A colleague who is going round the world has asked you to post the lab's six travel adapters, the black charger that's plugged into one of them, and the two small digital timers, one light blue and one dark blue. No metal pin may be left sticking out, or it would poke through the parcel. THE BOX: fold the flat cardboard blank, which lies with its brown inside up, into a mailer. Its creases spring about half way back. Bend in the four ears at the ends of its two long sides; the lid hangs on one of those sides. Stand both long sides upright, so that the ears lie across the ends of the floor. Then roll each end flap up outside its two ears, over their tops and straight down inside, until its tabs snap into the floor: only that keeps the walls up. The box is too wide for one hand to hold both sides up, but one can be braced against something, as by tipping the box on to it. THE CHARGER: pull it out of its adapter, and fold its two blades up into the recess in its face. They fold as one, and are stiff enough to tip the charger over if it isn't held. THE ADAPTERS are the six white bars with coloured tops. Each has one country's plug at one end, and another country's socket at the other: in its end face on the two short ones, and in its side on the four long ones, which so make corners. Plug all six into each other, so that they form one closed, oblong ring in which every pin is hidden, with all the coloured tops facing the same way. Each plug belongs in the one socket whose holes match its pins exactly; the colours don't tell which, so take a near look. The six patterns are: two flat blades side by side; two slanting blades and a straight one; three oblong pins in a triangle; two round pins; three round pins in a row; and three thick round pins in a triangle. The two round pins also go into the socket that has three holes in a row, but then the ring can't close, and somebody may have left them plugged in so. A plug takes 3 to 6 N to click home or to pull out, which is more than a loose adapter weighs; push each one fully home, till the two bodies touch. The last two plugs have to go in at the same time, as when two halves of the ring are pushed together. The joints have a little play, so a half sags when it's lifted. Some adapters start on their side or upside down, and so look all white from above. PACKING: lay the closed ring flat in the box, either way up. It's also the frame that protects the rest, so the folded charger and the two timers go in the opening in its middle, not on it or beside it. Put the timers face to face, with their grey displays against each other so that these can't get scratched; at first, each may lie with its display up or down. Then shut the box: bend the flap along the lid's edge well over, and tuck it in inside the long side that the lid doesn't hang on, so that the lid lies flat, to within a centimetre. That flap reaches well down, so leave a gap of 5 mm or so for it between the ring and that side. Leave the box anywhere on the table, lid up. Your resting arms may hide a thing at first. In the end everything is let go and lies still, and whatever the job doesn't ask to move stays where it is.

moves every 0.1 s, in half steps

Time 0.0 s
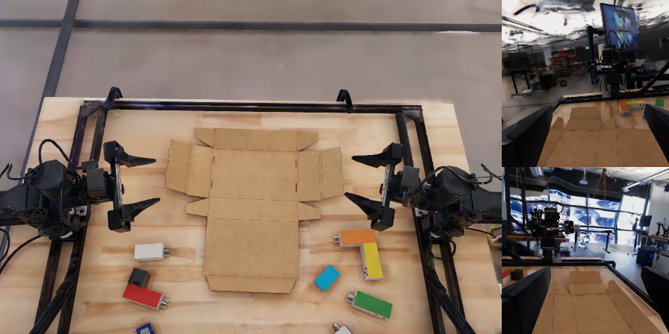C564 R558700341404489525526490596080 L460699339598489514515514402080

R496510505497498483500 L504510507498502515500
R493518509493498469500 L508520514495504531500
R493522511491496461500 L510524517495504538500
R493522511492496463500 L510524517495504538500
R493522511492496463500 L510522517495504538500
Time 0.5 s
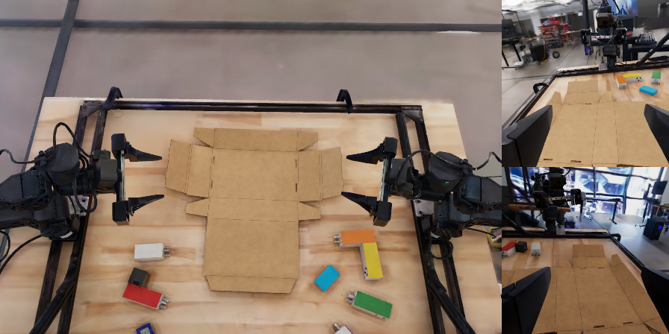C564 R556704343404516522521490597080 L461704343598516512510513401080

R493524511493496460500 L511524519493504539500
R493522511491496461500 L510526517493504539500
R493522511491496461500 L510526517495504538500
R494524510491496461500 L510526517495504538500
R494524510493496460500 L509526518496504540500
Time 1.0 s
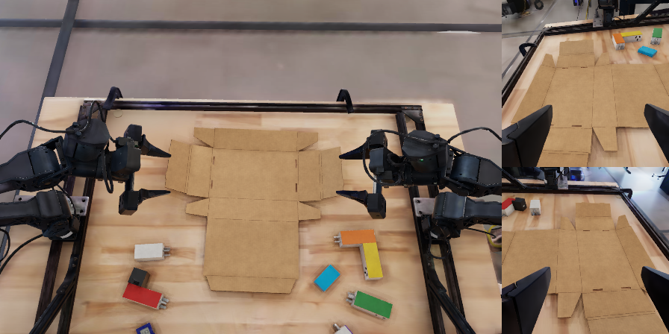C564 R555711346415550517515492599080 L464711347587548507503510401080

R494522510493496460500 L509524518494504541500
R494522510491496461500 L509524518493502539500
R496522512491496461500 L508524516495502538500
R496524512492494463500 L508526516495504538500
R497514507496496477500 L504516511497502523500
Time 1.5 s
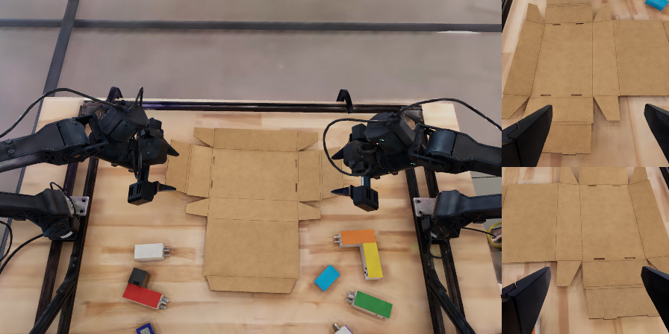C564 R554717349436576509508495600080 L465718351567575502497505400080

R498512504495498480500 L503512510496502521500
R497512507494498478500 L504514511495502524500
R498514508496498477500 L504512511495502524500
R499508505499498487500 L504508507498500513500
R499506505498498489500 L503506505499500510500
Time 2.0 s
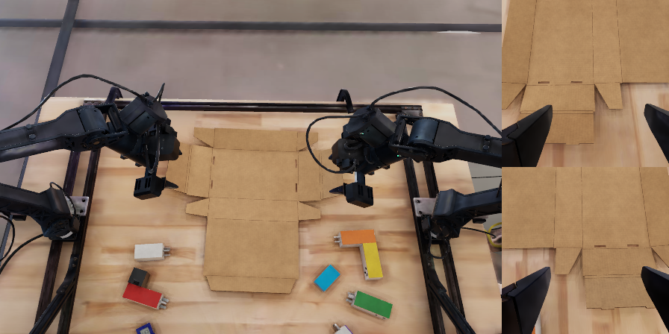C564 R553720350448585505506498600080 L465720354554584499496502400080

R500506504497498488500 L501510506498500513500
R499508503496500486500 L501510506499502514500
R499506503496498486500 L504508507499502514500
R498508504496498486500 L504508507498502513500
R499506505498500489500 L503508505497500511500
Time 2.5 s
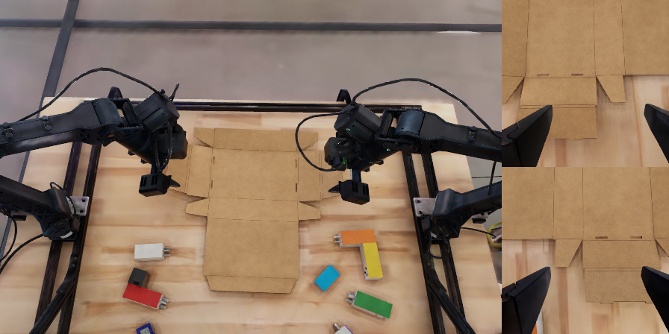C564 R553722351458591502505500600080 L466722355544590498495500400080

R499504503499500494500 L501504502500500507500
hold
hold
hold
hold
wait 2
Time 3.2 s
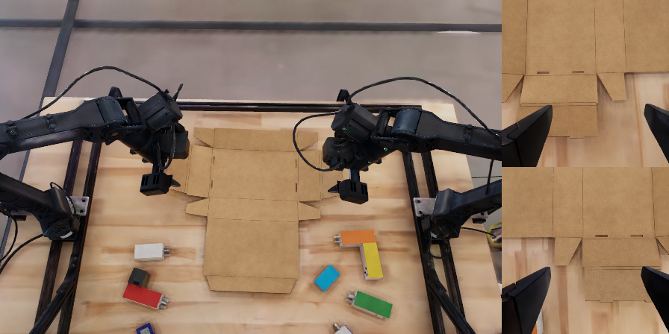C564 R553722351460592501505501600080 L466722355542591498495500400080

R502526485501500502460 L497526488499500498460
R506552471500500504460 L494554474498500497460
R506554471499500503460 L493558472498500497460
R504550472500500504460 L493554472500500496460
R506556466500500507464 L492560467500500496465
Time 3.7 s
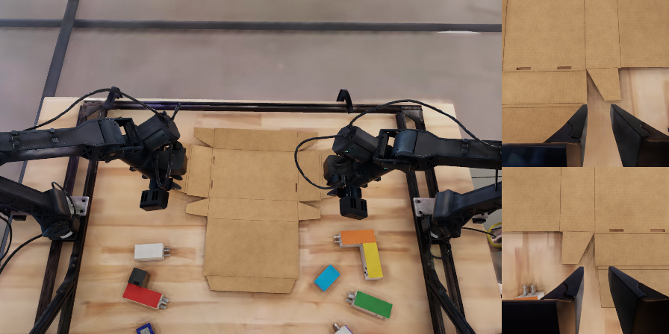C564 R554733345457590501504500600011 L464734349545589497494500400011

R505552469500500504479 L491554470498500497481
R504552472500500504500 L495554475
R504558472 L495560475500500496500
R506554475500500504500 L495556475
R502556487499500505500 L495560487500498496500
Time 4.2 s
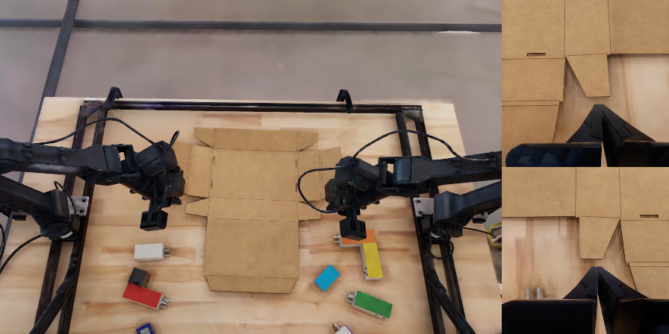C564 R556747338454589501504500600000 L463748343548588497495499400000

R500566496499502505500 L499568494
R501558497 L498560497500500496500
R492528498 L508528498
R484508500 L518506499
R475496501 L525496499
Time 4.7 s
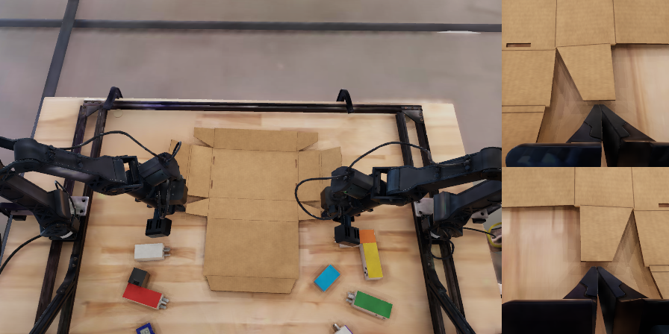C564 R554756337452588501504501600000 L465757342550586497495499400000

R473492502 L525494499
R474478504 L526480501
R475466505 L524468502
R474464506 L527466502
R468466505 L532468502
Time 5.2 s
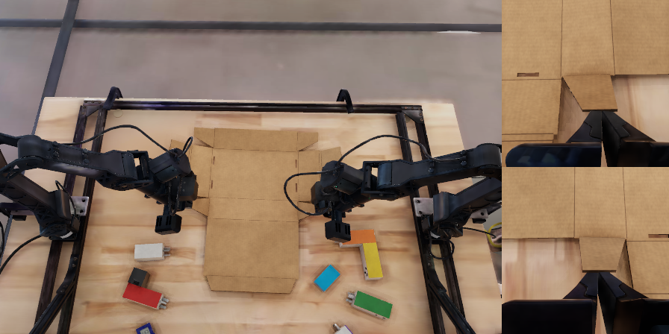C564 R547749338452588502504501600000 L472751343550586497495499400000

R467474503 L533474501
R467480503 L531480500
R479488503 L521488499
R488492503 L513494499
R520486509 L481486511
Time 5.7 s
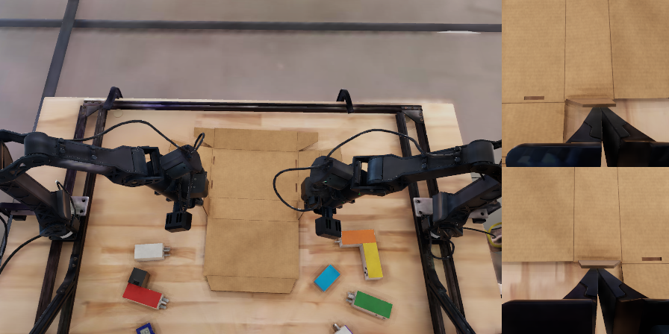C564 R542745339452588502505501600000 L477747343550586497495499400000

R550476517 L453476523
R562472521 L439474527
R541484541 L463486543
R521496562501498502500 L484496563
R512500574 L495500573
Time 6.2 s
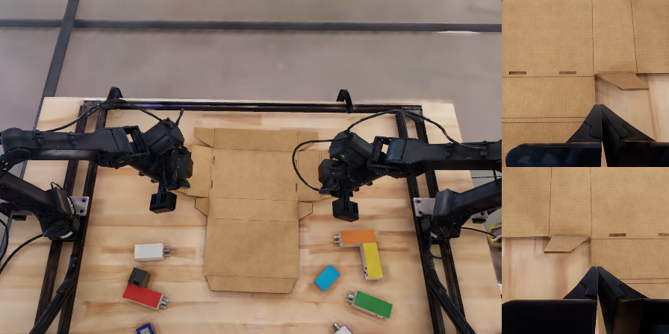C564 R551741350451587501504501600000 L468743355550586497496499400000

R508502549 L495502547
R508500549 L495502547
R508500560 L495504559
R510500575503500501500 L496502575
R505502548 L498502548
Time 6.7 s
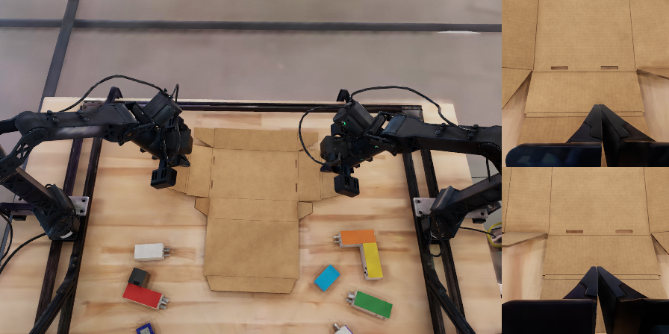C564 R554742365451587502504500600000 L467743369550586497495499400000

R507502547 L498502548
R510502559 L496502560
R512500574 L496502575
R506500550 L496502549
R508502549 L497504546
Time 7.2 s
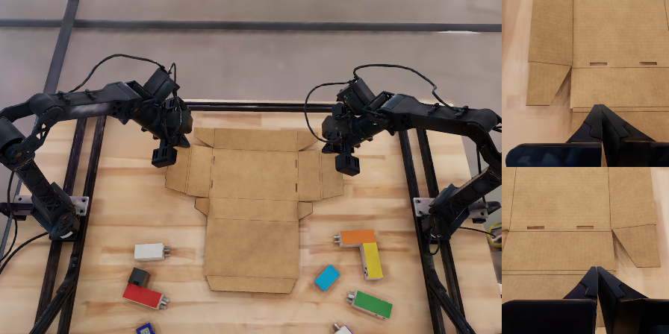C564 R556742378451587502504501600000 L467744383550586496495498400000

R508504560 L496506560501500502500
R512506574 L496506575
R505502548 L496504549
R505526532 L498528532
R503550533 L498552532
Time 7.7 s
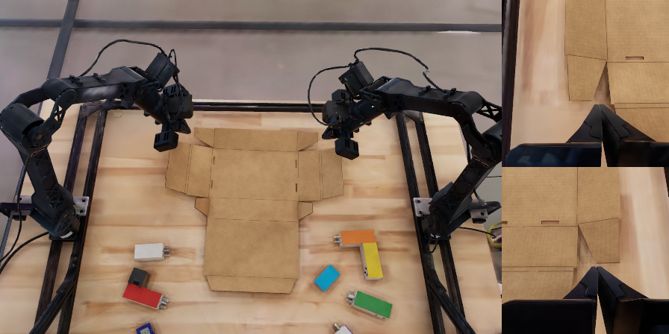C564 R557746391450587501504501600000 L466748395550587497495499400000

R507564540502500499500 L496564540
R505538525 L497538523
R492512507 L509512507
R481500500 L520498498
R477496500 L526496496
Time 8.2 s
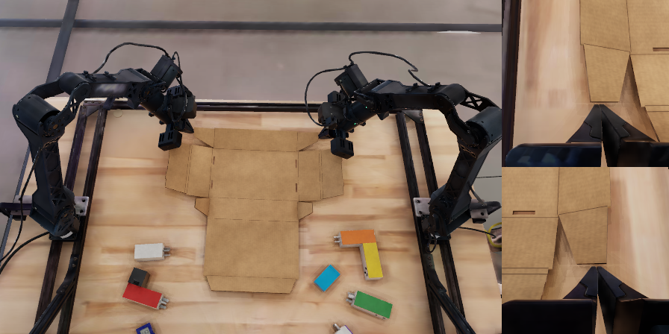C564 R556753395451587502504500600000 L468754399550587496495499400000

R475492501 L525496495
R474480495 L525482495
R473470490 L526470489
R471464490 L527466486
R469468491 L531470486
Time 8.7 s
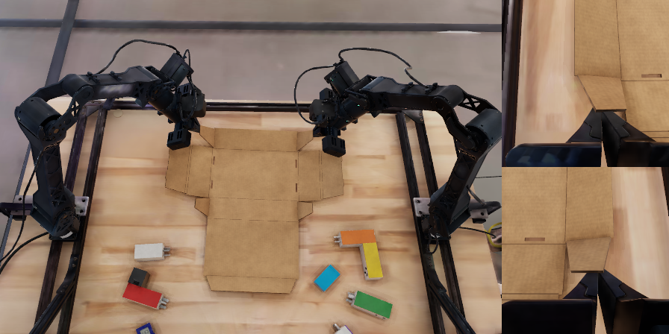C564 R549747393451587502504500600000 L475749397550587496495499400000

R466474494 L532476488
R467480496 L532480490
R477488497 L523488496
R487494498 L512496497
R502486499497504514500 L490476499509506499514
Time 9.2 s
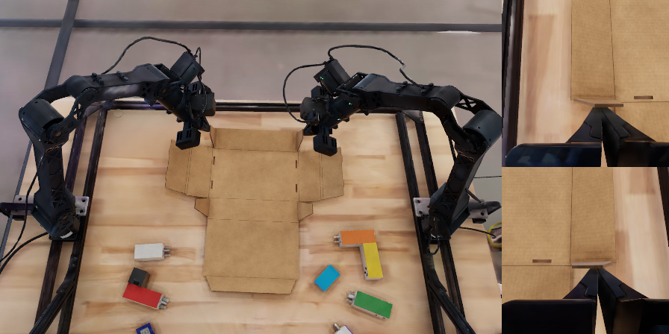C564 R544744392450587502504500600000 L480744395550587497495500400001

R512472500492506526500 L469454500519512500506
R515472498488506535500 L467454487527518502505
R512476497488506535500 L475466473530520503500
R510478497487506536540 L484482458531522505505
R508476498487506536540 L489490451532520507505
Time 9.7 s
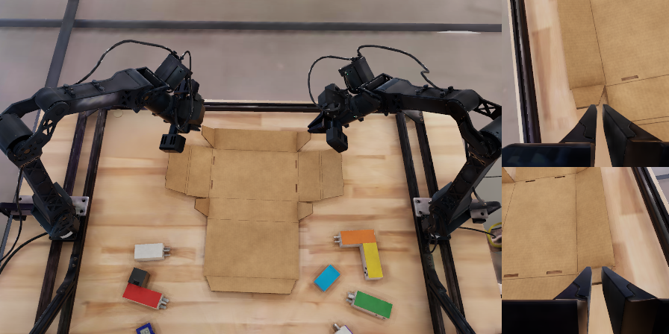C564 R546737392428569498509513599019 L474736390549587510478523405007

R505474497487506536540 L493498449532520507505
R502474496487506536540 L495502449532520507500
R492482495485504537530 L495504449531520509500
R484488496485502537516 L498502450531522509500
R478492494484500535500 L495502449532520511506
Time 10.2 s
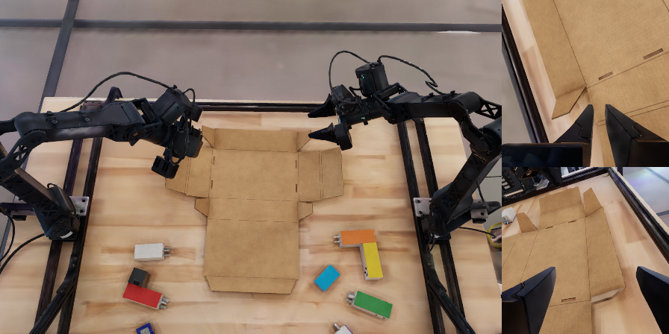C564 R545732391409542495507528596071 L473736378546585525459545420012

R477496497484500535500 L495502449532520511506
R486500497490500522500 L495500449532520514506
R496500498497500507500 L495502449530520515500
L495500449530520515500
L495502449530518515500
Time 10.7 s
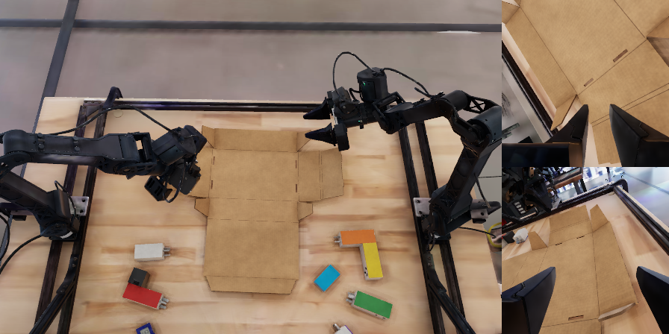C564 R542732391405530493504534594071 L471736366543582539441558444018

L497502448531518517506
L495504449529518518506
L498506450530518519506
L498510450528516520500
L503512450528518520500
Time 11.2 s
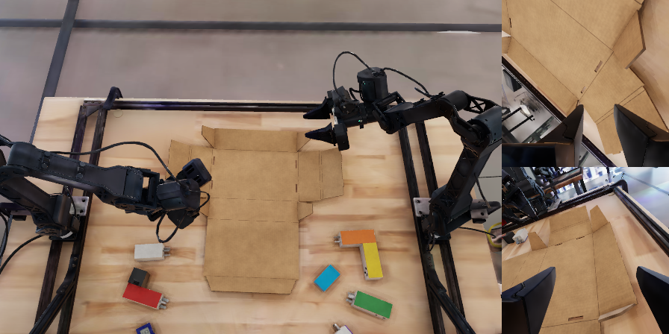C564 R542731391405530493504534594071 L471737353538576553425559470026

L504514451528518520500
L505516457526514520506
L505516465522512517506
L505512474517508513500
L502508485510506508500
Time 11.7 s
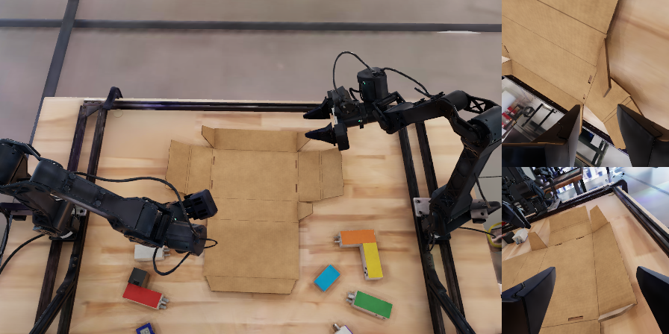C564 R542731391405530493504534594071 L472740345534570563414551490032

L502506487507504508500
L501506486510504508500
L501508486510504508500
L501506490506504506500
L502506492506504506500
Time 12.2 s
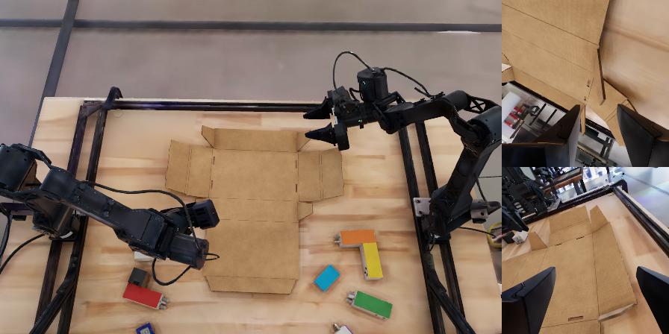C564 R542731391405530493504534594071 L472741342532568566411546496032

L501504490506502506500
L501504490505502504500
L502504492505502504500
L501504495
hold
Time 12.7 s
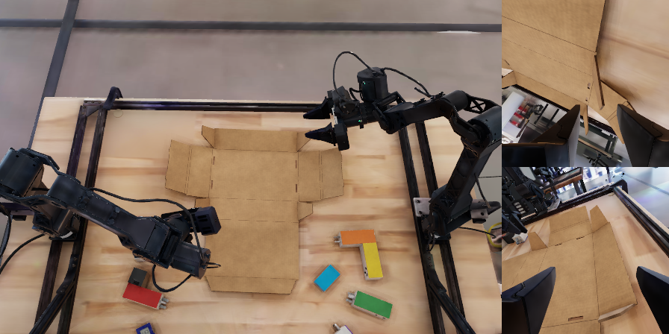C564 R542731391405530493504534594071 L473742340531566568410543499032

hold
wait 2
R499514498 L504508507
R499528498 L509516515
R501536497 L510522520503500501491
R499536498 L510522520503500501491
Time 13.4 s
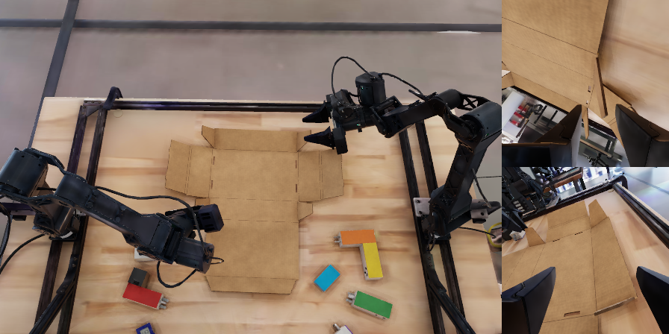C564 R542736391405530493504533594071 L474745343531566569410543499026

R501536497497500499500 L510522517500500500488
R501536497 L510522517500502500493
R500522500 L506512510501502502480
R499508498 L500504504501500502483
L500500500500500500494
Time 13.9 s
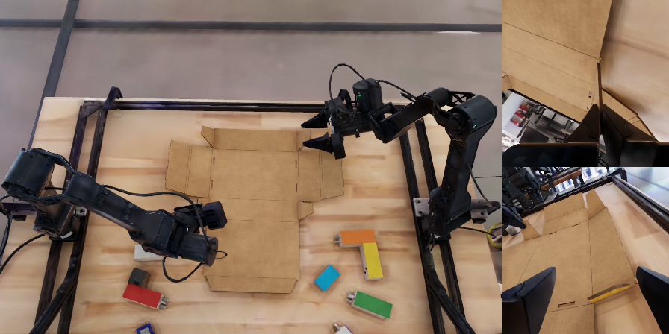C564 R542742390405530493504534594071 L476748346531565569410543500003

hold
hold
hold
R498488485 L500498504484500500499
R495478473 L500494512470500501499
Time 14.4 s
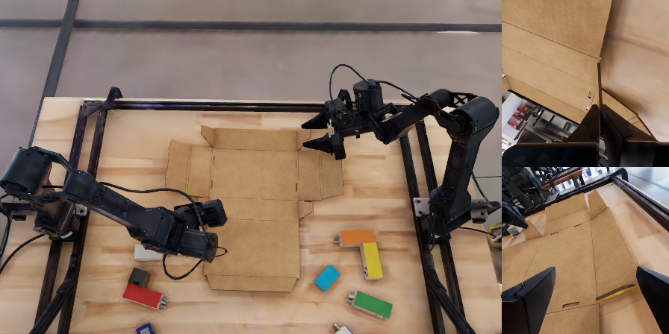C564 R542740388405530493504534594071 L476748347531569565410543497003

R494476466 L502492515462500502499
R496480465 L499492514462502502499
R496486463 L499492514461502500499
R495488461 L501494513461502500499
R494494459 L502496515462500502499
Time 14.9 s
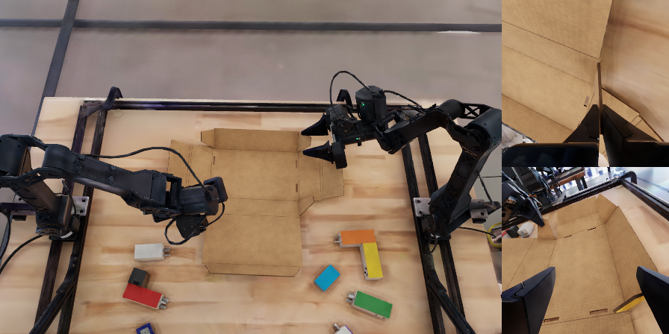C564 R540736380405530493504534594071 L476746350530587538409539483003

R494498459 L500496516462500502499
R496506458 L500498516462502502499
R494510459 L500498516462502502499
R496512465 L500500516462500502499
R497514472 L500502516462500502499
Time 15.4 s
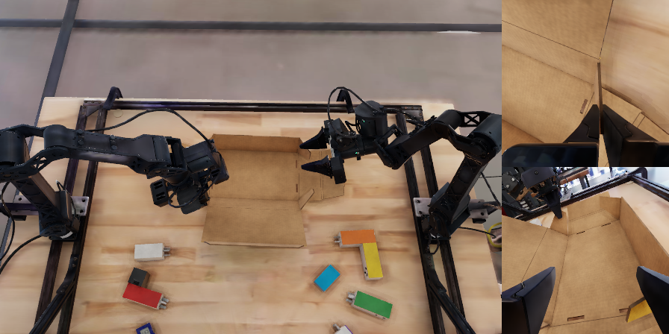C564 R539737370405530493503533594071 L476746354529596507409530471003

R500510484 L500504516462500502499
R500506493 L499504514461502500499
L499504514461502500499
L499506514462502502499
L500506512462502502499
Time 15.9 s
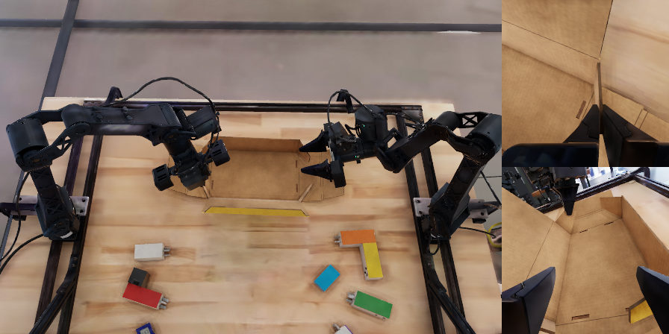C564 R539737369405530493503533594071 L476746357528593475409517463003

L501506513462502502499
L500506507476502503499
L500504504479500501499
L501504506477500500499
L501506509475500501499
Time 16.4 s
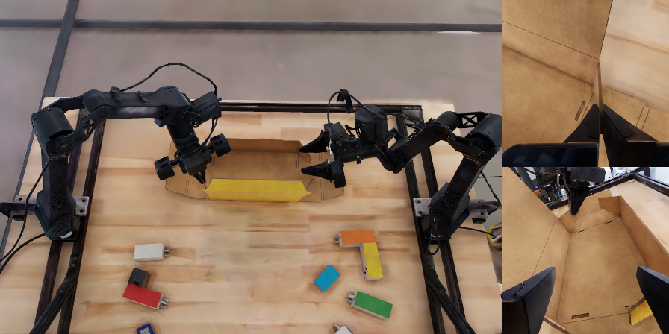C564 R539737369405530492503533594071 L477748359527585454409507460003

L500504504487502501499
L499502503488500500499
L499504505484500500499
L500506507479500501499
L501506506481502500499
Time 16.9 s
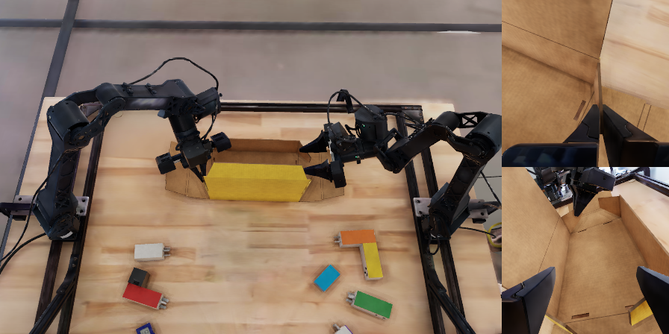C564 R539737369405530492503533594071 L477749360526577442409501459003

L499504503489500502499
hold
hold
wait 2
R499506498512500500500
R499510494525500499500
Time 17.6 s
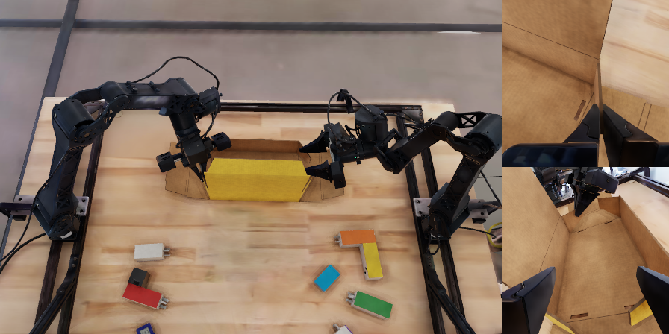C564 R539738368405531494503529596071 L477749360526576440408499460003

R500514493532502499500
R500514493534502498500
R501514495532500499500
R501514495534500498500
R501508495520500498500 L501500502502500499519
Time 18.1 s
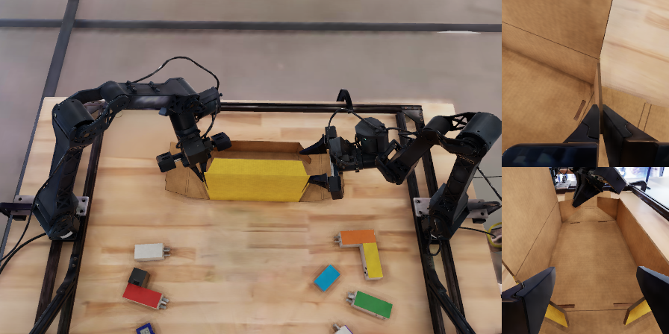C564 R539742367405532503503502600071 L477749360526576440408499460004

R501502497506500499500 L501500502499500498519
L500500500500500500514
hold
hold
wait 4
L490478518504502495500
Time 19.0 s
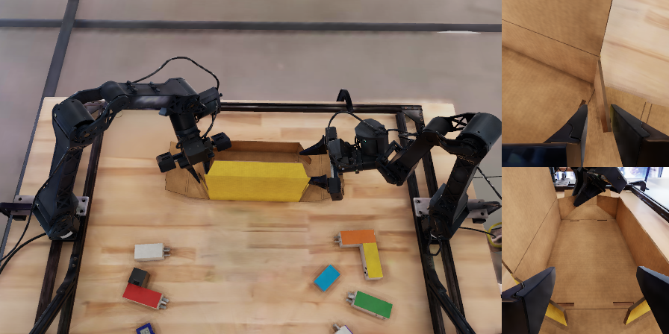C564 R539742367406533503503501600071 L476749361526576440408500460020

L482456536511502491500
L486458534511502491500
L475470524518506487500
L463474524526508482500
L449478524532508479500
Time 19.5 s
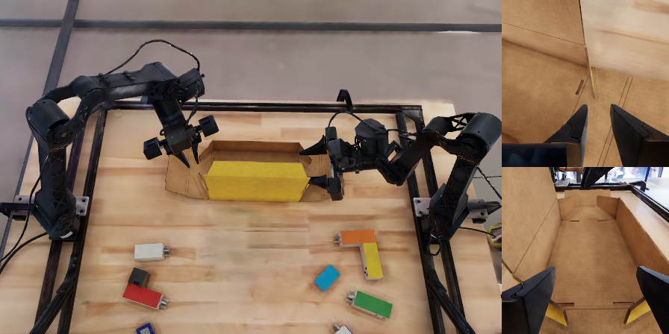C564 R539742367406533503503501600071 L470740369533581451408517465020

L448484522533508478500
L445490514533508481500
L444492515535508481500
L443494513536508483500
L444494515536510486500
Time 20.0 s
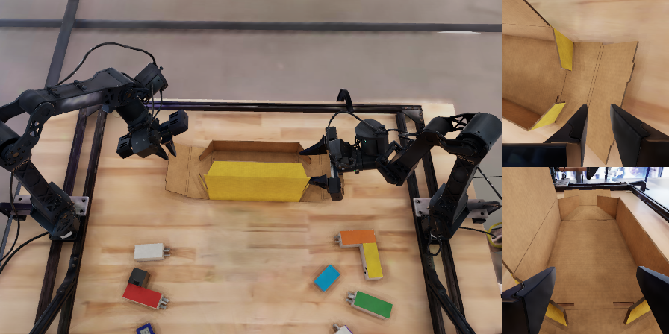C564 R539742367406533503503501600071 L456738373545585473411541480020

L443500513537510487500
L443504513537510487500
L458526511537510487500
L473544509538508489500
L494562506522506494500
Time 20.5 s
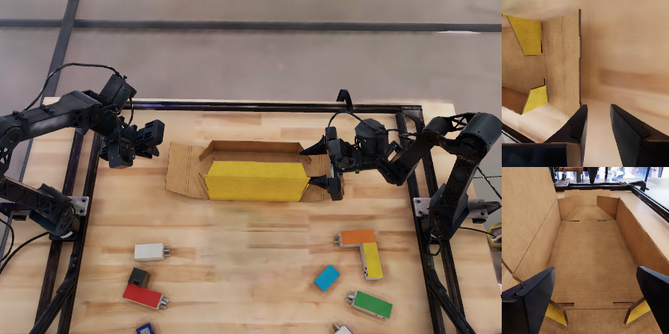C564 R539742367406533503503501600071 L446743377553585496415553502020

L509570504508502498500
L516572500
L508544498
L532508499500500484521
L562486498499500468521
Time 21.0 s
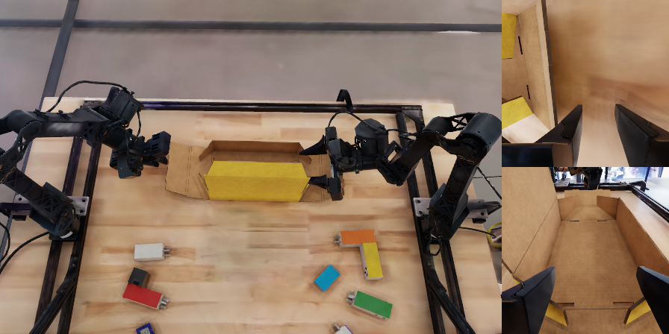C564 R539742367406533503503501600071 L451753377559581497419559503034

L547488497500500477512
L545486497499500487515
L558482496499502487514
L559482497499500487509
L557476498499500487500
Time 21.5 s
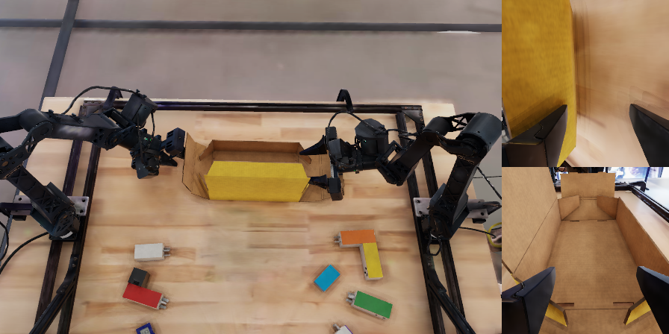C564 R539742367406533503503501600071 L465749376570572497428570503054

L562470498499500487500
L557470498499500487500
L556476497499500491500
L562478498
L562486498501500509495
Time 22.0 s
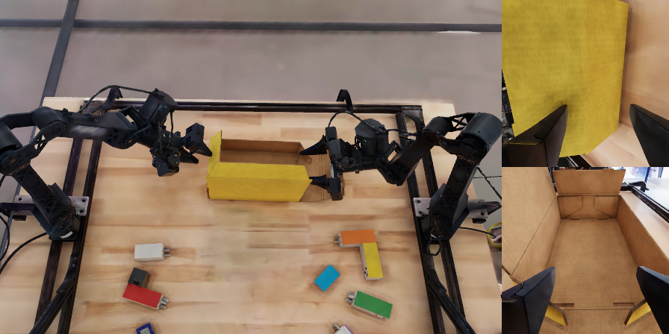C564 R539742367406533503503501600071 L480743376574567497433574502053

L556494497501500521495
L534506498501500532495
L516510500501500537500
L505512501502500538500
L504510500502500538500
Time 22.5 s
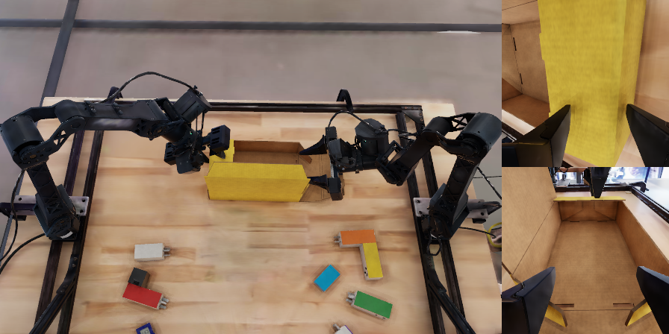C564 R539742367405533503503500600071 L486745376552585497415552503048

L503514498501500541500
L502514499501500541500
L500516500501500541495
L500516500501498541495
L496518500503498536485
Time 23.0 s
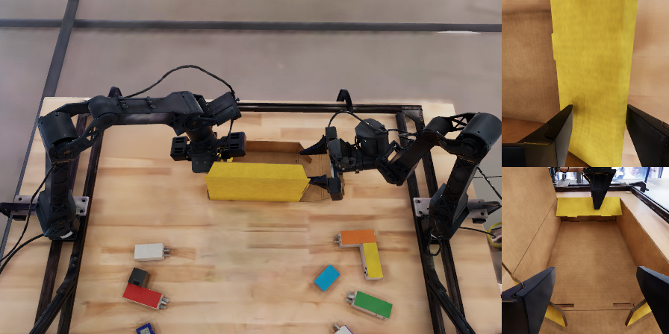C564 R539742367405533503503500600071 L485749376519598499402519504041

L493520500501500530487
L490520499500502523492
L496512500499500514500
L494508501500500507485
L493506500500500504485
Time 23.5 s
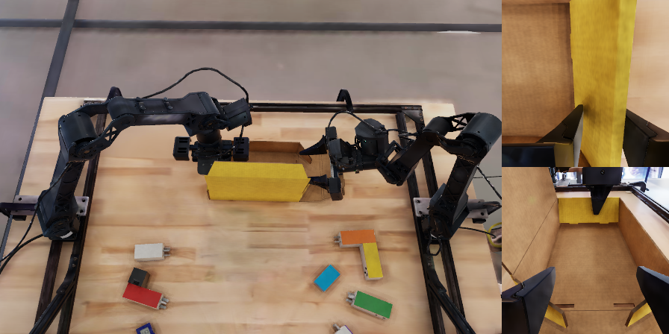C564 R539742367406533503503500600071 L483752376505600499400505504023

L490508499500500504491
L492508498
L495508499
L495506499501500502483
L493502500500500500483
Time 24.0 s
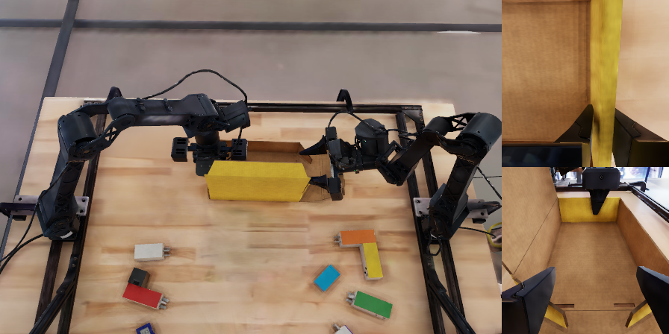C564 R539742367406533503503501600071 L482753376503600500400503504010

L495502499498500501491
L499502498500500500493
L500500500500500500493
L501500497500500500493
L502500499
hold
R519478500507498496500
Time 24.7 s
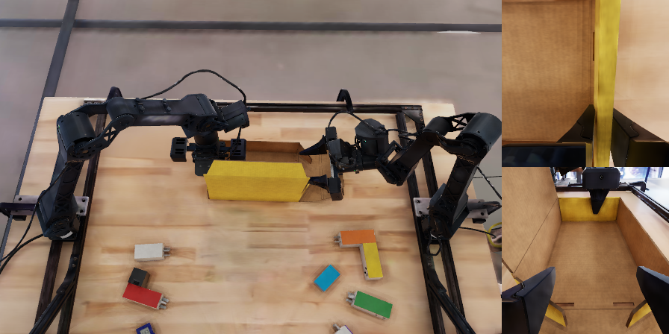C564 R539741367406533503503500600071 L481753376503600500400503504009

R537454499515496494500
R537460499523492488493
R528472500531488486493
R526482501534486482492
R529486501534486482495
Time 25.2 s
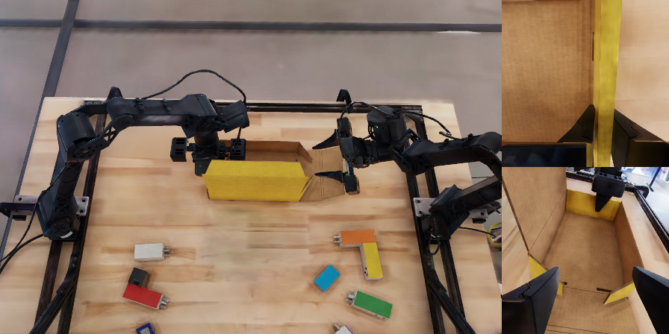C564 R548735367410544503493478597063 L481753376503600500400503504008

R530490503532486483493
R530492503533484485495
R530492503533482485494
R530494503532482483500
R530496503532480483494
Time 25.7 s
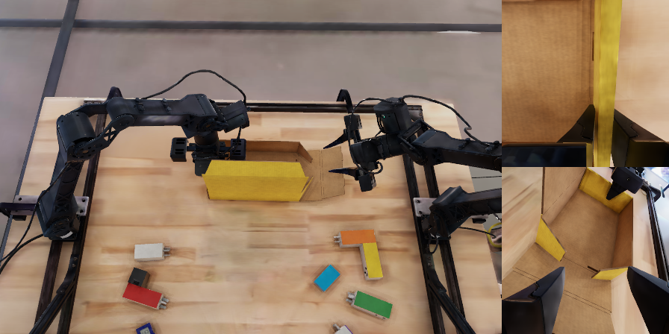C564 R556734367417555503474456586054 L481753376503600500400503504008

R531498505530480484495
R531500505530480484493
R531498505530480484500
R531498505529478483494
R531500505529478483500
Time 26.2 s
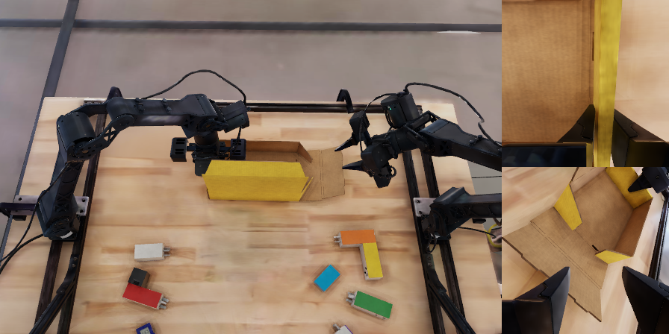C564 R564734368425566503452442566044 L481753376503600500400503504008

R531500505527476484494
R531500505526476485495
R531502505525476483493
R531504505526474482500
R530506508525474483494
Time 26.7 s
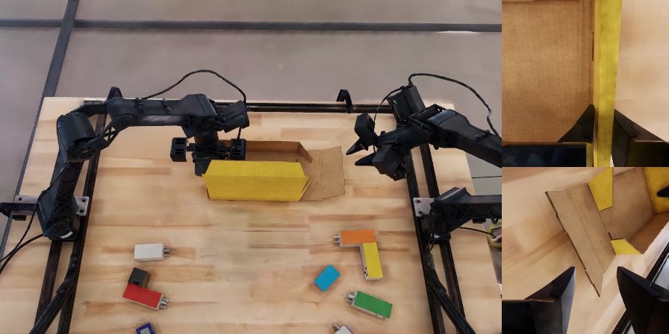C564 R573735369434575503432439540035 L481753376503600500400503504008

R528510504523472484500
R522518506523472484494
R517524506523472484495
R509528504523472484493
R507530503520470483500
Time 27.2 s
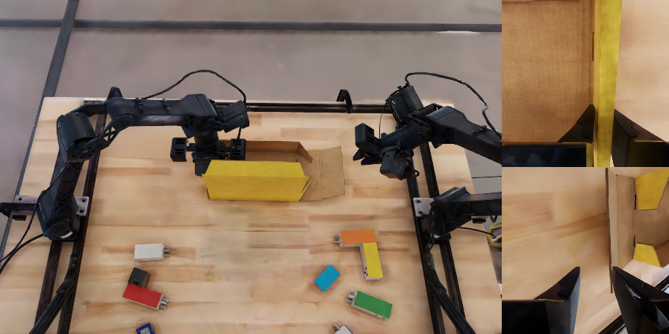C564 R578741370445583503417445510026 L481753376503600500400503504008

R497548502513482490494
R488564503505494497500
R485572502
R490542503
R466506502501500518518
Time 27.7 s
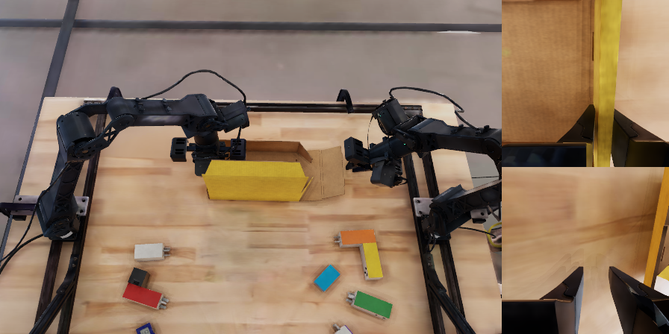C564 R575754371446584503416446503025 L481753376503600500400503504008

R437482503502500534518
R453486503501498525512
R454484504502498515516
R441480503501500513515
R439478504501500513509
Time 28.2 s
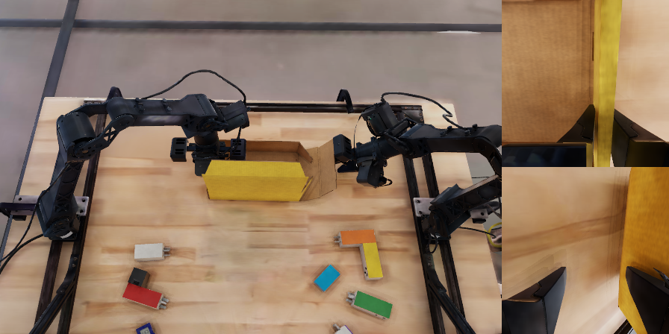C564 R561750371432573503427432503052 L481753376503600500400503504008

R442474504501500513500
R438468502502500515500
R439466504502500515500
R441472503501500509500
R438474505
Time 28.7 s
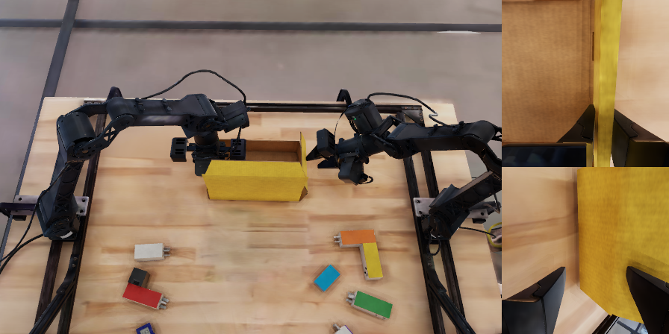C564 R547744372426567504433426502053 L481753376503600500400503504008

R438484502499500491495
R444492503499500482495
R464502503499500470495
R482506501499500463500
R494508501500500461500
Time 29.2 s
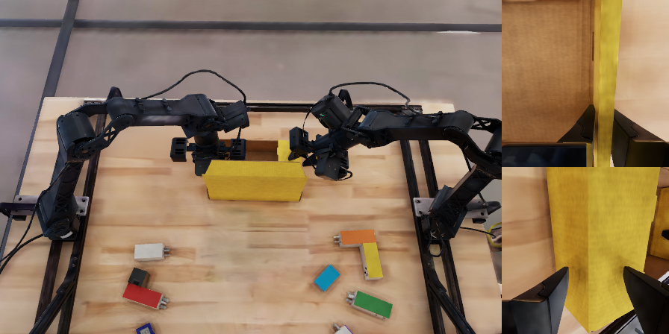C564 R538744372443582503418443503047 L481753376503600500400503504008

R494508501500500461500
R494510501498500462500
R496512500500502461500
R498514501498502462494
R498514501498500462494
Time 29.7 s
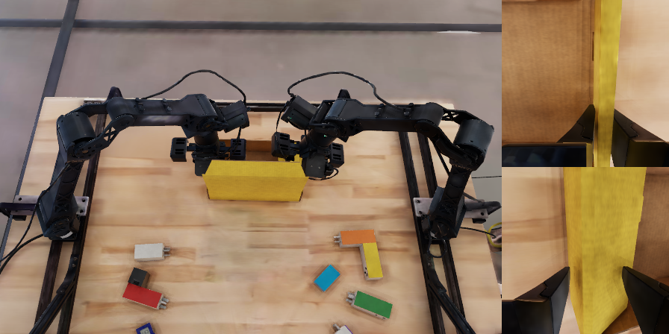C564 R538747372474597502403474504044 L481753376503600500400503504008

R503516501498500466485
R505518501500500472487
R507518500500500477492
R504512500500500484500
R504506500500500493485
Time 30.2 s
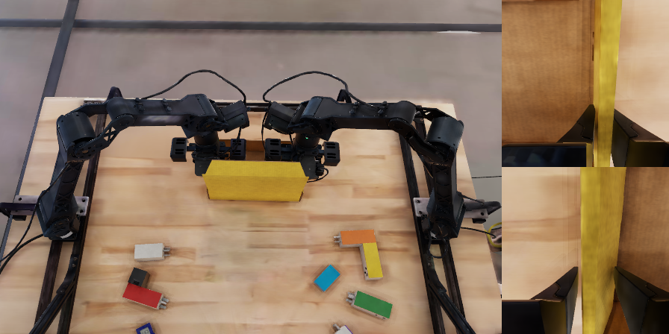C564 R540751372495600501400495503028 L481753376504600500400504504008

R504506500501500497486
R507506500499500498491
R507504500
R506504499
R505502501502500499483
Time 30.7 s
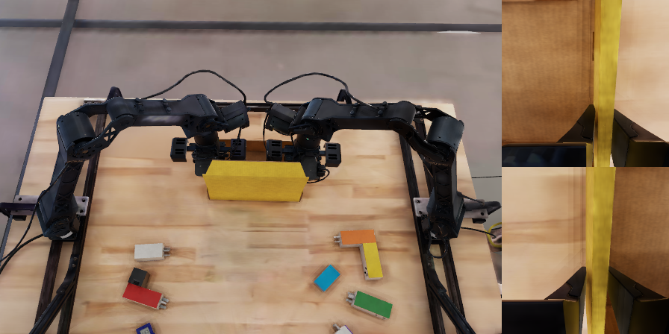C564 R541752372496600501400496503014 L481753376504600500400504504008

R505502501502502499483
R503500501500500500490
R500500500500500500492
R498498501500500500492
R498498501501500502492
hold
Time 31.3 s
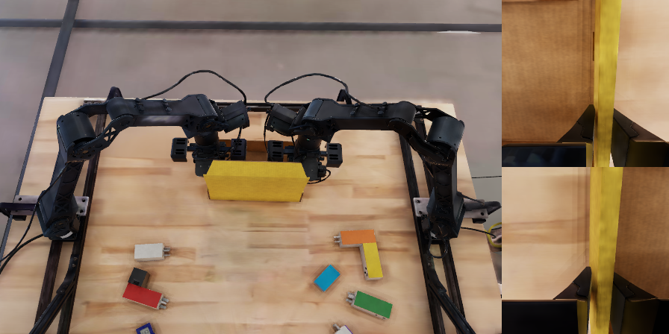C564 R542753372496600501400496503009 L482753376504600500400504504009

hold
hold
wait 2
R500500500500500500514 L500500500500500500514
R500500500500500500514 L500500500498502501514
R498498501500500500511 L500500500500500500512
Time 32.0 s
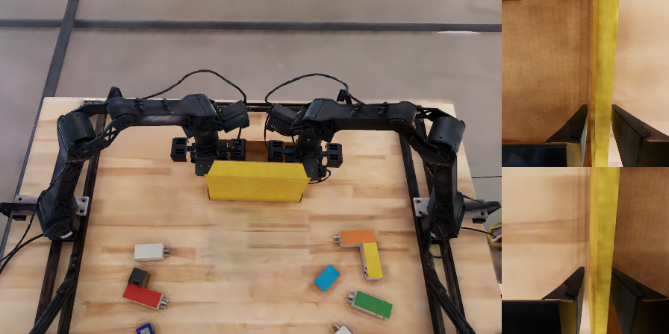C564 R542752372496600501400496503020 L481753376503600499400503503020

hold
hold
hold
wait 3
R504454500 L497454499
R509406499 L495410499
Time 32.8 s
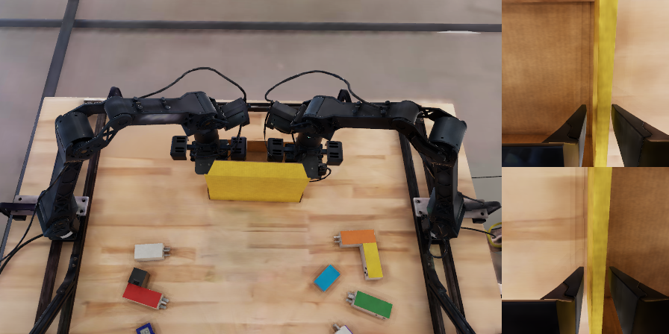C564 R542747372496600501400496504021 L482748376504600500400504503022

R533414497 L473416493496508505500
R555448495 L449450484493514509500
R567470495 L438468481492518510500
R540480497 L462480488494510506500
R544492495499500498505 L460492487494510506509
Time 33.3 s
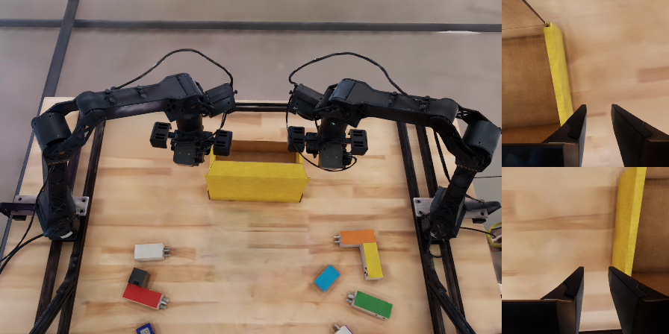C564 R553735371497600501400497504022 L471736373498600495401499513023

R560498495500500500505 L443498483492512507509
R576496494 L429498479492516510505
R551498495 L452500487494510506500
R550498494499500498514 L454498485494510506515
R560496492500500500514 L439496483491512508515
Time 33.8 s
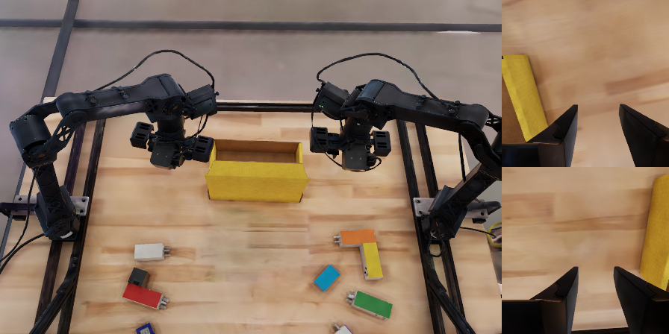C564 R568734370496600502400496504034 L458735369492599490403495523040

R575496490499500498509 L430498481491516508509
R551498493 L451498485492512507500
R536498471500500500514 L457498475492512507515
R535498449500500500514 L447498462491514508515
R539498437500500500508 L439498453488516507509
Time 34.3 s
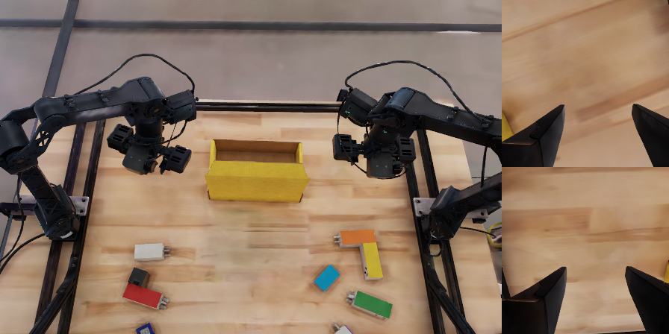C564 R580733363496600502400496504052 L444734363485597484407491535059

R523500433496496498514 L461498442488516507516
R506502429492492495514 L481500430490516506516
R498502427491490496509 L490500425490516506509
R501502455493494497500 L493500453491508505500
R500500458491492496514 L500502453491508505506
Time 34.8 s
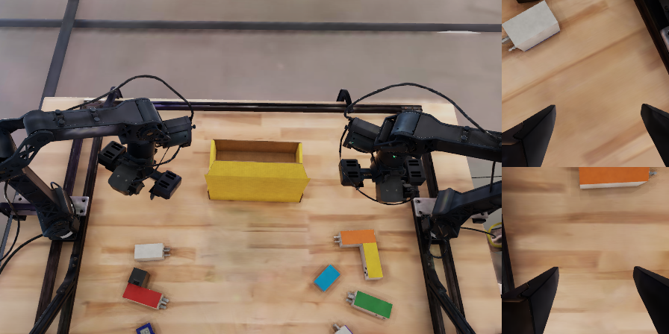C564 R582733348500600496400500498068 L440733348478595478412491547075

R500500446484486493513 L505504439489512504506
R498500431480480491508 L508504423487516505500
R500500458490488494500 L504502451493510504500
R497500460490488494500 L510504454493510504500
R496500446484486493500 L517508443489512504500
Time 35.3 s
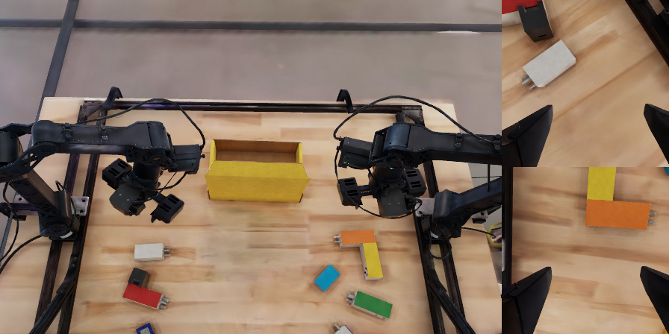C564 R581733336507599485401504485078 L442734334472592473418492557079

R495500433480482493500 L525510429487514505500
R498500457486490497500 L516506456490508503500
R486504462488490496500 L518504456490508503500
R474506453484486496500 L523508444489512504500
R470506441479482496500 L528508430486516504500
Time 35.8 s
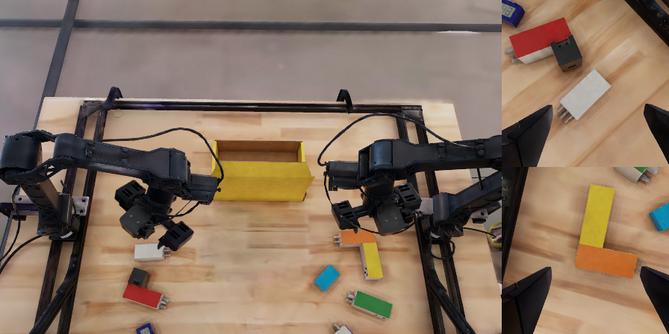C564 R578733323514595473404506473078 L447736320466588467425495566079

R481502465487488498500 L517506455492508502500
R474504471487488498500 L518506456492508502500
R462508467484486496500 L524508446489510504500
R458510460482484497500 L526508438486514504500
R469508472487490498500 L517506455489510502500
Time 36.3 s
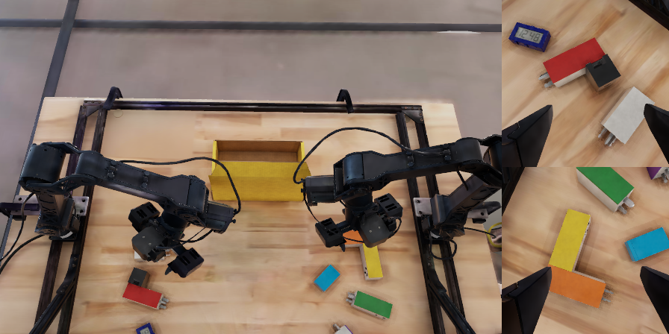C564 R570735314520591463408504462078 L452738307460584463431499572079

R473506479488492500500 L507504480
R473504479487492498500 L501502495
R476504479490492499500
R481504483493492500500
R486502488493494500500
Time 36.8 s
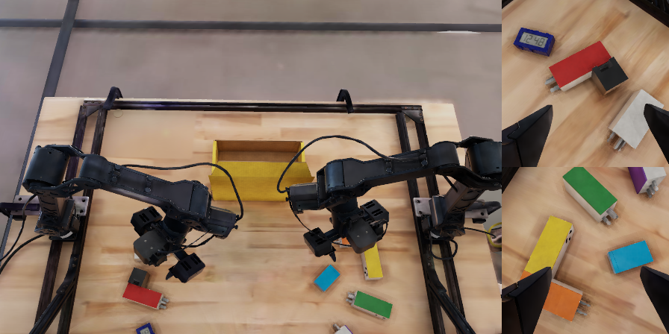C564 R565737310523587457410502456078 L453738305460584462432500573079

R487502489493496500500
R490502492
R493502492497496499500
R491502493
R491502493496498500500
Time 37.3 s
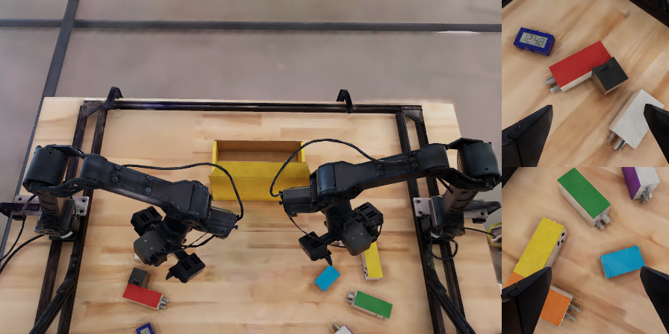C564 R562737308525585454411501454078 L453738305460584462432500573079

R493500492496498500500
R495500496
hold
hold
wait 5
L509496499502484499500
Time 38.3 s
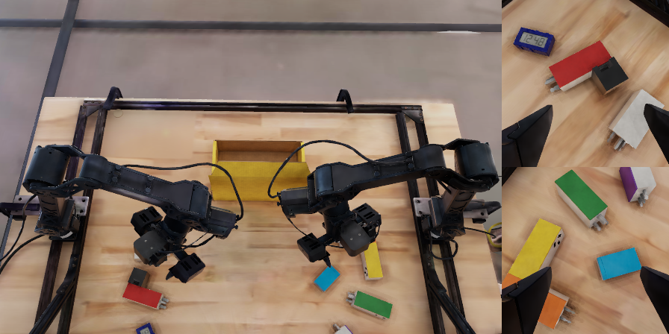C564 R562737307525585453412500453078 L453738305460584462431500572079

L519492496503468498500
L522488494503460498500
L520490495503460498500
L520490495502460499500
L522490494500460500500
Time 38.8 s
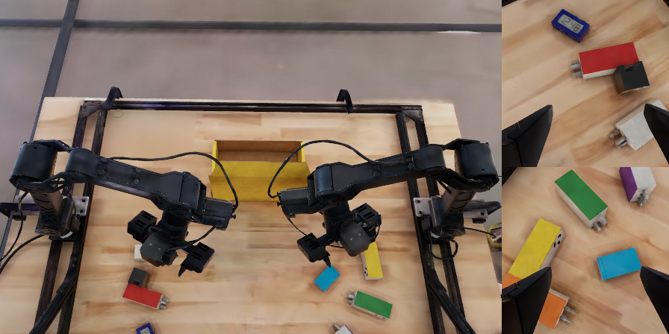C564 R562737307525585453412500453078 L458736304476585454411499546079

L522488494498462501500
L522488494497460499500
L522488494497460499500
L522490494496460500500
L523488496496462500500
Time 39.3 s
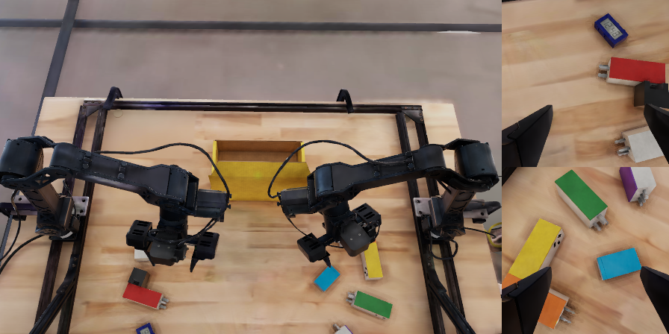C564 R562737307525585453412500453078 L463733302492584447401499513079

L520488495494462501500
L522488494492462502493
L522490494490462503493
L523488496490462503492
L521488497490462503500
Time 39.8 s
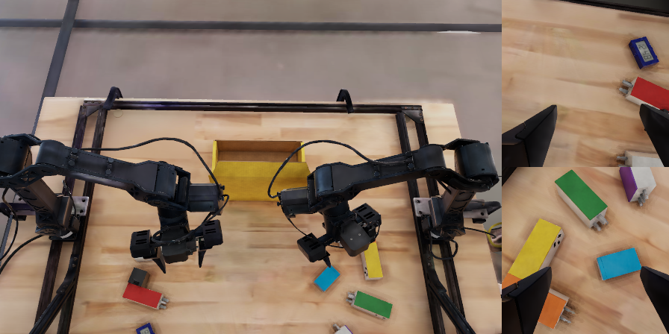C564 R562737307525585453412500453078 L469731300509581442402497480071

L520488495489462504495
L522488494486462504500
L523488496486464504495
L523488496484464505500
L520486495483464503494
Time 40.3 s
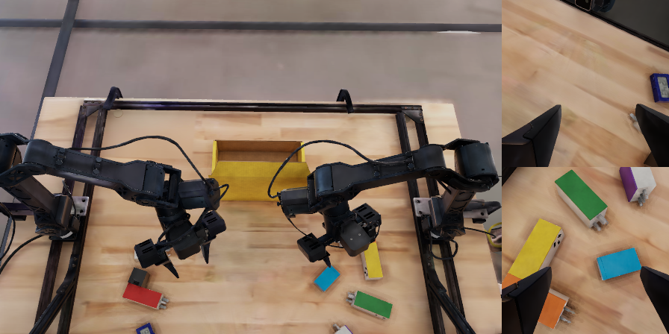C564 R562737307525585453412500453078 L475728299526574438414489451064

L520486495483466503500
L520488495481466504494
L522488494480466505500
L522488494478468506500
L521488497478468506500
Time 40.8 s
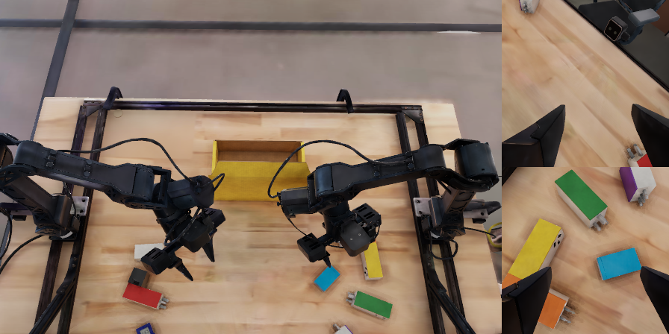C564 R562737307525585453412500453078 L480725297541566437433475430057

L520486495477468504500
L520488495477468504500
L523486496474470504500
L521488497474470504500
L521488497474470504500
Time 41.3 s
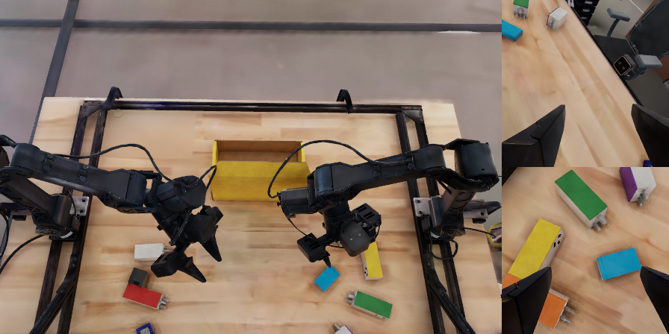C564 R562737307525585453412500453078 L486722295556555438454458422057

L520488495473472505500
L520488495471474506500
L520486495470474504500
L520488495470474504500
L521488497470476504500
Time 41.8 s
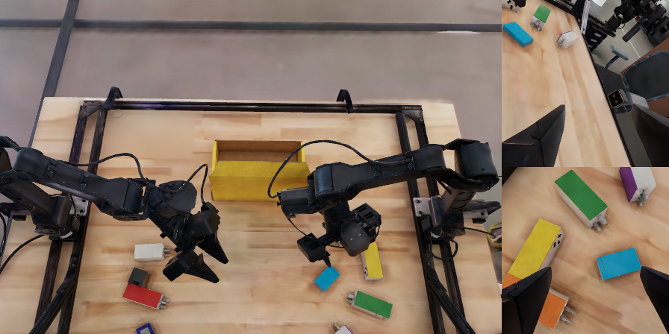C564 R562737307525585453412500453078 L492718294569542441475437426057

L521488497470478504500
L520488495469478502500
L510494497480486502500
L503500501492494502500
R499502491508514498500
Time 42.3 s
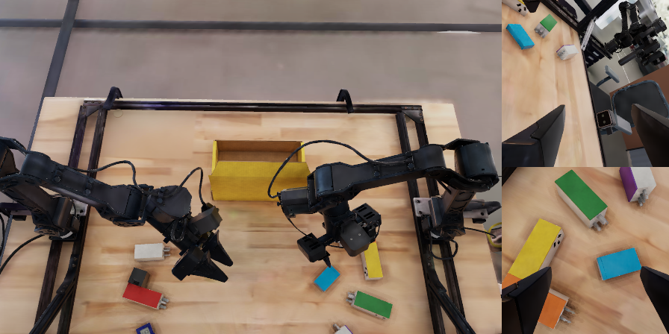C564 R562737307525585453411501454078 L495717293575534444485425435057

R500502481518526494500
R505504476523534491500
R503506477522536494500
R503506477520536495500
R503504477520536495500
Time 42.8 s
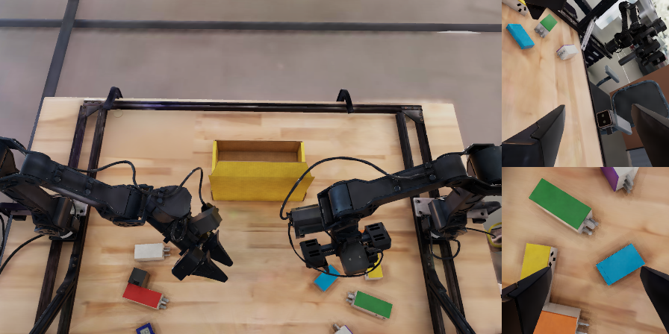C564 R562738301518592464402512482078 L495717293575534443485425435057

R503504477520536498500
R505504476520536498500
R503504477518538499500
R501504478518538499500
R503506477516538500500
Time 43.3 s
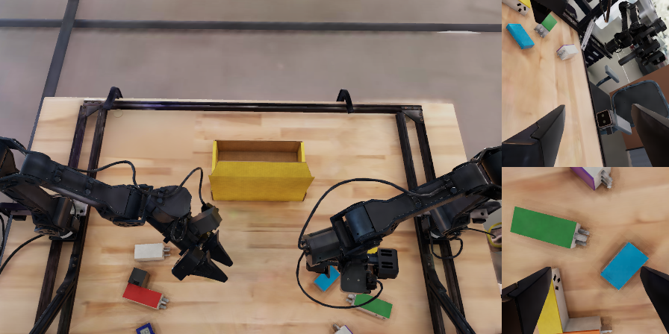C564 R563739295510596475402514515078 L495717293575534443485425435057

R503504477517538501500
R505504476515538502496
R503504477515538502500
R503504477514540503494
R503504477514540503500
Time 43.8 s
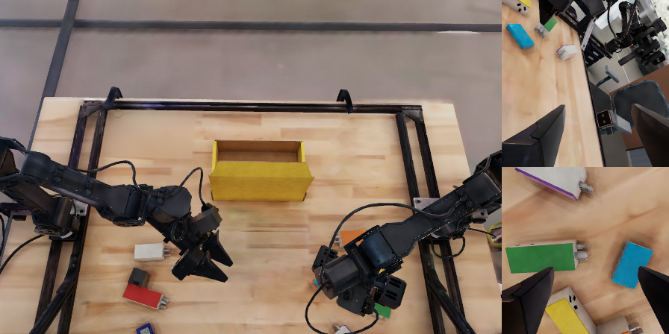C564 R564740289501599488413507548073 L495717293575534443485425435057

R503504477513540506494
R503504477513538506500
R503504477511538507494
R501504478510540508500
R502504476511540510494
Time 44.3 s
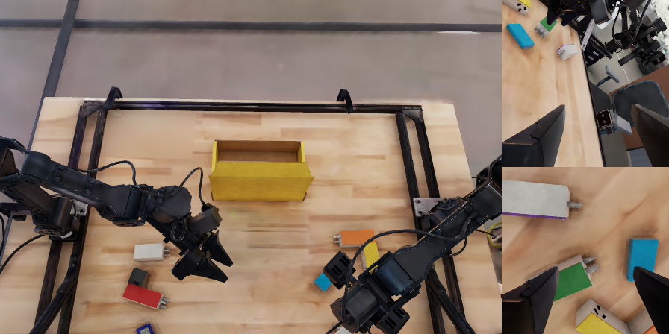C564 R564742283493600500434495575065 L495717293575534443485425435057

R502502476511540510500
R502502476509540511495
R501502478507538512500
R503504477508538514494
R503504477508538514500
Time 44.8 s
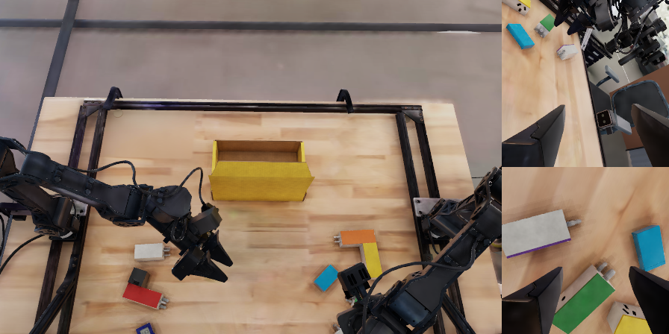C564 R564743277484598512463483591057 L495717293575534443485425435057

R501502478506540515494
R503502477505538516500
R503502477506538518500
R503504477506538518500
R503502477504538519500
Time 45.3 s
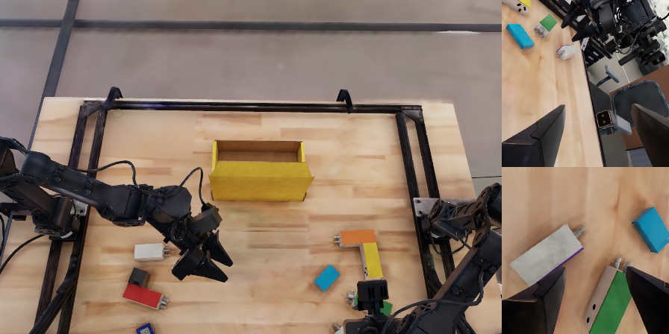C564 R565743272476594525497474597052 L495717293575534443485425435057

R503502477502536520500
R502502476502536520500
R503504477503536521500
R503504477502534522500
R503502477502534522500
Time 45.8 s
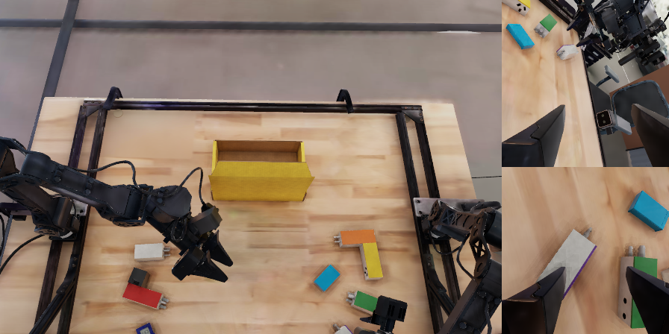C564 R565744266468588535531475592052 L495717293575534443485425435057

R502502480501532521500
R501502483500526519500
R501500486500520516500
R501500490501512509500
R501500495501510509500
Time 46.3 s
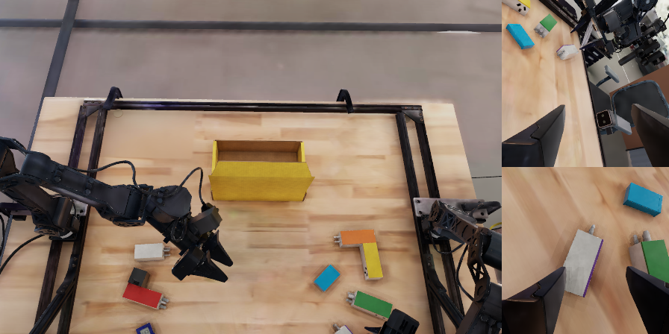C564 R565744262463583542550479584052 L495717293575534443485425435057

R501502495499512510500
R501500490500514512500
R501500490500514512500
R501500490499512510500
R501500495499506505500
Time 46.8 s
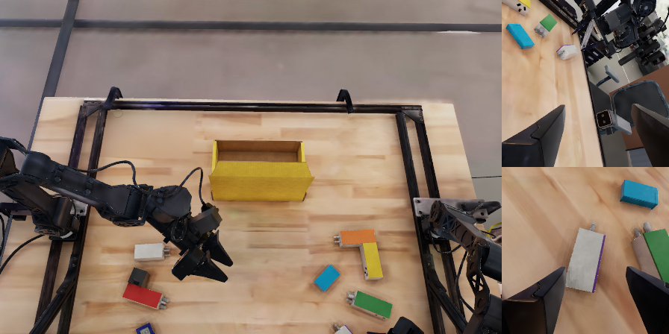C564 R565745260461580546560485578052 L495717293575534443485425435057

hold
hold
hold
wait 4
R499500491499510510500
R500500493501510509500
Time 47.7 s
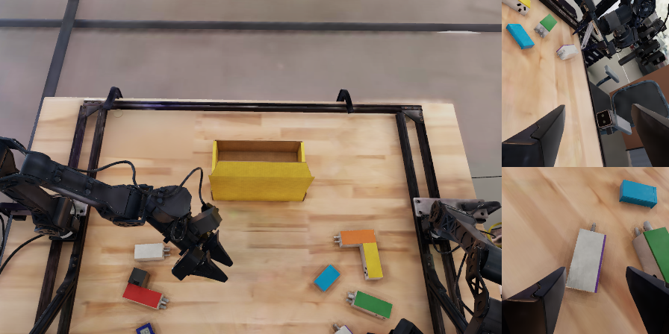C564 R565745260460578547564487576052 L495717293575534443485425435057

R500500496500506504500
hold
hold
hold
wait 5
R501500497488504496500 L512494500494502513500
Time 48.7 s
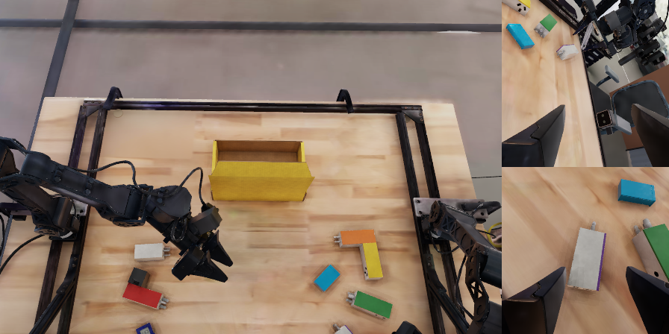C564 R565745260460578548565487575052 L496716293575535443486425435057

R500500496477510488500 L520490502486502527500
R496498498473514486500 L525488503482502532500
R497498495471512487500 L525490503483502534500
R498498497473512486500 L524490502484502535500
R498498497472514484500 L524490502484500535500
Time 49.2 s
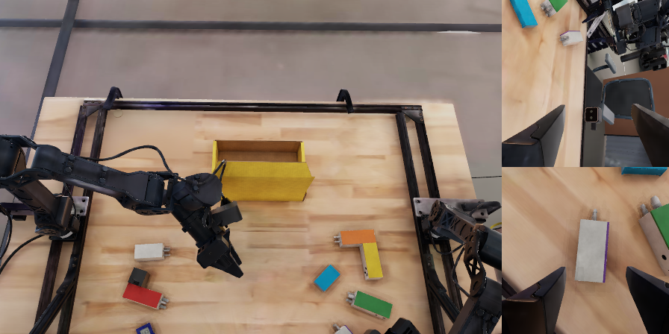C564 R565744258475592531572496569052 L502713294563546437508416447057

R498498497483508491500 L513494502492498521500
R501500497484506493500 L513494502492498519500
R500498496483506491500 L514494501492500521500
R498498497482508490500 L515492502492500521500
R499498498490504494500 L507496500496500512500
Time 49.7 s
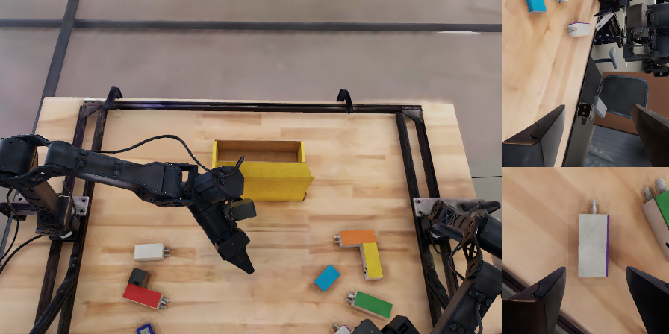C564 R565744258484597520577500564052 L505712295555552434523415453057

L507498500497498511500
L507496500496498512500
L508496502495498515500
L510496501496500512500
L510496501496500512500
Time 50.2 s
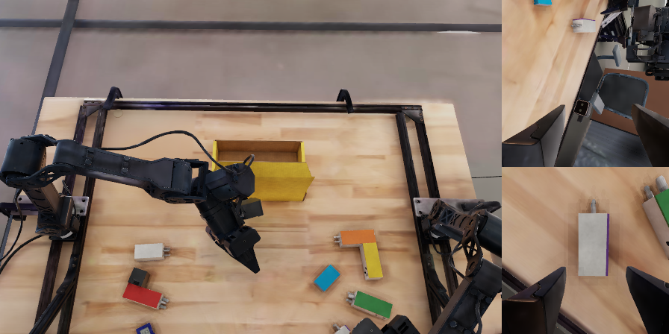C564 R565744258484597519577500564052 L507711295550555433533416456057

L507498500497500511500
hold
hold
hold
hold
R498516501
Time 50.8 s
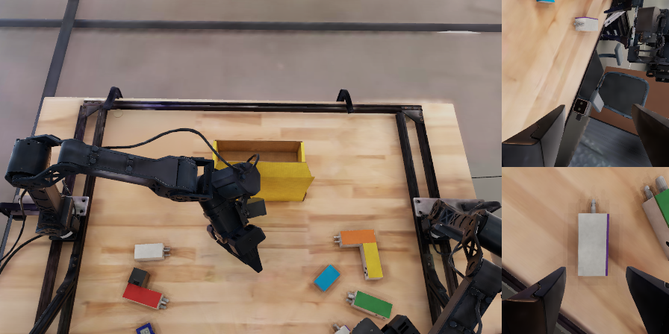C564 R565744258484597519577500564052 L508711295548556433536417457057

R495532503
R494540506502502499500
R494540506
R494540506501502502485
R494538506500502500485
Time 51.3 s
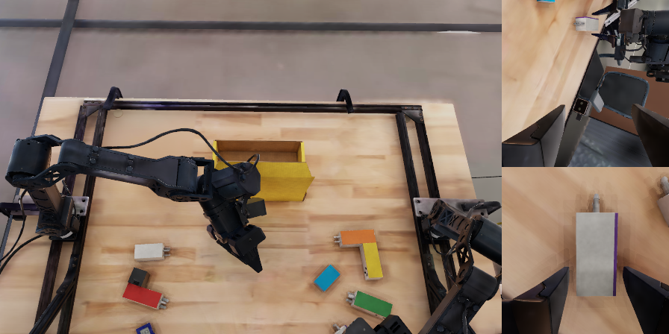C564 R564754259484597519577500563043 L508711295548556433536417457057

R497524502500500500472
R498508501500500500480
R502500499500500500488
R502500499500500500488
R500502500500500500488
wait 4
R501484502
R502464499
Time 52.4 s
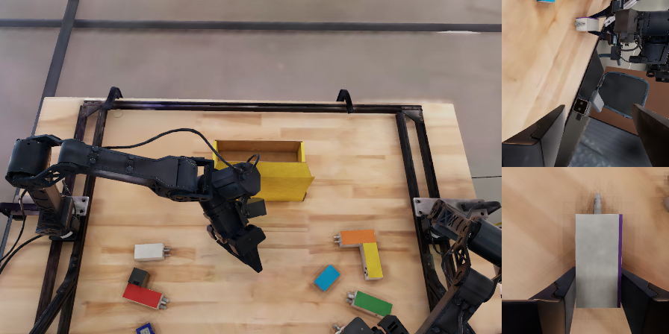C564 R563754259484597519578500563032 L508711295548556433536417457057

R499454498
R500454500
R497472499
R499488498
hold
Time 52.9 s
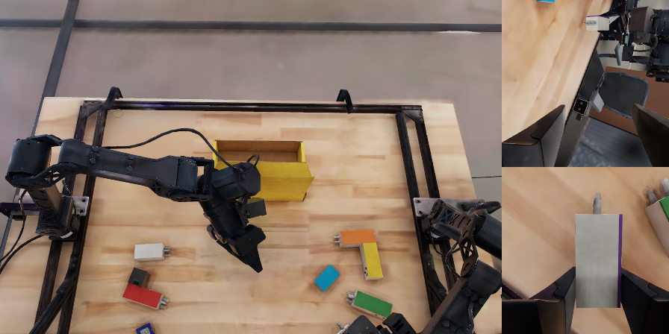C564 R564747259485597520578500563032 L508711295548556433536417457057

hold
R488476507503494505490 L519512482495498515500
R474450515507488508490 L538524463491496528500
R478456511506490506490 L533518469493496523500
R469472518510484508490 L512510488496498509500
R455478527515476514490
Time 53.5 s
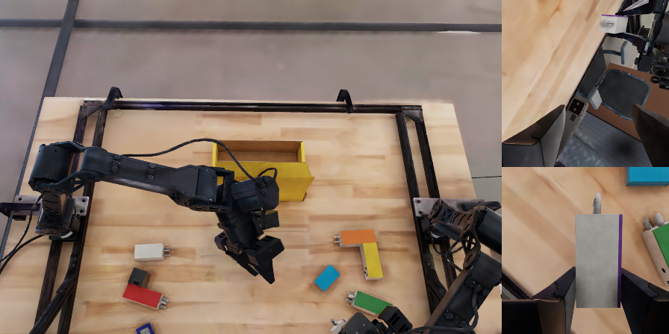C564 R558739263477594523570499571032 L513714290542559431547421461057

R443476534517472518490
R443476534519474517490
R443478534521474515490
R442478532521474515490
R443478534523474514490
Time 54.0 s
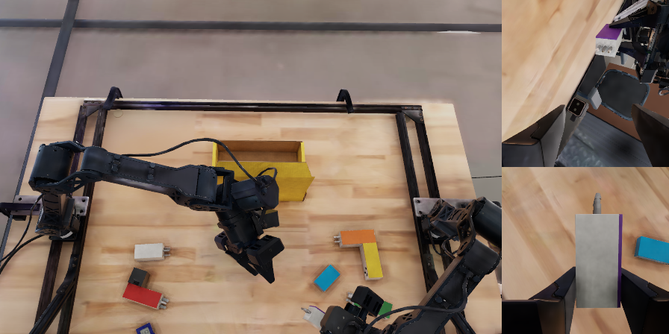C564 R544734271459586531552494585032 L513714290542559431547421461057

R443478534523476514490
R444478536524476513490
R444476536524476513490
R467486519516486507490
R471488515513488506490
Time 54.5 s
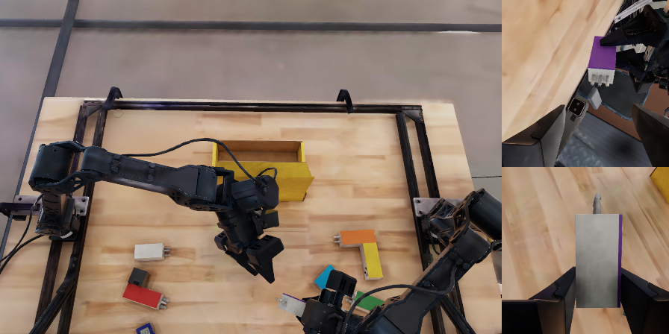C564 R532730278445576536536483592032 L513714290542559431547421461057

R467486519514488508490
R464486522517486509490
R479490512510492506490
R486492508508494505490
R483492510509494504490
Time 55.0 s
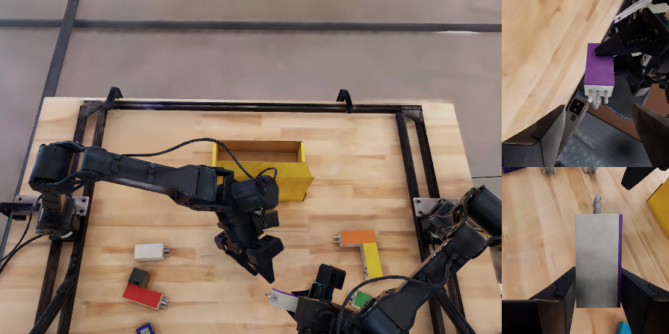C564 R526728281439569538529475592032 L513714290542559431547421461057

R483492510509494504490
R486492508507496503490
R488494507507496503490
R490494506507496503490
R491494505
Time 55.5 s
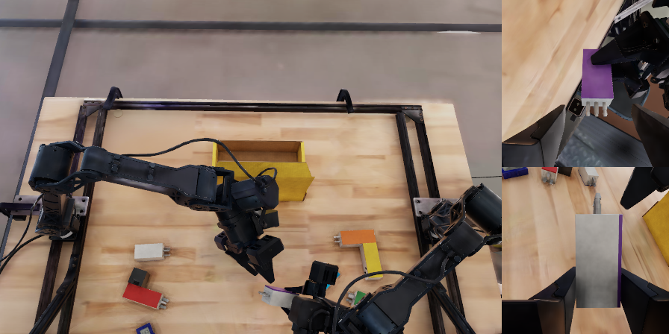C564 R523727283436566539525470592032 L513714290542559431547421461057

R491494505504498502490
R491494505
R492496502504498502490
R497496502
hold
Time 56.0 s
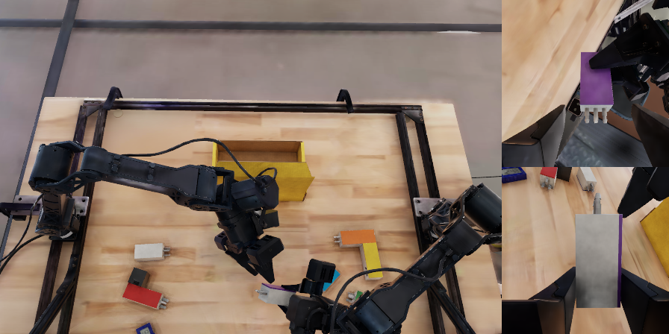C564 R521726284434564540525468591032 L513714290542559431547421461057

hold
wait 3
L509510488
L514520477503500501500
L517520474
L510512485
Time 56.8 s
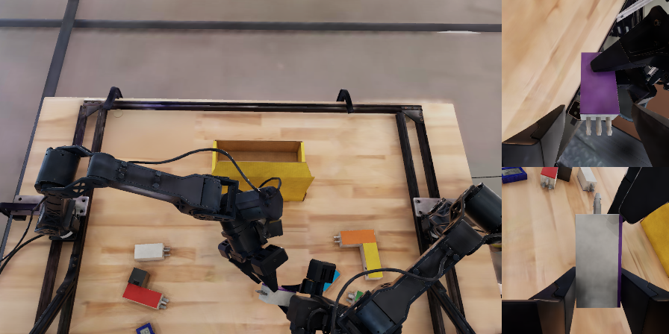C564 R521726284434564540525468591032 L515717286541560432547422460057

L510508489
L509510488
L508510486
L507510489
L508508493
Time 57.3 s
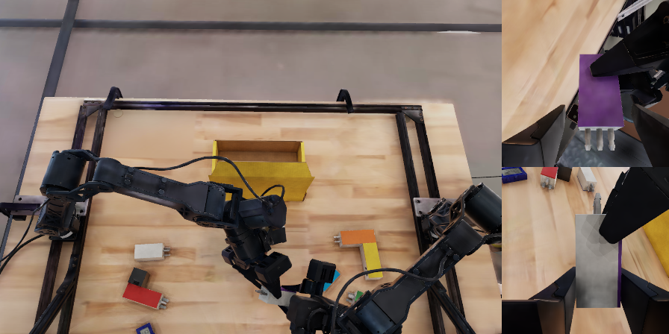C564 R521726284434564540525468591032 L517720283541560432547422460057

L506506494
L506504494
L505504492
L505506492
L502504496502500499465
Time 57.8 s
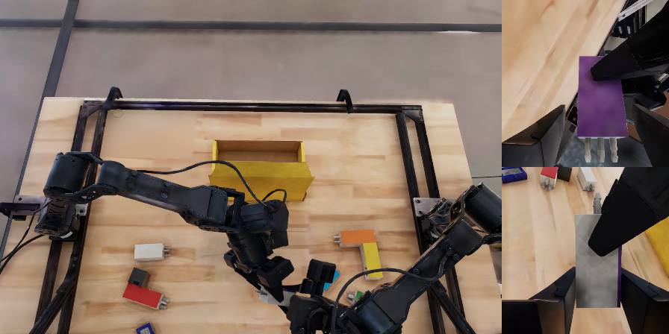C564 R521726284434564540525468591032 L518721282542560432547422460051

L502502499502500499464
L502500499502500499477
L500500500500500500489
L500500500500500500489
L501500502500500500489
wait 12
R500500500500500500514
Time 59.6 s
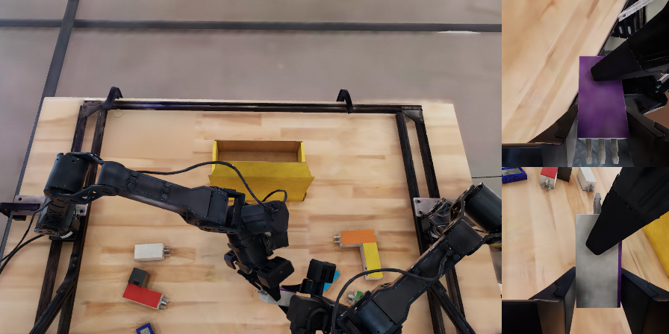C564 R521726284434564540525468591033 L518721282542560432547422460034

R500500500500500500514
R500500500500500500511
hold
hold
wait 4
R523486488497500499500
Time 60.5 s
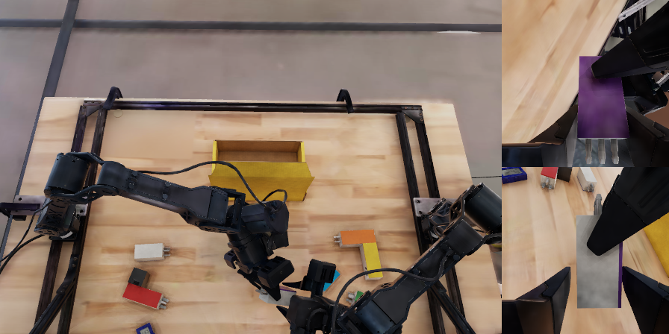C564 R522725284434564540525468591044 L518721282542560432547422459034

R547472477496500498500
R557464471495500496500
R562488484489502490500
R568512492483504487500
R573528494479506485500
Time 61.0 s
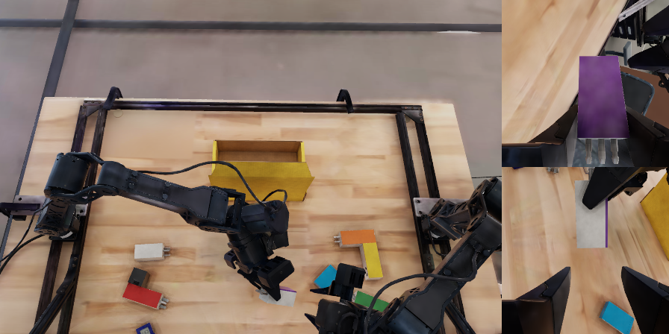C564 R537722279440572535525475594044 L518721282542560432547422459034

R546518498488504491500
R542520500489504490506
R554528500486504488506
R567536499481506483500
R544524499488504488500
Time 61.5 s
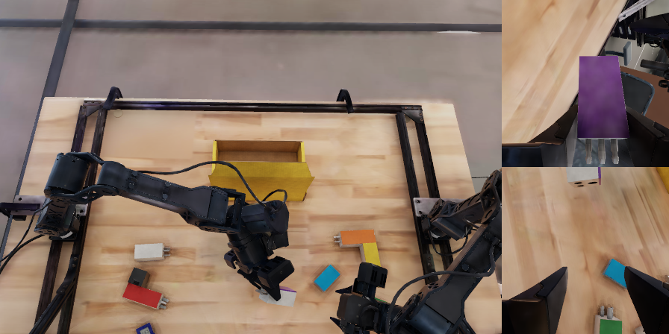C564 R550728279449581528527484595049 L518721282542560432547422459034

R542524500489506490500
R556530499487506487500
R570536500483506482500
R542522500488504488500
R542522500488506488500
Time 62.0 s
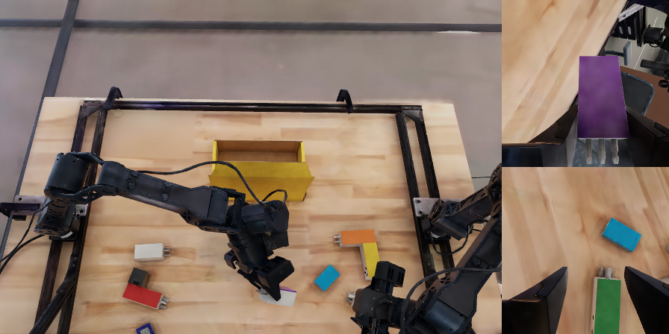C564 R563734279459589522530491595049 L518721282542560432547422459034

R556528499486508488500
R566534500484508484500
R544524499488504488500
R532518499492504491500
R532518499493504492500
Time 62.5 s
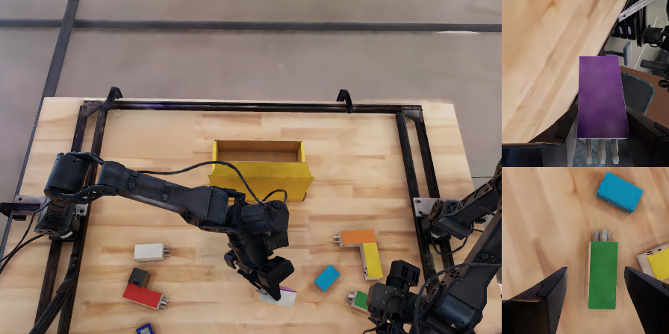C564 R574740279469594514534497594049 L518721282542560432547422459034

R532516499493504492500
R526514501493504492500
R522510501494504494500
R517510501497502495500
R514508501498500497500
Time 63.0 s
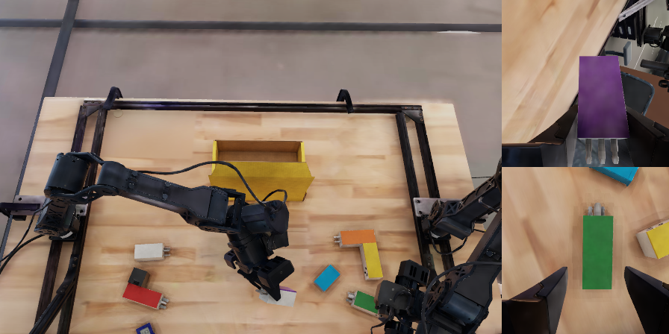C564 R580743279474596511536499593049 L518721282542560432547422459034

R511506498496502498500
R510506501
R510504501498502497500
R509504499
R509504499498502497500
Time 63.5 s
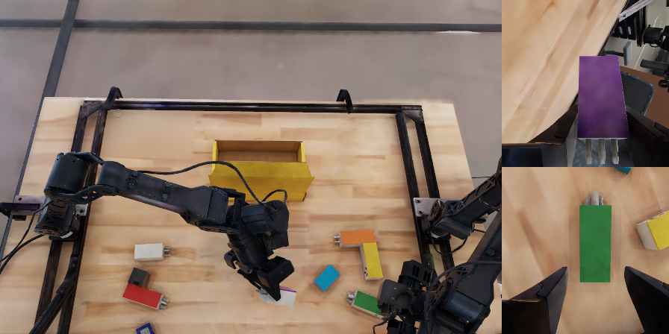C564 R583744279476597510537500593049 L518721282542560432547422459034

R505504501
hold
hold
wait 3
R498516501
R494532501
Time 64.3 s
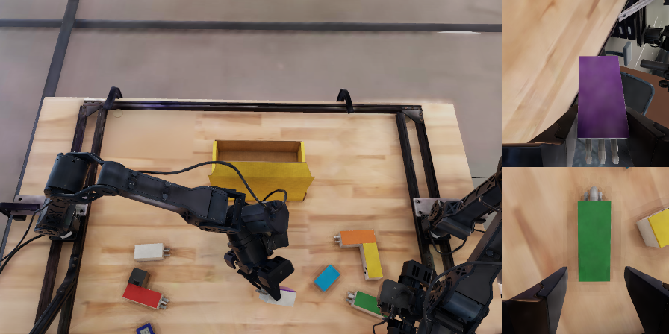C564 R583746279477597509538500592049 L518721282542560432547422459034

R495542503
R495540503
R494540501500498500490
R492540502500498500490
R497524502502500499474
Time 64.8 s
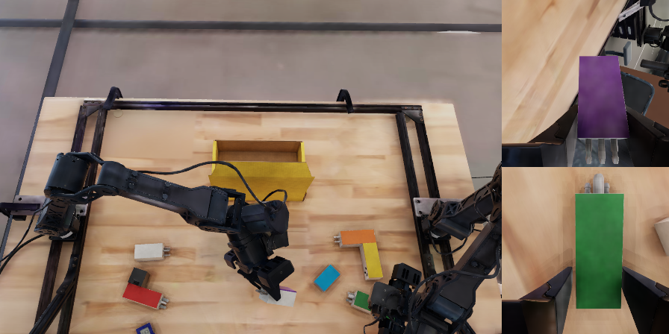C564 R581755280477597509537501593037 L518721282542560432547422459034

R500508500502500499480
R501500497500500500488
R501502502500500500488
R500500500500500500488
hold
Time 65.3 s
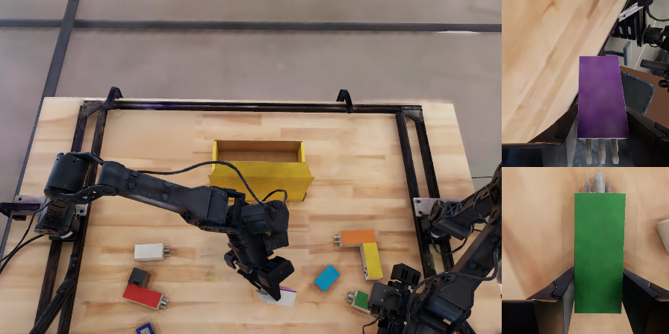C564 R581756280477597509538500593034 L518721282542560432547422459034

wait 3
R500482500
R500466500
R500454500
R501454502
R499472498
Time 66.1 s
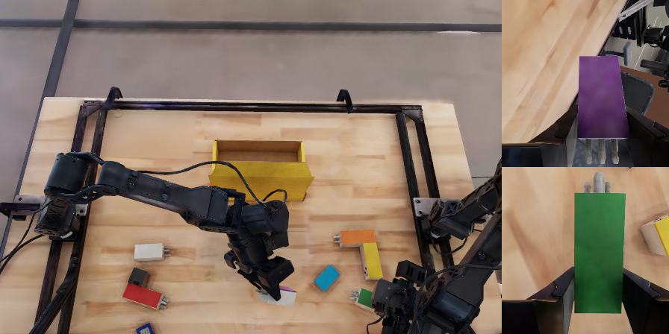C564 R582748280478597510538499593034 L518721282542560432547422459034

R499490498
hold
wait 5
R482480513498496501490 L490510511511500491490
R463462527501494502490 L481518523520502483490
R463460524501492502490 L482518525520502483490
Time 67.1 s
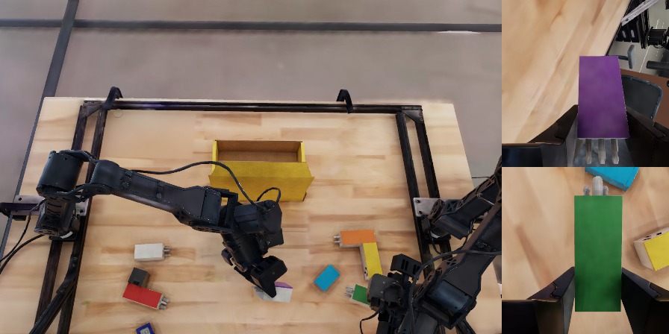C564 R577743283477597509535500594031 L516724284545563437541422452034

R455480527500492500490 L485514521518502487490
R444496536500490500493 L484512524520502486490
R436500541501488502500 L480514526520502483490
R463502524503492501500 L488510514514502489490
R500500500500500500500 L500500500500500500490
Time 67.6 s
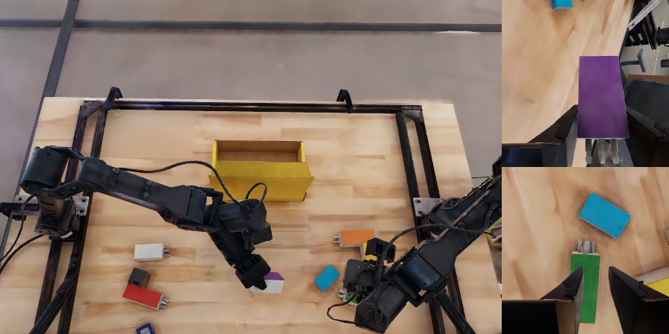C564 R566741289476597507528500596021 L512727289551566445533426441034

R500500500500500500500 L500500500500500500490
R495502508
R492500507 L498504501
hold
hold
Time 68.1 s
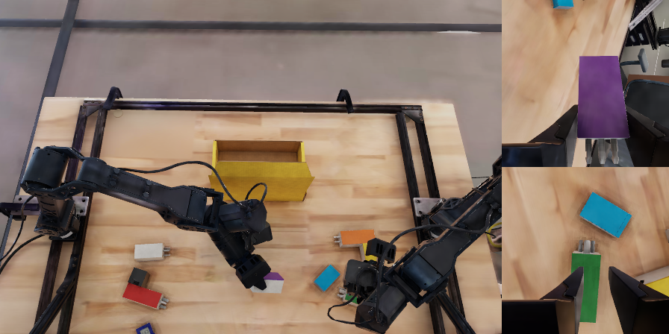C564 R566741289476597507528500596021 L512727289551566445533426441034

hold
hold
R520506490500504500521
R537510480500506500521
R541510478499506498513
R522506487
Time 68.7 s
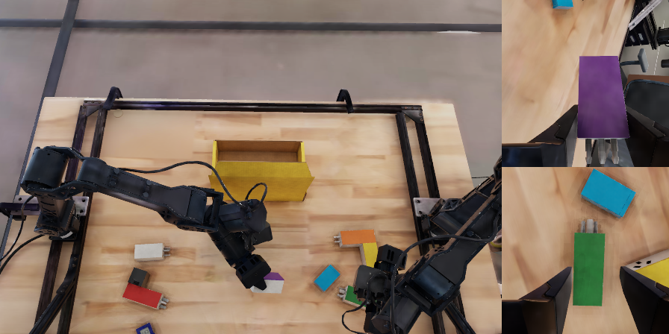C564 R572743286477597508532500595041 L512727289551566445533426441034

R517504490500502500512
R519504489500502500512
R519504489500504500508
R516504492
R513502495
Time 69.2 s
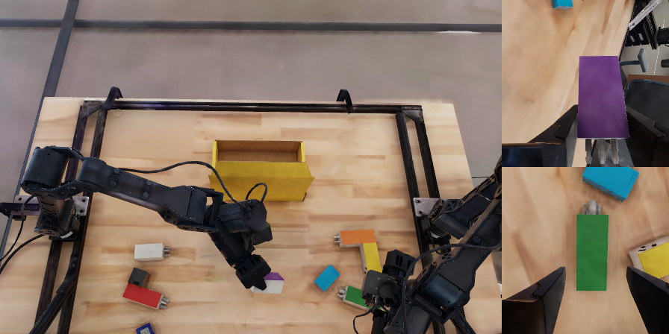C564 R576744284477597509533500594053 L512727289551566445533426441034

R510502494
R509502495
R509502495500502500500
R509504495
R507502496
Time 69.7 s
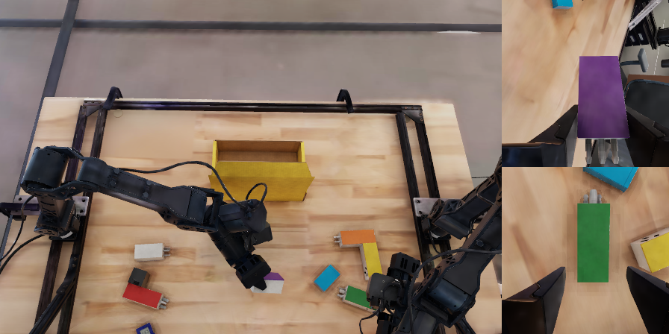C564 R578744283477597509534499594053 L512727289551566445533426441034

R503500498
hold
hold
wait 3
R498516501500502500500
R495532503
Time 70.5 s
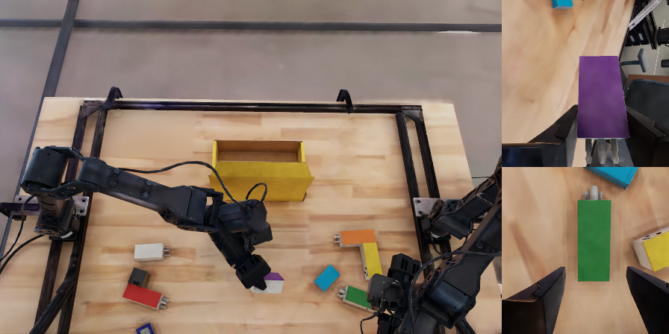C564 R578746283477597509534499594053 L512727289551566445533426441034

R494540501
R494542501
R494540501499500498486
R493540504499502498486
R497524502500500500472
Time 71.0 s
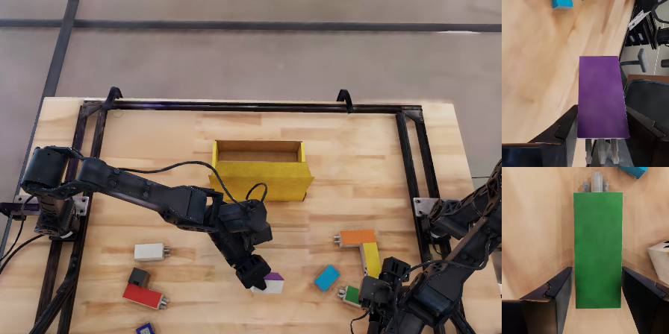C564 R577756283478597509536500593037 L512727289551566445533426441034

R500508500500500500480
R500500500500500500488
R500500500500500500488
R500500500500500500488
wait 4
R500484500
R500464500
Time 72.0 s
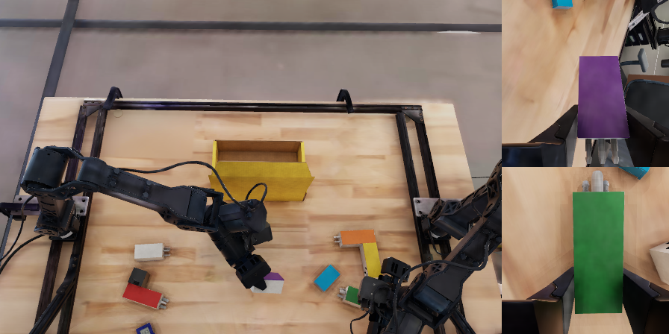C564 R577754283477597509535500594034 L512727289551566445533426441034

R500456500
R501456502
R500474500
R500490500
hold
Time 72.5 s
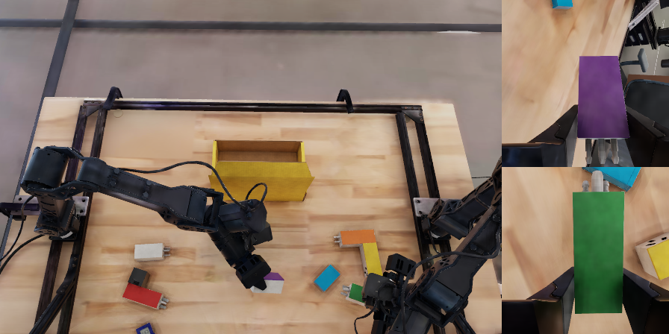C564 R577747283477597509535500593034 L512727289551566445533426441034

hold
R482478513500496500490 L489508513512502493490
R465458523500494500490 L479516527523504484490
R467458519 L481516523522504487490
R463482527503492501490 L486514523521502488490
R448498533501490502490 L483512522521504488490
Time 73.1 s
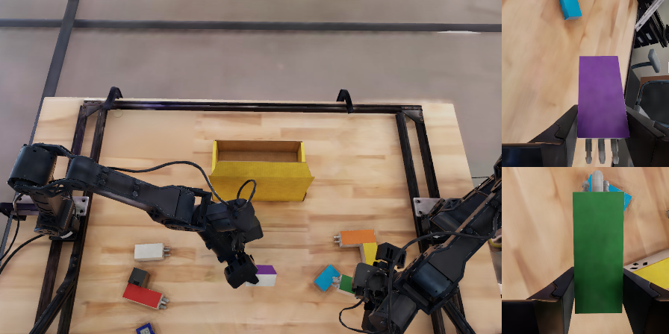C564 R569741288477597508531499595034 L508730294556569453523433430034

R441502538500488500490 L480518526522504487490
R441502538500488500490 L480516526523504488490
R438500537500488500490 L479516527525504487490
R443502537503490501490 L480516526523504488490
R441500538501490502490 L481518527524504490490
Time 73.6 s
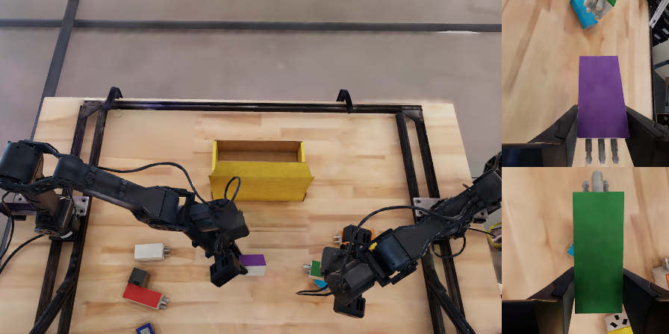C564 R554742298476597506522499598034 L503734300562571465514447417034

R438500537500488500490 L480516526526504489490
R441502538500488500490 L480516526524504490490
R442500535501488502490 L480516526525504492490
R439500539501490502490 L480516526525504492490
R441500538500490500490 L480516526525504492490
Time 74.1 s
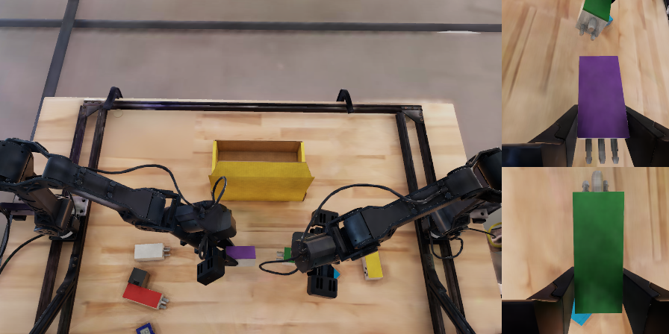C564 R539743307476597504512499599034 L498738307566572477506465407034

R443506537500488500490 L480516526525504492490
R439508539501488502490 L480516526528504493490
R443506537501490502490 L482516525526504494490
R457530526500494500490 L482518525526504494490
R471554515 L481522527527504495490
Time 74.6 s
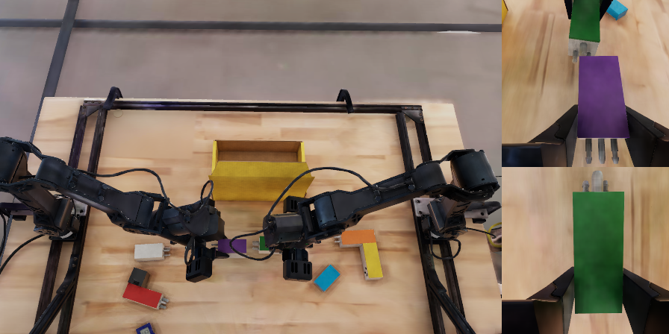C564 R527748315476597502504499600034 L493743313570571491500487401034

R485560509500496500490 L485520525526504496490
R491538505 L496530516517504497490
R498520504 L503536510508502498490
R500512500 L507536508504500500490
R500510500 L506530506
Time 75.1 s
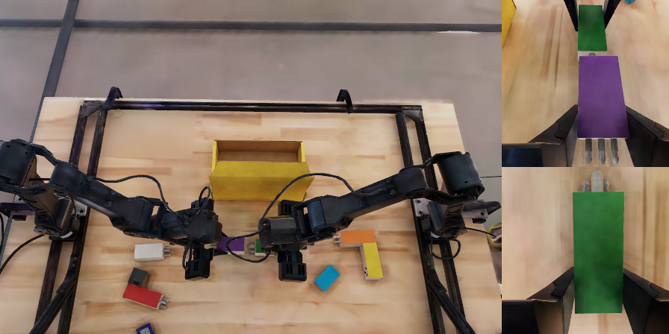C564 R525755316475597501503500600034 L493750317571570497498498400034

R499508498 L506524506504500500490
R500508500 L505518504
L502510503
L498510501
R503504501 L500510500
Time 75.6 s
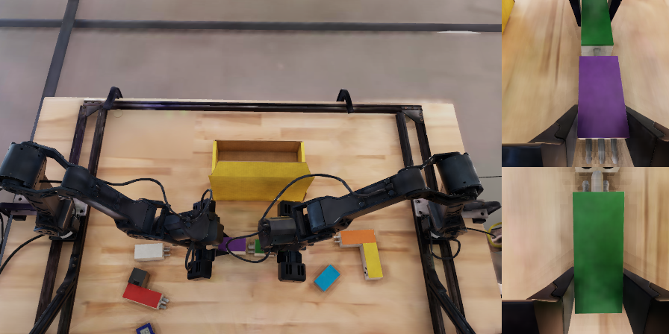C564 R525756316475597501503500600034 L494754318571570498498499400034

R503504501 L502512499
R503502501 L500512500
L498512501
R503504501 L498510501
L499506498
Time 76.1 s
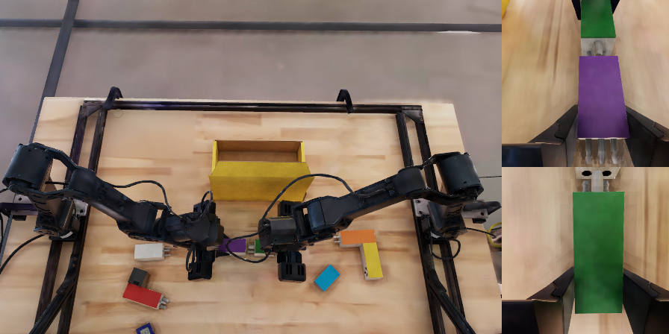C564 R525756316474597501503500600034 L494756318571570498498499400034

hold
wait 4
L500500500
L506500499
L513500499
L519500500
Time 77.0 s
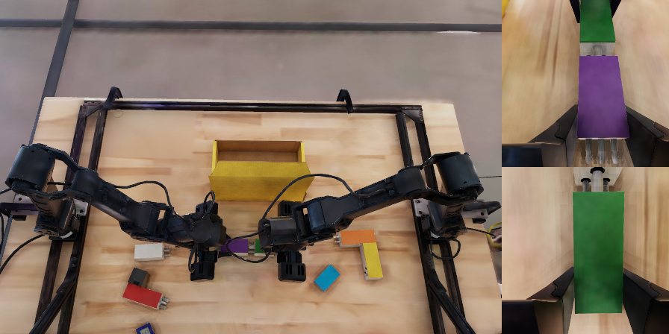C564 R525756316474597501503500600034 L496756317572570498498499400034

L518500499
L521498499
L516500500
L510500501
R498502501 L507500500
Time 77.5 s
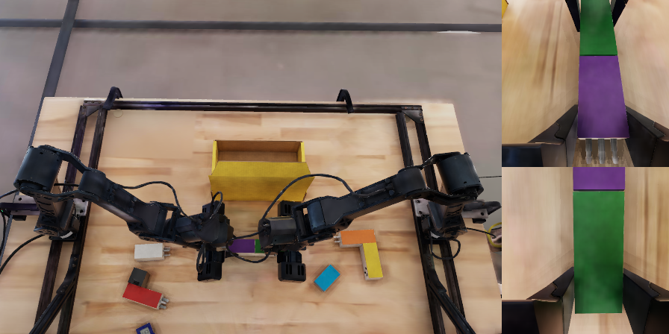C564 R525756316474597501503500600034 L499756317571570498498500400034

R496502500 L506500499
R493502500 L509500499
R491500501 L509498499
R493500500 L507498500
R494500501 L507500500
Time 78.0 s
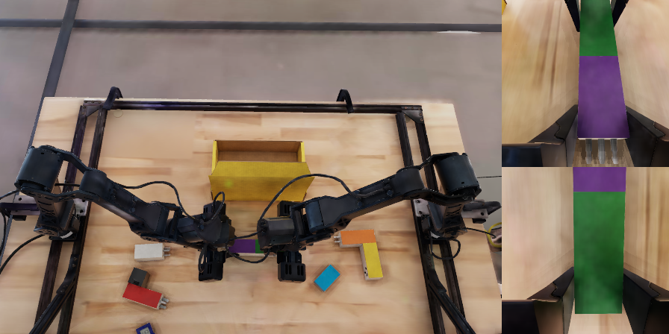C564 R525756316476597501503500600034 L500756317571571498498500400034

R497500499 L503498501
R503500501 L497500499
R505502501 L495500499
hold
hold
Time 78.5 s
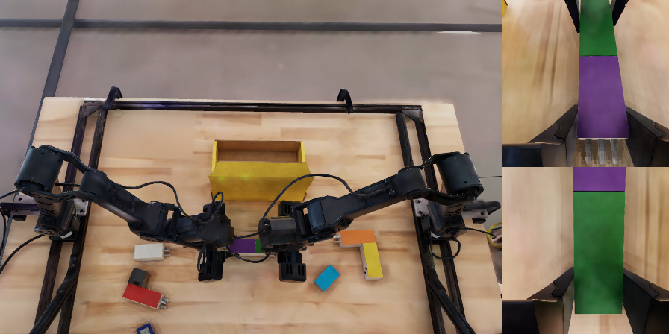C564 R525756316475597501503500600034 L500756317572570498497500400034

hold
hold
R500502500501502497514 L498500501500500500514
R500502500501502497514 L500500500500500500514
R500500500500500500511 L500500500500500500511
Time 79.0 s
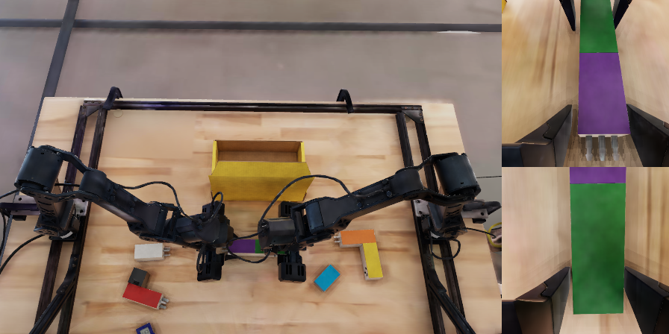C564 R526757316476597501504500600045 L499757317571570498497500400046

R497494499
hold
hold
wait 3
R509460499500502500500 L483462499498498501500
R521420497502504499500 L467426496498496501500
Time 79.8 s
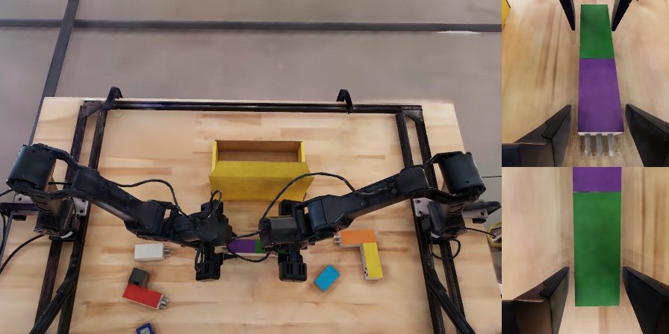C564 R526752316476597501504500600046 L498752317571570498498499400047

R529428494504518500500 L472428491491484505500
R536462490509530499500 L485448486485474509500
R541486487511536498500 L493456481479468512500
R546494487512538500500 L497456476481468511500
R546502487512538500500 L498458473484466512505
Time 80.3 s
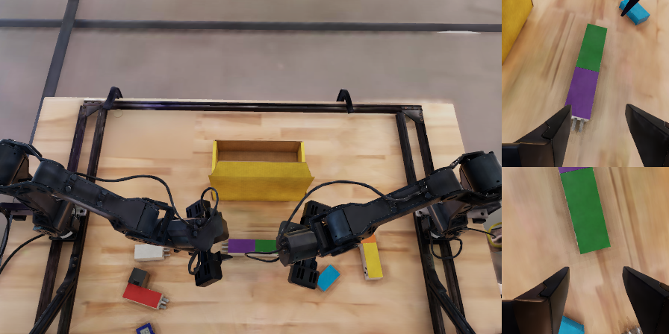C564 R535744313479596516530491595046 L495738312565576504522487403047

R546502487511538503500 L500458472483466510505
R546504487512536504500 L500458469483466510506
R546504484512536504500 L501460471483466510500
R546504484513536506500 L501460471485466509500
R546502487511536507500 L501462471486466508500
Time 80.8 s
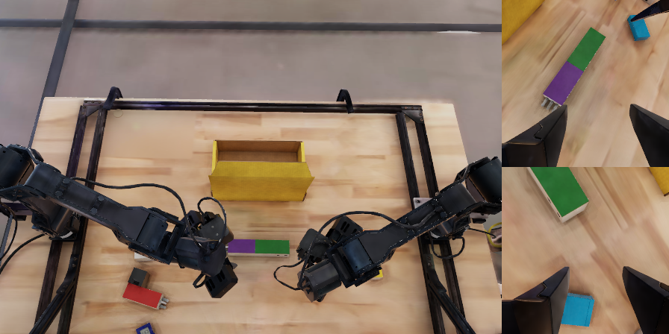C564 R547744310482593533558482580046 L496728305555582512550478417054

R546504487514534508506 L501460471486464508500
R546504487514534508506 L501460471486464508500
R546504487513534511505 L503458470487464505500
R547504486513534511500 L500460469490464506500
R545504485514534512500 L500460469490464506500
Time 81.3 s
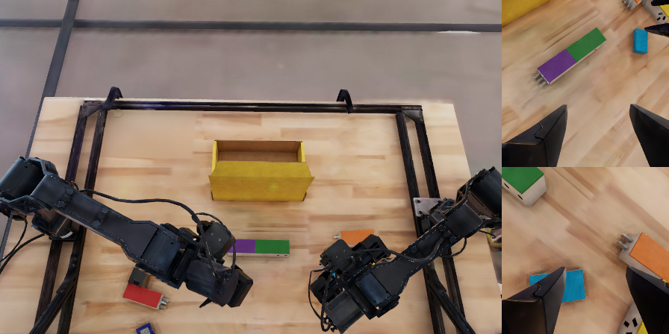C564 R558745307486586549580480557053 L496718297545587519575474439054

R546502484514532512500 L501460471490464506500
R545502485515532514500 L501476483495478503500
R545502485516532516500 L500492496498492501500
R545502485515532517500
R545502485515530517500
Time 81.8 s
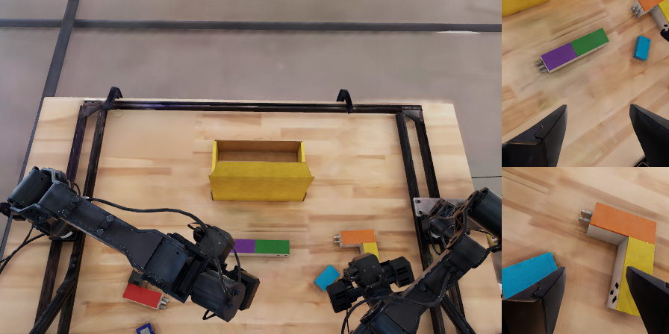C564 R569745303491576564594486530053 L497714294541589522583474450054

R542502484515528517500
R534502487514522515500
R527502491510518513500
R516502495506510506500
R513502495505508504500
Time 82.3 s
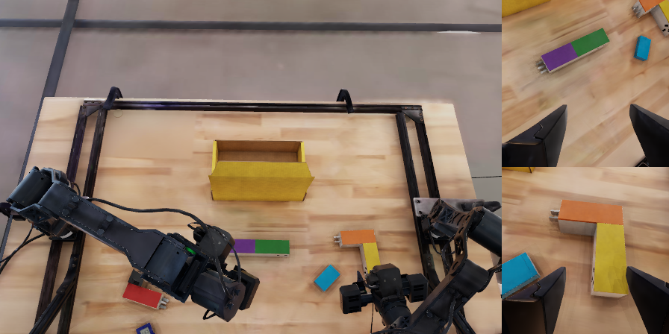C564 R576746301494569572599493514053 L497714295541589522583474450054

R513500495506508506500
R515500494504508507500
R511500496503508505500
R510500497503506505500
R510500497505506504500
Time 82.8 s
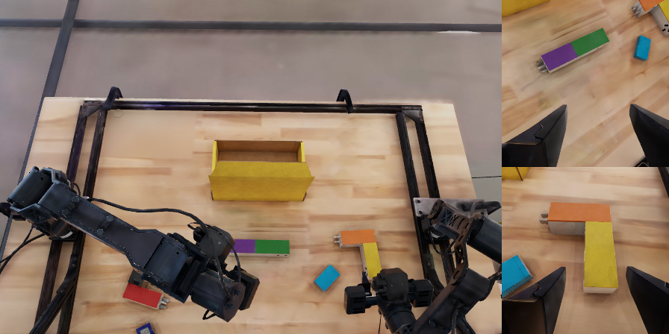C564 R579746300496566575600498508053 L497714294541589522583474450054

R510502497505506504500
R510502497503506505500
R506500499
hold
hold
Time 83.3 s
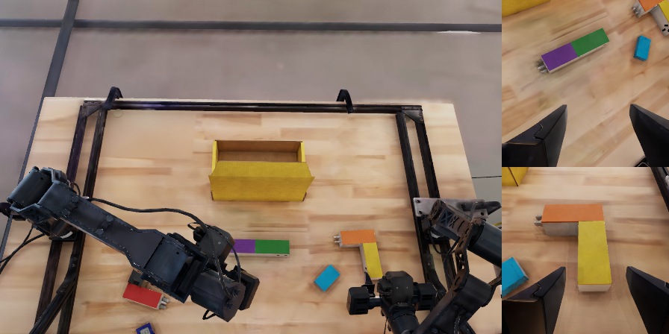C564 R580746300496564577600500505053 L497714294541589522583474450054

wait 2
R500514507
R499526514
R500532519
R499532517
R499532517499498498487
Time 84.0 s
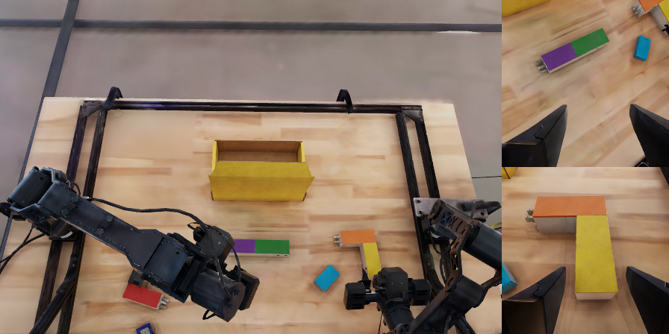C564 R580752303496564577600500505051 L497714294541589522583474450054

R500530519501498497487
R498518513500500500472
R500506504500500500479
R500500500500500500488
R500500500500500500488
R499500498500500500488
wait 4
R500482500
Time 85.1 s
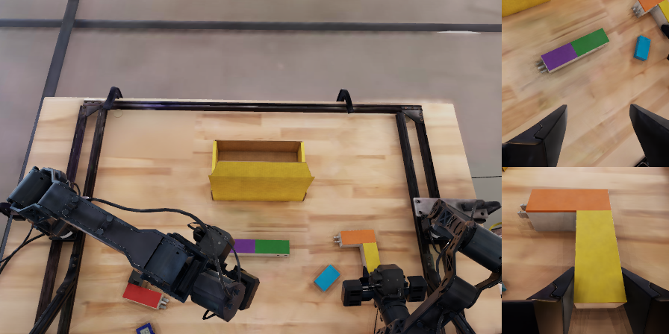C564 R580755305497564577600499505034 L497714294541589522583474450054

R500464500
R501456502
R501456502
R501474502
R500490500
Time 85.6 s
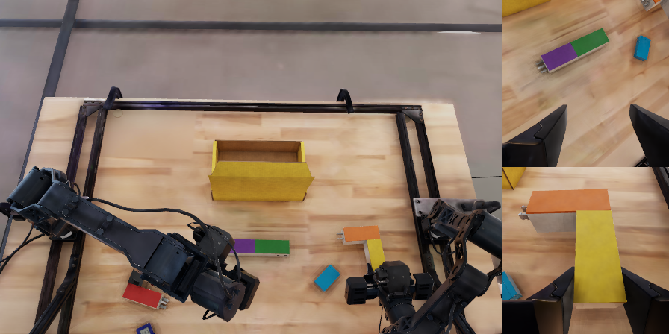C564 R580747305497564577600499505034 L497714294541589522583474450054

hold
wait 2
R487472501497492499490 L512524504
R472446500495486496490 L521550508
R474452499495486496490 L520546509
R460468499495480491490 L509520504
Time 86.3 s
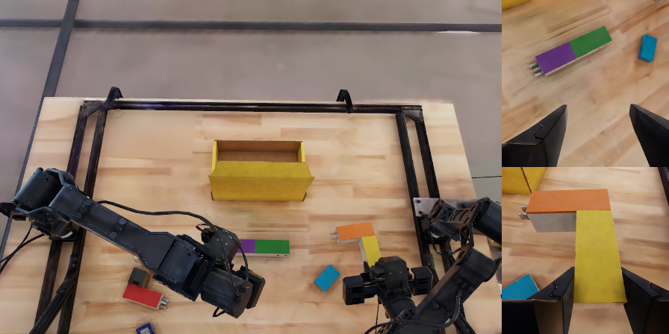C564 R575739305492567574599497513034 L500721296541589522583474450054

R441476495492472491490
R454482497493478492490
R455482499494478494490
R441480495493472492490
R451484496494478494490
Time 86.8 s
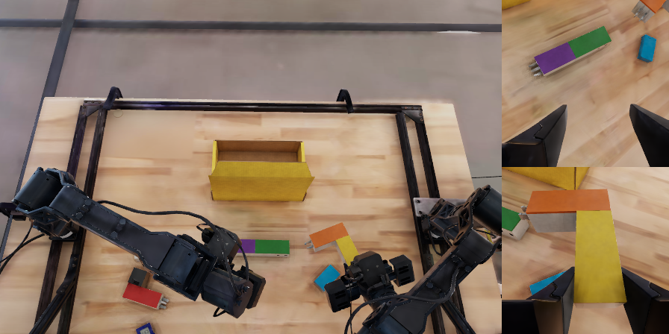C564 R562735304482572567593491535034 L500721296541589522583474450054

R454484497496476493490
R441480498494472494490
R452482498497478495490
R453482495497476495490
R441480495496470493490
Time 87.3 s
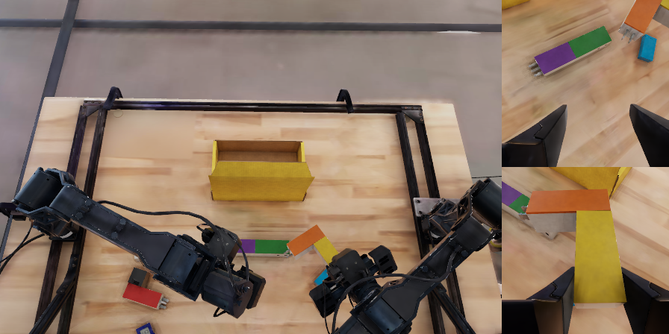C564 R550731302474576559583487554034 L500721296541589522583474450054

R452484498497476495490
R453482495498476497490
R441478495498470497490
R452482498498476497490
R457484498499480498490
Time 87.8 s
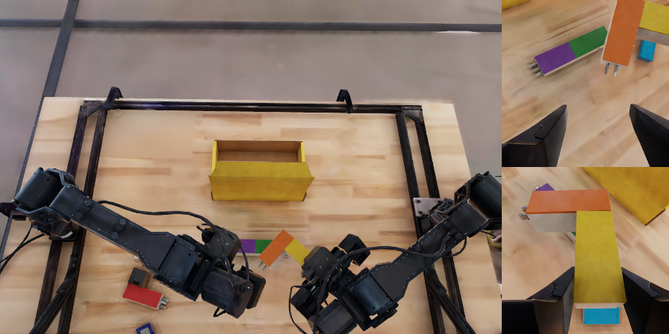C564 R537727301465579550569486571034 L500721296541589522583474450054

R457484495497478499490
R454484497499476498490
R473492498499486498490
R477492497500490500490
R477492497500488500490
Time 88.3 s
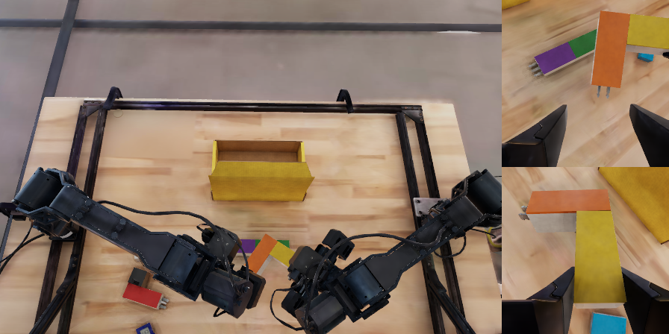C564 R529725300459580543558486580034 L500721296541589522583474450054

R476490498500486500490
R481492500500490500490
R486494499500492500490
R487494498
R488496500500494500490
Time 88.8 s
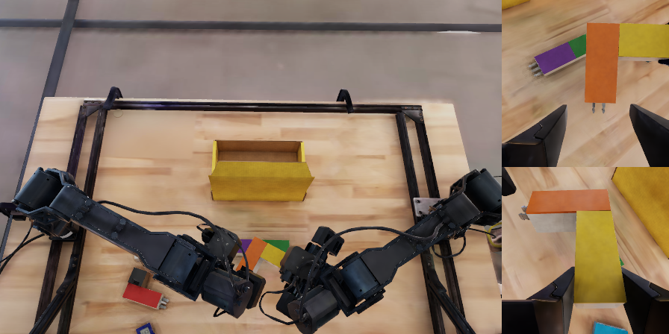C564 R525723300456581540551486585034 L500721296541589522583474450054

R488496500
R490496499500494500490
R490494499
R493496500
hold
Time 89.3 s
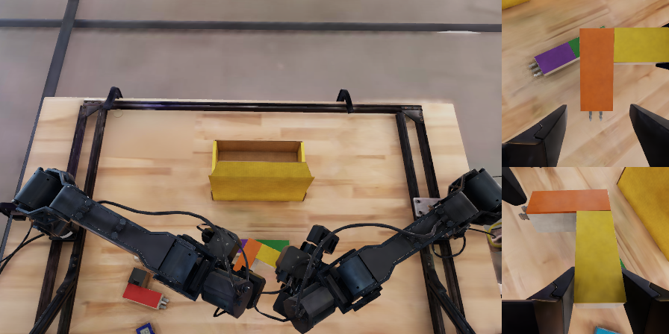C564 R523723300455581538548486586034 L500721296541589522583474450054

hold
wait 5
L508518505
L513530506
L514534508
L508518505
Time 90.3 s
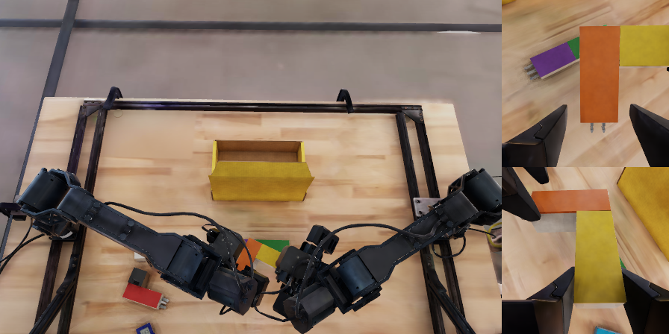C564 R523723300455581538548486586034 L502725297541589522583474451054

L505516504
L507516503503500501500
L508518505
L507512503
L507510503
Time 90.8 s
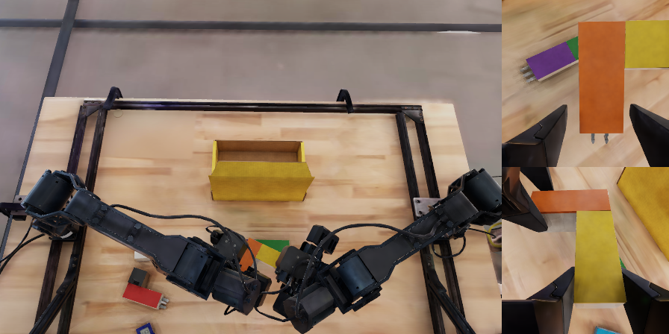C564 R523723300455581538548486586034 L503729297540589523583475450054

L505508501
L505510504
L505510504
L504510502
L503504501500500500468
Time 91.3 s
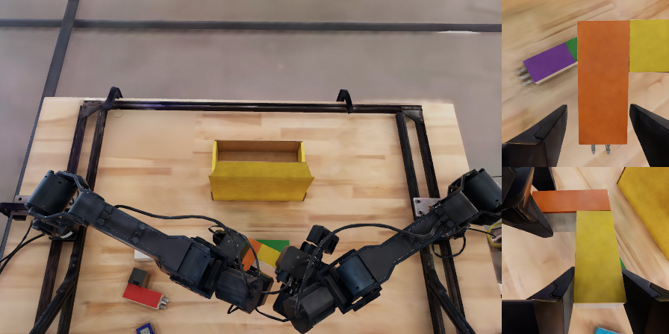C564 R523723300455581538548486586034 L504731298540589523583475450049

L500502500500500500468
L500500500500500500479
L500500500500500500489
L500500500500500500489
L500500500500500500489
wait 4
R503500498 L498500501
R505498497 L495502503
R505498497 L493502504
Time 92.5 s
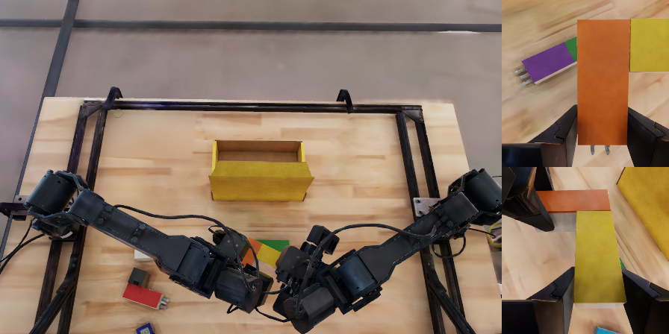C564 R523723300455581538548486586034 L504731298541588522583474450034

R509498495 L491504505
R510498497 L491504505
R511498496 L490506506
R512500493 L488510507
R514500492 L486508508
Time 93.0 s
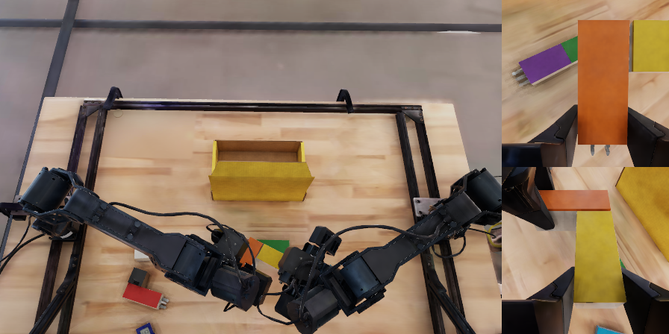C564 R525722299454580539549486586034 L503731299542588522582473450034

R515500491 L483512510503498505490
R510500494 L488506507
R509498495 L494500506
R509496495 L491502505
R507498496 L494500506
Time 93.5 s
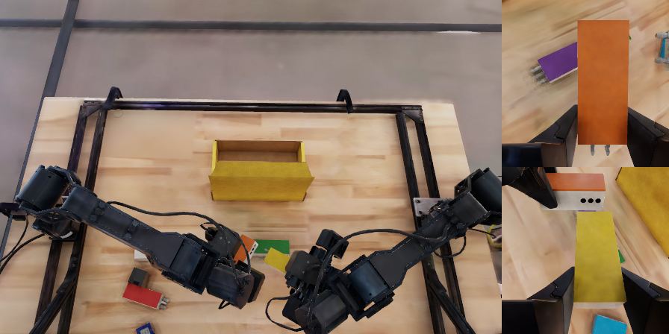C564 R527721297455581538548486586034 L500733301540589523583476450034

R503500498 L497500502
hold
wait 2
R525512511499500503490 L487508505499490505490
R551528523501500509490 L475518508497482511490
R555530526502500511490 L472520507497478511490
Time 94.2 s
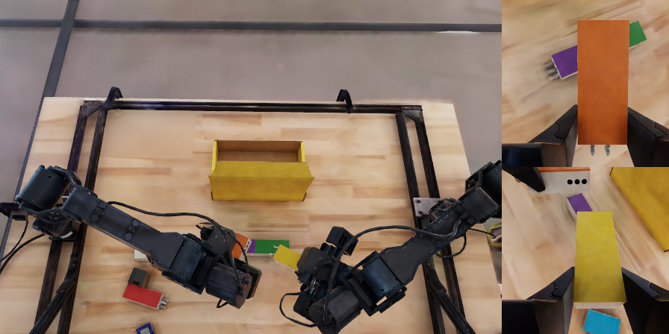C564 R534724300452579539549487586034 L496735302534591526588479457034

R553530527502500511490 L471520506496478512490
R556530527500500512490 L469520507496476512490
R553530527502500511490 L471520506496480512490
R552528525502500511490 L471520506497480511490
R558530526502500511490 L469522507497478514490
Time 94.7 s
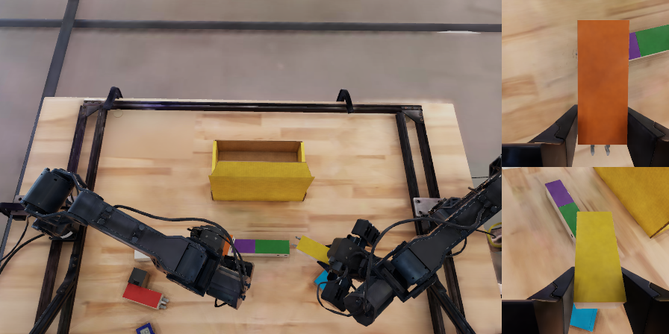C564 R547731307445573540550491586034 L489740304520594528596487475034

R553528527500502512490 L471522506497478514490
R552528525500500512490 L475524505496478512490
R556528527501500513490 L475526505497478511490
R555528526502500511490 L475526505498478513490
R552532525502502511490 L490540503498484508490
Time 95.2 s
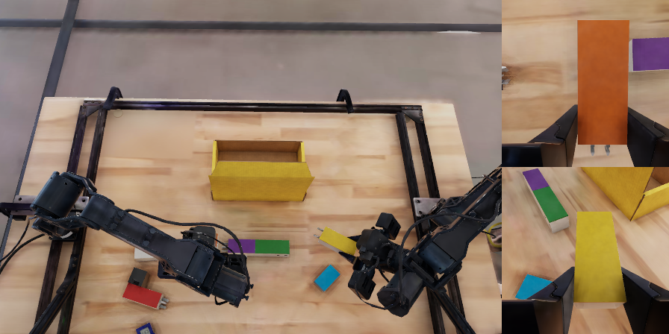C564 R561737314438567541551495586034 L483746306504596529600497494034

R552536525500502512490 L504556502499490505490
R548534522500500512490 L508558502498494504490
R533540516501500506490 L503540501
R516542507 L502520499
R508538502 L500512500
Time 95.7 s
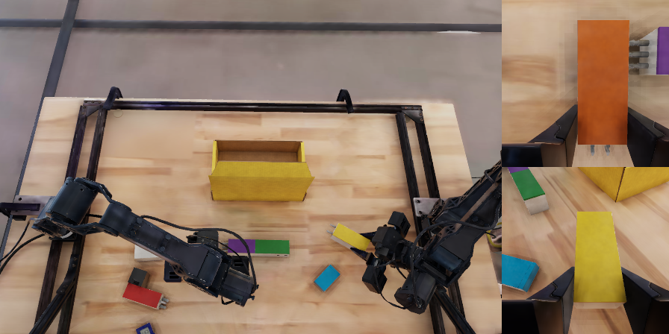C564 R569746318434563541552498586034 L484756306501596527600499498034

R504530502 L500510500
R504526502 L500508500
R503520501499500503490 L502506499
R504514502 L502504499
R503512501
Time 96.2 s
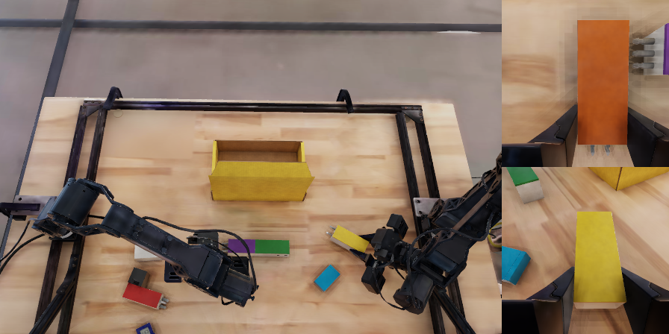C564 R570752318433562541552499586034 L484757306501596527600500498034

R500512500
R500510500
R500510500
R500510500
R500510500
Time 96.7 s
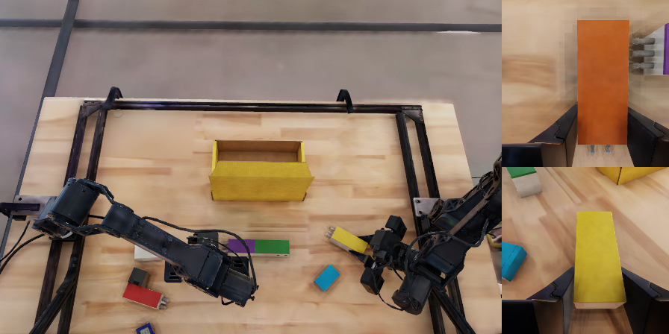C564 R570754318433562541552499586034 L484757306501596528600500498034

R500506500
hold
hold
hold
R500500500500500500514
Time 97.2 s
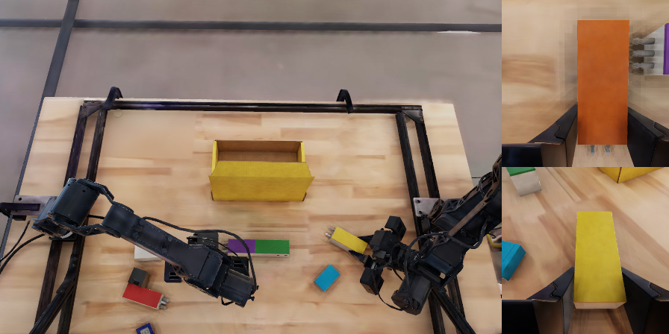C564 R570755318433562541552499586035 L484757306501596528600500498034

R500500500500500500514
R500500500500500500511
hold
hold
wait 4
R507462489500496500500
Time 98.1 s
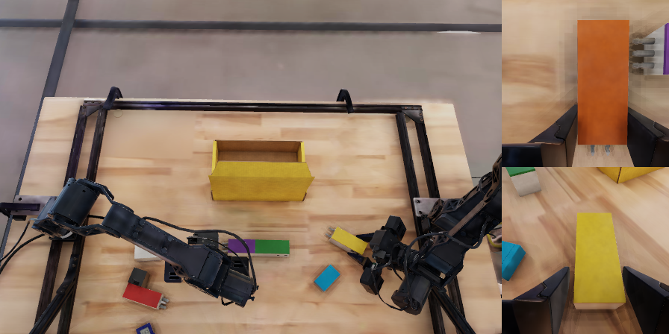C564 R570753318433562541551499586046 L484757306501596528600500498034

R517426478500494500500
R485442486501486502500
R444474496502480503500
R428490501503476505500
R430496500502476503507
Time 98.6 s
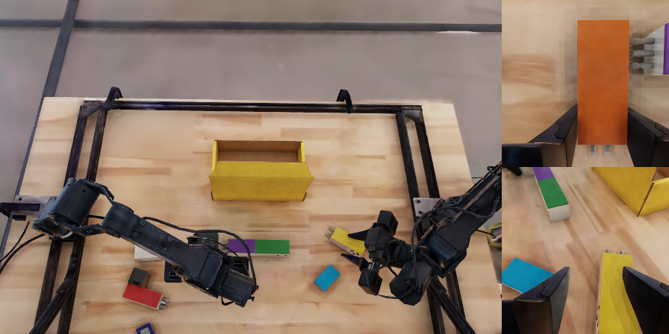C564 R561744315427561531538499592047 L484757306501596528600500498034

R429502503502476503507
R430502504502476503500
R432502503502476503500
R429502503502476503500
R433502501502478503500
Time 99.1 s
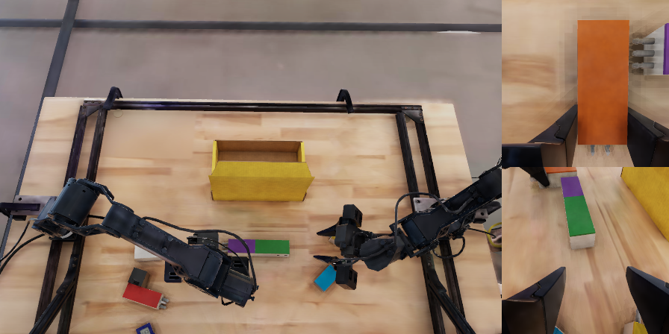C564 R544746316421559516519499598053 L484757306501596528600500498034

R458500500499486503500
R468500501499488503500
R466500502501490502500
R466500502501488502500
R474500499501490502500
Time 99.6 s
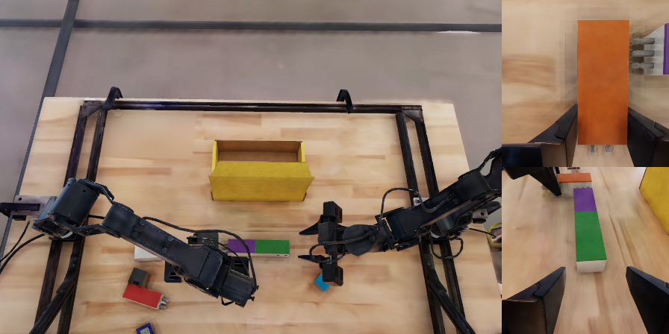C564 R535746316419557508509499600053 L484757306501596528600500498034

R479502501501492502500
R483500499
R487500501500496500500
R488498500
R488500500501496502500
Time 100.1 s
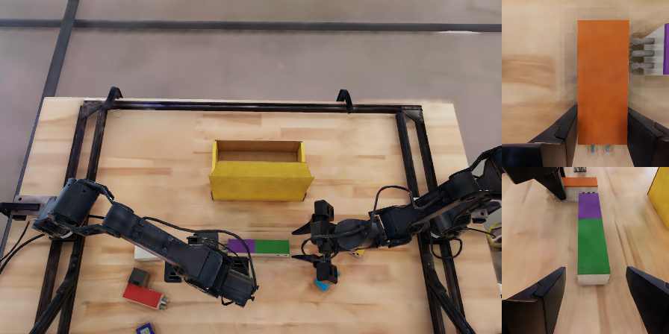C564 R532746316418557504505499600053 L484757306501596528600500498034

R490500499
R489500502500496500500
R491498501
hold
hold
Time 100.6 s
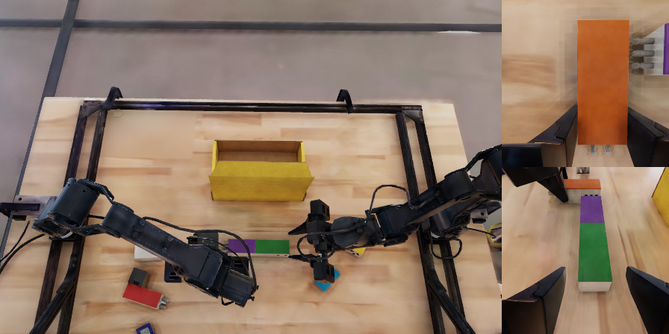C564 R530746316418557502502500600053 L484757306501596528600500498034

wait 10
R491512501
R481522500
R479526501501500502500
R481520500
R487516501
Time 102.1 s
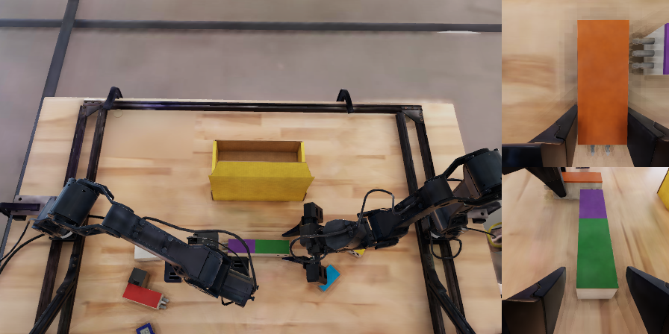C564 R526751316418556503503499600053 L484757306501596528600500498034

R493510500
R493508500499500503487
R493510500498500501487
R493510500500500500492
R494510501
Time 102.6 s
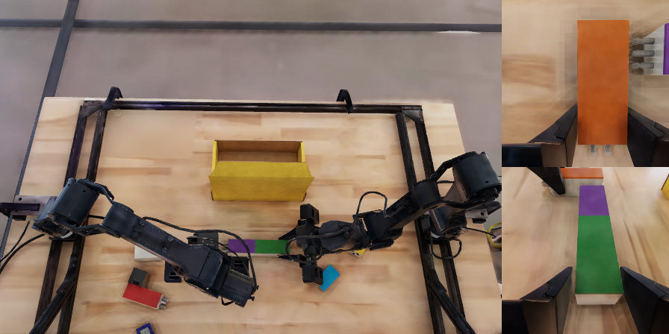C564 R524754316417556503503499600041 L484757306501596528600500498034

R493510500
R494508501
R496506500
R497502499500500500480
R499502498500500500480
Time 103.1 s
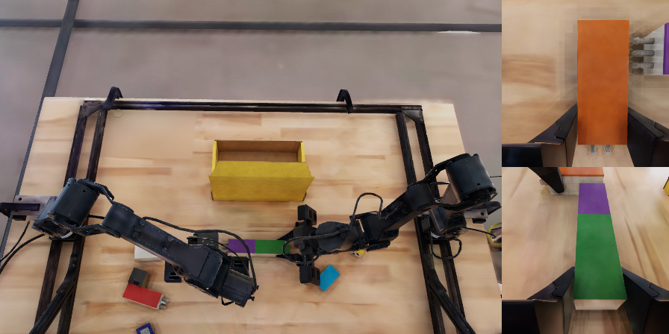C564 R523755316417556503503499600034 L484757306501596528600500498034

R500500500500500500488
R500500500500500500488
R500502500500500500488
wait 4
L499500498
L500500496
L507500496
L515500498
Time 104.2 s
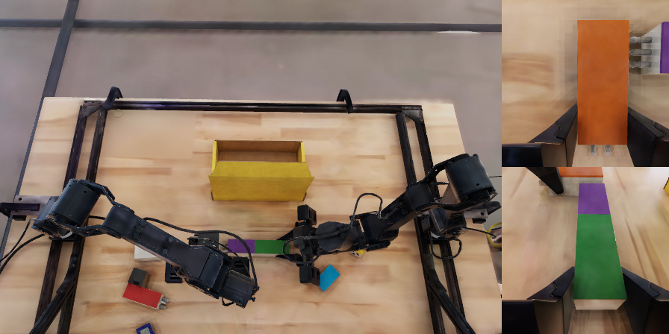C564 R523755316417556503503499600034 L485757306501596528600500498034

L519500500
L521498499
L518500499
L518500499
L513500502
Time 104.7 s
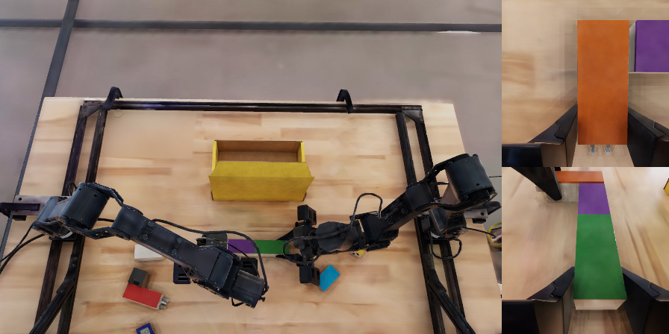C564 R523755316417556503503499600034 L489757305500596527600500498034

R498500501 L509500499
R494500501 L511498498
R493502500 L509500499
R491498501 L509500499
R491498501 L509498499
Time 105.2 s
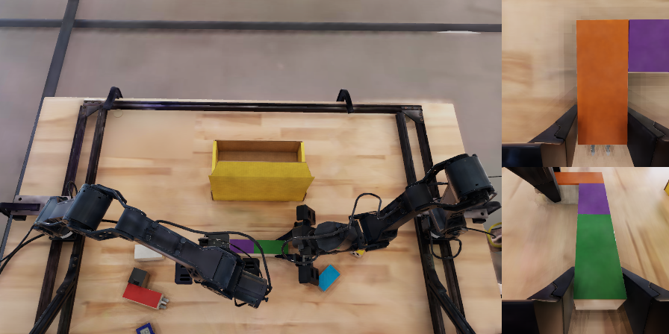C564 R522755316417556503503499600034 L489757305499596528600502499034

R493498500 L507498500
R498498501 L504500502
R503498501 L499500503
R507500500 L496500500
R506500499
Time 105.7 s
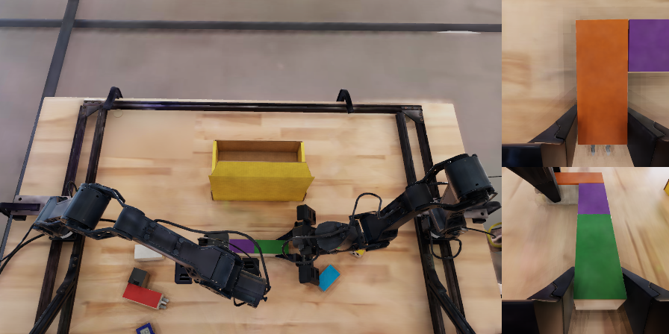C564 R523755316417556503503499600034 L490757305501596527600500498034

hold
hold
hold
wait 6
R498500501500500500514 L500500500502500499514
R499500503500500500514 L500500500502500499514
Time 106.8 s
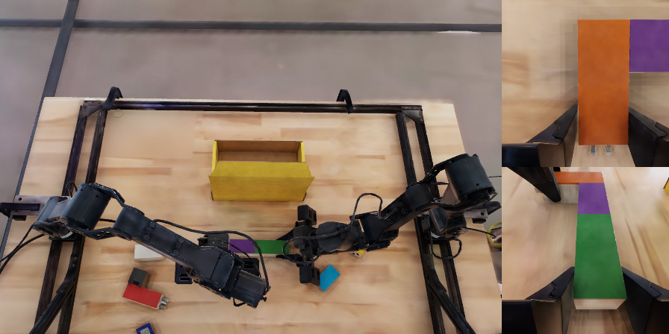C564 R523755316417556503503499600040 L490758305501596528600499498040

R500502500500500500511 L501500502500500500511
L503496498
hold
hold
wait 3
R521466499503498501500 L496460493500504500500
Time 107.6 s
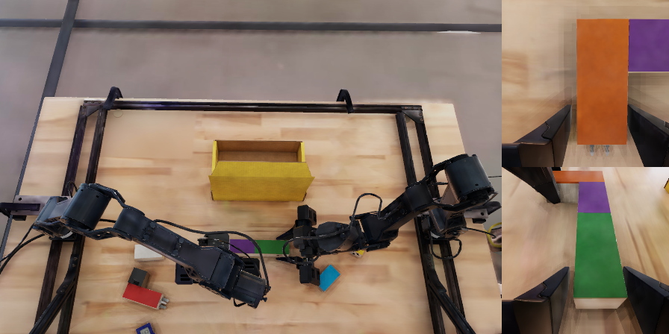C564 R523754316417556503503499600046 L490756305501596528600499498046

R541434499505496501500 L492420486499506503500
R537440496517488501500 L485432483497520507500
R521462497527482502500 L480464486496532509500
R514470496532478507500 L474488488494540510500
R513470495532478507500 L474490488494540510500
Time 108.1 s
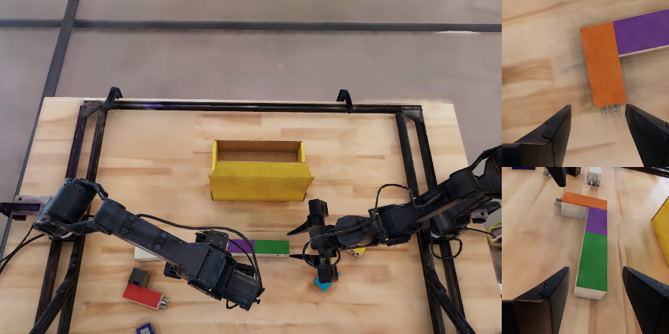C564 R530742315415552501490480598046 L485745302501597524597505475046

R513472495532478507500 L473494486494540510500
R510470494534478506500 L471498487496540509500
R510470494534480506500 L470500488496540509500
R510470494534480506500 L470502488496540509500
R510470494532480507500 L470502488495540508500
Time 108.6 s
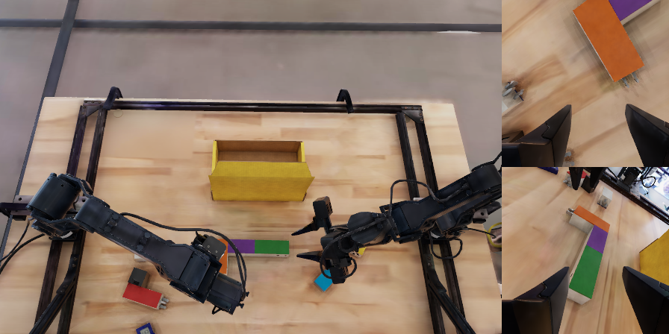C564 R532735313412547499474454585046 L478744298501598520582511444046

R510468494533480508500 L470502485493540509500
R509468492533480508506 L470502488495538508500
R509470492535480507506 L471502487495540508500
R509470492535482507505 L471502487494540506500
R508470493535482507500 L470500485494540506500
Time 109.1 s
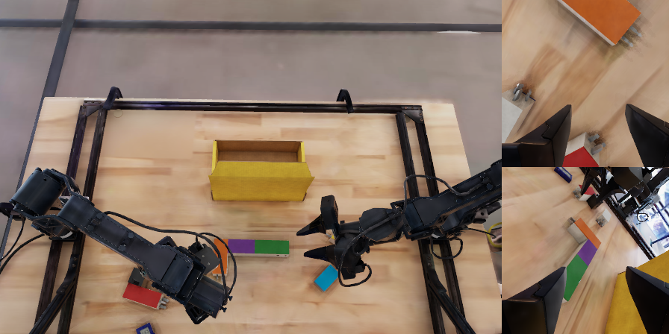C564 R534727312410542496464430562052 L470744295501599514557511419046

R508468493533482508500 L470502488494540506500
R509468492534482510500 L470502488494542506500
R509468492534482510500 L471502487496542505500
R509468492536484509500 L468502486496540505500
R508468493536486509500 L470502485495540503500
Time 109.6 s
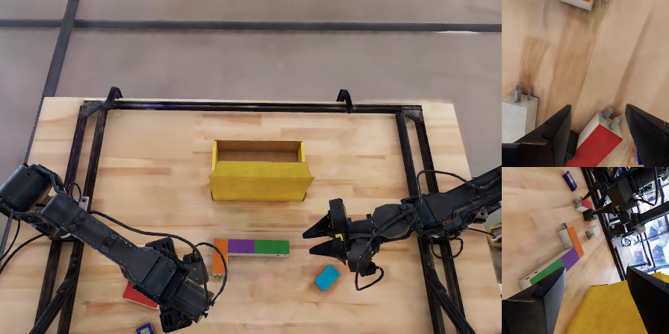C564 R536719310407537493463413533053 L462745292500600509525509404046

R509468492536484509500 L470500488493540504500
R510468494534484510500 L470500488495540503500
R509468495534486510500 L470502488495540503500
R508472493531488509500 L474502488495538503500
R506474494528488509500 L478502490497532502500
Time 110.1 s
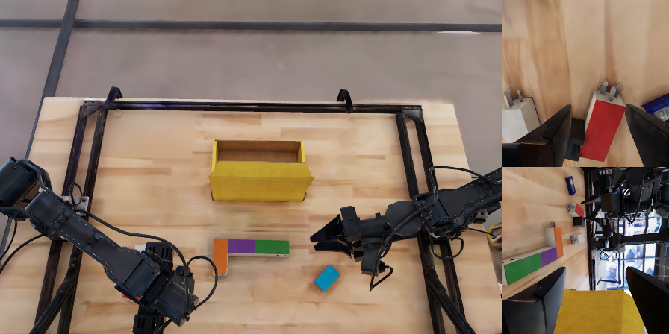C564 R538712309406531490468405502053 L455745289500600504491504400046

R507480496523490507500 L480502491496526500500
R503488498512496504500 L488502496498514501500
R502492499509498504500 L492500498498510501500
R503490498511496503500 L491500496498512501500
R504490500511496503500 L488502496498514501500
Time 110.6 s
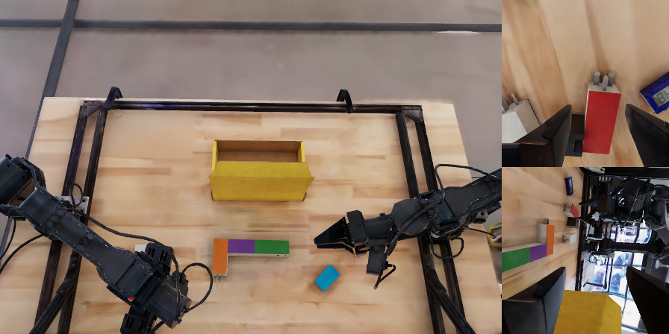C564 R539709308405529489472405489053 L452745288500600502478502402046

R503490498511496503500 L490500494497514499500
R502490499512496504500 L491500496497512499500
R502488499512496504500 L491500496498512501500
R502494499507496503500 L492502498500508500500
L496500500
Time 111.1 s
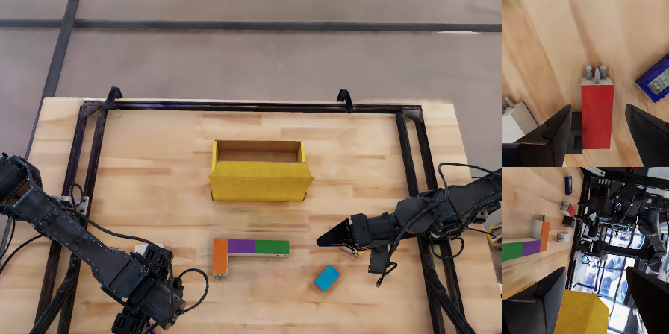C564 R540707308405527488475405481053 L449745287500600500469500405046

hold
hold
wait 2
L502516499
L502534499
L502544499
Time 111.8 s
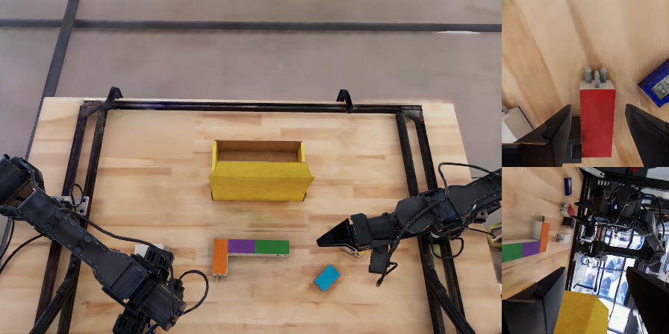C564 R540707308405527488475405481053 L450749287500600500469500405046

L502542499
L503540498500498500494
L502542499501498502494
L503524501500498500477
L500508500500500500480
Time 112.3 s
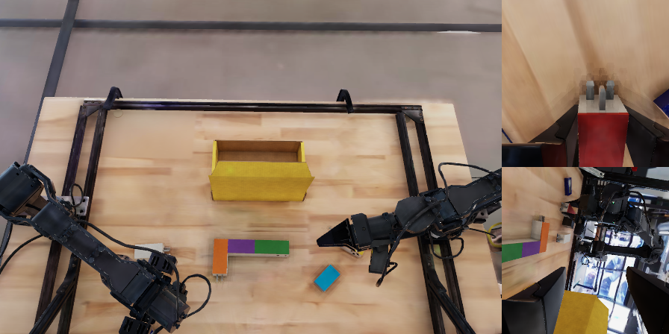C564 R540707308405527488476405481053 L450757287500600501470500405034

L498500501500500500488
L499500498500500500489
L500500500500500500489
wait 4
L500482500
L500466500
L500456500
L500456500
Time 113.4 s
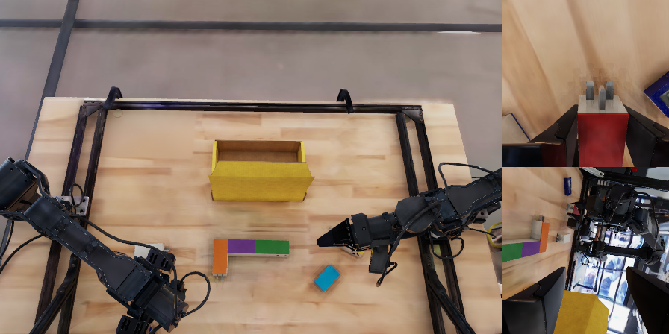C564 R540707308405527488476405481053 L450751287500600501470500405034

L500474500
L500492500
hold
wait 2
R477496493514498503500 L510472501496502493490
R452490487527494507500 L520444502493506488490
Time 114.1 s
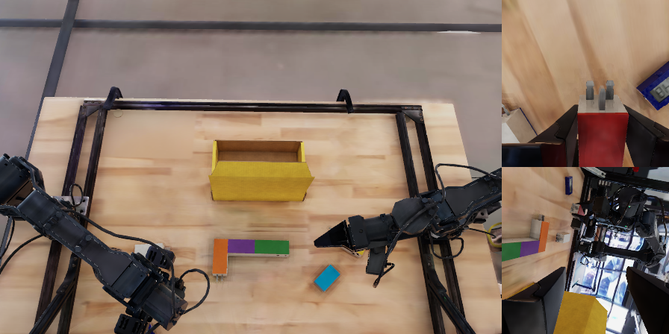C564 R537706307404527488477406475053 L452745287503600498469499405034

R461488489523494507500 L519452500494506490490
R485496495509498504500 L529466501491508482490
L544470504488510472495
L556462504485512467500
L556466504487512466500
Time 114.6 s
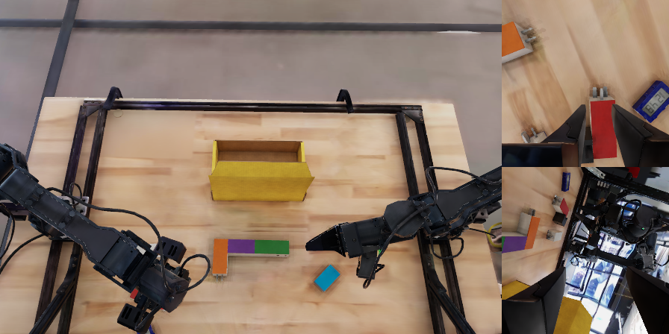C564 R533705306404525488480407468053 L462735287522597488461497408022

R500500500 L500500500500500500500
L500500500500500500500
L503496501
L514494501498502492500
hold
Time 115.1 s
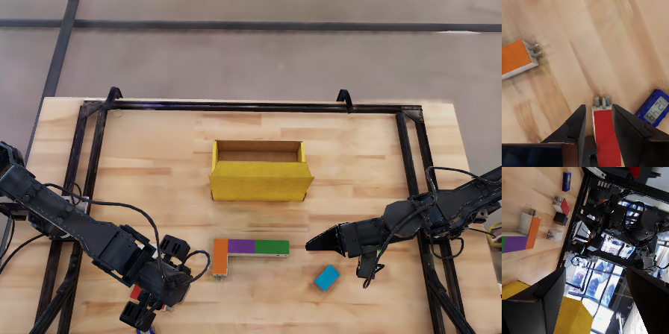C564 R533705306404525488480407468053 L463734287525596486460497409022

hold
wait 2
R525496503 L490512499505498509505
R546490507 L480522498508496516505
R544494507500498500500 L482522497508496516500
R521496504 L484522496508496516519
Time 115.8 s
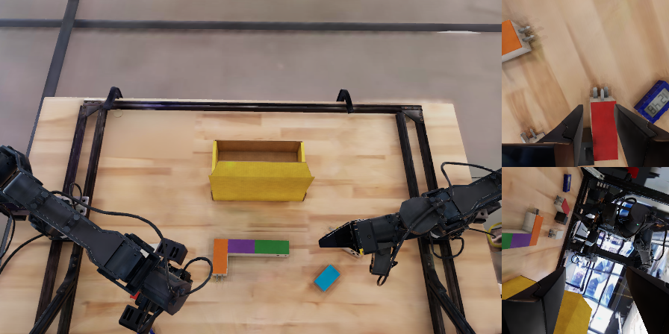C564 R540704307404525487480407468053 L460738287517598491462498407030

R505502501 L481522495508496516519
L481520495508496514511
L489512497505498509500
L493510500504498507500
L493510500502498508500
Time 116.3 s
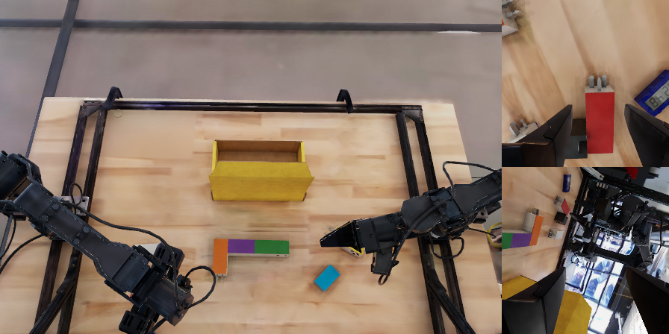C564 R540704307404524487481407468053 L456742286507600497465500406045

L492510498502498508500
L492510498504498507500
L492508498503498505500
L495508499503498505500
L493508497503498505500
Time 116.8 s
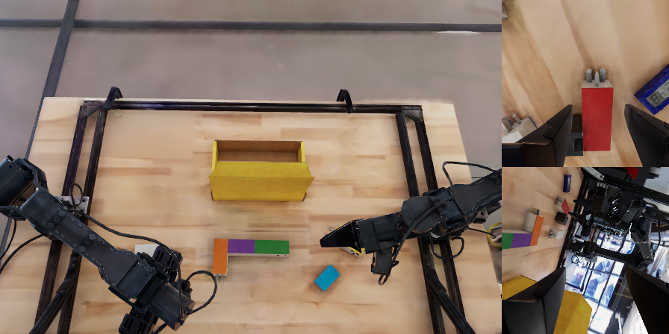C564 R540704307404525487480407468053 L454744286502600500466500406045

L495506499
hold
hold
hold
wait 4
L502516499501500502500
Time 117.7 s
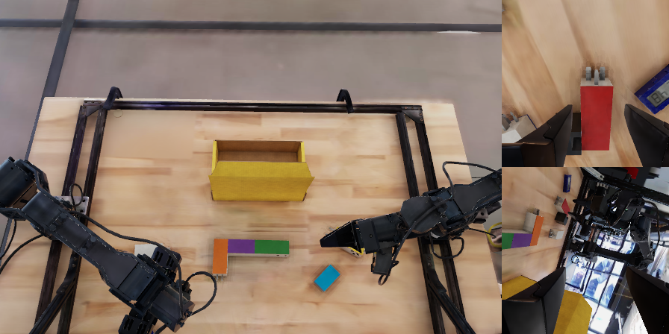C564 R540704307404525487480407468053 L454745286501600501467501406045

L500532500
L500540500
L500542500
L502540499498500501496
L502540499
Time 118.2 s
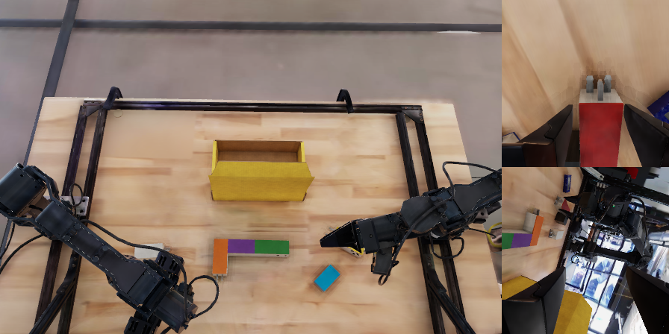C564 R540704307404525487480407468053 L454755286500600501467501406043

L500524500501500502478
L500510500501500502480
L500500500500500500488
L500500500500500500489
L500500500500500500489
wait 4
L500482500
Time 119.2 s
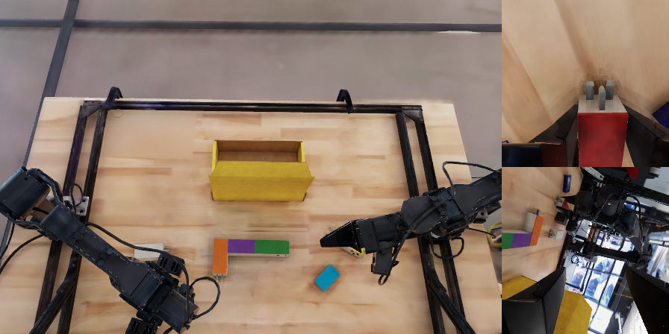C564 R540704307404525487481407468053 L454756286499600500467500406034

L500466500
L501456497
L500456500
L500472500
L500490500
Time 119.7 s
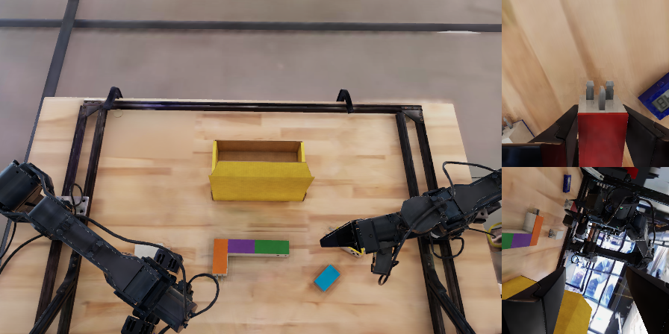C564 R540704307404525487481407468053 L454748286499600501467500406034

hold
hold
R472504496 L510472501496504493490
R445512493 L522442501492506486490
R455508494 L519452500493504488490
R485500498 L527466502491506482490
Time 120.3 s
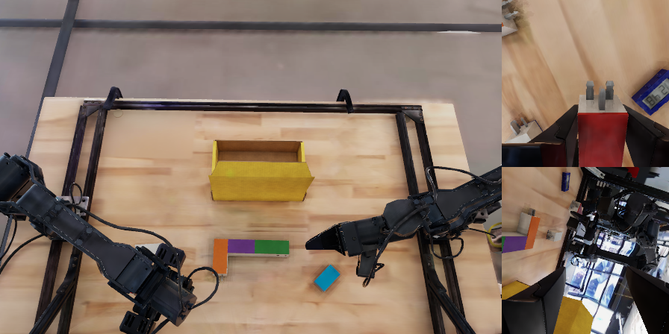C564 R533705306404525487480407469053 L457740286506600496464499407034

R499498498 L540468504489510474490
R500500500 L553462503485512467490
L553464503484512465490
L553466503487512466490
L554466505487512466490
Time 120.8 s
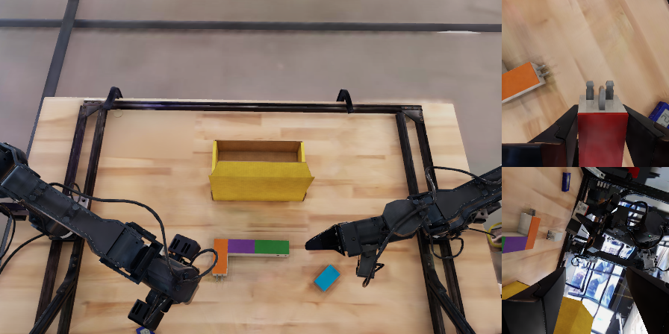C564 R533705306404525487480407468053 L470732287532593483455499411034

L553464503487512466490
L553464503487512463490
L551464504488510465490
L551464504488510465490
L554462505490510464490
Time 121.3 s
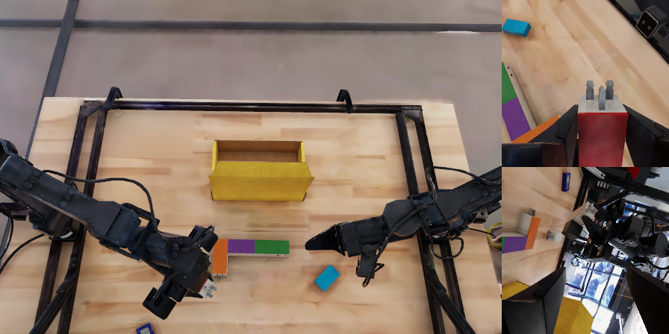C564 R533705306404525487480407468053 L484724288556577469447504415034

L554464505489510462490
L551464504489508462490
L551464504490508464490
L551460504492508463490
L550462503492508463490
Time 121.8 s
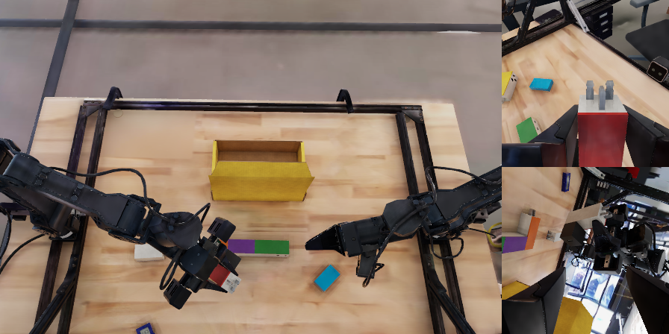C564 R533705306404525487480407468053 L498715289574553458444515418034

L550464505492506463490
L550464505494506462490
L551462507494504462490
L550460505494504462490
L530476503496502477490
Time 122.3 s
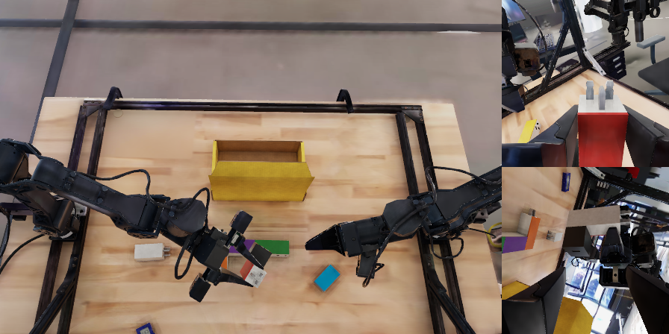C564 R533705306404525487480407468053 L511707290585525453447526419034

L527478502497502479490
L530478503496502477490
L530476503496502477490
L515482502496500486490
L513488499498500489490
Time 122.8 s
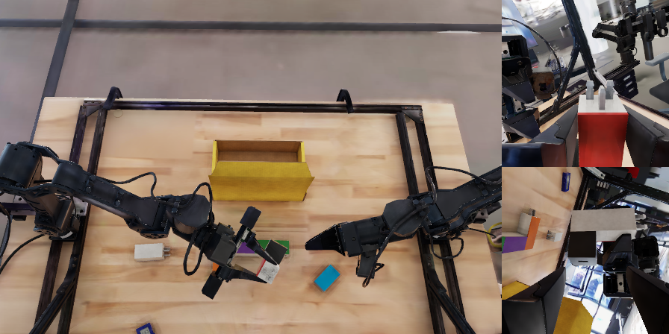C564 R533705306404525487480407468053 L517702290587511452451532419034

L516488500497500488490
L517486501497500488490
L512488500498500489490
L509490499499500491490
L508492502499500494490
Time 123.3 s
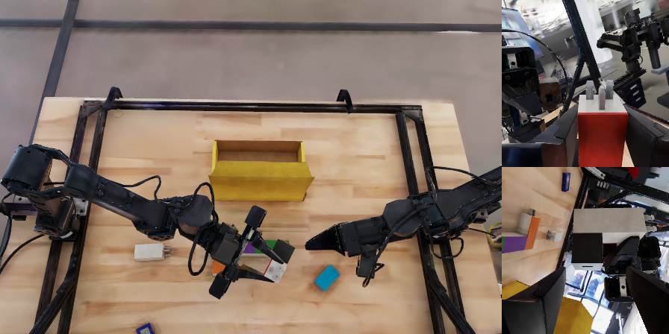C564 R533705306404525487480407468053 L520700291587503452454534418034

L507490500499502494490
L510490501498502492490
L509492499499500491490
L504496500
hold
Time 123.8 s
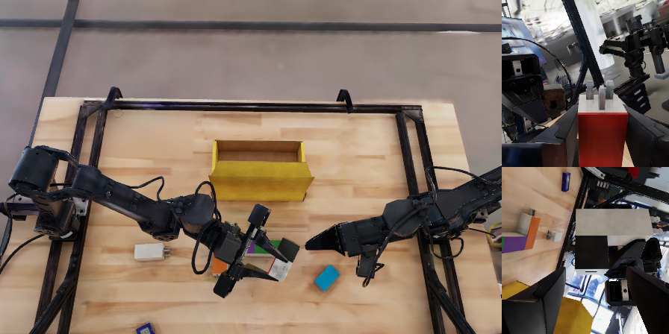C564 R533705306404525487480407468053 L522699291587498451455536418034

hold
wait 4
R485504498
R470508497
R466508494501500497500
R482504497
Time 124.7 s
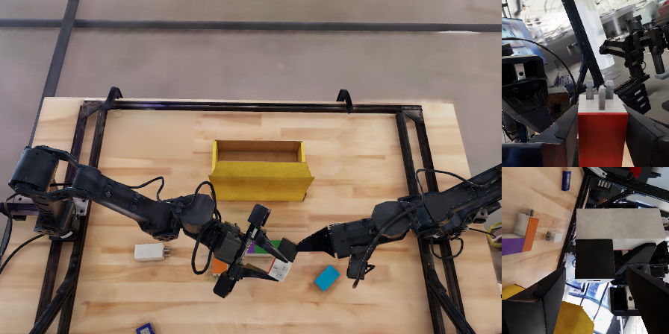C564 R528707306404526488479407468053 L522699291587498451455536418034

R486502497
R485506498
R485502498
R487502498
R490502499
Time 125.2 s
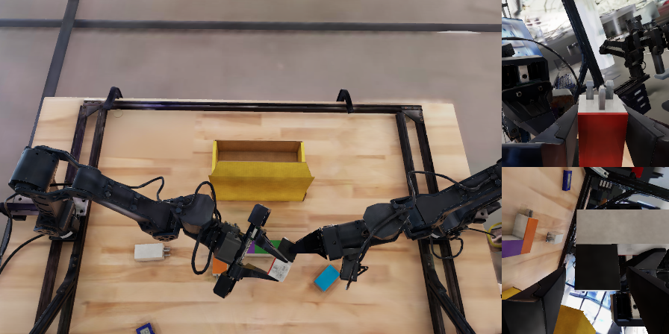C564 R525708305404526488479408468053 L522699291587498451455536418034

R490504499
R490502499
R489502497
R492500498
R496498500501500502468
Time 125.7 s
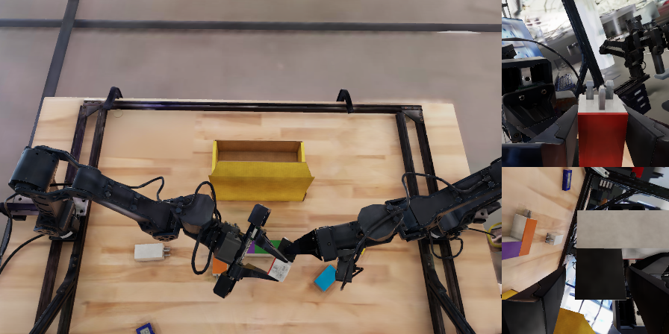C564 R523709305404526488479408468047 L522699291587498451455536418034

R499498498500498500468
R501500497500498500479
R500500500500500500488
R501502502500500500488
R500500500500500500488
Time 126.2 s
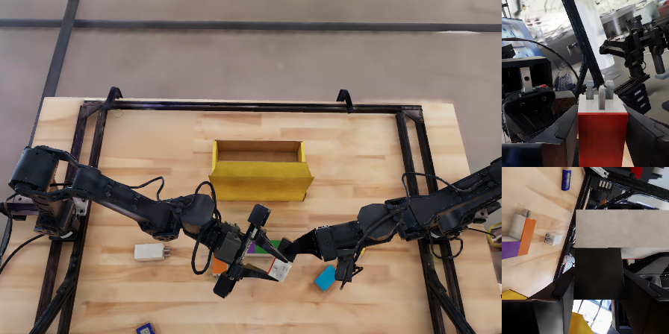C564 R523708305404526487479408468034 L522699291587498451455536418034

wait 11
R501500502 L498502497
R503498505 L497502495
R504498507 L497504495
R504498507 L496504493
R506498506 L495506491
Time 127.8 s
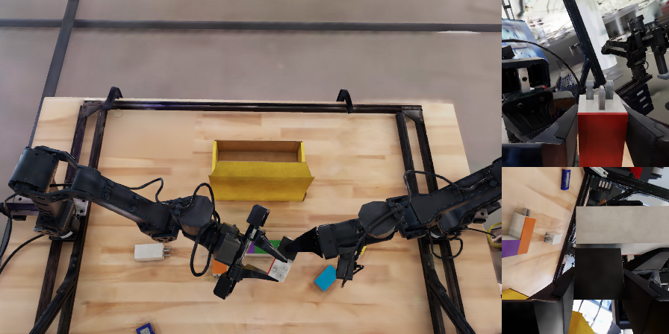C564 R523708306404526487479408468034 L522699290588497452456537418034

R507500508 L494508490
R505498509 L496504493
R504496507 L495506491
R501502509486500508490 L501502490513500495490
R497508511474500515490 L504502491525498487490
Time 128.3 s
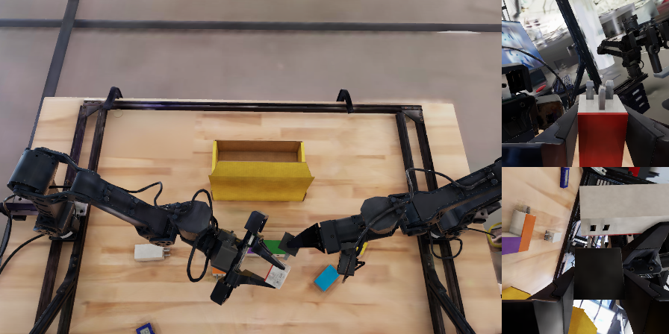C564 R524708308404522486482406473034 L521700288587498451456542420034

R496510512467500519490 L506500490534498482490
R494508510467500519490 L506502490534498482490
R496510512466500518490 L507502489532498483490
R496510512468500517490 L506500490532498483490
R496510500481500511490 L506502499519498489490
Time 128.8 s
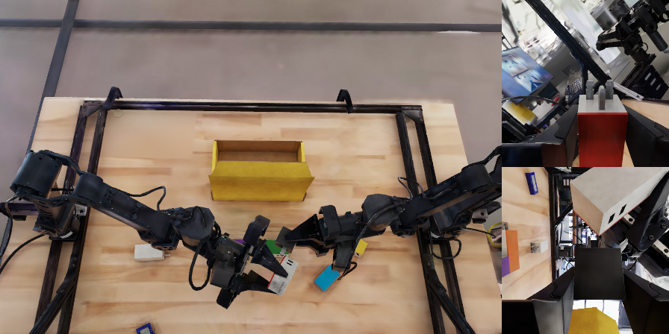C564 R522710310401503483497400500034 L522700285587498451465568435034

R493506492493500504490 L507506508507500496490
R500504488 L502506511
R506500494 L493502509
R510500494 L490500506
R512500493 L488502507
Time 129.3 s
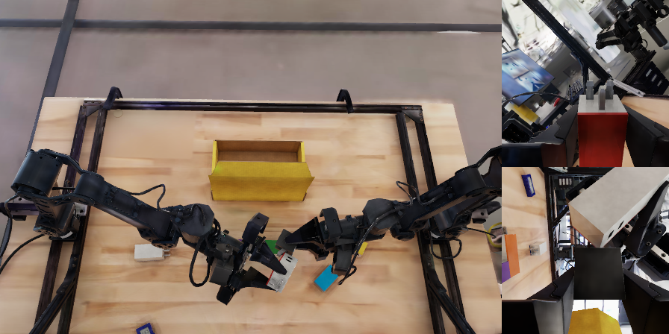C564 R523711308401502484498400501034 L521701287587498450465569436034

R513502490 L489502509
R513500490 L487500510
R514500492 L489498509
R514502492 L487502510
R508502493 L492500510
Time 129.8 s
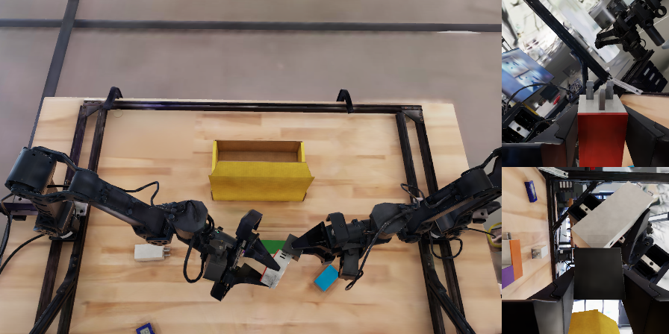C564 R526711306401502484498400501034 L519701289587498450465569436034

R503502493 L498502508
R500500493 L500500507
R499502491 L501502509
R501502490 L501502509
R500504493 L501502509
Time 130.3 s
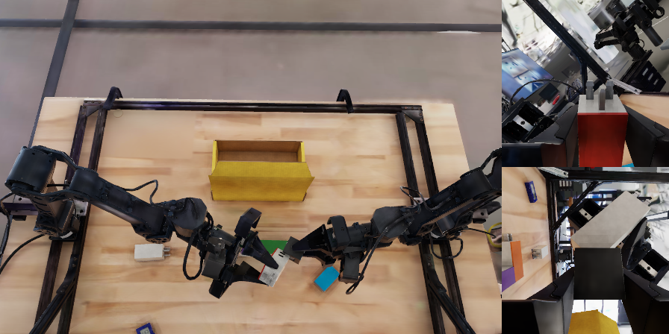C564 R526711305401502485498400501034 L518702290586498449464568436034

R501504495 L500502507
R500502496 L501498506
R500500496 L501498506
R500502496 L502500508
R504498502 L500496500
R508496509 L497494495
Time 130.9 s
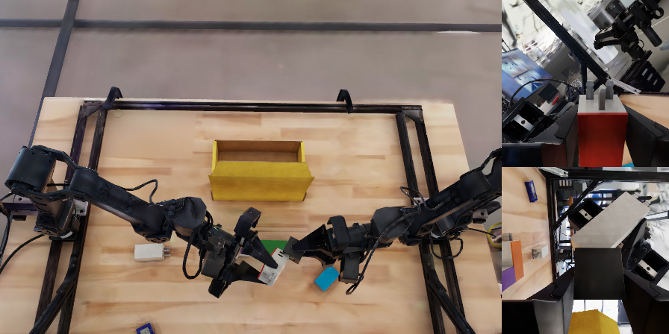C564 R526711305401502484498400501034 L518702290587498450465568436034

R507496512 L495492491
R504498511 L494496490
R504496511 L495496487
R504496511 L496498489
R505496513 L493498488
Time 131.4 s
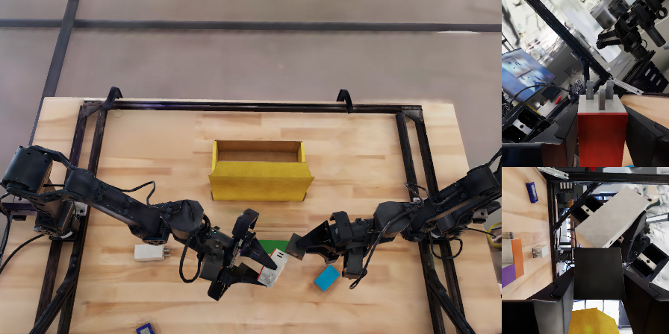C564 R528711307402502483498400501034 L517700289587498451466569436034

R504496511 L494496490
R502496508 L496500493
R500498504 L499502494
R500498504 L500502496
R500500504 L498502497
L498502497
L498504497
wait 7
R513512511490496487490 L497512499498500515490
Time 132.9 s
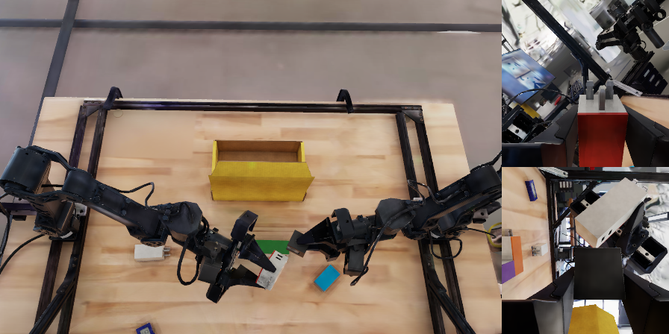C564 R529710308401503483497400502034 L517700288587499451465568436034

R528524523478490476490 L493526497496500533490
R537530527473488470490 L492532495494498541490
R538530524474490471490 L493532497494496541490
R538530524475492470490 L493530497493494539490
R537530527476492468490 L492532498493494539490
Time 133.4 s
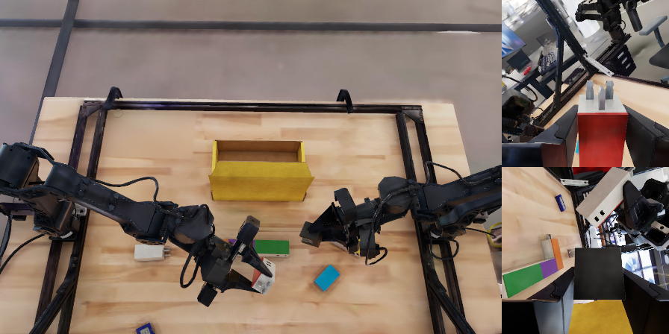C564 R538717315406522473472407522034 L514709287584526453446550432034

R537530527476494468490 L492532498493492539490
R537528527476496468490 L492532498495492538490
R537528527476498468490 L495532499495490538490
R537528527478498467490 L495530499495488538490
R539528526478500467490 L492532498496488540490
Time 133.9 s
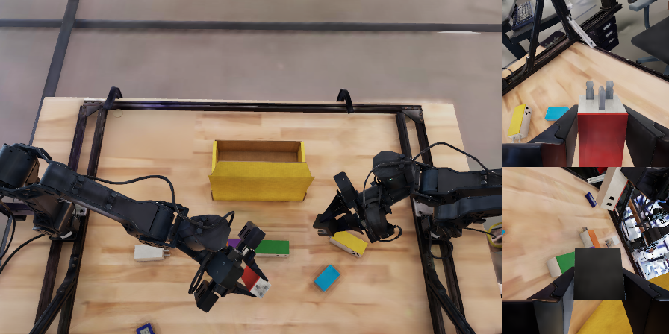C564 R548725322416542465446426540034 L511716286575551458439528425034

R539526526478500467490 L492534498498486539490
R537528527478500464490 L491532496498484539490
R537526527481502465490 L491532496499484538490
R537528527481504465490 L491532501498482536490
R538528529481506465490 L490534499498482536490
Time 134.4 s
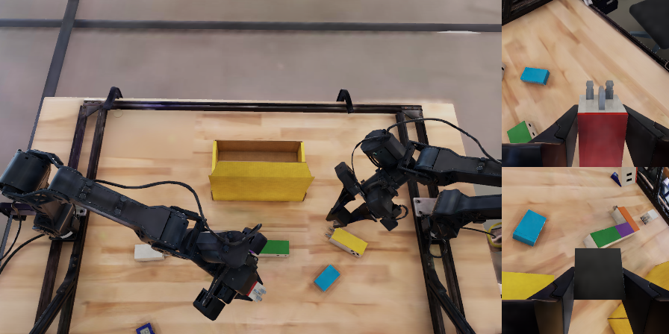C564 R558731328431558458429453552034 L508724286560573467445508417034

R538528529483506464490 L489532497501482537490
R538528529483506464490 L492530498503480536490
R539528526485508463490 L491532496503480536490
R538528529487510463490 L492530498503478533490
R537532527489510462490 L490532499505478532490
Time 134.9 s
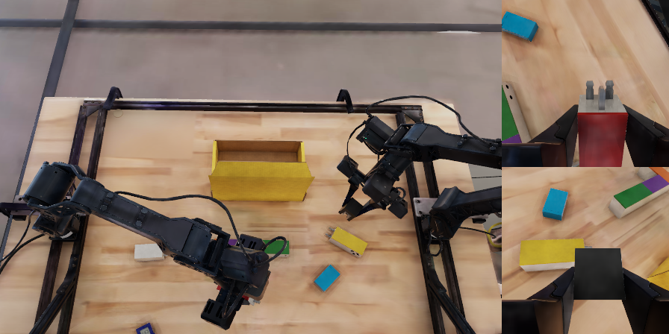C564 R568738335449572454423485562034 L506732285540589478460495409034

R534534526489510462490 L490530499505476532490
R523550519492508475490 L490528499507478531490
R514566512496506486490 L490526499506480526490
R510564508499502494490 L495520499505484520490
R506546506 L495522499507482524490
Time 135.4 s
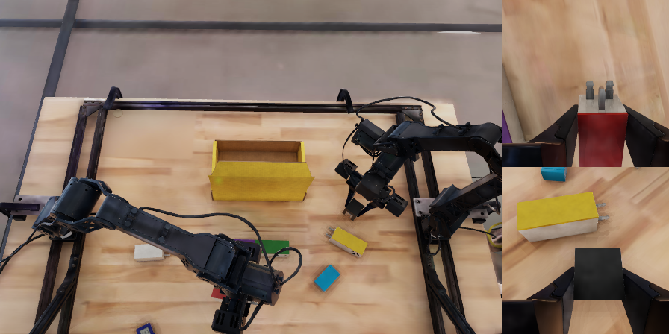C564 R573751339458578452425500566034 L503739285521597489478493403034

R501534502 L492528498509478527490
R500518500 L490530499513476530490
R500506500 L491530501513476530490
L494538501509484518490
L497544499505492509490
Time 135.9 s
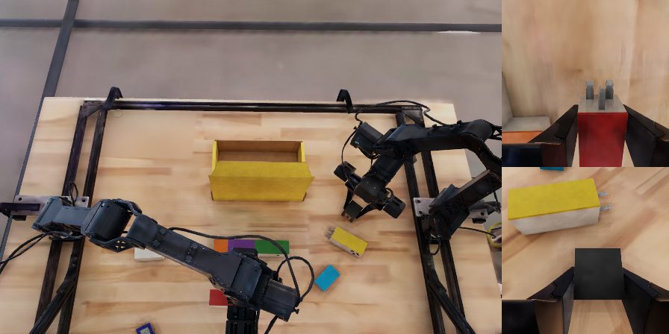C564 R573754339458577452425500566034 L501747285502600500496500400034

L499542498
L498532501
L498526501501498502490
L500520500
L500512500
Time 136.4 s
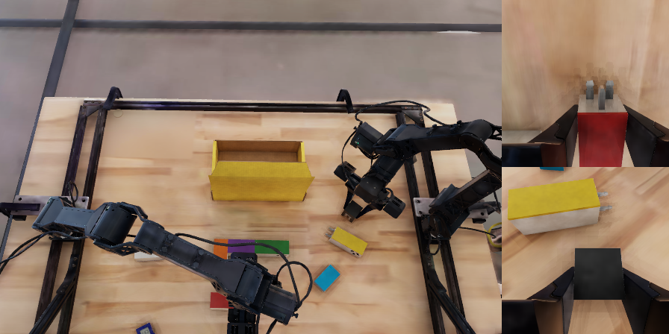C564 R573754339458577452425500566034 L501754284500600501497501400034

L500510500
L500512500
L501512502
L498512501
L498512501
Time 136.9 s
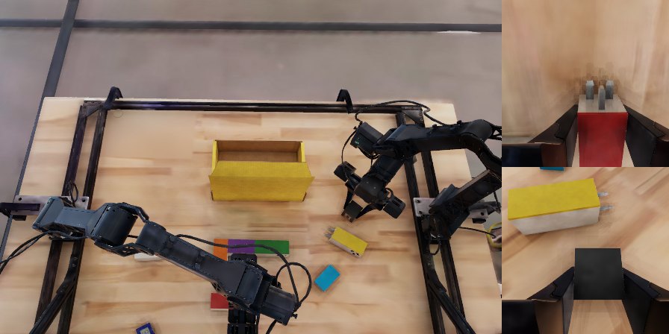C564 R573754339458577452425500566034 L501756284500600501497501400034

L500510500
L500506500
hold
hold
L499504503
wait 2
R500500500500500500514 L500502500501500502514
R500500500500500500514 L500502500501498502514
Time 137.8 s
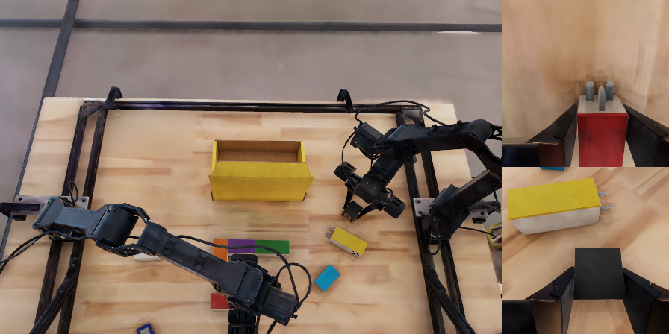C564 R573754339459578452425500566040 L501757284500600501497501400041

R500500500500500500511 L500500500500500500511
hold
hold
hold
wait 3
R505458509501500502500 L495456503
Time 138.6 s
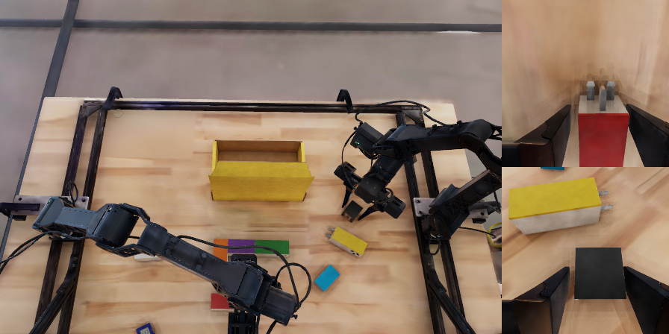C564 R573753339458578452425500566046 L501756284500600501497501400047

R512418516503498505500 L489412504
R498426501510496513500 L465424516499498498500
R482456481514494520500 L445464528
R471474475513494522500 L437492531501496502500
R471480475515494521500 L439494530
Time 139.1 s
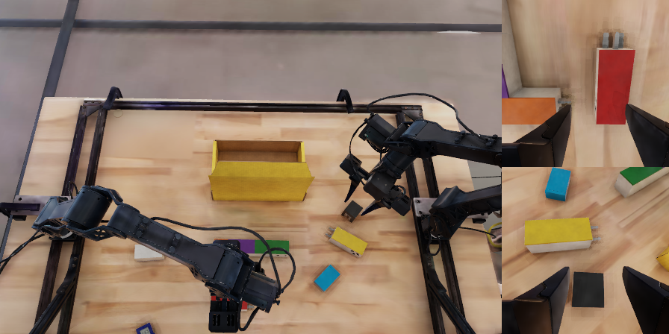C564 R571740337450576457423485562046 L490744290499600501499501400047

R469484472515494521500 L437498531
R467486468515494521500 L432506534498498501500
R468486470517494520500 L434504534498496501506
R469486467518494519500 L433504533500496500507
R468486470517496520500 L435502532
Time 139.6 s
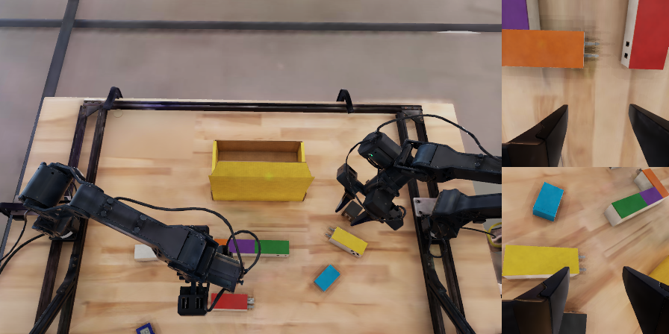C564 R563737329440572465424463554046 L474744298499600501501501400053

R468486470517496520500 L433502533
R468484470518496519500 L433504533500498500500
R468484470518496519500 L433504533
R468486470518496519505 L433504533500496500500
R468484470520496518505 L433504533
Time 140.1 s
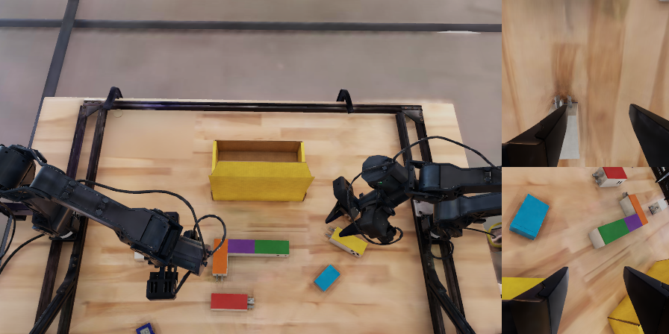C564 R555734322430566474430442543049 L457744306499600501503501400053

R471486471519496517500 L439502530
R481490483512498512500 L460500519
R486494488510500508500 L470502516500498500500
R485494486510500508500 L470502516
R485492486510500508500 L470502516
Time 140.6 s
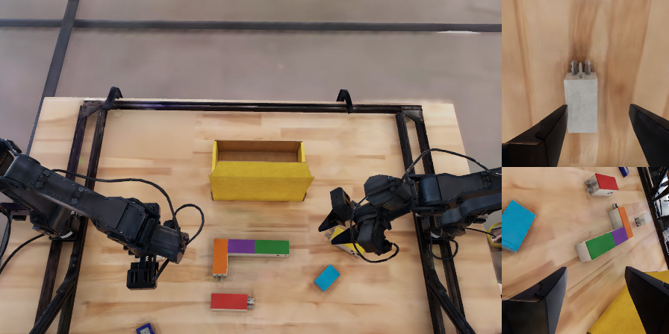C564 R550732318424562480436432534051 L447745311500600501504501400053

R488494488508500505500 L475500513
R489496490507498503500 L480500510
R491496493505500504500 L484500508500498500500
R492496495503500505500 L486500508
R495496496502500503500 L490502506
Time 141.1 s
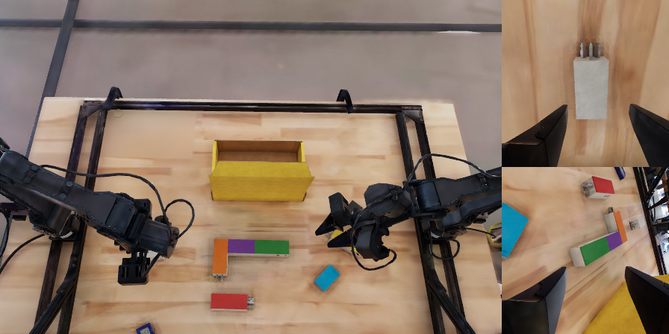C564 R548732316422560482438428531051 L443745313500600500505500400053

R495498496504500502500 L489502504
R495498496 L491500505
R495496496504500502500 L491500505
R496496498 L491500505
R496498498 L495500503
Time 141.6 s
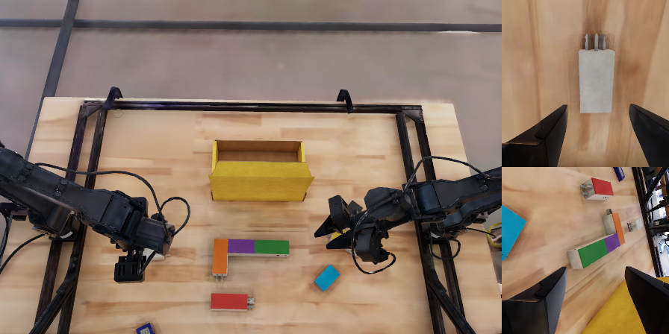C564 R547731315421559484439426529051 L441745314500600500505500400053

hold
hold
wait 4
L501516497
L502532499
L500542500
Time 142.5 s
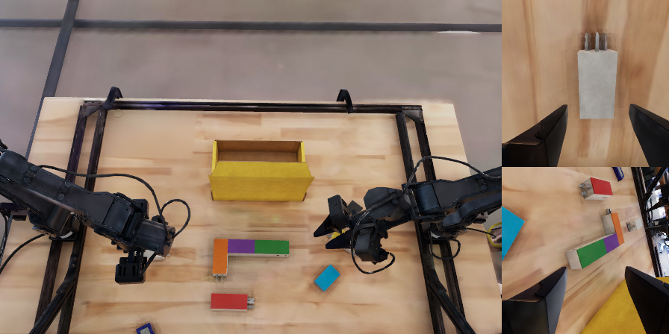C564 R546731315421559484439426529051 L441749314500600500505500400053

L500540500501498502500
L500540500501498502487
L500540500500498500487
L500524500500500500473
L500508500500500500480
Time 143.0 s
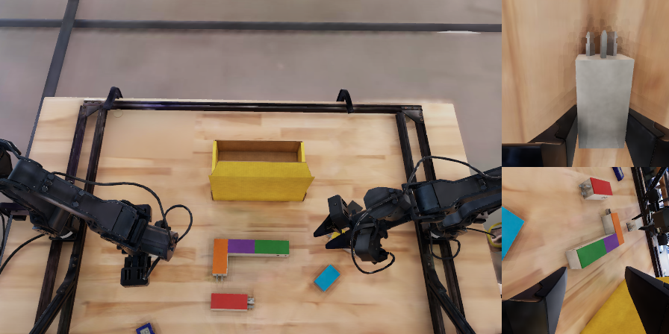C564 R546731315421559484439426529051 L441757314500600501506501400034

L502500499500500500488
L500500500500500500489
L500500500500500500489
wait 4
L500482500
L500464500
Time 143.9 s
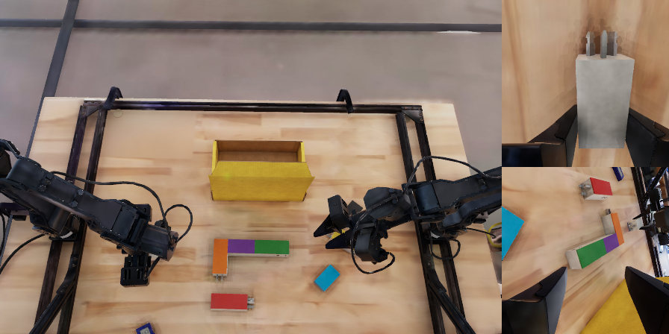C564 R546731315421559484439426529051 L441755314500600501506501400034

L500456500
L500456500
L502474499
L502490499
L500500500
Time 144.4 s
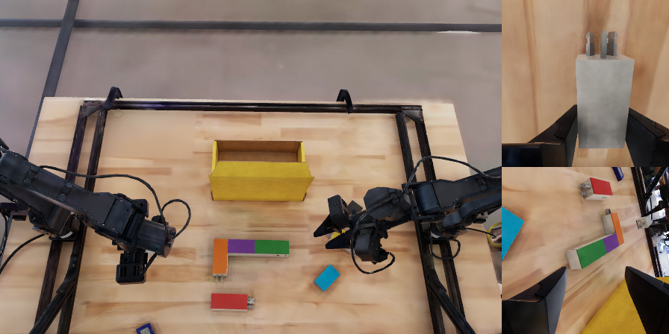C564 R546731315421559484439426529051 L441748314499600501506501400034

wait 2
R478492483513498511500 L512472493491500493490
R456486466527498519500 L524448486486498488490
R466486474520498514500 L521458488488498491490
R465486477520500514500 L528478481483500487490
R454486467528500516500 L544482472475498478490
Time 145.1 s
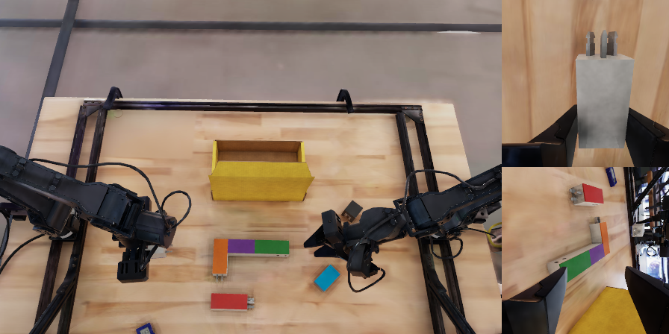C564 R538729308415552491447416514051 L447740311509599489507489401034

R444478457536500521500 L556480464469498475490
R443476459536502521500 L554482465469498475490
R444480457535502519505 L555482467469498475490
R444478457536502518505 L555484467467498476490
R445480458537504515500 L556482464467500476490
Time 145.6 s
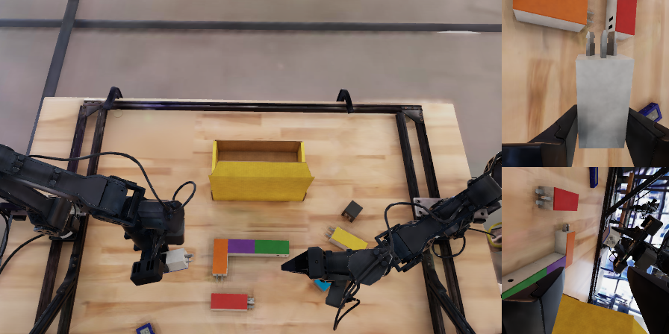C564 R523724298408538506462409485055 L461736302530588463503460408034

R445478458537504515500 L554482465470498476490
R445480458537506515500 L554482465470498476490
R444478457537506515500 L554480465467498476490
R445478458538508512500 L554480465467500476490
R445478458537508511500 L554480465467500476490
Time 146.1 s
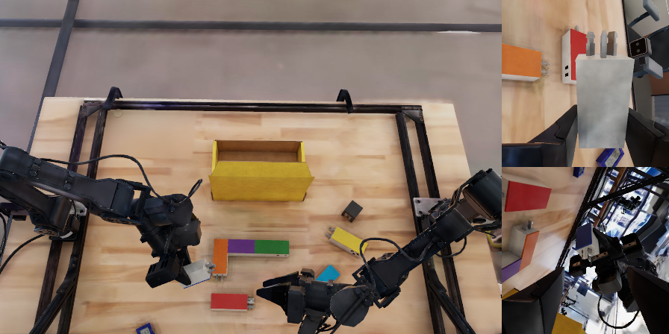C564 R509720288404522520472415456055 L475731293547566442494437423034

R467488476522506506500 L552482467467498476490
R489496493507502503500 L552482469467498476490
L530488480482500485490
L526488482484500489490
L531488482482500485490
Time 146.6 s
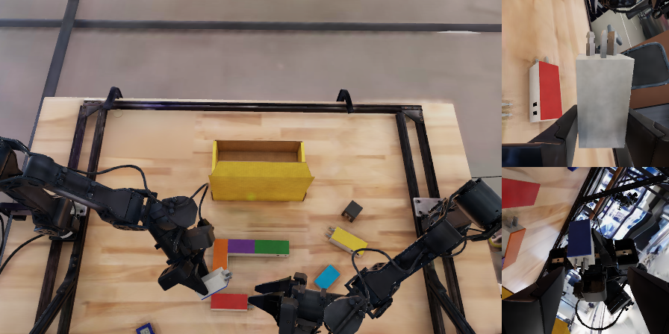C564 R506719286404518522473417452055 L485728287557545431484424437034

L533486481479500485490
L518492487488500491490
L514496489491500493490
L515494491491500493490
L516492492489500493490
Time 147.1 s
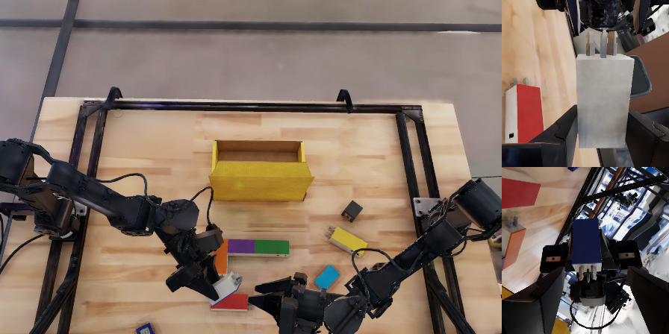C564 R506719286404518522473417451055 L490726283560532427478419446034

L514492492491500493490
L511496491492500495490
L510496494495500496490
L509496495495500496490
L509496495495500496490
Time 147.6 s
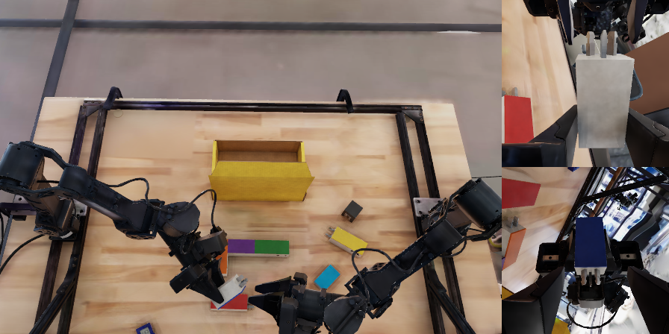C564 R506719286404518522473417451055 L493725282562526426475417450034

L509496495493500497490
L505498497
hold
hold
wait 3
R483502503
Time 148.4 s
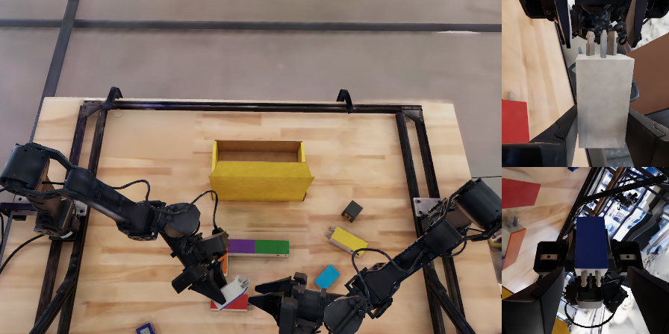C564 R506719286404518522473417452055 L494724281562524425474416452034

R469504507
R467506511500502500500
R482504509
R484504505
R482502506
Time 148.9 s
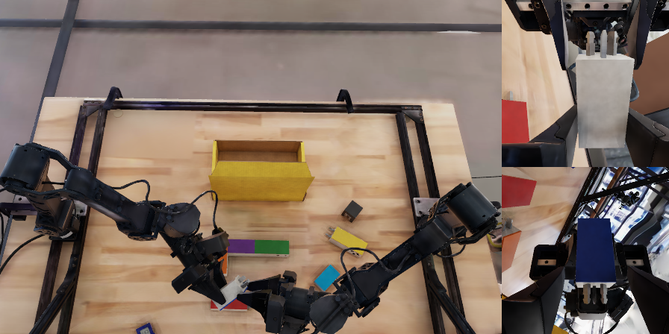C564 R500720288404519523472417452055 L493724281562524425474416452034

R482502506
R487502505
R489502504
R489500504
R489502502501502502500
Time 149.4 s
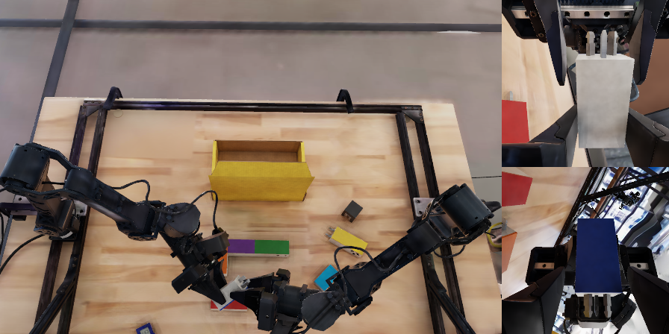C564 R497721289404518523472417452055 L494724281562524425474416452034

R489502502
R492502502
R497498502500500500466
R499500503500500500466
R499500503500500500477
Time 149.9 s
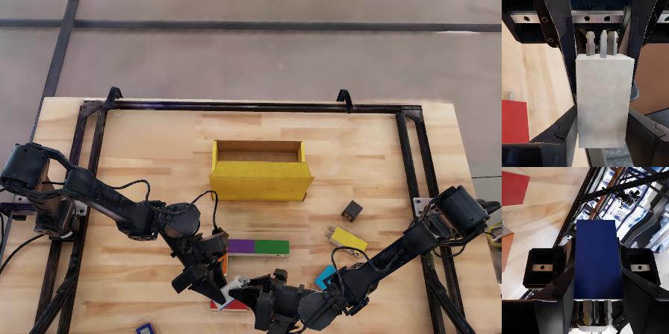C564 R496721289404518523473417452034 L494724281562524425474416452034

R500500500500500500488
R500500500500500500488
R500500500500500500488
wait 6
L500498500502500499514
L501500502500500500514
L500498500499500498511
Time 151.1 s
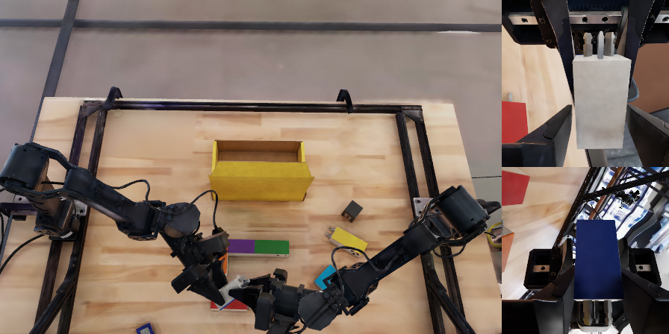C564 R496721289404518523473417452034 L494724281562523425473416452046

hold
hold
hold
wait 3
L481496523504500500500
L462492546506498499500
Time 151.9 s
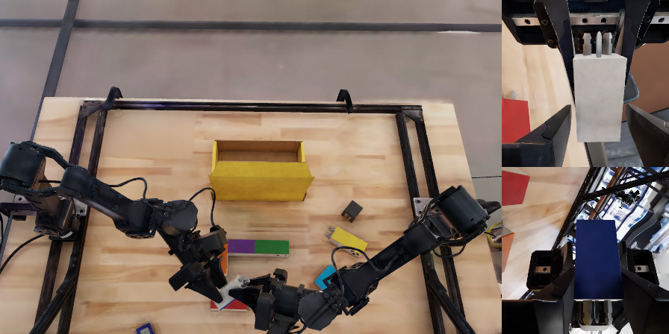C564 R496721289404518523473417452034 L491723284562524426474417451046

L465494542
R506506499483502499490 L477508521513492495500
R513512499468504498490 L486518511524484490500
R518516499461506498490 L488528507532480490500
R520516498461506498490 L494528501533482492500
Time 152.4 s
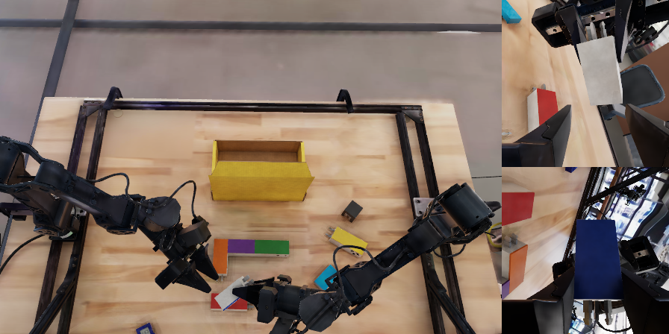C564 R498724289406524523470409470034 L486727289571532437475429435046

R519516496460506496490 L495528496533484492500
R519516496460506496490 L499528494533484492500
R519516496461506498490 L500528496534484494506
R518516499461508498490 L501528495534484494506
R520516498462508495490 L500530493535484496506
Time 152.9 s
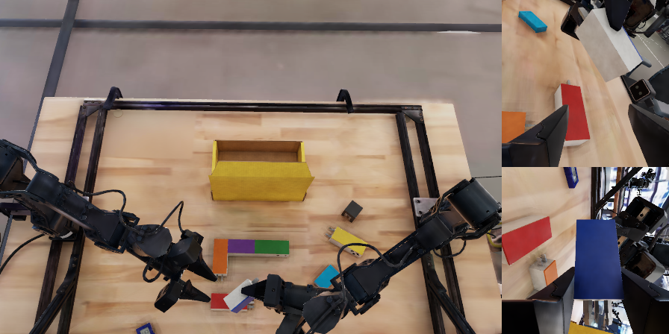C564 R503728287408534519466406504034 L486735287580543458481453414052

R520516498462510495490 L500528493535484496500
R519516496462510495490 L498528492534486498500
R519516496462510495490 L499528494534486498500
R519516496462512495490 L499528494535486500500
R521514497462512495490 L500528493536486502500
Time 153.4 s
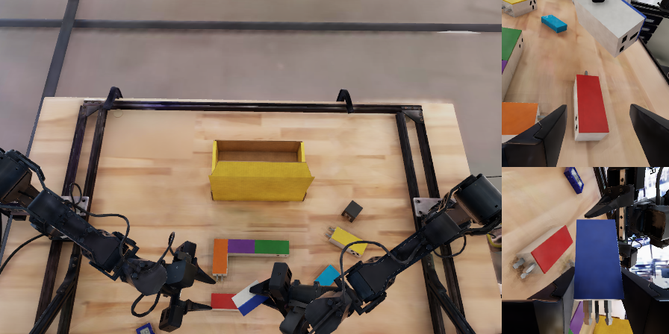C564 R508731286412544516464414537034 L486742286584551482491481402054

R520516498462512495490 L499528491534488503500
R520516498464514494490 L499528494535488505500
R519516496464514494490 L498518497521494504500
R520516498464516494490 L500506500507498500500
R520516498464516494490
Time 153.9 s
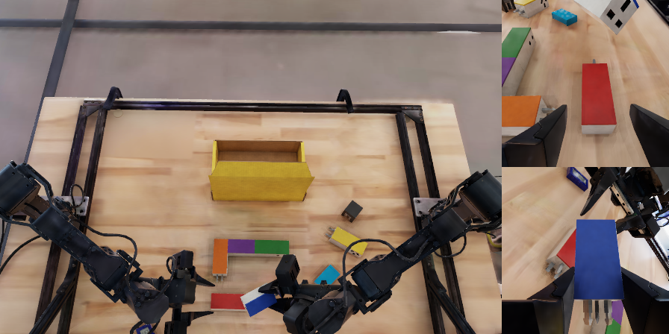C564 R513735285416553512468433567034 L486747285584554497497500400054

R519516496465516493490
R519516496465516493490
R520514498465516493490
R520514498465518493490
R519516496465518493490
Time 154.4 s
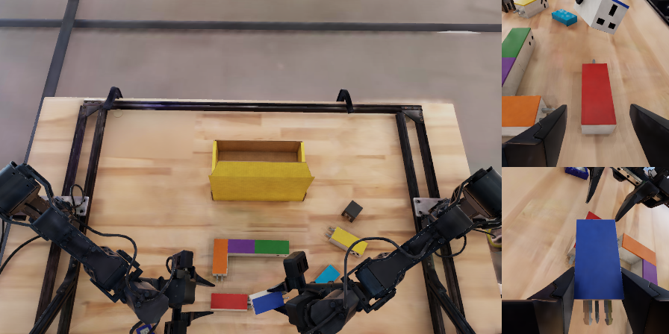C564 R517738284421561508476458588034 L486747285584554497496500400054

R519516496467520492490
R519518496467520492490
R517516497467520492490
R517518497467520492490
R515520498468522489490
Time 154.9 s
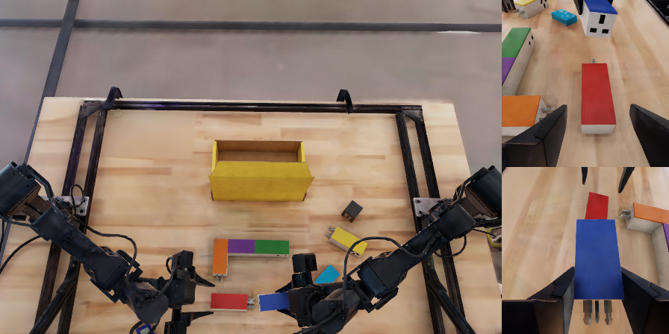C564 R521742283427568504492485599034 L486747285584554497496500400054

R512520497468522489490
R503530498478516494490
R496536498490508499490
R495538499
R495530499499502498490
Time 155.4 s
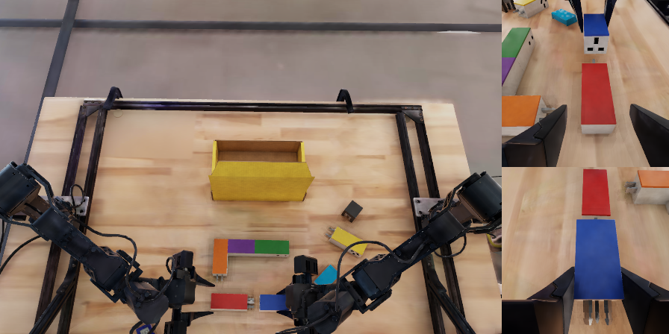C564 R522750283430571502501498600034 L486747285584554497496500400054

R496524500496502498490
R497518499
R497508499
R501508502
R501510502
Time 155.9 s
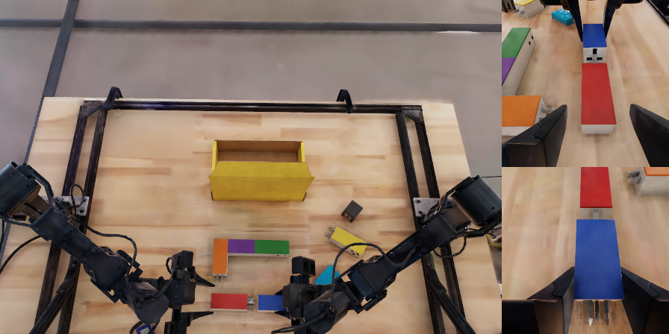C564 R521753283430572502502500600034 L486747285584554497496500400054

R500512500
R502512499
R500512500
R501512502
R500506500
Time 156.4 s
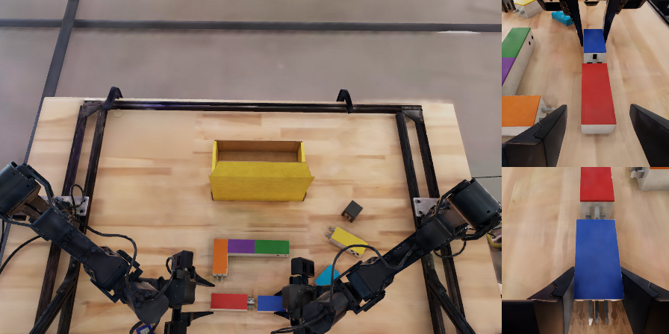C564 R521755283430571501502500600034 L486747285584554497496500400054

R501504502
R502502499
R503504501
hold
R503504501
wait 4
L506512499
L515524498
L518526499
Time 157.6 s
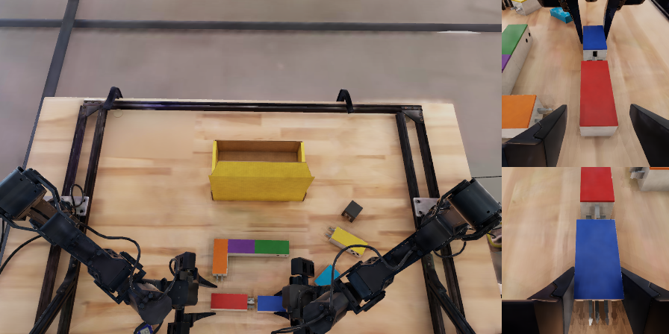C564 R521755283430571501502500600034 L488750285584554497496500400054

L515522498
L512518500
L507510500
L507508500500498500486
L507510500501498502486
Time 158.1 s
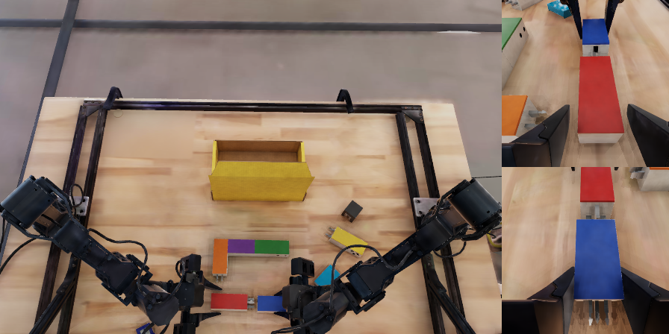C564 R521755283430571501502500600034 L490754285584554497497501400046

L507510500500500500491
L507508500
L504508500
L504510500
L504506500
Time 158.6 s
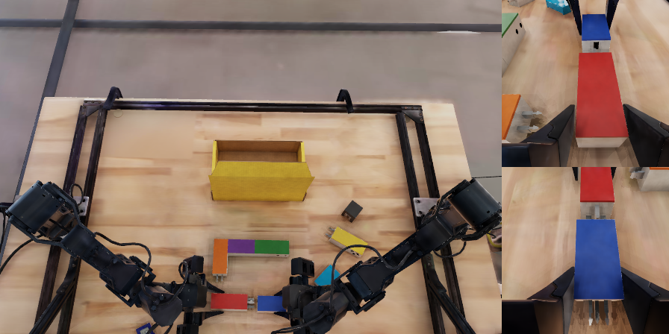C564 R521755283430571501502500600034 L491756285584554497497500400041

L503502501500498500481
L501500502500498500481
L500500500498500501488
L500500500498500501489
L500500500500500500489
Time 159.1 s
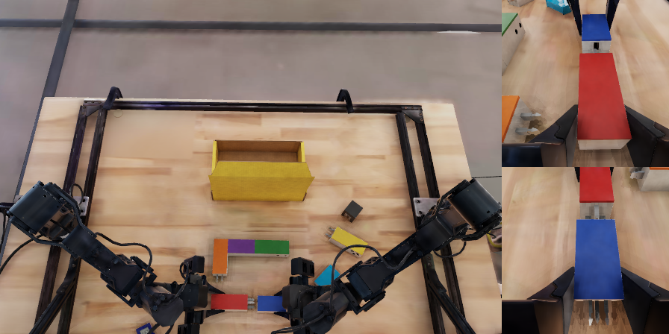C564 R521755283430571502502500600034 L492756284584554498497500400034

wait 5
R499500505
R499500505500498500490
R493500504
R486500504
R480502502
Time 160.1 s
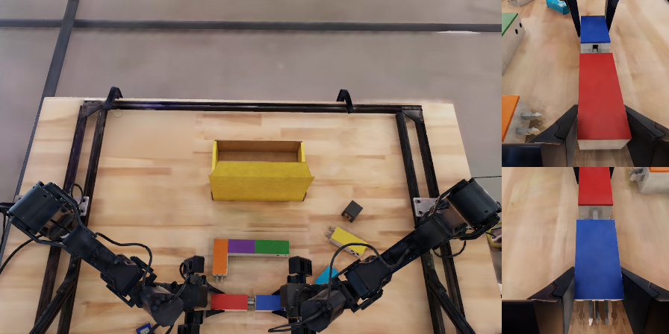C564 R519755283430571501501500600034 L492756285584554498497500400034

R479500501
R479500501
R482500501
R488500500
R493500500 L503500501
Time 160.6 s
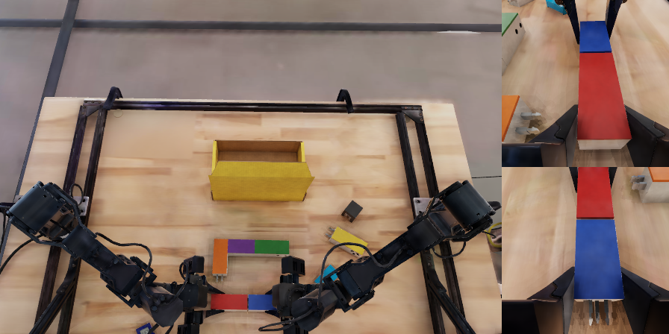C564 R515755283430571501502500600034 L492756284584554498497500400034

R491500501 L507500500
R491500501 L507500500
R490500499 L510498501
R491500501 L509498499
R491498501 L507498500
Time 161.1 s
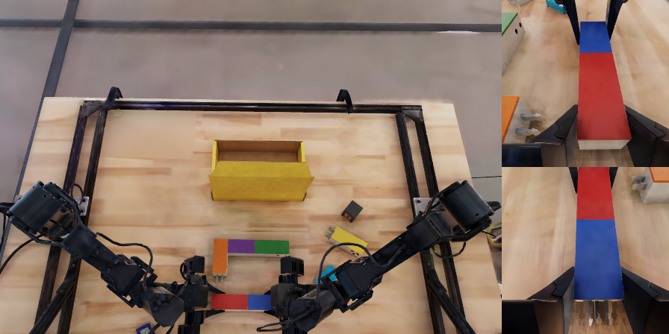C564 R515755283431572501502499600034 L492756285584555498497501400034

R497500499 L504498500
R500500500 L500500500
R505500501 L497498502
L498498501
hold
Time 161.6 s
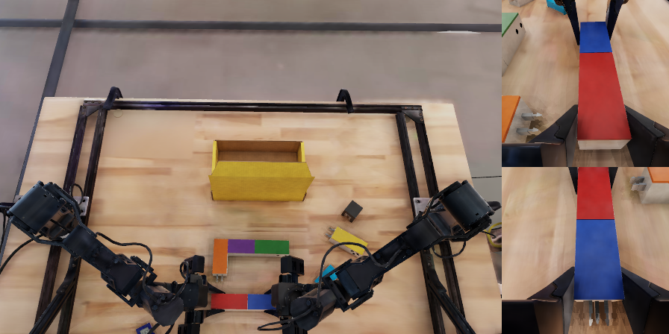C564 R515755284430571501502500600034 L492756285584554498497500400034

hold
hold
R500502500500498500514
R500502500500498500514
R500500500500500500511
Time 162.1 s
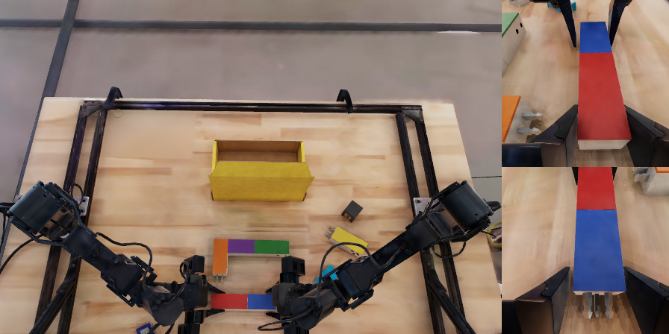C564 R516757284431573501501500600045 L492756285584554498497500400034

R495492499
R496494498
R497498499
hold
hold
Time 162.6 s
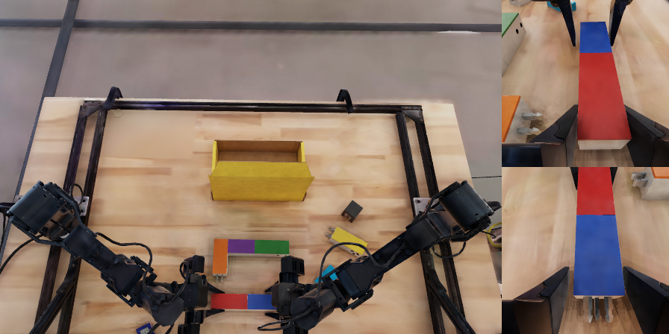C564 R515756284431572501501500600046 L492756285584554498497500400034

hold
R524462505499502498500
R550424510497504495500
R562438526496510489500
R561474540493514481500
R558494547492516479500
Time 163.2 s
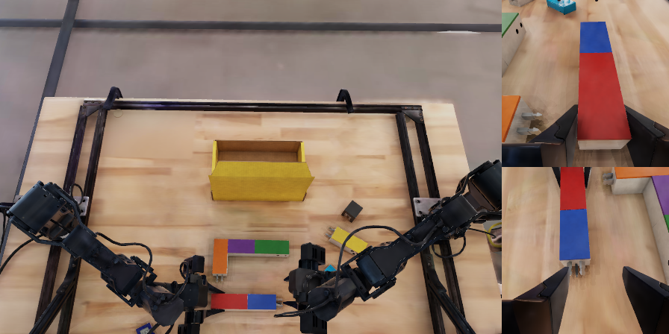C564 R527745290438578503509503600046 L492756285584554498497500400034

R556496548490518480505
R556502548493518481505
R559504551495518480500
R558502550493518481500
R556502548493518481500
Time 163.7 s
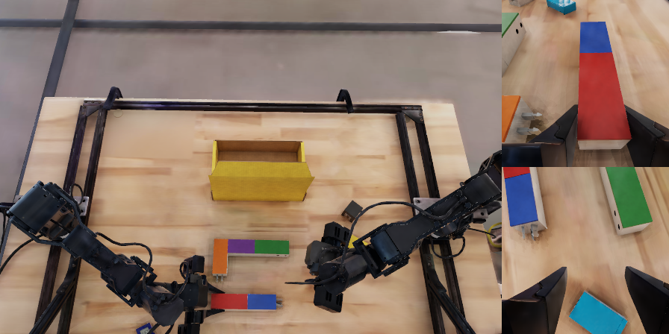C564 R541744302452588507525506597051 L492756285584554498497500400034

R558504550495518480500
R558504550496518481500
R559502551496520481500
R553502545497518483500
R535502531497512488500
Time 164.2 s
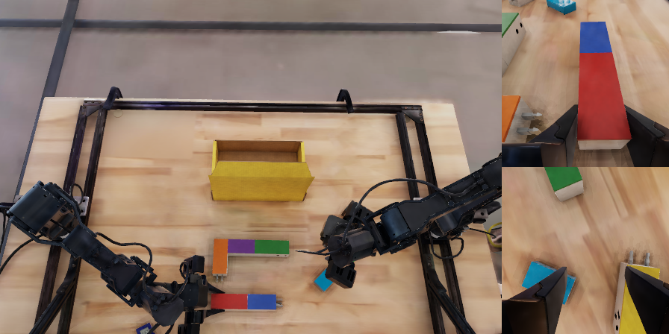C564 R555744313468594510541504591051 L492756285584554498497500400034

R528500523499510491500
R528500523499510491500
R528502523499510491500
R523502519499508491500
R518500515499506494500
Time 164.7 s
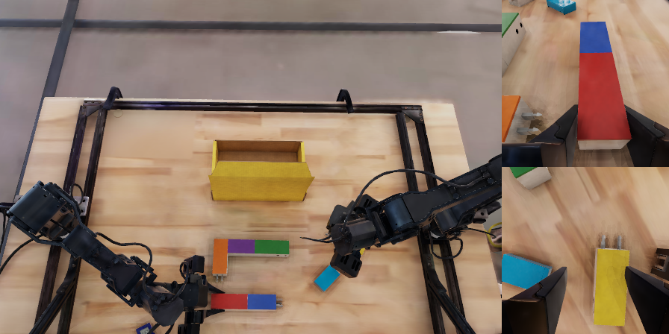C564 R561744319475596512548501588051 L492756285584554498497500400034

R513500511500504496500
R511500510
R510500508501504497500
R510502508
R508500505499504498500
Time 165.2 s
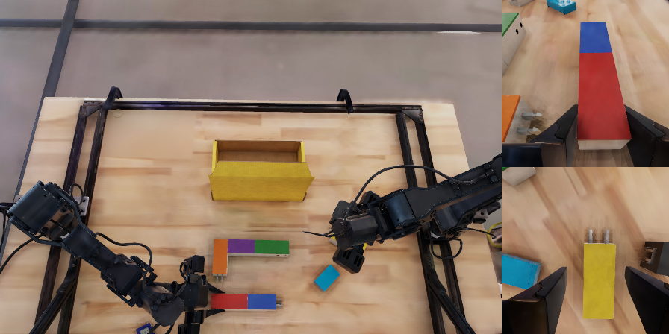C564 R563744321478597513550500586051 L492756285584554498497500400034

R507500508
R506498506499502498500
R504500502
hold
hold
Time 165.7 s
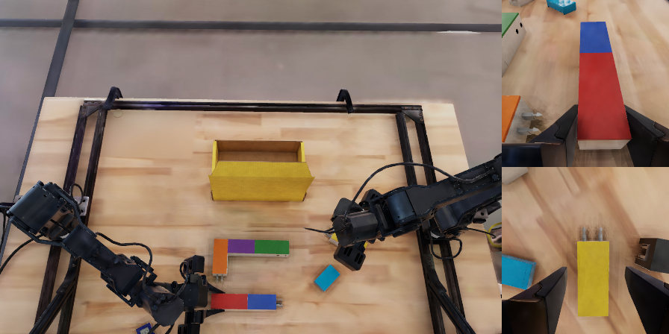C564 R565744322479597512552500586051 L492756285584554498497500400034

hold
R496516500
R495532503
R495540503
R493538504
R493538504502500499489
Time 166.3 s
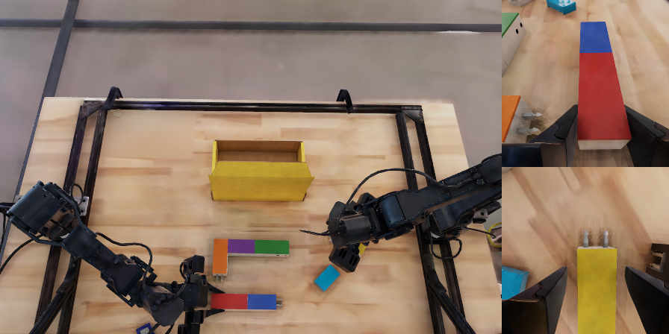C564 R563752322479597512552500586049 L492756285584554498497500400034

R493540504502500499489
R497524502500500500474
R500508500500500500480
R502502499500500500488
R501502502500500500488
R501502502502500499488
hold
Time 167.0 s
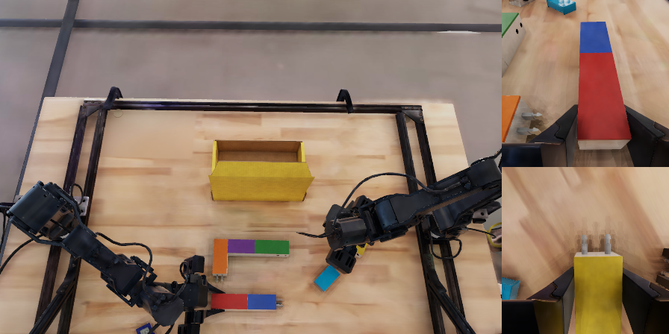C564 R562756322479597513551500586034 L492756285584554498497500400034

hold
hold
hold
R501482502
R503464501
R500454500
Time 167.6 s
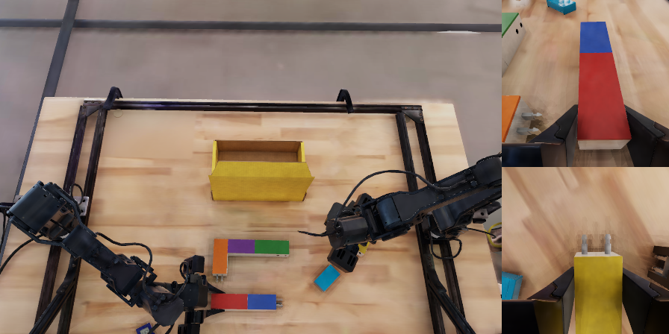C564 R563752323480597513551499586034 L492756285584554498497500400034

R499454498
R497472499
R497488499
hold
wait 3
R492476491498510501490
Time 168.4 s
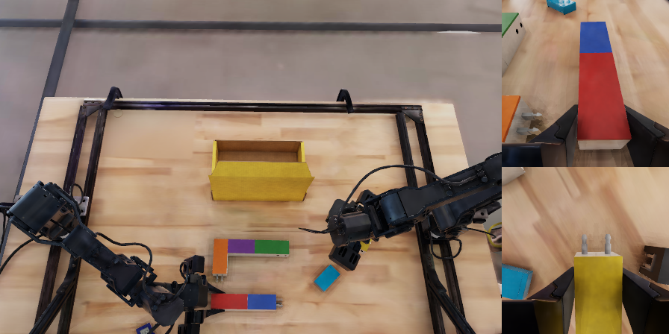C564 R562747322480597513552499585034 L492756285584554498497500400034

R484454484497518499490
R470464474496530500490
R469488467496536498490
R465500465497538499490
R465500465497538499490
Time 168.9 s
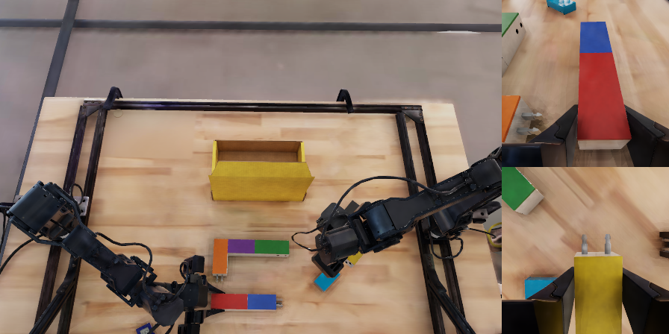C564 R555742315485597516573500568034 L492756285584554498497500400034

R465504465497538499490
R465502465497540499490
R463502466498540501490
R465502465500538500490
R465504465500538500490
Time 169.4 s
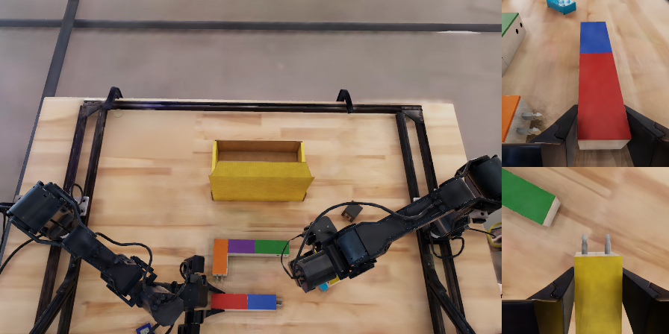C564 R546743307491598520592500540034 L492756285584554498497500400034

R466502467500538500490
R464504468501540502490
R463502466501540502490
R463508466501538502490
R465512469501538502490
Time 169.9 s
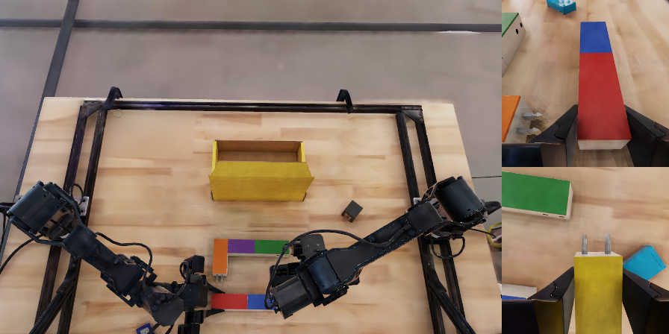C564 R537745299497597524600501508034 L492756285584554498497500400034

R469524479501526502490
R474530488501512502490
R481532495
R484526496500502500490
R486520497
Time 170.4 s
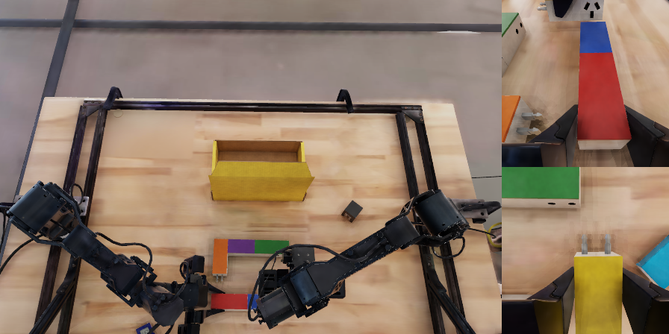C564 R532752297500597525600501499034 L492756285584554498497500400034

R488514496500504500490
R493508497
R497506499
R499510498
R500512500
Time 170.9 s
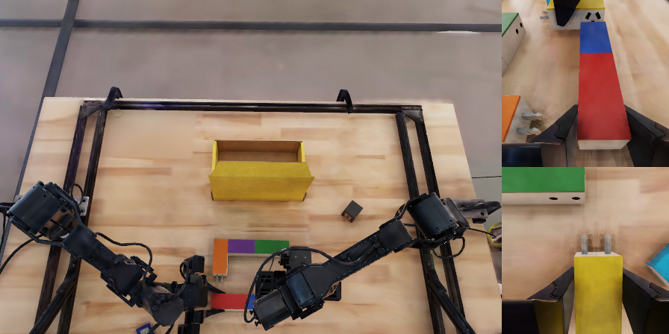C564 R531754296500597525600501497034 L492756285584554498497500400034

R500512500
R500510500
R500508500
R500506500
hold
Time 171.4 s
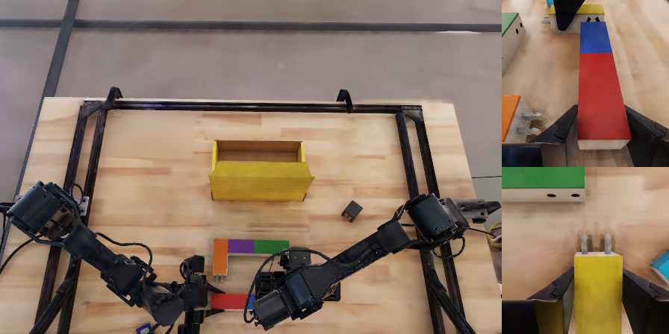C564 R531756296500597525600501497034 L492756285584554498497500400034

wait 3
R499502503500498500490
R495502503
R488500503
R482498501
R483500503
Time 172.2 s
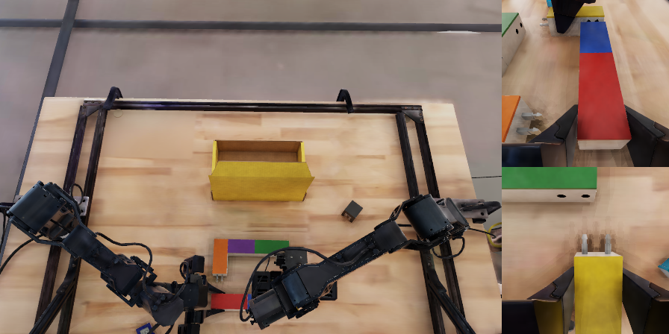C564 R529756297500597525600501498034 L492756285584554498497500400034

R484500500
R484500500
R484500500
R484500500
R489500502
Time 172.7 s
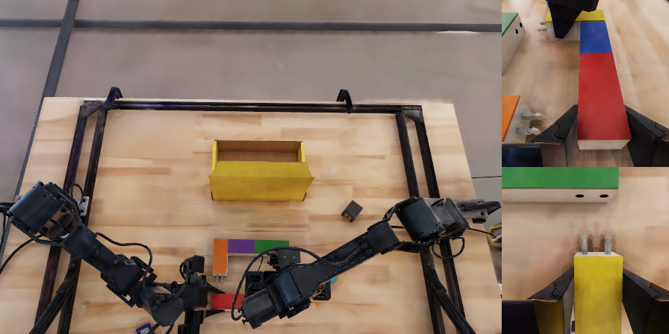C564 R525756297500597525600500498034 L492756285584554498497500400034

R491500501 L503502501
R493502500 L505502501
R491500501 L509500499
R489500502 L509500499
R491500501 L506500499
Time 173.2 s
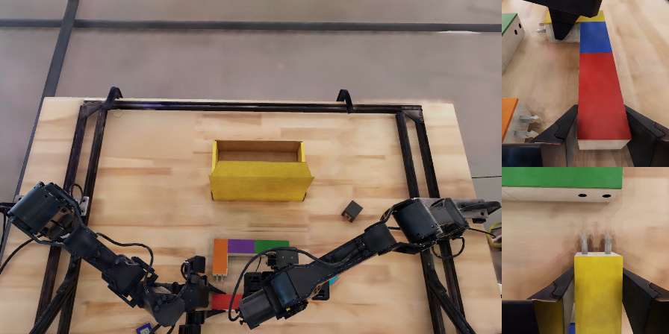C564 R525756297502597525600498499034 L492756284584554498497500400034

R491500501 L505500501
R497500502 L501500502
R501500502 L496500500
R501500502 L494500501
L494502501
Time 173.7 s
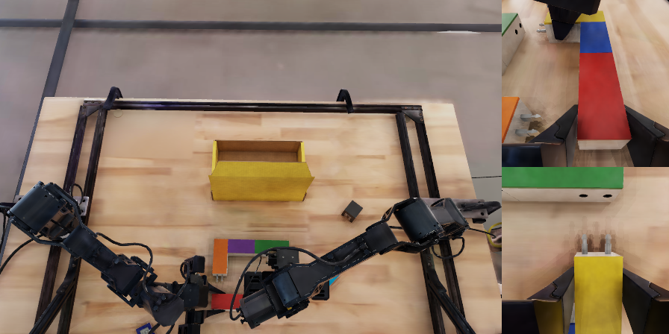C564 R525756297500597525600500498034 L492756285584554498497500400034

hold
hold
hold
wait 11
R500500500500500500514 L500500500500500500514
R502500499500500500514 L499500498500500500514
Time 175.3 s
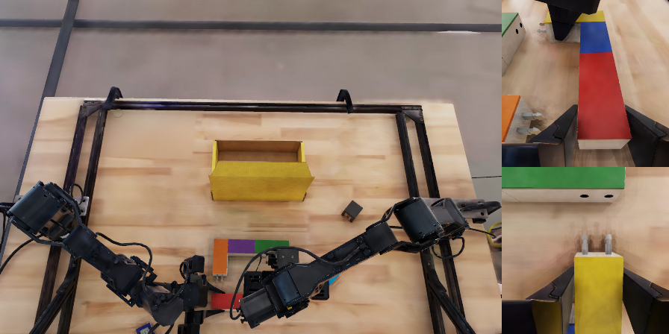C564 R525756297500597525600501498040 L492756285584554498497500400040

R500500500500500500511 L500500500500500500511
hold
hold
hold
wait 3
R500464493500498500500 L482466506
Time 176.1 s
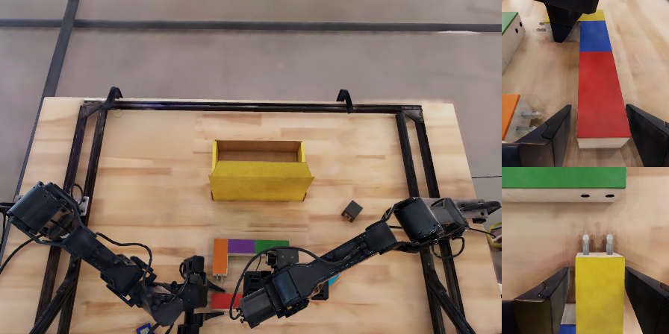C564 R524755297500597525600501498046 L491755285584554498497500400046

R500426488500494500500 L467434511499500503500
R497440488499484503500 L490444534501500509500
R499474494499474505500 L520472553502500515500
R498496497499476505500 L529486553501500513500
R497494495499476505500 L532492546501502513507
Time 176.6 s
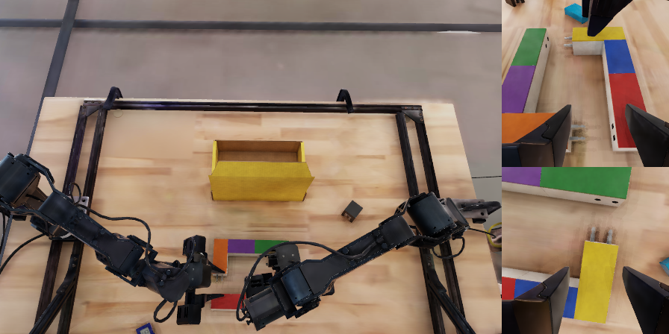C564 R524746295493597523599504514046 L492746294579562498498500400048

R495494496499474505500 L541496553501500513507
R496496498500474504500 L537498550501500513505
R497496495501474506500 L535498551501500513500
R496494493501474506500 L541500553499500514500
R496496493502476503500 L540498551500500512500
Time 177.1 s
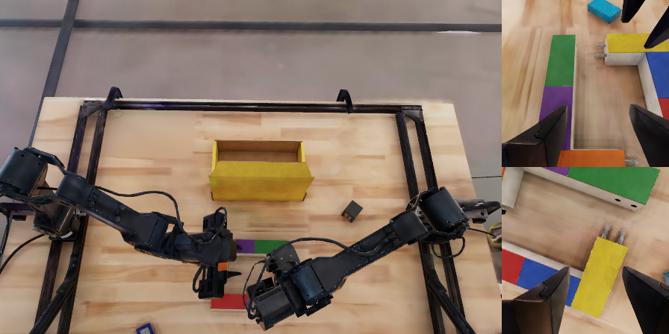C564 R523744293484597520593508535046 L502745307571571499498500400054

R494496494503476505500 L537498550501500513500
R495498496502476508500 L538498552501500513500
R494498494501476506500 L536496548500500512500
R498500497501486502500 L521498527500500507500
R497500495503480505500 L508500509
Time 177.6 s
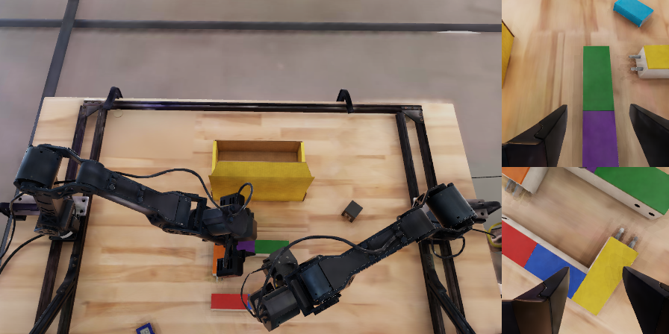C564 R521744292476596517585512551046 L509745317564577499498500400054

R493498492505470509500
R491498489506464510506
R489498490506464510506
R490502492509464511505
R490502492509464511500
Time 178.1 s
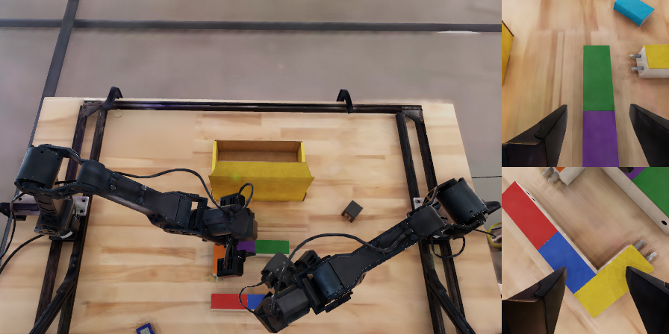C564 R519744289463592513564515575052 L509745317564577499498500400054

R492502491512464512500
R491502489512464512500
R491502489512466512500
R491500489513466513500
R492500491515466514500
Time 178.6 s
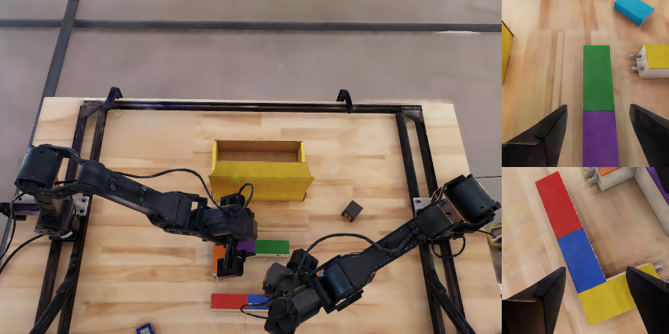C564 R517744286451587508537513592053 L509745317564577499498500400054

R490500492515466514500
R490502492514470512500
R493500492513472511500
R496502493510480508500
R494502494511480510500
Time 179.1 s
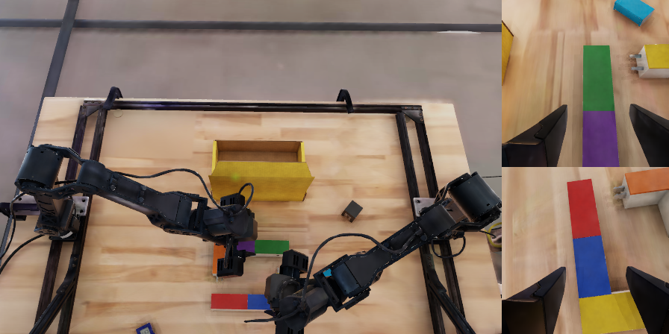C564 R515744284441581503513505599053 L509745317564577499498500400054

R493502492513478511500
R494500494512480509500
R498500497506490506500
hold
hold
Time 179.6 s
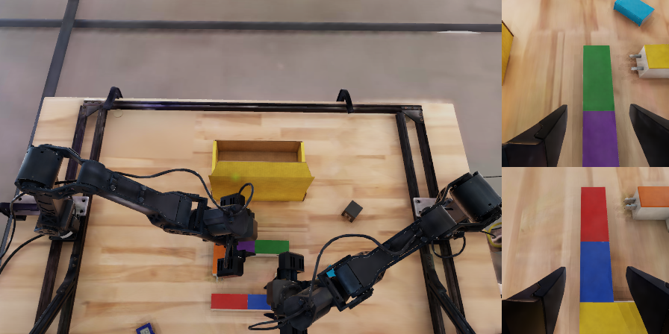C564 R514744283436577501502500600053 L509745317564577499498500400054

hold
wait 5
R494514501 L506514499
R487528501 L512526497
R485532502501500497500 L515532498
R487528501 L514526496
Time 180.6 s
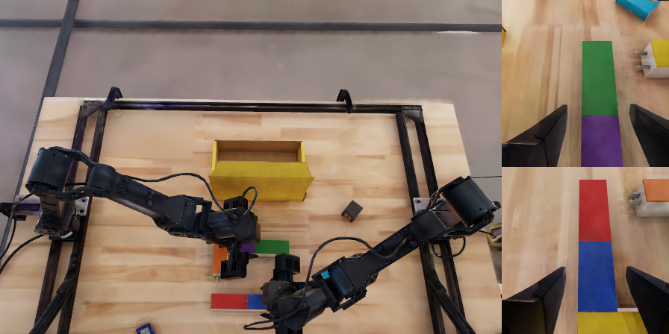C564 R512749283437578502503500600053 L511750317564577499498500400054

R488520500 L511520498
R493512500 L506510499
R496510500500500500487 L506506499500502500487
R494510501502500499487 L506508499500502500487
R493510500500500500491 L509508499499500498492
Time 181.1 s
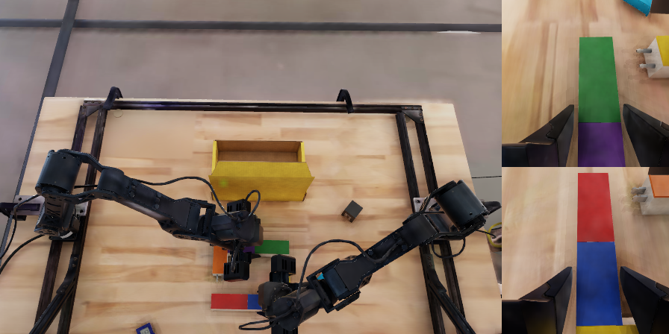C564 R511752284437578502503500600041 L513753316564577498497500400042

R495510499 L507510500
R496508500 L506510499
R497512502 L504508500
R496510500 L504508500
R497506499502500499481 L503504501500500500480
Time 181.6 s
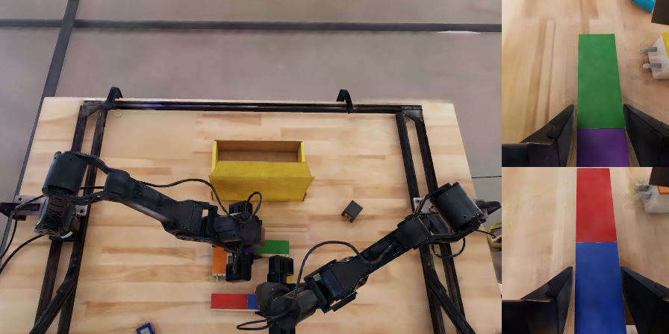C564 R510755284437578502503500600037 L514756316564577498497500400038

R500502500502500499481 L500502500500500500480
R498500501500500500488 L501498502500500500488
R500500500500498500488 L502498499500502500489
R500500500500498500488 L500500500500500500489
hold
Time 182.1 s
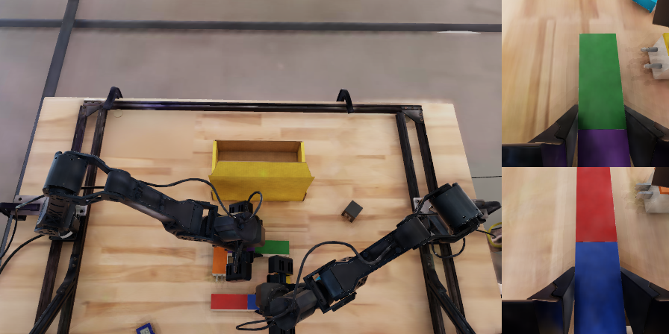C564 R510755284437578502502499600034 L514756316564577498497500400034

hold
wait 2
R500500512
R500502523502502499490 L500502500
R501502530
R501502530
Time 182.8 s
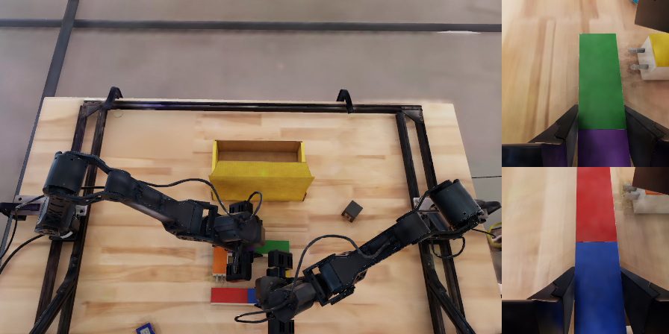C564 R510755288438578503503499600034 L514756316564577498497500400034

R502502527
R501502521
R501502518
R502502520
R502502520
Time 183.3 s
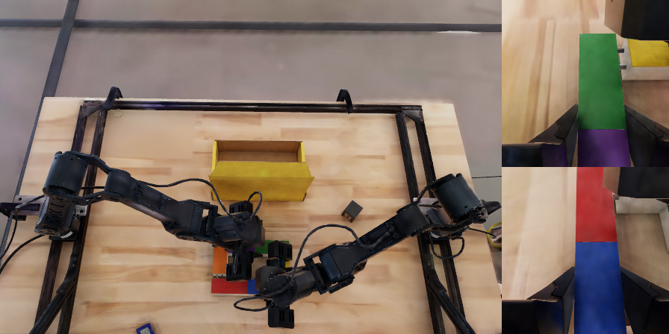C564 R510755293437578502503499600034 L514756316564577498497500400034

R502500520
R501502518 L501498495
R500502516 L501498490
R501502513 L499500487
R500502516 L500500484
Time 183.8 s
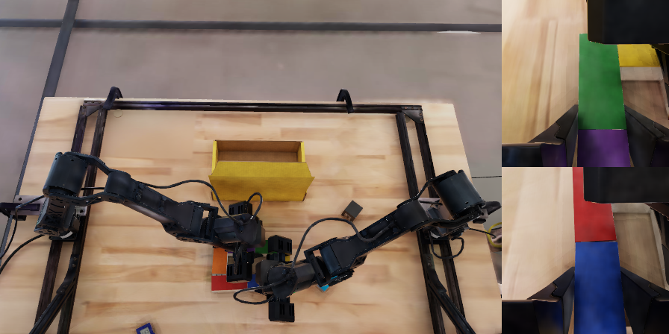C564 R510755295438578501502500600034 L514756317564577500499501400034

R500502512 L499502487
R501502509 L498500489
R502504499 L499500498
R498500489 L501500509
R499500494503504501514 L499500505500504500514
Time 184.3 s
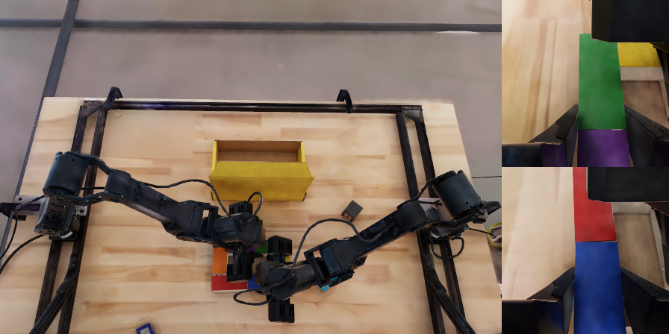C564 R510755295438578502503499600035 L514756316564577498498500400035

R499500498500502500509 L498500501500502500510
R500502500500500500506 L499502498500500500506
L500500500
hold
hold
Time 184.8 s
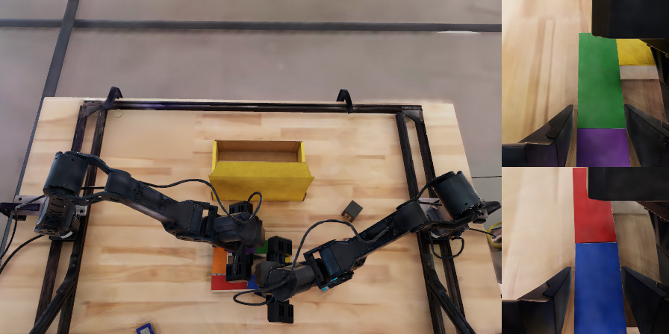C564 R510755295437578503503499600043 L514756316564577498497500400043

R482500501 L481500500
R463498501 L462500499
R470496501 L471500499
R475498501 L475498501
R472498500 L475498501
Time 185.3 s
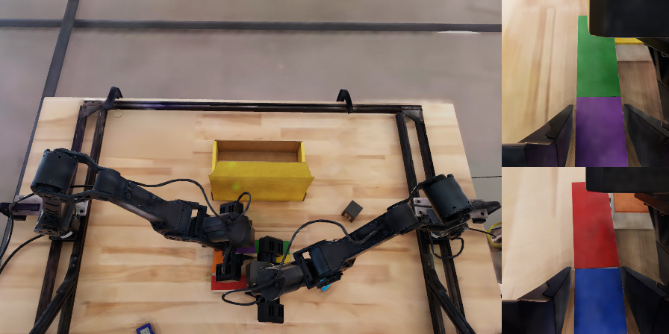C564 R503755295438578503504499600043 L507756316564577498497500400043

R469496500 L470502501
R482498501 L482500501
R494502501500500500478 L494500501500500500479
R498500501500500500478 L500500500500500500479
R498500501500500500487 L500500500500500500487
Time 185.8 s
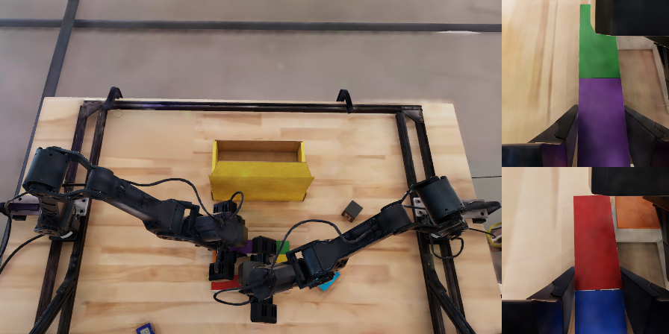C564 R500755295438578503503499600034 L504756317564577498497500400034

R498500501500500500487 L502500499500500500489
R500500500500500500487 L500500500500500500489
L502500499500500500489
R499500505 L500500496
R499500510 L499498491
R500500512 L499500487
R501500513 L501498486
R500500512 L500500488
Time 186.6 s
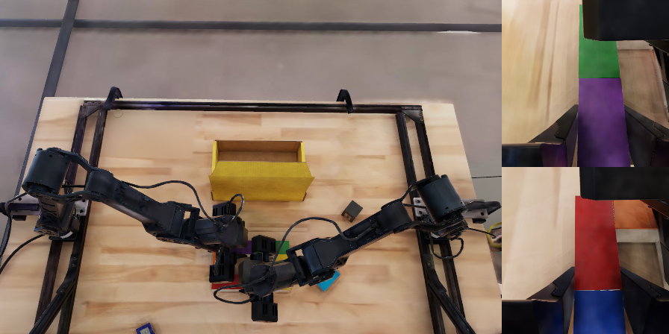C564 R501755295438578500501500600034 L504756316564577500499502400034

R501502509 L502498492
R499500505 L502500496
R499498503 L503498501
R497500499 L501498502
R498500497 L500498504
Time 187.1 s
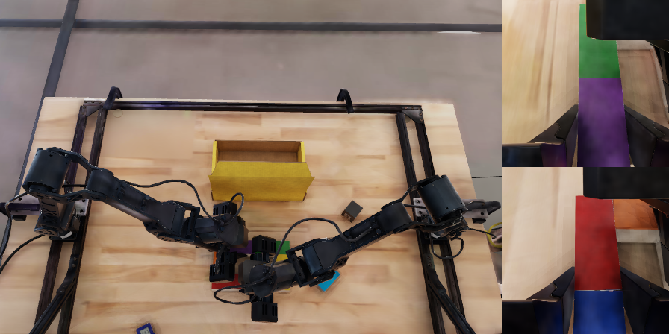C564 R501755295438578502502500600034 L504756317564577499498500400034

R499500494 L500500504
hold
hold
hold
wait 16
R500498500500500500514 L499500498500500500514
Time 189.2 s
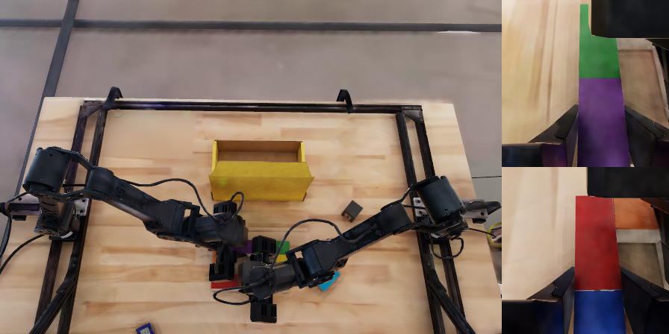C564 R500755295438578503503499600035 L504756317564577498497500400035

R498498501500500500514 L498502501500500500514
R498500501500500500511 L498500501500500500511
hold
hold
hold
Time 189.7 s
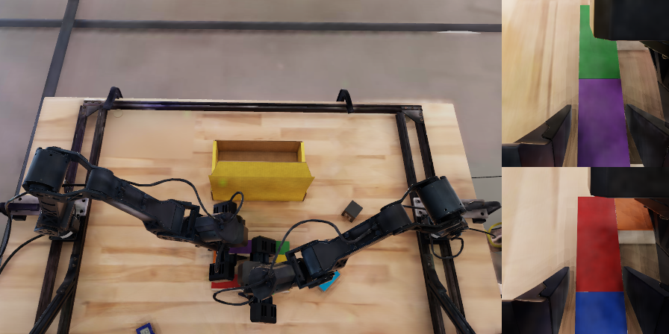C564 R500755295438578503503499600046 L504756317564577498497500400046

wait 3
R517466501497504499500 L482462497
R533432501496506498500 L462424495
R530446503490512494500 L445430486
R518478503486516492500 L439458476
R511494503485518490500 L442472474
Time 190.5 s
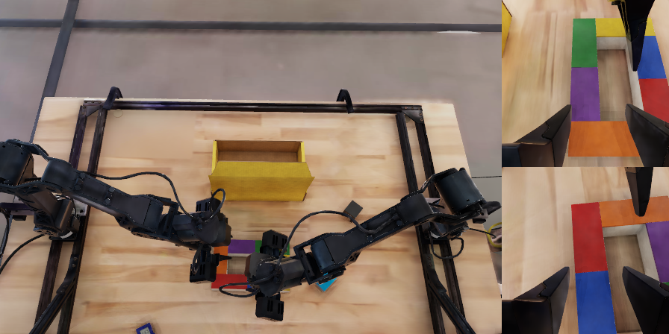C564 R505745296441581503513505599046 L494743313564577498496500400046

R508492502485518490500 L442476469
R508492502484520489500 L438480467
R509492504483520491500 L437486468
R514494503482524490500 L464492482
R517496506480528486500 L488498496
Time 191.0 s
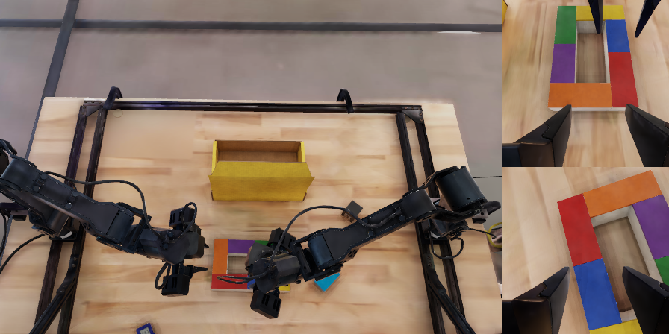C564 R508744297450586502532516593046 L482738307564577498497500400046

R517494506479530485500
R519496508481532483500
R517498506482532485500
R517500506484532484500
R519502508484532484506
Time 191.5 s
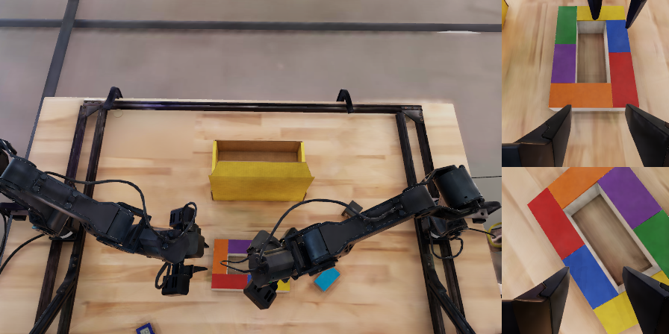C564 R512743299462593501559523577047 L482738307564577498497500400046

R519500508484534484506
R519500508486534485505
R519502508486534485500
R519502508486534485500
R517500509488536484500
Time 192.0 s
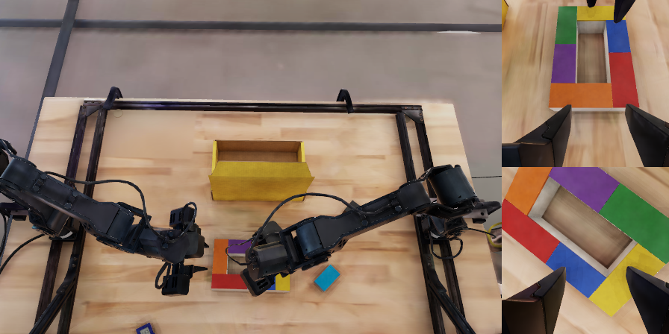C564 R517743301475597500582521553053 L482738307564577498497500400046

R519500508490536483500
R517500509491536485500
R519504508491536485500
R517502506492536484500
R516500507494534485500
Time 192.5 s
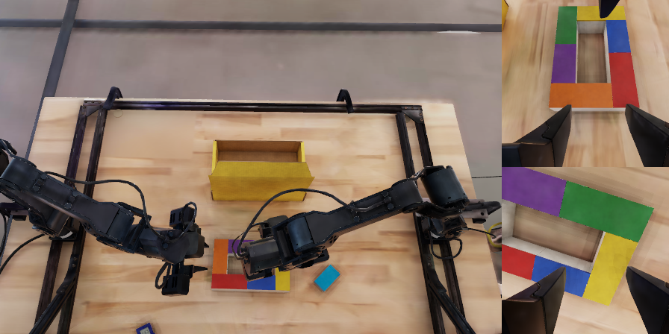C564 R521743304489599500597511523053 L482738307564577498497500400046

R515500505496528489500
R512502504497522490500
R507502503499512494500
R507500503500512496500
R508500502499516494500
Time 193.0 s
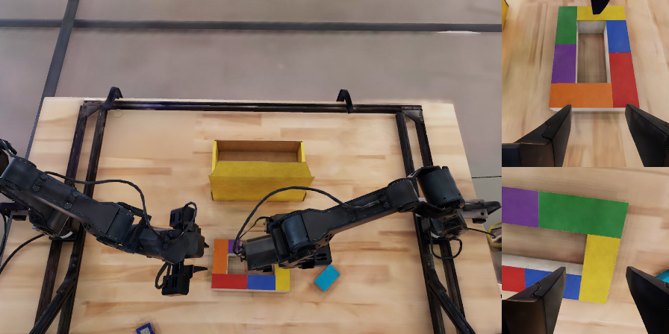C564 R524743305495600500600505507053 L482738307564577498497500400046

R509500504498520492500
R509502504498518492500
R504500502498510497500
hold
hold
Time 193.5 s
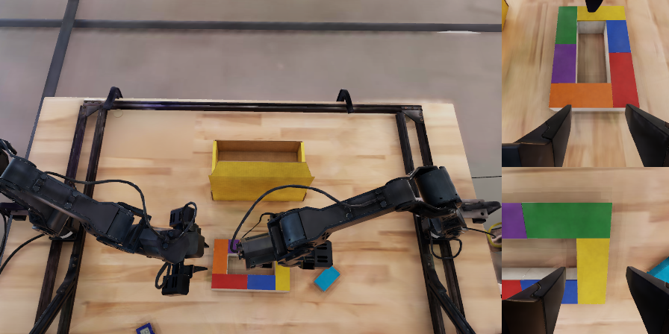C564 R525744306499600499600501497053 L482738307564577498497500400046

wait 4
R499516498
R497532499
R497538499
R499530498
R500524500
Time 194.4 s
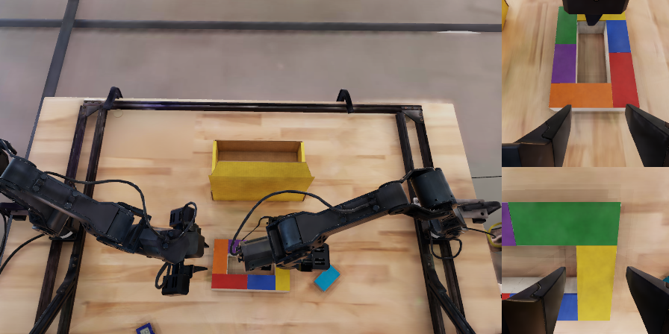C564 R525750306499600499600501497053 L482738307564577498497500400046

R500512500
R500512500501500497487
R499512498501500497487
R499512498500500500491
R500510500
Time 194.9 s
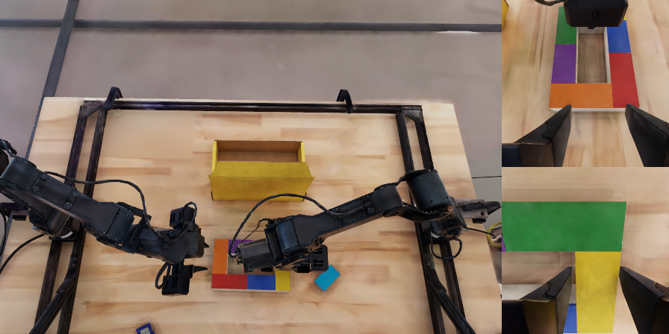C564 R525753306500600499600500497040 L482738307564577498497500400046

R500512500
R500510500
R500510500
R499506498500500500481
R500502500499500498481
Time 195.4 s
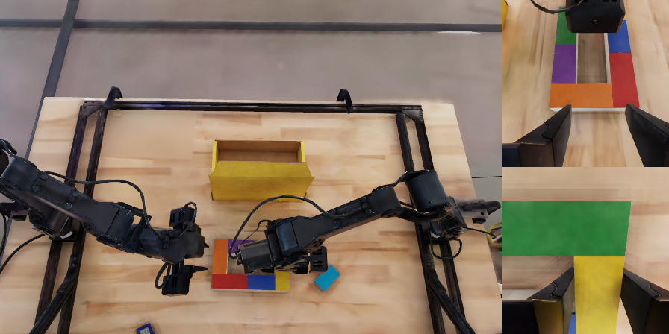C564 R525755306500600499600500497034 L482738307564577498497500400046

R500500500500500500488
R501500497500500500488
R500500500500500500488
hold
hold
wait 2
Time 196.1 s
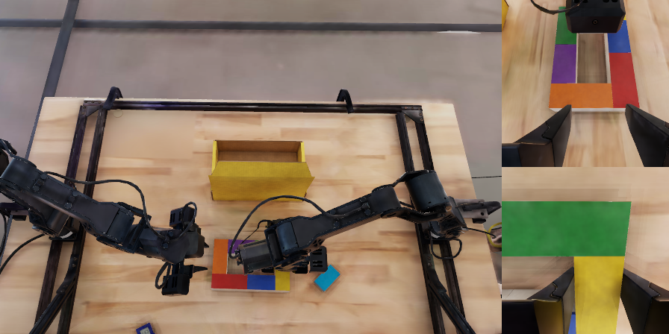C564 R525755306500600499600500497034 L482738307564577498497500400046

R512472500 L486504480494494510500
R526446501 L472506461491490520500
R531432500 L465508453490488522500
R545444508 L463510454491486524508
R553456515 L463510454493486523508
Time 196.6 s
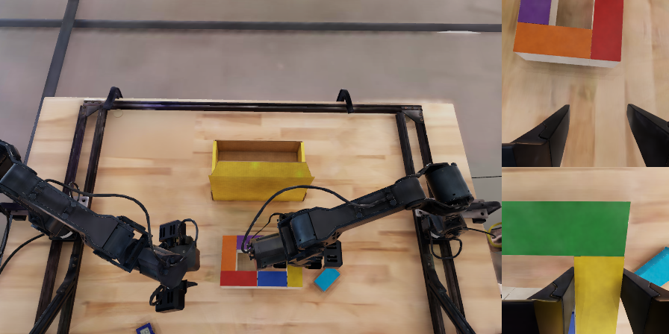C564 R533744306500600499600499497034 L475740297551586498507494400051

R560466518 L462510455493486523505
R563474520 L462510455493488523514
R566478521 L463510454493486523514
R569484522 L463510454493486523508
R566484521 L462510455495486524512
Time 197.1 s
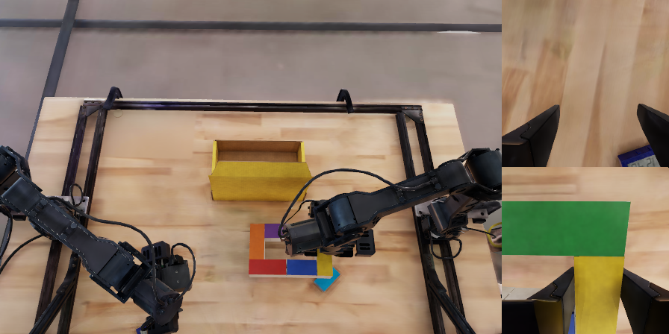C564 R549738311500600499600500497034 L465742286534594499520492402069

R567484523502498499490 L463508454497484523511
R567484523 L463510454495484524507
R567484523 L462510455497484523500
R567484523 L462508453497486523500
R569486522 L463508454497486523500
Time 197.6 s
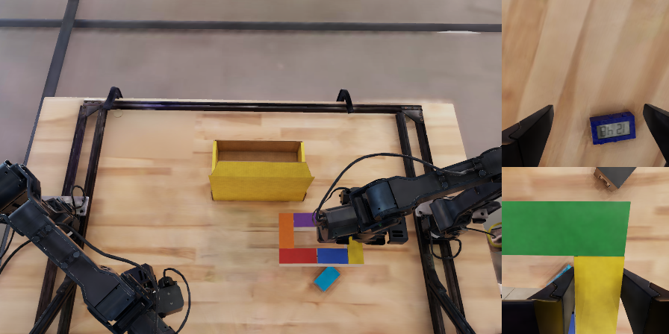C564 R566733317501600499600499498034 L456744275515599500535495406078

R567484523 L462508455498484524500
R568486525 L462508455500484523500
R568484525 L463508454499484522500
R559486537 L477506474498490513500
R552486548 L492502491499496505500
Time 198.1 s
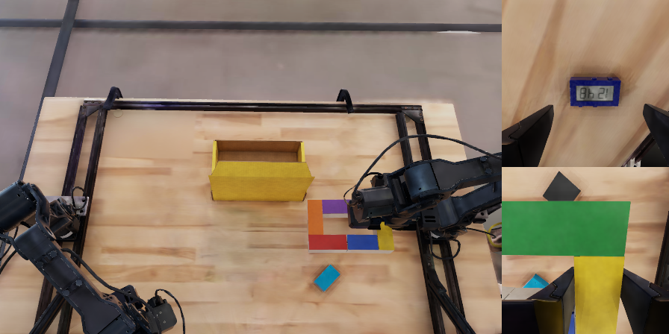C564 R582729324501600499600499497034 L448745266499600500546500411078

R545488552
R529492560502498499490
R513494569
R507494575
R505494574
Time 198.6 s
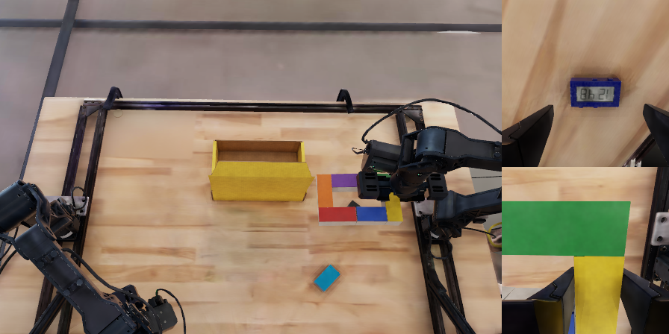C564 R588727340501600498600499498034 L448745266499600500546500411078

R503496575
R500496574
R501494576
R500494574503498501490
R500494574
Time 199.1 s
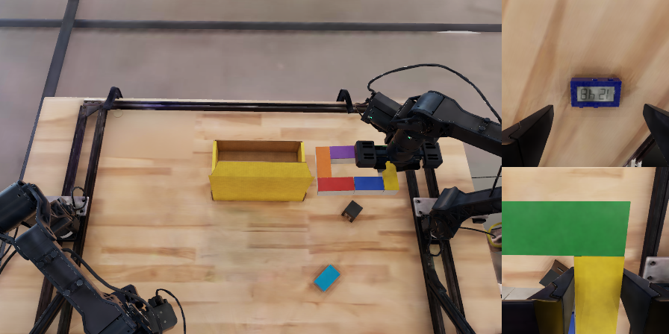C564 R588727359501600498600499499034 L448746266499600500546501411078

R486498571
R474498569
R469498561
R453502535
R435506513
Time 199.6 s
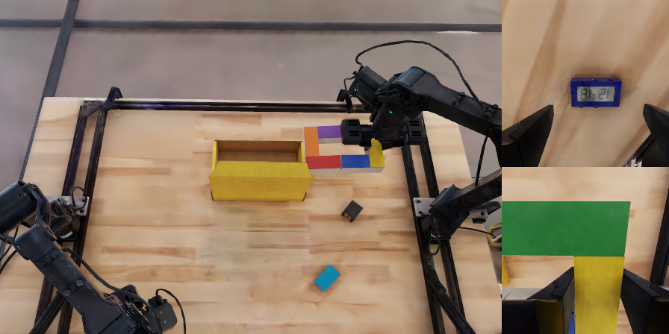C564 R580727372501600499600499499034 L448746266499600500546501411078

R425506503
R426506500
R427508495
R426506493
R426506493
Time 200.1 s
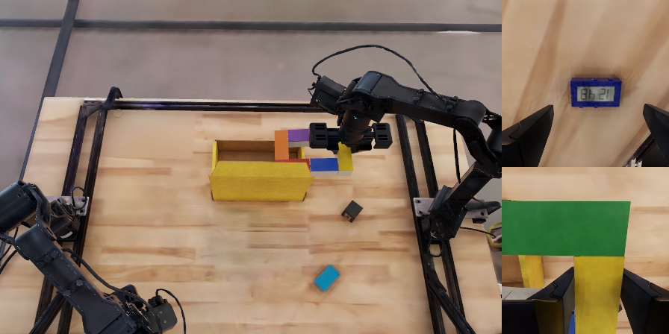C564 R562730371502600499600498499034 L448746266499600500546501411078

R425506496
R425506496
R427506495501502502490
R426506493
R431504494
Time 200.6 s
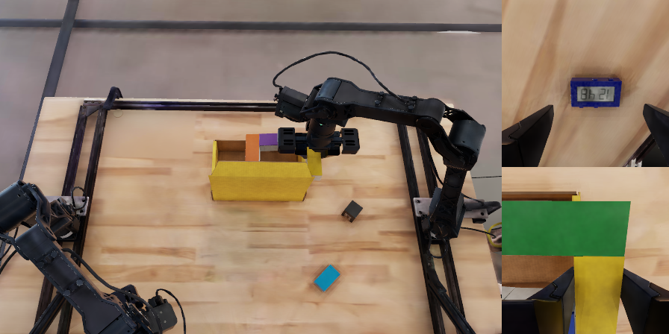C564 R544733369502600499600498498034 L448746266499600500546501411078

R456502496
R466502497
R466502497499500503490
R464500498
R471500499
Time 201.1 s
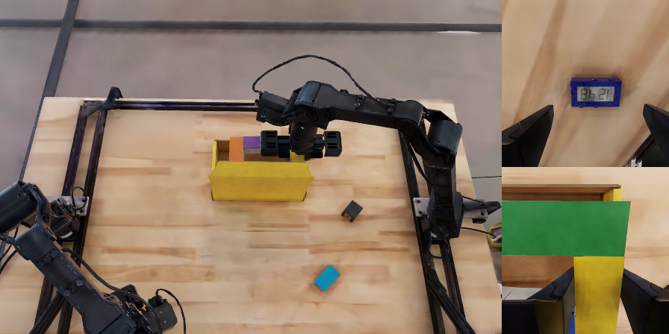C564 R535734368501600499600499499034 L448746266499600500546501411078

R478500499
R483500499
R486498499
R487498501
R487498501
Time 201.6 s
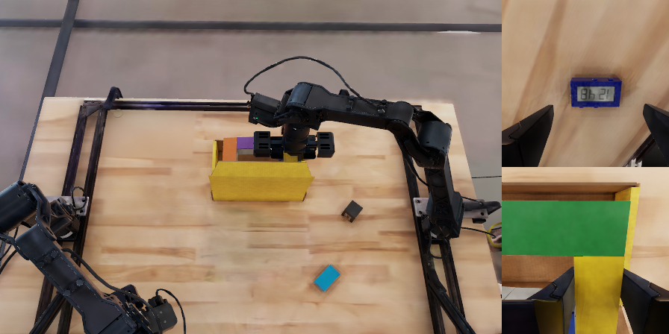C564 R531735368501600499600499499034 L448746266499600500546501411078

R488498500
R488498500
R491498501
R496498500
hold
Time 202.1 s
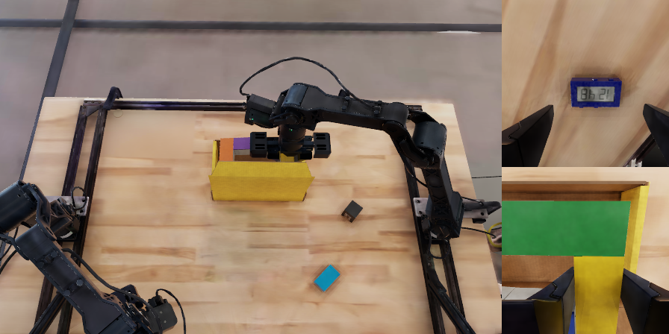C564 R529735368501600499600499499034 L448746266499600500546501411078

hold
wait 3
R498522501 L500516500
R498546501 L501530497
R500560500 L499540498502502499500
R500560500 L499540498
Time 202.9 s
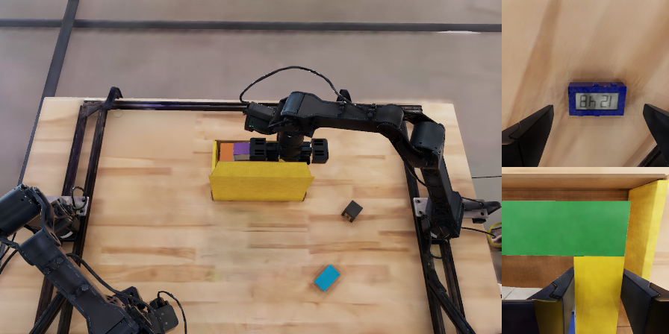C564 R529743368501600499600499499034 L448751266499600501545501411078

R498558501 L499540498502500499486
R498558501 L499540498502500499486
R498548501 L500524500500500500473
R500536500 L500508500500500500480
R500520477 L500500500500500500488
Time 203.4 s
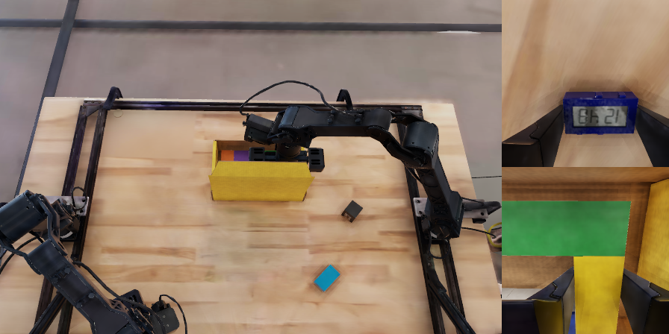C564 R529754367500600499600500498034 L448757266500600501545501411058

R499510452 L500500500500500500489
R498504438 L500500500500500500489
R499502440
R501502443 L500482500
R502502441 L500464500
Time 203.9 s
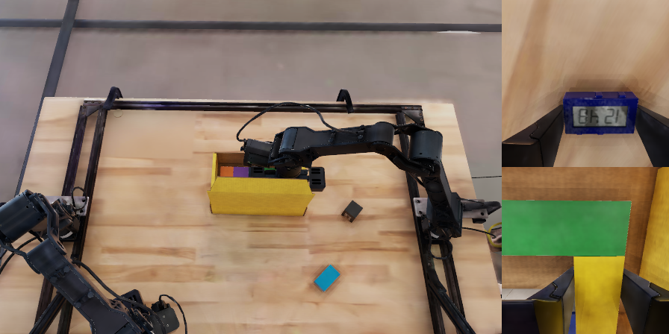C564 R528754354500600500600500498034 L448755265500600501545501411058

R502502464 L502472499
R502502468 L502476499
R501502467 L500476500
R501504462 L502472496
R501504478 L500484500
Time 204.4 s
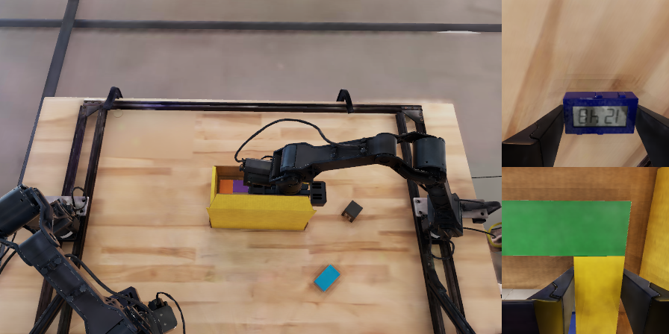C564 R528754345500600500600500498034 L448749266500600502545502411058

R501502483 L502492499
R503502482
R502502480
R501502486
R502502487
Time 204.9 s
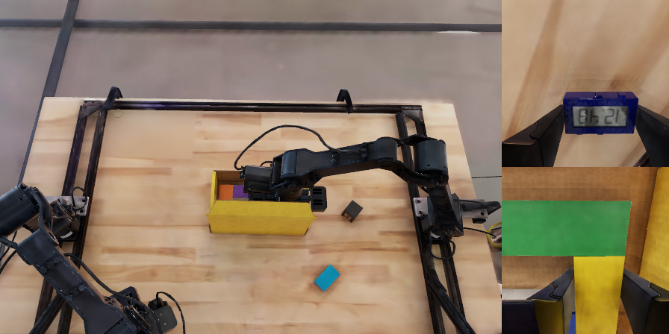C564 R528754342500600500600500498034 L448749266500600502545502411058

R502502487
R502502487
R500502488
R503504489
R501502495
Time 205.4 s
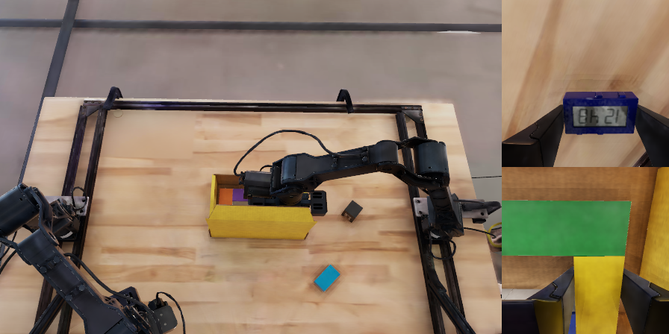C564 R528754339500600500600500498034 L448749265500600502545501411058

hold
hold
hold
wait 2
R502502499497500499514 L501478521
R502502499498500501506 L504456542
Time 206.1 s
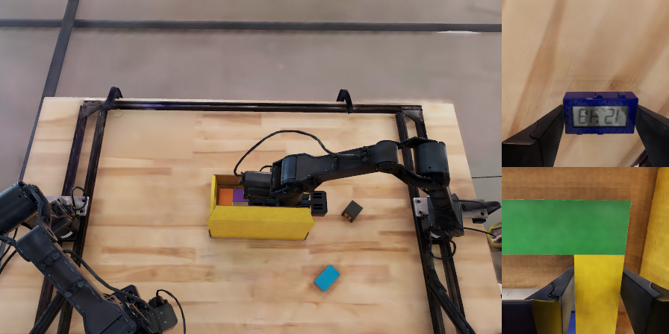C564 R528755339500600499600500498039 L449746267500600501545501411058

L505454544
L506476552500490500490
L507490563500480500490
L507496563500478500490
R501472502 L509496562500476500490
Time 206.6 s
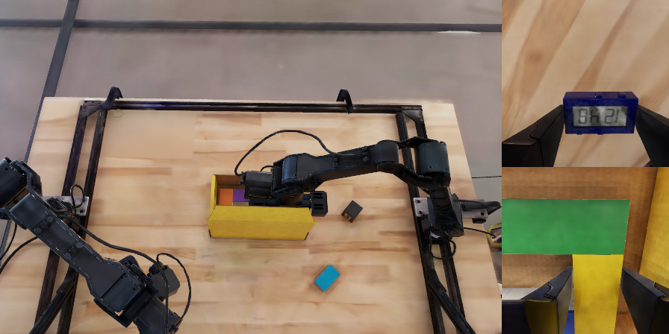C564 R528754339500600499600500498040 L451740282500600501555501417058

R502446499 L508496568500472500490
R499442498 L508496560500474500490
R509448499 L506496561500474500490
R516446500 L507496566500472500490
R517452497 L506498561500474500490
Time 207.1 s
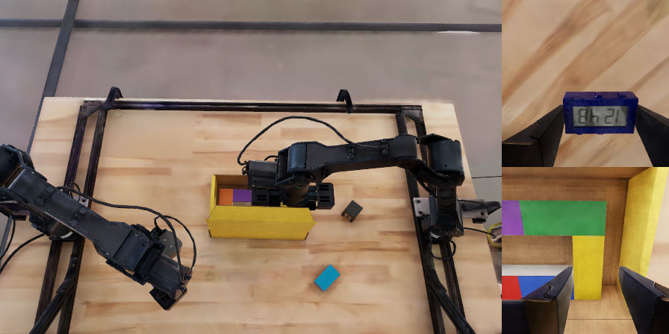C564 R530740339500600499600500498040 L453739298500600501573501432058

R535474500 L505498560500474500490
R555490498 L503498568500472500490
R555498498 L504498561500474500490
R555500498 L501500560500474500490
R562500498 L502500566500472500490
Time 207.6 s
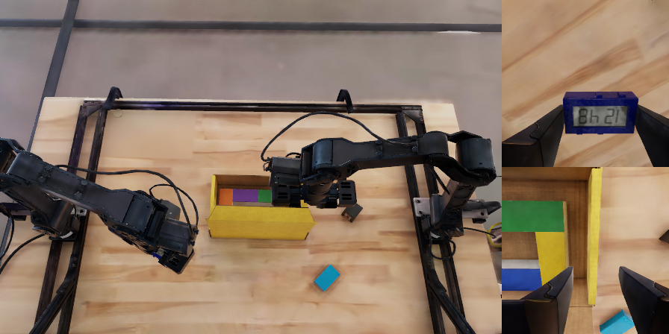C564 R542737338500600499600500498040 L454739314499600501587501451058

R557502498501500497500 L502500562500476500490
R556500499 L502500562500476500490
R559498497 L501500567500472500490
R555500498 L501500560500474500490
R556502497 L503500559500474500490
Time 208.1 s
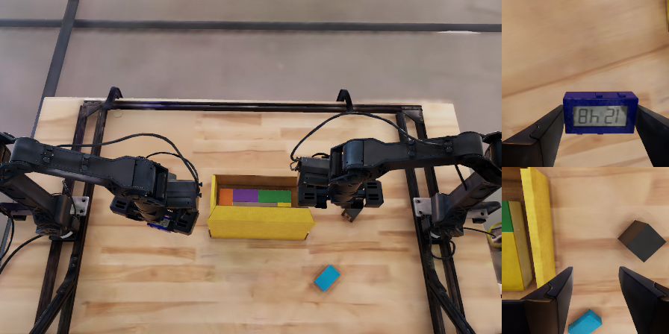C564 R557737338501600499600499498040 L455739329499600501596501472058

R562500498 L505500567500472500490
R555500498 L505500562500474500490
R538502475500486500500 L525498550500474500490
R528504449500474500500 L547498544500472500490
R519504454500476500500 L546498533499478498490
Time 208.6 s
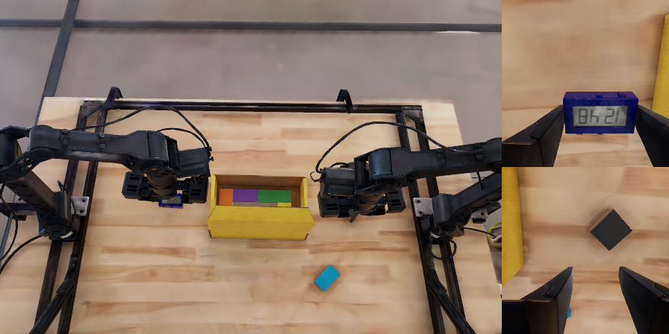C564 R567737332500600499600500509040 L462738343499600501600501495058

R515504459500480500508 L550500514500490500490
R516504456498480501508 L563500500
R517504450498476501506 L576498494
R512502470500484500500 L547500497
R499504468500486500517 L547500497
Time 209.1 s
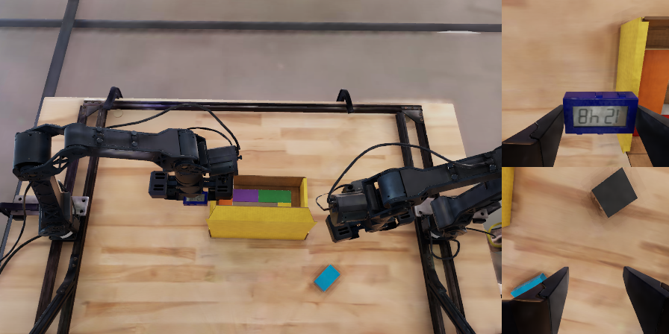C564 R571738322500600499597500526050 L476739343500600501600500498058

R492508458500482500517 L561498494
R490510448500476500510 L575498493
R492506467500484500500 L547498497
R482506474498484501515 L546504496
R471508471500482500515 L559510493
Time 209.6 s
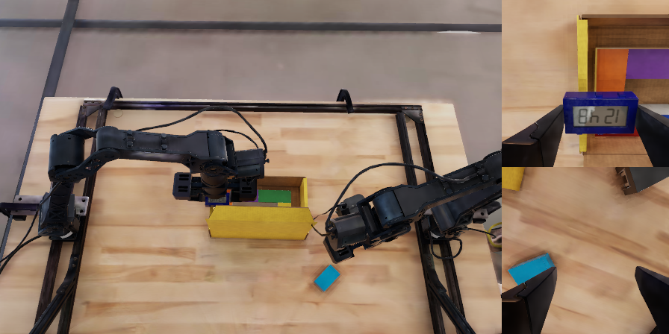C564 R568740313501600500592500540073 L490739342499600501600501498058

R466510462500476500509 L574512491
R477506474498484501500 L546508496
R475506478498486501500 L545514494499500498490
R470508474500482500500 L551522493
R466508471500482500500 L553526492
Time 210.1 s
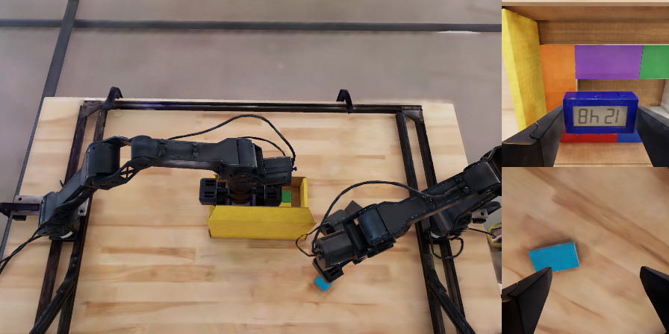C564 R561742306501600499584500554078 L504744340500600501600500498058

R472506477501484502500 L543522493
R484504489501492502500 L523512496
R485504486498490501500 L508502498
R482504485500488500500
R481504483500488500500
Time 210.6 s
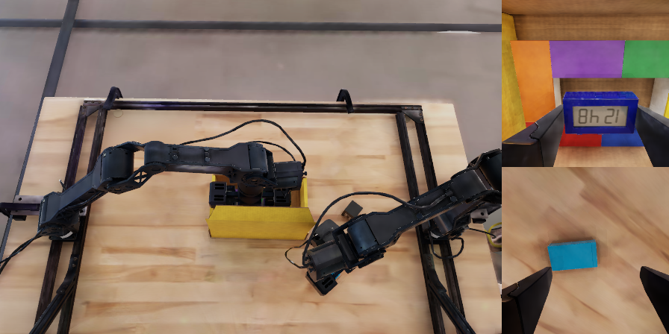C564 R556743302501600500578500563078 L508745340499600501600501498058

R485504486500492500500
R488504488500494500500
R489502490498494501500
R493502492500494500500
R492502491
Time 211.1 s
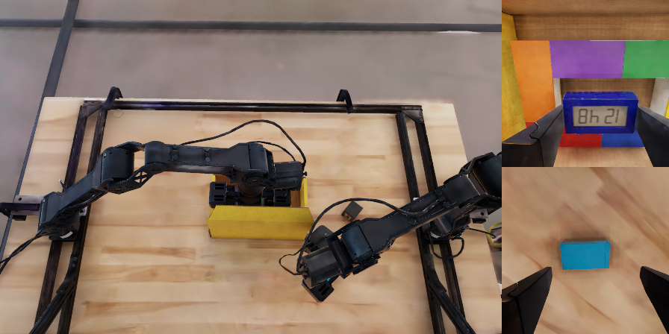C564 R554744300501600499574500567078 L508746340499600501600501498058

R490502492500496500500
R491502493498494501500
R495502496
hold
hold
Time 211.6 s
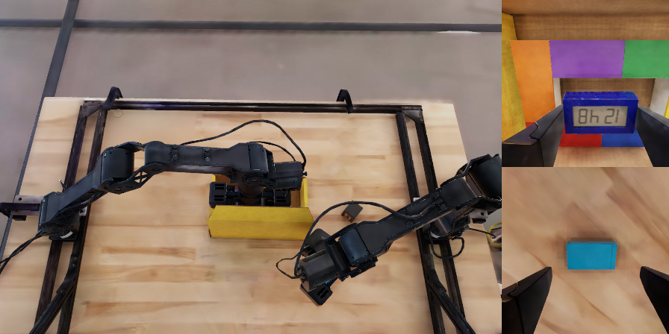C564 R553745299500600499572500569078 L508746339499600501600501498058

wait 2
R499516498 L503506501
R499532498 L503512501
R500542500 L504530500
R499542498501502497500 L503542501
R499542498501502497486 L501548502
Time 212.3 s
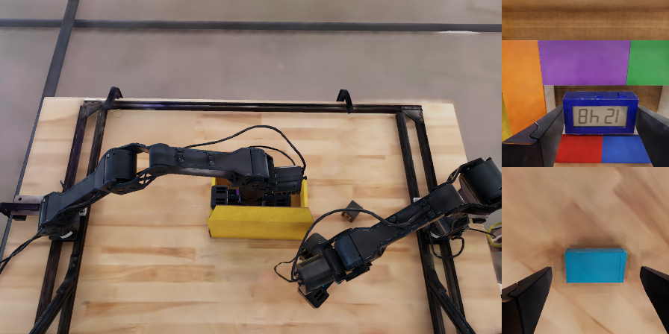C564 R552753298501600499573500569075 L508752339499600501600501498058

R499540498500502500486 L500546500
R502524499500500500491 L500530500
R502508499500500500480 L500512500
R500500500500500500481
R500500500500500500488
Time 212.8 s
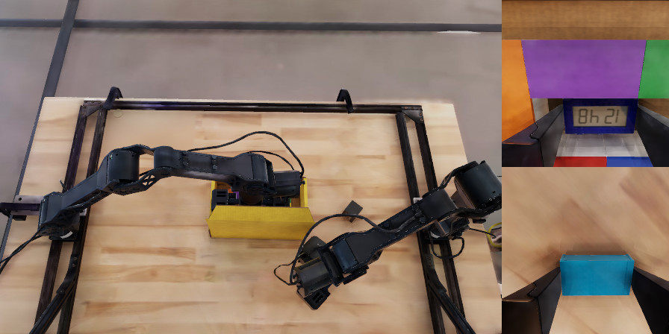C564 R552757298501600499573500569058 L508757339499600500600501498058

R500500500500500500488
R500500500500500500488
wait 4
R500486500
R500474500
R500472500
R500484500
R500488500
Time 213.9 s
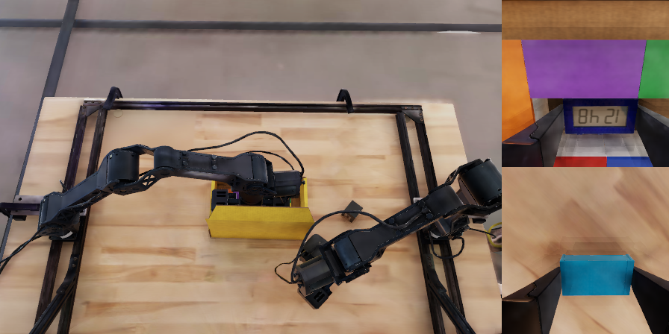C564 R552752298501600499573499569058 L508757339499600500600501498058

R500486500
R500486500
R500488500
R500488500
R498488501
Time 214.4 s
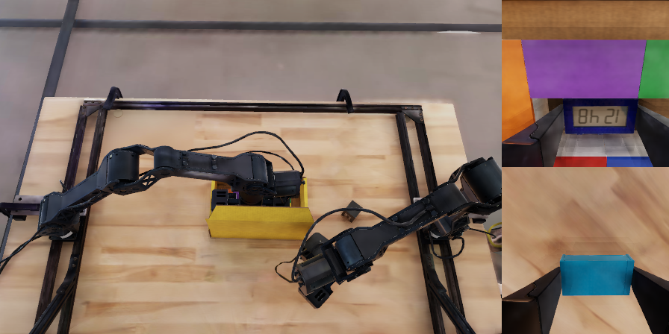C564 R552749298501600499573499569058 L508757339499600500600501498058

R498488501
R500492500
R499496498
R500498500
hold
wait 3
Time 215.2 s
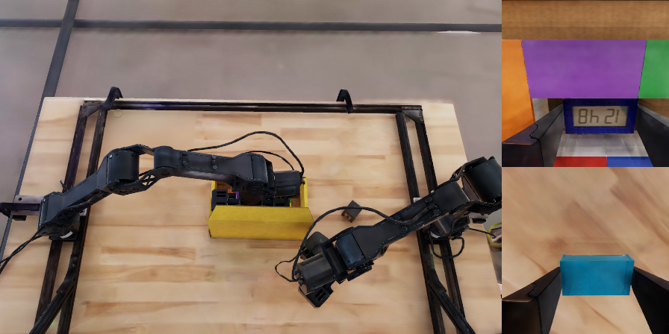C564 R552748298501600499573500568058 L508757339499600500600501498058

R519476500 L500498500500502500514
R535452500 L498500501500502500506
R535450500
R545470513500510500490
R557484524500520500490
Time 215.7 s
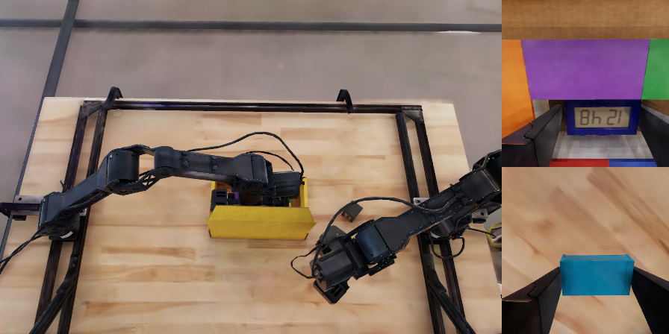C564 R561739299501600499575500566058 L508757339499600500600501497064

R560490527499522498490 L503498501
R537494543500522500490 L501474502
R516498562500524500490 L500450500
R510500571500524500490 L500438500
R505500571500524500490 L486446499
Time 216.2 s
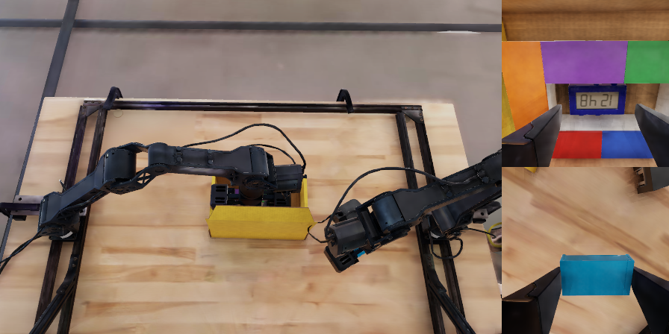C564 R568738313501600499588500548058 L508748340499600500600501497064

R504500572500524500490 L469456500
R502500573500524500490 L465460500
R502500573500524500490 L456470501
R502500573500524500490 L447478501
R501500572500524500490 L443484502
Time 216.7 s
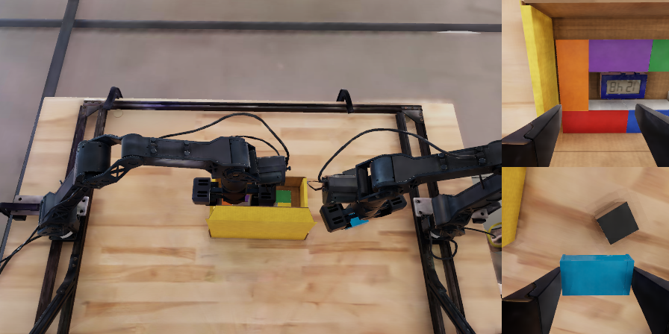C564 R568738331501600498596500529058 L498740340499600500600501497064

R476498561500526500490 L441490503
R450498549501526502490 L436498501
R445498537501524502490 L443500502
R440498520500524500490 L444502501
R431498506498524501490 L443500502
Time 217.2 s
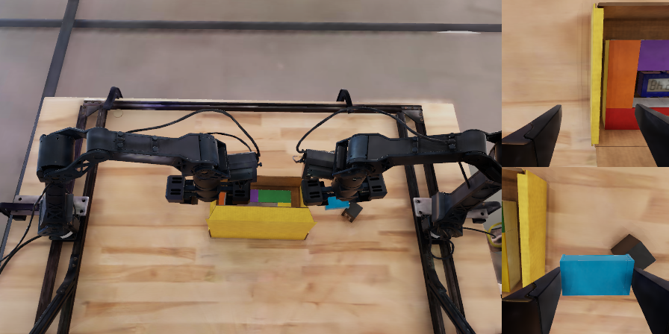C564 R556738341501600499600500508058 L483738340500600500600500497064

R426498500499524503490 L440500501
R427498499500516500490 L443500502
R425496498500508500490 L441500503
R426496497 L443500502
R427500499 L441500503
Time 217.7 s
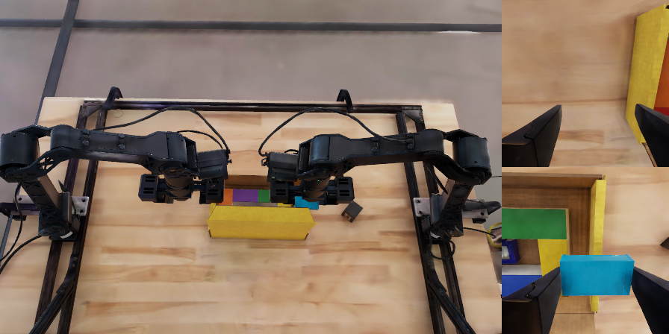C564 R538738341500600499600500499058 L469738341500600500600500497064

R426504497 L440500501
R429506498500502500490 L441500503499500503500
R429510498 L445502502
R429512498 L449502500
R433514498 L458502500
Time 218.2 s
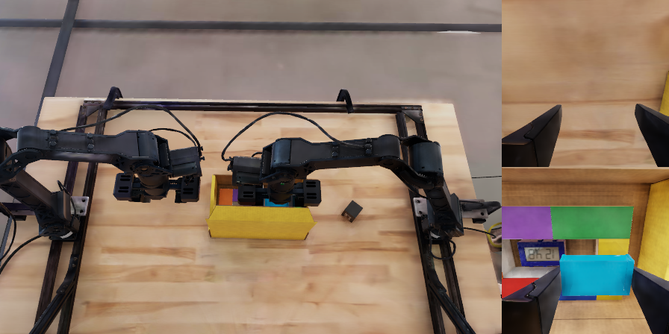C564 R520741340500600499600500497058 L455737341499600500600501498064

R457510498 L474500499
R467508499 L479500501
R467506499 L479500501
R467506499 L477502500
R474506499 L481502500
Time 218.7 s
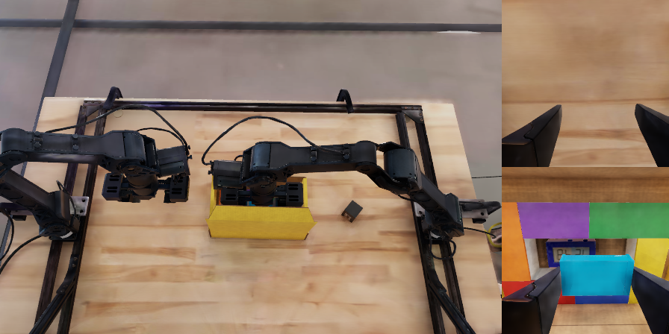C564 R512743340501600499600499498058 L450737341499600500600501498064

R479506501 L485500502
R482504501 L489500502
R486504499 L491500501
R487502498 L492500498
R490502499 L493500500
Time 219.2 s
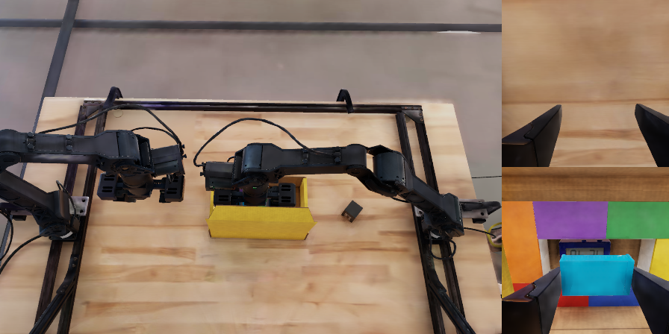C564 R508744340501600499600499498058 L447737342499600500600501497064

R492504498501500502490 L493500500
R490502499 L491500501
R491502501 L493500500
R496500500
hold
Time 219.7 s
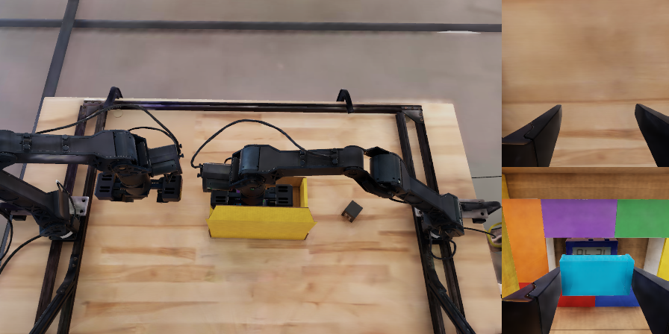C564 R506745339500600499600500498058 L446737342499600500600501498064

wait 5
R498508504
R492512507
R495518503
R497520502
R498518501
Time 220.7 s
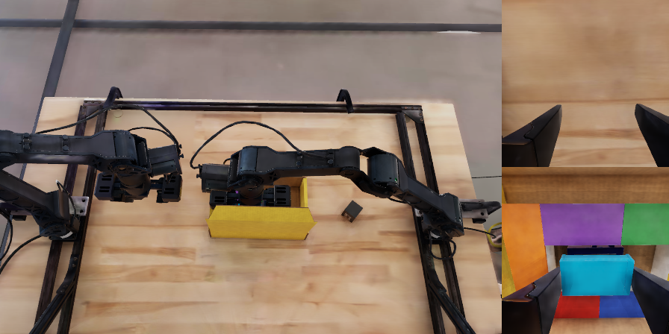C564 R505748340500600499600500497058 L446737342499600500600501497064

R502510499
R502508499
R498508501
R498512501
R498510501
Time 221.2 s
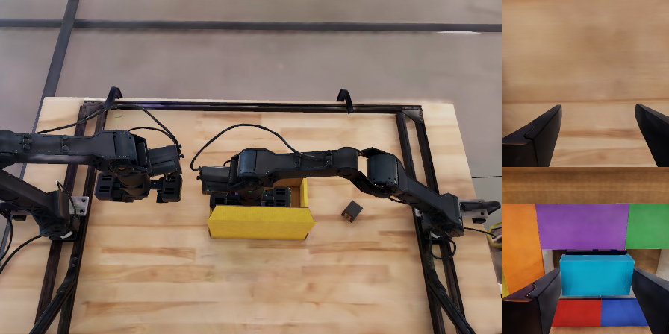C564 R505751340500600499600500497058 L446737342499600500600501497064

R501510502
R501508502
hold
hold
hold
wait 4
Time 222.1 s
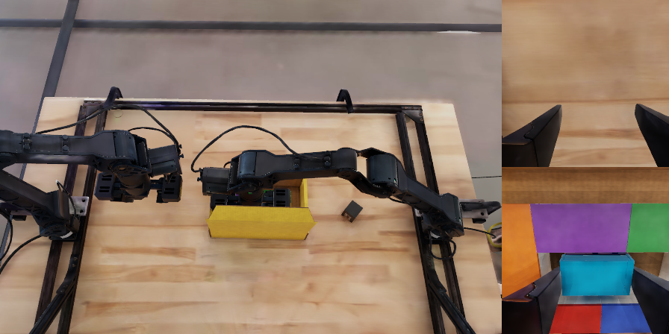C564 R506752340500600499600500497058 L446737342499600500600501497064

R500500500497500499514
R499498498498500501506
hold
hold
hold
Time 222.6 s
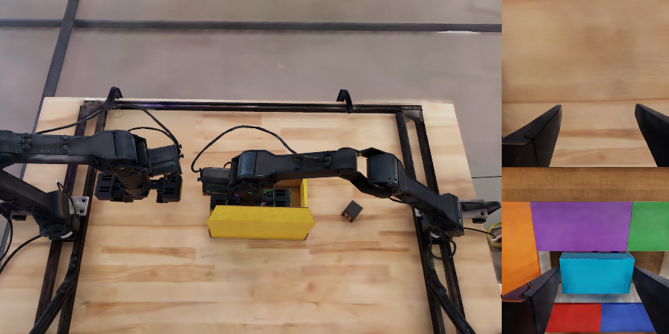C564 R506752340500600498600500497064 L446737342499600500600501497064

hold
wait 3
R508464502
R519430500
R543438498
R562466495
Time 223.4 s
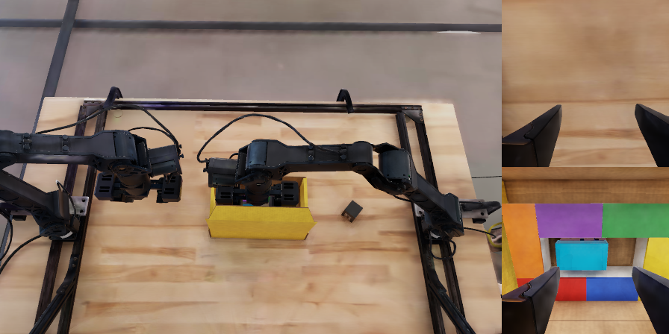C564 R511742340499600498600501497064 L446737342499600500600501497064

R562488498
R561488496
R566486498
R562490498
R563494497
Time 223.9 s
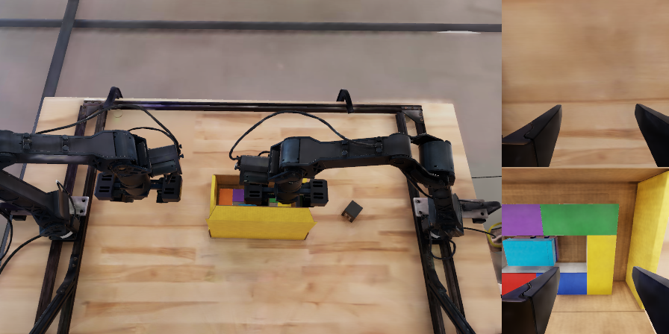C564 R527738340499600498600501497064 L446737342499600500600501497064

R569498498499500498500
R562500498
R563500497
R568500497
R564502499
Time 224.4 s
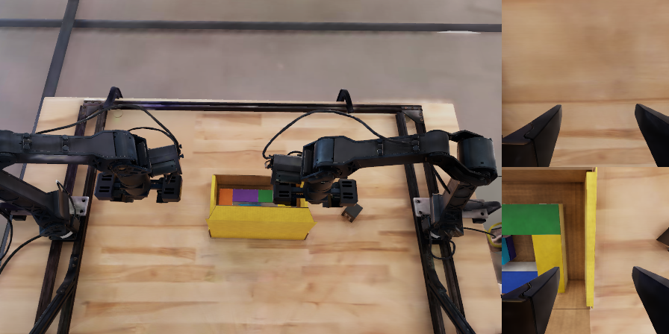C564 R543737339500600498600500497064 L446737342499600500600501497064

R564502499
R568500497
R562500498
R562500498
R562502498
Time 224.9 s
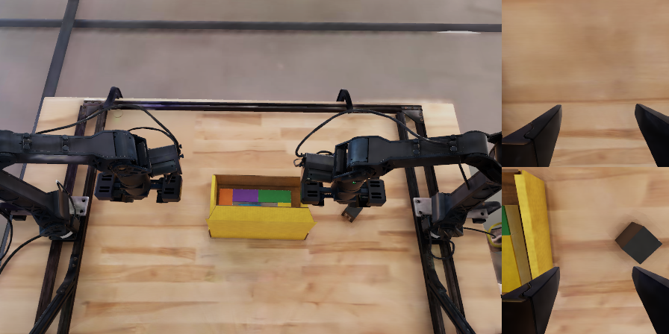C564 R559737339499600498600501497064 L446737342499600500600501497064

R556502497501500497500
R537500499
R523502500500516500500
R516504504498532501500
R516506504500540500500
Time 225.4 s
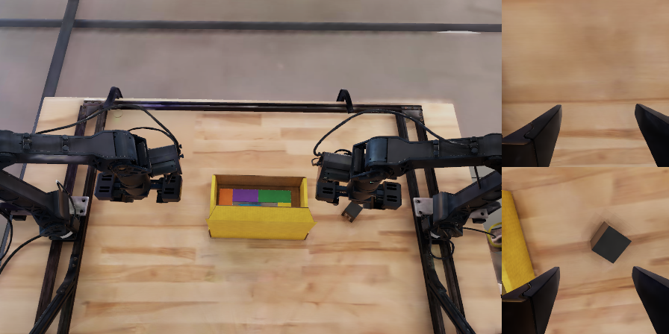C564 R566737339500600498599500483064 L446737342499600500600501497064

R516504504500538500500
R516504504500538500491
R516504504498540501491
R515504505498538501494
R512504504500530500500
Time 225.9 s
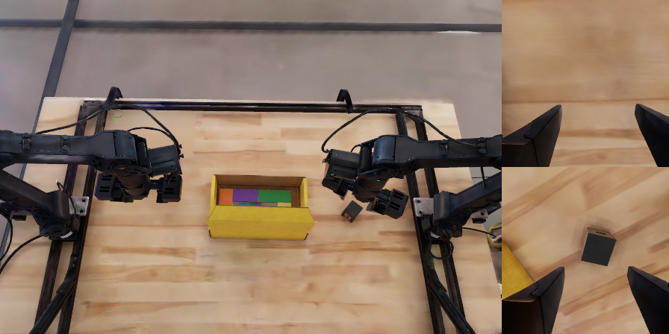C564 R570738341499600498588500452055 L446737342499600500600501497064

R509502504500524500500
R511502503500524500500
R511502503500524500500
R511504503500524500500
R505502501500518500500
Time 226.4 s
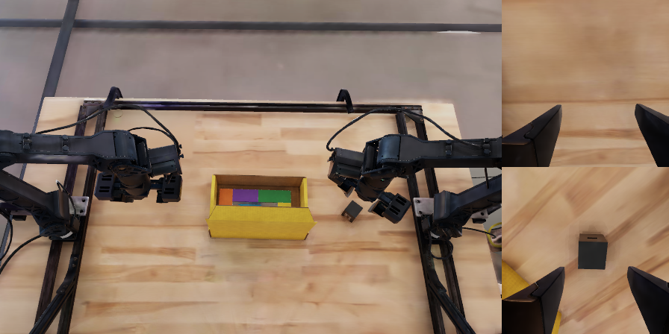C564 R573738341499600499577500436055 L446737342499600500600501497064

R503502501500508500500
hold
hold
hold
hold
R500516500
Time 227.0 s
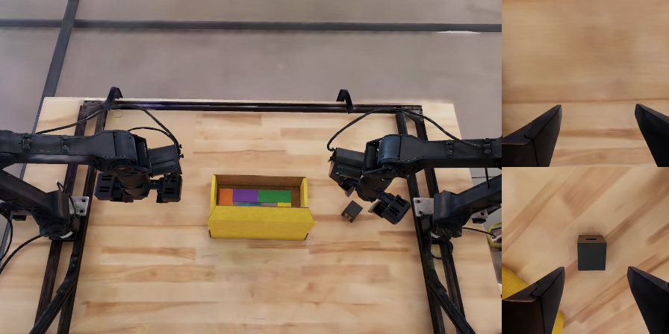C564 R573739342499600499575500434055 L446737342499600500600501497064

R500532500
R500540500
R498540501
R498540501499498498485
R498540501499498498485
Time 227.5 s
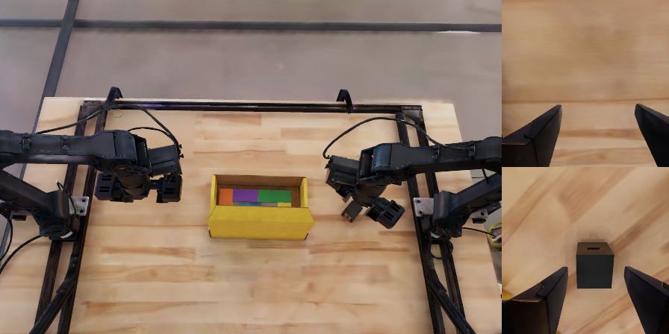C564 R573748342499600499575500434045 L446737342499600500600501497064

R500524500500500500472
R500510500500500500479
R500500500500500500488
R500500500500500500488
R500500500500500500488
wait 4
R500484500
R500466500
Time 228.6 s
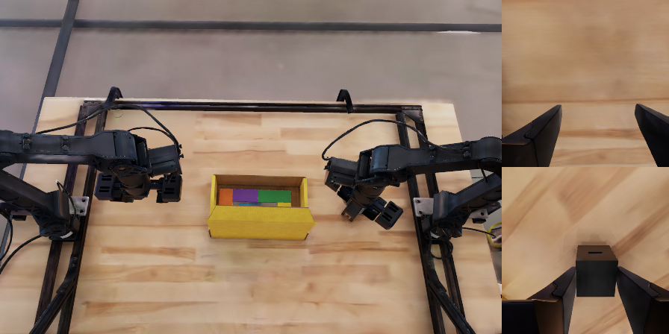C564 R572748342499600499576500434034 L446737342499600500600501497064

R500456500
R500454500
R500472500
R498490501
hold
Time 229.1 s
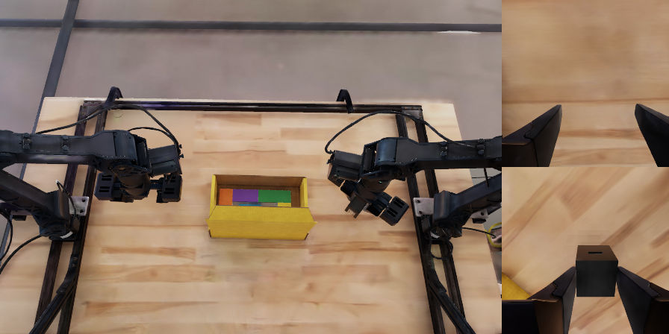C564 R573742342499600499576500434034 L446737342499600500600501497064

hold
R477480500500494500490 L503498498500512496500
R454458502500486500490 L508494498502524492500
R454458502500486500490 L510494497501526490500
R453468500500476500490 L509492495501528490500
R446472500502466499490 L510490494502534487500
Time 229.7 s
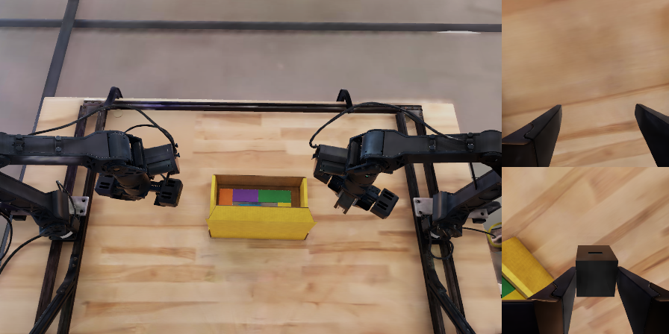C564 R563734342500600499584500446034 L448736341506600500597494478064

R434476500503458501490 L510490494505538485500
R434482500501458502490 L511490496505540485500
R432492499500458500490 L511490496505538485500
R432496499502460499490 L512490493508538486500
R432498499502460499490 L512490493508538486500
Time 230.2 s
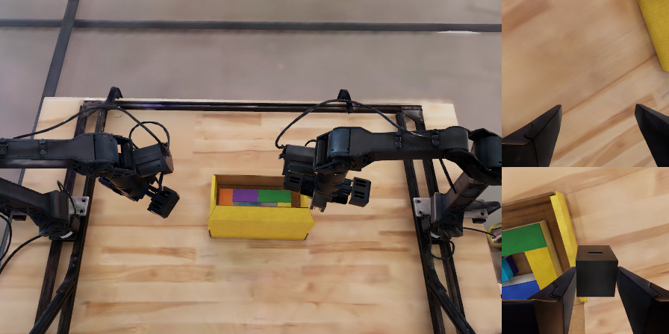C564 R546732341500600499598500479034 L450733339519598500583484447064

R433496498501458502490 L513488495508538486500
R430502500501472502490 L510490497509534488500
R426506497500486500490 L509492495509528488500
R432508499500494500490 L507494496507524489500
R462504499 L503496498504514495500
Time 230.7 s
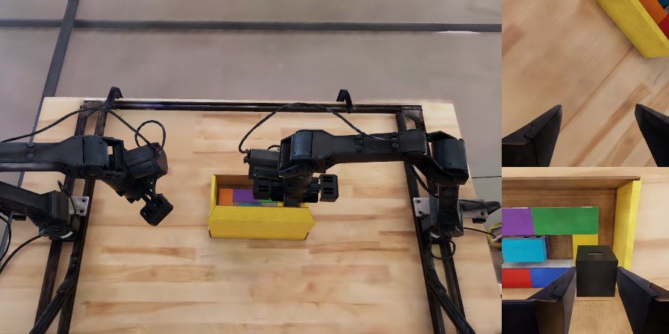C564 R529733340500600499600500497034 L452732338529596500565481427063

R469508500 L503496498502510496500
R468514498 L503496498504510495500
R465514500 L503496498504512495500
R474512499 L503496498502510496500
R479510501 L503498498502506496500
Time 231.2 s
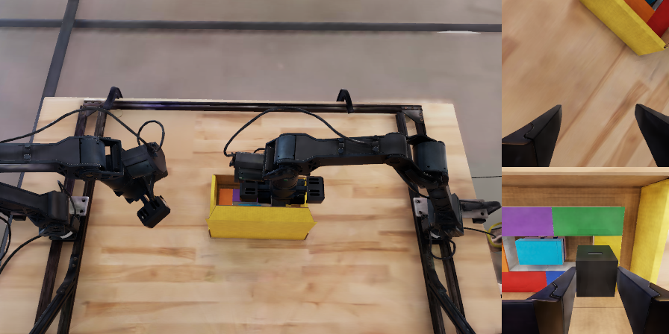C564 R522736340500600499600500497034 L453731337532595500558481421063

R484506500 L502498499502506496500
R486506499 L502498499502506499500
R488506500
R488504500 L503498501502502499500
R490504499 L502500499501504497500
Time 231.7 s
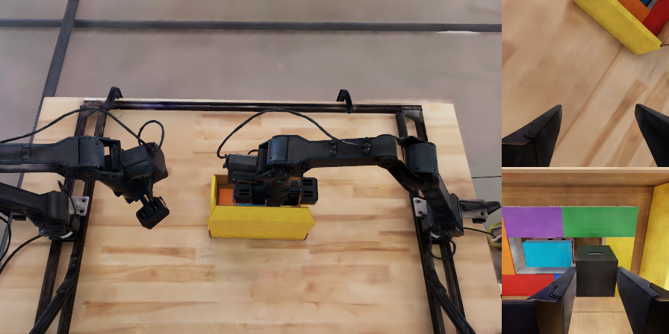C564 R519738340500600499600500497034 L453730337533594500555481419063

R490504499
R491504501 L502498499502504499500
R494502501
hold
hold
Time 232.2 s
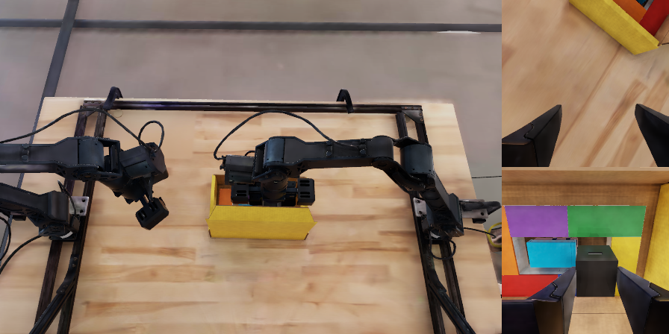C564 R518739340500600499600500497034 L453730337534594500554481418063

hold
R499504498
R501510497
R502524496
R500532500
R500530500
R502516499
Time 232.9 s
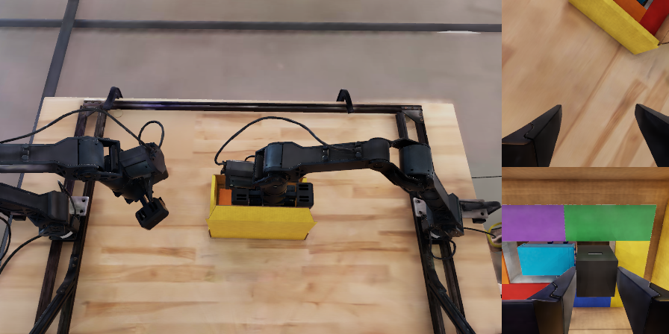C564 R518744340500600499600500497034 L453730337534594500554481418063

R502514499
R500514500
R500516500
R502512499
R502512499
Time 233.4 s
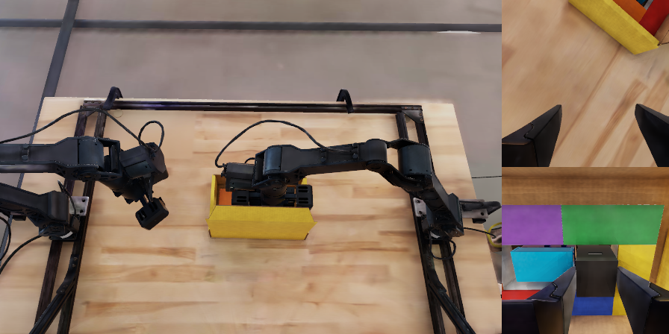C564 R518747340500600499600500497034 L453730337534594500554481418063

R500512500
R499512498
R500510500
R502504499
hold
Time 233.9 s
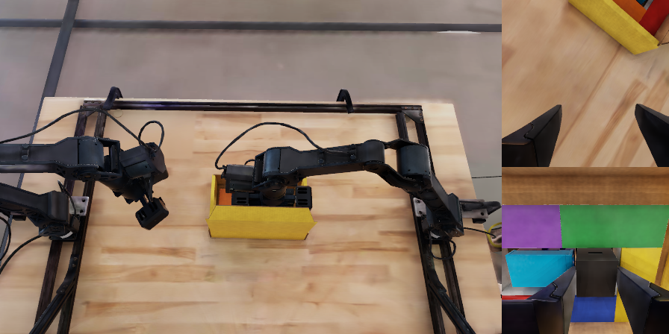C564 R518749340500600499600500497034 L453730337534594500554481418063

hold
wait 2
R500502500500498500514 L503496498506514494500
R501502502500500500506 L510492497512528488500
L510490494515536486500
L512488493515536486500
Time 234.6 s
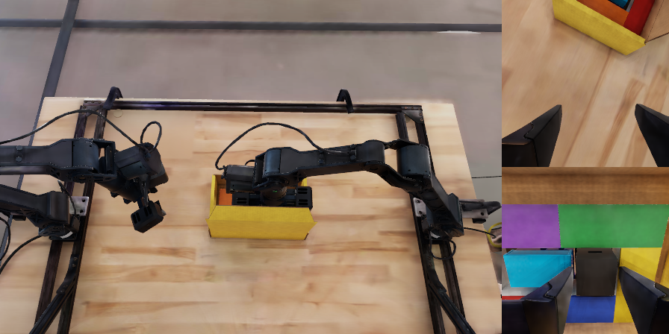C564 R518749340500600499600500497040 L455729336541591500536484408063

R512472500 L512488493515534486500
R523444500 L510490494515532486500
R518450499 L507494496511522491500
R535468500 L507492496511520491500
R557476498 L509490495514524489500
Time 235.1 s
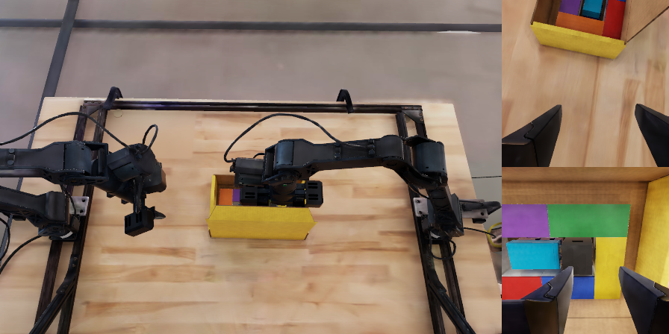C564 R525740340500600499600500497040 L457727335549587500513493401063

R550480498 L507492496513520490500
R553492499 L507494496513520490500
R564498499 L507494496514524489500
R557502498 L507494496514522492500
R556502497 L507492496514520492500
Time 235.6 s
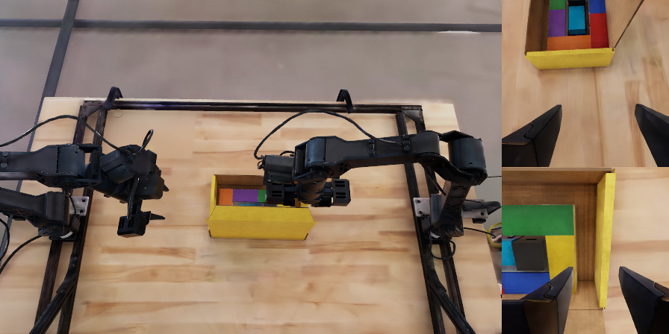C564 R539737339500600499600500497040 L458725335557582500493504400063

R566500498 L509492495515522491500
R557502498 L507492496515520491500
R556500499 L507494496515520491500
R563500497 L509492495517522490500
R555500498 L507492496515518491500
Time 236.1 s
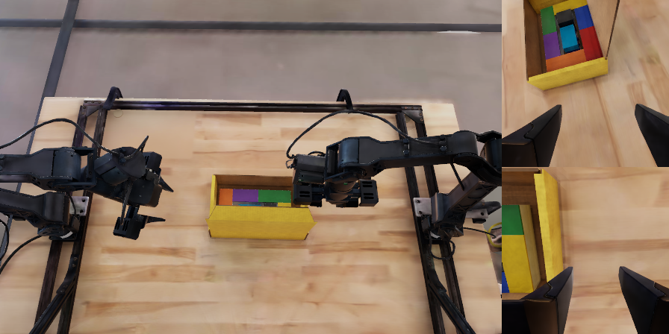C564 R554737339500600499600500497040 L460724333563577499476519405063

R557500498 L507492496515518491495
R564498499 L508492498519520489495
R556500497 L507494496515520491500
R521498504500484504500 L509492495517520490500
R497494507503468512500 L509488495523522488500
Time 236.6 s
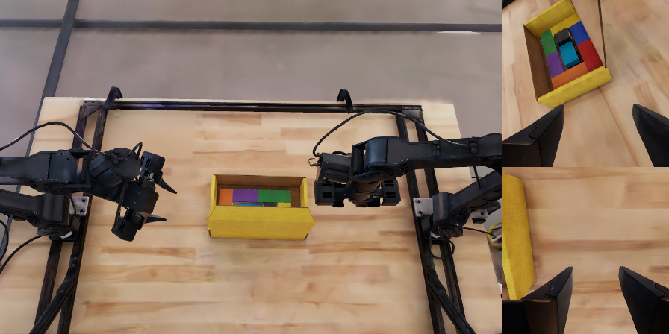C564 R564736339497600499600503504040 L462722333570572499463534414059

R490492511505462516500 L510488494529526485495
R490494511505464516500 L510490494529526485495
R490494511505464516500 L512490493529526485495
R489494509506462515500 L510488494531524486500
R489494509508462516490 L510488494531524486500
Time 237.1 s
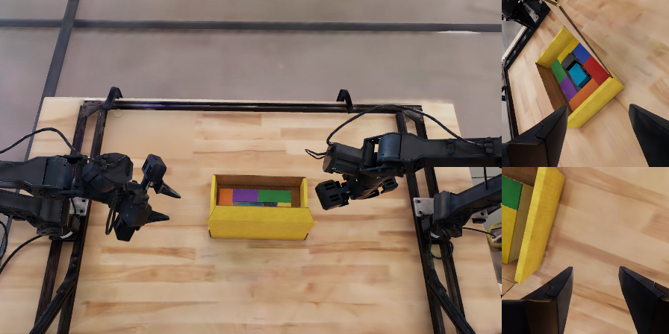C564 R562735341484599500592516536038 L465719332578562499452559436053

R490494511509464515490 L510488494531524486500
R490494511509464515486 L510488494531522486495
R490494511512464516491 L510488494531522486495
R490494511512464516486 L510490494531520486495
R489494509512464516491 L510490494533518485500
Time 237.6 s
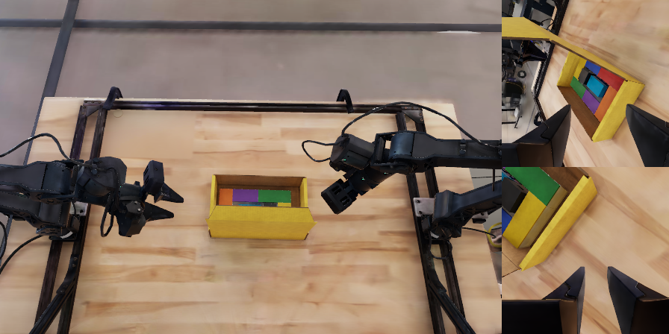C564 R559733343470595500573523564017 L468717331585552498451579464047

R491494508514466515489 L509488492533520485500
R492494510515466517493 L510488494533518485500
R491494512516466516489 L511488496533518485494
R490494511516466516493 L510488494535516484494
R489494509518466515500 L509488495536514486500
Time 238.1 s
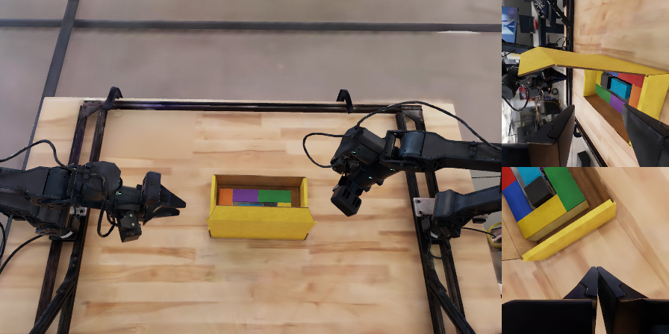C564 R557732345457590501547522585000 L471714330591541498459591497041

R489494509518466515500 L509488492536514486500
R490492511521468515500 L510488494536514486500
R492492510521468515500 L511488496536512486500
R492494510523468514500 L510490494537512487500
R490494511523470514500 L510488494536512486500
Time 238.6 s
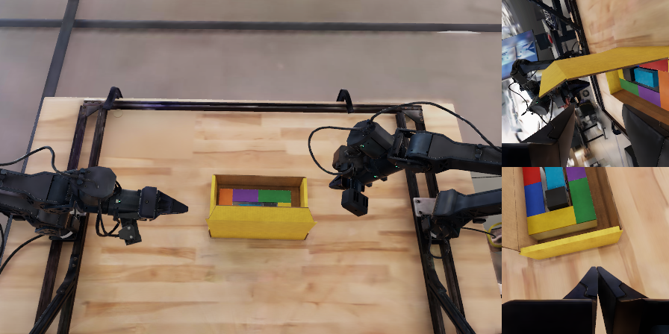C564 R555730348445583502519510598000 L474710328596529498473591530041

R490492511524470516500 L510488494537510485500
R489492509524470516500 L510488494537510485500
R494496506515482510500 L510488494538508486500
R498498501505494504500 L509490495538506486500
L509490492538506486500
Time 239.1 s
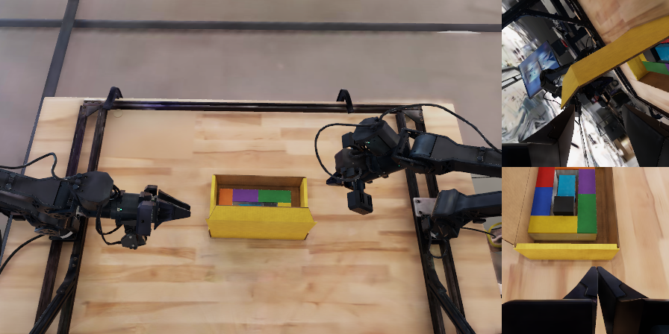C564 R553729349437578502502499600000 L476707327598517498488579560041

L510490494537506485500
L510488494537504485500
L509490492538504486500
L509490492535502488500
L508492493531502489500
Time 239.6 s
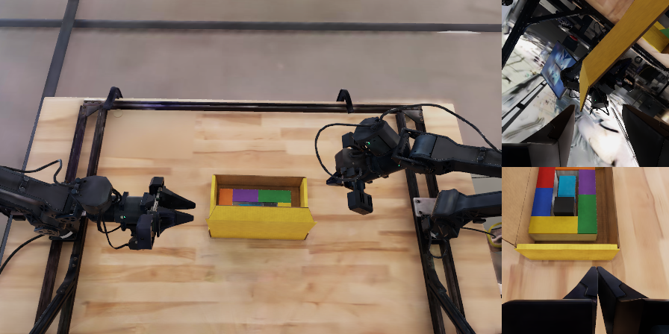C564 R553729349437578502502499600000 L479704326600506498499557582041

L507494496524502490500
L505494497523500491500
L507492496524500490500
L506492494524500490500
L503496498516498495500
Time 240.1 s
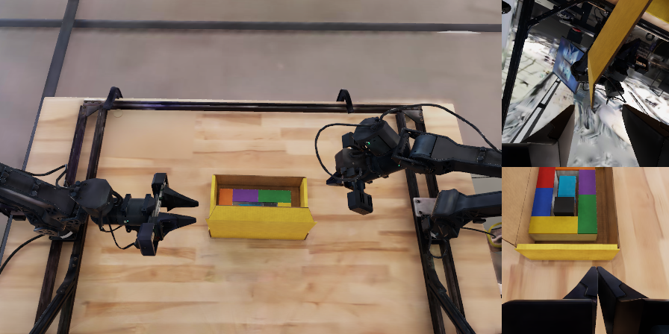C564 R553729349437578502502499600000 L480702325600498497503539592041

hold
hold
hold
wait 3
L522498498502502499500
L542498496
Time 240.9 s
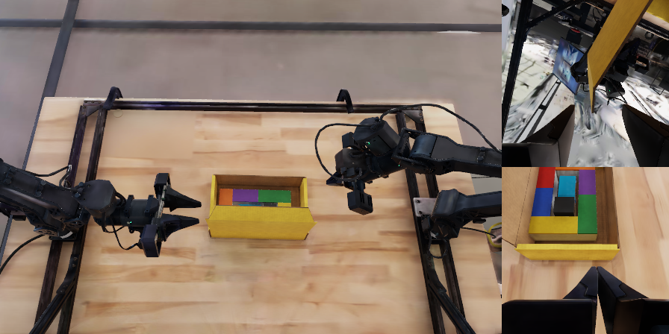C564 R553729349437578502502499600000 L483702325600498497503538592041

L550494494503502498500
L549496492
L530496512488500496486
L511498531473498493486
L502502538465496493488
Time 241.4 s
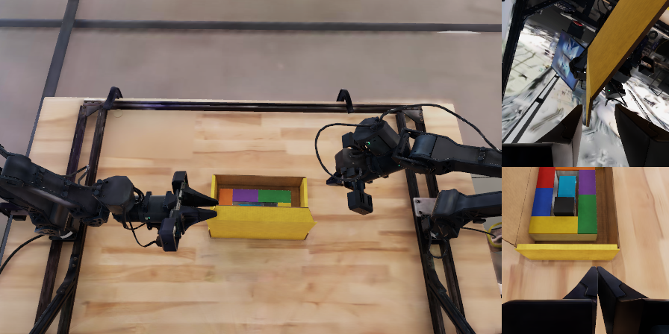C564 R553729349437578502502499600000 L491701327600494498504547588027

L502504538465496493495
L500504539465496493493
L500508539464496494495
L501508537464494494494
L500510535465492495500
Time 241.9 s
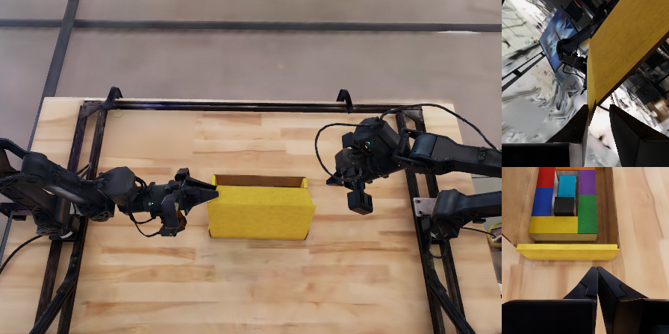C564 R553729349437578502502499600000 L491702337599489506504572569017

L501510530466494494500
L501512530466492494500
L500512528465492495500
L499512526465490495500
L499514526465490495500
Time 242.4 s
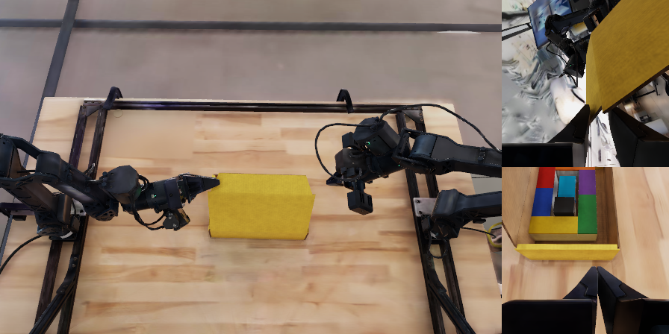C564 R553729349437578502502499600000 L491706344598488517502589545016

L501516525465490495500
L502514522464492498495
L500514519462494499495
L500514516463496501500
L500514516463498501500
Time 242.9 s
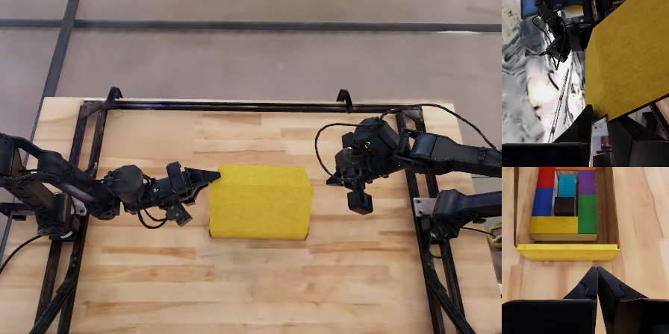C564 R553729349437578502502499600000 L491709349596495526501599515012

L500516516463498501500
L502516515463498501500
L501516513463498501500
L501516513463498501500
L502516511462498502500
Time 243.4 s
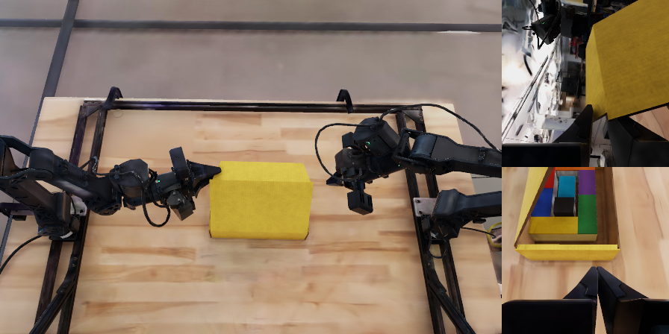C564 R553729349437578502502499600000 L491714352595505529500599483012

L500518512462500502500
L502516511462502499495
L502518511463502501495
L501518509462500502492
L501518509462500502495
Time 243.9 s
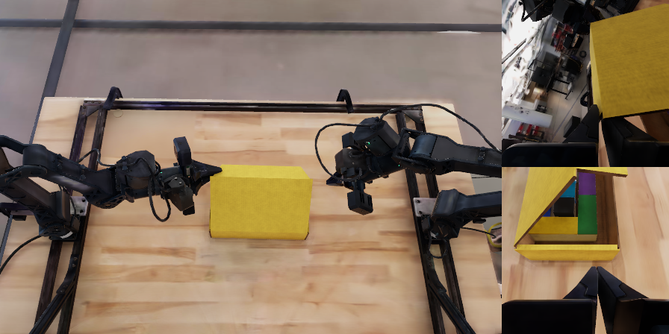C564 R553729349437578502502499600000 L491719354595516526498587451003

L501516509462500499500
L501516509462502499500
L501516506461502500500
L501516506462502502499
L502518508462502499499
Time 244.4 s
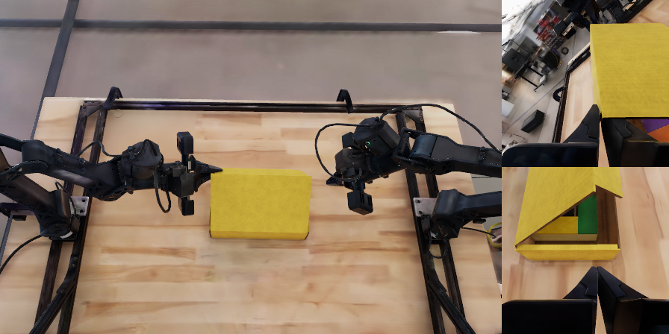C564 R553729349437578502502500600000 L491723356595525519498567425003

L501520509462502499499
L500526512461502500499
L502528515461502498499
R470496501 L501532513461502498499
R441488503 L502530511463502496499
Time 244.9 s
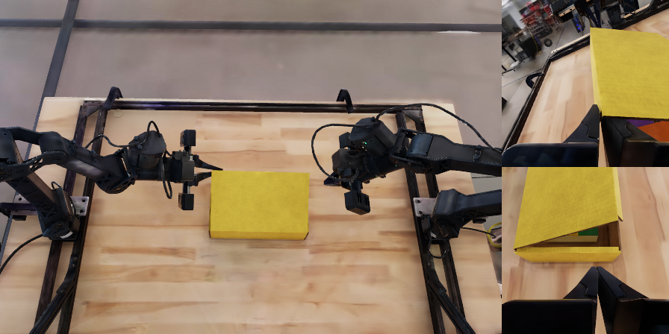C564 R550729349437578501502500600000 L491730358595529509497538408003

R451488504 L502518508477502497499
R451490504 L501522506476502498499
R439490504500502500500 L502528508469500500499
R450488502 L501524506477500500499
R454498502 L501522506478500499499
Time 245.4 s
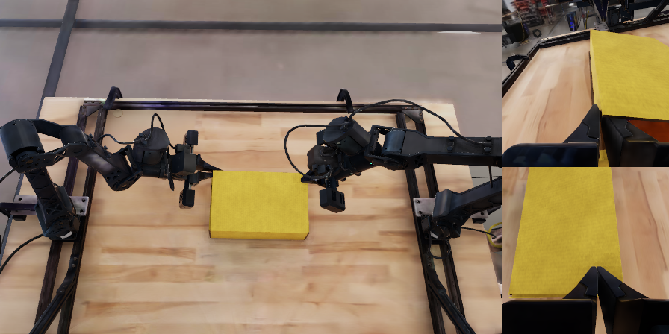C564 R537727350437578502503500600000 L492736360596529502497517402003

R453508503 L501526506477500500499
R452506501 L500528504477500500499
R473502502 L501514502486500499499
R482510501 L501504502
R485516502
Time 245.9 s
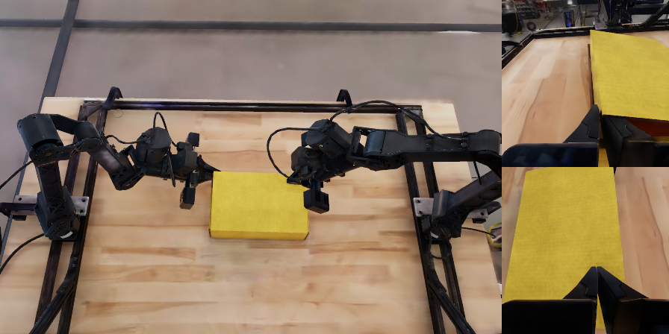C564 R529729350437578502503499600000 L492740360595530499497505400003

R484518500
R488516500
R492514502
R492510502
R493510500
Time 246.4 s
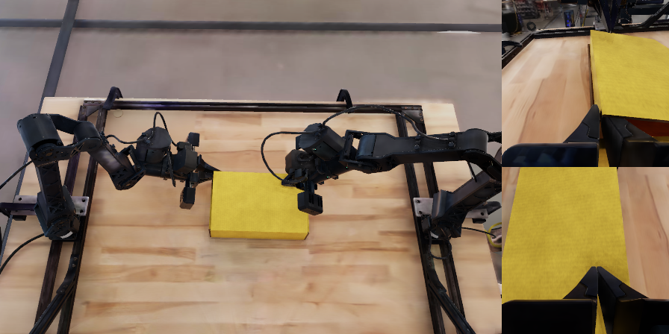C564 R526733350437578502503499600000 L492740360596530499497504400003

R493508500
R494508501
R494508501
R495504503
hold
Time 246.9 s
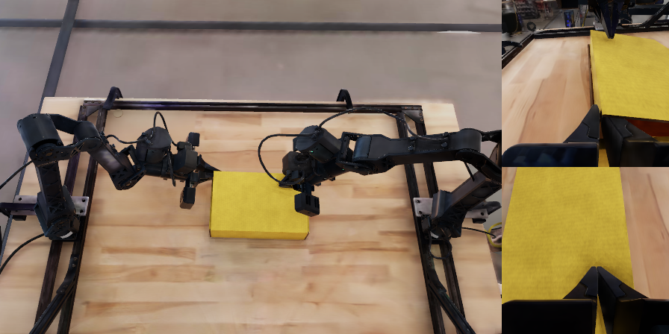C564 R525735350437578502503499600000 L492740360596530499497504400003

hold
hold
L500500500500500500514
L500500500500500500507
hold
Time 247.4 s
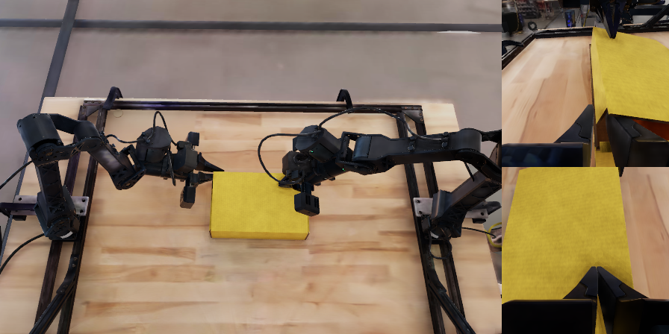C564 R525734350437578502503499600000 L492740360596529499498504400009

hold
hold
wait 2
L482496501
L467490499
L458490500
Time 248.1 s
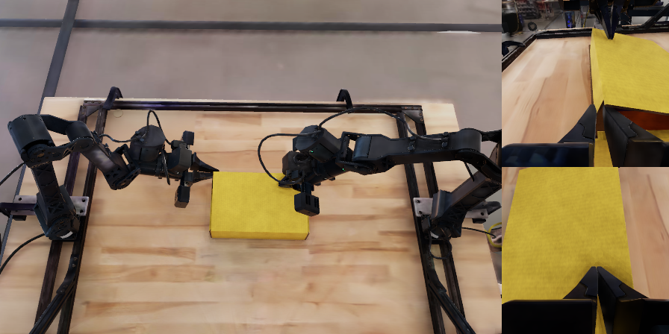C564 R525734350437578502503499600000 L488739360596529499498504400007

L459490501
R499512498 L469482500501502502512
R499522498500502500500 L481472500501500502512
R499528498 L486468499500500500520
R500528500 L487468501500500500513
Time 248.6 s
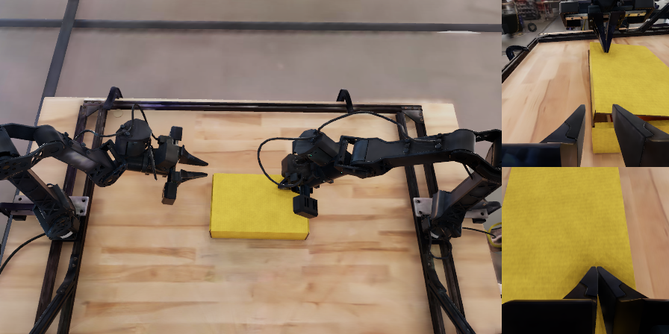C564 R525738350437578503504499600000 L482732360596529499497504400027

R500530500 L487470501500500500520
R499530498 L488468500500500500513
R501518497 L488468500500500500520
R502506499 L488466500500500500514
R504506500 L488466500500500500520
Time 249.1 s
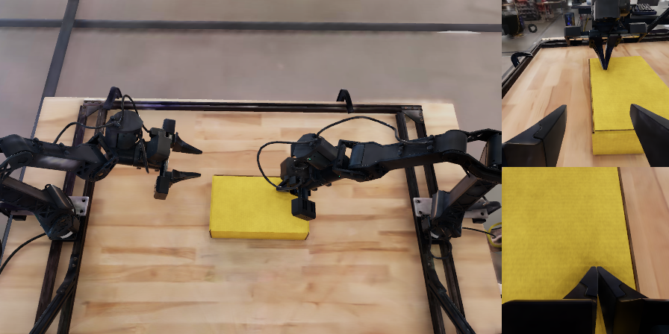C564 R524742350436577503504499600000 L479724360596529499497504400057

R503506498 L487466501500500500513
R503506498 L487468501500500500520
R503506498 L488468500500500500514
R511476498499500498520 L493480500500500500508
R518448499499502498520 L498494501
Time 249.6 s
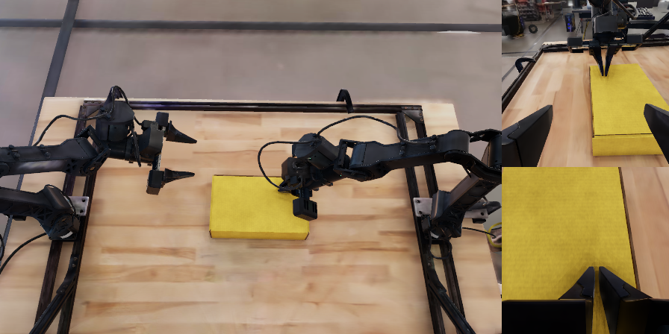C564 R526740350438578503504499600011 L476718360596529499497504400079

R514438501500502500515
R528444500501500502522
R548454499501500502521
R547460497501500502513
R552466497501498502522
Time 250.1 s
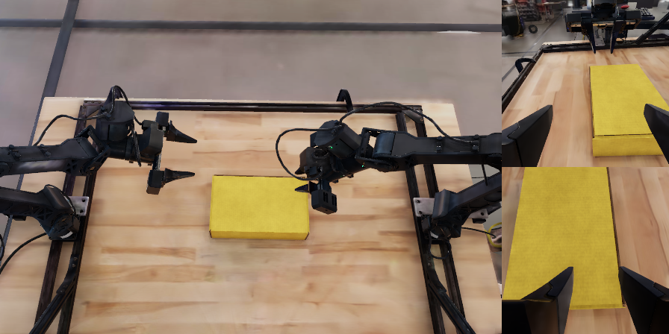C564 R535728350438578504505499600043 L476718361596529499497504400079

R555468498501498502520
R553472499500500500512
R530482499
R524484497499500503521
R525482499499500503521
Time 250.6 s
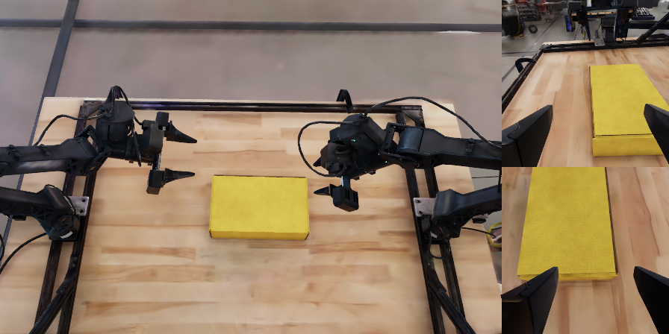C564 R545723349438578503505500600072 L476718361596529499497504400079

R525484499501500502513
R519486500
R515488498
R513490499
R511490498
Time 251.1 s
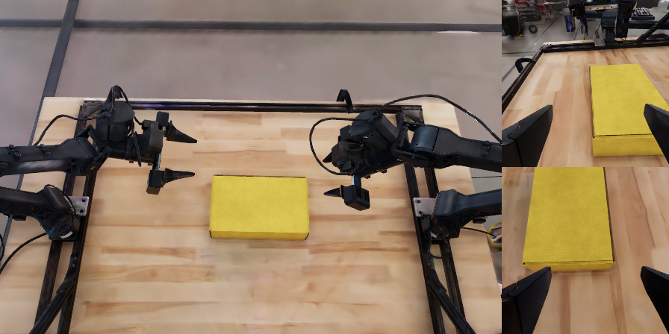C564 R550721349438578504505499600079 L476718361596529499497504400079

R509492499
R507492500
R507492500
R507492500
R504492500
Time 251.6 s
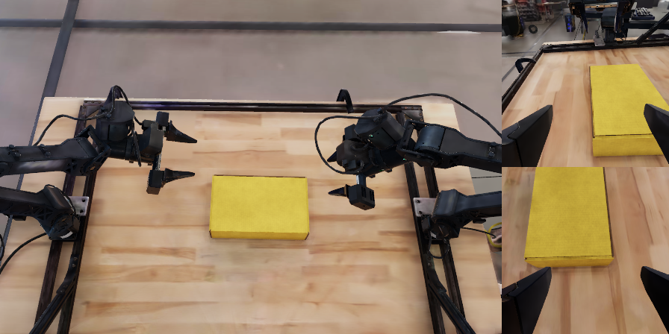C564 R552720349438578503505500600079 L476718361596529499497504400079

R500494500
R498496501
R498494501
R498496501
R498496501
R497496499
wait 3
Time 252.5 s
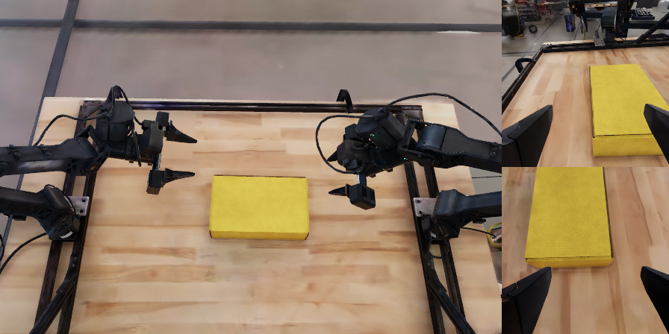C564 R552720349437578504505499600079 L476718361596529499497504400079

hold
hold
hold
hold
hold
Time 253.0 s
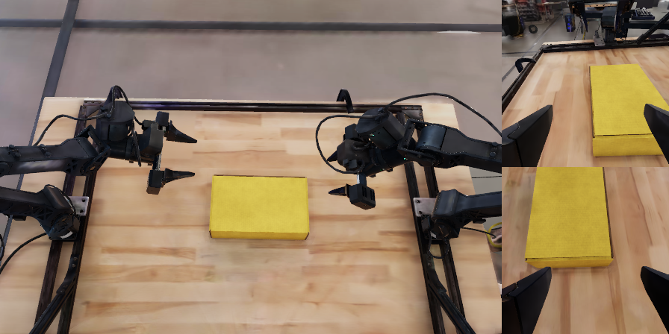C564 R552720349437578504505499600079 L476718361596529499497504400079

hold
hold
hold
hold
hold
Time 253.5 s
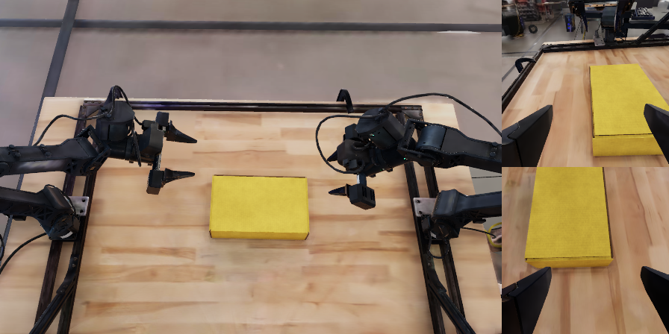C564 R552720349437578504505499600079 L476718361596529499497504400079

done
